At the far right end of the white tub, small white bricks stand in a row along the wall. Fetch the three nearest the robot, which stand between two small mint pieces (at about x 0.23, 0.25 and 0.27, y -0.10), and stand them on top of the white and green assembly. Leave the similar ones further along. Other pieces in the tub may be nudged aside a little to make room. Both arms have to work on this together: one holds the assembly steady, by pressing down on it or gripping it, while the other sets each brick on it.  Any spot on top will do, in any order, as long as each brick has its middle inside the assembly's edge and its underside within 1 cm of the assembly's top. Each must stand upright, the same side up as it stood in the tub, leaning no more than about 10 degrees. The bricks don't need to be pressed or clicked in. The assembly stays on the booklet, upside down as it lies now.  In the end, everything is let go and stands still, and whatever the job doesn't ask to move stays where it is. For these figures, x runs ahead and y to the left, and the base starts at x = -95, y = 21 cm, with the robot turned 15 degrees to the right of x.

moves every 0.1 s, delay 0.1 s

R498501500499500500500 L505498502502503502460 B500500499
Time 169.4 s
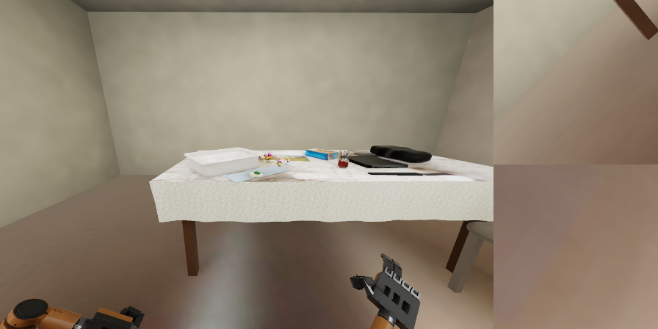C514 R633669394488571569401497486150e631639286 L377697373472541587596506528151e363643281 E500515

R496502499498499501500 L510496505503506504460
R496502499497499501500 L511495505503506504460
R497502499497499500500 L511494505504506504460
R497501500 L509496504502504503460
R497502499498499501500 L509496504502504503460
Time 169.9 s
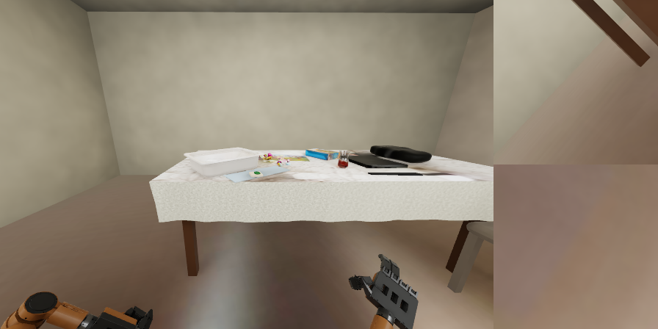C514 R631670393487574566401495485150e631639285 L383694376478534591598511519051e363643282 E500515

R495503499497499501500 L510495505504506504494
R496502499 L511495504504506504493
R496502499498499501500 L511494504504506504500
R495502499497499501500e506498502 L511494505504506504500
R495502499498499501500e505498503 L511494505504506504500
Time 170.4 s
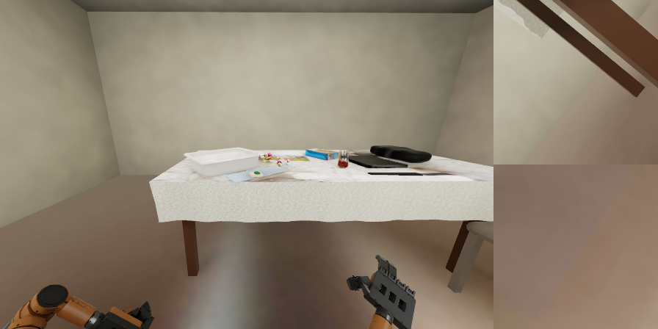C515 R628672393484577562402493484150e632639285 L389692378486527595598517509025e363642283 E500515

R495501500498498500500 L511494504504506505500
R496502499497499500500 L511494504504506505500
R497502499 L507495503502504502500
R496501499499499501500 L507495502502504502500
R495502499498498501500 L510494503504505504500
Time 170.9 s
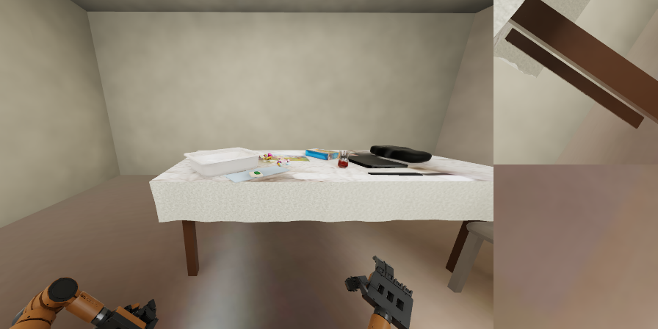C515 R626673392482579559402492482150e633639285 L394689380495520598597524500025e363642285 E500515

R495502499497498500500 L511494504505506504500
R495502498497499500500 L511493504505506504500
R497501499 L507495502503504503500
R497501499499499501500 L507495502503504502500
R495502499498498501500 L510493503504505503500
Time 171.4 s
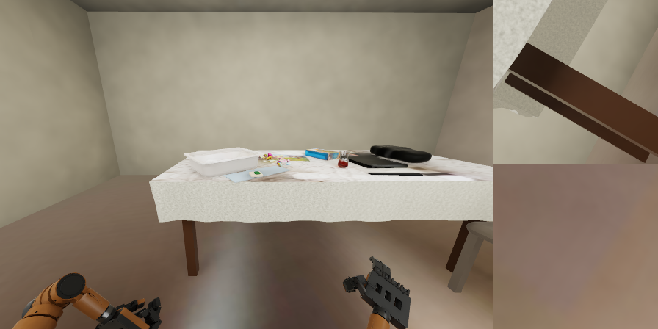C515 R623673392480581555403490480150e634639284 L399686382504512599595531493025e363642286 E500515

R495502499497498500500e504498503 L511493503504505504500
R495502498e504498504 L511493503504506504500
R496501499499499500500 L508494502503504503500
R495501499498499501500 L507494502503504503500
R494501499498498501500 L510493502504505503500e494498503
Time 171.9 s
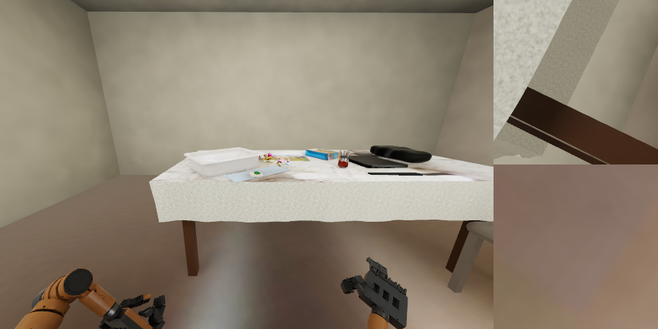C515 R620674391478583551403489478150e635638285 L405682383513505599592538486025e362641287 E500515

R494502499498498500500 L511492503505505503500
R495502498498499500500 L510492502505506504500
R496501499498499501500 L507495501503504503500
R496501499498498500500 L508494502503504503500
R495501498498498500500 L510492502504505503500
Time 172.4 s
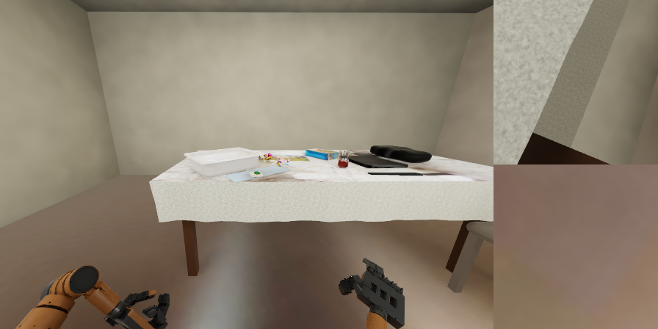C515 R617675390476585547404487475150e635638284 L410678384522499598587545481025e361640289 E500515

R494501498498499501500 L511492501505505503500
R494502499498498500500 L511492501505505504500
R495502499 L508493501504504503500
R496500498498499500500 L507493501504504502500e493497505
R495499498498498501500 L509491501504505503500e492496506
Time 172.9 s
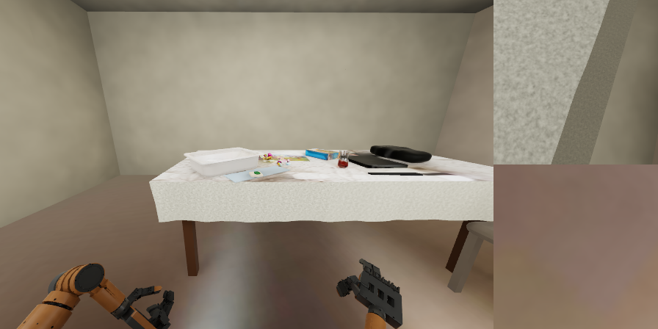C515 R614676389475587543405486473150e636638284 L415674385531492595583552477025e360640290 E500515

R494499499499498501500 L510490501504505503500
R494500499498499500500e503498505 L510490501504505503500
R494500499498499500500e503498505 L509491501504505503500
R495497499498498500500 L508490501504504502500
R496496498 L507489500504503502500
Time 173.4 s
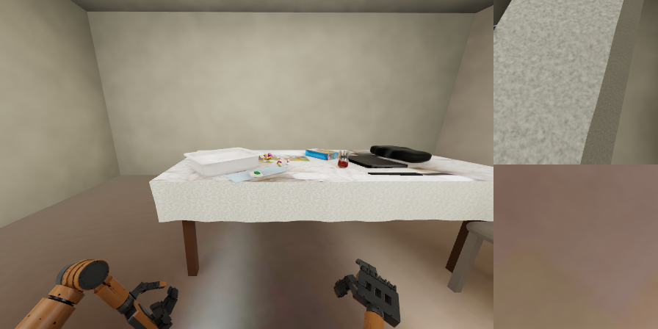C515 R611675388473588539406484470150e637638285 L420669385541487590577558474025e358638294 E500515

R496496499499498500500 L507489500504503503500e492495507
R495496499 L507489500503503503500e491494509
R495496499499499500500 L507488500503504502500
R495496499498498500500 L507488500504504502500
R497496499 L506491500503503502500
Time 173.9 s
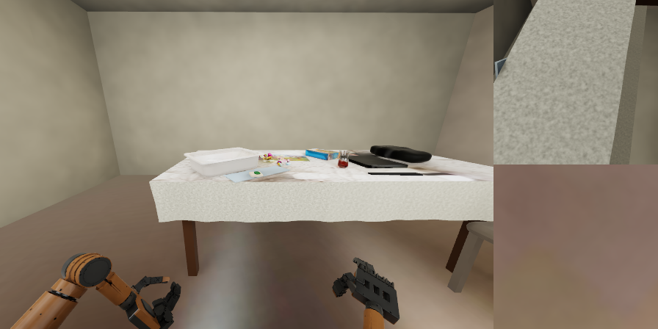C515 R609673388472589536407484468150e638638285 L424663385547482587573563473025e355635298 E500515

R496496499499499500500 L506491499503503502500
R494495498498498500500 L507489499504504502500e458464531
R494495498 L506491499504506504500e470464529
R495495499499498501500 L506490500503504504500
R494494499498498500500 L506488499503504503500
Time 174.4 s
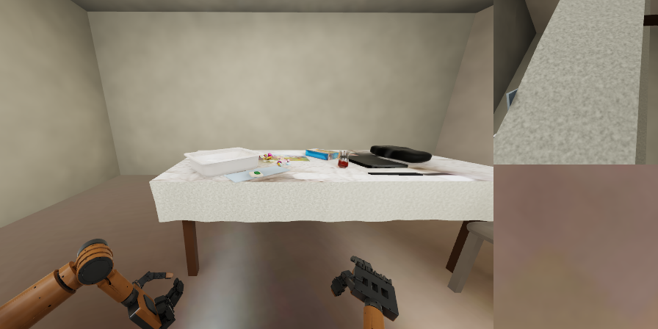C515 R606671387471590533408482465150e638638285 L428657384553479582568568473025e339620311 E500515

R495495498498499500500 L507488499504504502500e488468522
R485487496497495500500 L512485498505508507500
R477479494494492500500 L518480496506512510500
R475477493494492501500 L520477497507513510500
R475476493495491500500 L519477496507513510500
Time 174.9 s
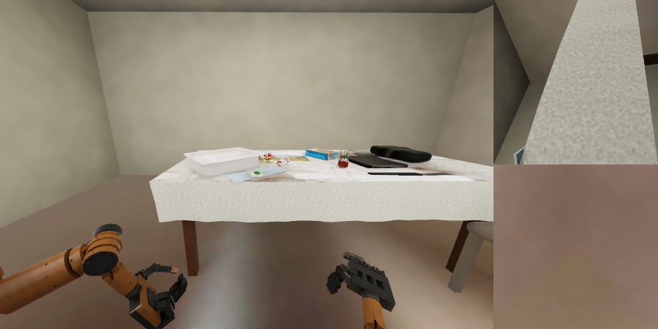C515 R598663384469592522411480458150e638638286 L435649383568480571554578470025e338604325 E500515

R474475493495491500500 L519476495508512510500e515475522
R474475493495491500500 L517477495508512510500e516476520
R474475493496491499500 L515477496508513510500
R474475494496491499500 L514479495507512510500
R474475494496490500500 L514479495507511510500
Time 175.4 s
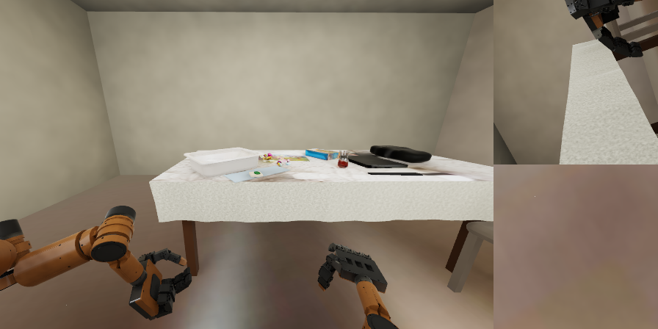C515 R584650380469595507419477445150e634637291 L444638379586488549529591471025e347593335 E500515

R474474493497490500500 L513478495508512510500
R475474493497490499500 L511478495508512510500e514475513
R475474493496490499500 L510478496508511510500e514477511
R474473493497490499500 L509478496508512510500
R475472493498490499500 L508479495508512510500
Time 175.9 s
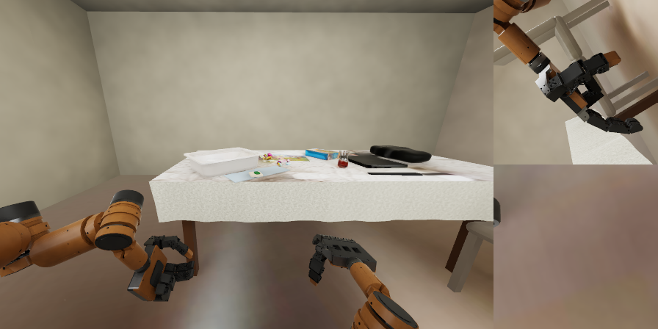C515 R570636376472596493431475432150e624634299 L450626376597501526504598482025e356583342 E500515

R476473493498490499500e483487525 L507478496508511510500
R475473494498489499500e483484526 L507478497508511510500
R476471494498489498500 L506477497508510510500
R476471493498489498500 L505477497508510511500
R477471494499489499500 L504478498509511511500e513488503
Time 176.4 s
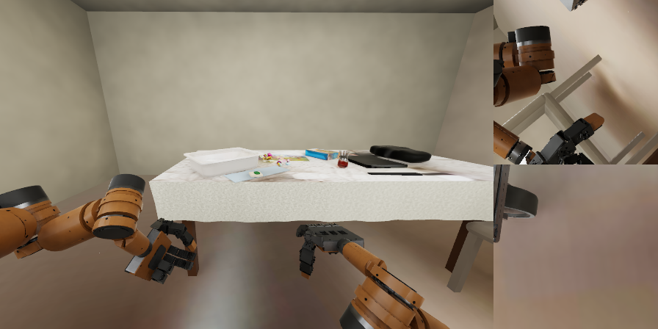C515 R557622372479596483445474420150e614627310 L453615374598520506480598499025e364573345 E500515

R478472494499490499500 L504478498509511510500e512491502
R478472493499489498500e492472520 L503477498508510510500
R478471494500489498500e500467516 L503476501507510511500
R490481498501494499500 L503484500504505505500
R498494500 L500494498503501499500
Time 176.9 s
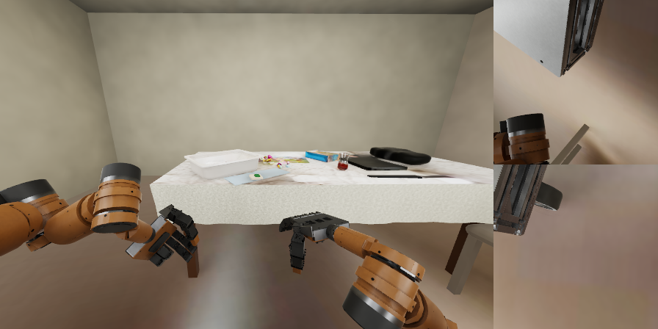C515 R545613372486597478460474412150e606620322 L454609378591540490462591518025e369570352 E500515

R492487497499495498500 L500488500503505506500
R492487497499495498500 L499488500503504506500
R498495500e521481492 L500495498503501498500e494471499
R493487496500495499500e517472497 L500488499504505505500e499468499
R493486497500495498500e513474492 L498488499505505506500e500468499
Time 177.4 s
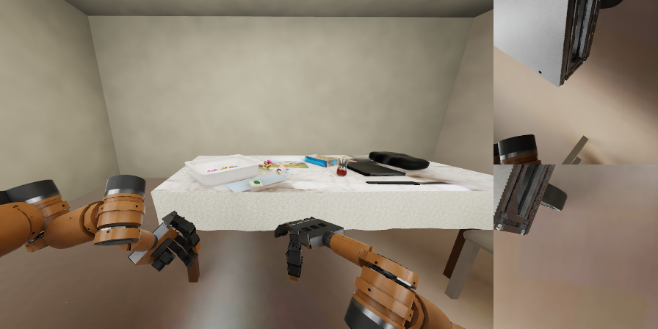C515 R542619367488597477467474409150e611622317 L455616374588546487458587525025e369571348 E500515

R498494500e516479486 L499494498503501499500e494467499
R492487497500495499500e511475491 L499488499504505505500e499467499
R493487497500495499500e511474490 L497487499505506505500e499467499
R491482497500494499500e508472493 L500484500506505505500e502467499
R493486497500495498500e509473491 L497487498506505504500e500467499
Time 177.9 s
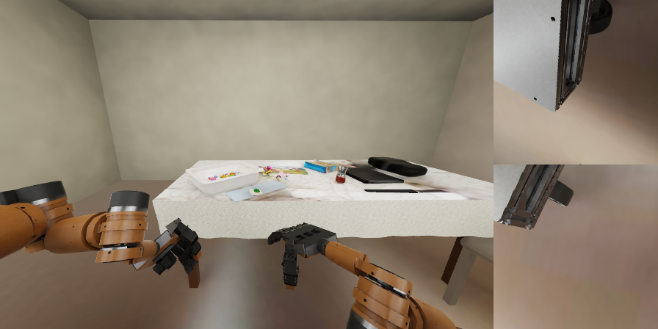C515 R540622367492597476474475407150e618620317 L457619376582555484452581535025e372568349 E500515

R490482497501495499500e508471493 L500483499505505504500e501467499
R493487497500495499500e510473491 L497486499505506504500e499467499
R491482497500494499500e508471493 L499483499506506505500e501467499
R493486497500495499500e508474491 L496486498506505505500e501469499
R490481497501494499500e507472494 L499482500506506505500e502468500
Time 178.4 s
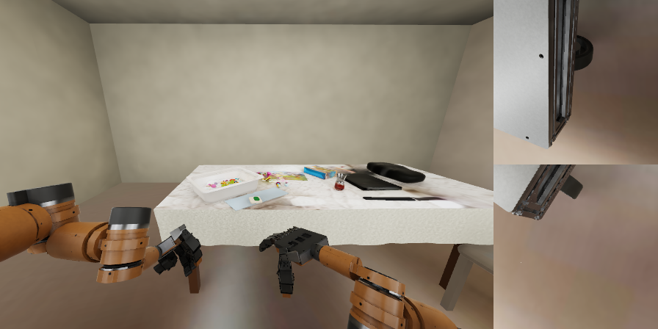C515 R535634365497597476487476404150e621629318 L456632374574565485447571545025e375576344 E500515

R493487497500495498500e507474493 L497485499505506505500e499470500
R491481497500494499500e506473496 L499481500506505504500e502471500
R493486497500495499500e506477495 L497485499505505505500e500473500
R492481497501494500500e506475497 L499482500506506505500e502473500
R494486497501495499500 L497485500505505505500
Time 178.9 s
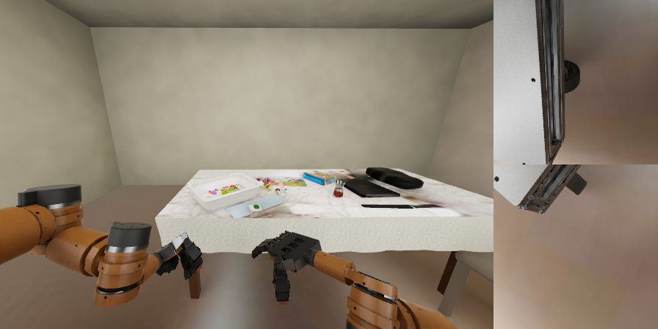C515 R528631362501597477495477403150e620623314 L453630374565574484446560559025e374570346 E500515

R492482497501494499500 L499482500505505505500
R494487497500495499500 L498486501504504506500
R492482498501494499500 L500482501505504506500
R494487497501495499500 L499486501505504505500
R493481497501494500500 L499481501506505505500
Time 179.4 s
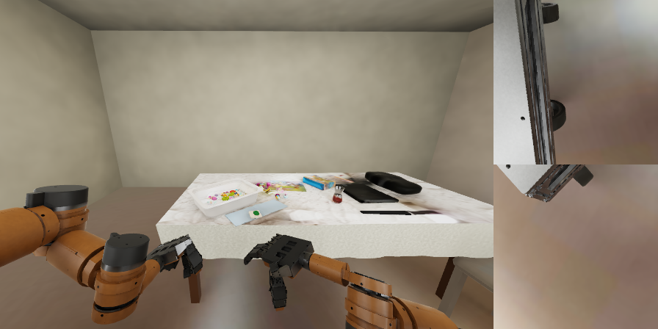C515 R523638360506598479506479402150e621626314 L452637375555582487445548569025e375575346 E500515

R494487497501494499500 L498485501505504505500
R493482497501494499500e499480498 L500480500505504505500
R494487497500495499500e499485495 L498485501504504506500
R492481497501494500500 L499480500505506505500
R489473494502490499500 L498472503511505511500
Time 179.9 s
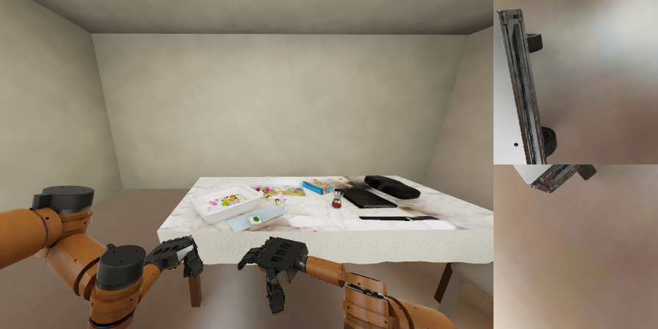C515 R519639359510598482518480404150e622626317 L451637376545589492446534577025e376575346 E500515

R494482497501495500500 L499479501506505506500
R494482497501494500500 L499479500505506505500
R490474493502489499500 L498469503511505510500
R494481497502494500500 L499478500505505505500
R494481497502494500500 L498477499505506506500
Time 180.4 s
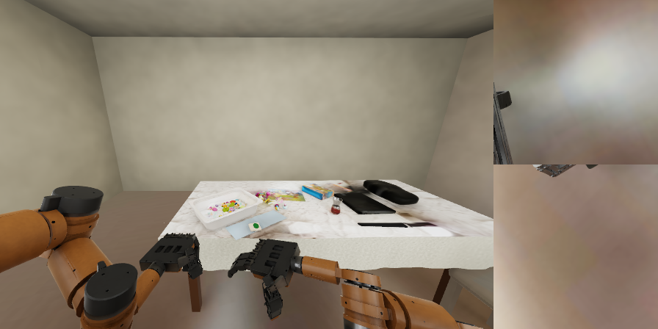C515 R515640353513598487532484407150e624624315 L452636375530595502452513587025e380575344 E500515

R493476495502492499500 L496469507510506509500
R494476497503492500500 L499468511508506507500
R498487500502496501500e510478509 L497480513504502504500
R503497503e509490507 L498492513501499500500
R504501504 L498497514501499499500e486510499
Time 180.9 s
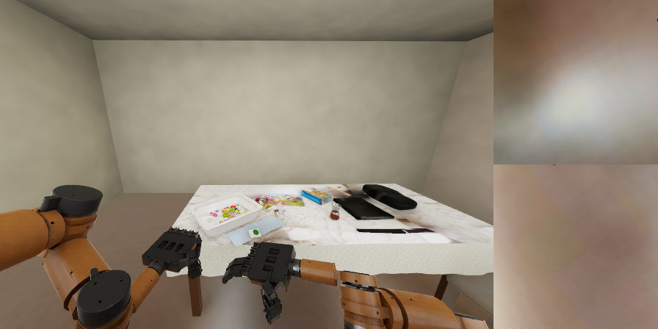C515 R508643355513599492543487411150e624623323 L446635383520597512457498590025e373576346 E500515

R503500502501501501500 L498497514e484513498
R503501502 L496498513500498499500
R502501502 L497497513
R503500503500500501500 L498497513501499499500
R503501503 L498497511e489512497
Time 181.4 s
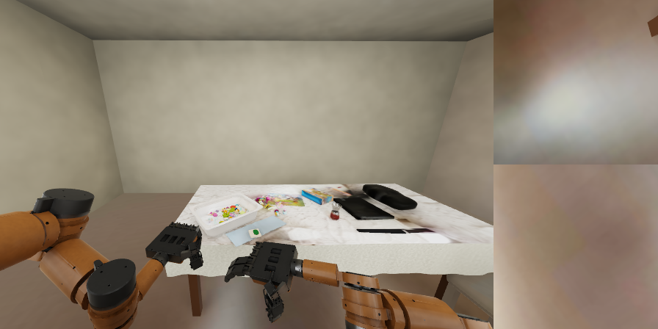C515 R510643357512599493542489410150e625623322 L445634390521597514455497589025e367578346 E500515

R502501502501501501500 L499498511500499500500e488515496
R502500502 L497499513500498499500
R503501502e505499501 L497497513
R503501503501501501500 L498497513501499499500
R503501503 L498496513e493509497
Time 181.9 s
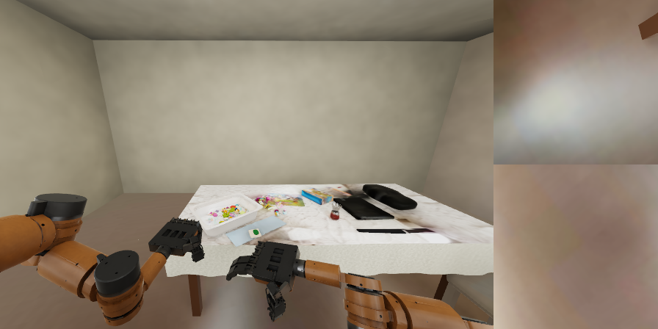C515 R511644358510599494541491409150e628624321 L444632397522596516453496588025e363582345 E500515

R503501502 L498497513500499500500e492511497
R503501503 L497498513500498499500
R502501502501501501500 L499498509
R502500502 L499498510
R502501502 L498497513501499499500e495507498
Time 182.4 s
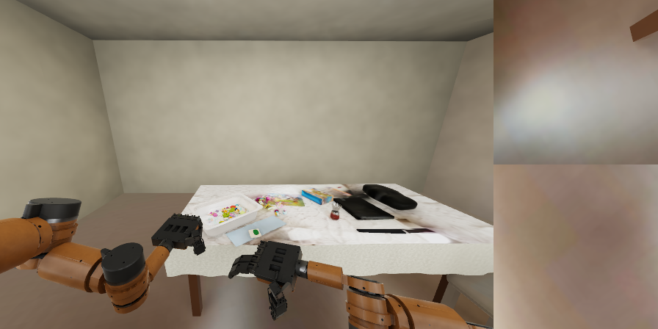C515 R513644359509599496540492409150e629625319 L443631403523596517452496588025e361584344 E500515

R503501503500500501500 L498496513e496510497
R503501503 L497499512500498499500
R503501503501501501500 L497497513
R503500502 L499497513
R502501502 L498497513501499499500e498507498
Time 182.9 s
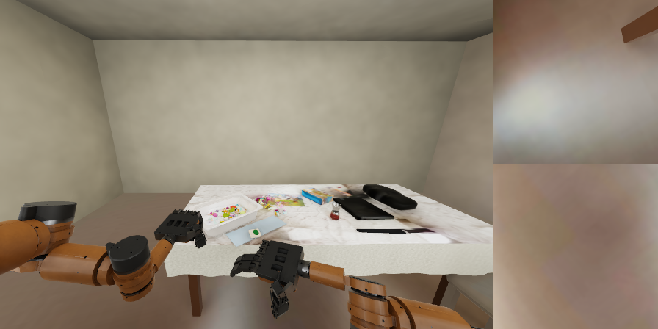C515 R514645361507600497540494409150e631626317 L442629410524595518450496587025e359586343 E500515

R502501502500501501500 L498497511e498510497
R502501502 L498499510500499499500
R502501502 L498498510
R502500502501500500500 L499498508500499500500
R502500502 L499498507
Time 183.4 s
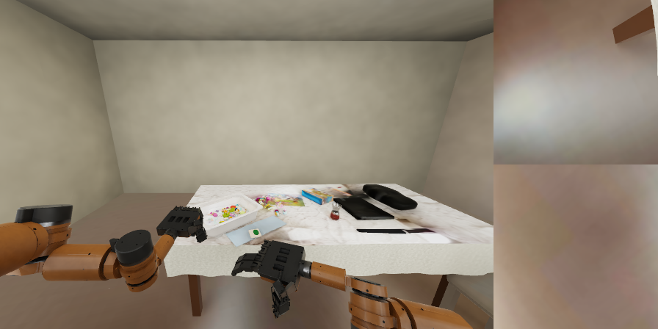C515 R515645362506600497539495408150e632627316 L441628416524595520449495586025e358588343 E500515

R502500501 L499498507501499499500e499507498
R501500501500501501500 L499498507e499509497
R501500501 L499500505
R501501501 L499499505
R501500501 L499499505
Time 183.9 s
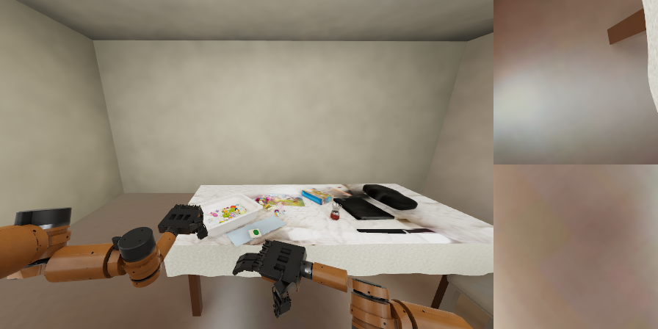C515 R516645362506600498539496408150e632628315 L441627420525595521448495585025e358590342 E500515

R501500501 L499498504
L500498503
R501500501501500501500 L500499503e501507498
L499499503500499500500e500509497
L499500503
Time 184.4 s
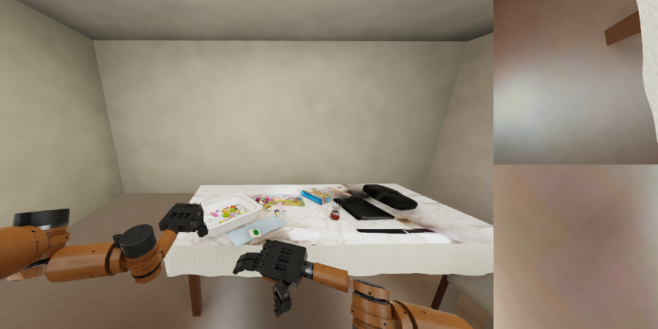C515 R516645363505600499539497408150e633628314 L441627422525595521447495585025e358591342 E500515

R501500501 L500500502
L500500502
L500499503
L499499502
L499499502
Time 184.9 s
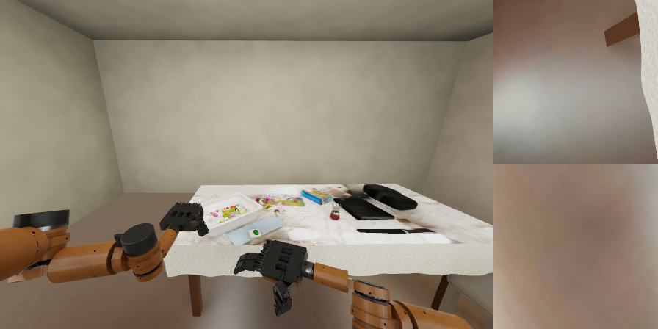C515 R516646363505600499539497408150e633628314 L441627423525595521447495585025e359592342 E500515

R501500501 L500499502500499499500
L500499502
L500500502
L500499503
L500499503e499505498
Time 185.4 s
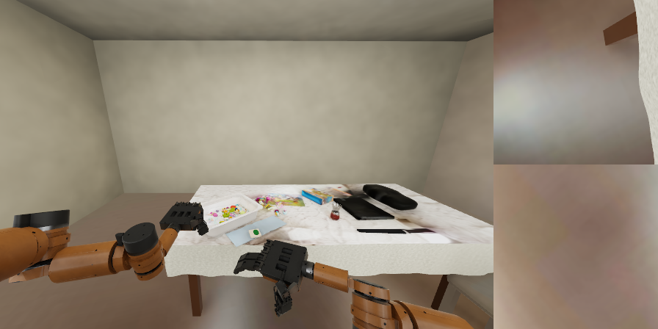C515 R516646363505600499539497408150e633628314 L440627424525594521446495584025e359592342 E500515

Le499506498
hold
hold
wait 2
Re506493508
Re512483518
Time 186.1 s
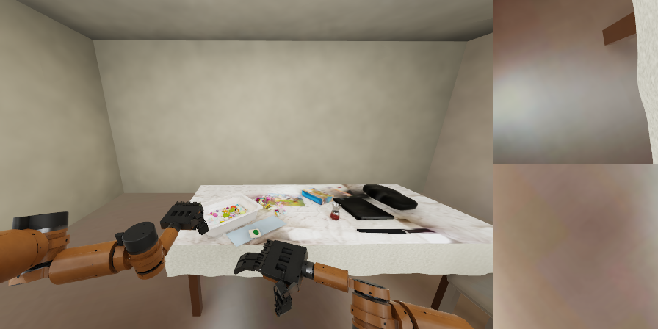C515 R516646363504600498539497408150e634627315 L441626425525594521446495584025e359593341 E500515

R502500502e513478522
R502500502e512477522
R501500502e509475522
R501500502e507474521
R502499502e506473520
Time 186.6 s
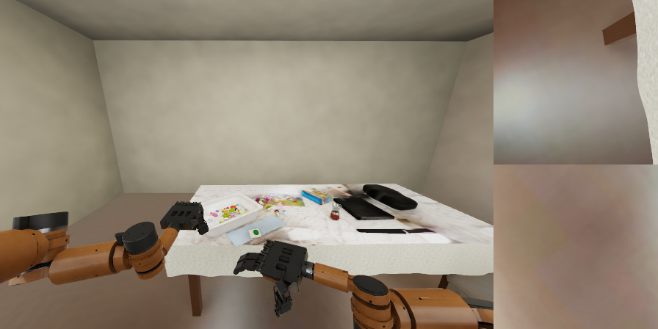C515 R516646363504600497539496408150e639617325 L441626425525594521446495584025e359593341 E500515

R501499502e504472520
R501500502e502471519
R501500502e500471518
R501499502e499475514
R501499502
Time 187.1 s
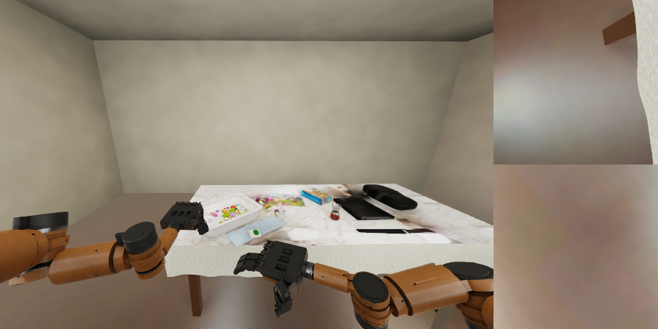C515 R516646363504600498539496408150e641602336 L440626425525594521446495584025e359593341 E500515

hold
hold
hold
E570649
E570649
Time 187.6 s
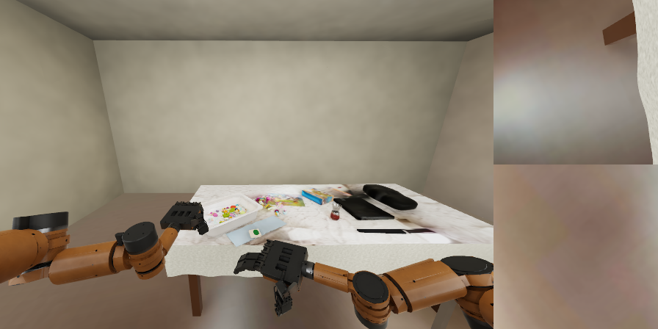C515 R517646363505600499539497408150e641599337 L441626425525594521446495584025e359593341 E500515

E524602
E502531
hold
hold
hold
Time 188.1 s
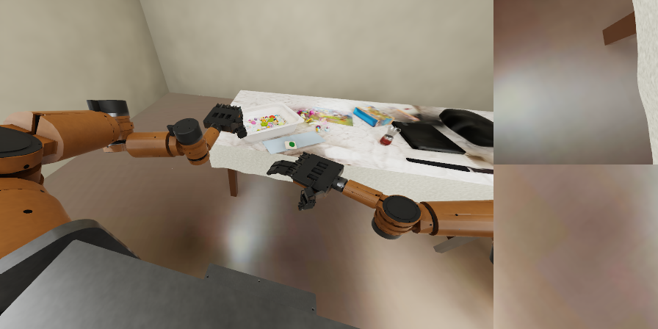C545 R551639348504600497514497401150e665592292 L493619427530594514469495595025e393586367 E514545

B504497500
B508494501
B512492502
B516489502
B518488503
B519487503
B519487503
B519487503
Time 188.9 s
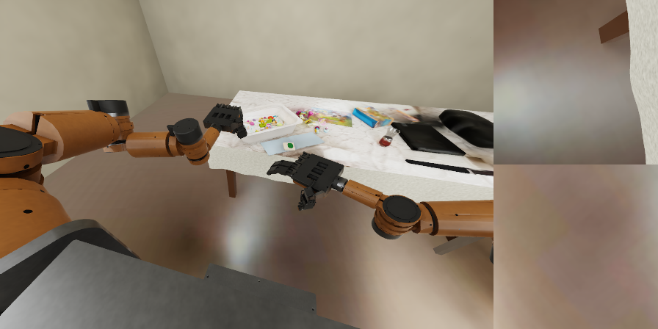C545 R550639347504600497514497401150e664592291 L492620426530594514469495595025e391587365 E514545

B519487504
B519487504
B519486504
B518486504
B518486503
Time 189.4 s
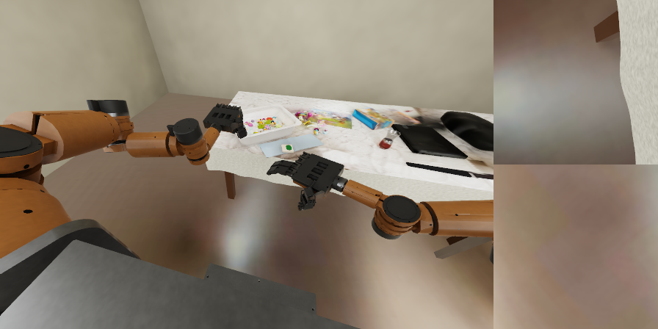C545 R550637351504600497515497401150e664590295 L491617429530594515468495595025e392584368 E514545

B518487503
B519487503
B519487504
B519487504
B519487504
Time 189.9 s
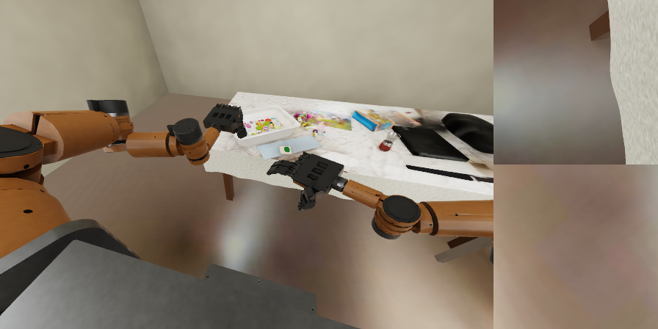C545 R548640352504600498518497402150e664593299 L488620428529594515466495594025e390587365 E514545

B519487504
B518487504
B518486503
B518486503
B519486504
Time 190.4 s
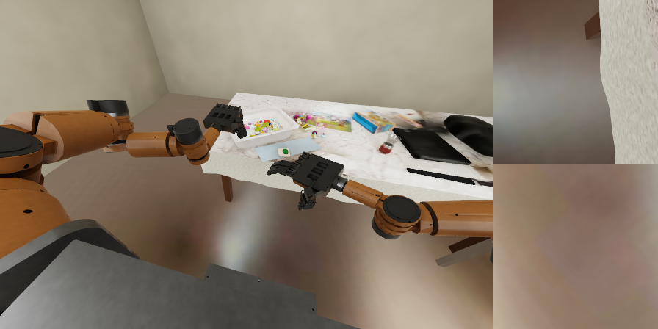C545 R549640350504600497515497401150e663593294 L491620428530594515468495595025e391587367 E514545

B519487504
B519487504
B519487504
B519487504
B518486503
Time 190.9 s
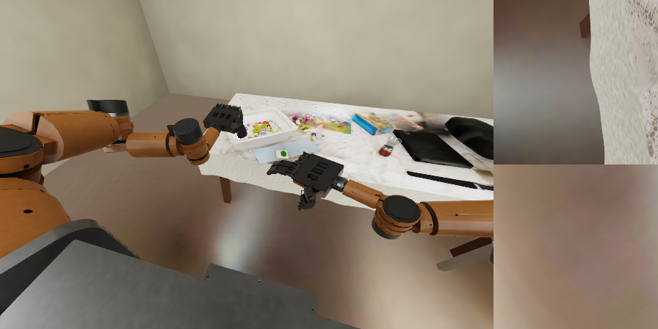C545 R550639349504600497514497401150e663593292 L492620428530594514470495595025e392587368 E514545

B518486503
B518486503
B519487504
B519487504
B519487504
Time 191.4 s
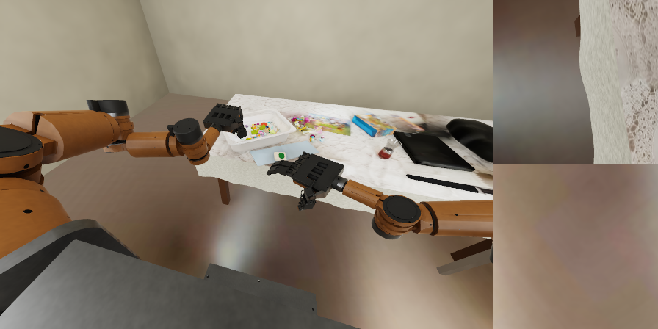C545 R551639349504600497515497401150e665592294 L491619427530594515468495595025e392586365 E514545

B519487504
B518487504
B518487503
B518486503
B519486504
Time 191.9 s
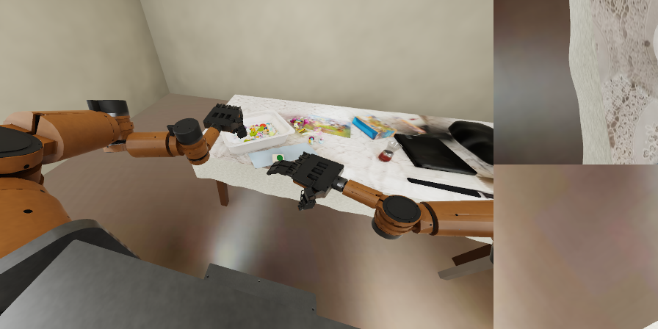C545 R549638350504600497515497401150e663591294 L490618428530594514469495595025e390585367 E514545

B519486504
B519486503
B519487504
B519487504
B518487503
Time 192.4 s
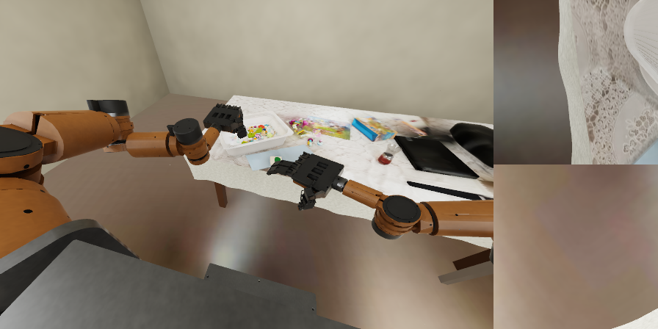C545 R551641349504600497515497401150e665594293 L492621428530594514469495595025e393588367 E514545

B518487504
B518487504
B518487503
B519486503
B519486504
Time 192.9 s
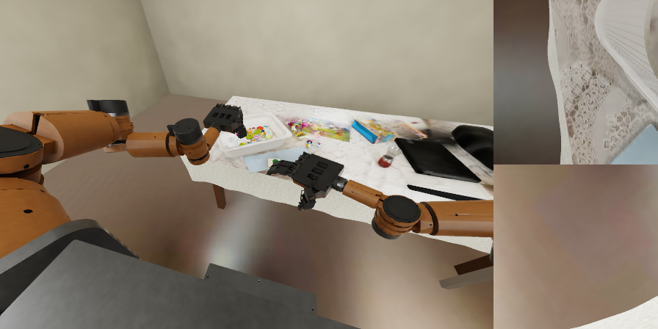C545 R549639348504600497515497401150e663592292 L491620426530594514468495595025e391587366 E514545

B519486504
B519486504
B519487504
B518487503
B518487503
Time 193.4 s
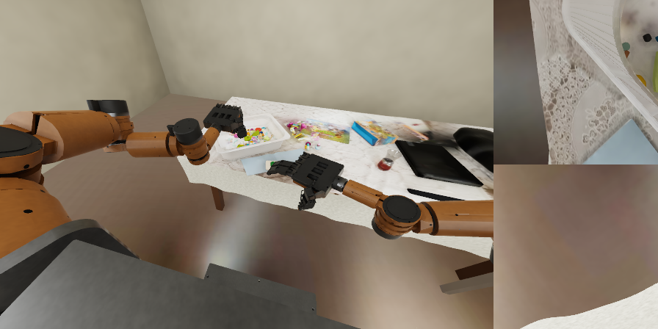C545 R547637351504600497516497401150e661590296 L487618428530594515468495595025e388585367 E514545

B518487504
B518487504
B519486504
B519486504
B519486504
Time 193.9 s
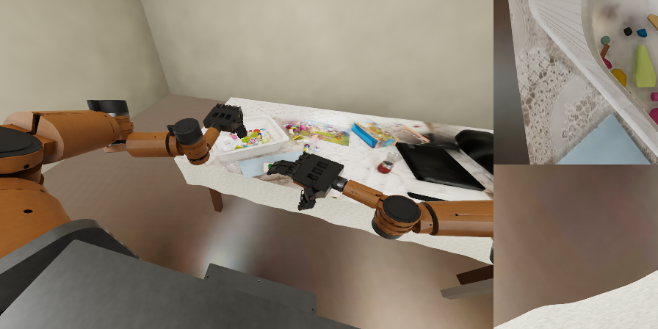C545 R552637346504600497515497401150e666590291 L493618424530594515468495595025e393584363 E514545

B519486503
B519487503
B518487503
B518487504
B518487504
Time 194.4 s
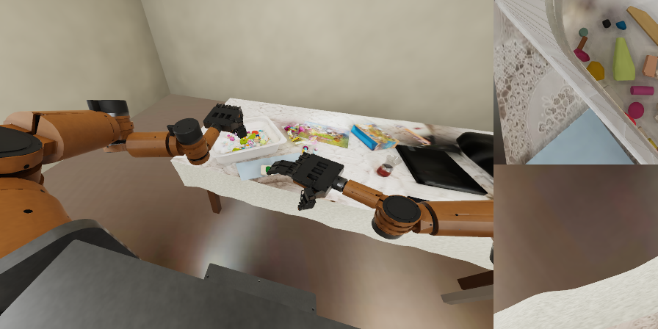C544 R548637345504600497514497401150e662590288 L491617424530594514469495595025e390584364 E514545

B518487504
B519486504
B519486503
B519486503
B519486503
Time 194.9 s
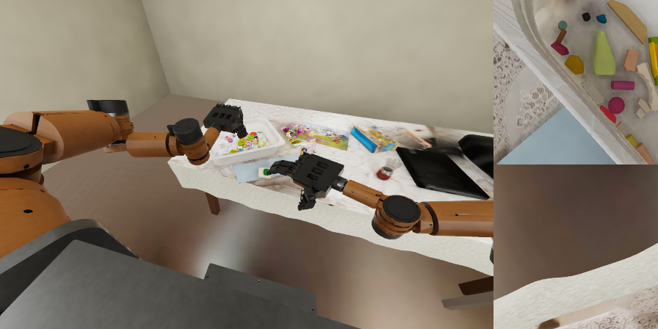C544 R551638347504600497515497401150e666591292 L492619425530594515468495595025e393585364 E514545

B518487504
B518487504
B518487504
B518487504
B518486504
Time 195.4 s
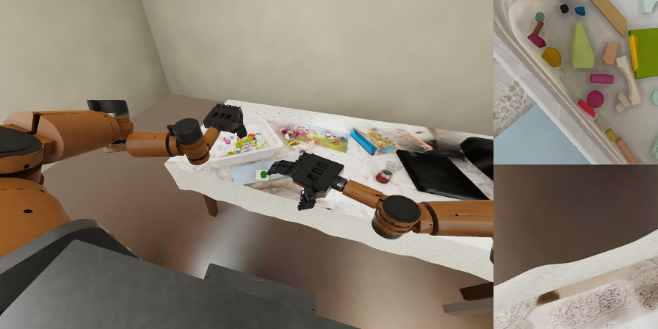C545 R551639348504600497515497401150e665593292 L492620426530594515468495595025e392587366 E514545

B519486504
B519486503
B519486503
B519487503
B518487504
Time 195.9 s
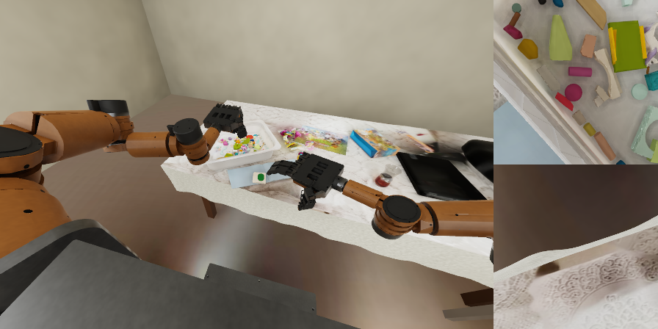C545 R550639350504600497514497401150e664592294 L492620429530594514469495595025e392587369 E514545

B518487504
B518487504
B518486504
B518486504
B519486504
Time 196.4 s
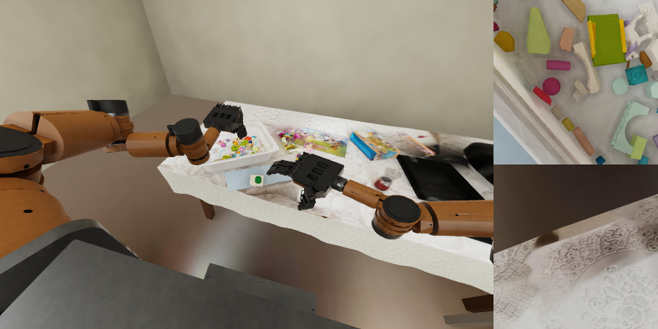C546 R552640348504600497514497401150e666593291 L494621427530594514469495595025e394587366 E514545

B519486503
B519487503
B519487503
B518487504
B518487504
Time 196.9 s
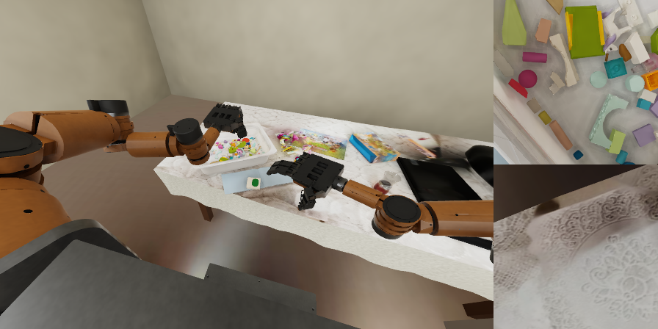C545 R550638347504600497515497401150e665591292 L491619425530594515468495595025e392585364 E514545

B518486504
B518486504
B519486504
B519486503
B519487503
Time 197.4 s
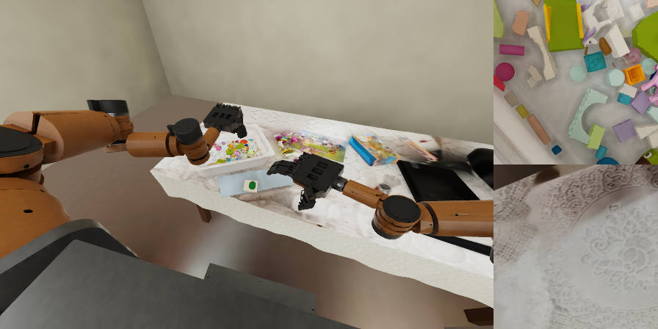C545 R550639349504600497515497401150e664592294 L491619427530594515468495595025e391586366 E514545

B519487504
B518487504
B518486504
B518486504
B518486503
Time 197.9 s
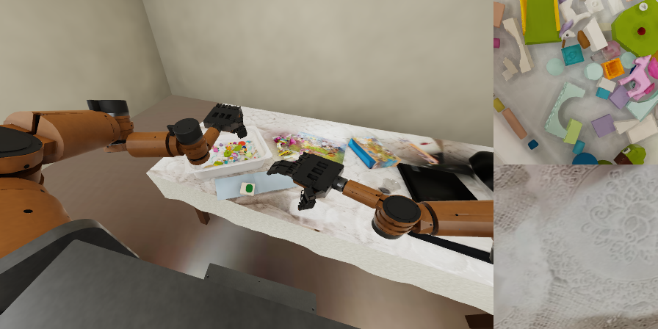C544 R547639348504600497515497401150e661592292 L489619426530594514469495595025e389586366 E514545

B518486503
B518487503
B519487504
B519487504
B519486504
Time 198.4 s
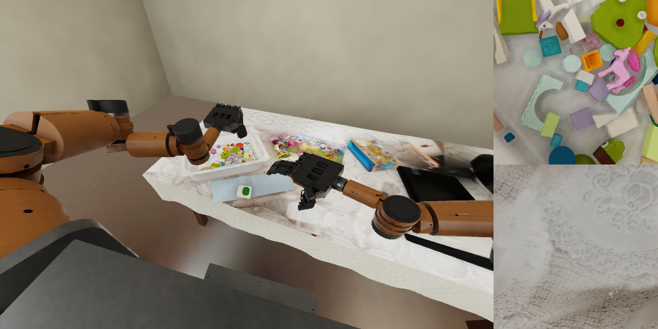C545 R551637350504600497515497401150e665590295 L492617428530594515468495595025e393584367 E514545

B519486504
B518486504
B518486504
B518486503
B518487503
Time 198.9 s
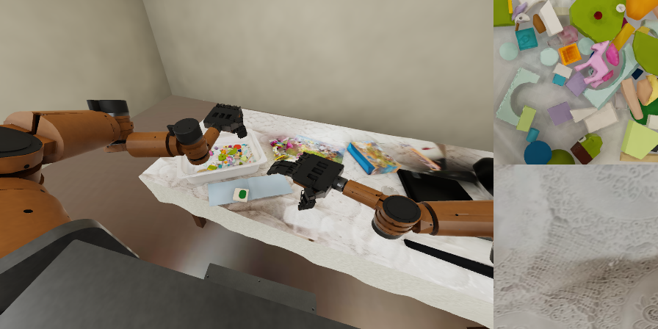C545 R550639347504600497514497401150e663592291 L492619426530594514469495595025e391586366 E514545

B518487504
B519487504
B519486504
B519486504
B518486503
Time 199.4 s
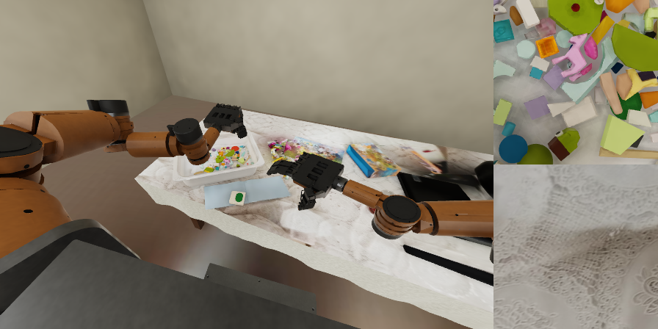C545 R549641348504600497514497401150e663594291 L491622427530594514469495595025e391588367 E514545

B518486503
B518486503
B518487504
B518487504
B518487504
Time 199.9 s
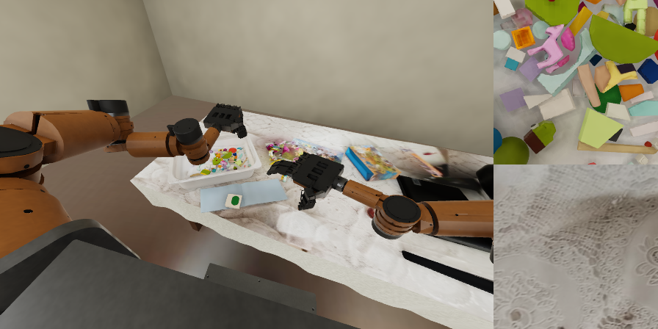C544 R550636348504600497514497401150e664589291 L492616426530594514469495595025e392583366 E514545

B518486504
B519486504
B519486503
B519486503
B519486503
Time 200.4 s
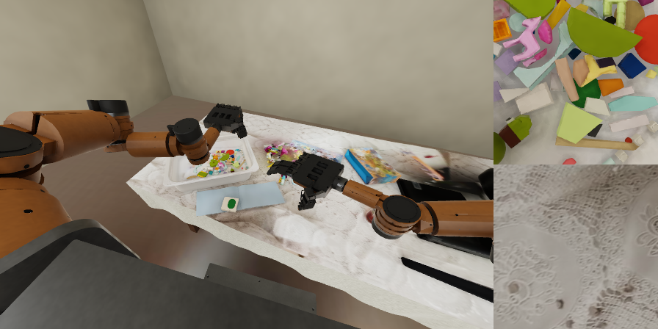C545 R550637349504600497515497401150e665590293 L492617427530594515468495595025e392584366 E514545

B518486504
B518487504
B518487504
B518487504
B514489503
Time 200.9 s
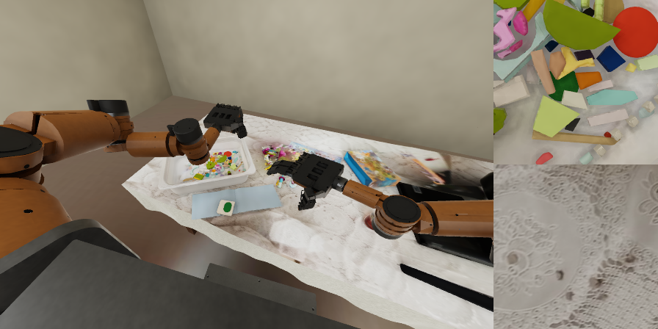C545 R551639350504600497515497401150e666592295 L493619428530594515468495595025e393586367 E514545

B510492502
B506495501
B504496501
hold
hold
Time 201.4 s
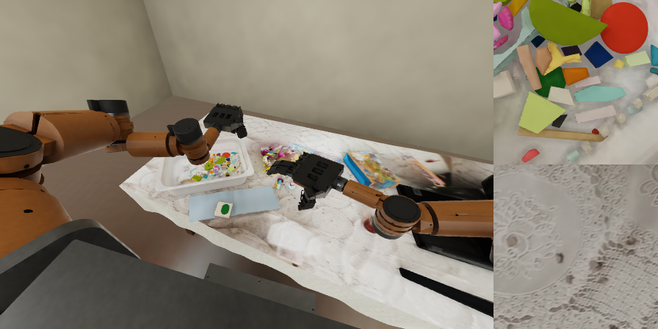C545 R550635351504600497515497401150e664588296 L491616429530594515468495595025e391582368 E514545

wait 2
R496498497 L495501496499503501516
R491498494499499499500 L491503493498506502516
R489498493498497498500 L489503493497506503500
R490497493498497498500e492508500 L489503493497506503500
R493497495e494515495 L492501496498504502500
R492498494498499500500 L492502496498504502516
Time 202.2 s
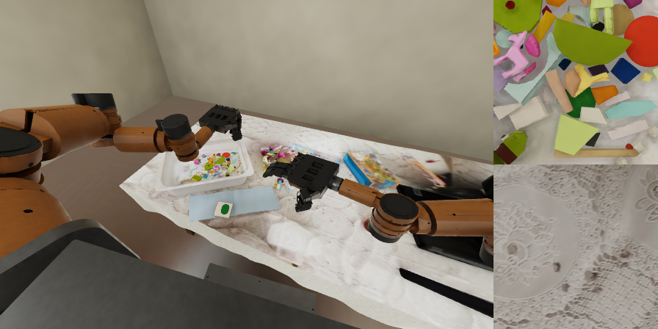C545 R546634348508600496518495402150e661589297 L487617425527596507478499598041e382577369 E514545

R491498494498498499500 L490503493498506502516
R489497494498497499500e491504502 L489503493497506503500
R490497493498497498500e490508500 L489503493497506503500
R492498494 L492501496498504502500
R492498495499498500500 L492502496498504502516
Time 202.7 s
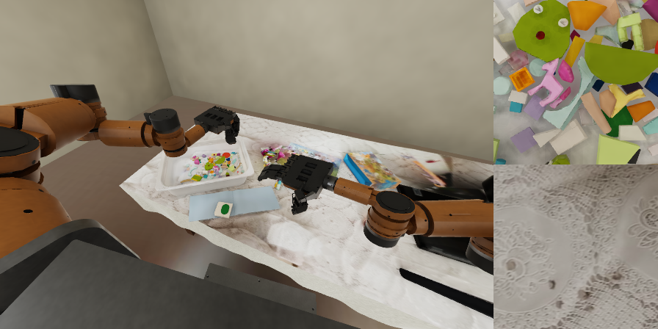C545 R541633345510599493522491403150e656591298 L482619421523597499489503599057e373571370 E514545

R491498494499498499500 L491502493497505502516
R490498494498498498500e488504502 L489503493497505503500
R489497493498497498500e488507500 L489503493497506503500
R492497494 L492501496498504502500
R493498495499498499500 L492501496499504502515
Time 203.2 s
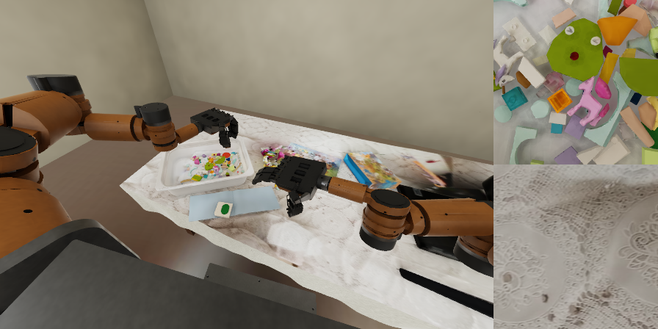C545 R536632342513599490526487404150e651592299 L477621417518598492498508600073e365564369 E514545

R491498494498498498500 L491503493497506502515
R490497494498498499500e487507500 L489503493497506502500
R489497493499497499500e487511497 L488503494497506503500
R491498493 L492502496498504502500
R493498495499498499500 L493501496498504502516e489500496
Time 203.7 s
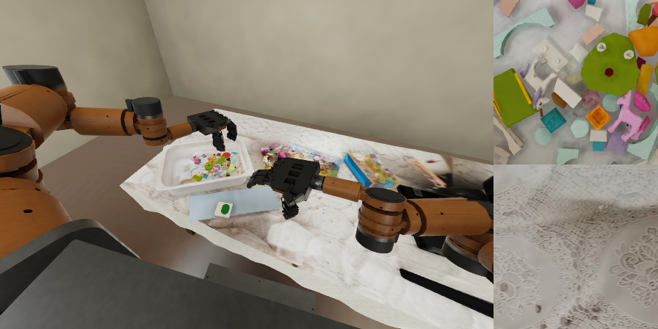C545 R532632339516598488529484406150e646593300 L472623414512598485509514599088e358559367 E514545

R491498494498498498500 L491503493497506503516e487498495
R490497494498498498500e485507499 L489503493497505502500
R490497494498497498500e485512496 L489503493497506502500
R491498493 L493502496498504502500
R492498495499499500500 L492502497498503502516
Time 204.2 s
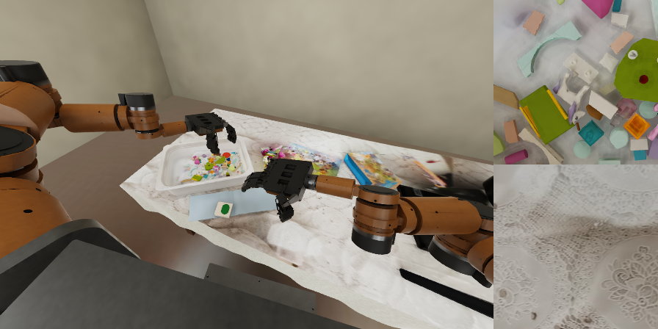C545 R527631336520597486532480408150e640594301 L467625410506598479519519596104e352555364 E514545

R491499495499498499500 L491503493497506502516
R491499495498497498500e486505499 L489503493497506503500
R490498494498497498500e484508497 L489502493497505503500e492494495
R491498494 L494500496498504501500e494500497
R494501498 L493503495496503501516
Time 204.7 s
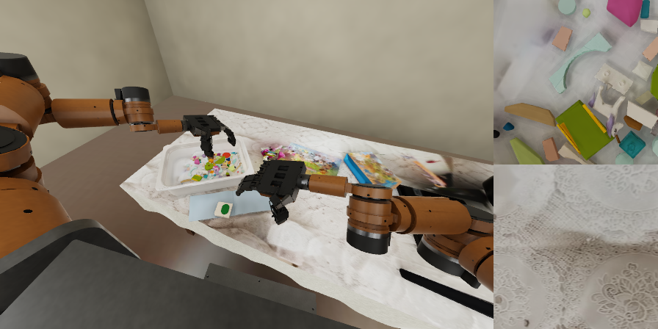C545 R523630333523596484536477410150e634595301 L462626406498597475528525593120e349551362 E514545

R494504498499499499500 L490504493496505502516
R494505498e490504491 L491501494497506502500
R494504499499499499500e491502485 L491502492498504502500
R496501497 L495499495497504502500
R498500499e500487486 L497500499497504501500e512474507
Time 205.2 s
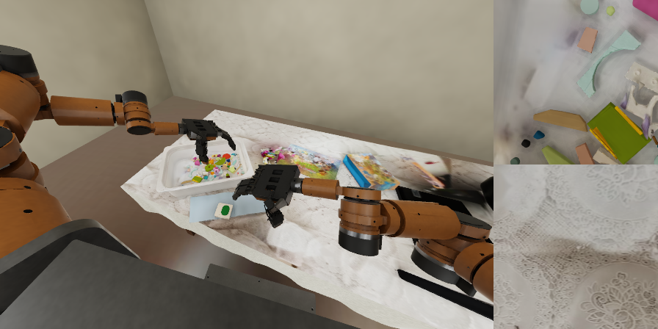C545 R517637329525595483536475410150e627601295 L455634400493596472534529589136e345550360 E514545

R497504500e499485484 L494501497496506503515e513470508
R496510502e498486482 L492503495493508503515e514471508
R497511503e497485482 L491503496494511504500e517471509
R498508502e497489487 L490505498495511506500e514481507
R498508501e497494491 L495510503496511507500e518492509
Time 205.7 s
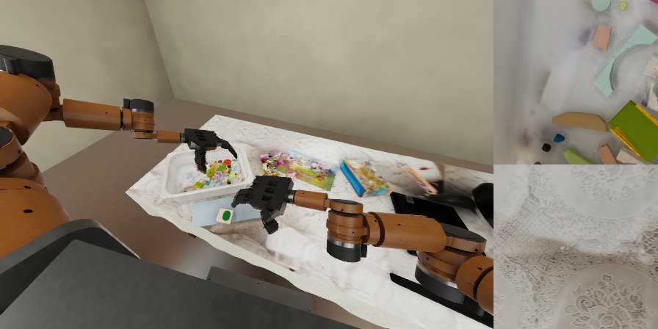C545 R519652328524595483536475410150e630608287 L457645395488594467541535584151e355550361 E514545

R497509502 L500514508497510507500e521503510
R497510503 L502514510497509506500e520509509
R498508502 L503511509499507504500
R498507502 L503508506499504502500
R498505501 L502504503498502501500
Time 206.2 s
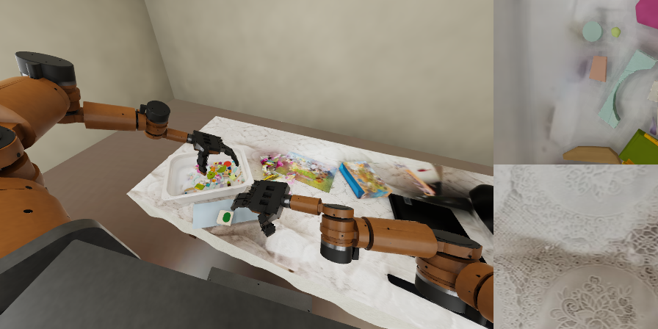C545 R519664331525595483537475411150e629614286 L457658399476590463549544576151e364558364 E514545

R499504500 L502505502
R499504501 L502507502500501500500
R499503501 L502506501e500513500
R499503501 L503505501499501500500e500512500
R499503501 L502506502
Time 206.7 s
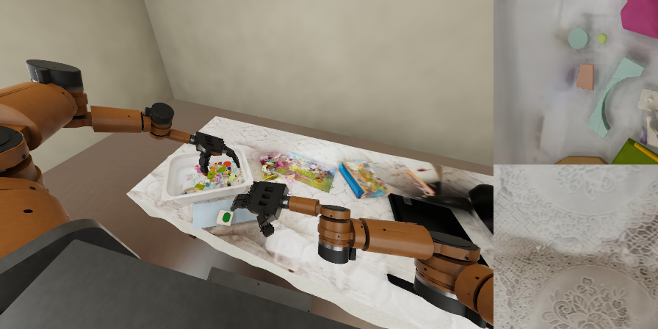C545 R518666331525595483537475411150e628615285 L458661400475589462550545574151e366562365 E514545

R499502501 L502505501
R499502501 L501504501
R499502500e502497503 L501503501500501501500
R499502500e502496503 L502503500
R501502502 L502503501e498511498
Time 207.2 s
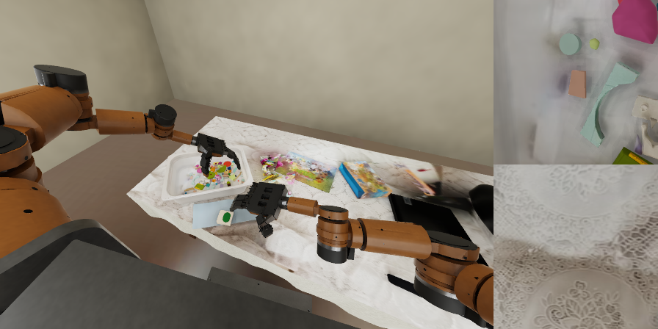C545 R517668331525595483537474411150e628614286 L459663401474589463551546573151e368565365 E514545

R500501501 L501503501e496512498
R500501500 L500503501
R500501500 L501502500
R499501500 L500502500
R499501500 L500502500
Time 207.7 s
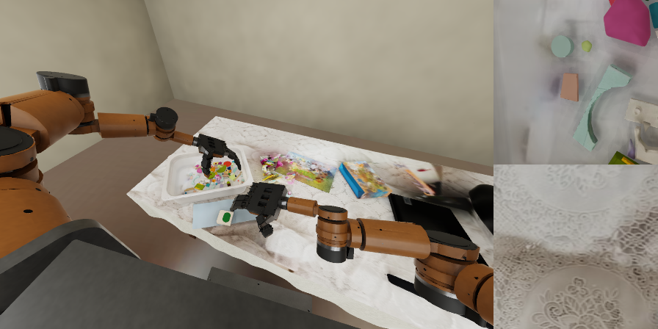C545 R517669332525595483537474411150e627614286 L459665401474589463551546573151e368569365 E514545

R500501500 L501501501
R500501501 L501501501499501500500
R499501501 L501502500e500509499
L501502500e498508498
R500501500 L500503500
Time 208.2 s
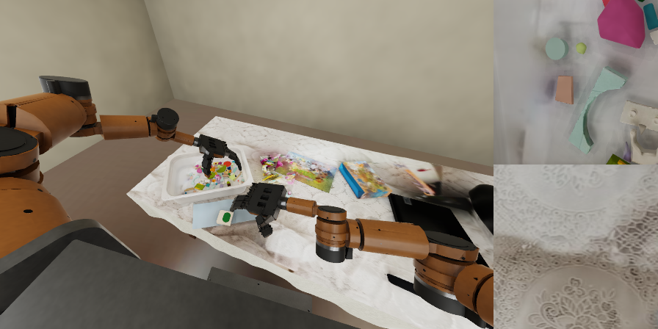C545 R517670332525595483537474411150e627614285 L460666401473589462551546572151e368571365 E514545

L501502501
R499501500e502496503
Re502496504 L501501500
hold
hold
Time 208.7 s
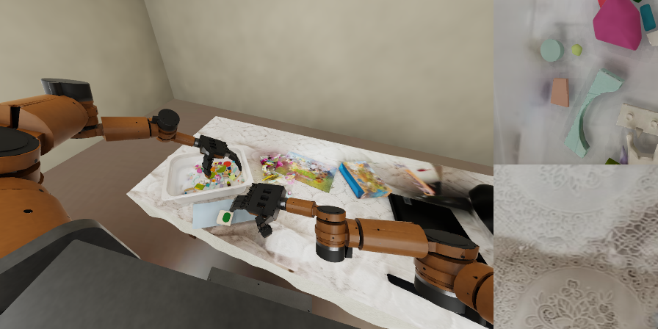C545 R517670332525595483537474411150e627614286 L460667401473589462551546572151e368573364 E514545

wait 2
L501500501
hold
L502500501
L502500501
L502499501
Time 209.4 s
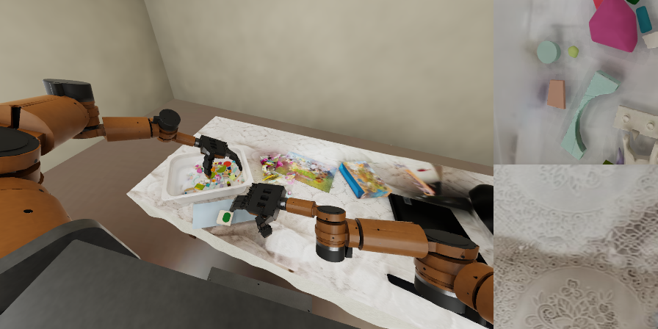C545 R517670332525595483537474411150e627614286 L461667402473589462551546572151e369573365 E514545

L501500501
hold
L500501499
hold
L500501500e498506498
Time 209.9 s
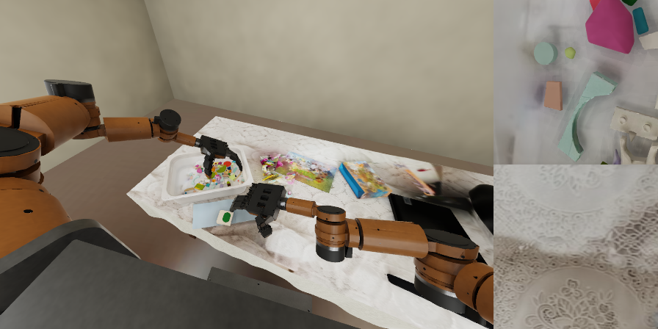C545 R517670332525595483537474411150e627614286 L461667402473589462551546572151e370573365 E514545

Le498507498
hold
L500501500
hold
L500501501
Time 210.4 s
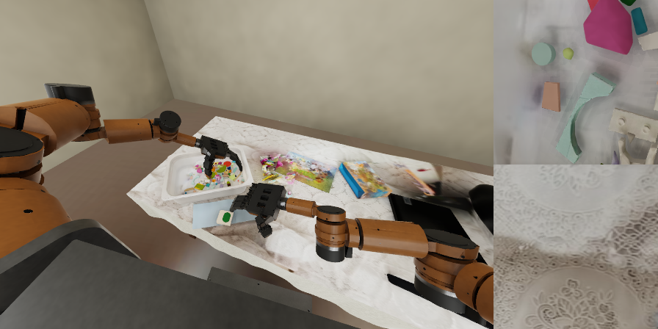C545 R517670332525595483537474411150e627614286 L461668402473589462551546572151e369576364 E514545

hold
L500500501
L500500501
L500501501
hold
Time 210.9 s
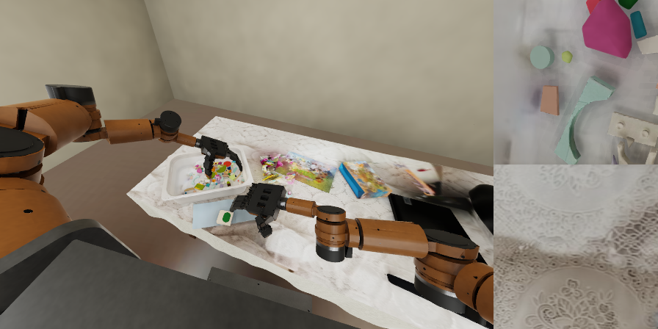C545 R517670332525595483537474411150e627614286 L461669403473589462551546572151e370576364 E514545

hold
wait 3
L500498499
L500496498499500501500
L499498498
hold
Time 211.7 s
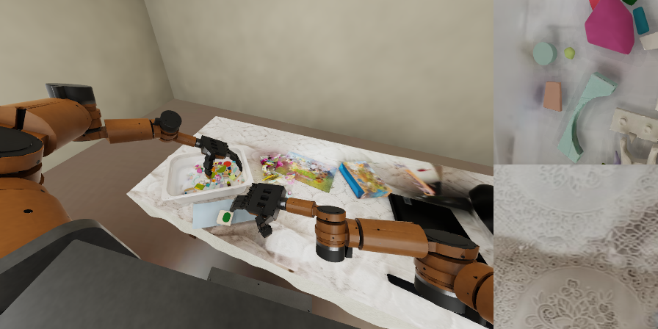C545 R517670332525595483537474411150e627614286 L461668402473588461551547572151e370576364 E514545

L500501499
L500502499
L499502498
L497501496
L496501495
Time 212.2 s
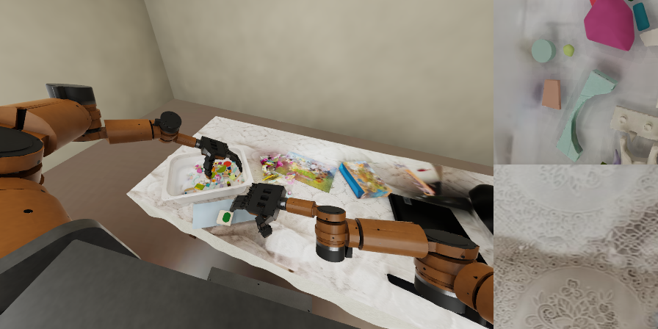C545 R517670332525595483537474411150e627614286 L461669401473588461551547572151e369576364 E514545

L496501494
L495501494
L493501495
L493501496e491502497
L493501496e491502497
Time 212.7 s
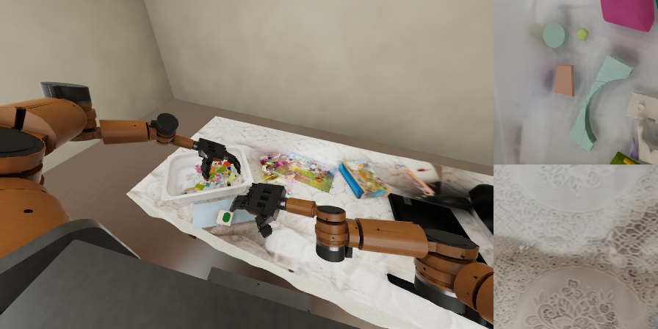C545 R517670332525595483537474411150e627614286 L458670398473588461551547572151e366575363 E514545

L491501496
L491500497
L491499497
L491499497
L491500498
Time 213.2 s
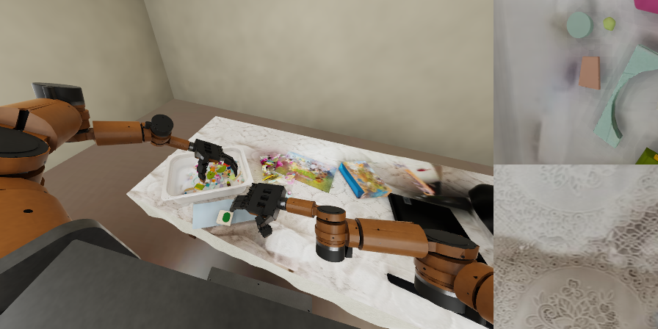C545 R517670332525595483537474411150e627614286 L454670396472588461551547572151e361575362 E514545

L491500497
L494500502
L498500508
L499499509
L499499508
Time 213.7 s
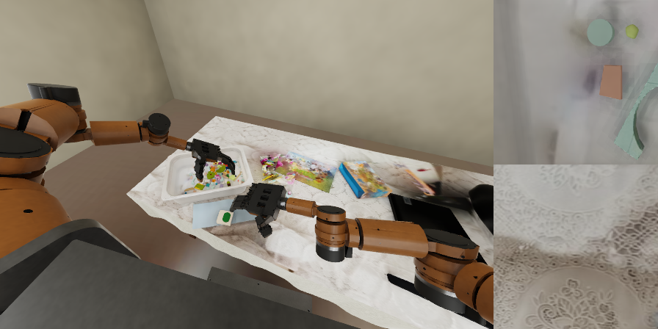C545 R517670332525595483537474411150e627614286 L451670398472588461551547572151e360575361 E514545

L500500508
L500500509
L499499509
L499499509
L502500501
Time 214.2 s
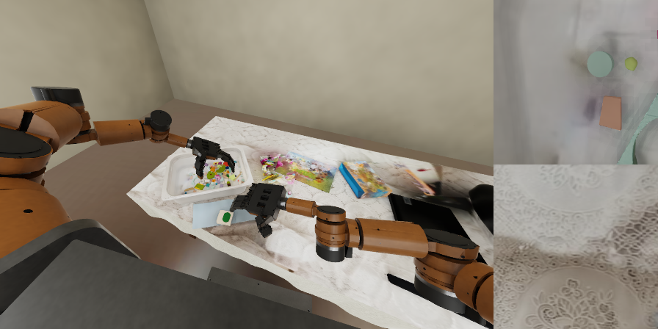C545 R517670332525595483537474411150e627614286 L450670403472588461551547572151e362577362 E514545

L504500493
L503499492
L503499492
L501500495
L500500499
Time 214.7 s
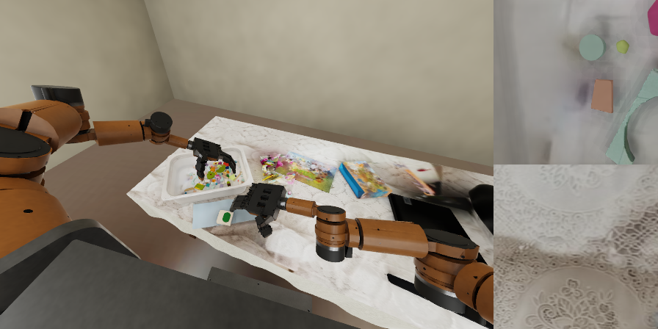C545 R517670332525595483537474411150e627614286 L452670400473588461551547572151e361576362 E514545

L500497500
L500494500
L500490501
L500487501
L501473501501500500484
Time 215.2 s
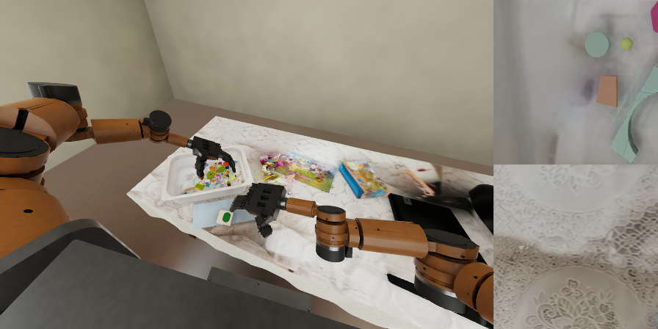C546 R517670332525595483537474411150e627614286 L452667399472588461551548572151e361573362 E514545

L501461502501500499484
L505473505503497498486
L509489507505493497487
L510493505505493496500
L508495503503494497500
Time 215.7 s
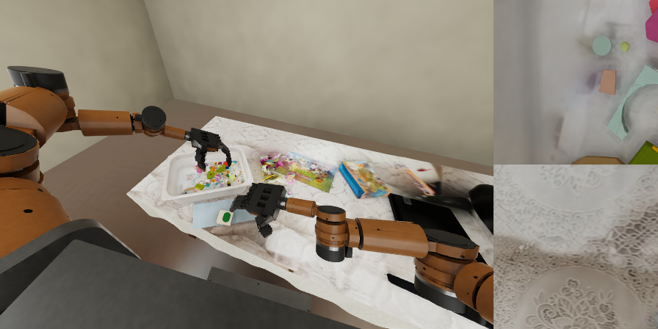C546 R517670332525595483537474411150e627614286 L455655402479591464547542578122e358564362 E514545

L508497504503494498486
L511497506505494497486
L512497506505494497500
L512498505504493497500
L512498505504493497486
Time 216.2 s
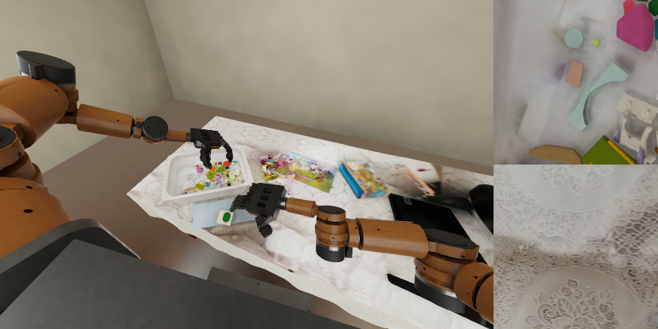C546 R517670332525595483537474411150e627614286 L460654405489594469538533586108e362557364 E514545

L512498504503493496486
L513498505503493496500
L511499504503493497500
L511499504504493497486e500514500
L512499505504493497486e499519499
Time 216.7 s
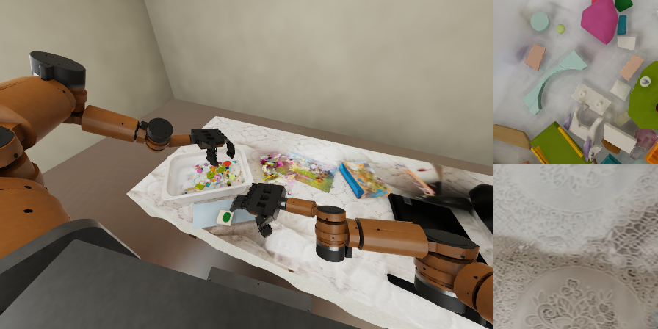C546 R517670332525595483537474411150e627614286 L467653408499597476528524593088e367558365 E514545

L512499505503493496500
L512499504503494496500
L511499504503493497486
L512499504504493497486e504521499
L513499504504493496500e503526498
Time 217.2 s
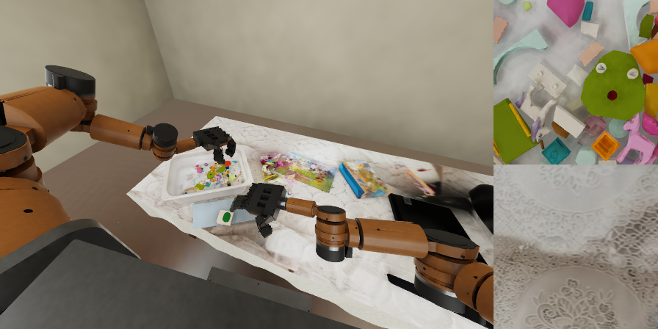C546 R517670332525595483537474411150e627614286 L473652412508598484516515598066e369567365 E514545

L510501504503493496500
L511500504503494497486
L512499505503493497486
L513498505504493496500
L512499504504493496500e513521496
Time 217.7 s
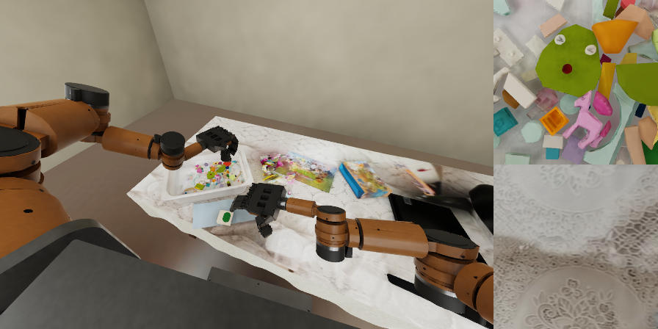C546 R517670332525595483537474411150e627614286 L479651415517598493502507600052e375577365 E514545

L507501501502496498500
L506500501501497499486
L508498504502495498486
L509499503503495497500
L508500502503496498500
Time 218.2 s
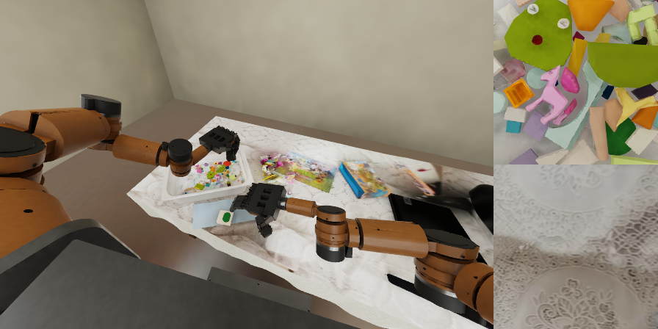C545 R517670332525595483537474411150e627614286 L484651417521598500493501600038e381585364 E514545

L507500502502497498500
L506499503501497498500
L504499502501497499500
L504499501502497499486
L505499502501497499486
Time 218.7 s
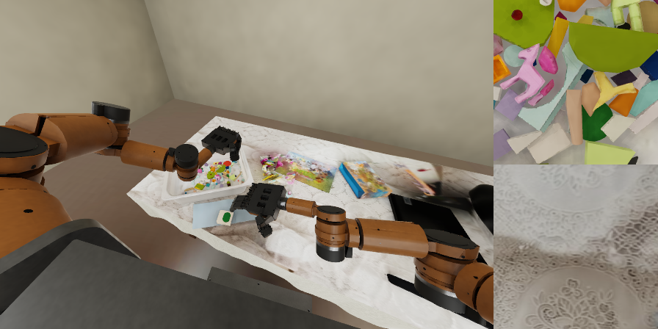C545 R517670332525595483537474411150e627614286 L487650418524597506486498599032e386590362 E514545

L505500502501498499500
L504499501502498499500
L503500501501498499500
L504499501
L503499501501498499500
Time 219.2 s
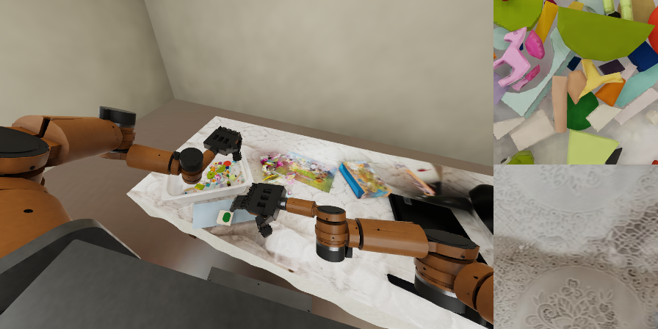C545 R517670332525595483537474411150e627614286 L489651419526596509482496598025e390593361 E514545

L502499501
L502500501501499499500
L502499502
L503500500500499500500
L502499501500498499500
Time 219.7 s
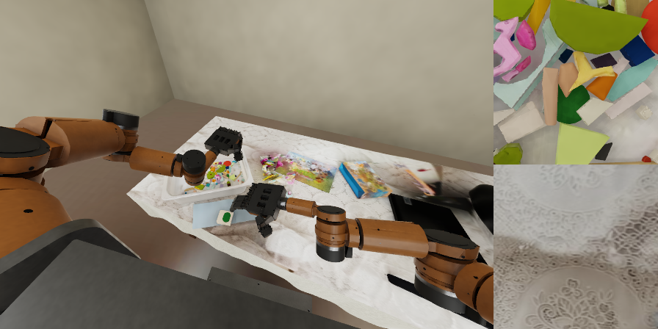C545 R517670332525595483537474411150e627614286 L490650420527596511480495598025e392594360 E514545

L502499501
L502499501501499500500
L502499501
L503500501501499499500
L502499501
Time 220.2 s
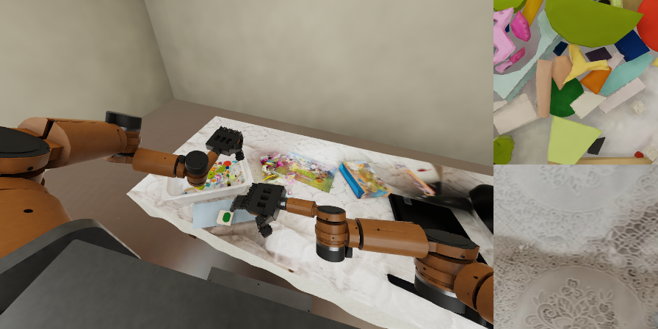C545 R517670332525595483537474411150e627614286 L491650421527595513477494597025e394596359 E514545

L502499500501499499500
hold
hold
hold
hold
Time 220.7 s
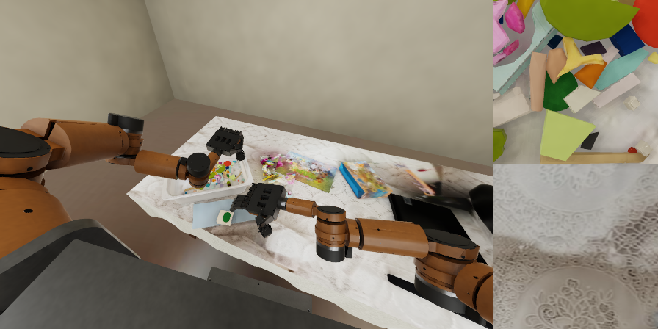C545 R517670332525595483537474411150e627614286 L492650421528595514476493597025e395597358 E514545

L496504499500498503500
L493509499500497506500
L493510498500497506500
L493509498500497506500
L493509497500497506500
L493509498500497506500
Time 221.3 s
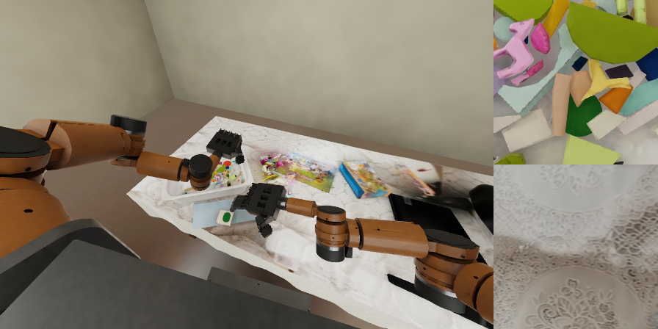C545 R517670332525595483537474411150e627614286 L488655420517597516471489595025e398598357 E514545

L493510498500497506500
L493509498500497506500
L495511498500497505500
L496512498501497505500
L495512498500498505500
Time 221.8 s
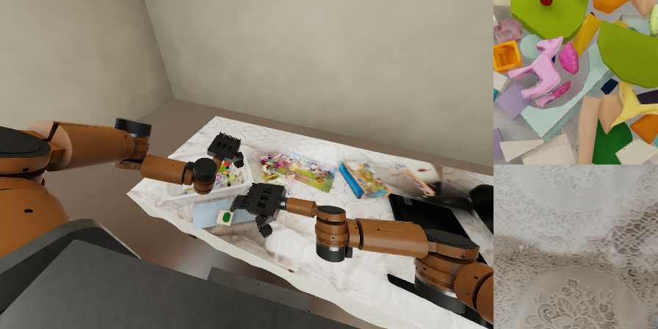C545 R517670332525595483537474411150e627614286 L484661419504598517467485593025e401600356 E514545

L495512498500498504500
L497507499500499503500
L501507499
L501509500
L501510500
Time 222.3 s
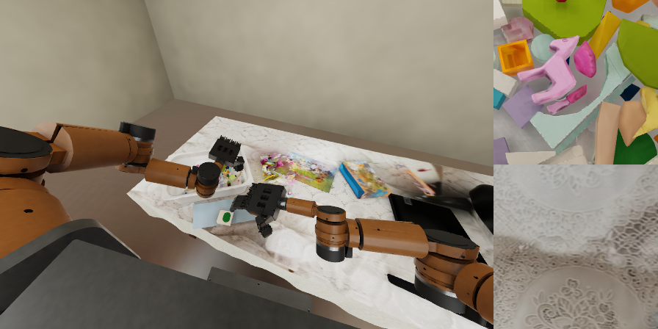C545 R517670332525595483537474411150e627614286 L483666419499599517466484593025e404602353 E514545

L501509500
L501508500
L501507500
L500506500
L500506500
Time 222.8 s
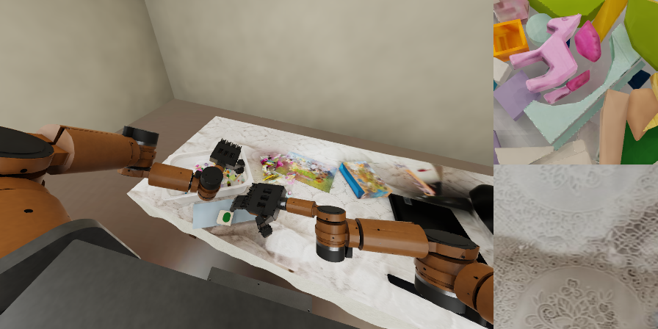C545 R517670332525595483537474411150e627614286 L483671419499599517466484593025e406605351 E514545

L501505500
L501504500
L500504500
L500504500
L500503500
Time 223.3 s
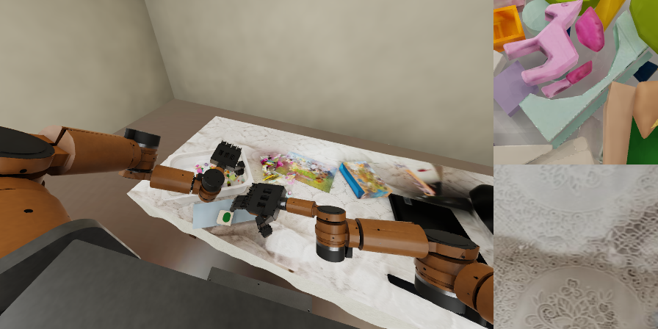C545 R517670332525595483537474411150e627614286 L484674419499599517466484593025e407606350 E514545

L500503499
L500503499
L500502500
L500502500
hold
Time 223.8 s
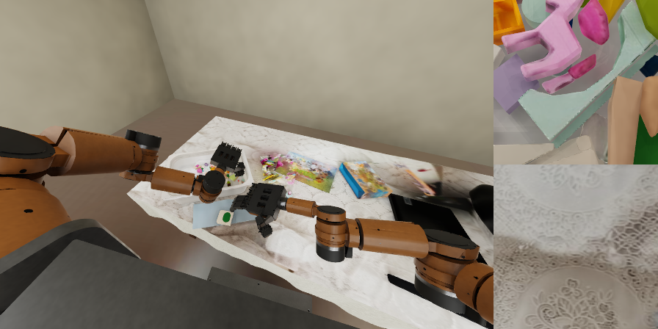C545 R517670332525595483537474411150e627614286 L484675419499599517466484593025e408607349 E514545

L500502500
L500502500
L500502500
L500502500
L500502500
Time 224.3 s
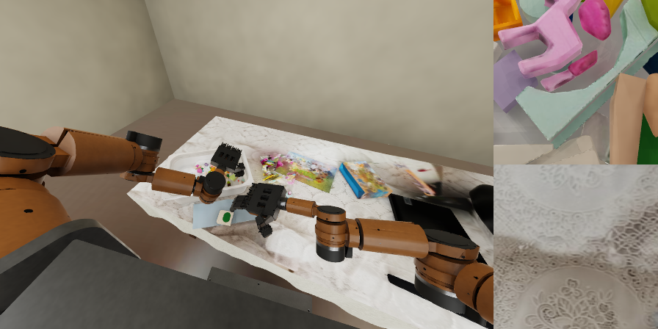C545 R517670332525595483537474411150e627614286 L484677419499599517466484593024e408608348 E514545

L500502500
L500502500
L500502500
hold
hold
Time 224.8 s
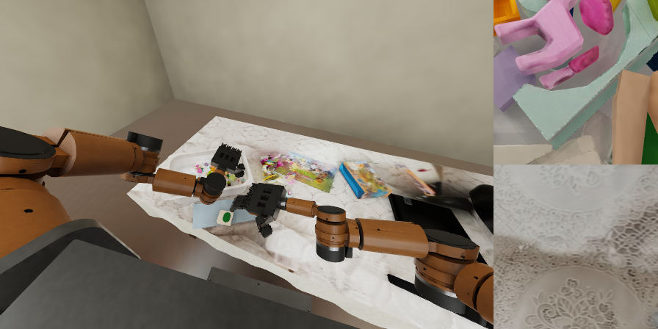C545 R517670332525595483537474411150e627614286 L484678419499599517466484593024e409608347 E514545

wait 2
L501500500
L502501500
L501501501500500500493
L500501502500500500493
hold
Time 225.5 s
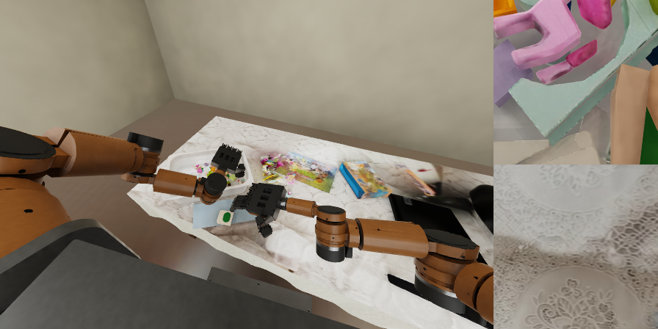C545 R517670332525595483537474411150e627614286 L484678419499599517466484593018e409608347 E514545

L501500501
L501499501500500500493
L500499501500500500493
hold
hold
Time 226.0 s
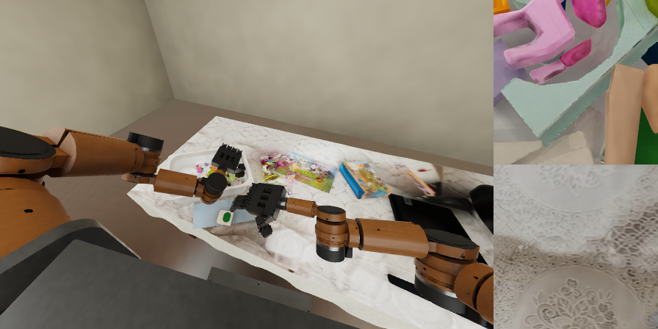C545 R517670332525595483537474411150e627614286 L484679420499599517466484593010e410608347 E514545

L500497500
L500496500
L500493501
L500491501
L499483500
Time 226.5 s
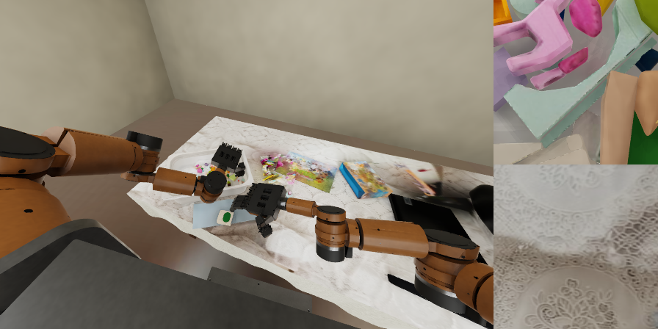C545 R517670332525595483537474411150e627614286 L484676420499599517466484593010e408607349 E514545

L498476499
L497468500
L496462500
L497459501
L498459501
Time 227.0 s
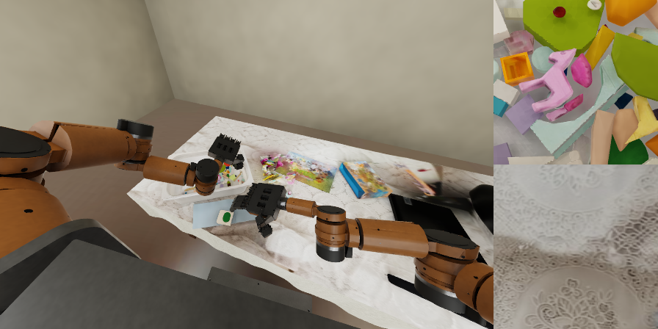C546 R517670332525595483537474411150e627614286 L482661419498599517466484593010e403600355 E514545

L500477501
L501494501
hold
hold
L499500494
L498500488
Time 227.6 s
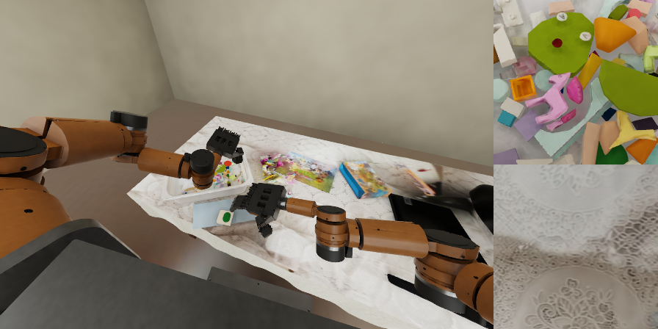C546 R517670332525595483537474411150e627614286 L482652419499599517466484592010e400595359 E514545

L498501486
R500500500 L498500486
L499500486
R500500500 L499501487500501500500
L498501488
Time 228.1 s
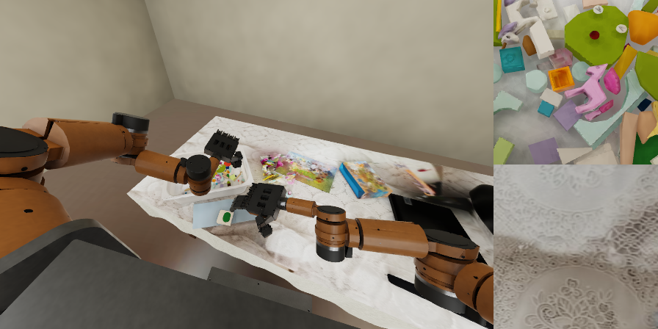C546 R517670332525595483537474411150e627614286 L481653412499599517466484593010e400596358 E514545

R500500500 L498500488
L499500486500501500500
R500500500 L499500486
L498500487
R500500500 L498501486
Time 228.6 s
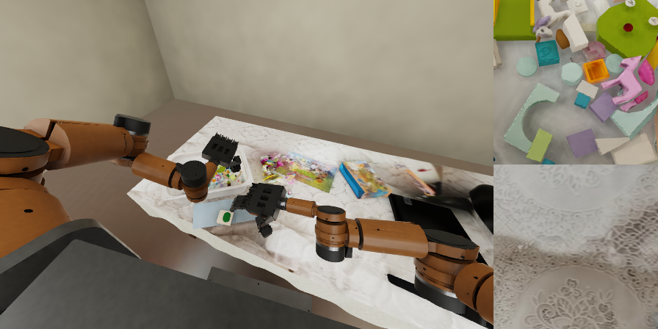C546 R517670332525595483537474411150e627614286 L480653405499599517467483593010e399598357 E514545

R500500500 L498501486500501500500
R500500500 L499500487
R500500500 L499500488
R500500500 L498500487500501500500
R500500500 L498501486e504495502
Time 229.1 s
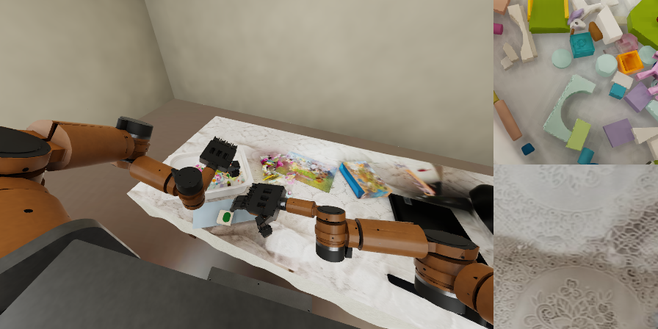C546 R517671332525595483537474411150e627614286 L479653397499598517468483593010e400599356 E514545

R500500500 L498501486e507495502
R500500501e502496504 L500499487
Re502496504 L499500487500501500500
R501500501 L498500487
L498500487
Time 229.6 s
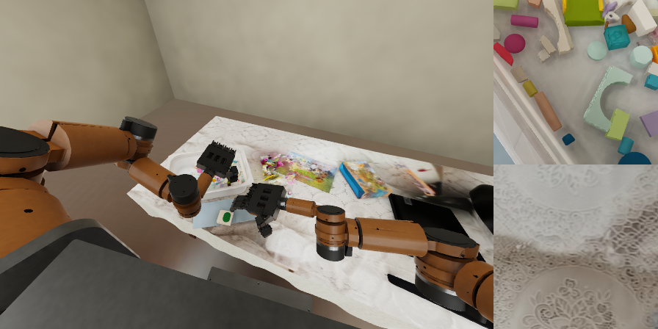C546 R517671332525595483537474411150e627613287 L478653390499598517469483594010e402599356 E514545

R500500500 L499500487500501500500e507495501
R500501500 L499501487e509494502
L499499487
L499500486500501500500
L499501486
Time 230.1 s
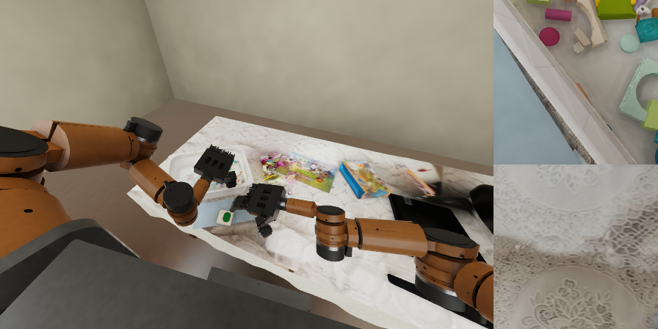C546 R517671332525595483537474411150e627613286 L477653383500598517470483594010e405599355 E514545

L498500487
L499500487500501500500e508496500
L499500487e509496500
R500500500 L499499487
L499500486500501500500
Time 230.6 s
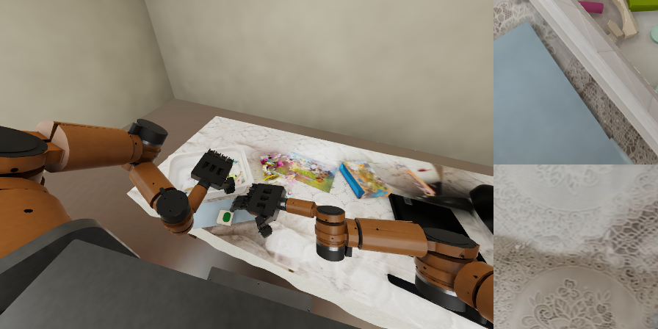C546 R517671332525595483537474411150e627613286 L477653375500598518471483594010e409600354 E514545

R500500500 L499501486
R500500500 L498501487
R500500500 L498500487500501500500
R500500500 L499500487
R500500500 L499500487
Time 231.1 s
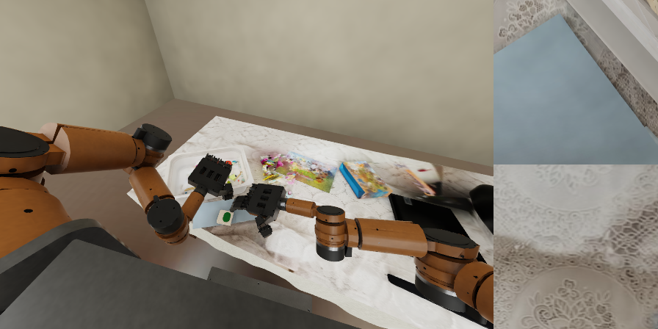C546 R517671332525595483537474411150e627613286 L476654368500598518472483595010e411602351 E514545

R500500500 L498500486499501500500
R500500500 L498501486
R500500500 L499501486
R500500500 L499500486
R500500501 L499500487500501500500
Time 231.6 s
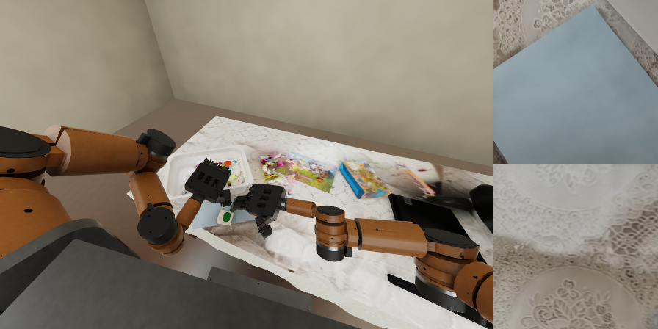C546 R517672332525595483537474411150e627613286 L475654361500599517473484595010e413605348 E514545

R500500501 L499501487e495512492
R500500500 L498501487e493514490
L497502486500501500500
R500500500 L498501486
L498501486
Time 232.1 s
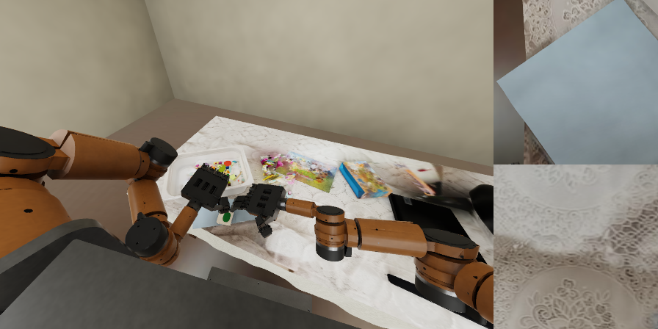C546 R517672332525595483537474411150e627614286 L474654354500598518474483595010e413610344 E514545

R500500500 L499501486e491515488
L499501488e486517488
R500501500 L497507490499500500500
L499509491
Re502496503 L499510491
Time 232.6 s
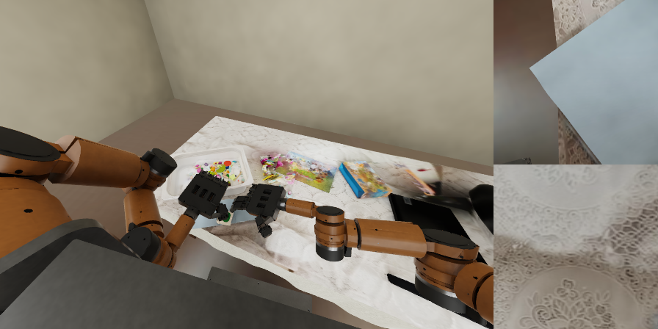C546 R517672332525595483537474411150e627614286 L473656347500598517475483595010e411616338 E514545

R500500500e502496503 L498510490e485516485
R501501501 L498510490e481518483
L497511490
L499507494
L499507497e488508492
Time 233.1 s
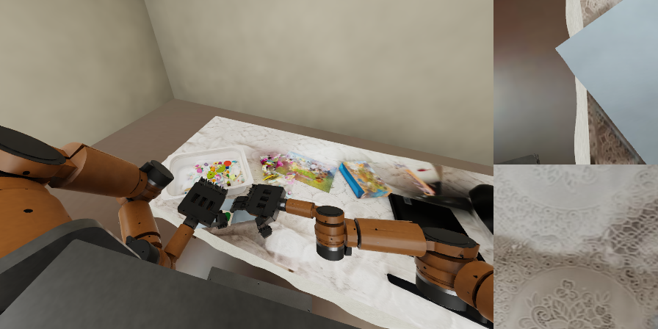C546 R517672332525595483537474411150e627613287 L473661342500598517475483595010e407622331 E514545

R500500500 L499509498e486509490
L498511498
R500501500 L499509498
L499508498
L500507498e491505493
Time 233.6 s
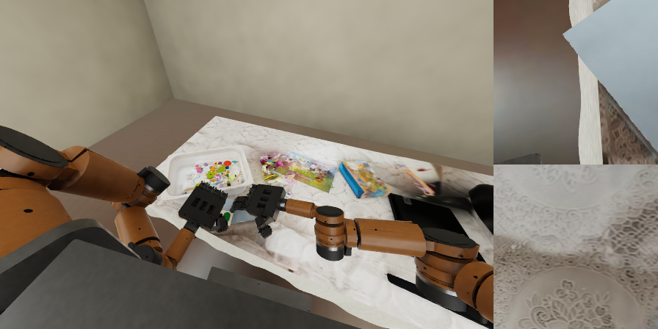C546 R517673332525595483537475411150e627613286 L472666341501599517475483595010e403625327 E514545

L500506499e490505493
L498507499
L499506499
L500504499
L500504499
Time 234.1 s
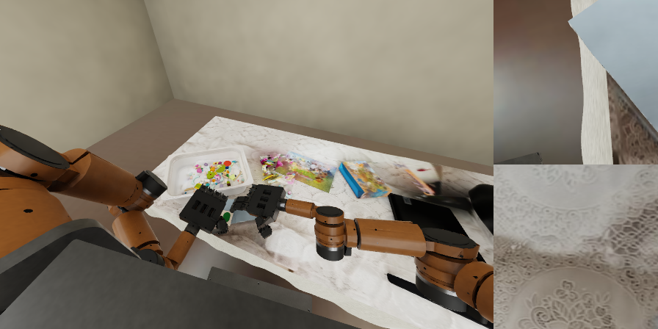C546 R517673332525595483537474411150e627613286 L472669341500598517475483595010e401627324 E514545

R500500500 L500504499
L500503499
L500502499e494502497
R500500500 L499502500e493502497
L499503500
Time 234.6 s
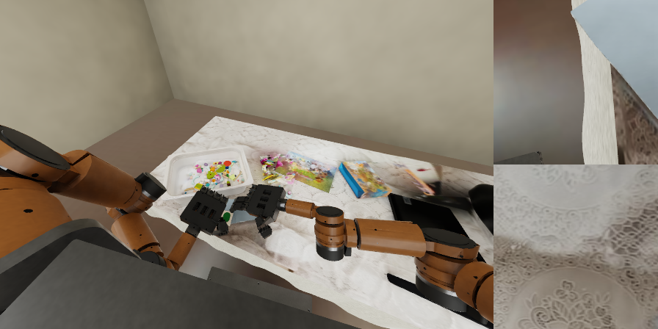C546 R517673332525595483537474411150e627613286 L472671340501598517475483595010e400628323 E514545

R500500500 L500503500
R500501500 L500502500
L500502500
L500502500
L499502499
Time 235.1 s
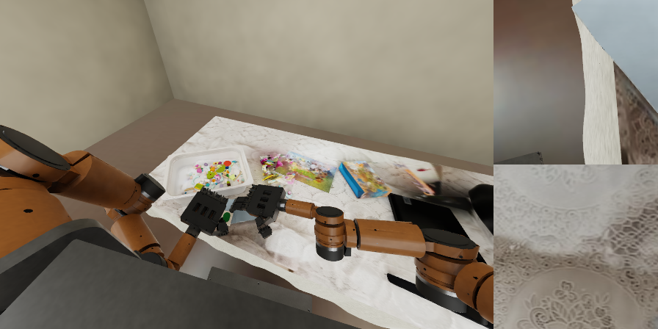C546 R517673332525595483537474411150e627614286 L472672340500598517475483595010e400629322 E514545

L500502499
L500502500
R500500500 L500502500
L500502500
L500502500
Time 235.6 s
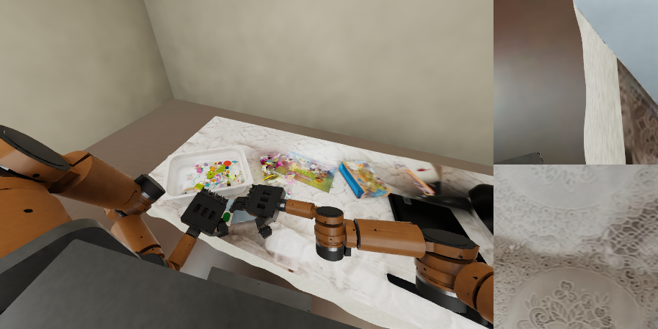C546 R517673332525595483537474411150e627614286 L472674340500598517475483595010e400629321 E514545

hold
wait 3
L499500500
L498501499
L498501499
hold
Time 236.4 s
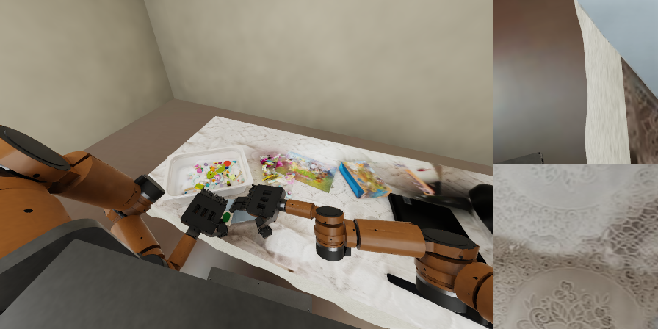C546 R517673332525595483537474411150e627614286 L472674340500599517475483595010e399629321 E514545

L499501500
L499502500
hold
L500501500
hold
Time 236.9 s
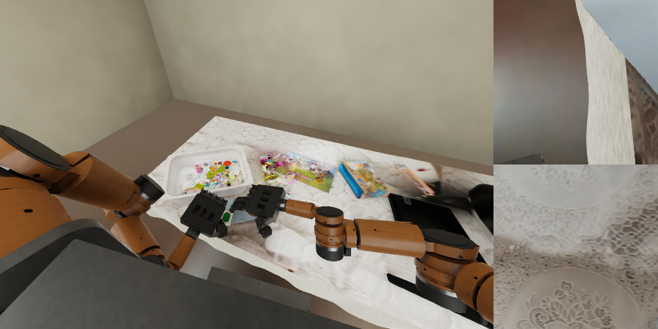C546 R517673332525595483537474411150e627614286 L472675340500598517475483595010e399629321 E514545

L500501500
hold
L500501500
hold
L500501500
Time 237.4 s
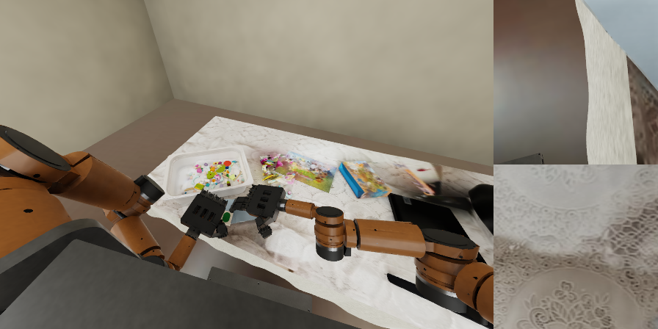C546 R517673332525595483537474411150e627614286 L472676340500598517475483595010e399629321 E514545

hold
L500501500
L500500500
L500500500
hold
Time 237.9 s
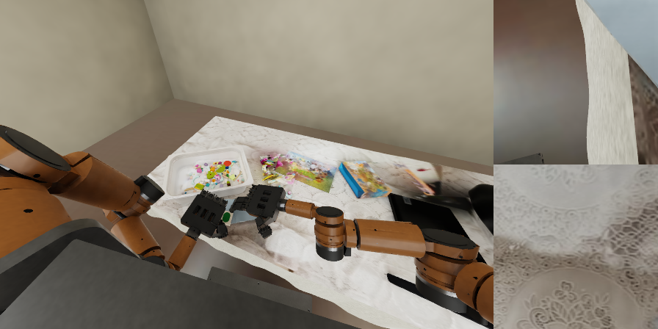C546 R517673332525595483537474411150e627614286 L472676340500599517475483595010e399629321 E514545

L500499500
L500498499
hold
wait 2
L500500500500500500513
L500500500500500500513
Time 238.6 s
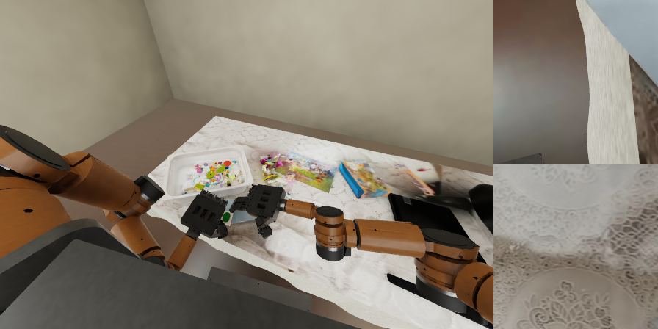C546 R517673332525595483537474411150e627614286 L472676340500599517475483595014e399629320 E514545

hold
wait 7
L500499499
L500498498
L500498498
L500498498
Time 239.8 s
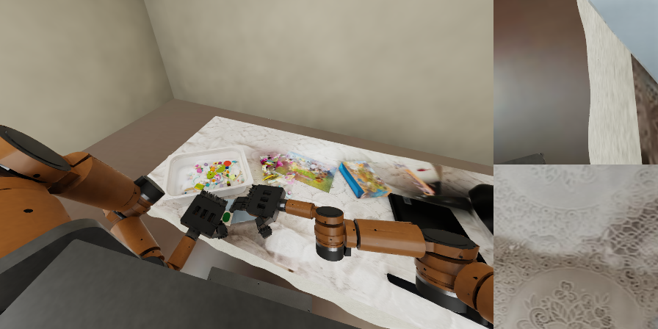C546 R517673332525595483537474411150e627614286 L472676339500598517475483595023e399629320 E514545

L500497498
L500496499
L500493500
L500490500
L501488500
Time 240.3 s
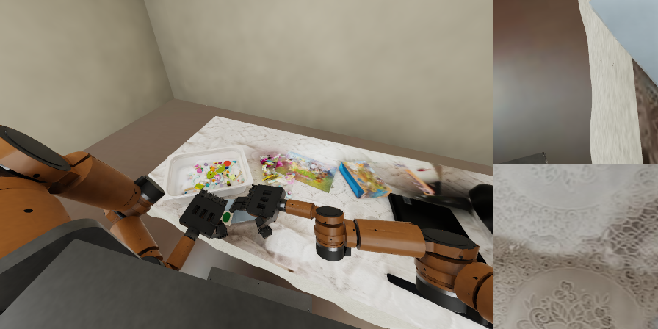C546 R517673332525595483537474411150e627614286 L471673339500599517475483595023e399629321 E514545

L501486500e497500501
L500486500e496500500
L500487500
L501489501
R500499500 L500489501
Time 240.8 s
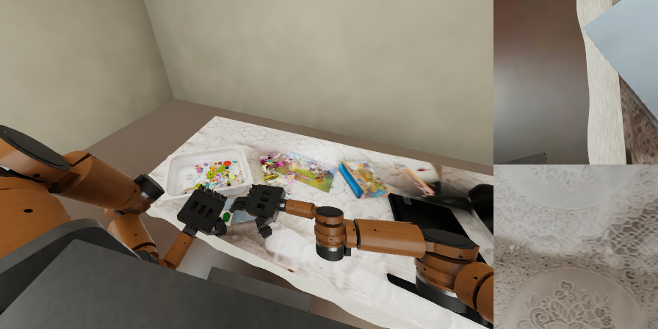C546 R517673332525595483537474411150e627614286 L472666339500599517475483595023e399629322 E514545

R500498500 L500487500
R500497500 L501486500
R500497500 L501486500
R500497500 L500486500
R501497500 L500489500
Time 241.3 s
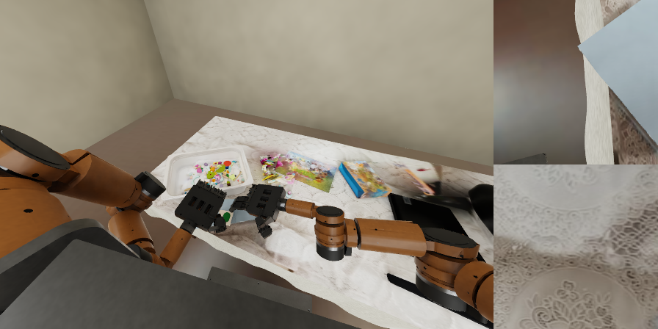C546 R517672332525595483537474411150e627613287 L471659339500599517475483595023e400628324 E514545

R501497501 L501493506500500500506
R500498501 L502495511500500500506e495497506
R500498500 L502495513e495497507
R500497500 L501496513
R500497500 L501495513
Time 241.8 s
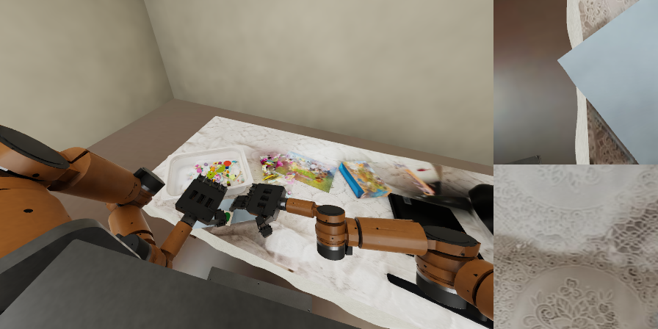C546 R517671332525595483537474411150e628612287 L472656343500599517475484595029e400626327 E514545

R500498500 L501495513
R500498500 L503493514
R500498500 L502494512
L502494512501500500507
L502495513500500500507
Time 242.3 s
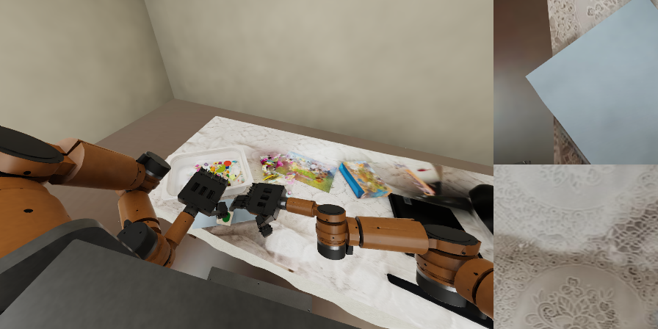C546 R517670332525595483537474411150e628612288 L473654350500599517475484595032e406618338 E514545

L502495513
L503494514
L502494514
L501494513
L502494513e500489510
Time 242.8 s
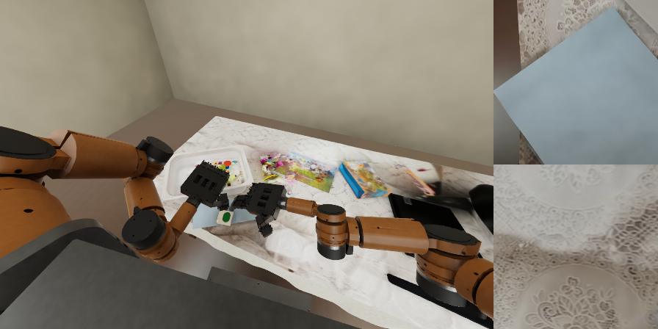C546 R517670332525595483537474411150e628612288 L473652357500599516475484596036e410609346 E514545

L502496512e498492507
L501497512500501500515
L500497513499502500515
L500496514
L500496515499502501500
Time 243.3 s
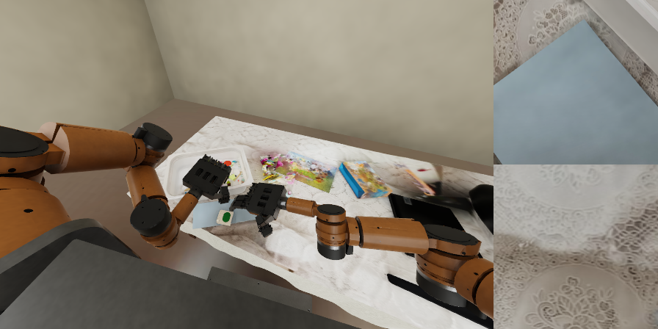C546 R517670332525595483537474411150e628612288 L474650363500599516477485596052e411600353 E514545

L500498514498502501500e501475515
L500496515500502500500
L499497514499502500500
L499497511
L500498512499502501521
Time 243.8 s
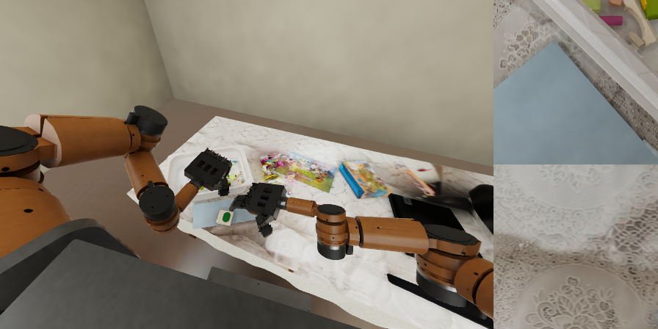C546 R517670332525595483537474411150e628612288 L474649370500599513481488597051e409589359 E514545

L499500513497504501521
L498499515498504501505
L499498516499503501500
L498499514498503500500
L498499514497503500500
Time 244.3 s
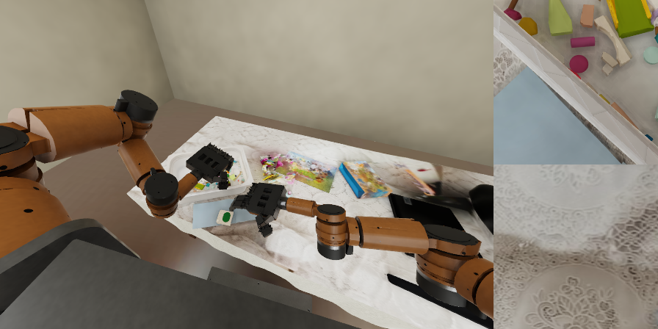C546 R517670332525595483537474411150e628612288 L474650377500600508487492599073e404579364 E514545

L498499515497503501500
L498499513498503501500
L497499513498503501521
L497500514497504501521e473492503
L496500515497504501505e469494502
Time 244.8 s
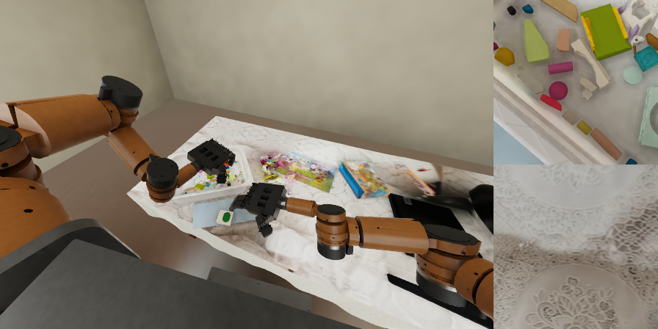C546 R517670332525595483537474411150e628612288 L473650384498600502495498600091e395571367 E514545

L495500515497504501500
L496500515497504501500
L497499513497503501500
L493500509495507501514e465493497
L488502506492511502514e453490494
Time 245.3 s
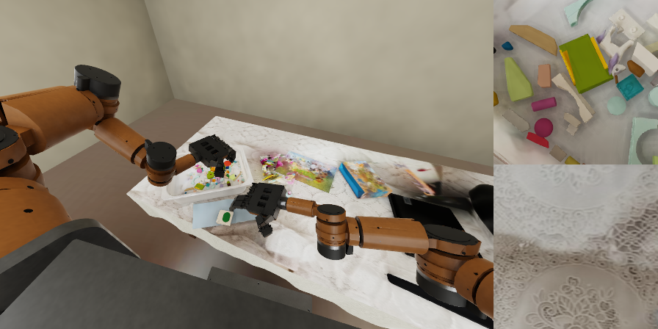C546 R517670332525595483537474411150e628612288 L471650391496600495505505600098e382565368 E514545

L487502506494506502500
L489500505494506501513
L488502501492511502513
L489500503495508502500e474496492
L489501503494507502514e476500491
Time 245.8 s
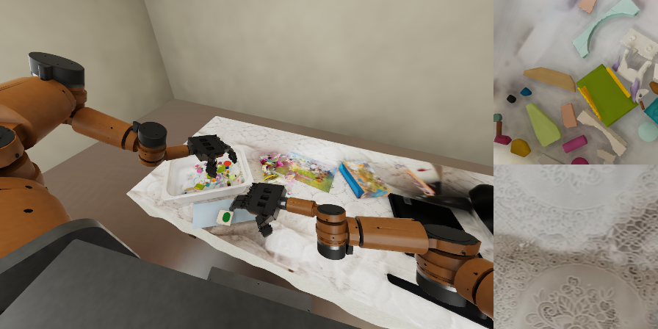C546 R517670332525595483537474411150e628612288 L465652392490598483522519596120e365558365 E514545

L486504500491509502514
L489501502494508501500
L490502503494509501513
L488504503491511503514
L492502504494507502500
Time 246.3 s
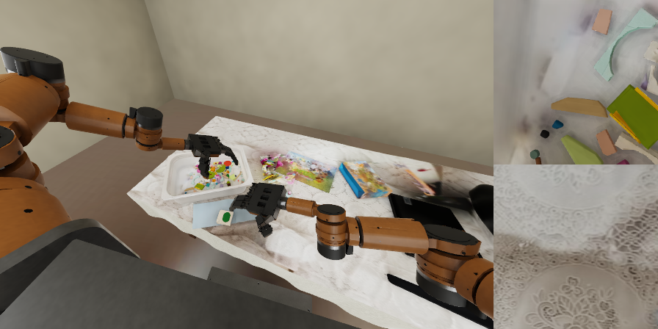C546 R517671333525595483537475411150e628612288 L459654391482594471539534586146e359555362 E514545

R500498499 L500502505495505501500
L502508505495507502500
L501509506496507503500
L501508506496506502500
L501504504498503501500
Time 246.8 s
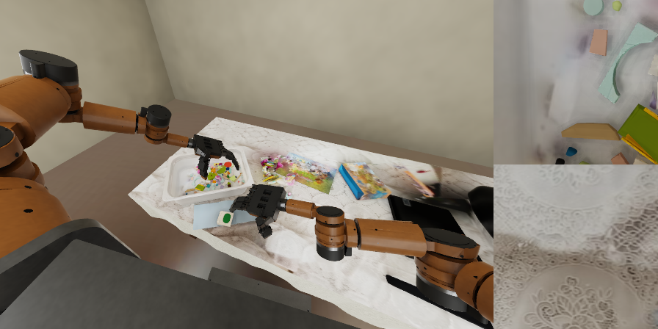C545 R516673332525595483537474411150e626613286 L457660394476590464548543576149e363557364 E514545

L502504502
L503506501499501500500
L503506501
L503505502499501500500
L502505501e500511500
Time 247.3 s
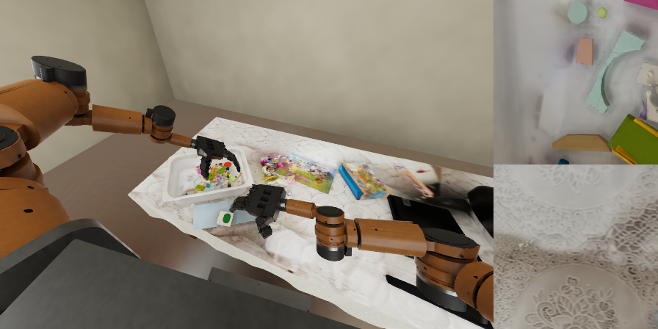C545 R516673332525595483537474411150e626613286 L458663395474589463549545574149e366560365 E514545

L502505501e498511499
L501505501
L502503501500501500500
L502502501
L502502501
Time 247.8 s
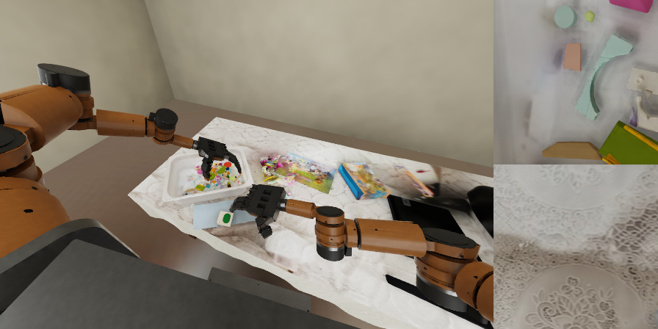C545 R516673332525595483537474411150e626613286 L459666395474589463550546573149e367565365 E514545

L501503501
L501502500499501501500
L501502500
L502501501e496510498
L501501501e494511497
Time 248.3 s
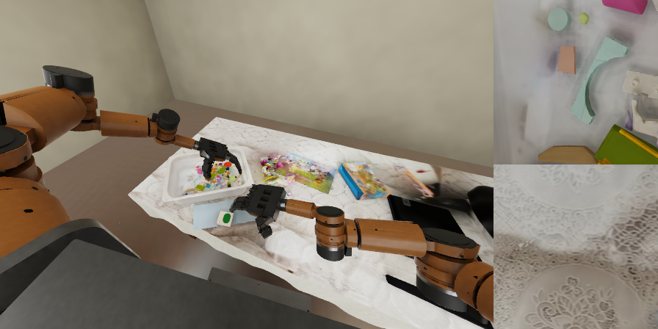C545 R516673332525595483537474411150e626613286 L460667396473588462551547572149e369566365 E514545

L500503501
L501502500
L501501501
L501501501
L501502500
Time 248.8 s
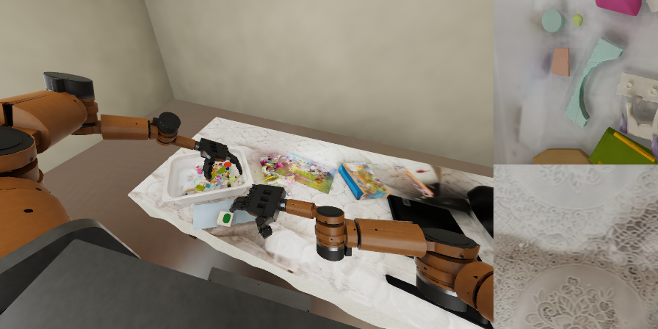C545 R516673332525595483537474411150e626613286 L460668396473588462551547572149e368569365 E514545

L501502500499501500500
L501501501
hold
Le497505498
Le496505498
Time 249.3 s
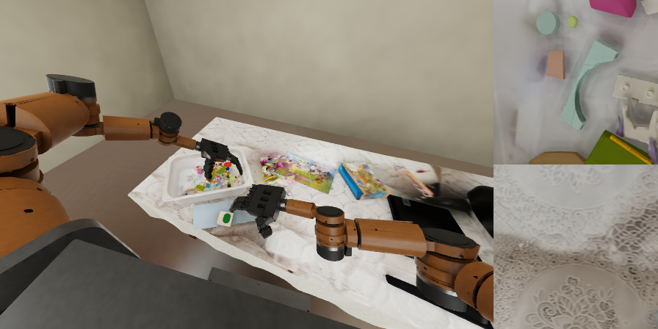C545 R516673332525595483537474411150e626613286 L461669396472588461551547572149e369571365 E514545

hold
hold
hold
L501502500
L501504500
L501504500
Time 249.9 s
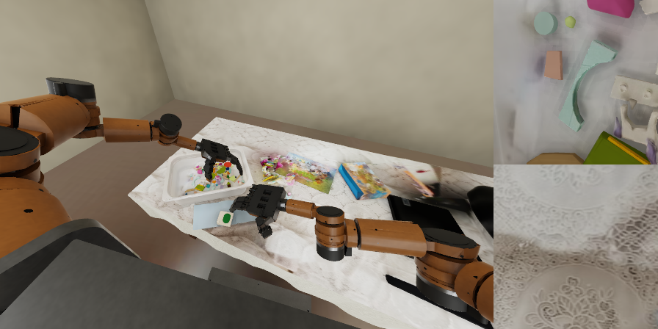C545 R516673332525595483537474411150e626613286 L461670396472588462551547572149e368573364 E514545

L501504500
hold
hold
L498500501
L495500503
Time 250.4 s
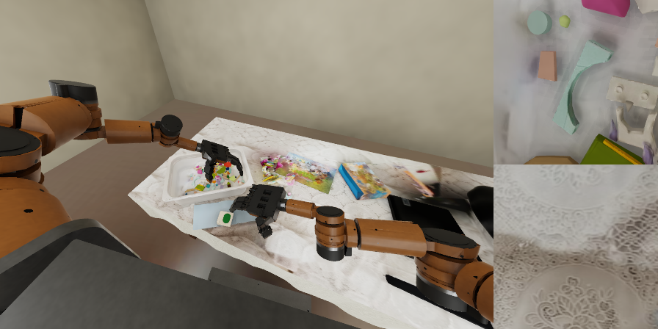C545 R516673332525595483537474411150e626613286 L461671397472588462551547572149e369574364 E514545

L494501503e494506497
L494501503e494507497
L494502503
L494501502
L494500502
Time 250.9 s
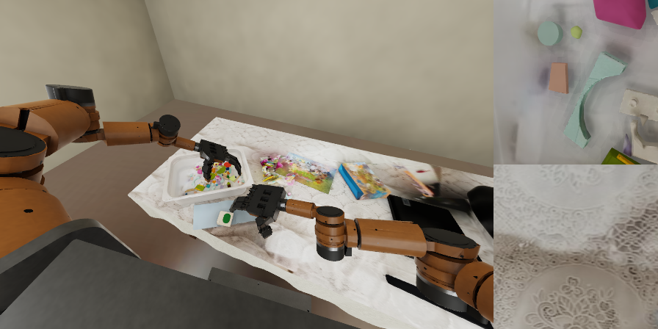C545 R516673332525595483537474411150e626613286 L458672398472588462551547572149e366576363 E514545

L495500502
L494500502
L492500502
L492500503
L492500503
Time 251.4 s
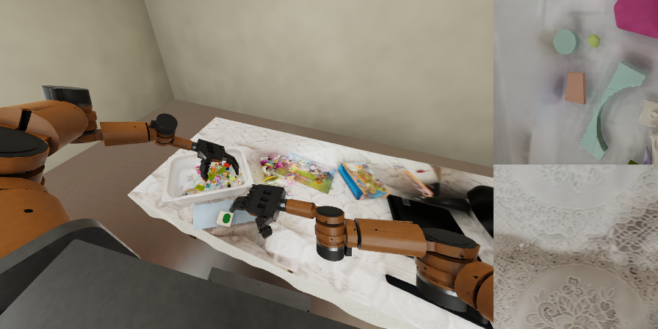C545 R516673332525595483537474411150e626613286 L455672399472588462551547572149e364577362 E514545

L492499502
L493499502
L493500503
L492500503
L496500501
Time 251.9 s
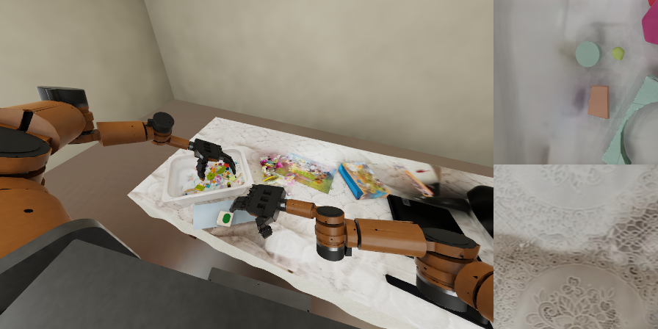C545 R516673332525595483537474411150e626613286 L451672400472588462551547572149e362577362 E514545

hold
L500496500
L500494500
L500490501
L500487501
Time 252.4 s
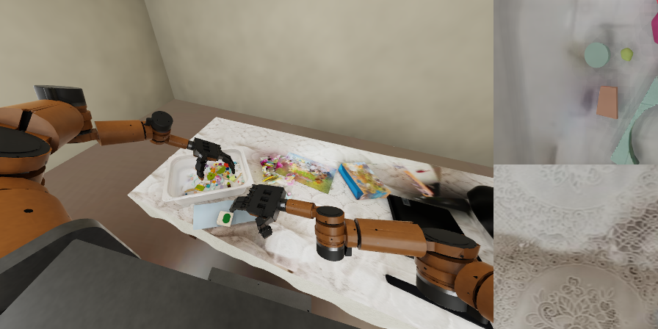C545 R516673332525595483537474411150e626613286 L450670400472588461551548572149e361575362 E514545

L501474501501500500487
L502461501501500500487
L506473505503497498486
L510488506505493496486
L510493503504492497500
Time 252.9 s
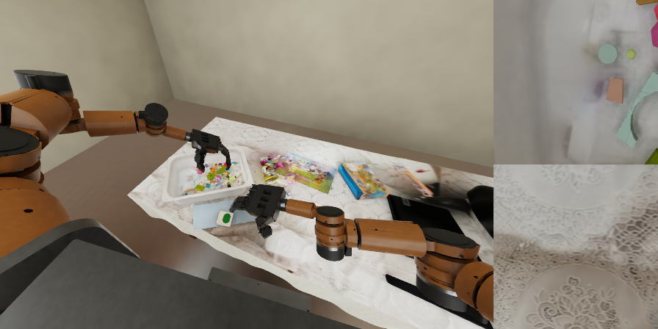C545 R516673332525595483537474411150e626613286 L452658402476590463549544575122e358566362 E514545

L508494503504494498500
L510496504504495497486e501494501
L512498504504494496486e507492503
L512499504504494497500
L513497504503493497500
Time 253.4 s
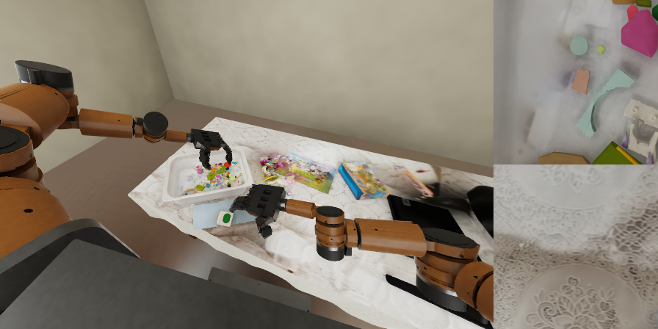C545 R516673332525595483537474411150e626613286 L458656404487594467541535584108e359562362 E514545

L507498502502496498500
L507498502502496498486
L511498505504494497486
L513498503504494497500
L513498503504493497500
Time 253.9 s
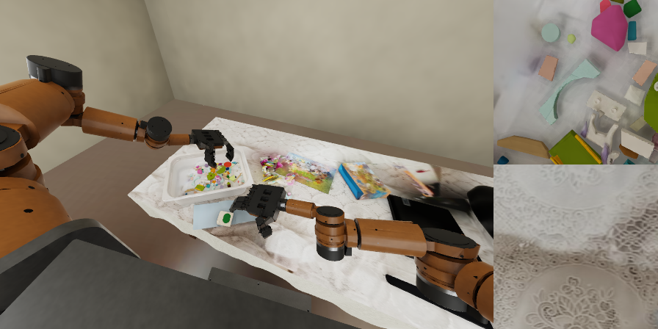C545 R516673332525595483537474411150e626613286 L463655407495596473533528590094e363560364 E514545

L508498502502496498500
L508499501501496498486e498512499
L511498504503494497486e498518499
L512499504503493496500
L512499504504493497500
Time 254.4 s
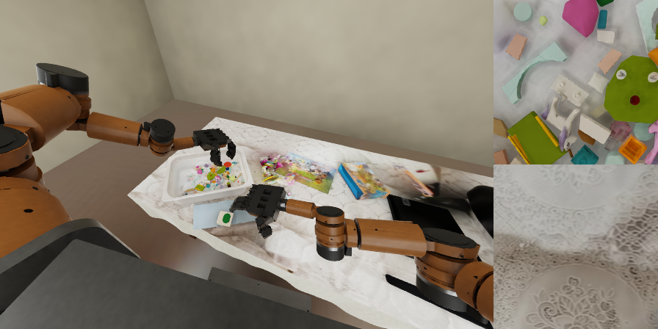C545 R516673332525595483537474411150e626613286 L469654409503598478523520595080e365565364 E514545

L507500501502496498500
L508499501502496498487e500515498
L512498504503494497487e503521498
L512500503503493496500
L512499503504493497500
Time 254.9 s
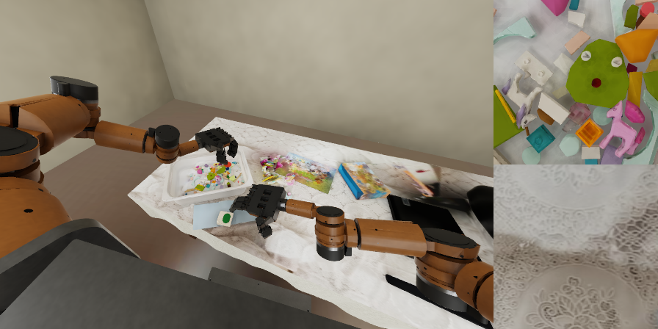C545 R516673332525595483537474411150e626613286 L475653411510598486513513598067e368573364 E514545

L508499501502496498500
L508499502502496498486
L511499504503494497486
L513499503503494496500
L513499503504494497500
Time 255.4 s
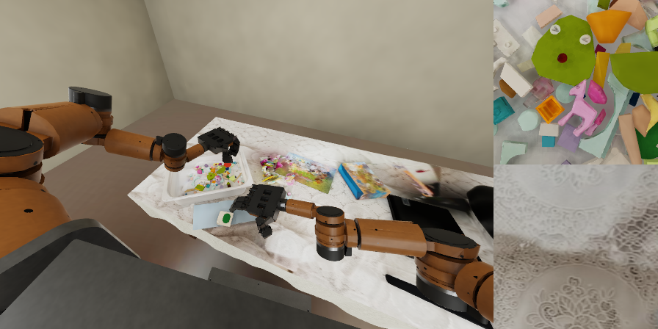C545 R516673332525595483537474411150e626613286 L480652413517598493503507600053e375580364 E514545

L508499501502496498500
L507499501501496498486
L509499504503495498486
L510499503503496498500
L508499502502496498500
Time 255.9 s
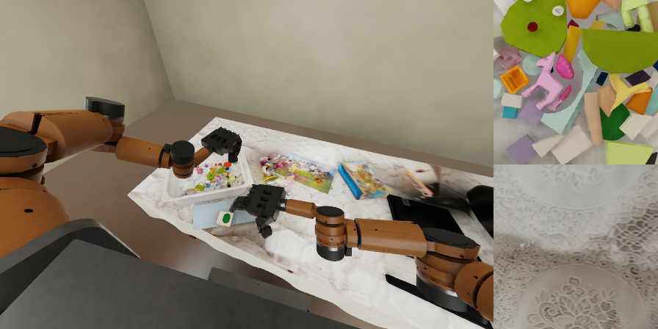C545 R516673332525595483537474411150e626613286 L485652415521598500493501600039e381586363 E514545

L508499502502496498500
L507499502502496498500
L505499501501497498500
L505500501501498499486
L505499501502498499486
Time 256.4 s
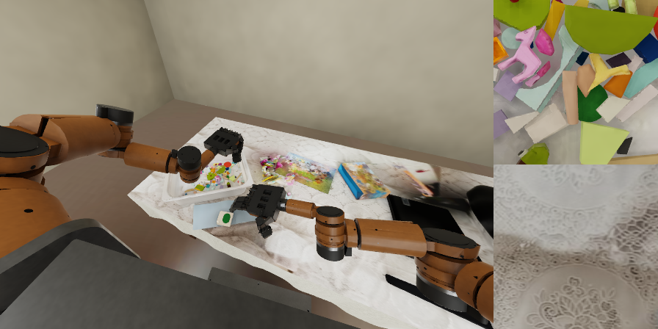C545 R516673332525595483537474411150e626613286 L489651417524597505486498599032e387591361 E514545

L505499501502498499500
L504500501501498499500
L504499501501498499500
L503499501501498499500
L503499501
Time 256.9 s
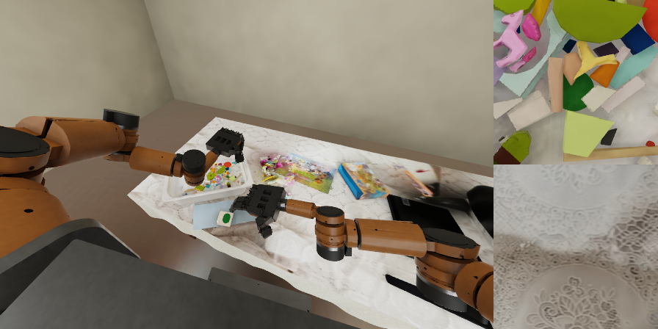C545 R516673332525595483537474411150e626613286 L491651417526596509482495598025e391594359 E514545

L503499501501498499500
L503499501e503507496
L503500500
L501500501500499499500
L502499501501498499500
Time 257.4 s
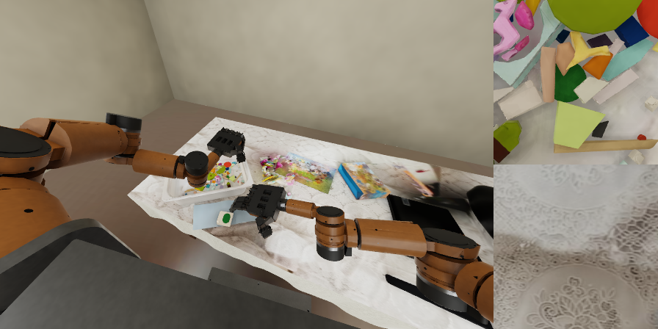C545 R516673332525595483537474411150e626613286 L492651418527596511480495598025e393597358 E514545

L502499500
L502500500
L502499501501499500500
L503499501501498499500
L503500501
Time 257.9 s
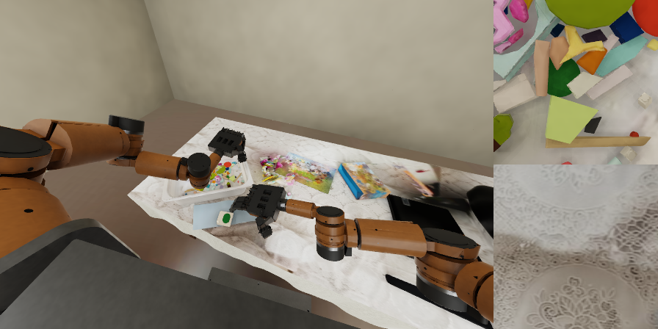C545 R516673332525595483537474411150e626613286 L493651418527595513478493597025e395598357 E514545

L502499501500499500500
hold
hold
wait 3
L495500497499502501518
L490501494498505502518
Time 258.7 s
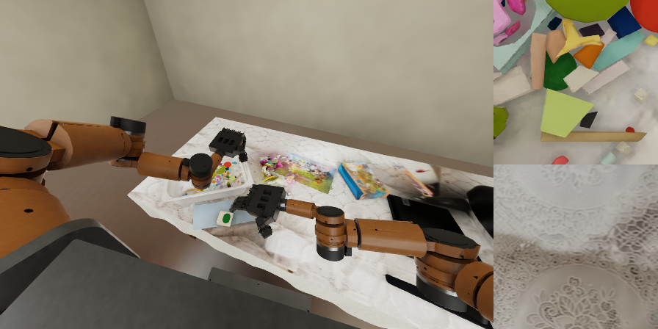C545 R516673332525595483537474411150e626613286 L494651419528595513476493597025e396599356 E514545

L488501494497506502500
L488501494497506503500
L489500495497505503500
L489500495497505502518
L488500495497505502518
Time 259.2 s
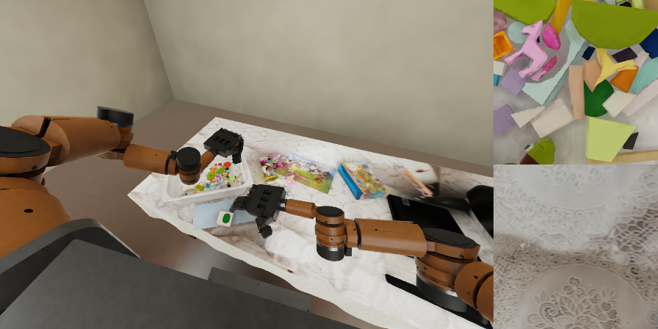C545 R516673332525595483537474411150e626613286 L488652415524597504488499599050e385592361 E514545

L487500495497505503500
L488500494497506503500
L489501495498505503500
L489500496498505503518
L488500494497506502517
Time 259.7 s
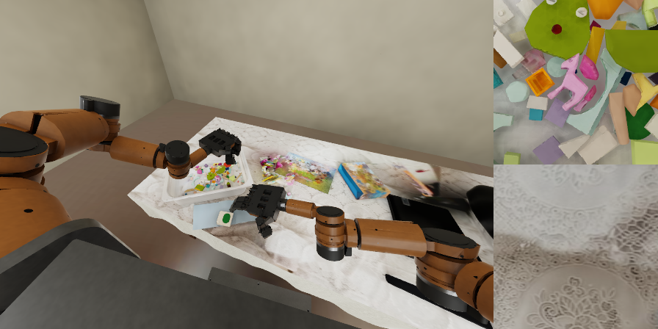C545 R516673332525595483537474411150e626613286 L482652411519598496498504600068e376584363 E514545

L487500494497505502500
L487501495497505503500
L490501496497505503500
L489500495497505503518
L488500494497506503518
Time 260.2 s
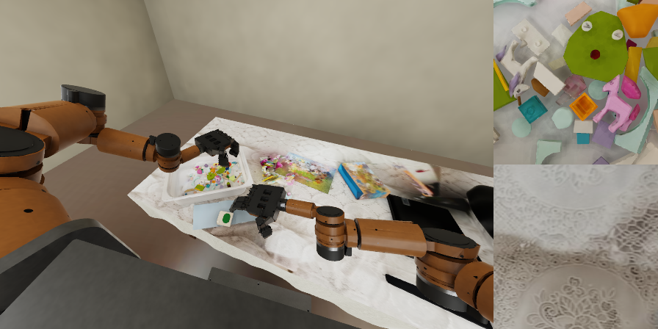C545 R516673332525595483537474411150e626613286 L476653408513598488509511599085e369577363 E514545

L488501495497506503505
L488500495497505502500
L489500495498505502500
L489501495497505503518
L488501494497505503518
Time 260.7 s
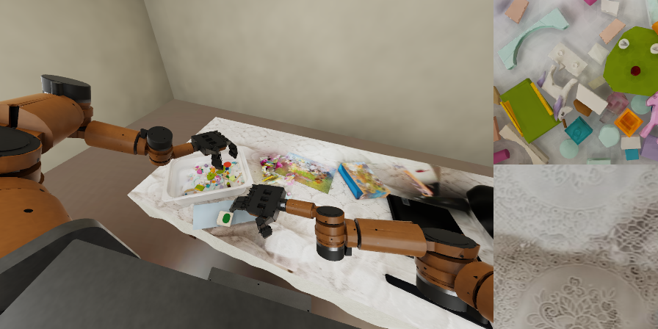C545 R516673332525595483537474411150e626613286 L469654404506598481519517597103e362570363 E514545

L488500495497506502500
L488500495497506503500
L489500496498504503500
L490500495497504502517e489497496
L488501494497506503517e488497495
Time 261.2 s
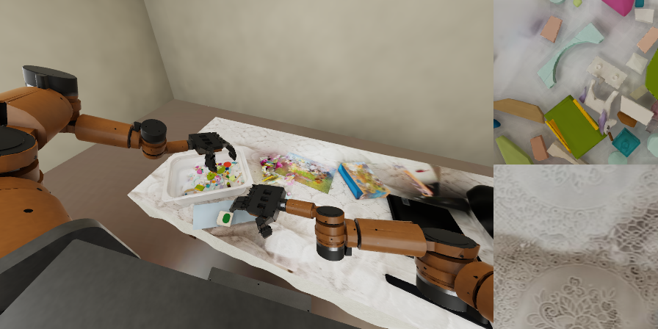C545 R516673332525595483537474411150e626613286 L463654400499597475528524593121e358564361 E514545

L487501494496505502505
L488500495497505502500
L489501496498505503500
L490501496497505503518
L489501495496506503518
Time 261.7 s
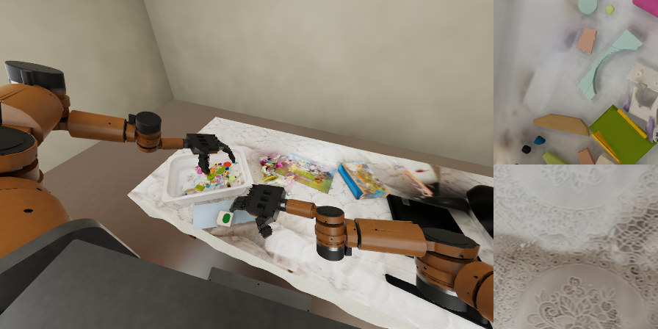C545 R516673332525595483537474411150e626613286 L457655397491595470536531588139e354561360 E514545

L488501495496507503500
L488502495497507503500
L493501498498504502500
L497505503498504502500
L497509506497506503500
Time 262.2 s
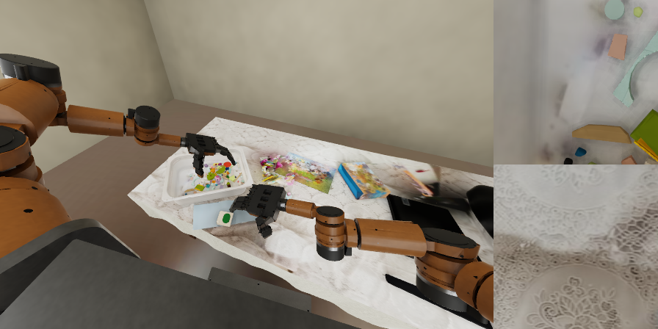C545 R516673332525595483537474411150e626613286 L452657395482592465544539581150e354558360 E514545

L497510506496506503500
L498509506497506502500
L499506504498504502500
L500506502
L501507501e500511499
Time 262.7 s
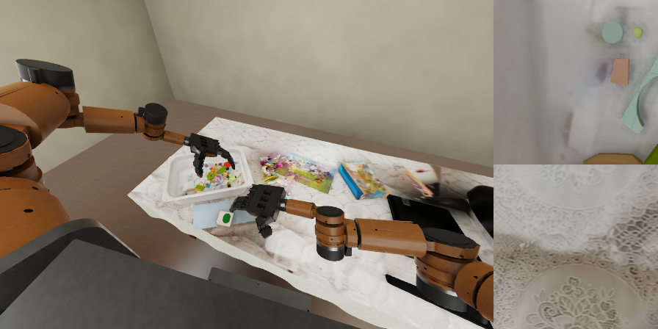C545 R516673332525595483537474411150e626613286 L451661397475589463550545574150e360562362 E514545

L500507500e498513499
L499507501499501500500
L500506500
L500506500
L500505501500501501500
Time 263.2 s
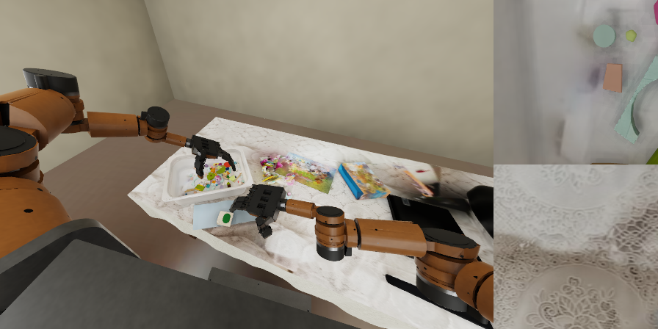C545 R516673332525595483537474411150e626613286 L451665398475589462550546573150e360567362 E514545

L500504500
L500503500
L500503500e498508498
L500503500e498508498
L499504500
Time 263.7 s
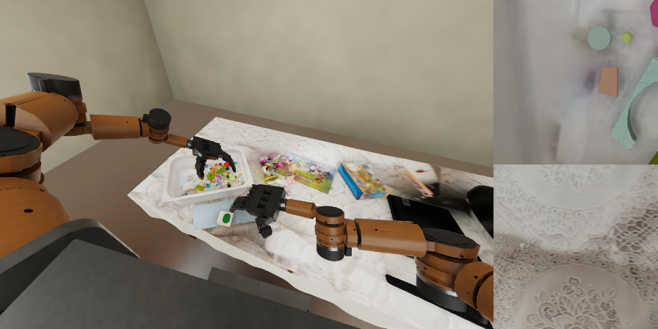C545 R516673332525595483537474411150e626613286 L451667398474589462551546573150e361569362 E514545

L500503500
L500502500
L500502500
L500502500499501500500
L499502500
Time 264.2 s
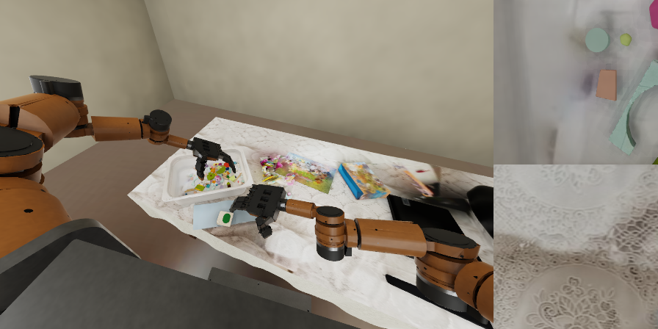C545 R516673332525595483537474411150e626613286 L451668398473589462551546573150e361571362 E514545

L500502501
L500502500
L500502500
L500503500
L500502500
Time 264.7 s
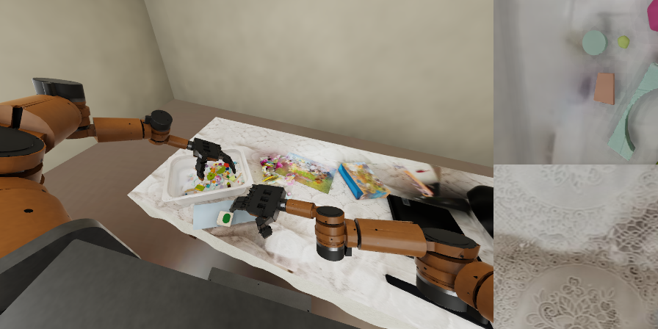C545 R516673332525595483537474411150e626613286 L451670399473588462551547572150e362572362 E514545

L500501500
hold
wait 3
L502501499
L504502499
L503501500
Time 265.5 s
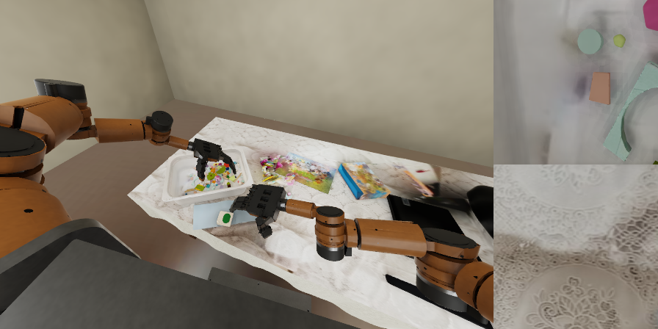C545 R516673332525595483537474411150e626613286 L452671398473588462551547572150e362573362 E514545

L503500500
L503500500
L502500501
L502500501
L503500501
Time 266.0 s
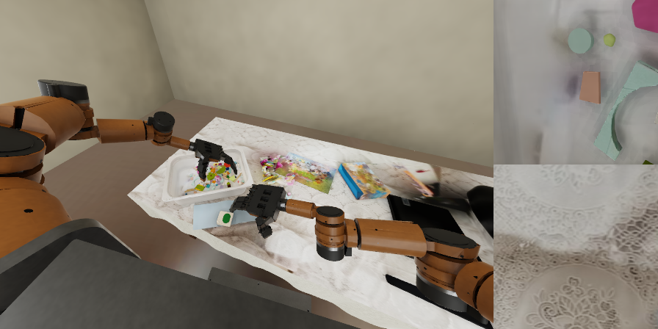C545 R516673332525595483537474411150e626613286 L453671399473588462551547572150e364573363 E514545

L503500501
L503500500
L502500500
L502500501
hold
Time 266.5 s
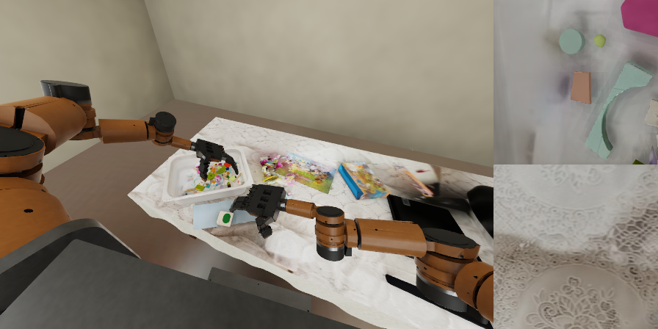C545 R516673332525595483537474411150e626613286 L454671399473588462551547572150e365574363 E514545

hold
L501498500
L501496500
L502495500
L503494501
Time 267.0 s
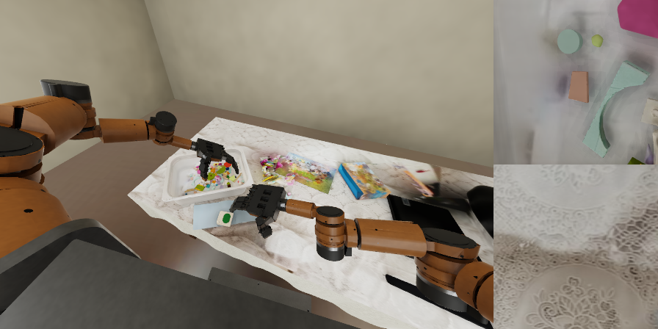C545 R516673332525595483537474411150e626613286 L455670399473588462551547572150e365573363 E514545

L503496501
L503499501
L503499501e500505499
L502499500e499506499
L501501500
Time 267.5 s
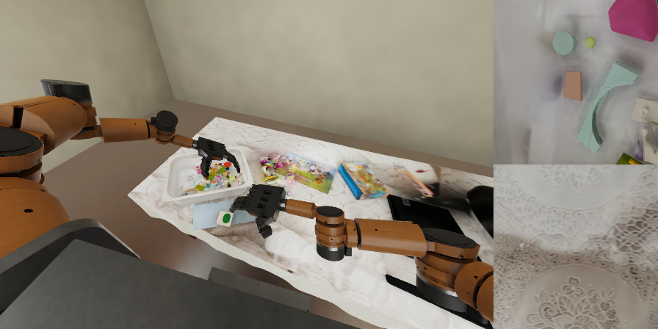C545 R516673332525595483537474411150e626613286 L457669400473588462551547572150e366573363 E514545

L502500501
L502499501
L502499500
L502500500
L503500501
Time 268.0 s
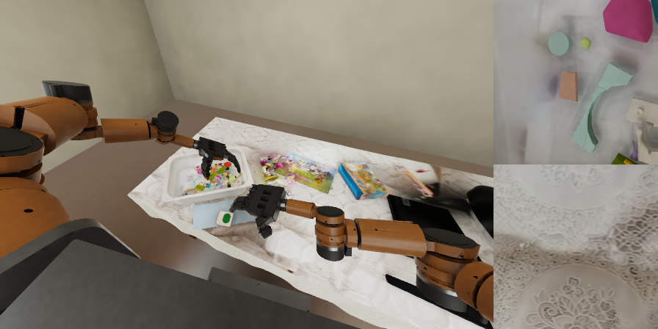C545 R516673332525595483537474411150e626613286 L458669400473588462551547572150e366574363 E514545

L503499501
L502499500
L502500500
hold
hold
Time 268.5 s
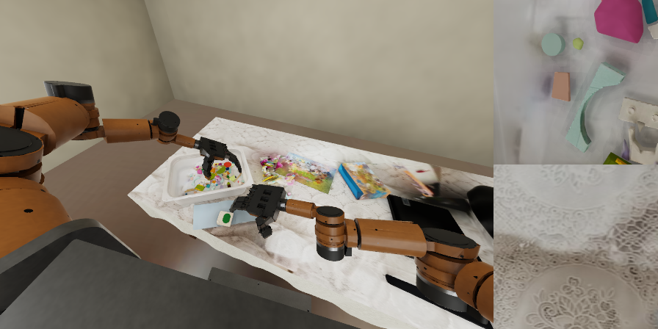C545 R516673332525595483537474411150e626613286 L459669400473588462551547572150e367574364 E514545

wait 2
L498483503
L496467506
L497479506
L499495503
hold
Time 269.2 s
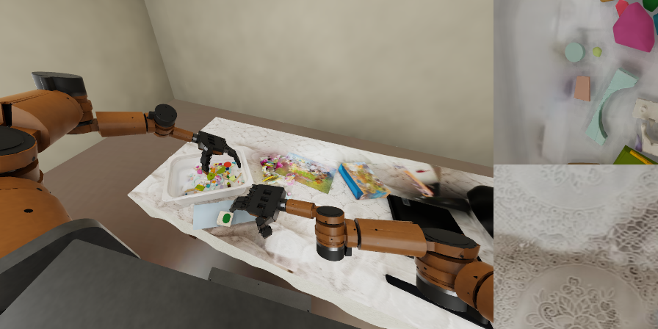C545 R516673332525595483537474411150e626613286 L458661402473588462551547572150e365568364 E514545

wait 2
L502479500500500498500
L503458500501500496500
L507473503502500497500
L511494504
L513499503e506513501
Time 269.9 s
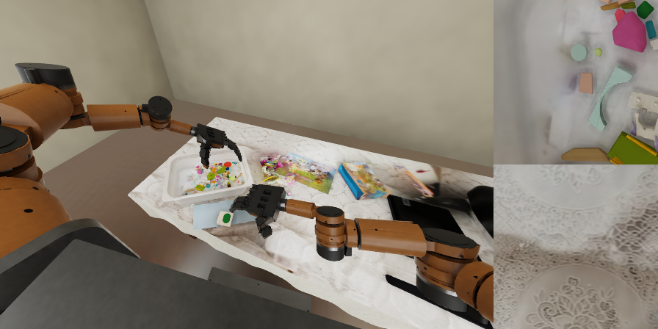C545 R516673332525595483537474411150e626613286 L460650402477590463553544573150e363564364 E514545

L513498503500501499500e505515501
L512500502
L514499502500500499500
L508499502
L508500502
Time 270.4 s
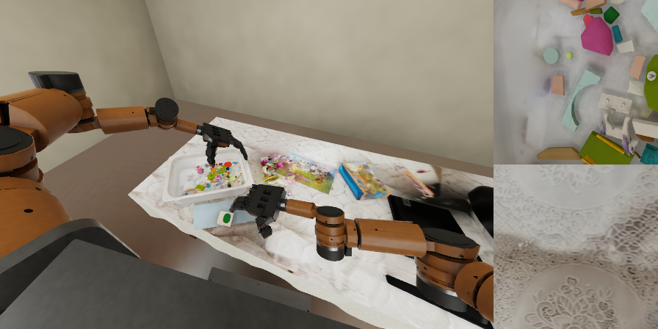C545 R516673332525595483537474411150e626613286 L467650404478590463554543572150e368568365 E514545

L512501502500500499500e507512500
L514501502e507515500
L513502503500500499500
L513501503
L513501502500500499500
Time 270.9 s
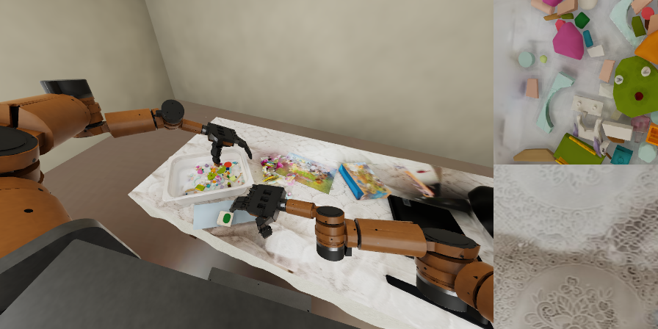C545 R516673332525595483537474411150e626613286 L474650406479591463555542572150e372573365 E514545

L514501502
L509501501
L509500502500500499500e505510499
L512500503e508513499
L513502502500500499500
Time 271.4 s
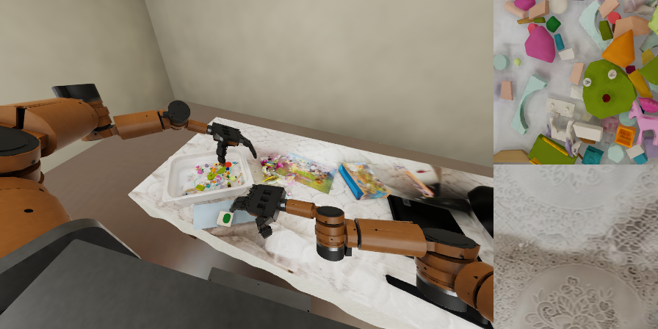C545 R516673332525595483537474411150e626613286 L480651407480591464555541573150e378577366 E514545

L513501502
L513501502500500499500
L514501503
L513501502
L509500502500500499500
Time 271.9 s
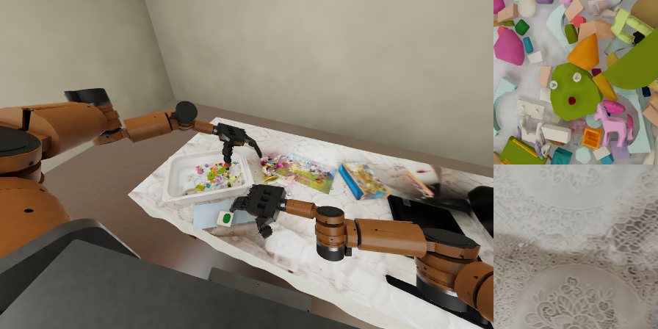C545 R516673332525595483537474411150e626613286 L487652409482591464556540573150e384580365 E514545

L508500502e506509498
L509501501
L509501501500500499500
L508500501
L507500501
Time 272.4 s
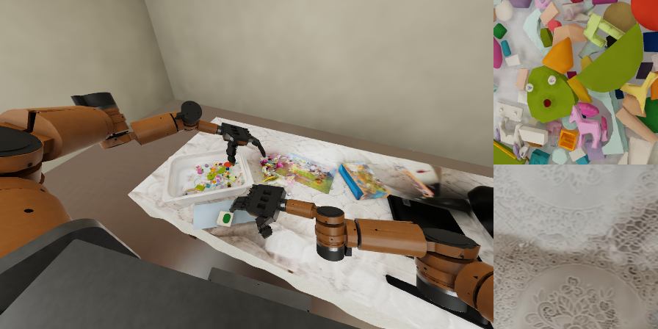C545 R516673332525595483537474411150e626613286 L492652410483592464556539573150e390583365 E514545

L506500501
L506500501500500499500
L505500501
L505500500
L505500501
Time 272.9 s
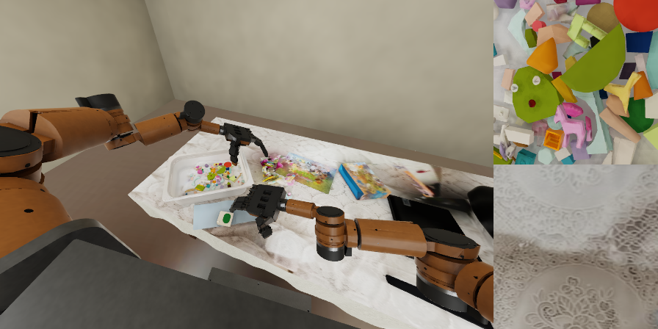C545 R516673332525595483537474411150e626613286 L494652410484592464557538573150e393584364 E514545

L504500501e503507498
L503500500e502507498
L503500500
L503500500
L503500500
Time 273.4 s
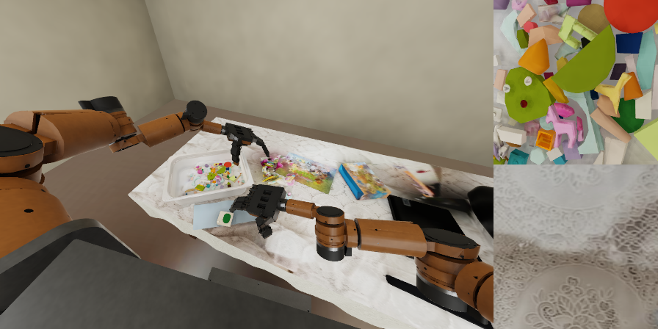C545 R516673332525595483537474411150e626613286 L497653411484592464557539573150e396586364 E514545

L502500501501500499500
L502499501
L502500500
L502500500
L502500500
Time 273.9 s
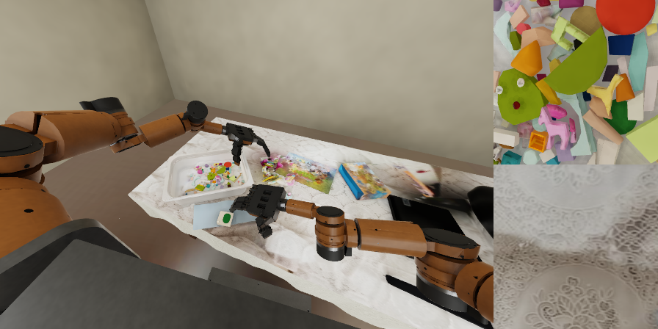C545 R516673332525595483537474411150e626613286 L498653411485592465557537573150e397586363 E514545

L503500500
L503500501
L502499501
L502499500e503506498
Le502506498
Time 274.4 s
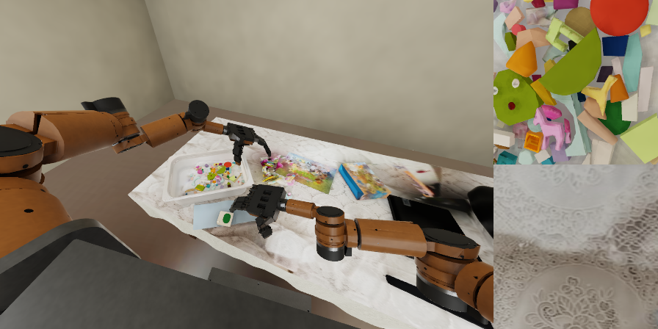C545 R516673332525595483537474411150e626613286 L499653412484592465557537573150e398587363 E514545

hold
hold
hold
L495499498
L489498497
L486499497500500501500
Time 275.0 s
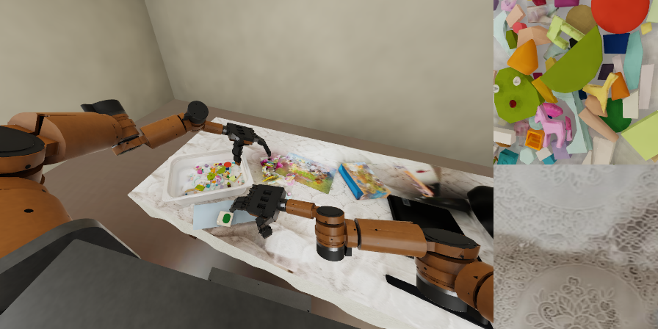C545 R516673332525595483537474411150e626613286 L498652411485592465557537573150e397588363 E514545

L486499497
L486499498500500502500
L486499497
L489499498
L488500498
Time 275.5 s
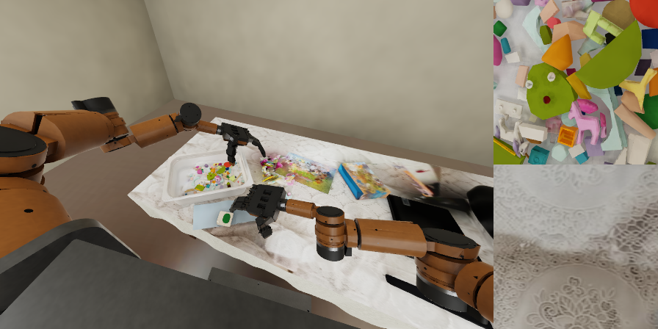C545 R516673332525595483537474411150e626613286 L491651409483592464556539573150e388586364 E514545

L487498497499500501500
L486498497
L487498497
L486499497500500502500
L486499497
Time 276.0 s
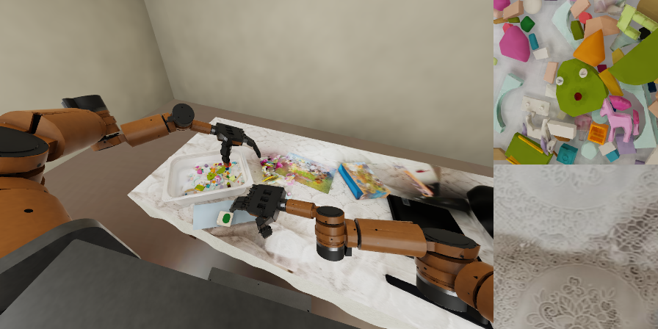C545 R516673332525595483537474411150e626613286 L484651407482591463556540573150e380585364 E514545

L489499498
L488499498
L487498497500500501500
L487499497
L486499497500500501500
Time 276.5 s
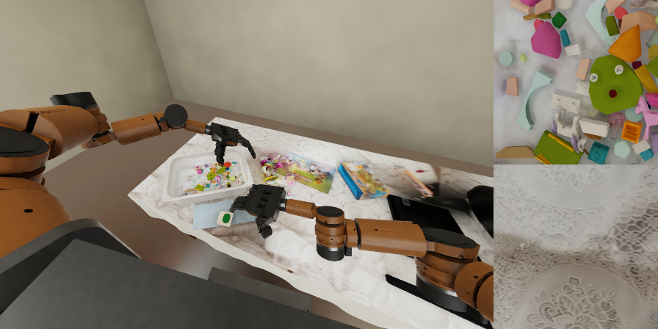C545 R516673332525595483537474411150e626613286 L477650406480591464555541573150e373582364 E514545

L486499497
L487498497500500502500
L489498497
L489498498
L487499497
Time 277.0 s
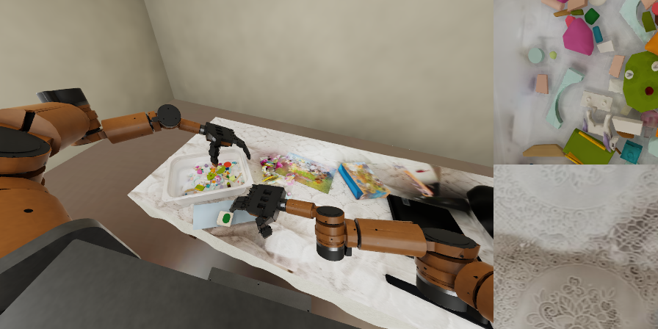C545 R516673332525595483537474411150e626613286 L470649404478590463554542573150e367579363 E514545

L486499497499500501500
L486499497
L487498497500500501500
L487498497
L489499498
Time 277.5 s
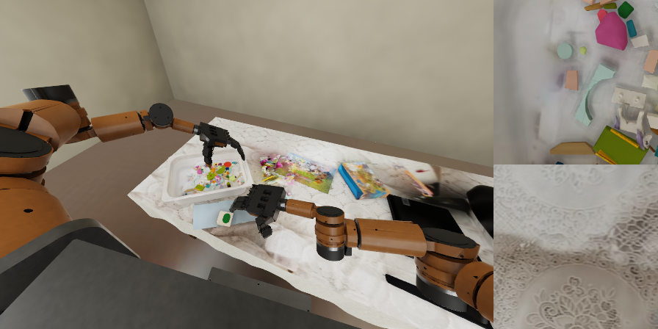C545 R516673332525595483537474411150e626613286 L463648402477590463554544572150e361576362 E514545

L490503498500500502500
L489507497
L489507497
L489508497499499501500
L489508497
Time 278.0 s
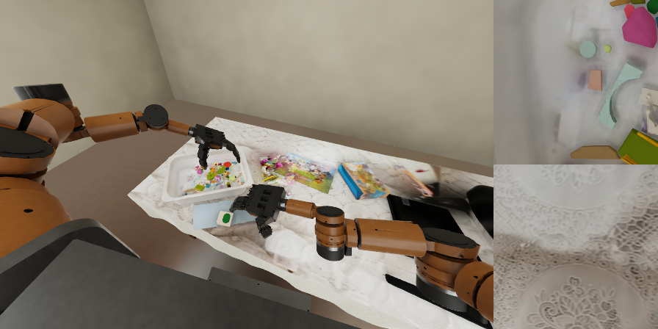C545 R516673332525595483537474411150e626613286 L457651400475589463553545572150e357575360 E514545

L494504498
L497507499500500501500
L497512500
L497513499
L498513498499500501500
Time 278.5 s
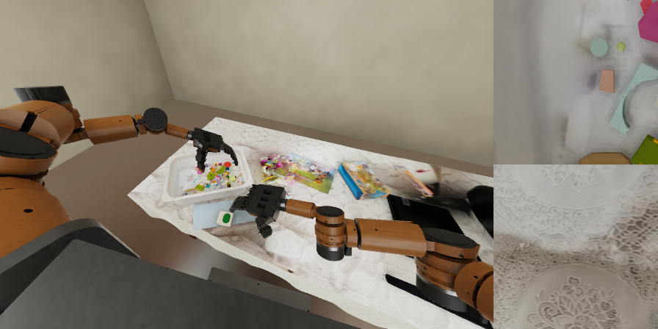C545 R516673332525595483537474411150e626613286 L454656400474589463552546572150e356576360 E514545

L498513499
L498511499
L498510498
L499506499
L499505500
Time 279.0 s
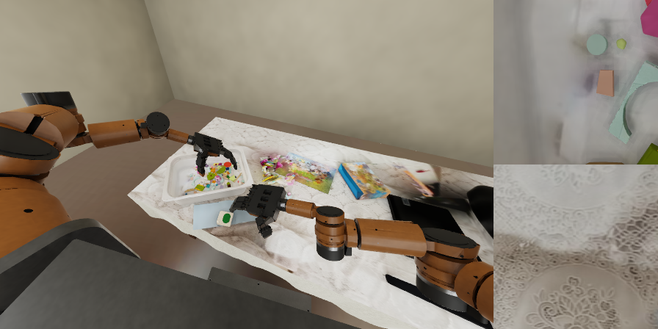C545 R516673332525595483537474411150e626613286 L453662399473588462552547572150e357579359 E514545

L500507500
L500508500
L500507500
L500506499
L500505499
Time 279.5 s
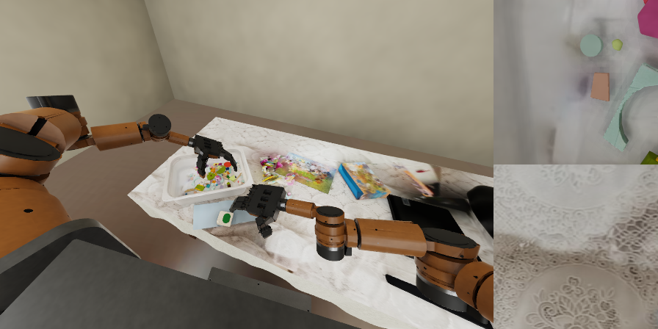C545 R516673332525595483537474411150e626613286 L453665399473588462552547572150e358582359 E514545

L500505500
L500505500
L500504500
L500503500
L500503500
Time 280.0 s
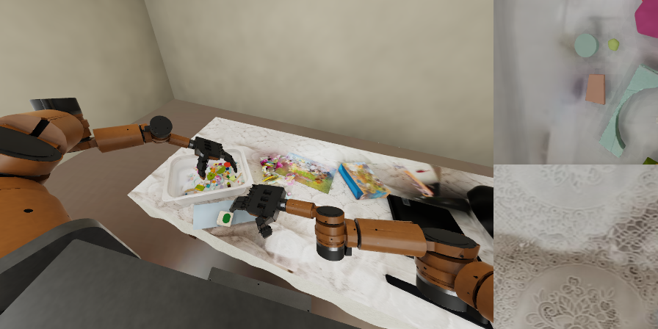C545 R516673332525595483537474411150e626613286 L453668399473588462552547572150e359584359 E514545

L500503500
L500502499
L500502499
L500503500
L500502500
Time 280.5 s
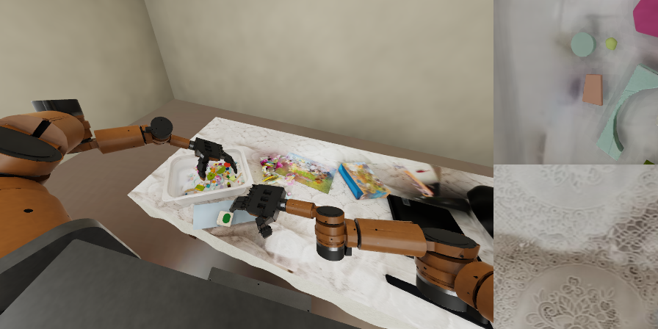C545 R516673332525595483537474411150e626613286 L453670399473588462552547572150e359585358 E514545

L500502500
L500502500
L500502500
L500502500
L500502500
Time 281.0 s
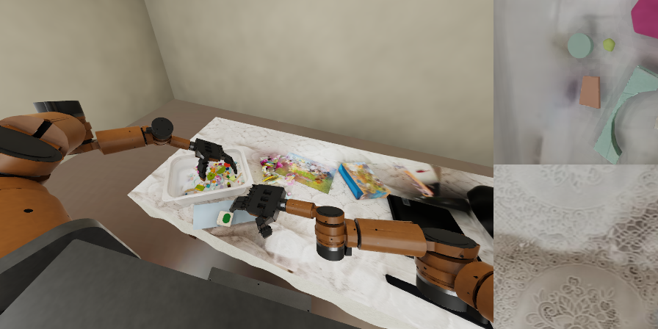C545 R516673332525595483537474411150e626613286 L453671399473588462552547572150e359586358 E514545

L500502500
L500502499
hold
hold
hold
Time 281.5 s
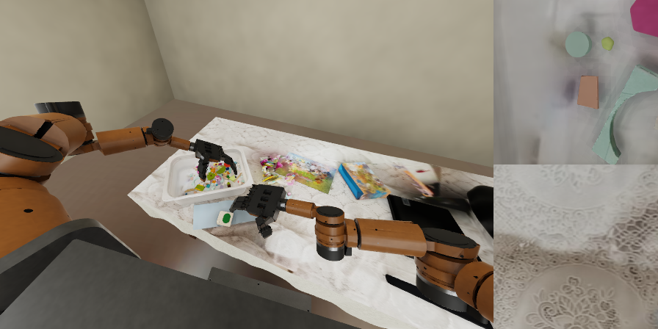C545 R516673332525595483537474411150e626613286 L453672399473588462552547572150e360586358 E514545

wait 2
L500501501
L501501501
L501501500
hold
L500501500
hold
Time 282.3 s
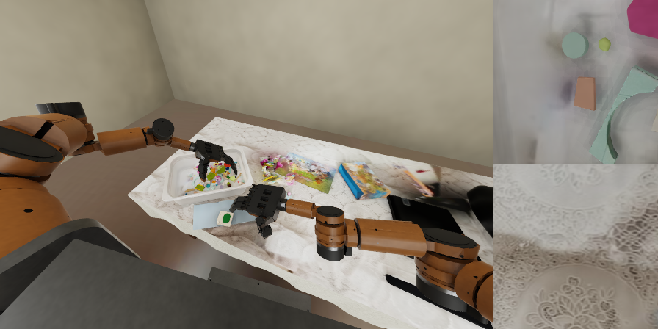C545 R516673332525595483537474411150e626613286 L453673399473588462552547572150e360587358 E514545

hold
L500501500
hold
L500501500
L500500500
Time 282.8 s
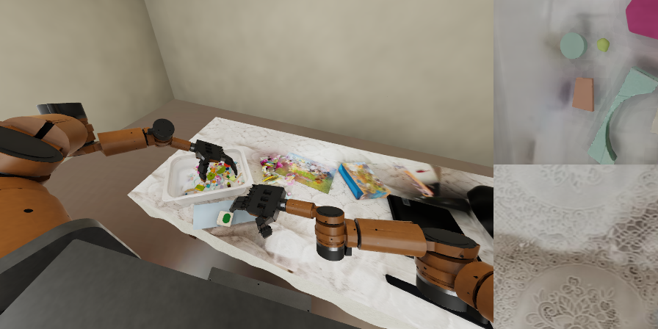C545 R516673332525595483537474411150e626613286 L453673399473588462552547572150e360587358 E514545

hold
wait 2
L501500500
L501500501
L500500500
hold
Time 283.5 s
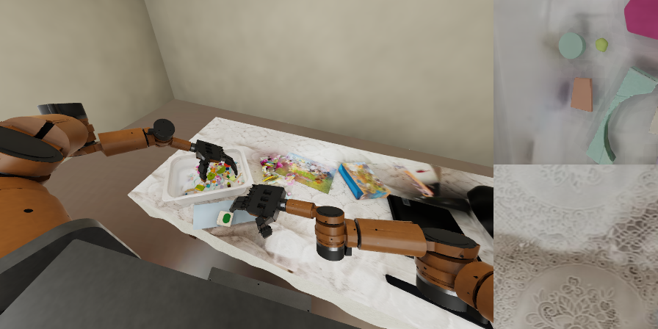C545 R516673332525595483537474411150e626613286 L453673399473588462552547572150e361588358 E514545

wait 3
L502500501
L503500501
L502499501
L502499501
L503500500
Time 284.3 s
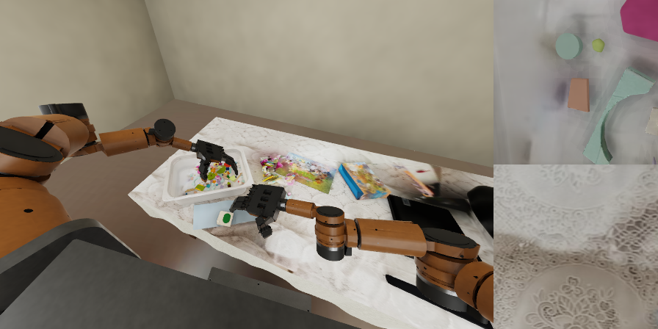C545 R516673332525595483537474411150e626613286 L454674400473588462552547572150e361588358 E514545

L503500500
L502499501
L502499501
L502500501
L502500500
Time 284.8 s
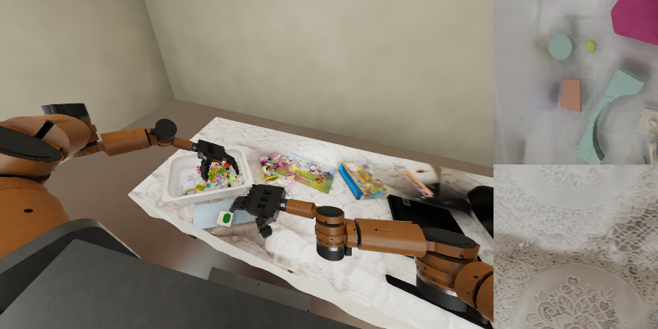C545 R516673332525595483537474411150e626613286 L455674400473588462552547572150e362588358 E514545

L502499500
L502500501
L503500501
L502499500
L501499500
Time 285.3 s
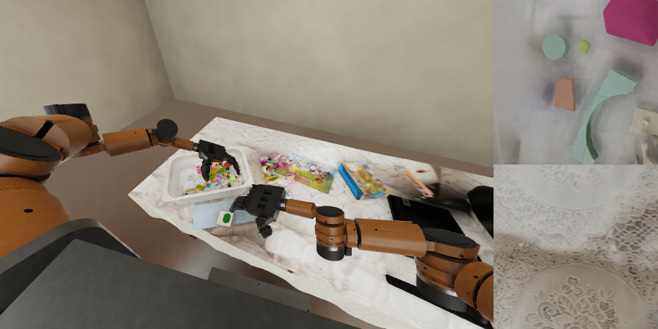C545 R516673332525595483537474411150e626613286 L457674400473588462552547572150e363589359 E514545

L502500501
hold
hold
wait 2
L501499500
L502499500
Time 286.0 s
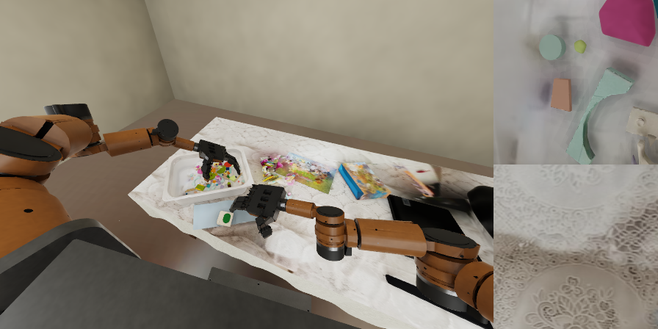C545 R516673332525595483537474411150e626613286 L457674400473588462552547572150e364589359 E514545

L502500501
L502500501
hold
hold
hold
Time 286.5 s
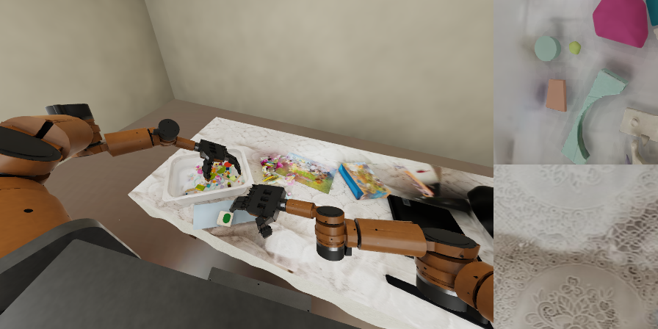C545 R516673332525595483537474411150e626613286 L458674401473588462552547572150e365589359 E514545

hold
hold
L501500500
L502500500
L502500500
L501499500
L501499500
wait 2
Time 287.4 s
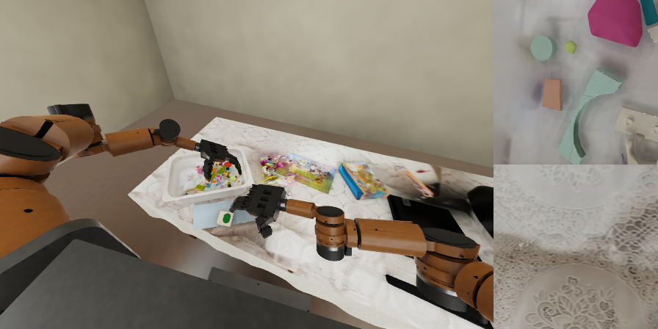C545 R516673332525595483537474411150e626613286 L459673401473588462552547572150e365589359 E514545

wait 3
L500499500
L500498501
L500498501
L501498500
L501498500
hold
L500498500
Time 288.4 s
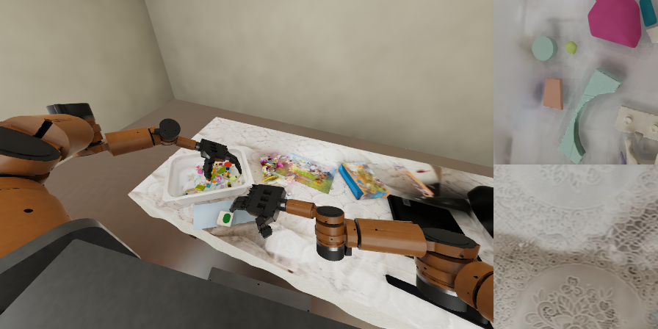C545 R516673332525595483537474411150e626613286 L459673401473588462552547572150e365588359 E514545

L500498500
L501498501
L501498500
L501499500
L501499500
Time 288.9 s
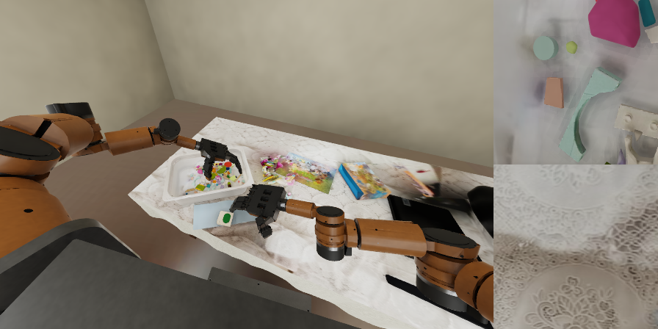C545 R516673332525595483537474411150e626613286 L459672401473588462552547572150e365588359 E514545

L501498500
L501498501
hold
L501499500
L501498500
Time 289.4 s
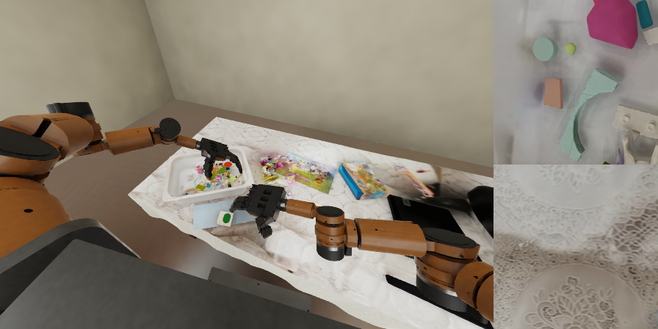C545 R516673332525595483537474411150e626613286 L460671401473588462552547572150e366588360 E514545

L501498500
L501498500
hold
L500498500
L501498500
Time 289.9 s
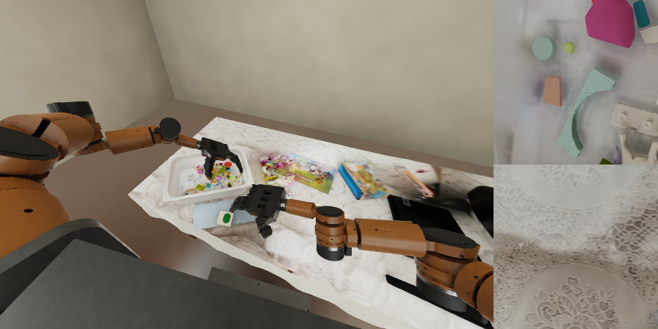C545 R516673332525595483537474411150e626613286 L460670401473588462552547572150e366587360 E514545

L501499501
hold
hold
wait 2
L499495500
L499491501
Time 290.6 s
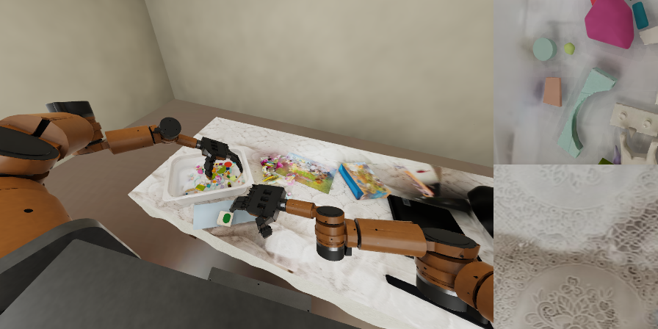C545 R516673332525595483537474411150e626613286 L461670401473588462552547572150e366587360 E514545

L497480503
L495470503
L496482503
L498496502
hold
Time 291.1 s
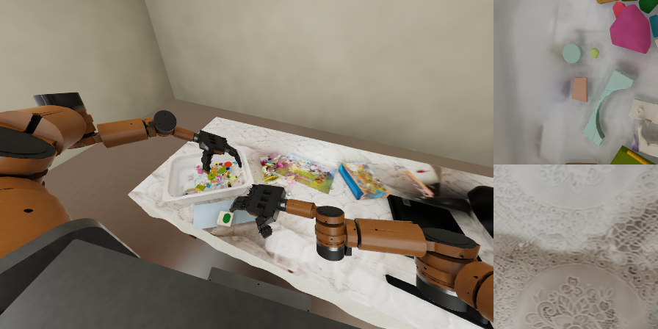C545 R516673332525595483537474411150e627612287 L459661402473588462552547572150e363581361 E514545

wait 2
R501478500
R503456500
R499458505504498501500
R494465509506496501500
R493479509506496501500
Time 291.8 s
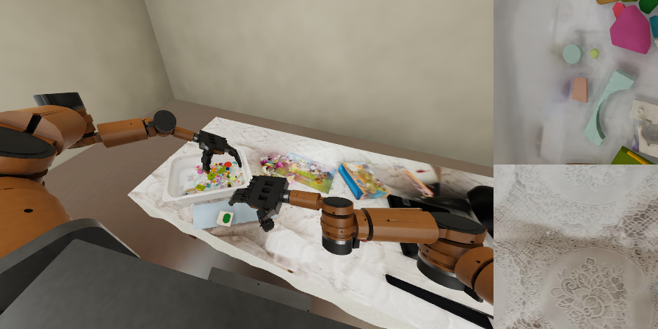C545 R516659333524596485538477411150e629606293 L459661402473588462552547572150e363581361 E514545

R492491510507497501500
R491496509506497501500e493508494
R491495508506496501500e493509493
R493496505504498501500
R493497506505498501500
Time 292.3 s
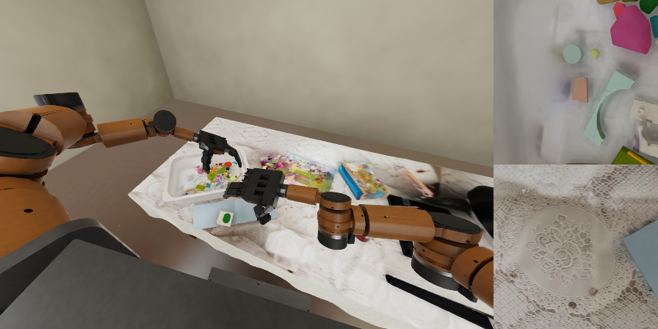C545 R511652338523597500545489411150e626606293 L459661402473588462552547572150e363581361 E514545

R492496509506496501500
R492496509506497501500
R492495509507497501500
R493497506505497501500
R493497507505497501500
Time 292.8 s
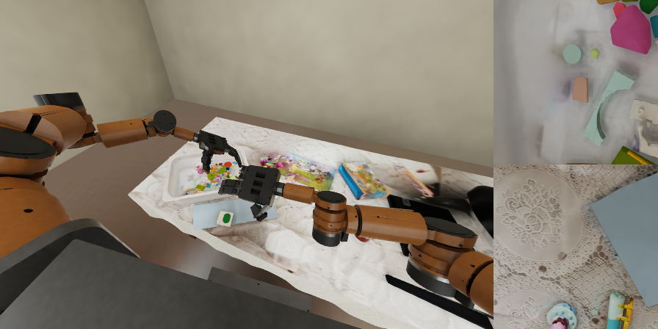C545 R507650343521597513551501414150e623608291 L459661402473588462552547572150e363581361 E514545

R491496509506497501500
R491496509506497501500
R491496508506497501500
R493497507505498501500
R493497507504497501500
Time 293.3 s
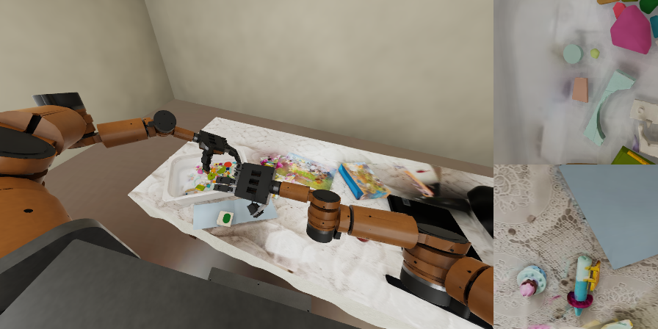C545 R502648347518595526556512418150e619610288 L459661402473588462552547572150e363581361 E514545

R493496507505497501500
R493496507505498501500
R493497506504498501500
R495497506504498501500
R495498505503498501500
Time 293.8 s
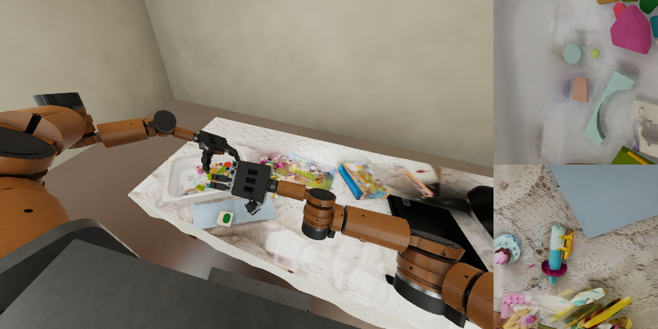C545 R499646351515593535559520422150e615612285 L459661402473588462552547572150e363581361 E514545

R496498503502498500500
R497498503502499500500
R497498504503499500500
R496498503502499501500
R496498503502499501500
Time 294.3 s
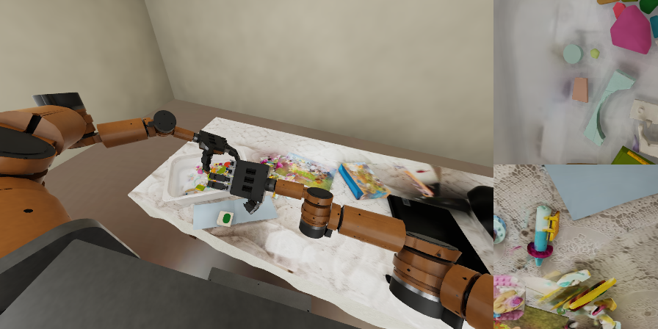C545 R496645353513590541562525425150e612613284 L459661402473588462552547572150e363581361 E514545

R497499502502499500500
R498499503502499500500
R498498503e493502495
R498499502501499500500e492503494
R498499503
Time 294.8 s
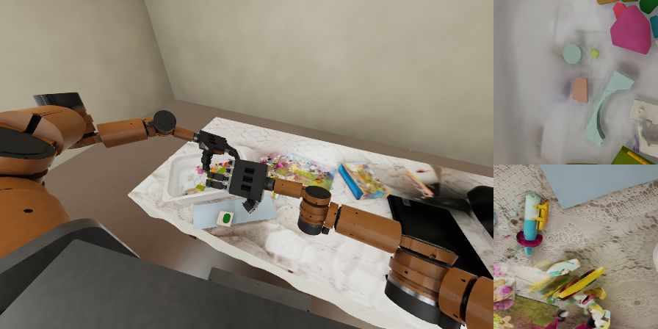C545 R495644355512589544563528428150e609613282 L459661402473588462552547572150e363581361 E514545

R498499502501499501500
R498499501
R498499501501500500500
R499499502
R499499501501499500500
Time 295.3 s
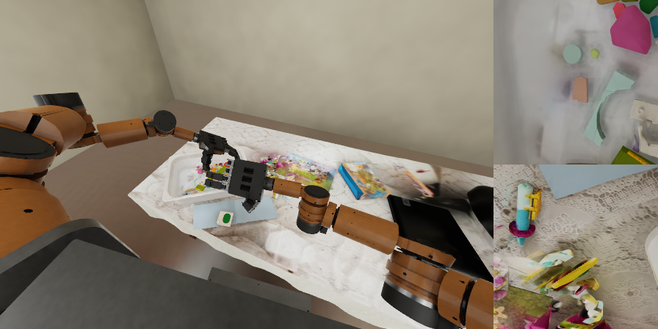C545 R494644356511588546564530429150e607613281 L459661402473588462552547572150e363581361 E514545

R498499501
R498499502501500501500
R499499502
R499500500500499500500
R498499501
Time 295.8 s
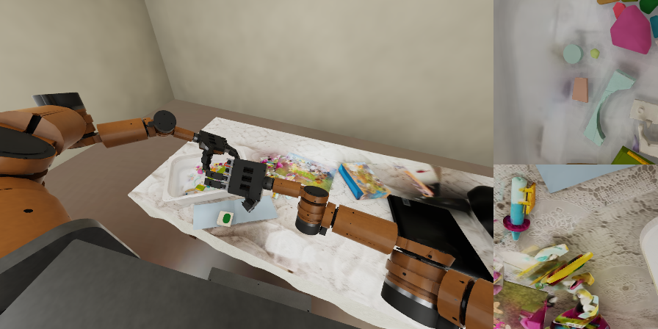C545 R493644357510587548565531430150e606613281 L459661402473588462552547572150e363581361 E514545

R499499502501500500500
hold
hold
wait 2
L499505499
L497510498
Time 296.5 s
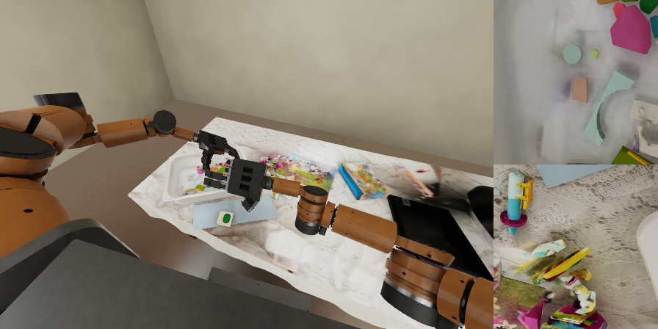C545 R493643357509587549565532431150e606613282 L459661402473588462552547572150e363581361 E514545

L497510497
L497508498
L497507498
L498507498
L498507499
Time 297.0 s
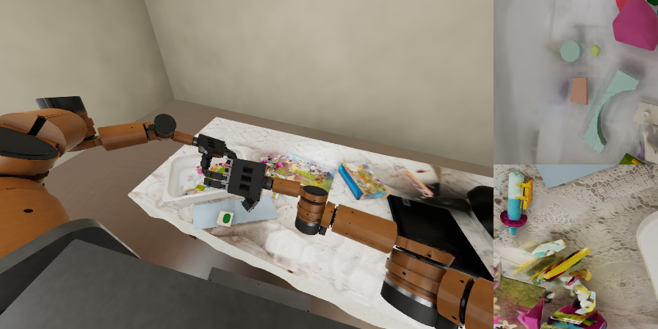C545 R493643357509587549565532431150e606613282 L457666401473588462552547572150e362583360 E514545

L498506499
L499505499
L499504499
L499503499
L500503499
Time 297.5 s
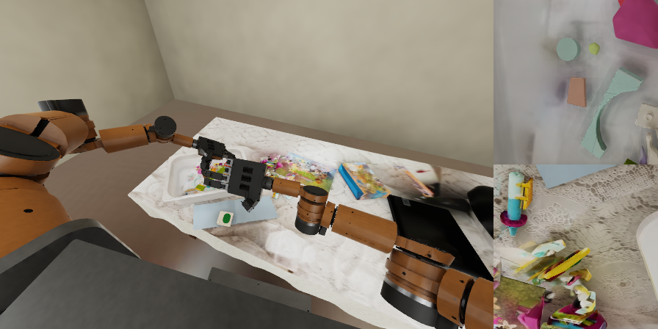C545 R493643357509587549565532431150e606613282 L456669401473588462552547572150e362585359 E514545

L500504499
L500503500
L500503500
L500503499
L500502499
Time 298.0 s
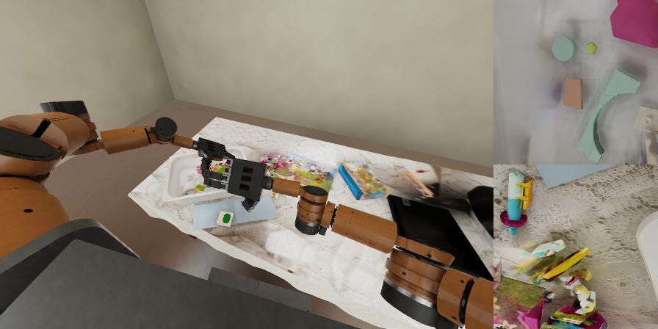C545 R493643357509587549565532431150e606613282 L456671400473588462552547572150e362586359 E514545

L500502500
hold
L500502499
L500502499
hold
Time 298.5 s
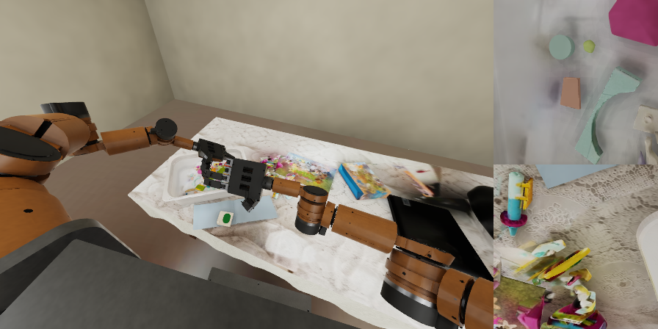C545 R493643357509587549565532431150e606613282 L456672400473588462552547572150e363587359 E514545

L500501500
L500502500
L501502500
L501502500
L500502500
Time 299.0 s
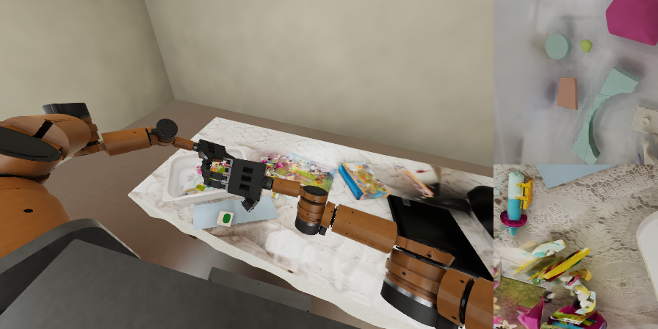C545 R493643357509587549565532431150e606613282 L457673400473588462552547572150e363588359 E514545

hold
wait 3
L501500500
L502500501
L502500501
hold
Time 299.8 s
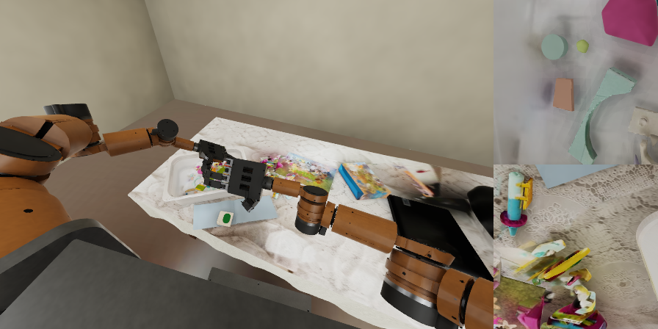C545 R493643357509587549565532431150e606613282 L457674400473588462552547572150e364589359 E514545

L502500500
L502500500
L502500501
hold
L502499500
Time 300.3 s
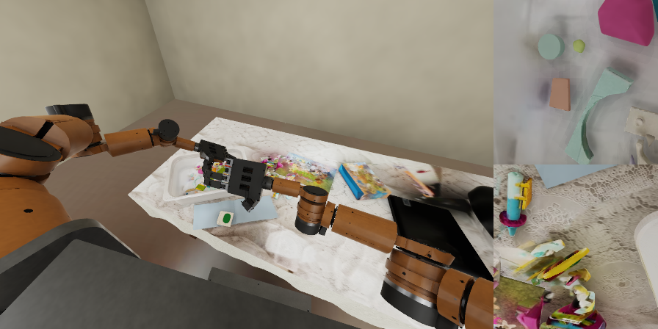C545 R493643357509587549565532431150e606613282 L458674400473588462552547572150e365589359 E514545

L502499500
L502500501
hold
hold
hold
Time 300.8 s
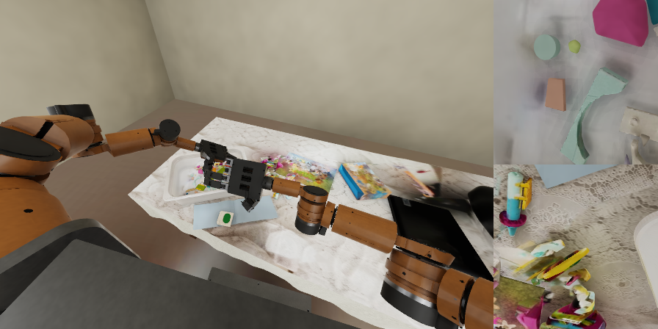C545 R493643357509587549565532431150e606613282 L459674401473588462552547572150e365589359 E514545

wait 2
L501499500
hold
L501500500
L501499500
hold
L500498500
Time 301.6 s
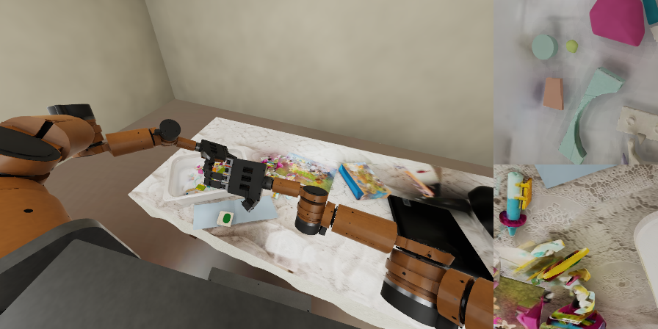C545 R493643357509587549565532431150e606613282 L459674401473588462552547572150e366589359 E514545

hold
L500499500
L501499500
hold
hold
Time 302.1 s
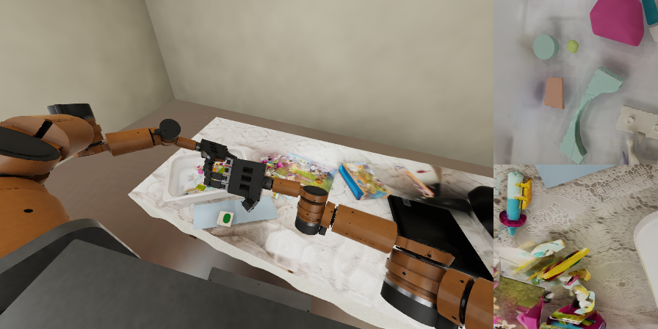C545 R493643357509587549565532431150e606613282 L459673401473588462552547572150e366589359 E514545

hold
hold
L499500500
L498501500
hold
L500502500
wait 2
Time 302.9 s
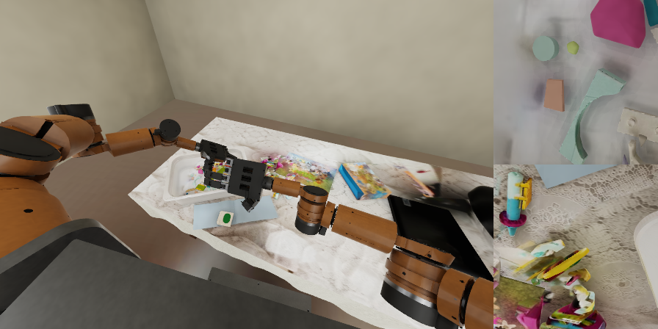C545 R493643357509587549565532431150e606613282 L459674401473588462552547572150e366589359 E514545

L499501500
L500501500
hold
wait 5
L501499500
hold
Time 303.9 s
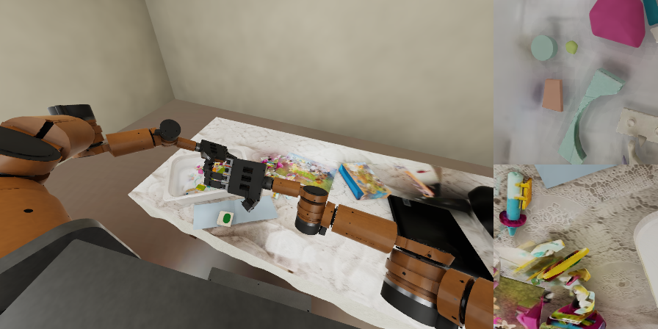C545 R493643357509587549565532431150e606613282 L459674401473588462552547572150e366589359 E514545

L501499500
hold
hold
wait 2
L501499501
L502499501
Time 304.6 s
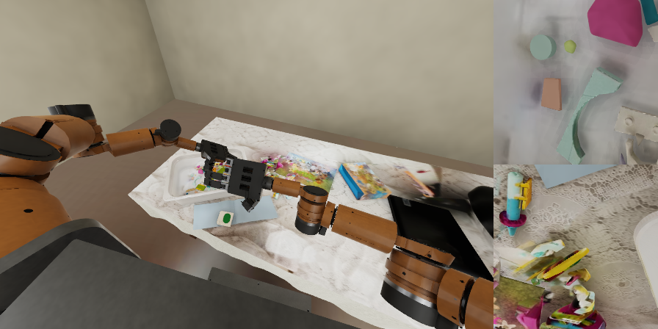C545 R493643357509587549565532431150e606613282 L459674401473588462552547572150e366589359 E514545

hold
hold
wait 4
L501499500
L501498500
L501498500
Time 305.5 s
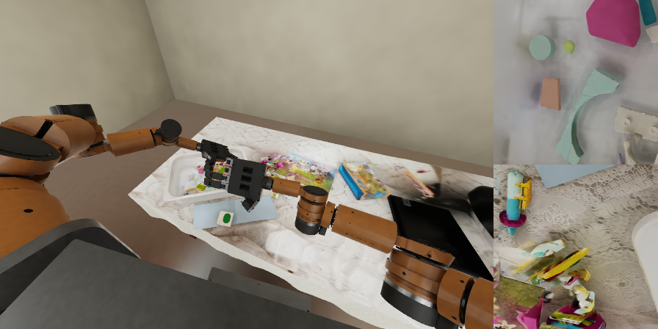C545 R493643357509587549565532431150e606613282 L460674401473588462551547572150e367589359 E514545

L501498500
L501498500
L500498501
hold
hold
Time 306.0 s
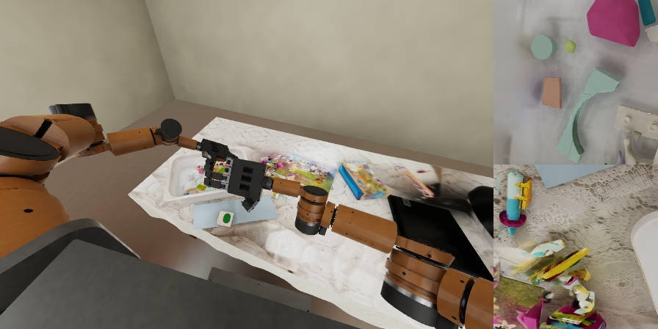C545 R493643357509587549565532431150e606613282 L460673401473588462552547572150e367589360 E514545

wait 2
L501499500
hold
L501499500
L501498500
L501498500
L501498500
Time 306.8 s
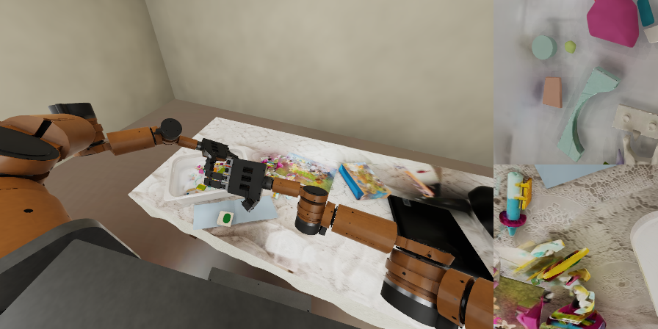C545 R493643357509587549565532431150e606613282 L461672401473588462552547572150e367588360 E514545

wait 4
L501500500
hold
L501499500
L501499500
L502499500
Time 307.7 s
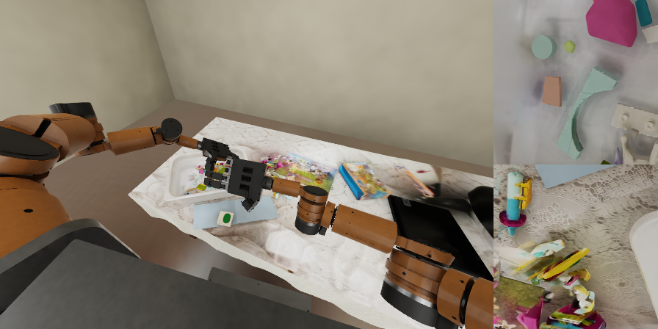C545 R493643357509587549565532431150e606613282 L461671401473588462552547572150e367588360 E514545

L502499501
hold
hold
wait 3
L501499500
hold
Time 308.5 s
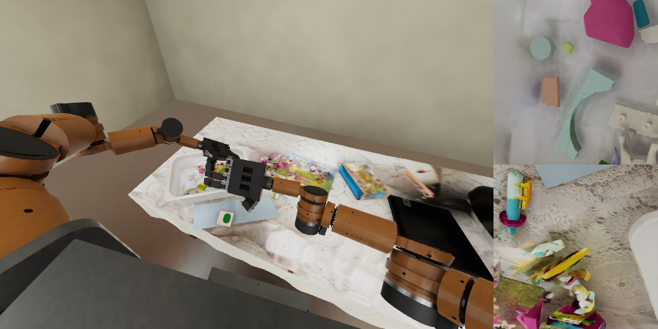C545 R493643357509587549565532431150e606613282 L462671401473588462552547572150e368588360 E514545

L501499500
L501499500
L502499500
hold
hold
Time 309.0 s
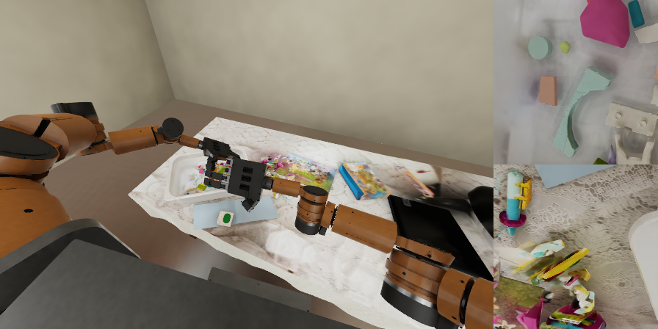C545 R493643357509587549565532431150e606613282 L463671402473588462552547572150e368588360 E514545

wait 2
L499499500
L500497500
L499497500
L498499500
L498500499
L498499499
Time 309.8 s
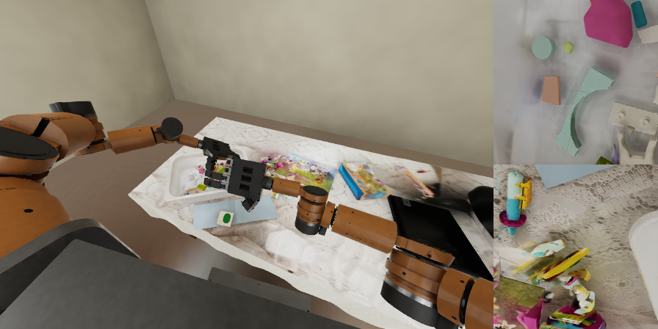C545 R493643357509587549565532431150e606613282 L462670401473588462552547572150e367587360 E514545

L497499500
L498500500
L498500499
L498500499
L498500500
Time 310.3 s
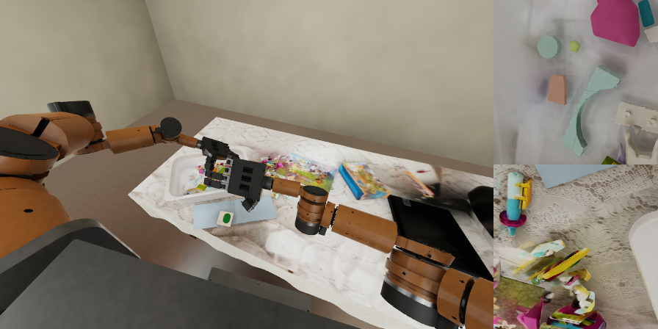C545 R493643357509587549565532431150e606613282 L461670401473588462552547572150e366587360 E514545

L498500500
L497500499
hold
hold
hold
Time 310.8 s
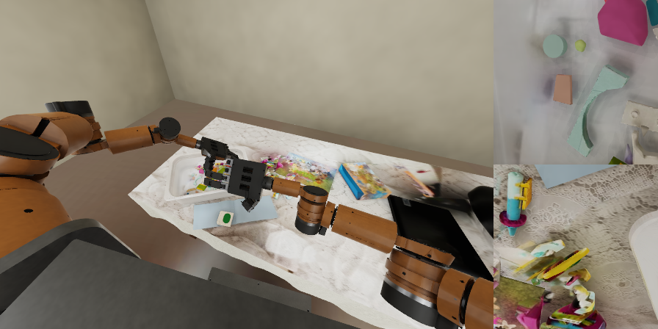C545 R493643357509587549565532431150e606613282 L460670401473588462552547572150e366587360 E514545

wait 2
L503499501
L506499502
L505499501
L504500500
L505500501
L503500501
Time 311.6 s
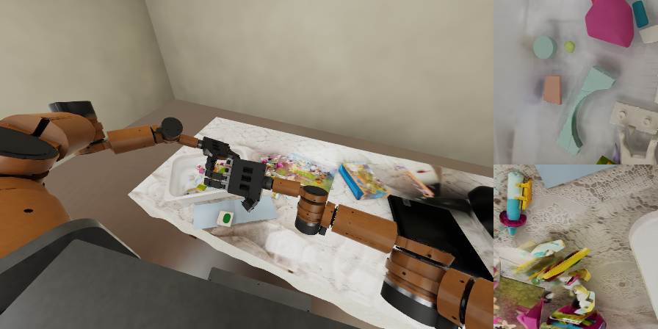C545 R493643357509587549565532431150e606613282 L463670401473588462552547572150e367587360 E514545

L501501500
L501501500
L501501500
L500502500
L500502499
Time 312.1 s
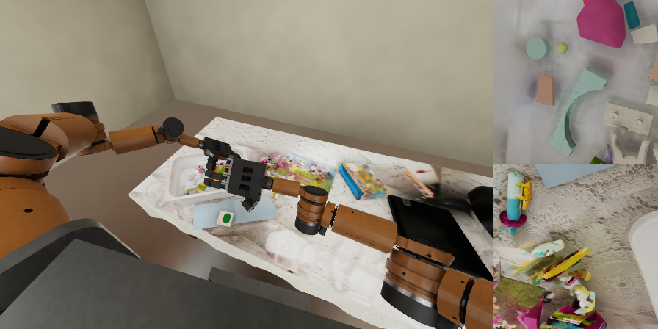C545 R493643357509587549565532431150e606613282 L463670402473588462552547572150e368588360 E514545

L501501497
L501501497
L500502498
L499501498
L499500498
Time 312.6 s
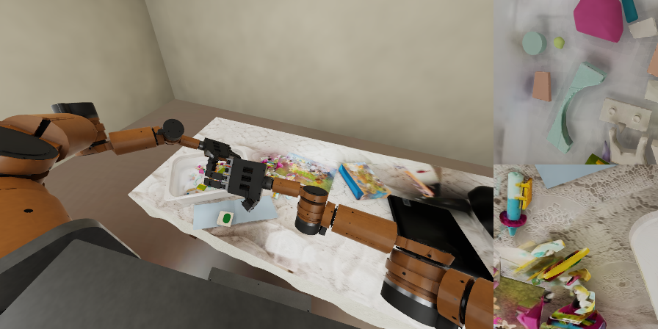C545 R493643357509587549565532431150e606613282 L464671401473588462552547572150e368588360 E514545

L500500498
L500501498
L499500498
L499500498
L499500498
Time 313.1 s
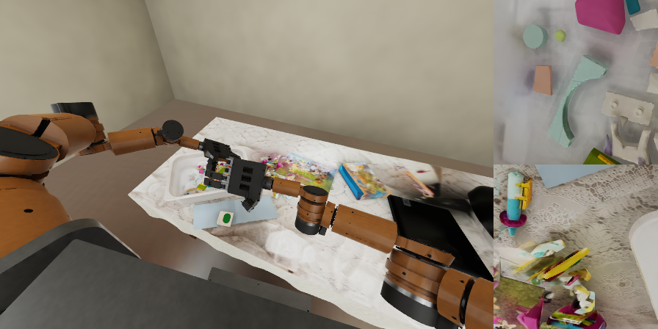C545 R493643357509587549565532431150e606613282 L464671400473588462552547572150e367588360 E514545

L499500498
L499500498
L499500498
L499500498
L499500498
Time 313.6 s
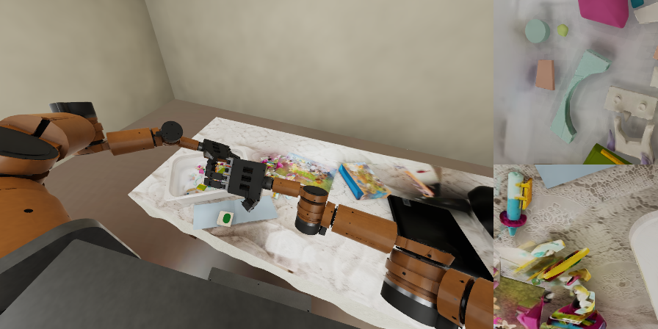C545 R493643357509587549565532431150e606613282 L463671399473588462552547572150e367587360 E514545

L500500498
hold
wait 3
L500499500
L500498501
L501496501
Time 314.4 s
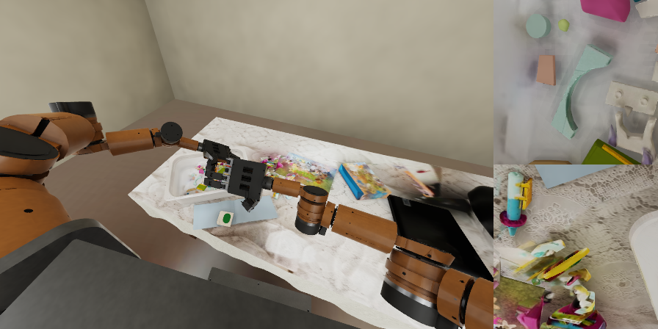C545 R493643357509587549565532431150e606613282 L463671398473588462552547572150e366587360 E514545

L501495501
L499497501
L497499500
L497499500
L498499501
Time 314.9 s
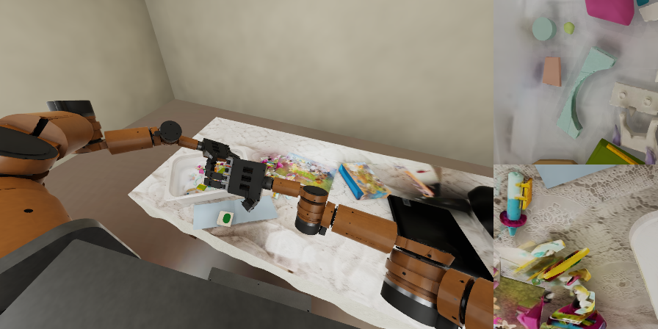C545 R493643357509587549565532431150e606613282 L463670398473588462552547572150e366586360 E514545

L498499501
L498499500
L498500500
L497500500
L497500500
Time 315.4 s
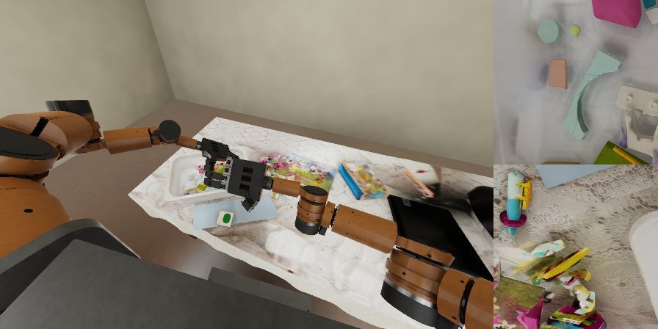C545 R493643357509587549565532431150e606613282 L461670398473588462552547572150e365586360 E514545

L498500500
L498500500
L497500501
L498500500
L499499500
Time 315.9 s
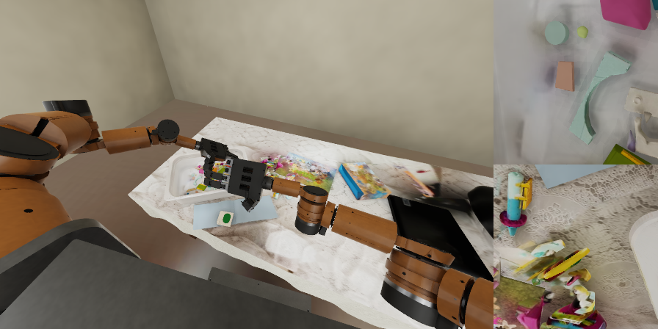C545 R493643357509587549565532431150e606613282 L460670399473588462552547572150e364586360 E514545

hold
hold
hold
L505500499
L510500499
L509500500
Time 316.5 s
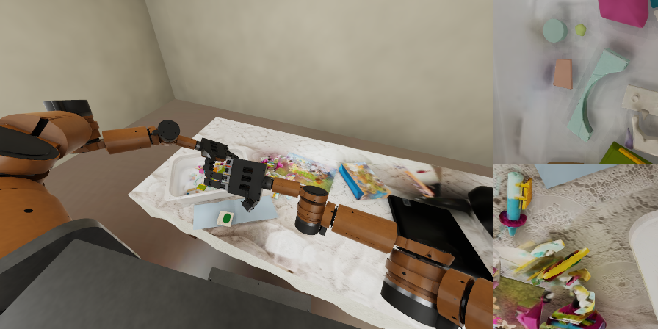C545 R493643357509587549565532431150e606613282 L461670398473588462551547572150e364586360 E514545

L507501500
L504502500
L501503500
L500503500
L500503500
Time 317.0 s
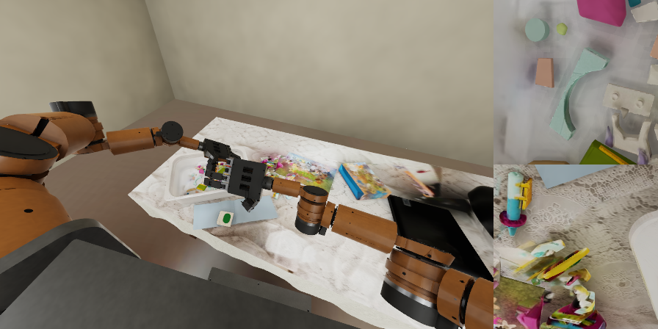C545 R493643357509587549565532431150e606613282 L464671398473588462552547572150e367587360 E514545

L498502500
L496501500
L494501501
L493501502
L492501502
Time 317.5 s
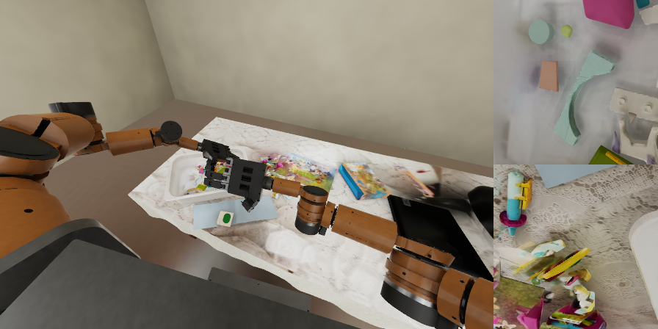C545 R493643357509587549565532431150e606613282 L462672399473588462552547572150e366587360 E514545

L492501503
L491501503
L491500503
L491500503
L491500503
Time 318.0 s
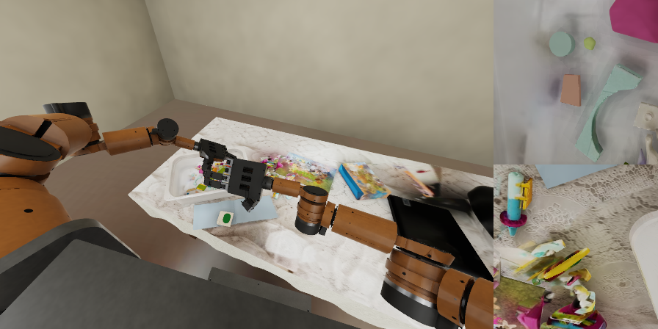C545 R493643357509587549565532431150e606613282 L457672400473588462552547572150e364587359 E514545

L491500502
L491500502
L495500501
hold
L500498500
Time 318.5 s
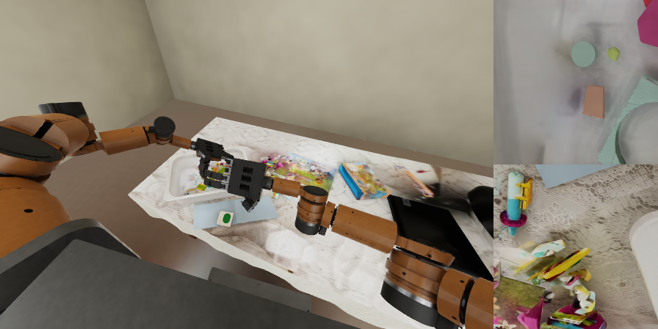C545 R493643357509587549565532431150e606613282 L454672401473588462552547572150e361587359 E514545

L500496500
R504501496497501500500 L500495501
R508503492494503499500 L499495501
R509505491495503498500 L499494500
R509504491495503499500 L500494500
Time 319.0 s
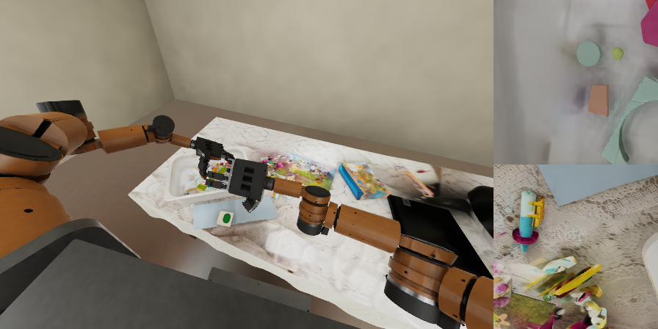C545 R494644355511589544563528428150e609613282 L454670401473588462552547572150e361586359 E514545

R508503493495503499500 L500496500
R506503495496502499500 L500492500500500501485
R506503495496502499500 L500487501500500501485
R507503494496503499500 L501486502
R507502494496503499500 L501486501
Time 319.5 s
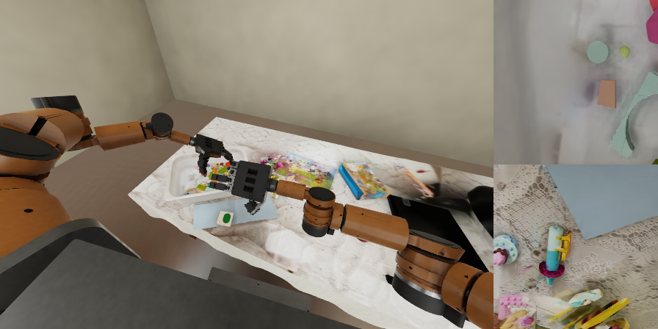C545 R499646351515593534559519422150e615612285 L454665401472588461551547572135e360582360 E514545

R506502493496502499500 L500486501
R507503494496502499500 L500487501
R505502496497501499500 L500491501
R506502495496502499500 L504494502502497498486
R508504492494503499500 L508495503503494497486
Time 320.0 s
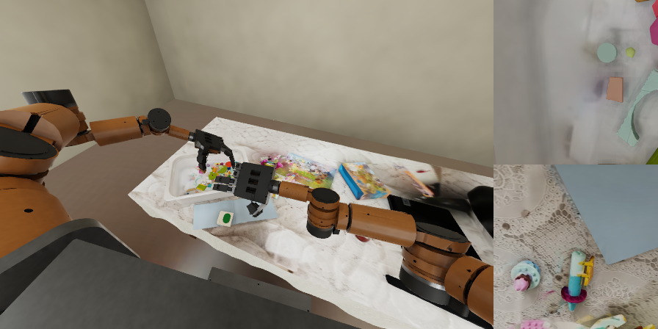C545 R502648347518595525556511418150e619609289 L455659402474589462551546573129e358578360 E514545

R509504492494503499500 L507496503504494498500
R509504492494504499500 L508495503504494498500
R507503493496503499500 L506496502503496498500
R507503493496502499500 L507498503504497498486
R509504491494503499500e506488502 L509499504504495498486
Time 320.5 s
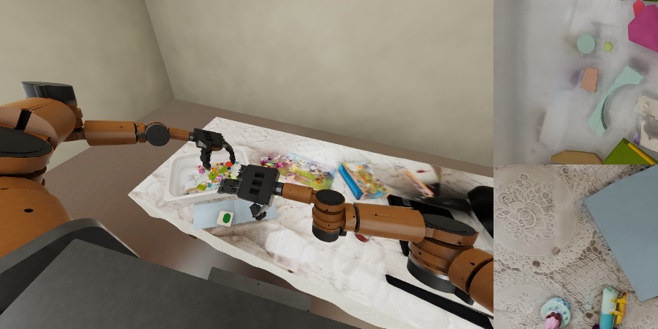C545 R506650343521597513551501414150e624606292 L459656404483592464544540581115e357575359 E514545

R509504491493503499500 L510500504505495498500
R509502492494503498500 L510499503505493498500
R508502494496503499500 L503503506504492499500e494550478
R507503493495503499500 L504503503503494498486
R508505491493503499500 L510499504504494497487
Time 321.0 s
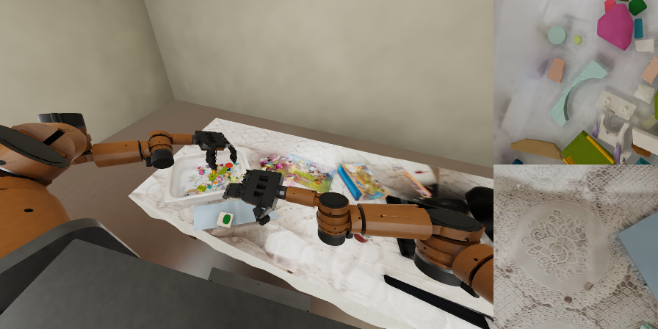C546 R507657337523597500544490411150e622606292 L461660406490595470538532587101e353597354 E514545

R509504492494503499500e505501499 L510500503503493497500
R509504492494504499500e504503497 L511499503503493497500
R505503492494503500500 L508500502503496498500
R504507496497501500500 L508499502502496497486
R503511496498501500500 L509499503503494497486
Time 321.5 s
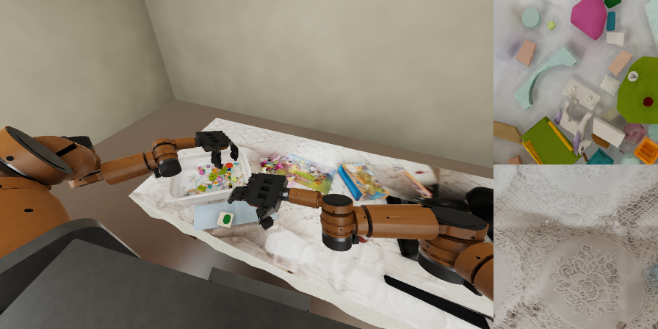C546 R511659333524596488539479410150e624605292 L466660408498597475530525592095e357613345 E514545

R503512496497502499500 L510499503503494497500e524531475
R502512496497501499500 L510499503502495497500e527529474
R502512496498501500500e498512490 L511498502502494496500
R502507498e499511491 L506499501501496498500
R499508498 L504500500501498499486
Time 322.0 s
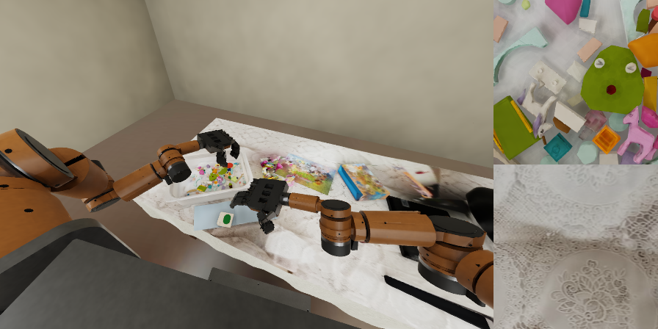C546 R513666331524596483536475410150e624610289 L471659410506598481521518596081e371628332 E514545

R499512500 L506499502502497498486
R499513500 L507500502502496498500e528515477
R499513500 L507499503502496498500e532515475
R499513500 L509498501500495496500
R499513500 L507499501501496498500
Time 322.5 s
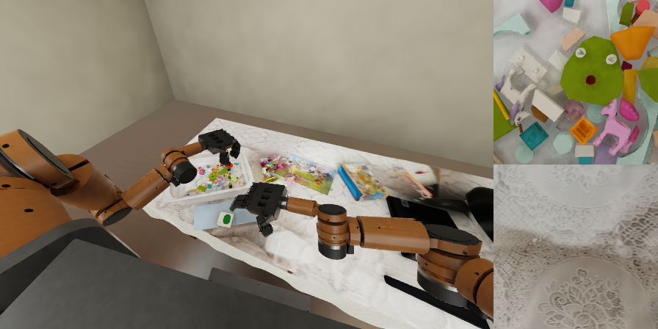C546 R512673331524596483536475410150e622614285 L475658411510598485515513598067e382634323 E514545

R499513499 L507499502502496498500
R499509499 L505499502502497498500e523505483
R500503500 L507500502502496498486e531504478
L512498504503493496486
L514498504503493496500
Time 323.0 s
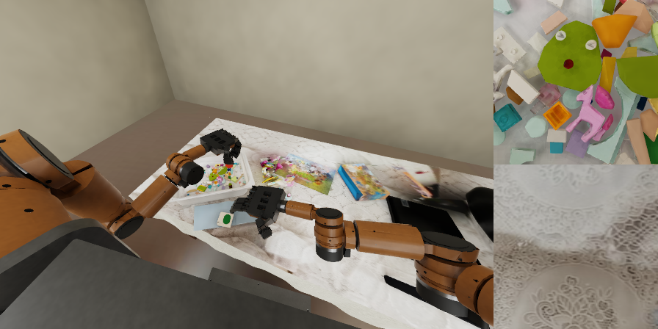C546 R512677331524596483536475410150e621617282 L478658413514599491507508599053e396637313 E514545

L513499503503493496500
L508499501501496497500
L507499501501497498486
L508498504503495498486e527492485
L509499502502495497500e527491485
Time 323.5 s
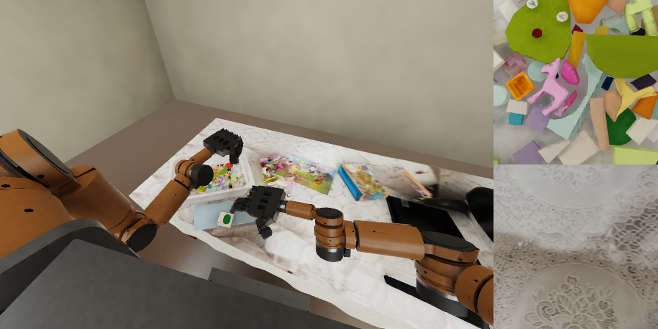C546 R512677331524596483536475410150e621617282 L483657415520598499497502600039e411635303 E514545

L509498502501495497500
L508499502501496497500
L507499502502497498500
L505499501502497499500
L505499501501497499486
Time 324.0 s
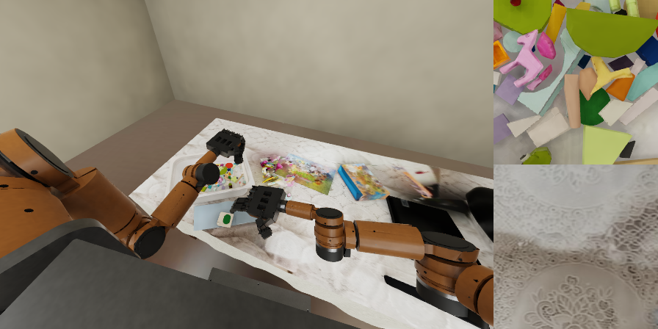C546 R512677331524596483536475410150e621617282 L487657416524597504489498599039e421631298 E514545

L505499501501498499486
L505499501501498498500
L504500501501498499500
L503499501501498499500
Re501496504 L503499501501498499500
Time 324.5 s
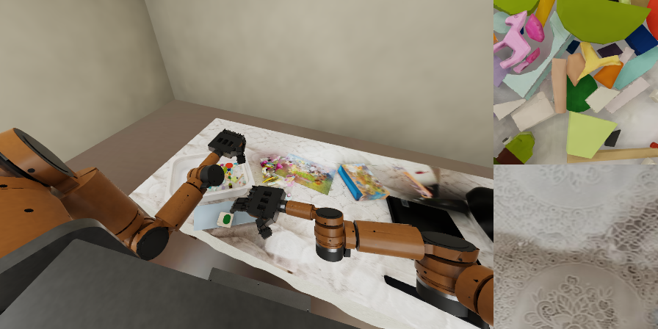C546 R512677331524596483536475410150e621617282 L490656417526596508484496599025e424629296 E514545

Re501496504 L503500501501498499500
L503499501
L503499501500498500500
L503499501
R500498499e502500506 L503497500500499499500e499506499
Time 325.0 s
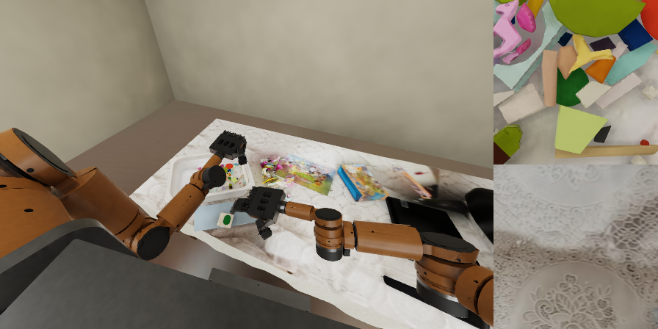C544 R514673336524596483537475410150e624611287 L493652422526596510481495598025e428623300 E514545

Re503502508 L502499500501498499500e499510498
Re502503506 L504499500501498497500e499509499
Re501503505 L503500500e500507500
L502501500
L502500501500499499500
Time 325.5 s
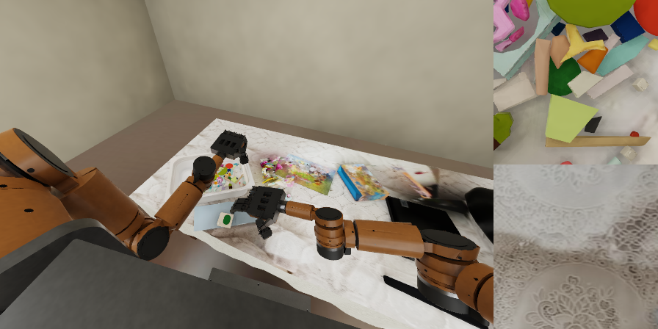C544 R514672336524596483537475410150e624610288 L494651423527595512478494597025e427623300 E514545

L502500501
L502500501501499500500
L502501501
L501501500
hold
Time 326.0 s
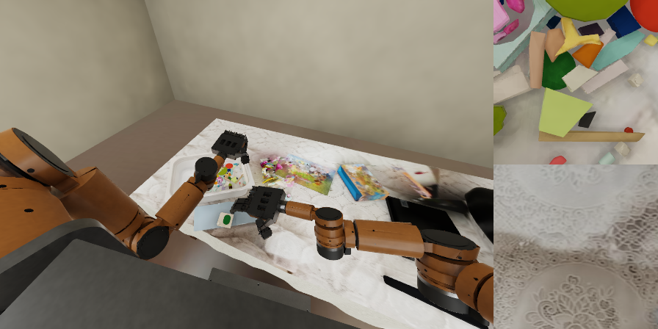C544 R514672336524596483537475410150e624610288 L495651423528595514476493597025e427624301 E514545

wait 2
L496505500500498502500
L492510500500497505500
L492511500500497505500
L491510501500497505500
L493508500500498504500
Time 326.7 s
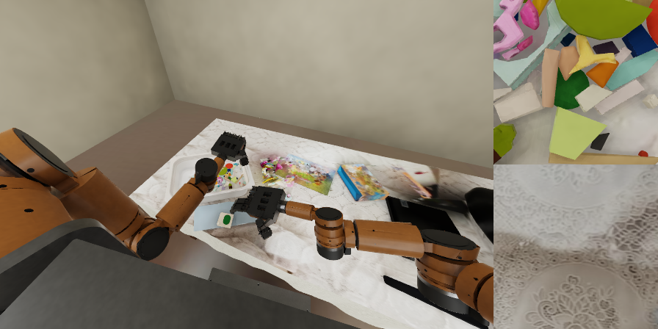C544 R514672336524596483537475410150e624610288 L492654423520597515473490596025e427623300 E514545

L494508500500498504500
L492510500500498505500
L492510500500497505500
L491511501500497505500
L494508501500498504500
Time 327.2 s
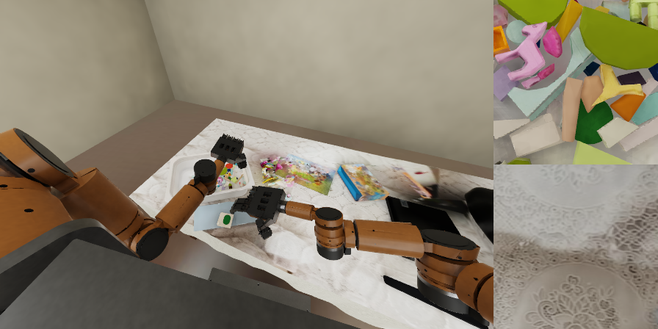C544 R514672336524596483537475410150e624610288 L487660424510598516469487594025e427624299 E514545

L494509500500498504500
L495511500500498504500
L494512501500498504500e488506508
L494512501500498504500e486507510
L496510500500499503500
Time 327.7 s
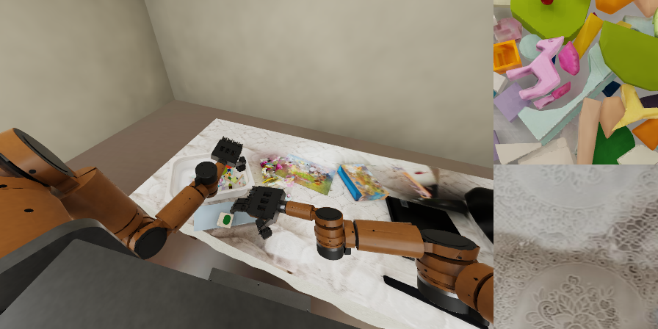C544 R514672336524596483537475410150e624610288 L483665424501599517466485593025e424625302 E514545

L499510500
L501511501
L501510501e484505516
L501509501e484504517
L501508501
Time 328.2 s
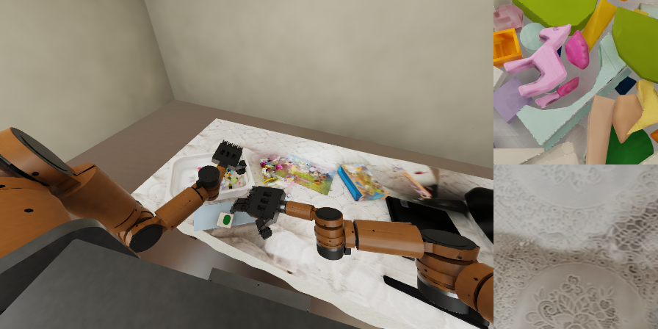C544 R514672336524596483537475410150e624610288 L483671424499599516466484593025e418627307 E514545

L501507500
L501507500
L500506501e492500513
L500505501e491500513
L501505500
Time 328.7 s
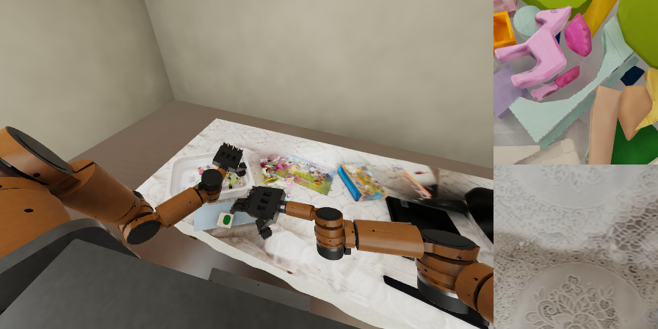C544 R514672336524596483537475410150e624610288 L483675424499599517466484593025e415627312 E514545

L501505500
L500504501
L500504500
L500504500e496499509
L500503500e495499510
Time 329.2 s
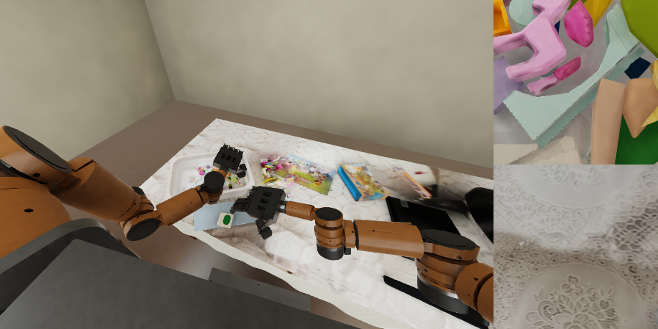C544 R514672336524596483537475410150e624610288 L483677424499599517466484593025e414627315 E514545

L501502501
L501503500
L500502500
L500502500
L500503500
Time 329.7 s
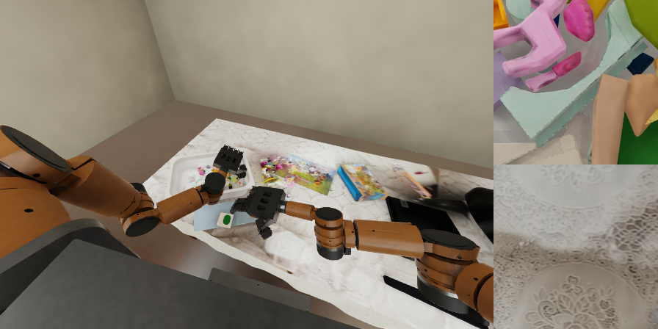C544 R514672336524596483537475410150e624610288 L483678424499599517466484593025e412626318 E514545

L500503500
L500503500e497499508
L500503500e497498508
L500502501
L500502500
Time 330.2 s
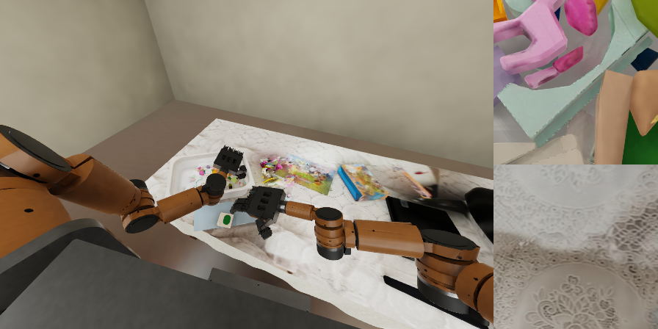C544 R514672336524596483537475410150e624610288 L483679424499599517466484593025e412626320 E514545

L500503500
L500502500
hold
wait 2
L500502500
L501502500
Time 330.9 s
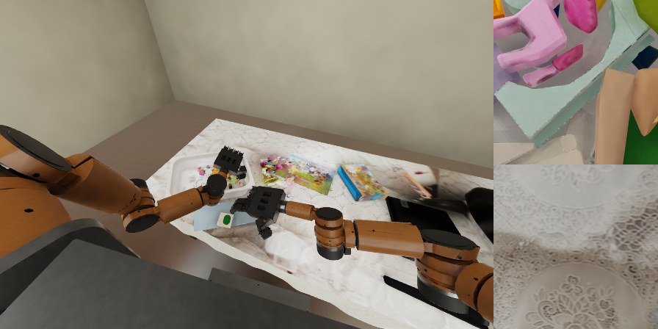C544 R514672336524596483537475410150e624610289 L483680424499599517466484593025e412625320 E514545

L501502501500500500493
L501502501500500500493
L501501501
L501500502
L500500501500500500492
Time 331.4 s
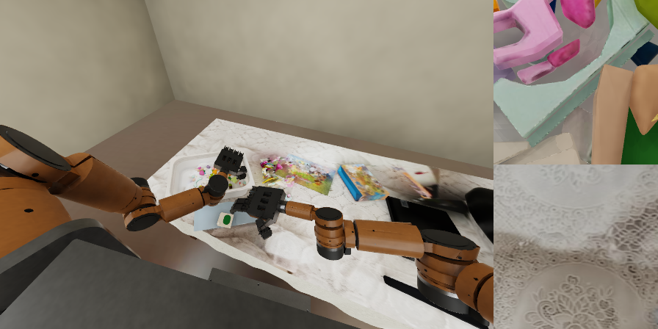C544 R514672336524596483537475410150e624610288 L484681425499599517466484593017e413625321 E514545

L500500501500500500492
Le499499505
Le499499505
L500499500
L500497500
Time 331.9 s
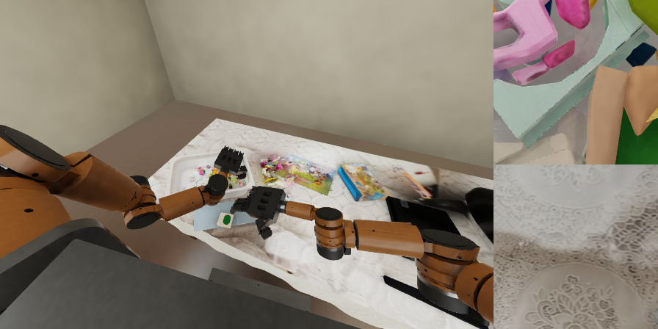C544 R514672336524596483537475410150e624610288 L484681425499599517466484593009e412625322 E514545

L500494500
L500492500
L499485500
L497478499
L496470499
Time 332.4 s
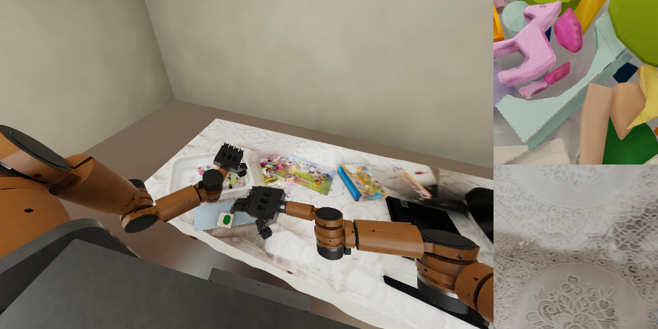C544 R514672336524596483537475410150e624610289 L483674425498599517466484593009e410626320 E514545

L496464499e486505499
L497463499e485503506
L499461500
L499478500
L500496500
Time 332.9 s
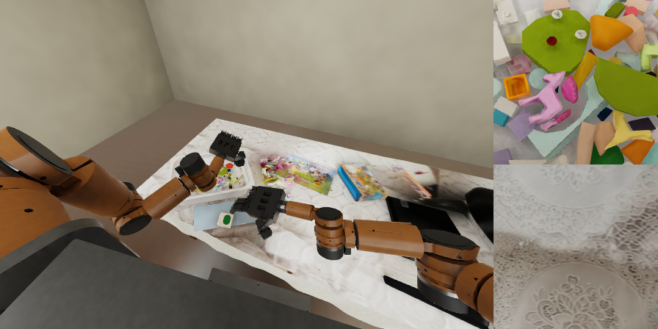C544 R514672336524596483537475410150e624610289 L482655425499599517466484593009e404628319 E514545

hold
hold
R500501500 L499501494
L498501488500499500500
L497501487
R499501500 L497501487
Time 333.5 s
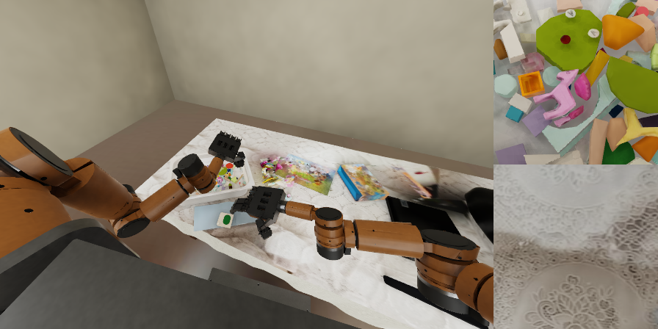C544 R514672336524596483537475410150e624610288 L481655421499599517465484592009e403629317 E514545

L497502487500499500500
L498502486
L498501487
R500501500 L497501487500499500500e494502498
L498501487e494501498
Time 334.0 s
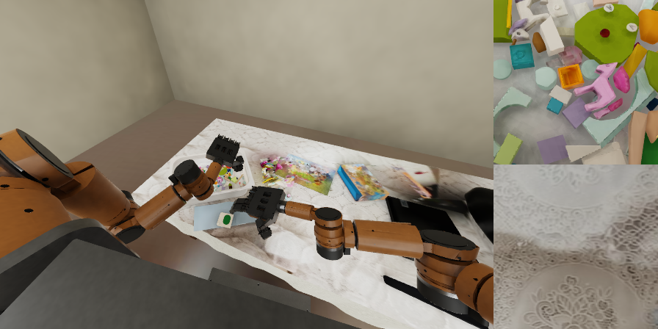C544 R514673336524596483537475410150e624610288 L479655414499599517464484592009e401631312 E514545

L498500487
L497501486500499500500
R500501499 L497502487
L498501487e494501498
L498501487500499500500e494501501
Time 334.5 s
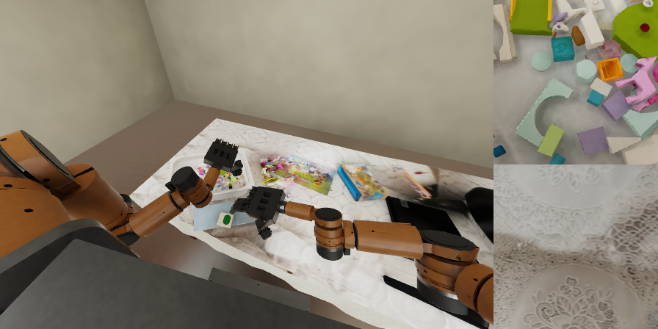C544 R514673336524596483537475410150e624611288 L478655407498599517463484591009e399632308 E514545

L498501487
L498500487
R500501500 L497501487500499500500
L497501487
L498501486e494500502
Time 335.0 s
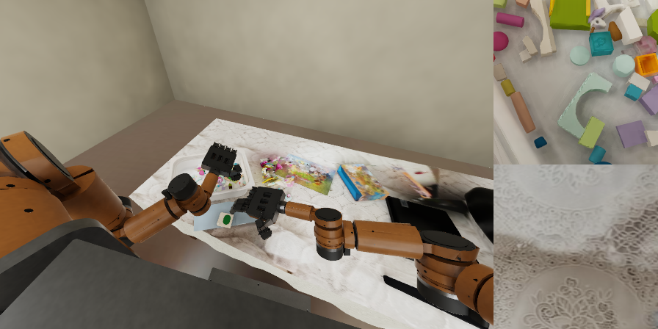C544 R514673335524596483537475410150e624611288 L477655401498598517461483591009e396632306 E514545

L498502486500499500500e493500504
R500501500 L498500488
L498500488
Re500497504 L498501487
R500501500e500497504 L497501486500499500500
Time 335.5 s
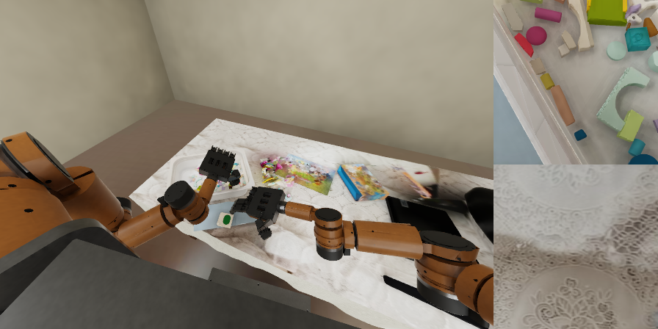C544 R514673335524596483537475411150e624611288 L475655393498598517460483590009e394632304 E514545

R501502501 L497501486e496500503
R500501500 L498502487e495500507
L498500488500499500500
L498501487
L498501487
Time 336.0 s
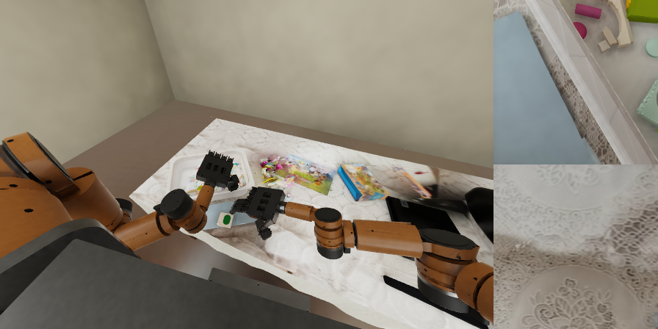C544 R514673335524596483537475410150e624610289 L473656385498599517458484589009e392632302 E514545

R499501500 L497501487e496500505
L498501487500499500500e497499507
L499500487
L498501486
L497501487500499500500
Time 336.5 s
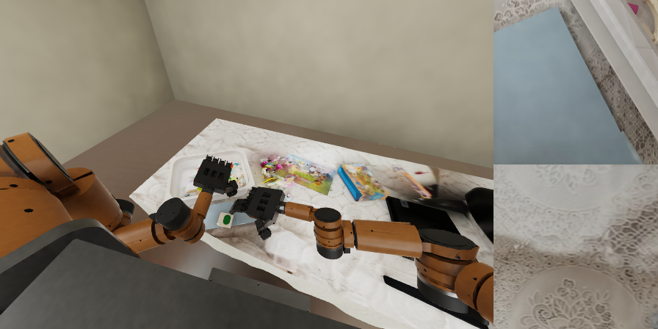C544 R514673335524596483537475410150e624610289 L472656378498599517457484589009e390632301 E514545

R500501500 L497501488e500500504
L498501487e499499508
L499499487500499500500
L498501487
R500501500 L498501487
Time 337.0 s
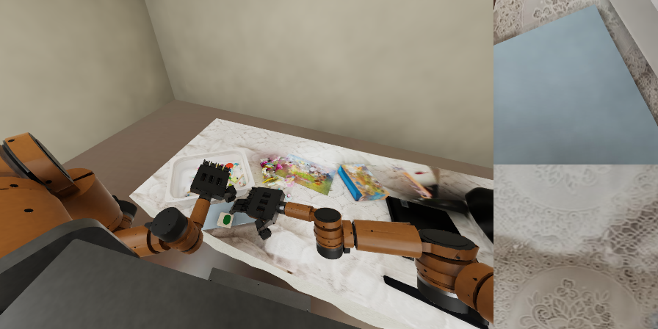C544 R514673335524596483537475410150e624610289 L470656371497599517455484588009e390632300 E514545

L497501486e500500505
L497501486500499500500e501500508
R500501500 L499500489
L499501488
L498502486
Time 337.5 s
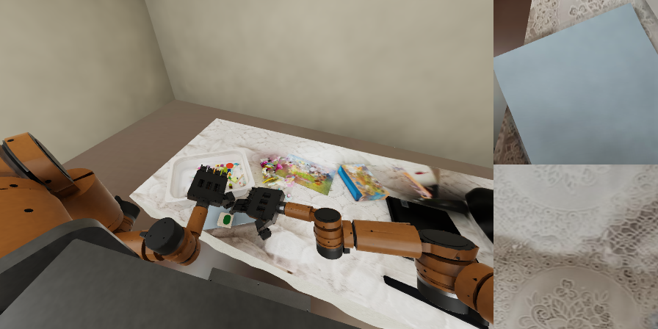C544 R514674335524596483537475410150e623610288 L469656364497599517454484587009e390632300 E514545

R500501500 L497502486500499500500e503500502
L497502487e504500505
L499500488
R500501500 L498501487500499500500
L498502488
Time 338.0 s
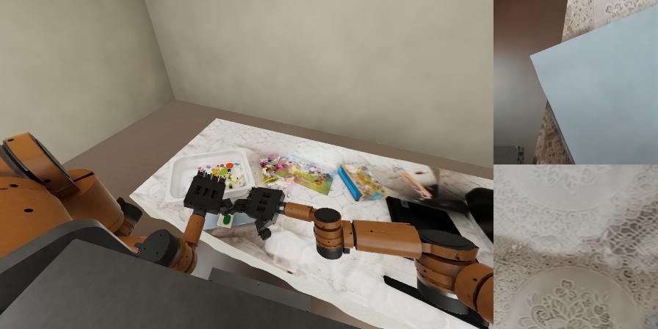C544 R514674335524596483537475410150e623610288 L468657357497599517453484587009e390632299 E514545

R500501500 L500506490e505500506
R500501500 L501510491e506500509
R500502500 L502509493
L501510492
Re500498503 L500511491
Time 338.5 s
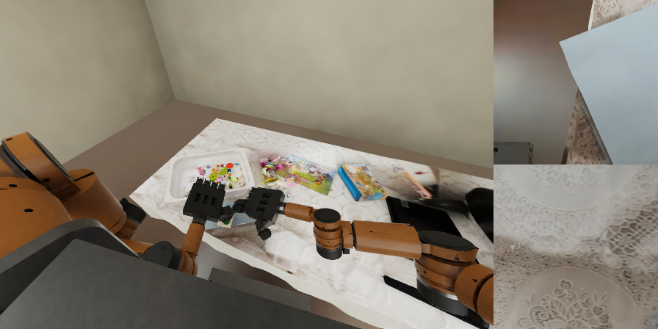C544 R514674335524596483537475410150e623611288 L467661351497599517453484587009e392632299 E514545

R500501500 L500511491
L500506494e506500505
R500501500 L501507498e507500509
L504509501
R500501500 L502509500
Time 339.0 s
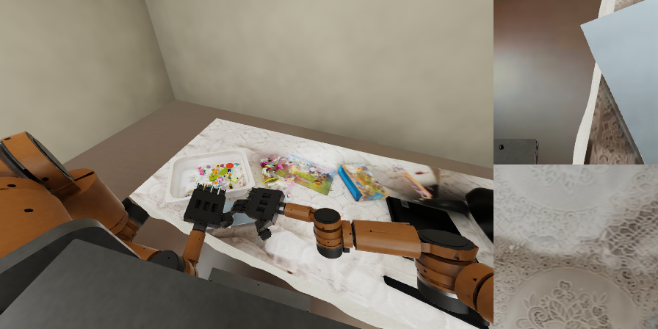C544 R514675335524596483537475410150e623610288 L468666348497599517453484587009e393632299 E514545

L502509500
R500501500 L502508500
L501507500
R500501500 L501507500e506499504
L502506500e507499505
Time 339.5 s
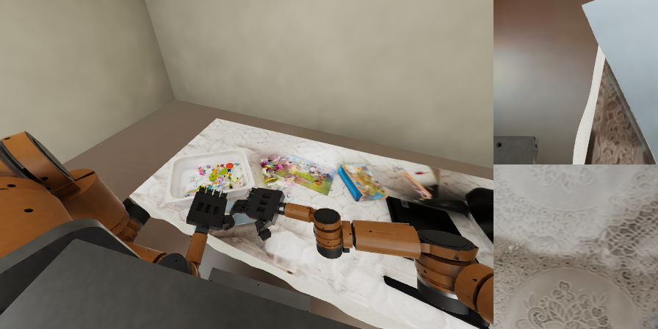C544 R514675335524596483537475410150e623610288 L469670348497599517453484587009e395631298 E514545

L502505501
L501505500
R500501500 L501504500
L501504500
L501504500
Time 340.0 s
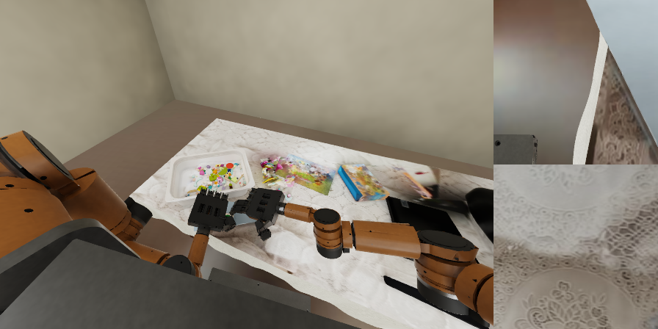C544 R514675335524596483537475410150e623611288 L469673348497599517453484587009e396631299 E514545

L501503500
L500502500
R500501500 L500503500
L500503500e505499505
R500501500 L500502500e505499506
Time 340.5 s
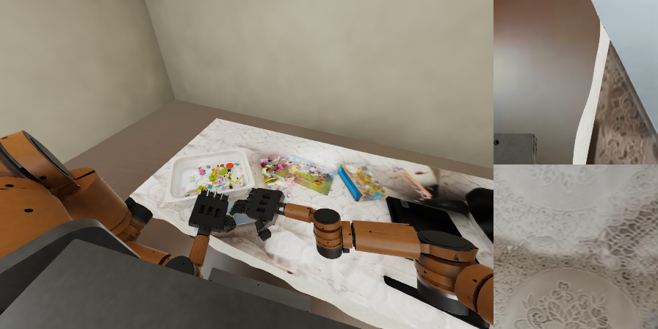C544 R514675335524596483537475410150e623611288 L470674348497599517453484587009e397631299 E514545

L501502501
R500501500 L500503500
L500502500
L500502500
R500501500 L500503500
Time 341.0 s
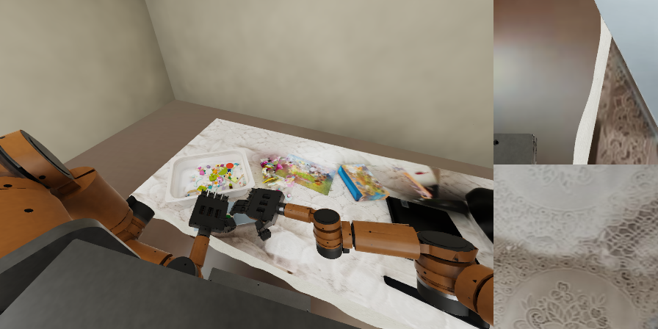C544 R514675335524596483537475410150e623611288 L470675348497599517453484587009e397631301 E514545

L500503500
Re500497503 L500503500
R500501500e500497504 L500502500
hold
Le504500503
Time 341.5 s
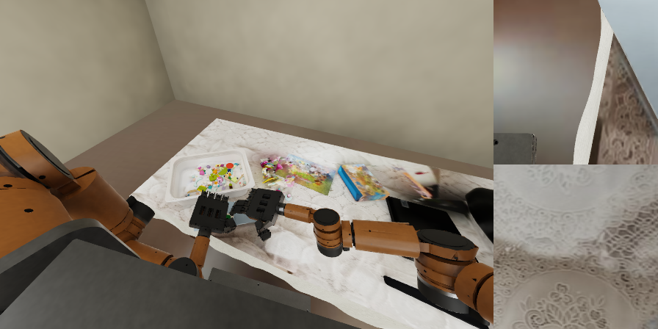C544 R514676335524596483537475411150e623610288 L470676348497599517453484587009e398631300 E514545

Le504500503
hold
hold
hold
L501502500
L501503500
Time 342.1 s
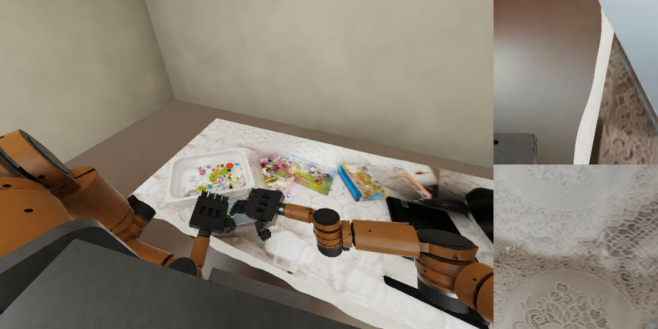C544 R514676335524596483537475411150e623610288 L470676348497599517453484587009e398631301 E514545

L501502500
hold
L500502500
L500502500
L500502500
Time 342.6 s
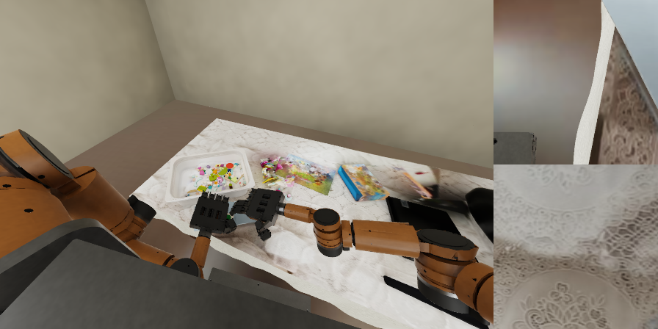C544 R514676335524596483537475411150e623610288 L470677348497599517453484587009e399631301 E514545

hold
L500502500
hold
hold
L500502500e504499503
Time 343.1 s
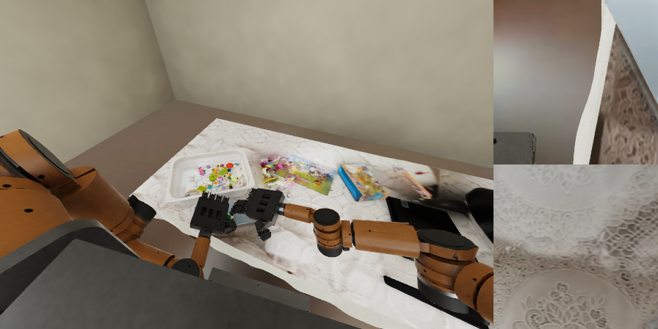C544 R514676335524596483537475411150e623610288 L470678348497599517453484587009e399631301 E514545

L500502500e505499504
hold
hold
L500499499
hold
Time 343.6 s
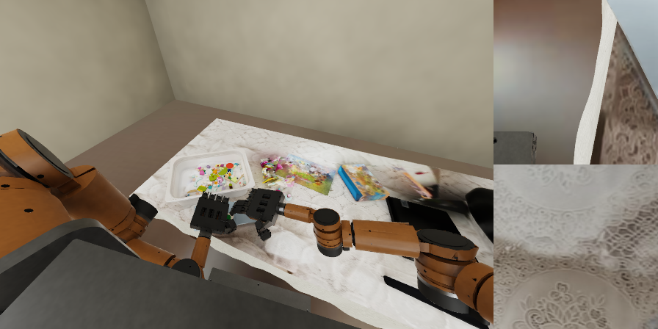C544 R514676335524596483537475410150e623610288 L470678348497599517453484587009e399630302 E514545

hold
hold
hold
R500501500
L500501500
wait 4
L500501500
L500502500
hold
hold
hold
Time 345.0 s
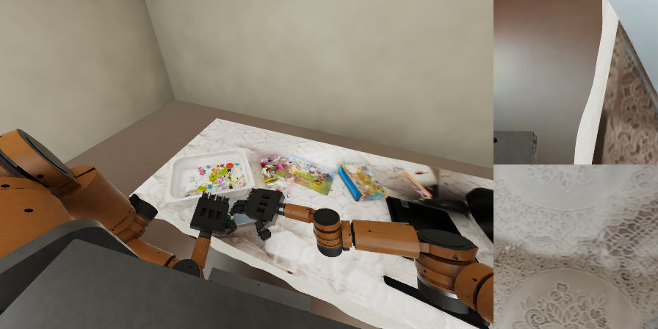C544 R514676335524596483537475410150e623610288 L470678348497599517453484587009e400630302 E514545

hold
R500501500
R500502500
R500501500 L500500500500500500515
L500500500500500500515
L500500500500500500505
L500501500
hold
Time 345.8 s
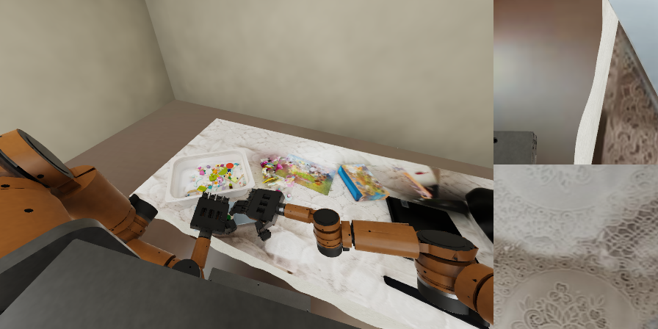C544 R514676335524596483537475410150e623610288 L470678348497599517453484587024e400630302 E514545

hold
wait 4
L499499500
L499498500
L501499498
L501499497
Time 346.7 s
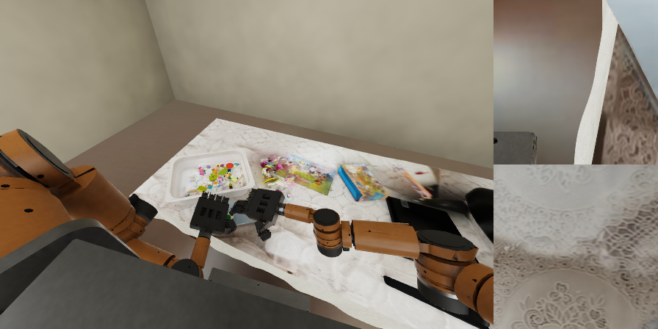C544 R514676335524596483537475410150e623610288 L470678348497599517453484587024e399631302 E514545

L501498498
L501498498
L500494499
L500491500
L499489500
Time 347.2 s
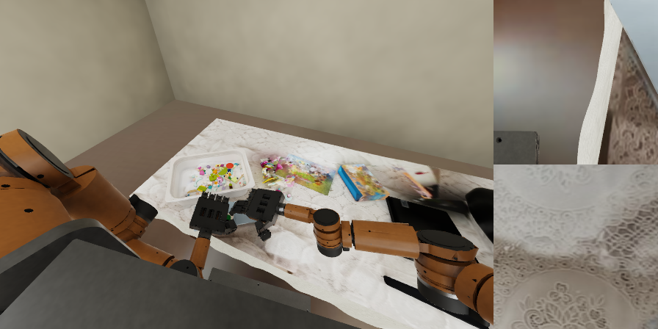C544 R514676335524596483537475410150e623610288 L470676347497599517453484587024e399631302 E514545

L498488500
L498487501
L497487501
L498490500
R500499500 L498490500
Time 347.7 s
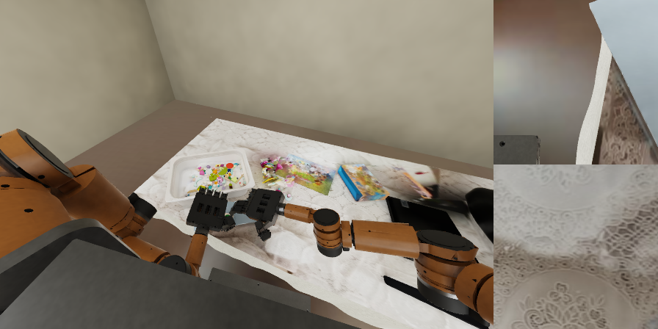C544 R514676335524596483537475410150e623610288 L469669347497599517453484587024e397631304 E514545

R500498500 L497488501e500499510
R500497500 L497487501e501499511
R500497500 L498486501
R500498500 L498487500
R500498500 L498490500
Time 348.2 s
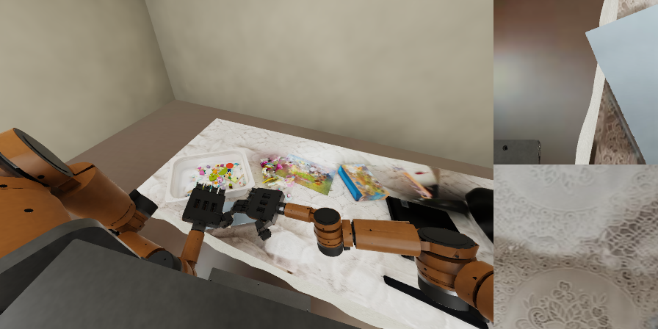C544 R514675335524596483537475410150e624609289 L467662347497599517453484587024e397630308 E514545

R500498500 L500493506500500500507
R500498500 L503495511500500500507
R500498500 L504495513e506496516
R500498500 L504495513e506496518
R500498500 L504494513
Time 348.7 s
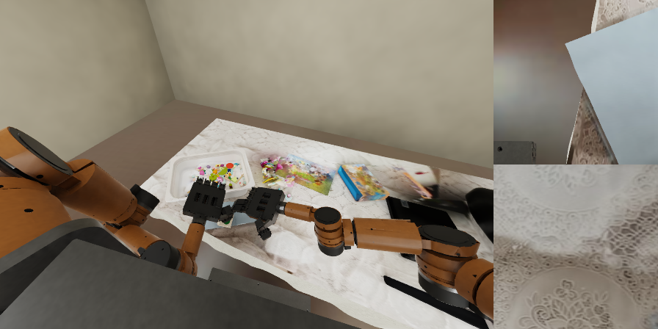C544 R514673335524596483537475410150e624608290 L468658352497599516453484587031e398629312 E514545

R500498500 L503495512
R500498500 L504495512
L503496511
L503496511500500500507e505495515
L503496512500500500507e506493518
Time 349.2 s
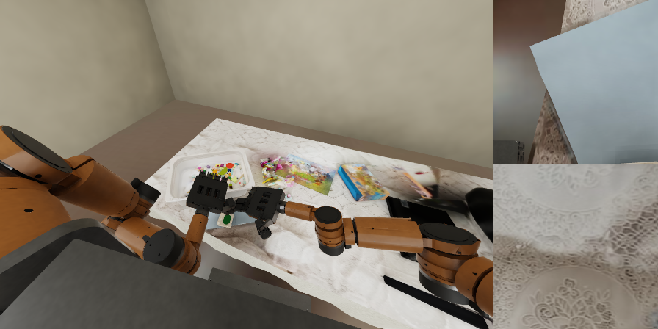C544 R514672335524596483537475411150e624607291 L470656358497599516453484587034e399628318 E514545

L504495513
L503495513
L503495513
L503496513
L503496513e505492516
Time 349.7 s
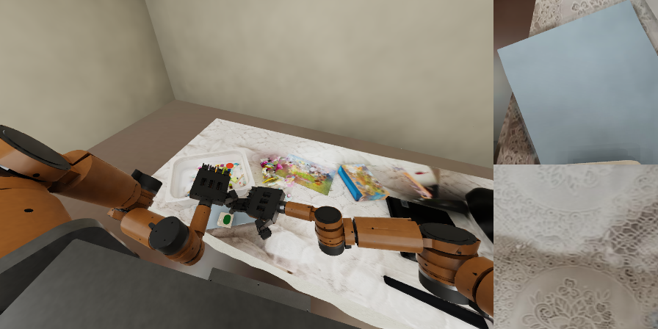C544 R514672335524596483537475410150e624607291 L472653365497599516453484587038e400625325 E514545

L502497508e506492515
L502497509499502500518
L502499513497504500518
L501499515498505500500
L501499514498505501500e493486526
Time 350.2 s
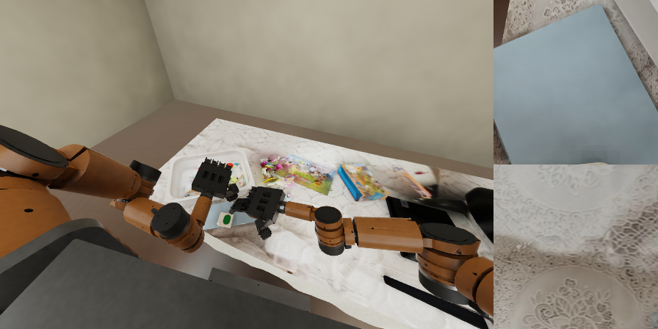C544 R514672335524596483537475410150e624607291 L473652371497599514457487589057e399621333 E514545

L501499514497504501500e495483528
L501497514498504500500
L500498513498505500519
L500500514497505501519
L500500515497505501500e497471532
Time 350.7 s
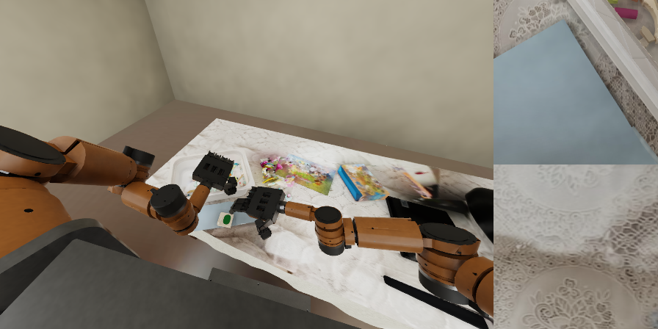C544 R514672335524596483537475411150e624607291 L474652377497600508465491593073e394613345 E514545

L500499515497506500500e497466533
L500498516497506501500
L500499512498503501500
L499500511498504500517
L499501513496507500517e488469521
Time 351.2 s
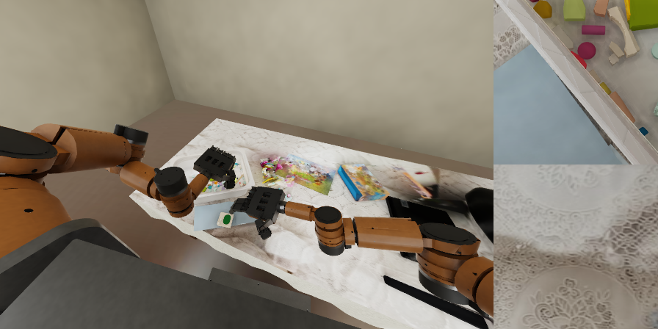C544 R514672335524596483537475410150e624607291 L474652384497600502475497597081e391599358 E514545

L498499516496508501505e486467520
L497499515497507501500
L492501511494510502511
L489503506491514502511e469455515
L486501506492514501515
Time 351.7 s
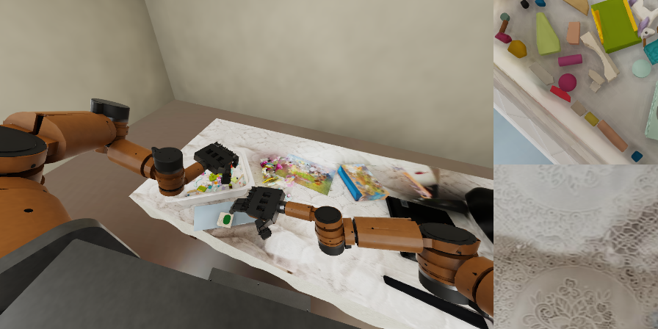C544 R514672335524596483537475410150e624607291 L472653389495599491494509599103e380582367 E514545

L484501503492514502511
L490501503496507501500
L491501504496507501511
L488504499492513502512
L491500503495507500500
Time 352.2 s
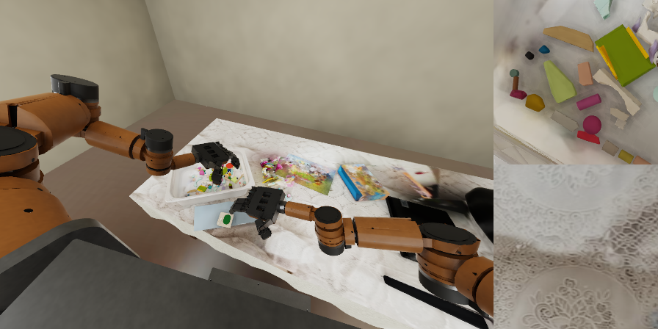C544 R514672335524596483537475410150e624607291 L466655389489597479516523596126e366567369 E514545

L491500503495507500511
L488503500492513502511
L491501503496508501500e487495496
L494502504495508500511e493497497
L490508502491512501512
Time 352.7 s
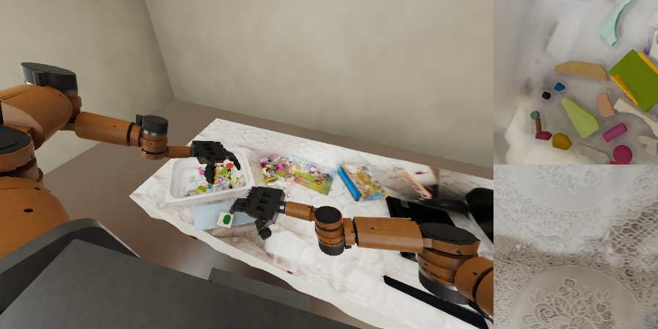C544 R514672335524596483537475411150e624607291 L461656389483594471533533588143e359559367 E514545

L496507508493510501500
L501508509495508501500
L502507508497507501500
L502508507497507501500
L501506505498505501500
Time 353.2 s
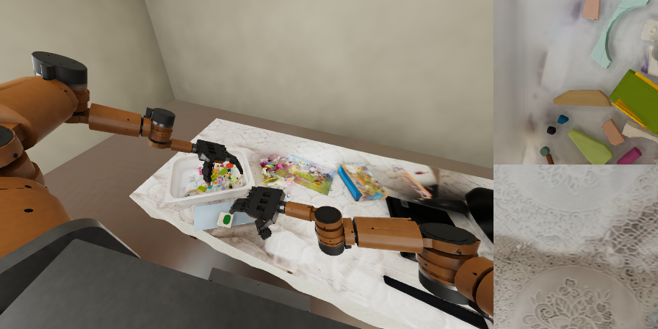C544 R514672335524596483537475410150e624607291 L460660392476590463547544577151e366554370 E514545

L501506503
L502506502499501500500
L503506502
L503506502
L502506501500501500500
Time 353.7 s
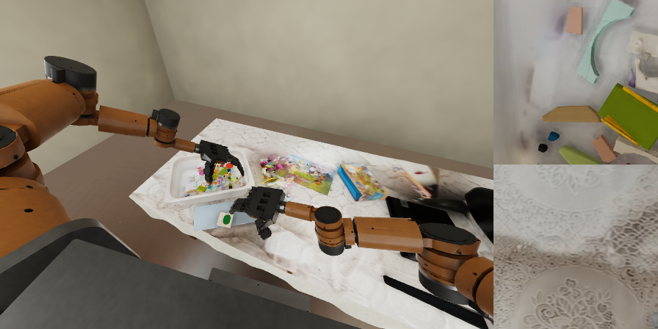C544 R514672335524596483537475410150e624607291 L461663394474589463550545574151e370557371 E514545

L502505501
L502505501499501501500
L501504501
L501503501e496510499
L501504501e495511498
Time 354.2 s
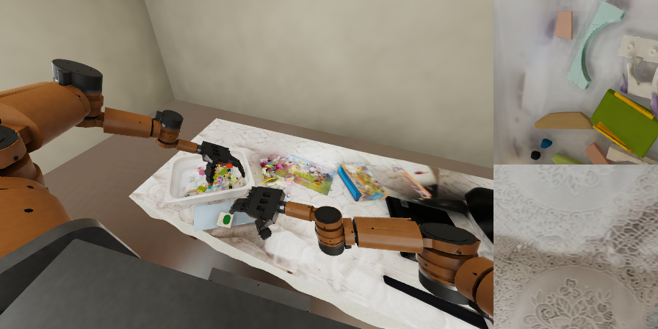C544 R514672335524596483537475410150e624607291 L462666395473588462550547573151e372559371 E514545

L501504501
L501503500
L501503501500501500500
L501502501
L501502501
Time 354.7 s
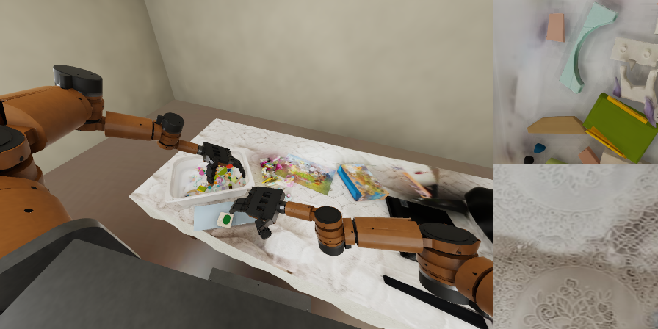C544 R514672335524596483537475410150e624607291 L463667395473588462551547572151e371562371 E514545

L501502501
L501502500
L501503500499501500500
L500503501e498508499
L501502501e496508498
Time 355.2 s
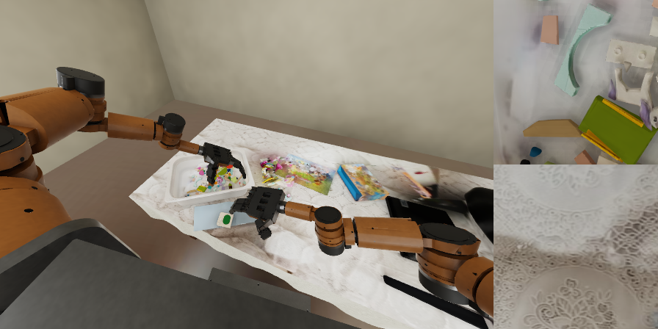C544 R514672335524596483537475410150e624607291 L463668395472588462551547571151e372564371 E514545

L500503501
L500503501
hold
hold
hold
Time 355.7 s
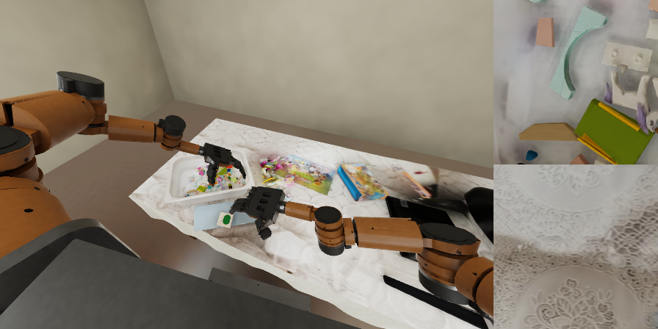C544 R514672335524596483537475410150e624607291 L464669396472588462552547571151e371566370 E514545

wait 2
L500502500
L500504500
L499505499
L499505499
L499503502
L498502504
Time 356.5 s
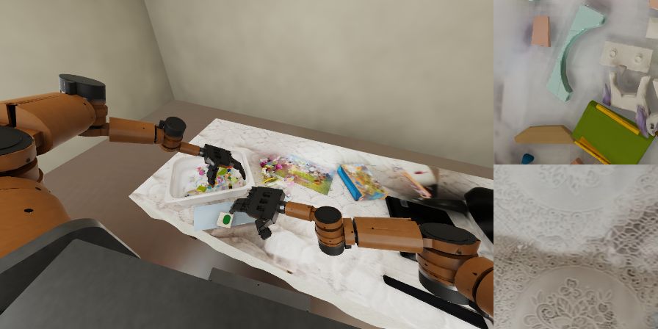C544 R514672335524596483537475410150e624607291 L463671396472588462552547571151e371568370 E514545

L496502505
L496502506e496509498
L496502507e496509498
L494502508
L494500508
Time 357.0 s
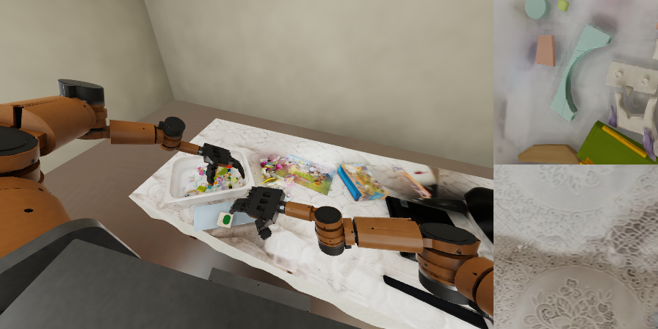C544 R514672335524596483537475410150e624607291 L461672399472588462552547571151e370571369 E514545

L495500507
L495501507
L494501507
L493500506
L493500505
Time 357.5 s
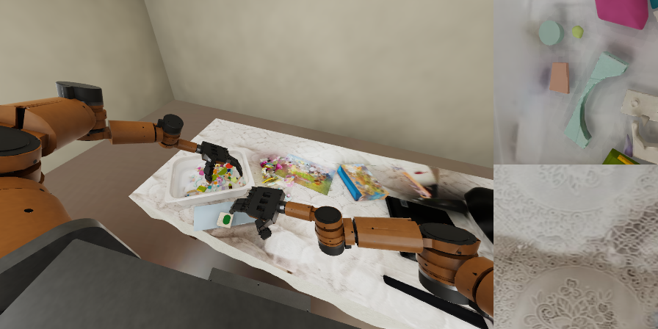C544 R514672335524596483537475410150e624607291 L458672403472588462552547571151e370572369 E514545

L492501504
L491501503
L491500502
L491500502
L492501502e492505497
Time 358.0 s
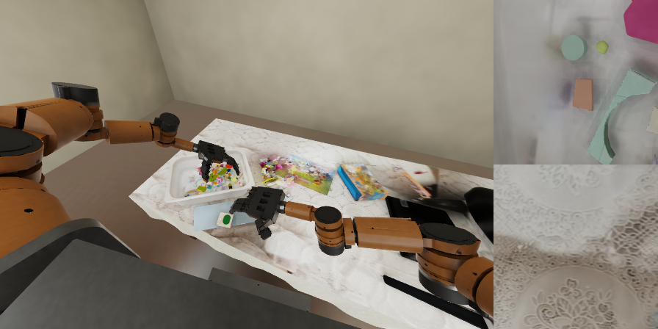C544 R514672335524596483537475410150e624607291 L454672404472588462552547571151e367572368 E514545

L492501501e492505497
L495501500
hold
L500498500
L500495500
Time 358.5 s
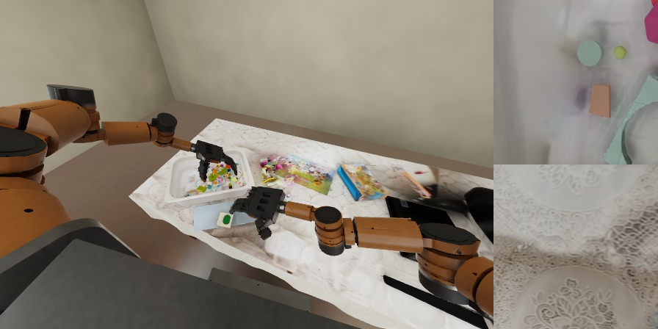C544 R514672335524596483537475410150e624607291 L451672405472588462552547571151e365573368 E514545

L500491501
L499489501
L500475501500500500484
L501461502500500500484
L506473506503496498486
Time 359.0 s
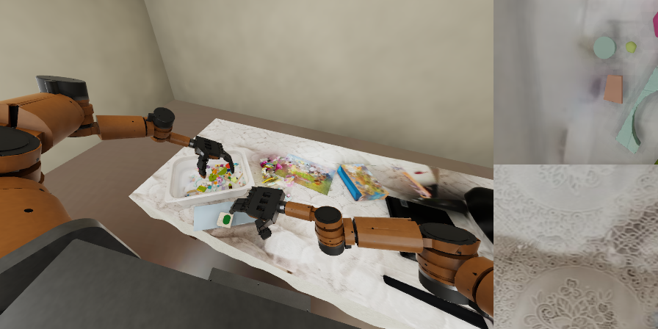C544 R514672335524596483537475410150e624607291 L451665404472588461551548571135e363567368 E514545

L510490507506492496486
L509495505505492496500e490500496
L506496503503495497500e494501498
L506499503503495498486
L511499506504493497487
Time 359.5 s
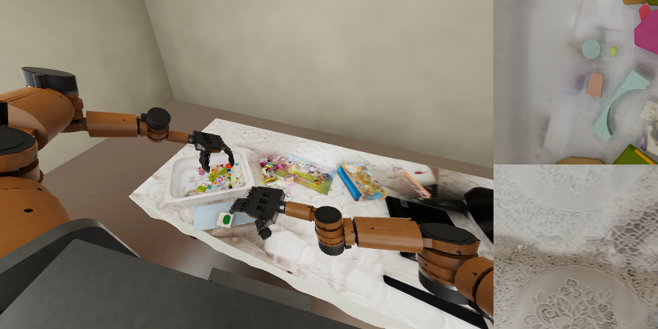C544 R514672335524596483537475410150e624607291 L456656408482592465544539581114e359562367 E514545

L512499506505493496500
L509500504503493497500
L509501503503494497485
L512499505504493496486
L512500505504492497500
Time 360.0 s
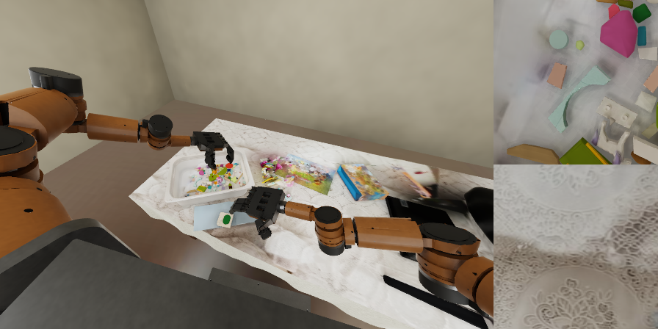C544 R514672335524596483537475410150e624607291 L462655411493596471535529589094e360563367 E514545

L510500504503494497500
L510500504503494497486
L511500505504493497486
L513500504504493496500
L510501504504493497500
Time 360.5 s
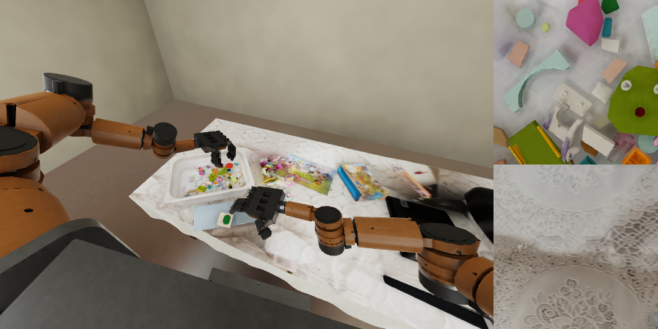C544 R514672335524596483537475410150e624607291 L468655415503598479523520595080e363567368 E514545

L510501504503493497486
L512500505504493496486e506520497
L512500505504493496500e507522497
L510501503502494497500
L511500504503494497486
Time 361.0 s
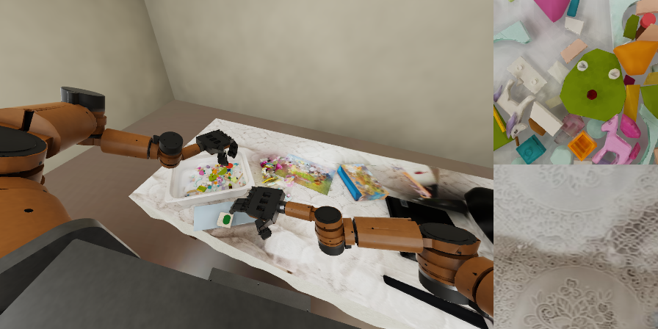C544 R514672335524596483537475410150e624607291 L474655418512598487511512599067e368576367 E514545

L512500505504492496486
L512501504504493497500
L511500504504494497500
L509500504503494497486
L508501503502495498486
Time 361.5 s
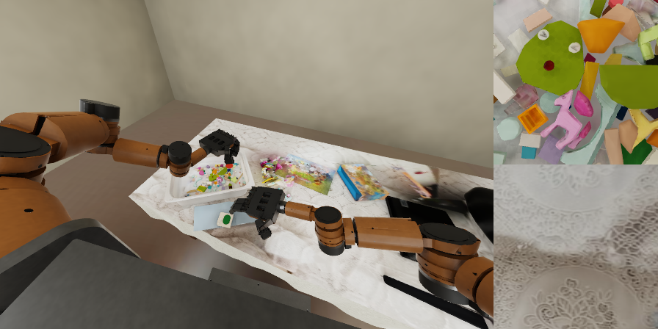C544 R514672335524596483537475410150e624607291 L479654421519598497498503600046e375585366 E514545

L508500503503495498500
L508500503503495498500
L507501502502496498500
L506500502501497498500
L504500501501498498500
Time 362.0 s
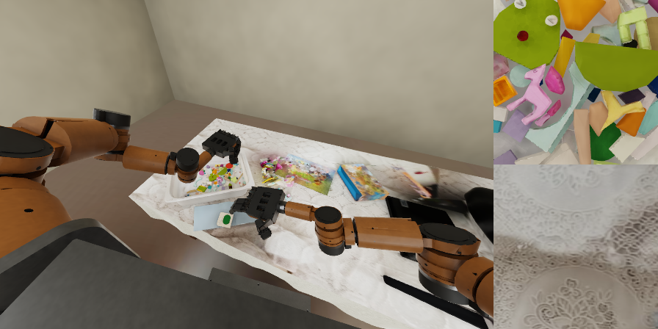C544 R514672335524596483537475410150e624607291 L483654423523597504489499599039e382591364 E514545

L504500502502498499486
L504501502501497499486
L504500501501497498500
L504500501
L504501501501498500500
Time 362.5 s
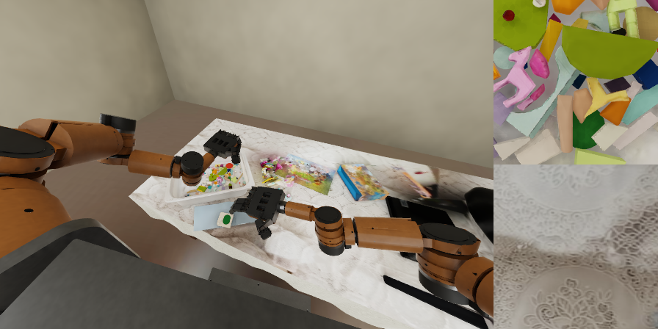C544 R514672335524596483537475410150e624607291 L485654424526596507484497599025e385594362 E514545

L503500502501498499500
L503500501501499499500
L502500501501498500500
L502500501
L502501501501499499500
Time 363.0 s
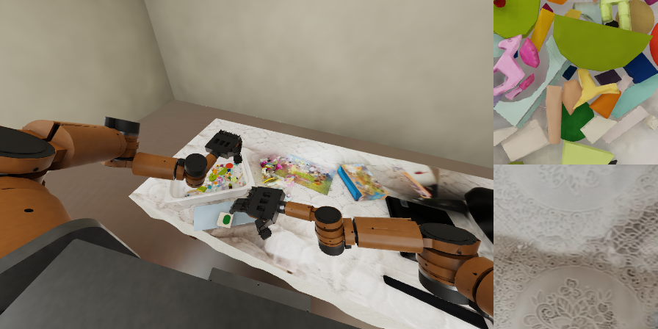C544 R514672335524596483537475410150e624607291 L487654425526596510481495598025e388596361 E514545

L502500501
L502501500500499499500
L502500501501498499500
L502500501
L502500501500499499500
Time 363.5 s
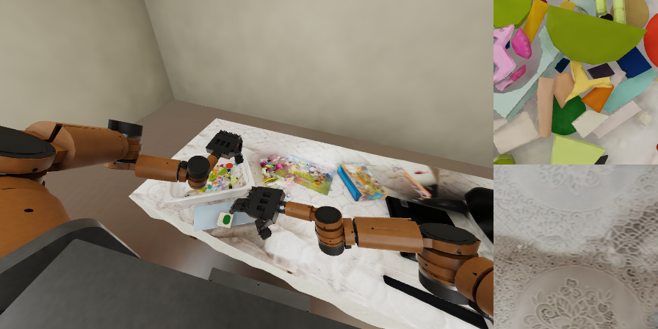C544 R514672335524596483537475410150e624607291 L488653426527595512478494597025e391598360 E514545

L502500501501498499500
L502501501
L502501500
hold
hold
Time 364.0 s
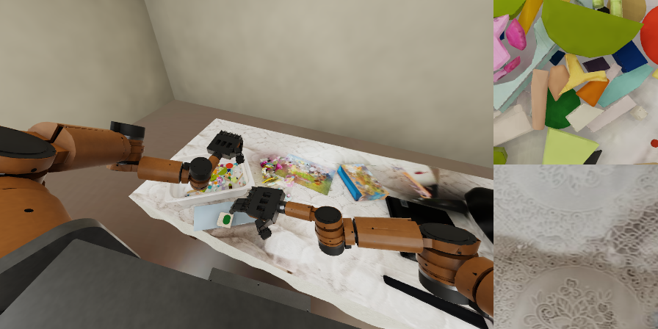C544 R514672335524596483537475410150e624607291 L489654426528595514476493597025e392599359 E514545

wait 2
L497505499500497503500
L493509498500495506500
L494510497500495507500
L496508498500497505500
L496507497500497504500
L493510497500495507500
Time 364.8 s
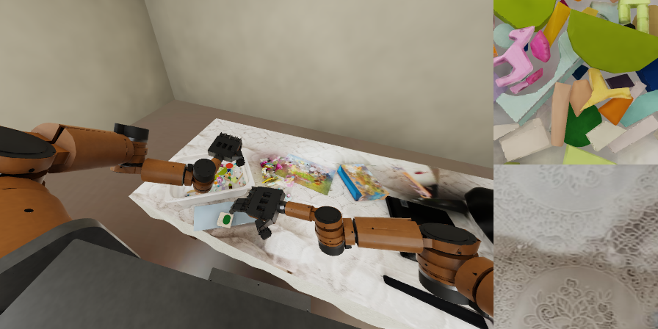C544 R514672335524596483537475410150e624607291 L486658425517597516470490595025e396600357 E514545

L493511497500495507500
L496507498500497505500
L497509498500497504500
L496512498500496505500
L496513497500496506500
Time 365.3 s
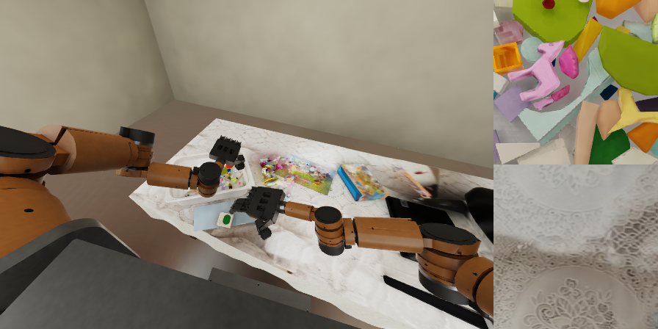C544 R514672335524596483537475410150e624607291 L482663424504598517464485592025e401602355 E514545

L496510498500497505500
L499511499
L501512500
L501511499
L501510499
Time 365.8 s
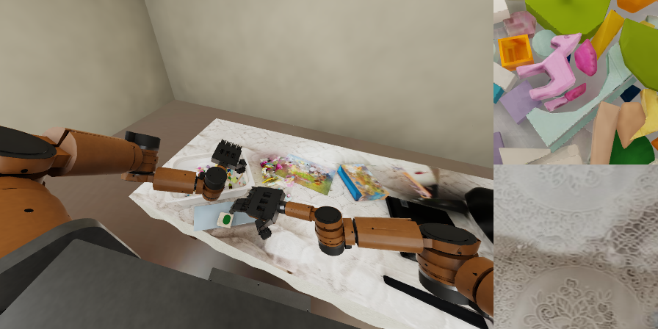C544 R514672335524596483537475410150e624607291 L481669424498599517462483591025e406605351 E514545

L501509500
L500508500
L500508500
L501507500
L501506499
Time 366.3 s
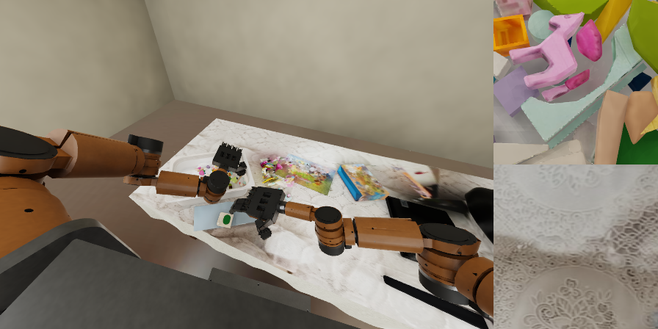C544 R514672335524596483537475410150e624607291 L482673424498599517462483591025e409607348 E514545

L500506499
L500505500
L500503500
L500503500
L500504500
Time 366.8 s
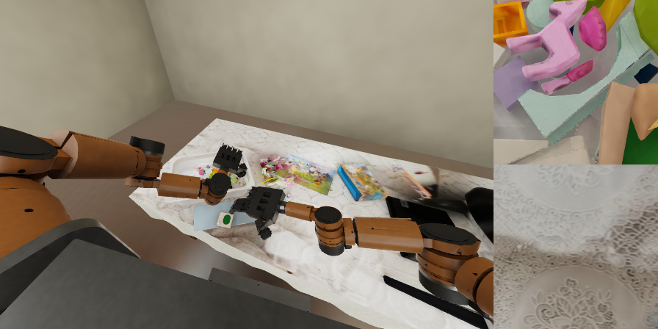C544 R514672335524596483537475410150e624607291 L482676424498599517462483591025e410608347 E514545

L500504500
L500503500
L500503499
L500503499
L500503500
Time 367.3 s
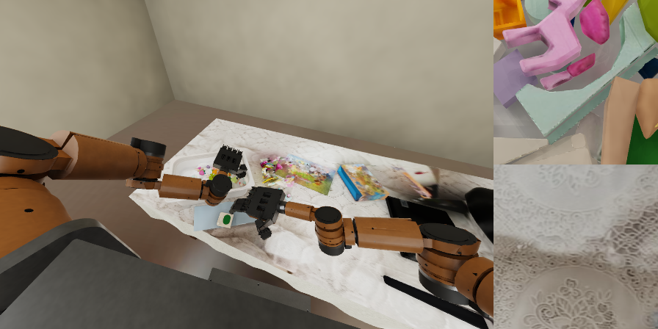C544 R514672335524596483537475410150e624607291 L482677424497599517462483591025e411608346 E514545

L500503500
L500503500
L500503500
L500502499
L500502499
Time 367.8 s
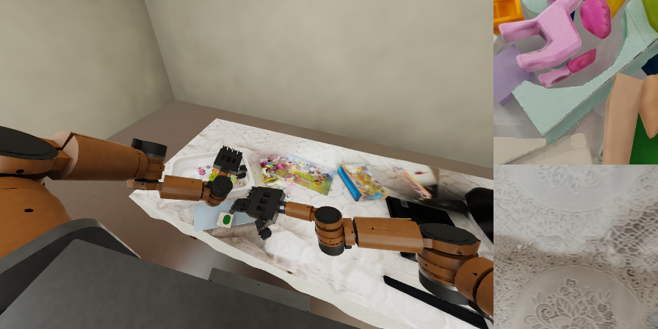C544 R514672335524596483537475410150e624607291 L482679424497599517462483591025e412608345 E514545

L500503500
L500503500
L500503500
L500502500
hold
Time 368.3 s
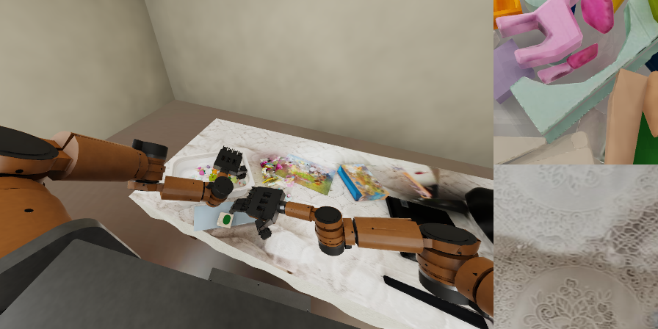C544 R514672335524596483537475410150e624607291 L482680424497599517462483591025e413609344 E514545

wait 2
L500501500
L501502500
L501502501500500500493
L500502501500500500493
L500500501
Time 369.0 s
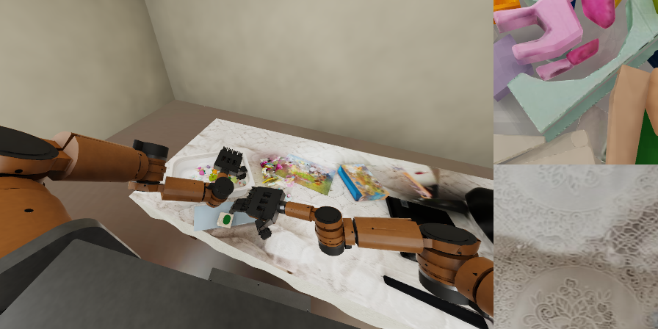C544 R514672335524596483537475410150e624607291 L482681424497599517462483591018e414609344 E514545

L500500502
L500500502500500500492
L501500501500500500492
hold
hold
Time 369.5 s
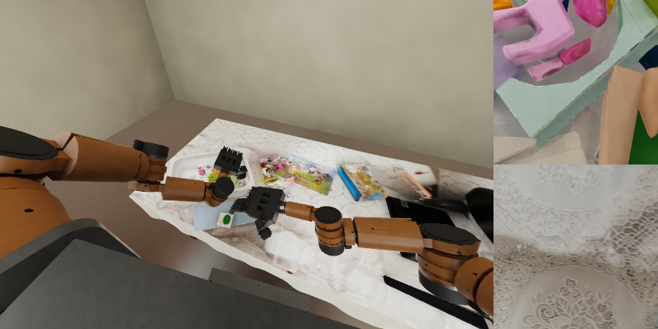C544 R514672335524596483537475410150e624607291 L482681425497599517462483591009e414609343 E514545

L500498500
L500496500
L500494500
L500491500
L499484500
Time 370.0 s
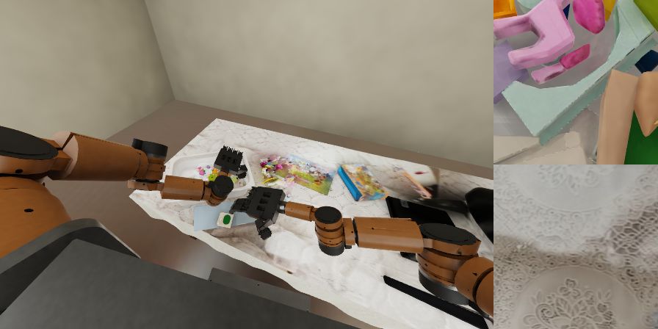C544 R514672335524596483537475410150e624607291 L482679424497599517462484591009e412608345 E514545

L497477500
L496468501
L496462501
L497461501
L498460500
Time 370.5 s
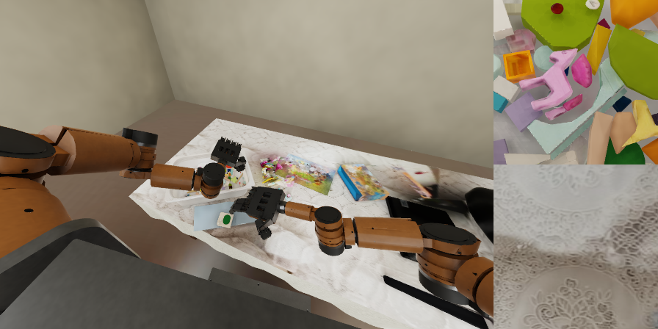C544 R514672335524596483537475410150e624607291 L481663424497599517462484591009e404602354 E514545

L499477501
L500495501
hold
hold
L499500494
L498500488
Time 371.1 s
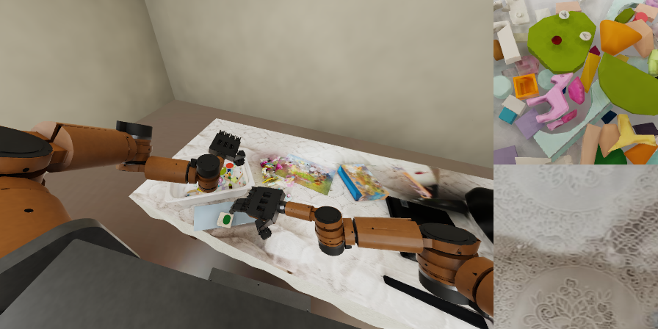C544 R514672335524596483537475410150e624607291 L480655424498599517462484591009e401598358 E514545

L498501487
L498501487
L499501487
L499501487
L498501487
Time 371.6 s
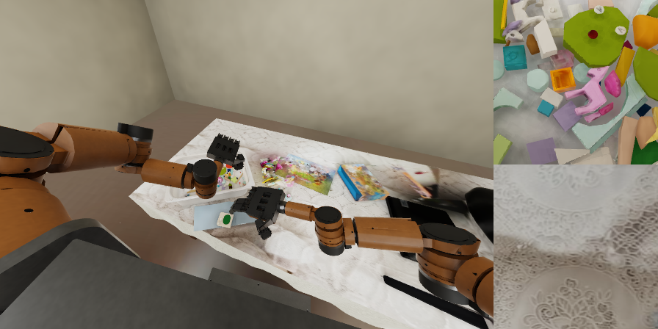C544 R514672335524596483537475410150e624607291 L479655417498599517461483591009e400600357 E514545

R500501500 L498501487
L498500487
L498500487
L498501486
L499501486
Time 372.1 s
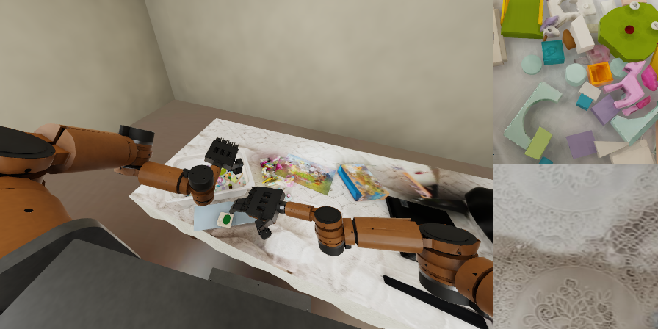C544 R514673335524596483537475410150e624608291 L478655409498599517461483591009e399601356 E514545

R500501500 L499501487
L498501488
L498501487
L498500486
L498500486
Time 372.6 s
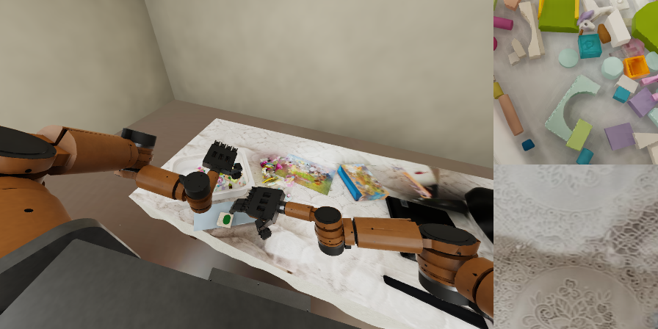C544 R514673335524596483537475410150e624608291 L477655402498599517461483591009e399603354 E514545

R500501501 L499501487
L499501487
L498501486
L498501487
L498501487
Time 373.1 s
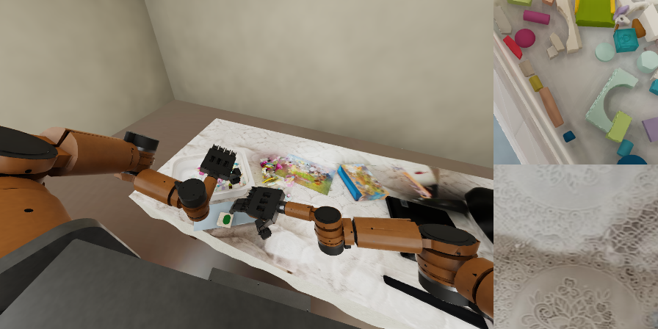C544 R514673336524596483537475410150e624608291 L476655395498599517461483591009e400605353 E514545

L498500487
L499500487500501499500e504498501
L499501486e505498501
R500501500 L498500487
L498500487
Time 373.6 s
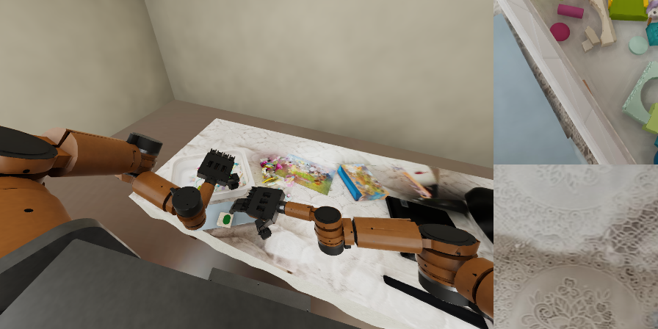C544 R514673336524596483537475410150e624608291 L475655387499599517462484591009e401606352 E514545

L499501487
L499501487
L498501487
L498501486e507498499
R500501500 L498500486e508498499
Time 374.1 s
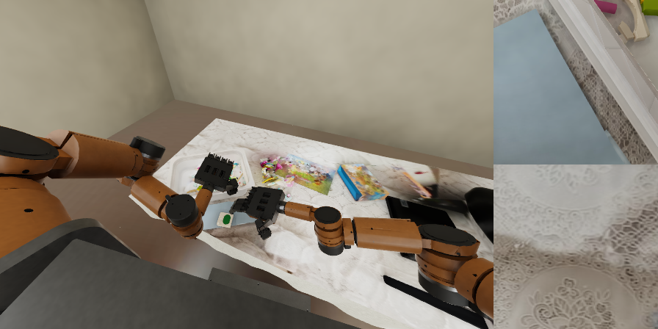C544 R514673336524596483537475410150e624608291 L474655380499599517462484591009e403608349 E514545

L499499487
L499501487
L499501487
L498501487
L498501487
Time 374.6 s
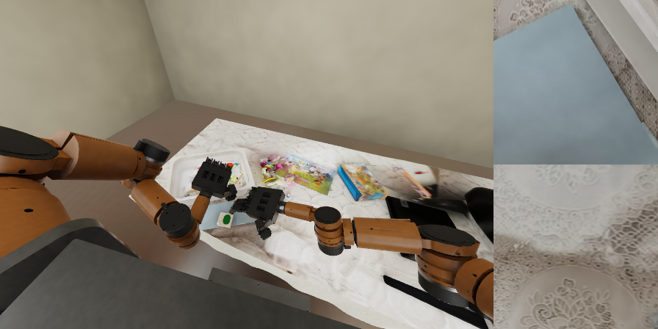C544 R514673336524596483537475410150e624608290 L473655374499599517462484591009e406608348 E514545

R500501500 L498500486
L498500486
L499501486
L499501486
L498501487e495511490
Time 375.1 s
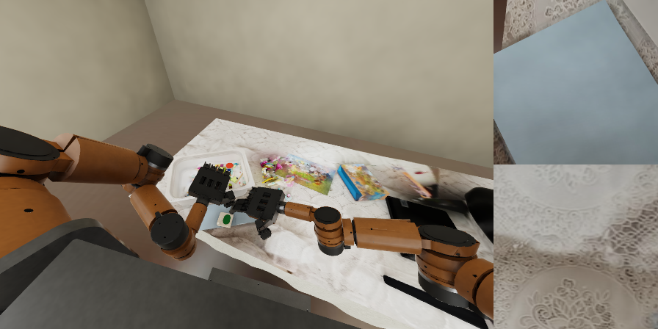C544 R514674336524596483537475410150e624608290 L472655365499599517462484591009e408611344 E514545

R500501500 L498501487500501500500e493512488
L498503486
L499502487
L499502487
L498502486e494512485
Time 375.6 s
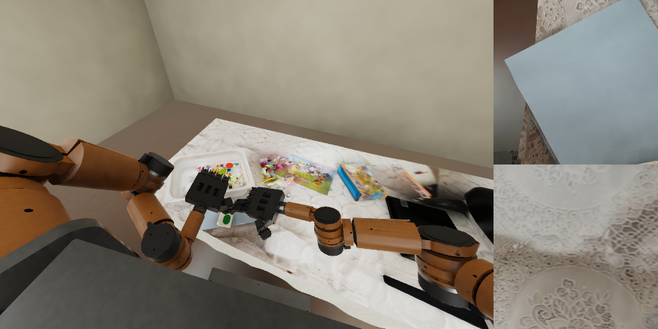C544 R514674336524596483537475410150e624608290 L471656358499599517463484591009e407615338 E514545

R500501500 L498502486e491514483
L498503489
L501506492
R500501500 L503510492
R500501500 L502511492e492512482
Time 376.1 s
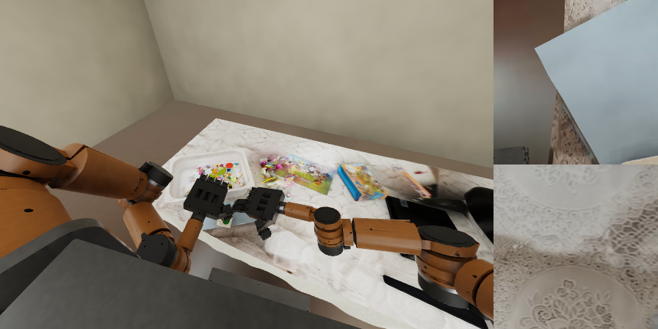C544 R514674336524596483537475410150e624609290 L471658352499599517463484591009e406620332 E514545

R500501500 L502511492e489513481
R500502500 L501513492
L502512492
L501507495
L502507499
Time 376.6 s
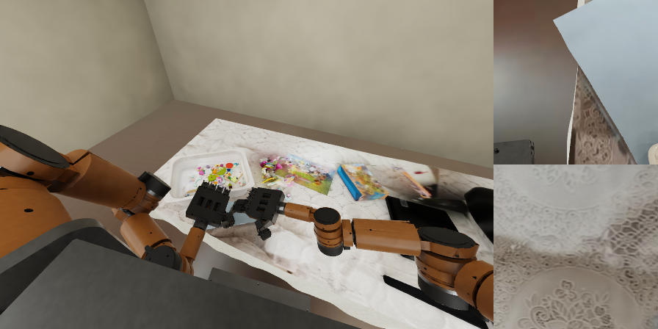C544 R514675336524596483537475410150e624609289 L472663348499599517463484591009e404624324 E514545

R500501500 L504509501e494506490
L504509501e493506489
R500501500 L502509501
L502507501
L502507501
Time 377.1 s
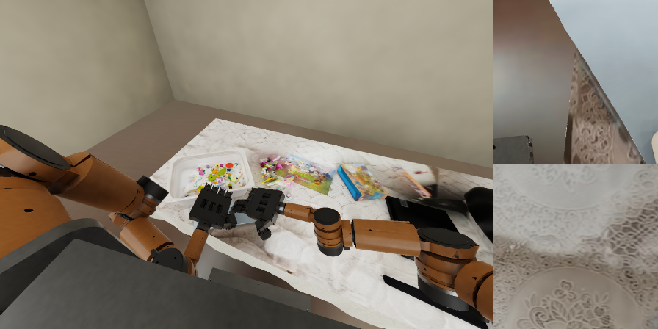C544 R514675336524596483537475410150e623609289 L474668349499599517463484591009e403626320 E514545

R500501500 L502507501
L502506501
L502505501
L502504501
L501504500
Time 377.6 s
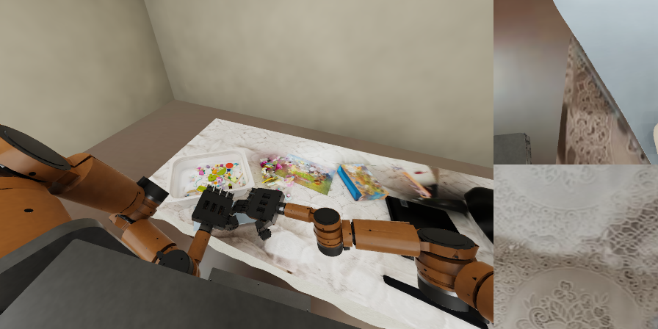C544 R514675336524596483537475410150e623610289 L475671349499599517463484591009e404626319 E514545

L501504500
R500501500 L501503501
L501502500
L501503500e496503495
L500503500e495503495
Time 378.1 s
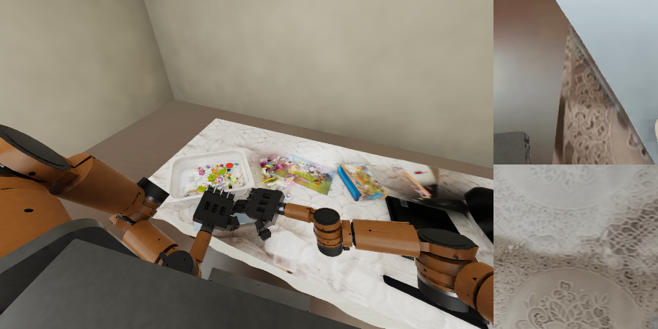C544 R514675336524596483537475410150e623610289 L476672350499599517463484591009e404626318 E514545

R500501500 L499503500
L500502500
L500502500
L500503500
R500501500 L499503500
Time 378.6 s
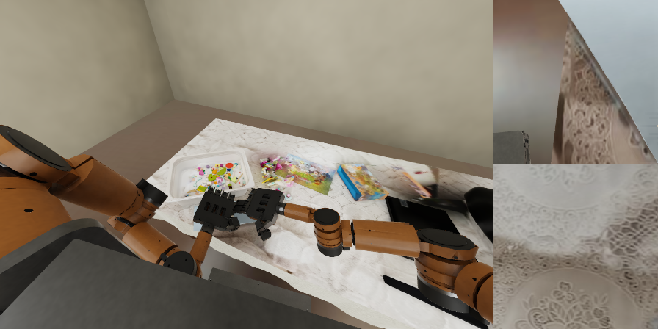C544 R514676336524596483537475410150e623610289 L476674350499599517463484591009e403627317 E514545

L499502500
L500502500
R500501500 L500503500
L500503500
L500502500
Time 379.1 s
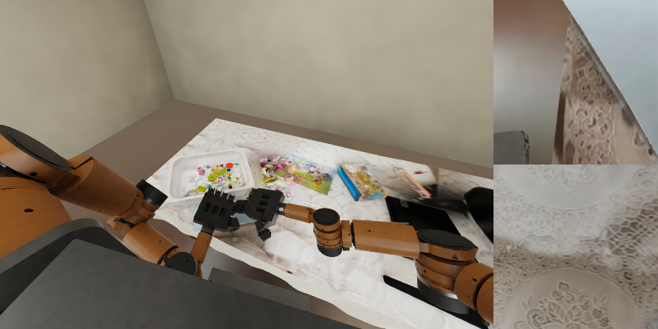C544 R514676336524596483537475410150e623610288 L476675350499599517463484591009e403627316 E514545

hold
hold
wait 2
L500501500
L500502500
L501502500
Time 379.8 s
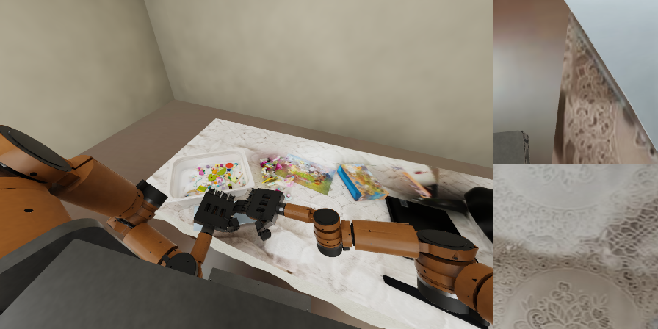C544 R514676336524596483537475410150e623610288 L476676350499599517463484591009e403627316 E514545

L500502500
L500502500
L500502500
L500502500
L500502500
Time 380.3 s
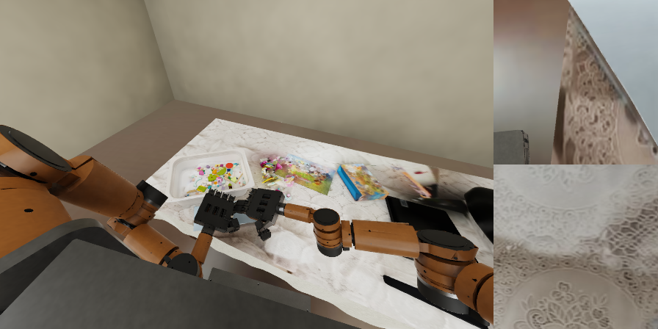C544 R514676336524596483537475410150e623610288 L476677350499599517463484591009e404627316 E514545

hold
L500501500
L500502500
hold
L500501500
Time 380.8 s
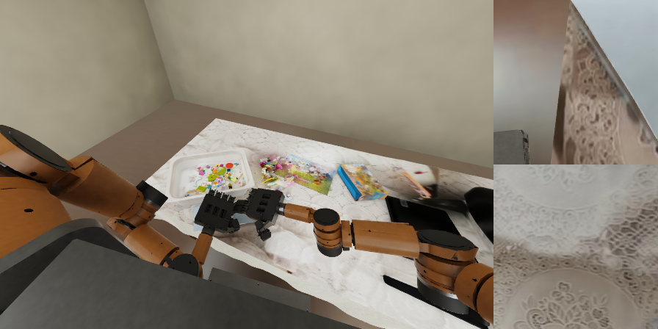C544 R514676336524596483537475410150e623610288 L476677350499599517463484591009e404627315 E514545

Le496502496
Le496502496
hold
hold
hold
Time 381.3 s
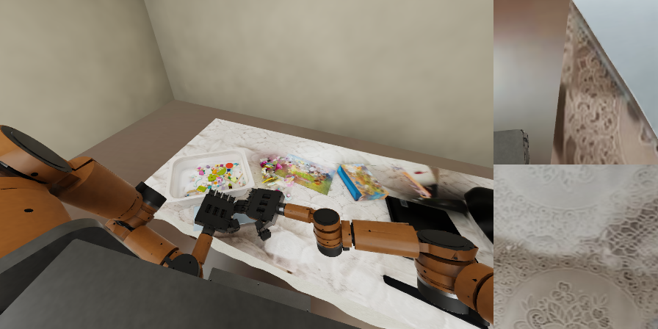C544 R514676336524596483537475410150e623610288 L476678350499599517463484591009e403628314 E514545

hold
hold
R500501500 L500500500500500500515
L500500500500500500515
L500500500500500500505
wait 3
L500499499
L501499498
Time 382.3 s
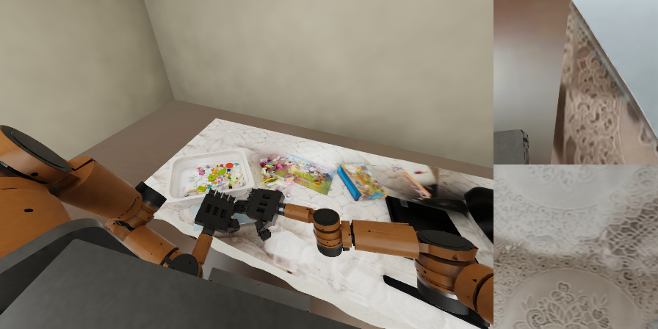C544 R514676336524596483537475410150e623610288 L476677350499599517463484591024e403628314 E514545

L501499498
L500499498
L501497498
L501496499
R500498500 L500493500
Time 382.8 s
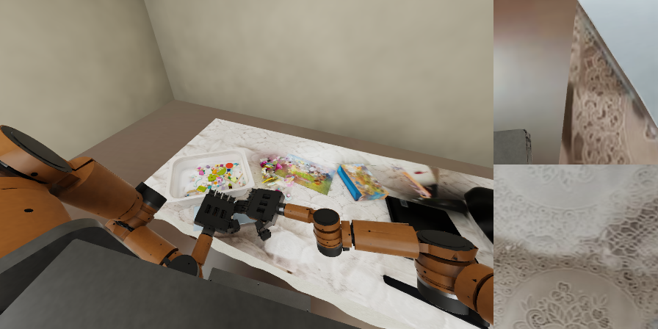C544 R514676336524596483537475410150e623610288 L476676349498599517463484591024e403628314 E514545

R500495500 L500491500
R506488499 L498481499
R512483498 L495472498
R519482497 L500473499500503494507
R524482495 L505475500500506489507
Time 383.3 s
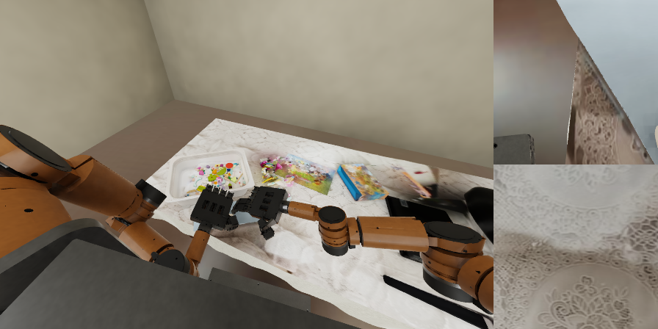C544 R517670334524596483537475411150e629606292 L475666348500599517463484592027e401627318 E514545

R526482495 L504476500500507489509
R525482495 L504476500500507489507
R525483495 L504476500500507489508
R525483494 L504476500500507488507
R514490497 L501487500500504494500
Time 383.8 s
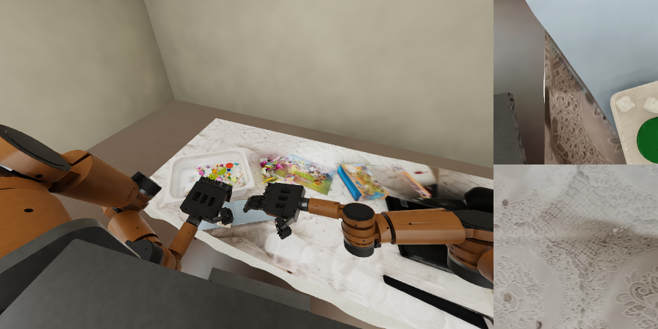C544 R531660331524596483537475411150e643599296 L478653348525596515473492596045e394625327 E514545

R504498501 Le502497507
R500500500 Le504498504
hold
hold
hold
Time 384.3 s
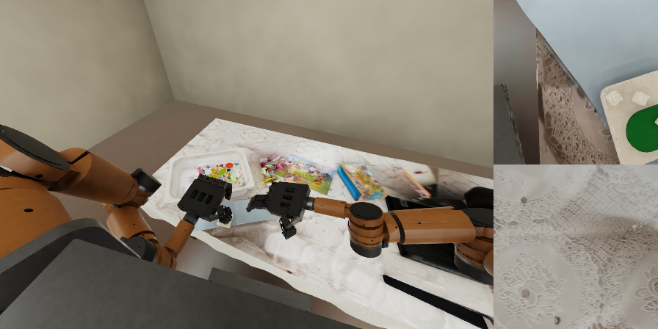C544 R533659331524596483537475410150e647598296 L478651348528595514475493597046e393624330 E514545

hold
hold
hold
hold
hold
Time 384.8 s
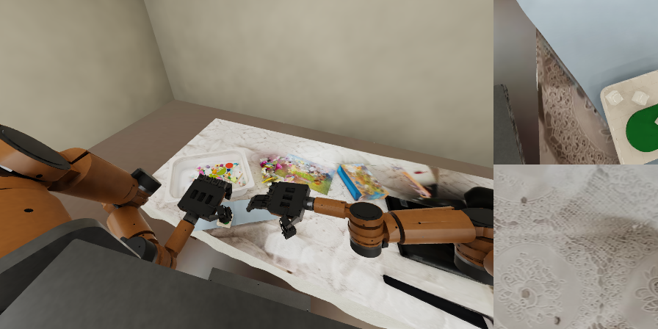C544 R533659331524596483537475410150e647598296 L478651348528595514475493597046e393624330 E514545

hold
hold
hold
hold
hold
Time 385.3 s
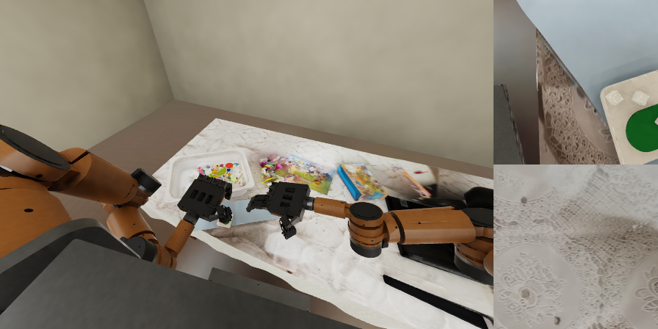C544 R533659331524596483537475410150e647598296 L478651348528595514475493597046e393624330 E514545

done
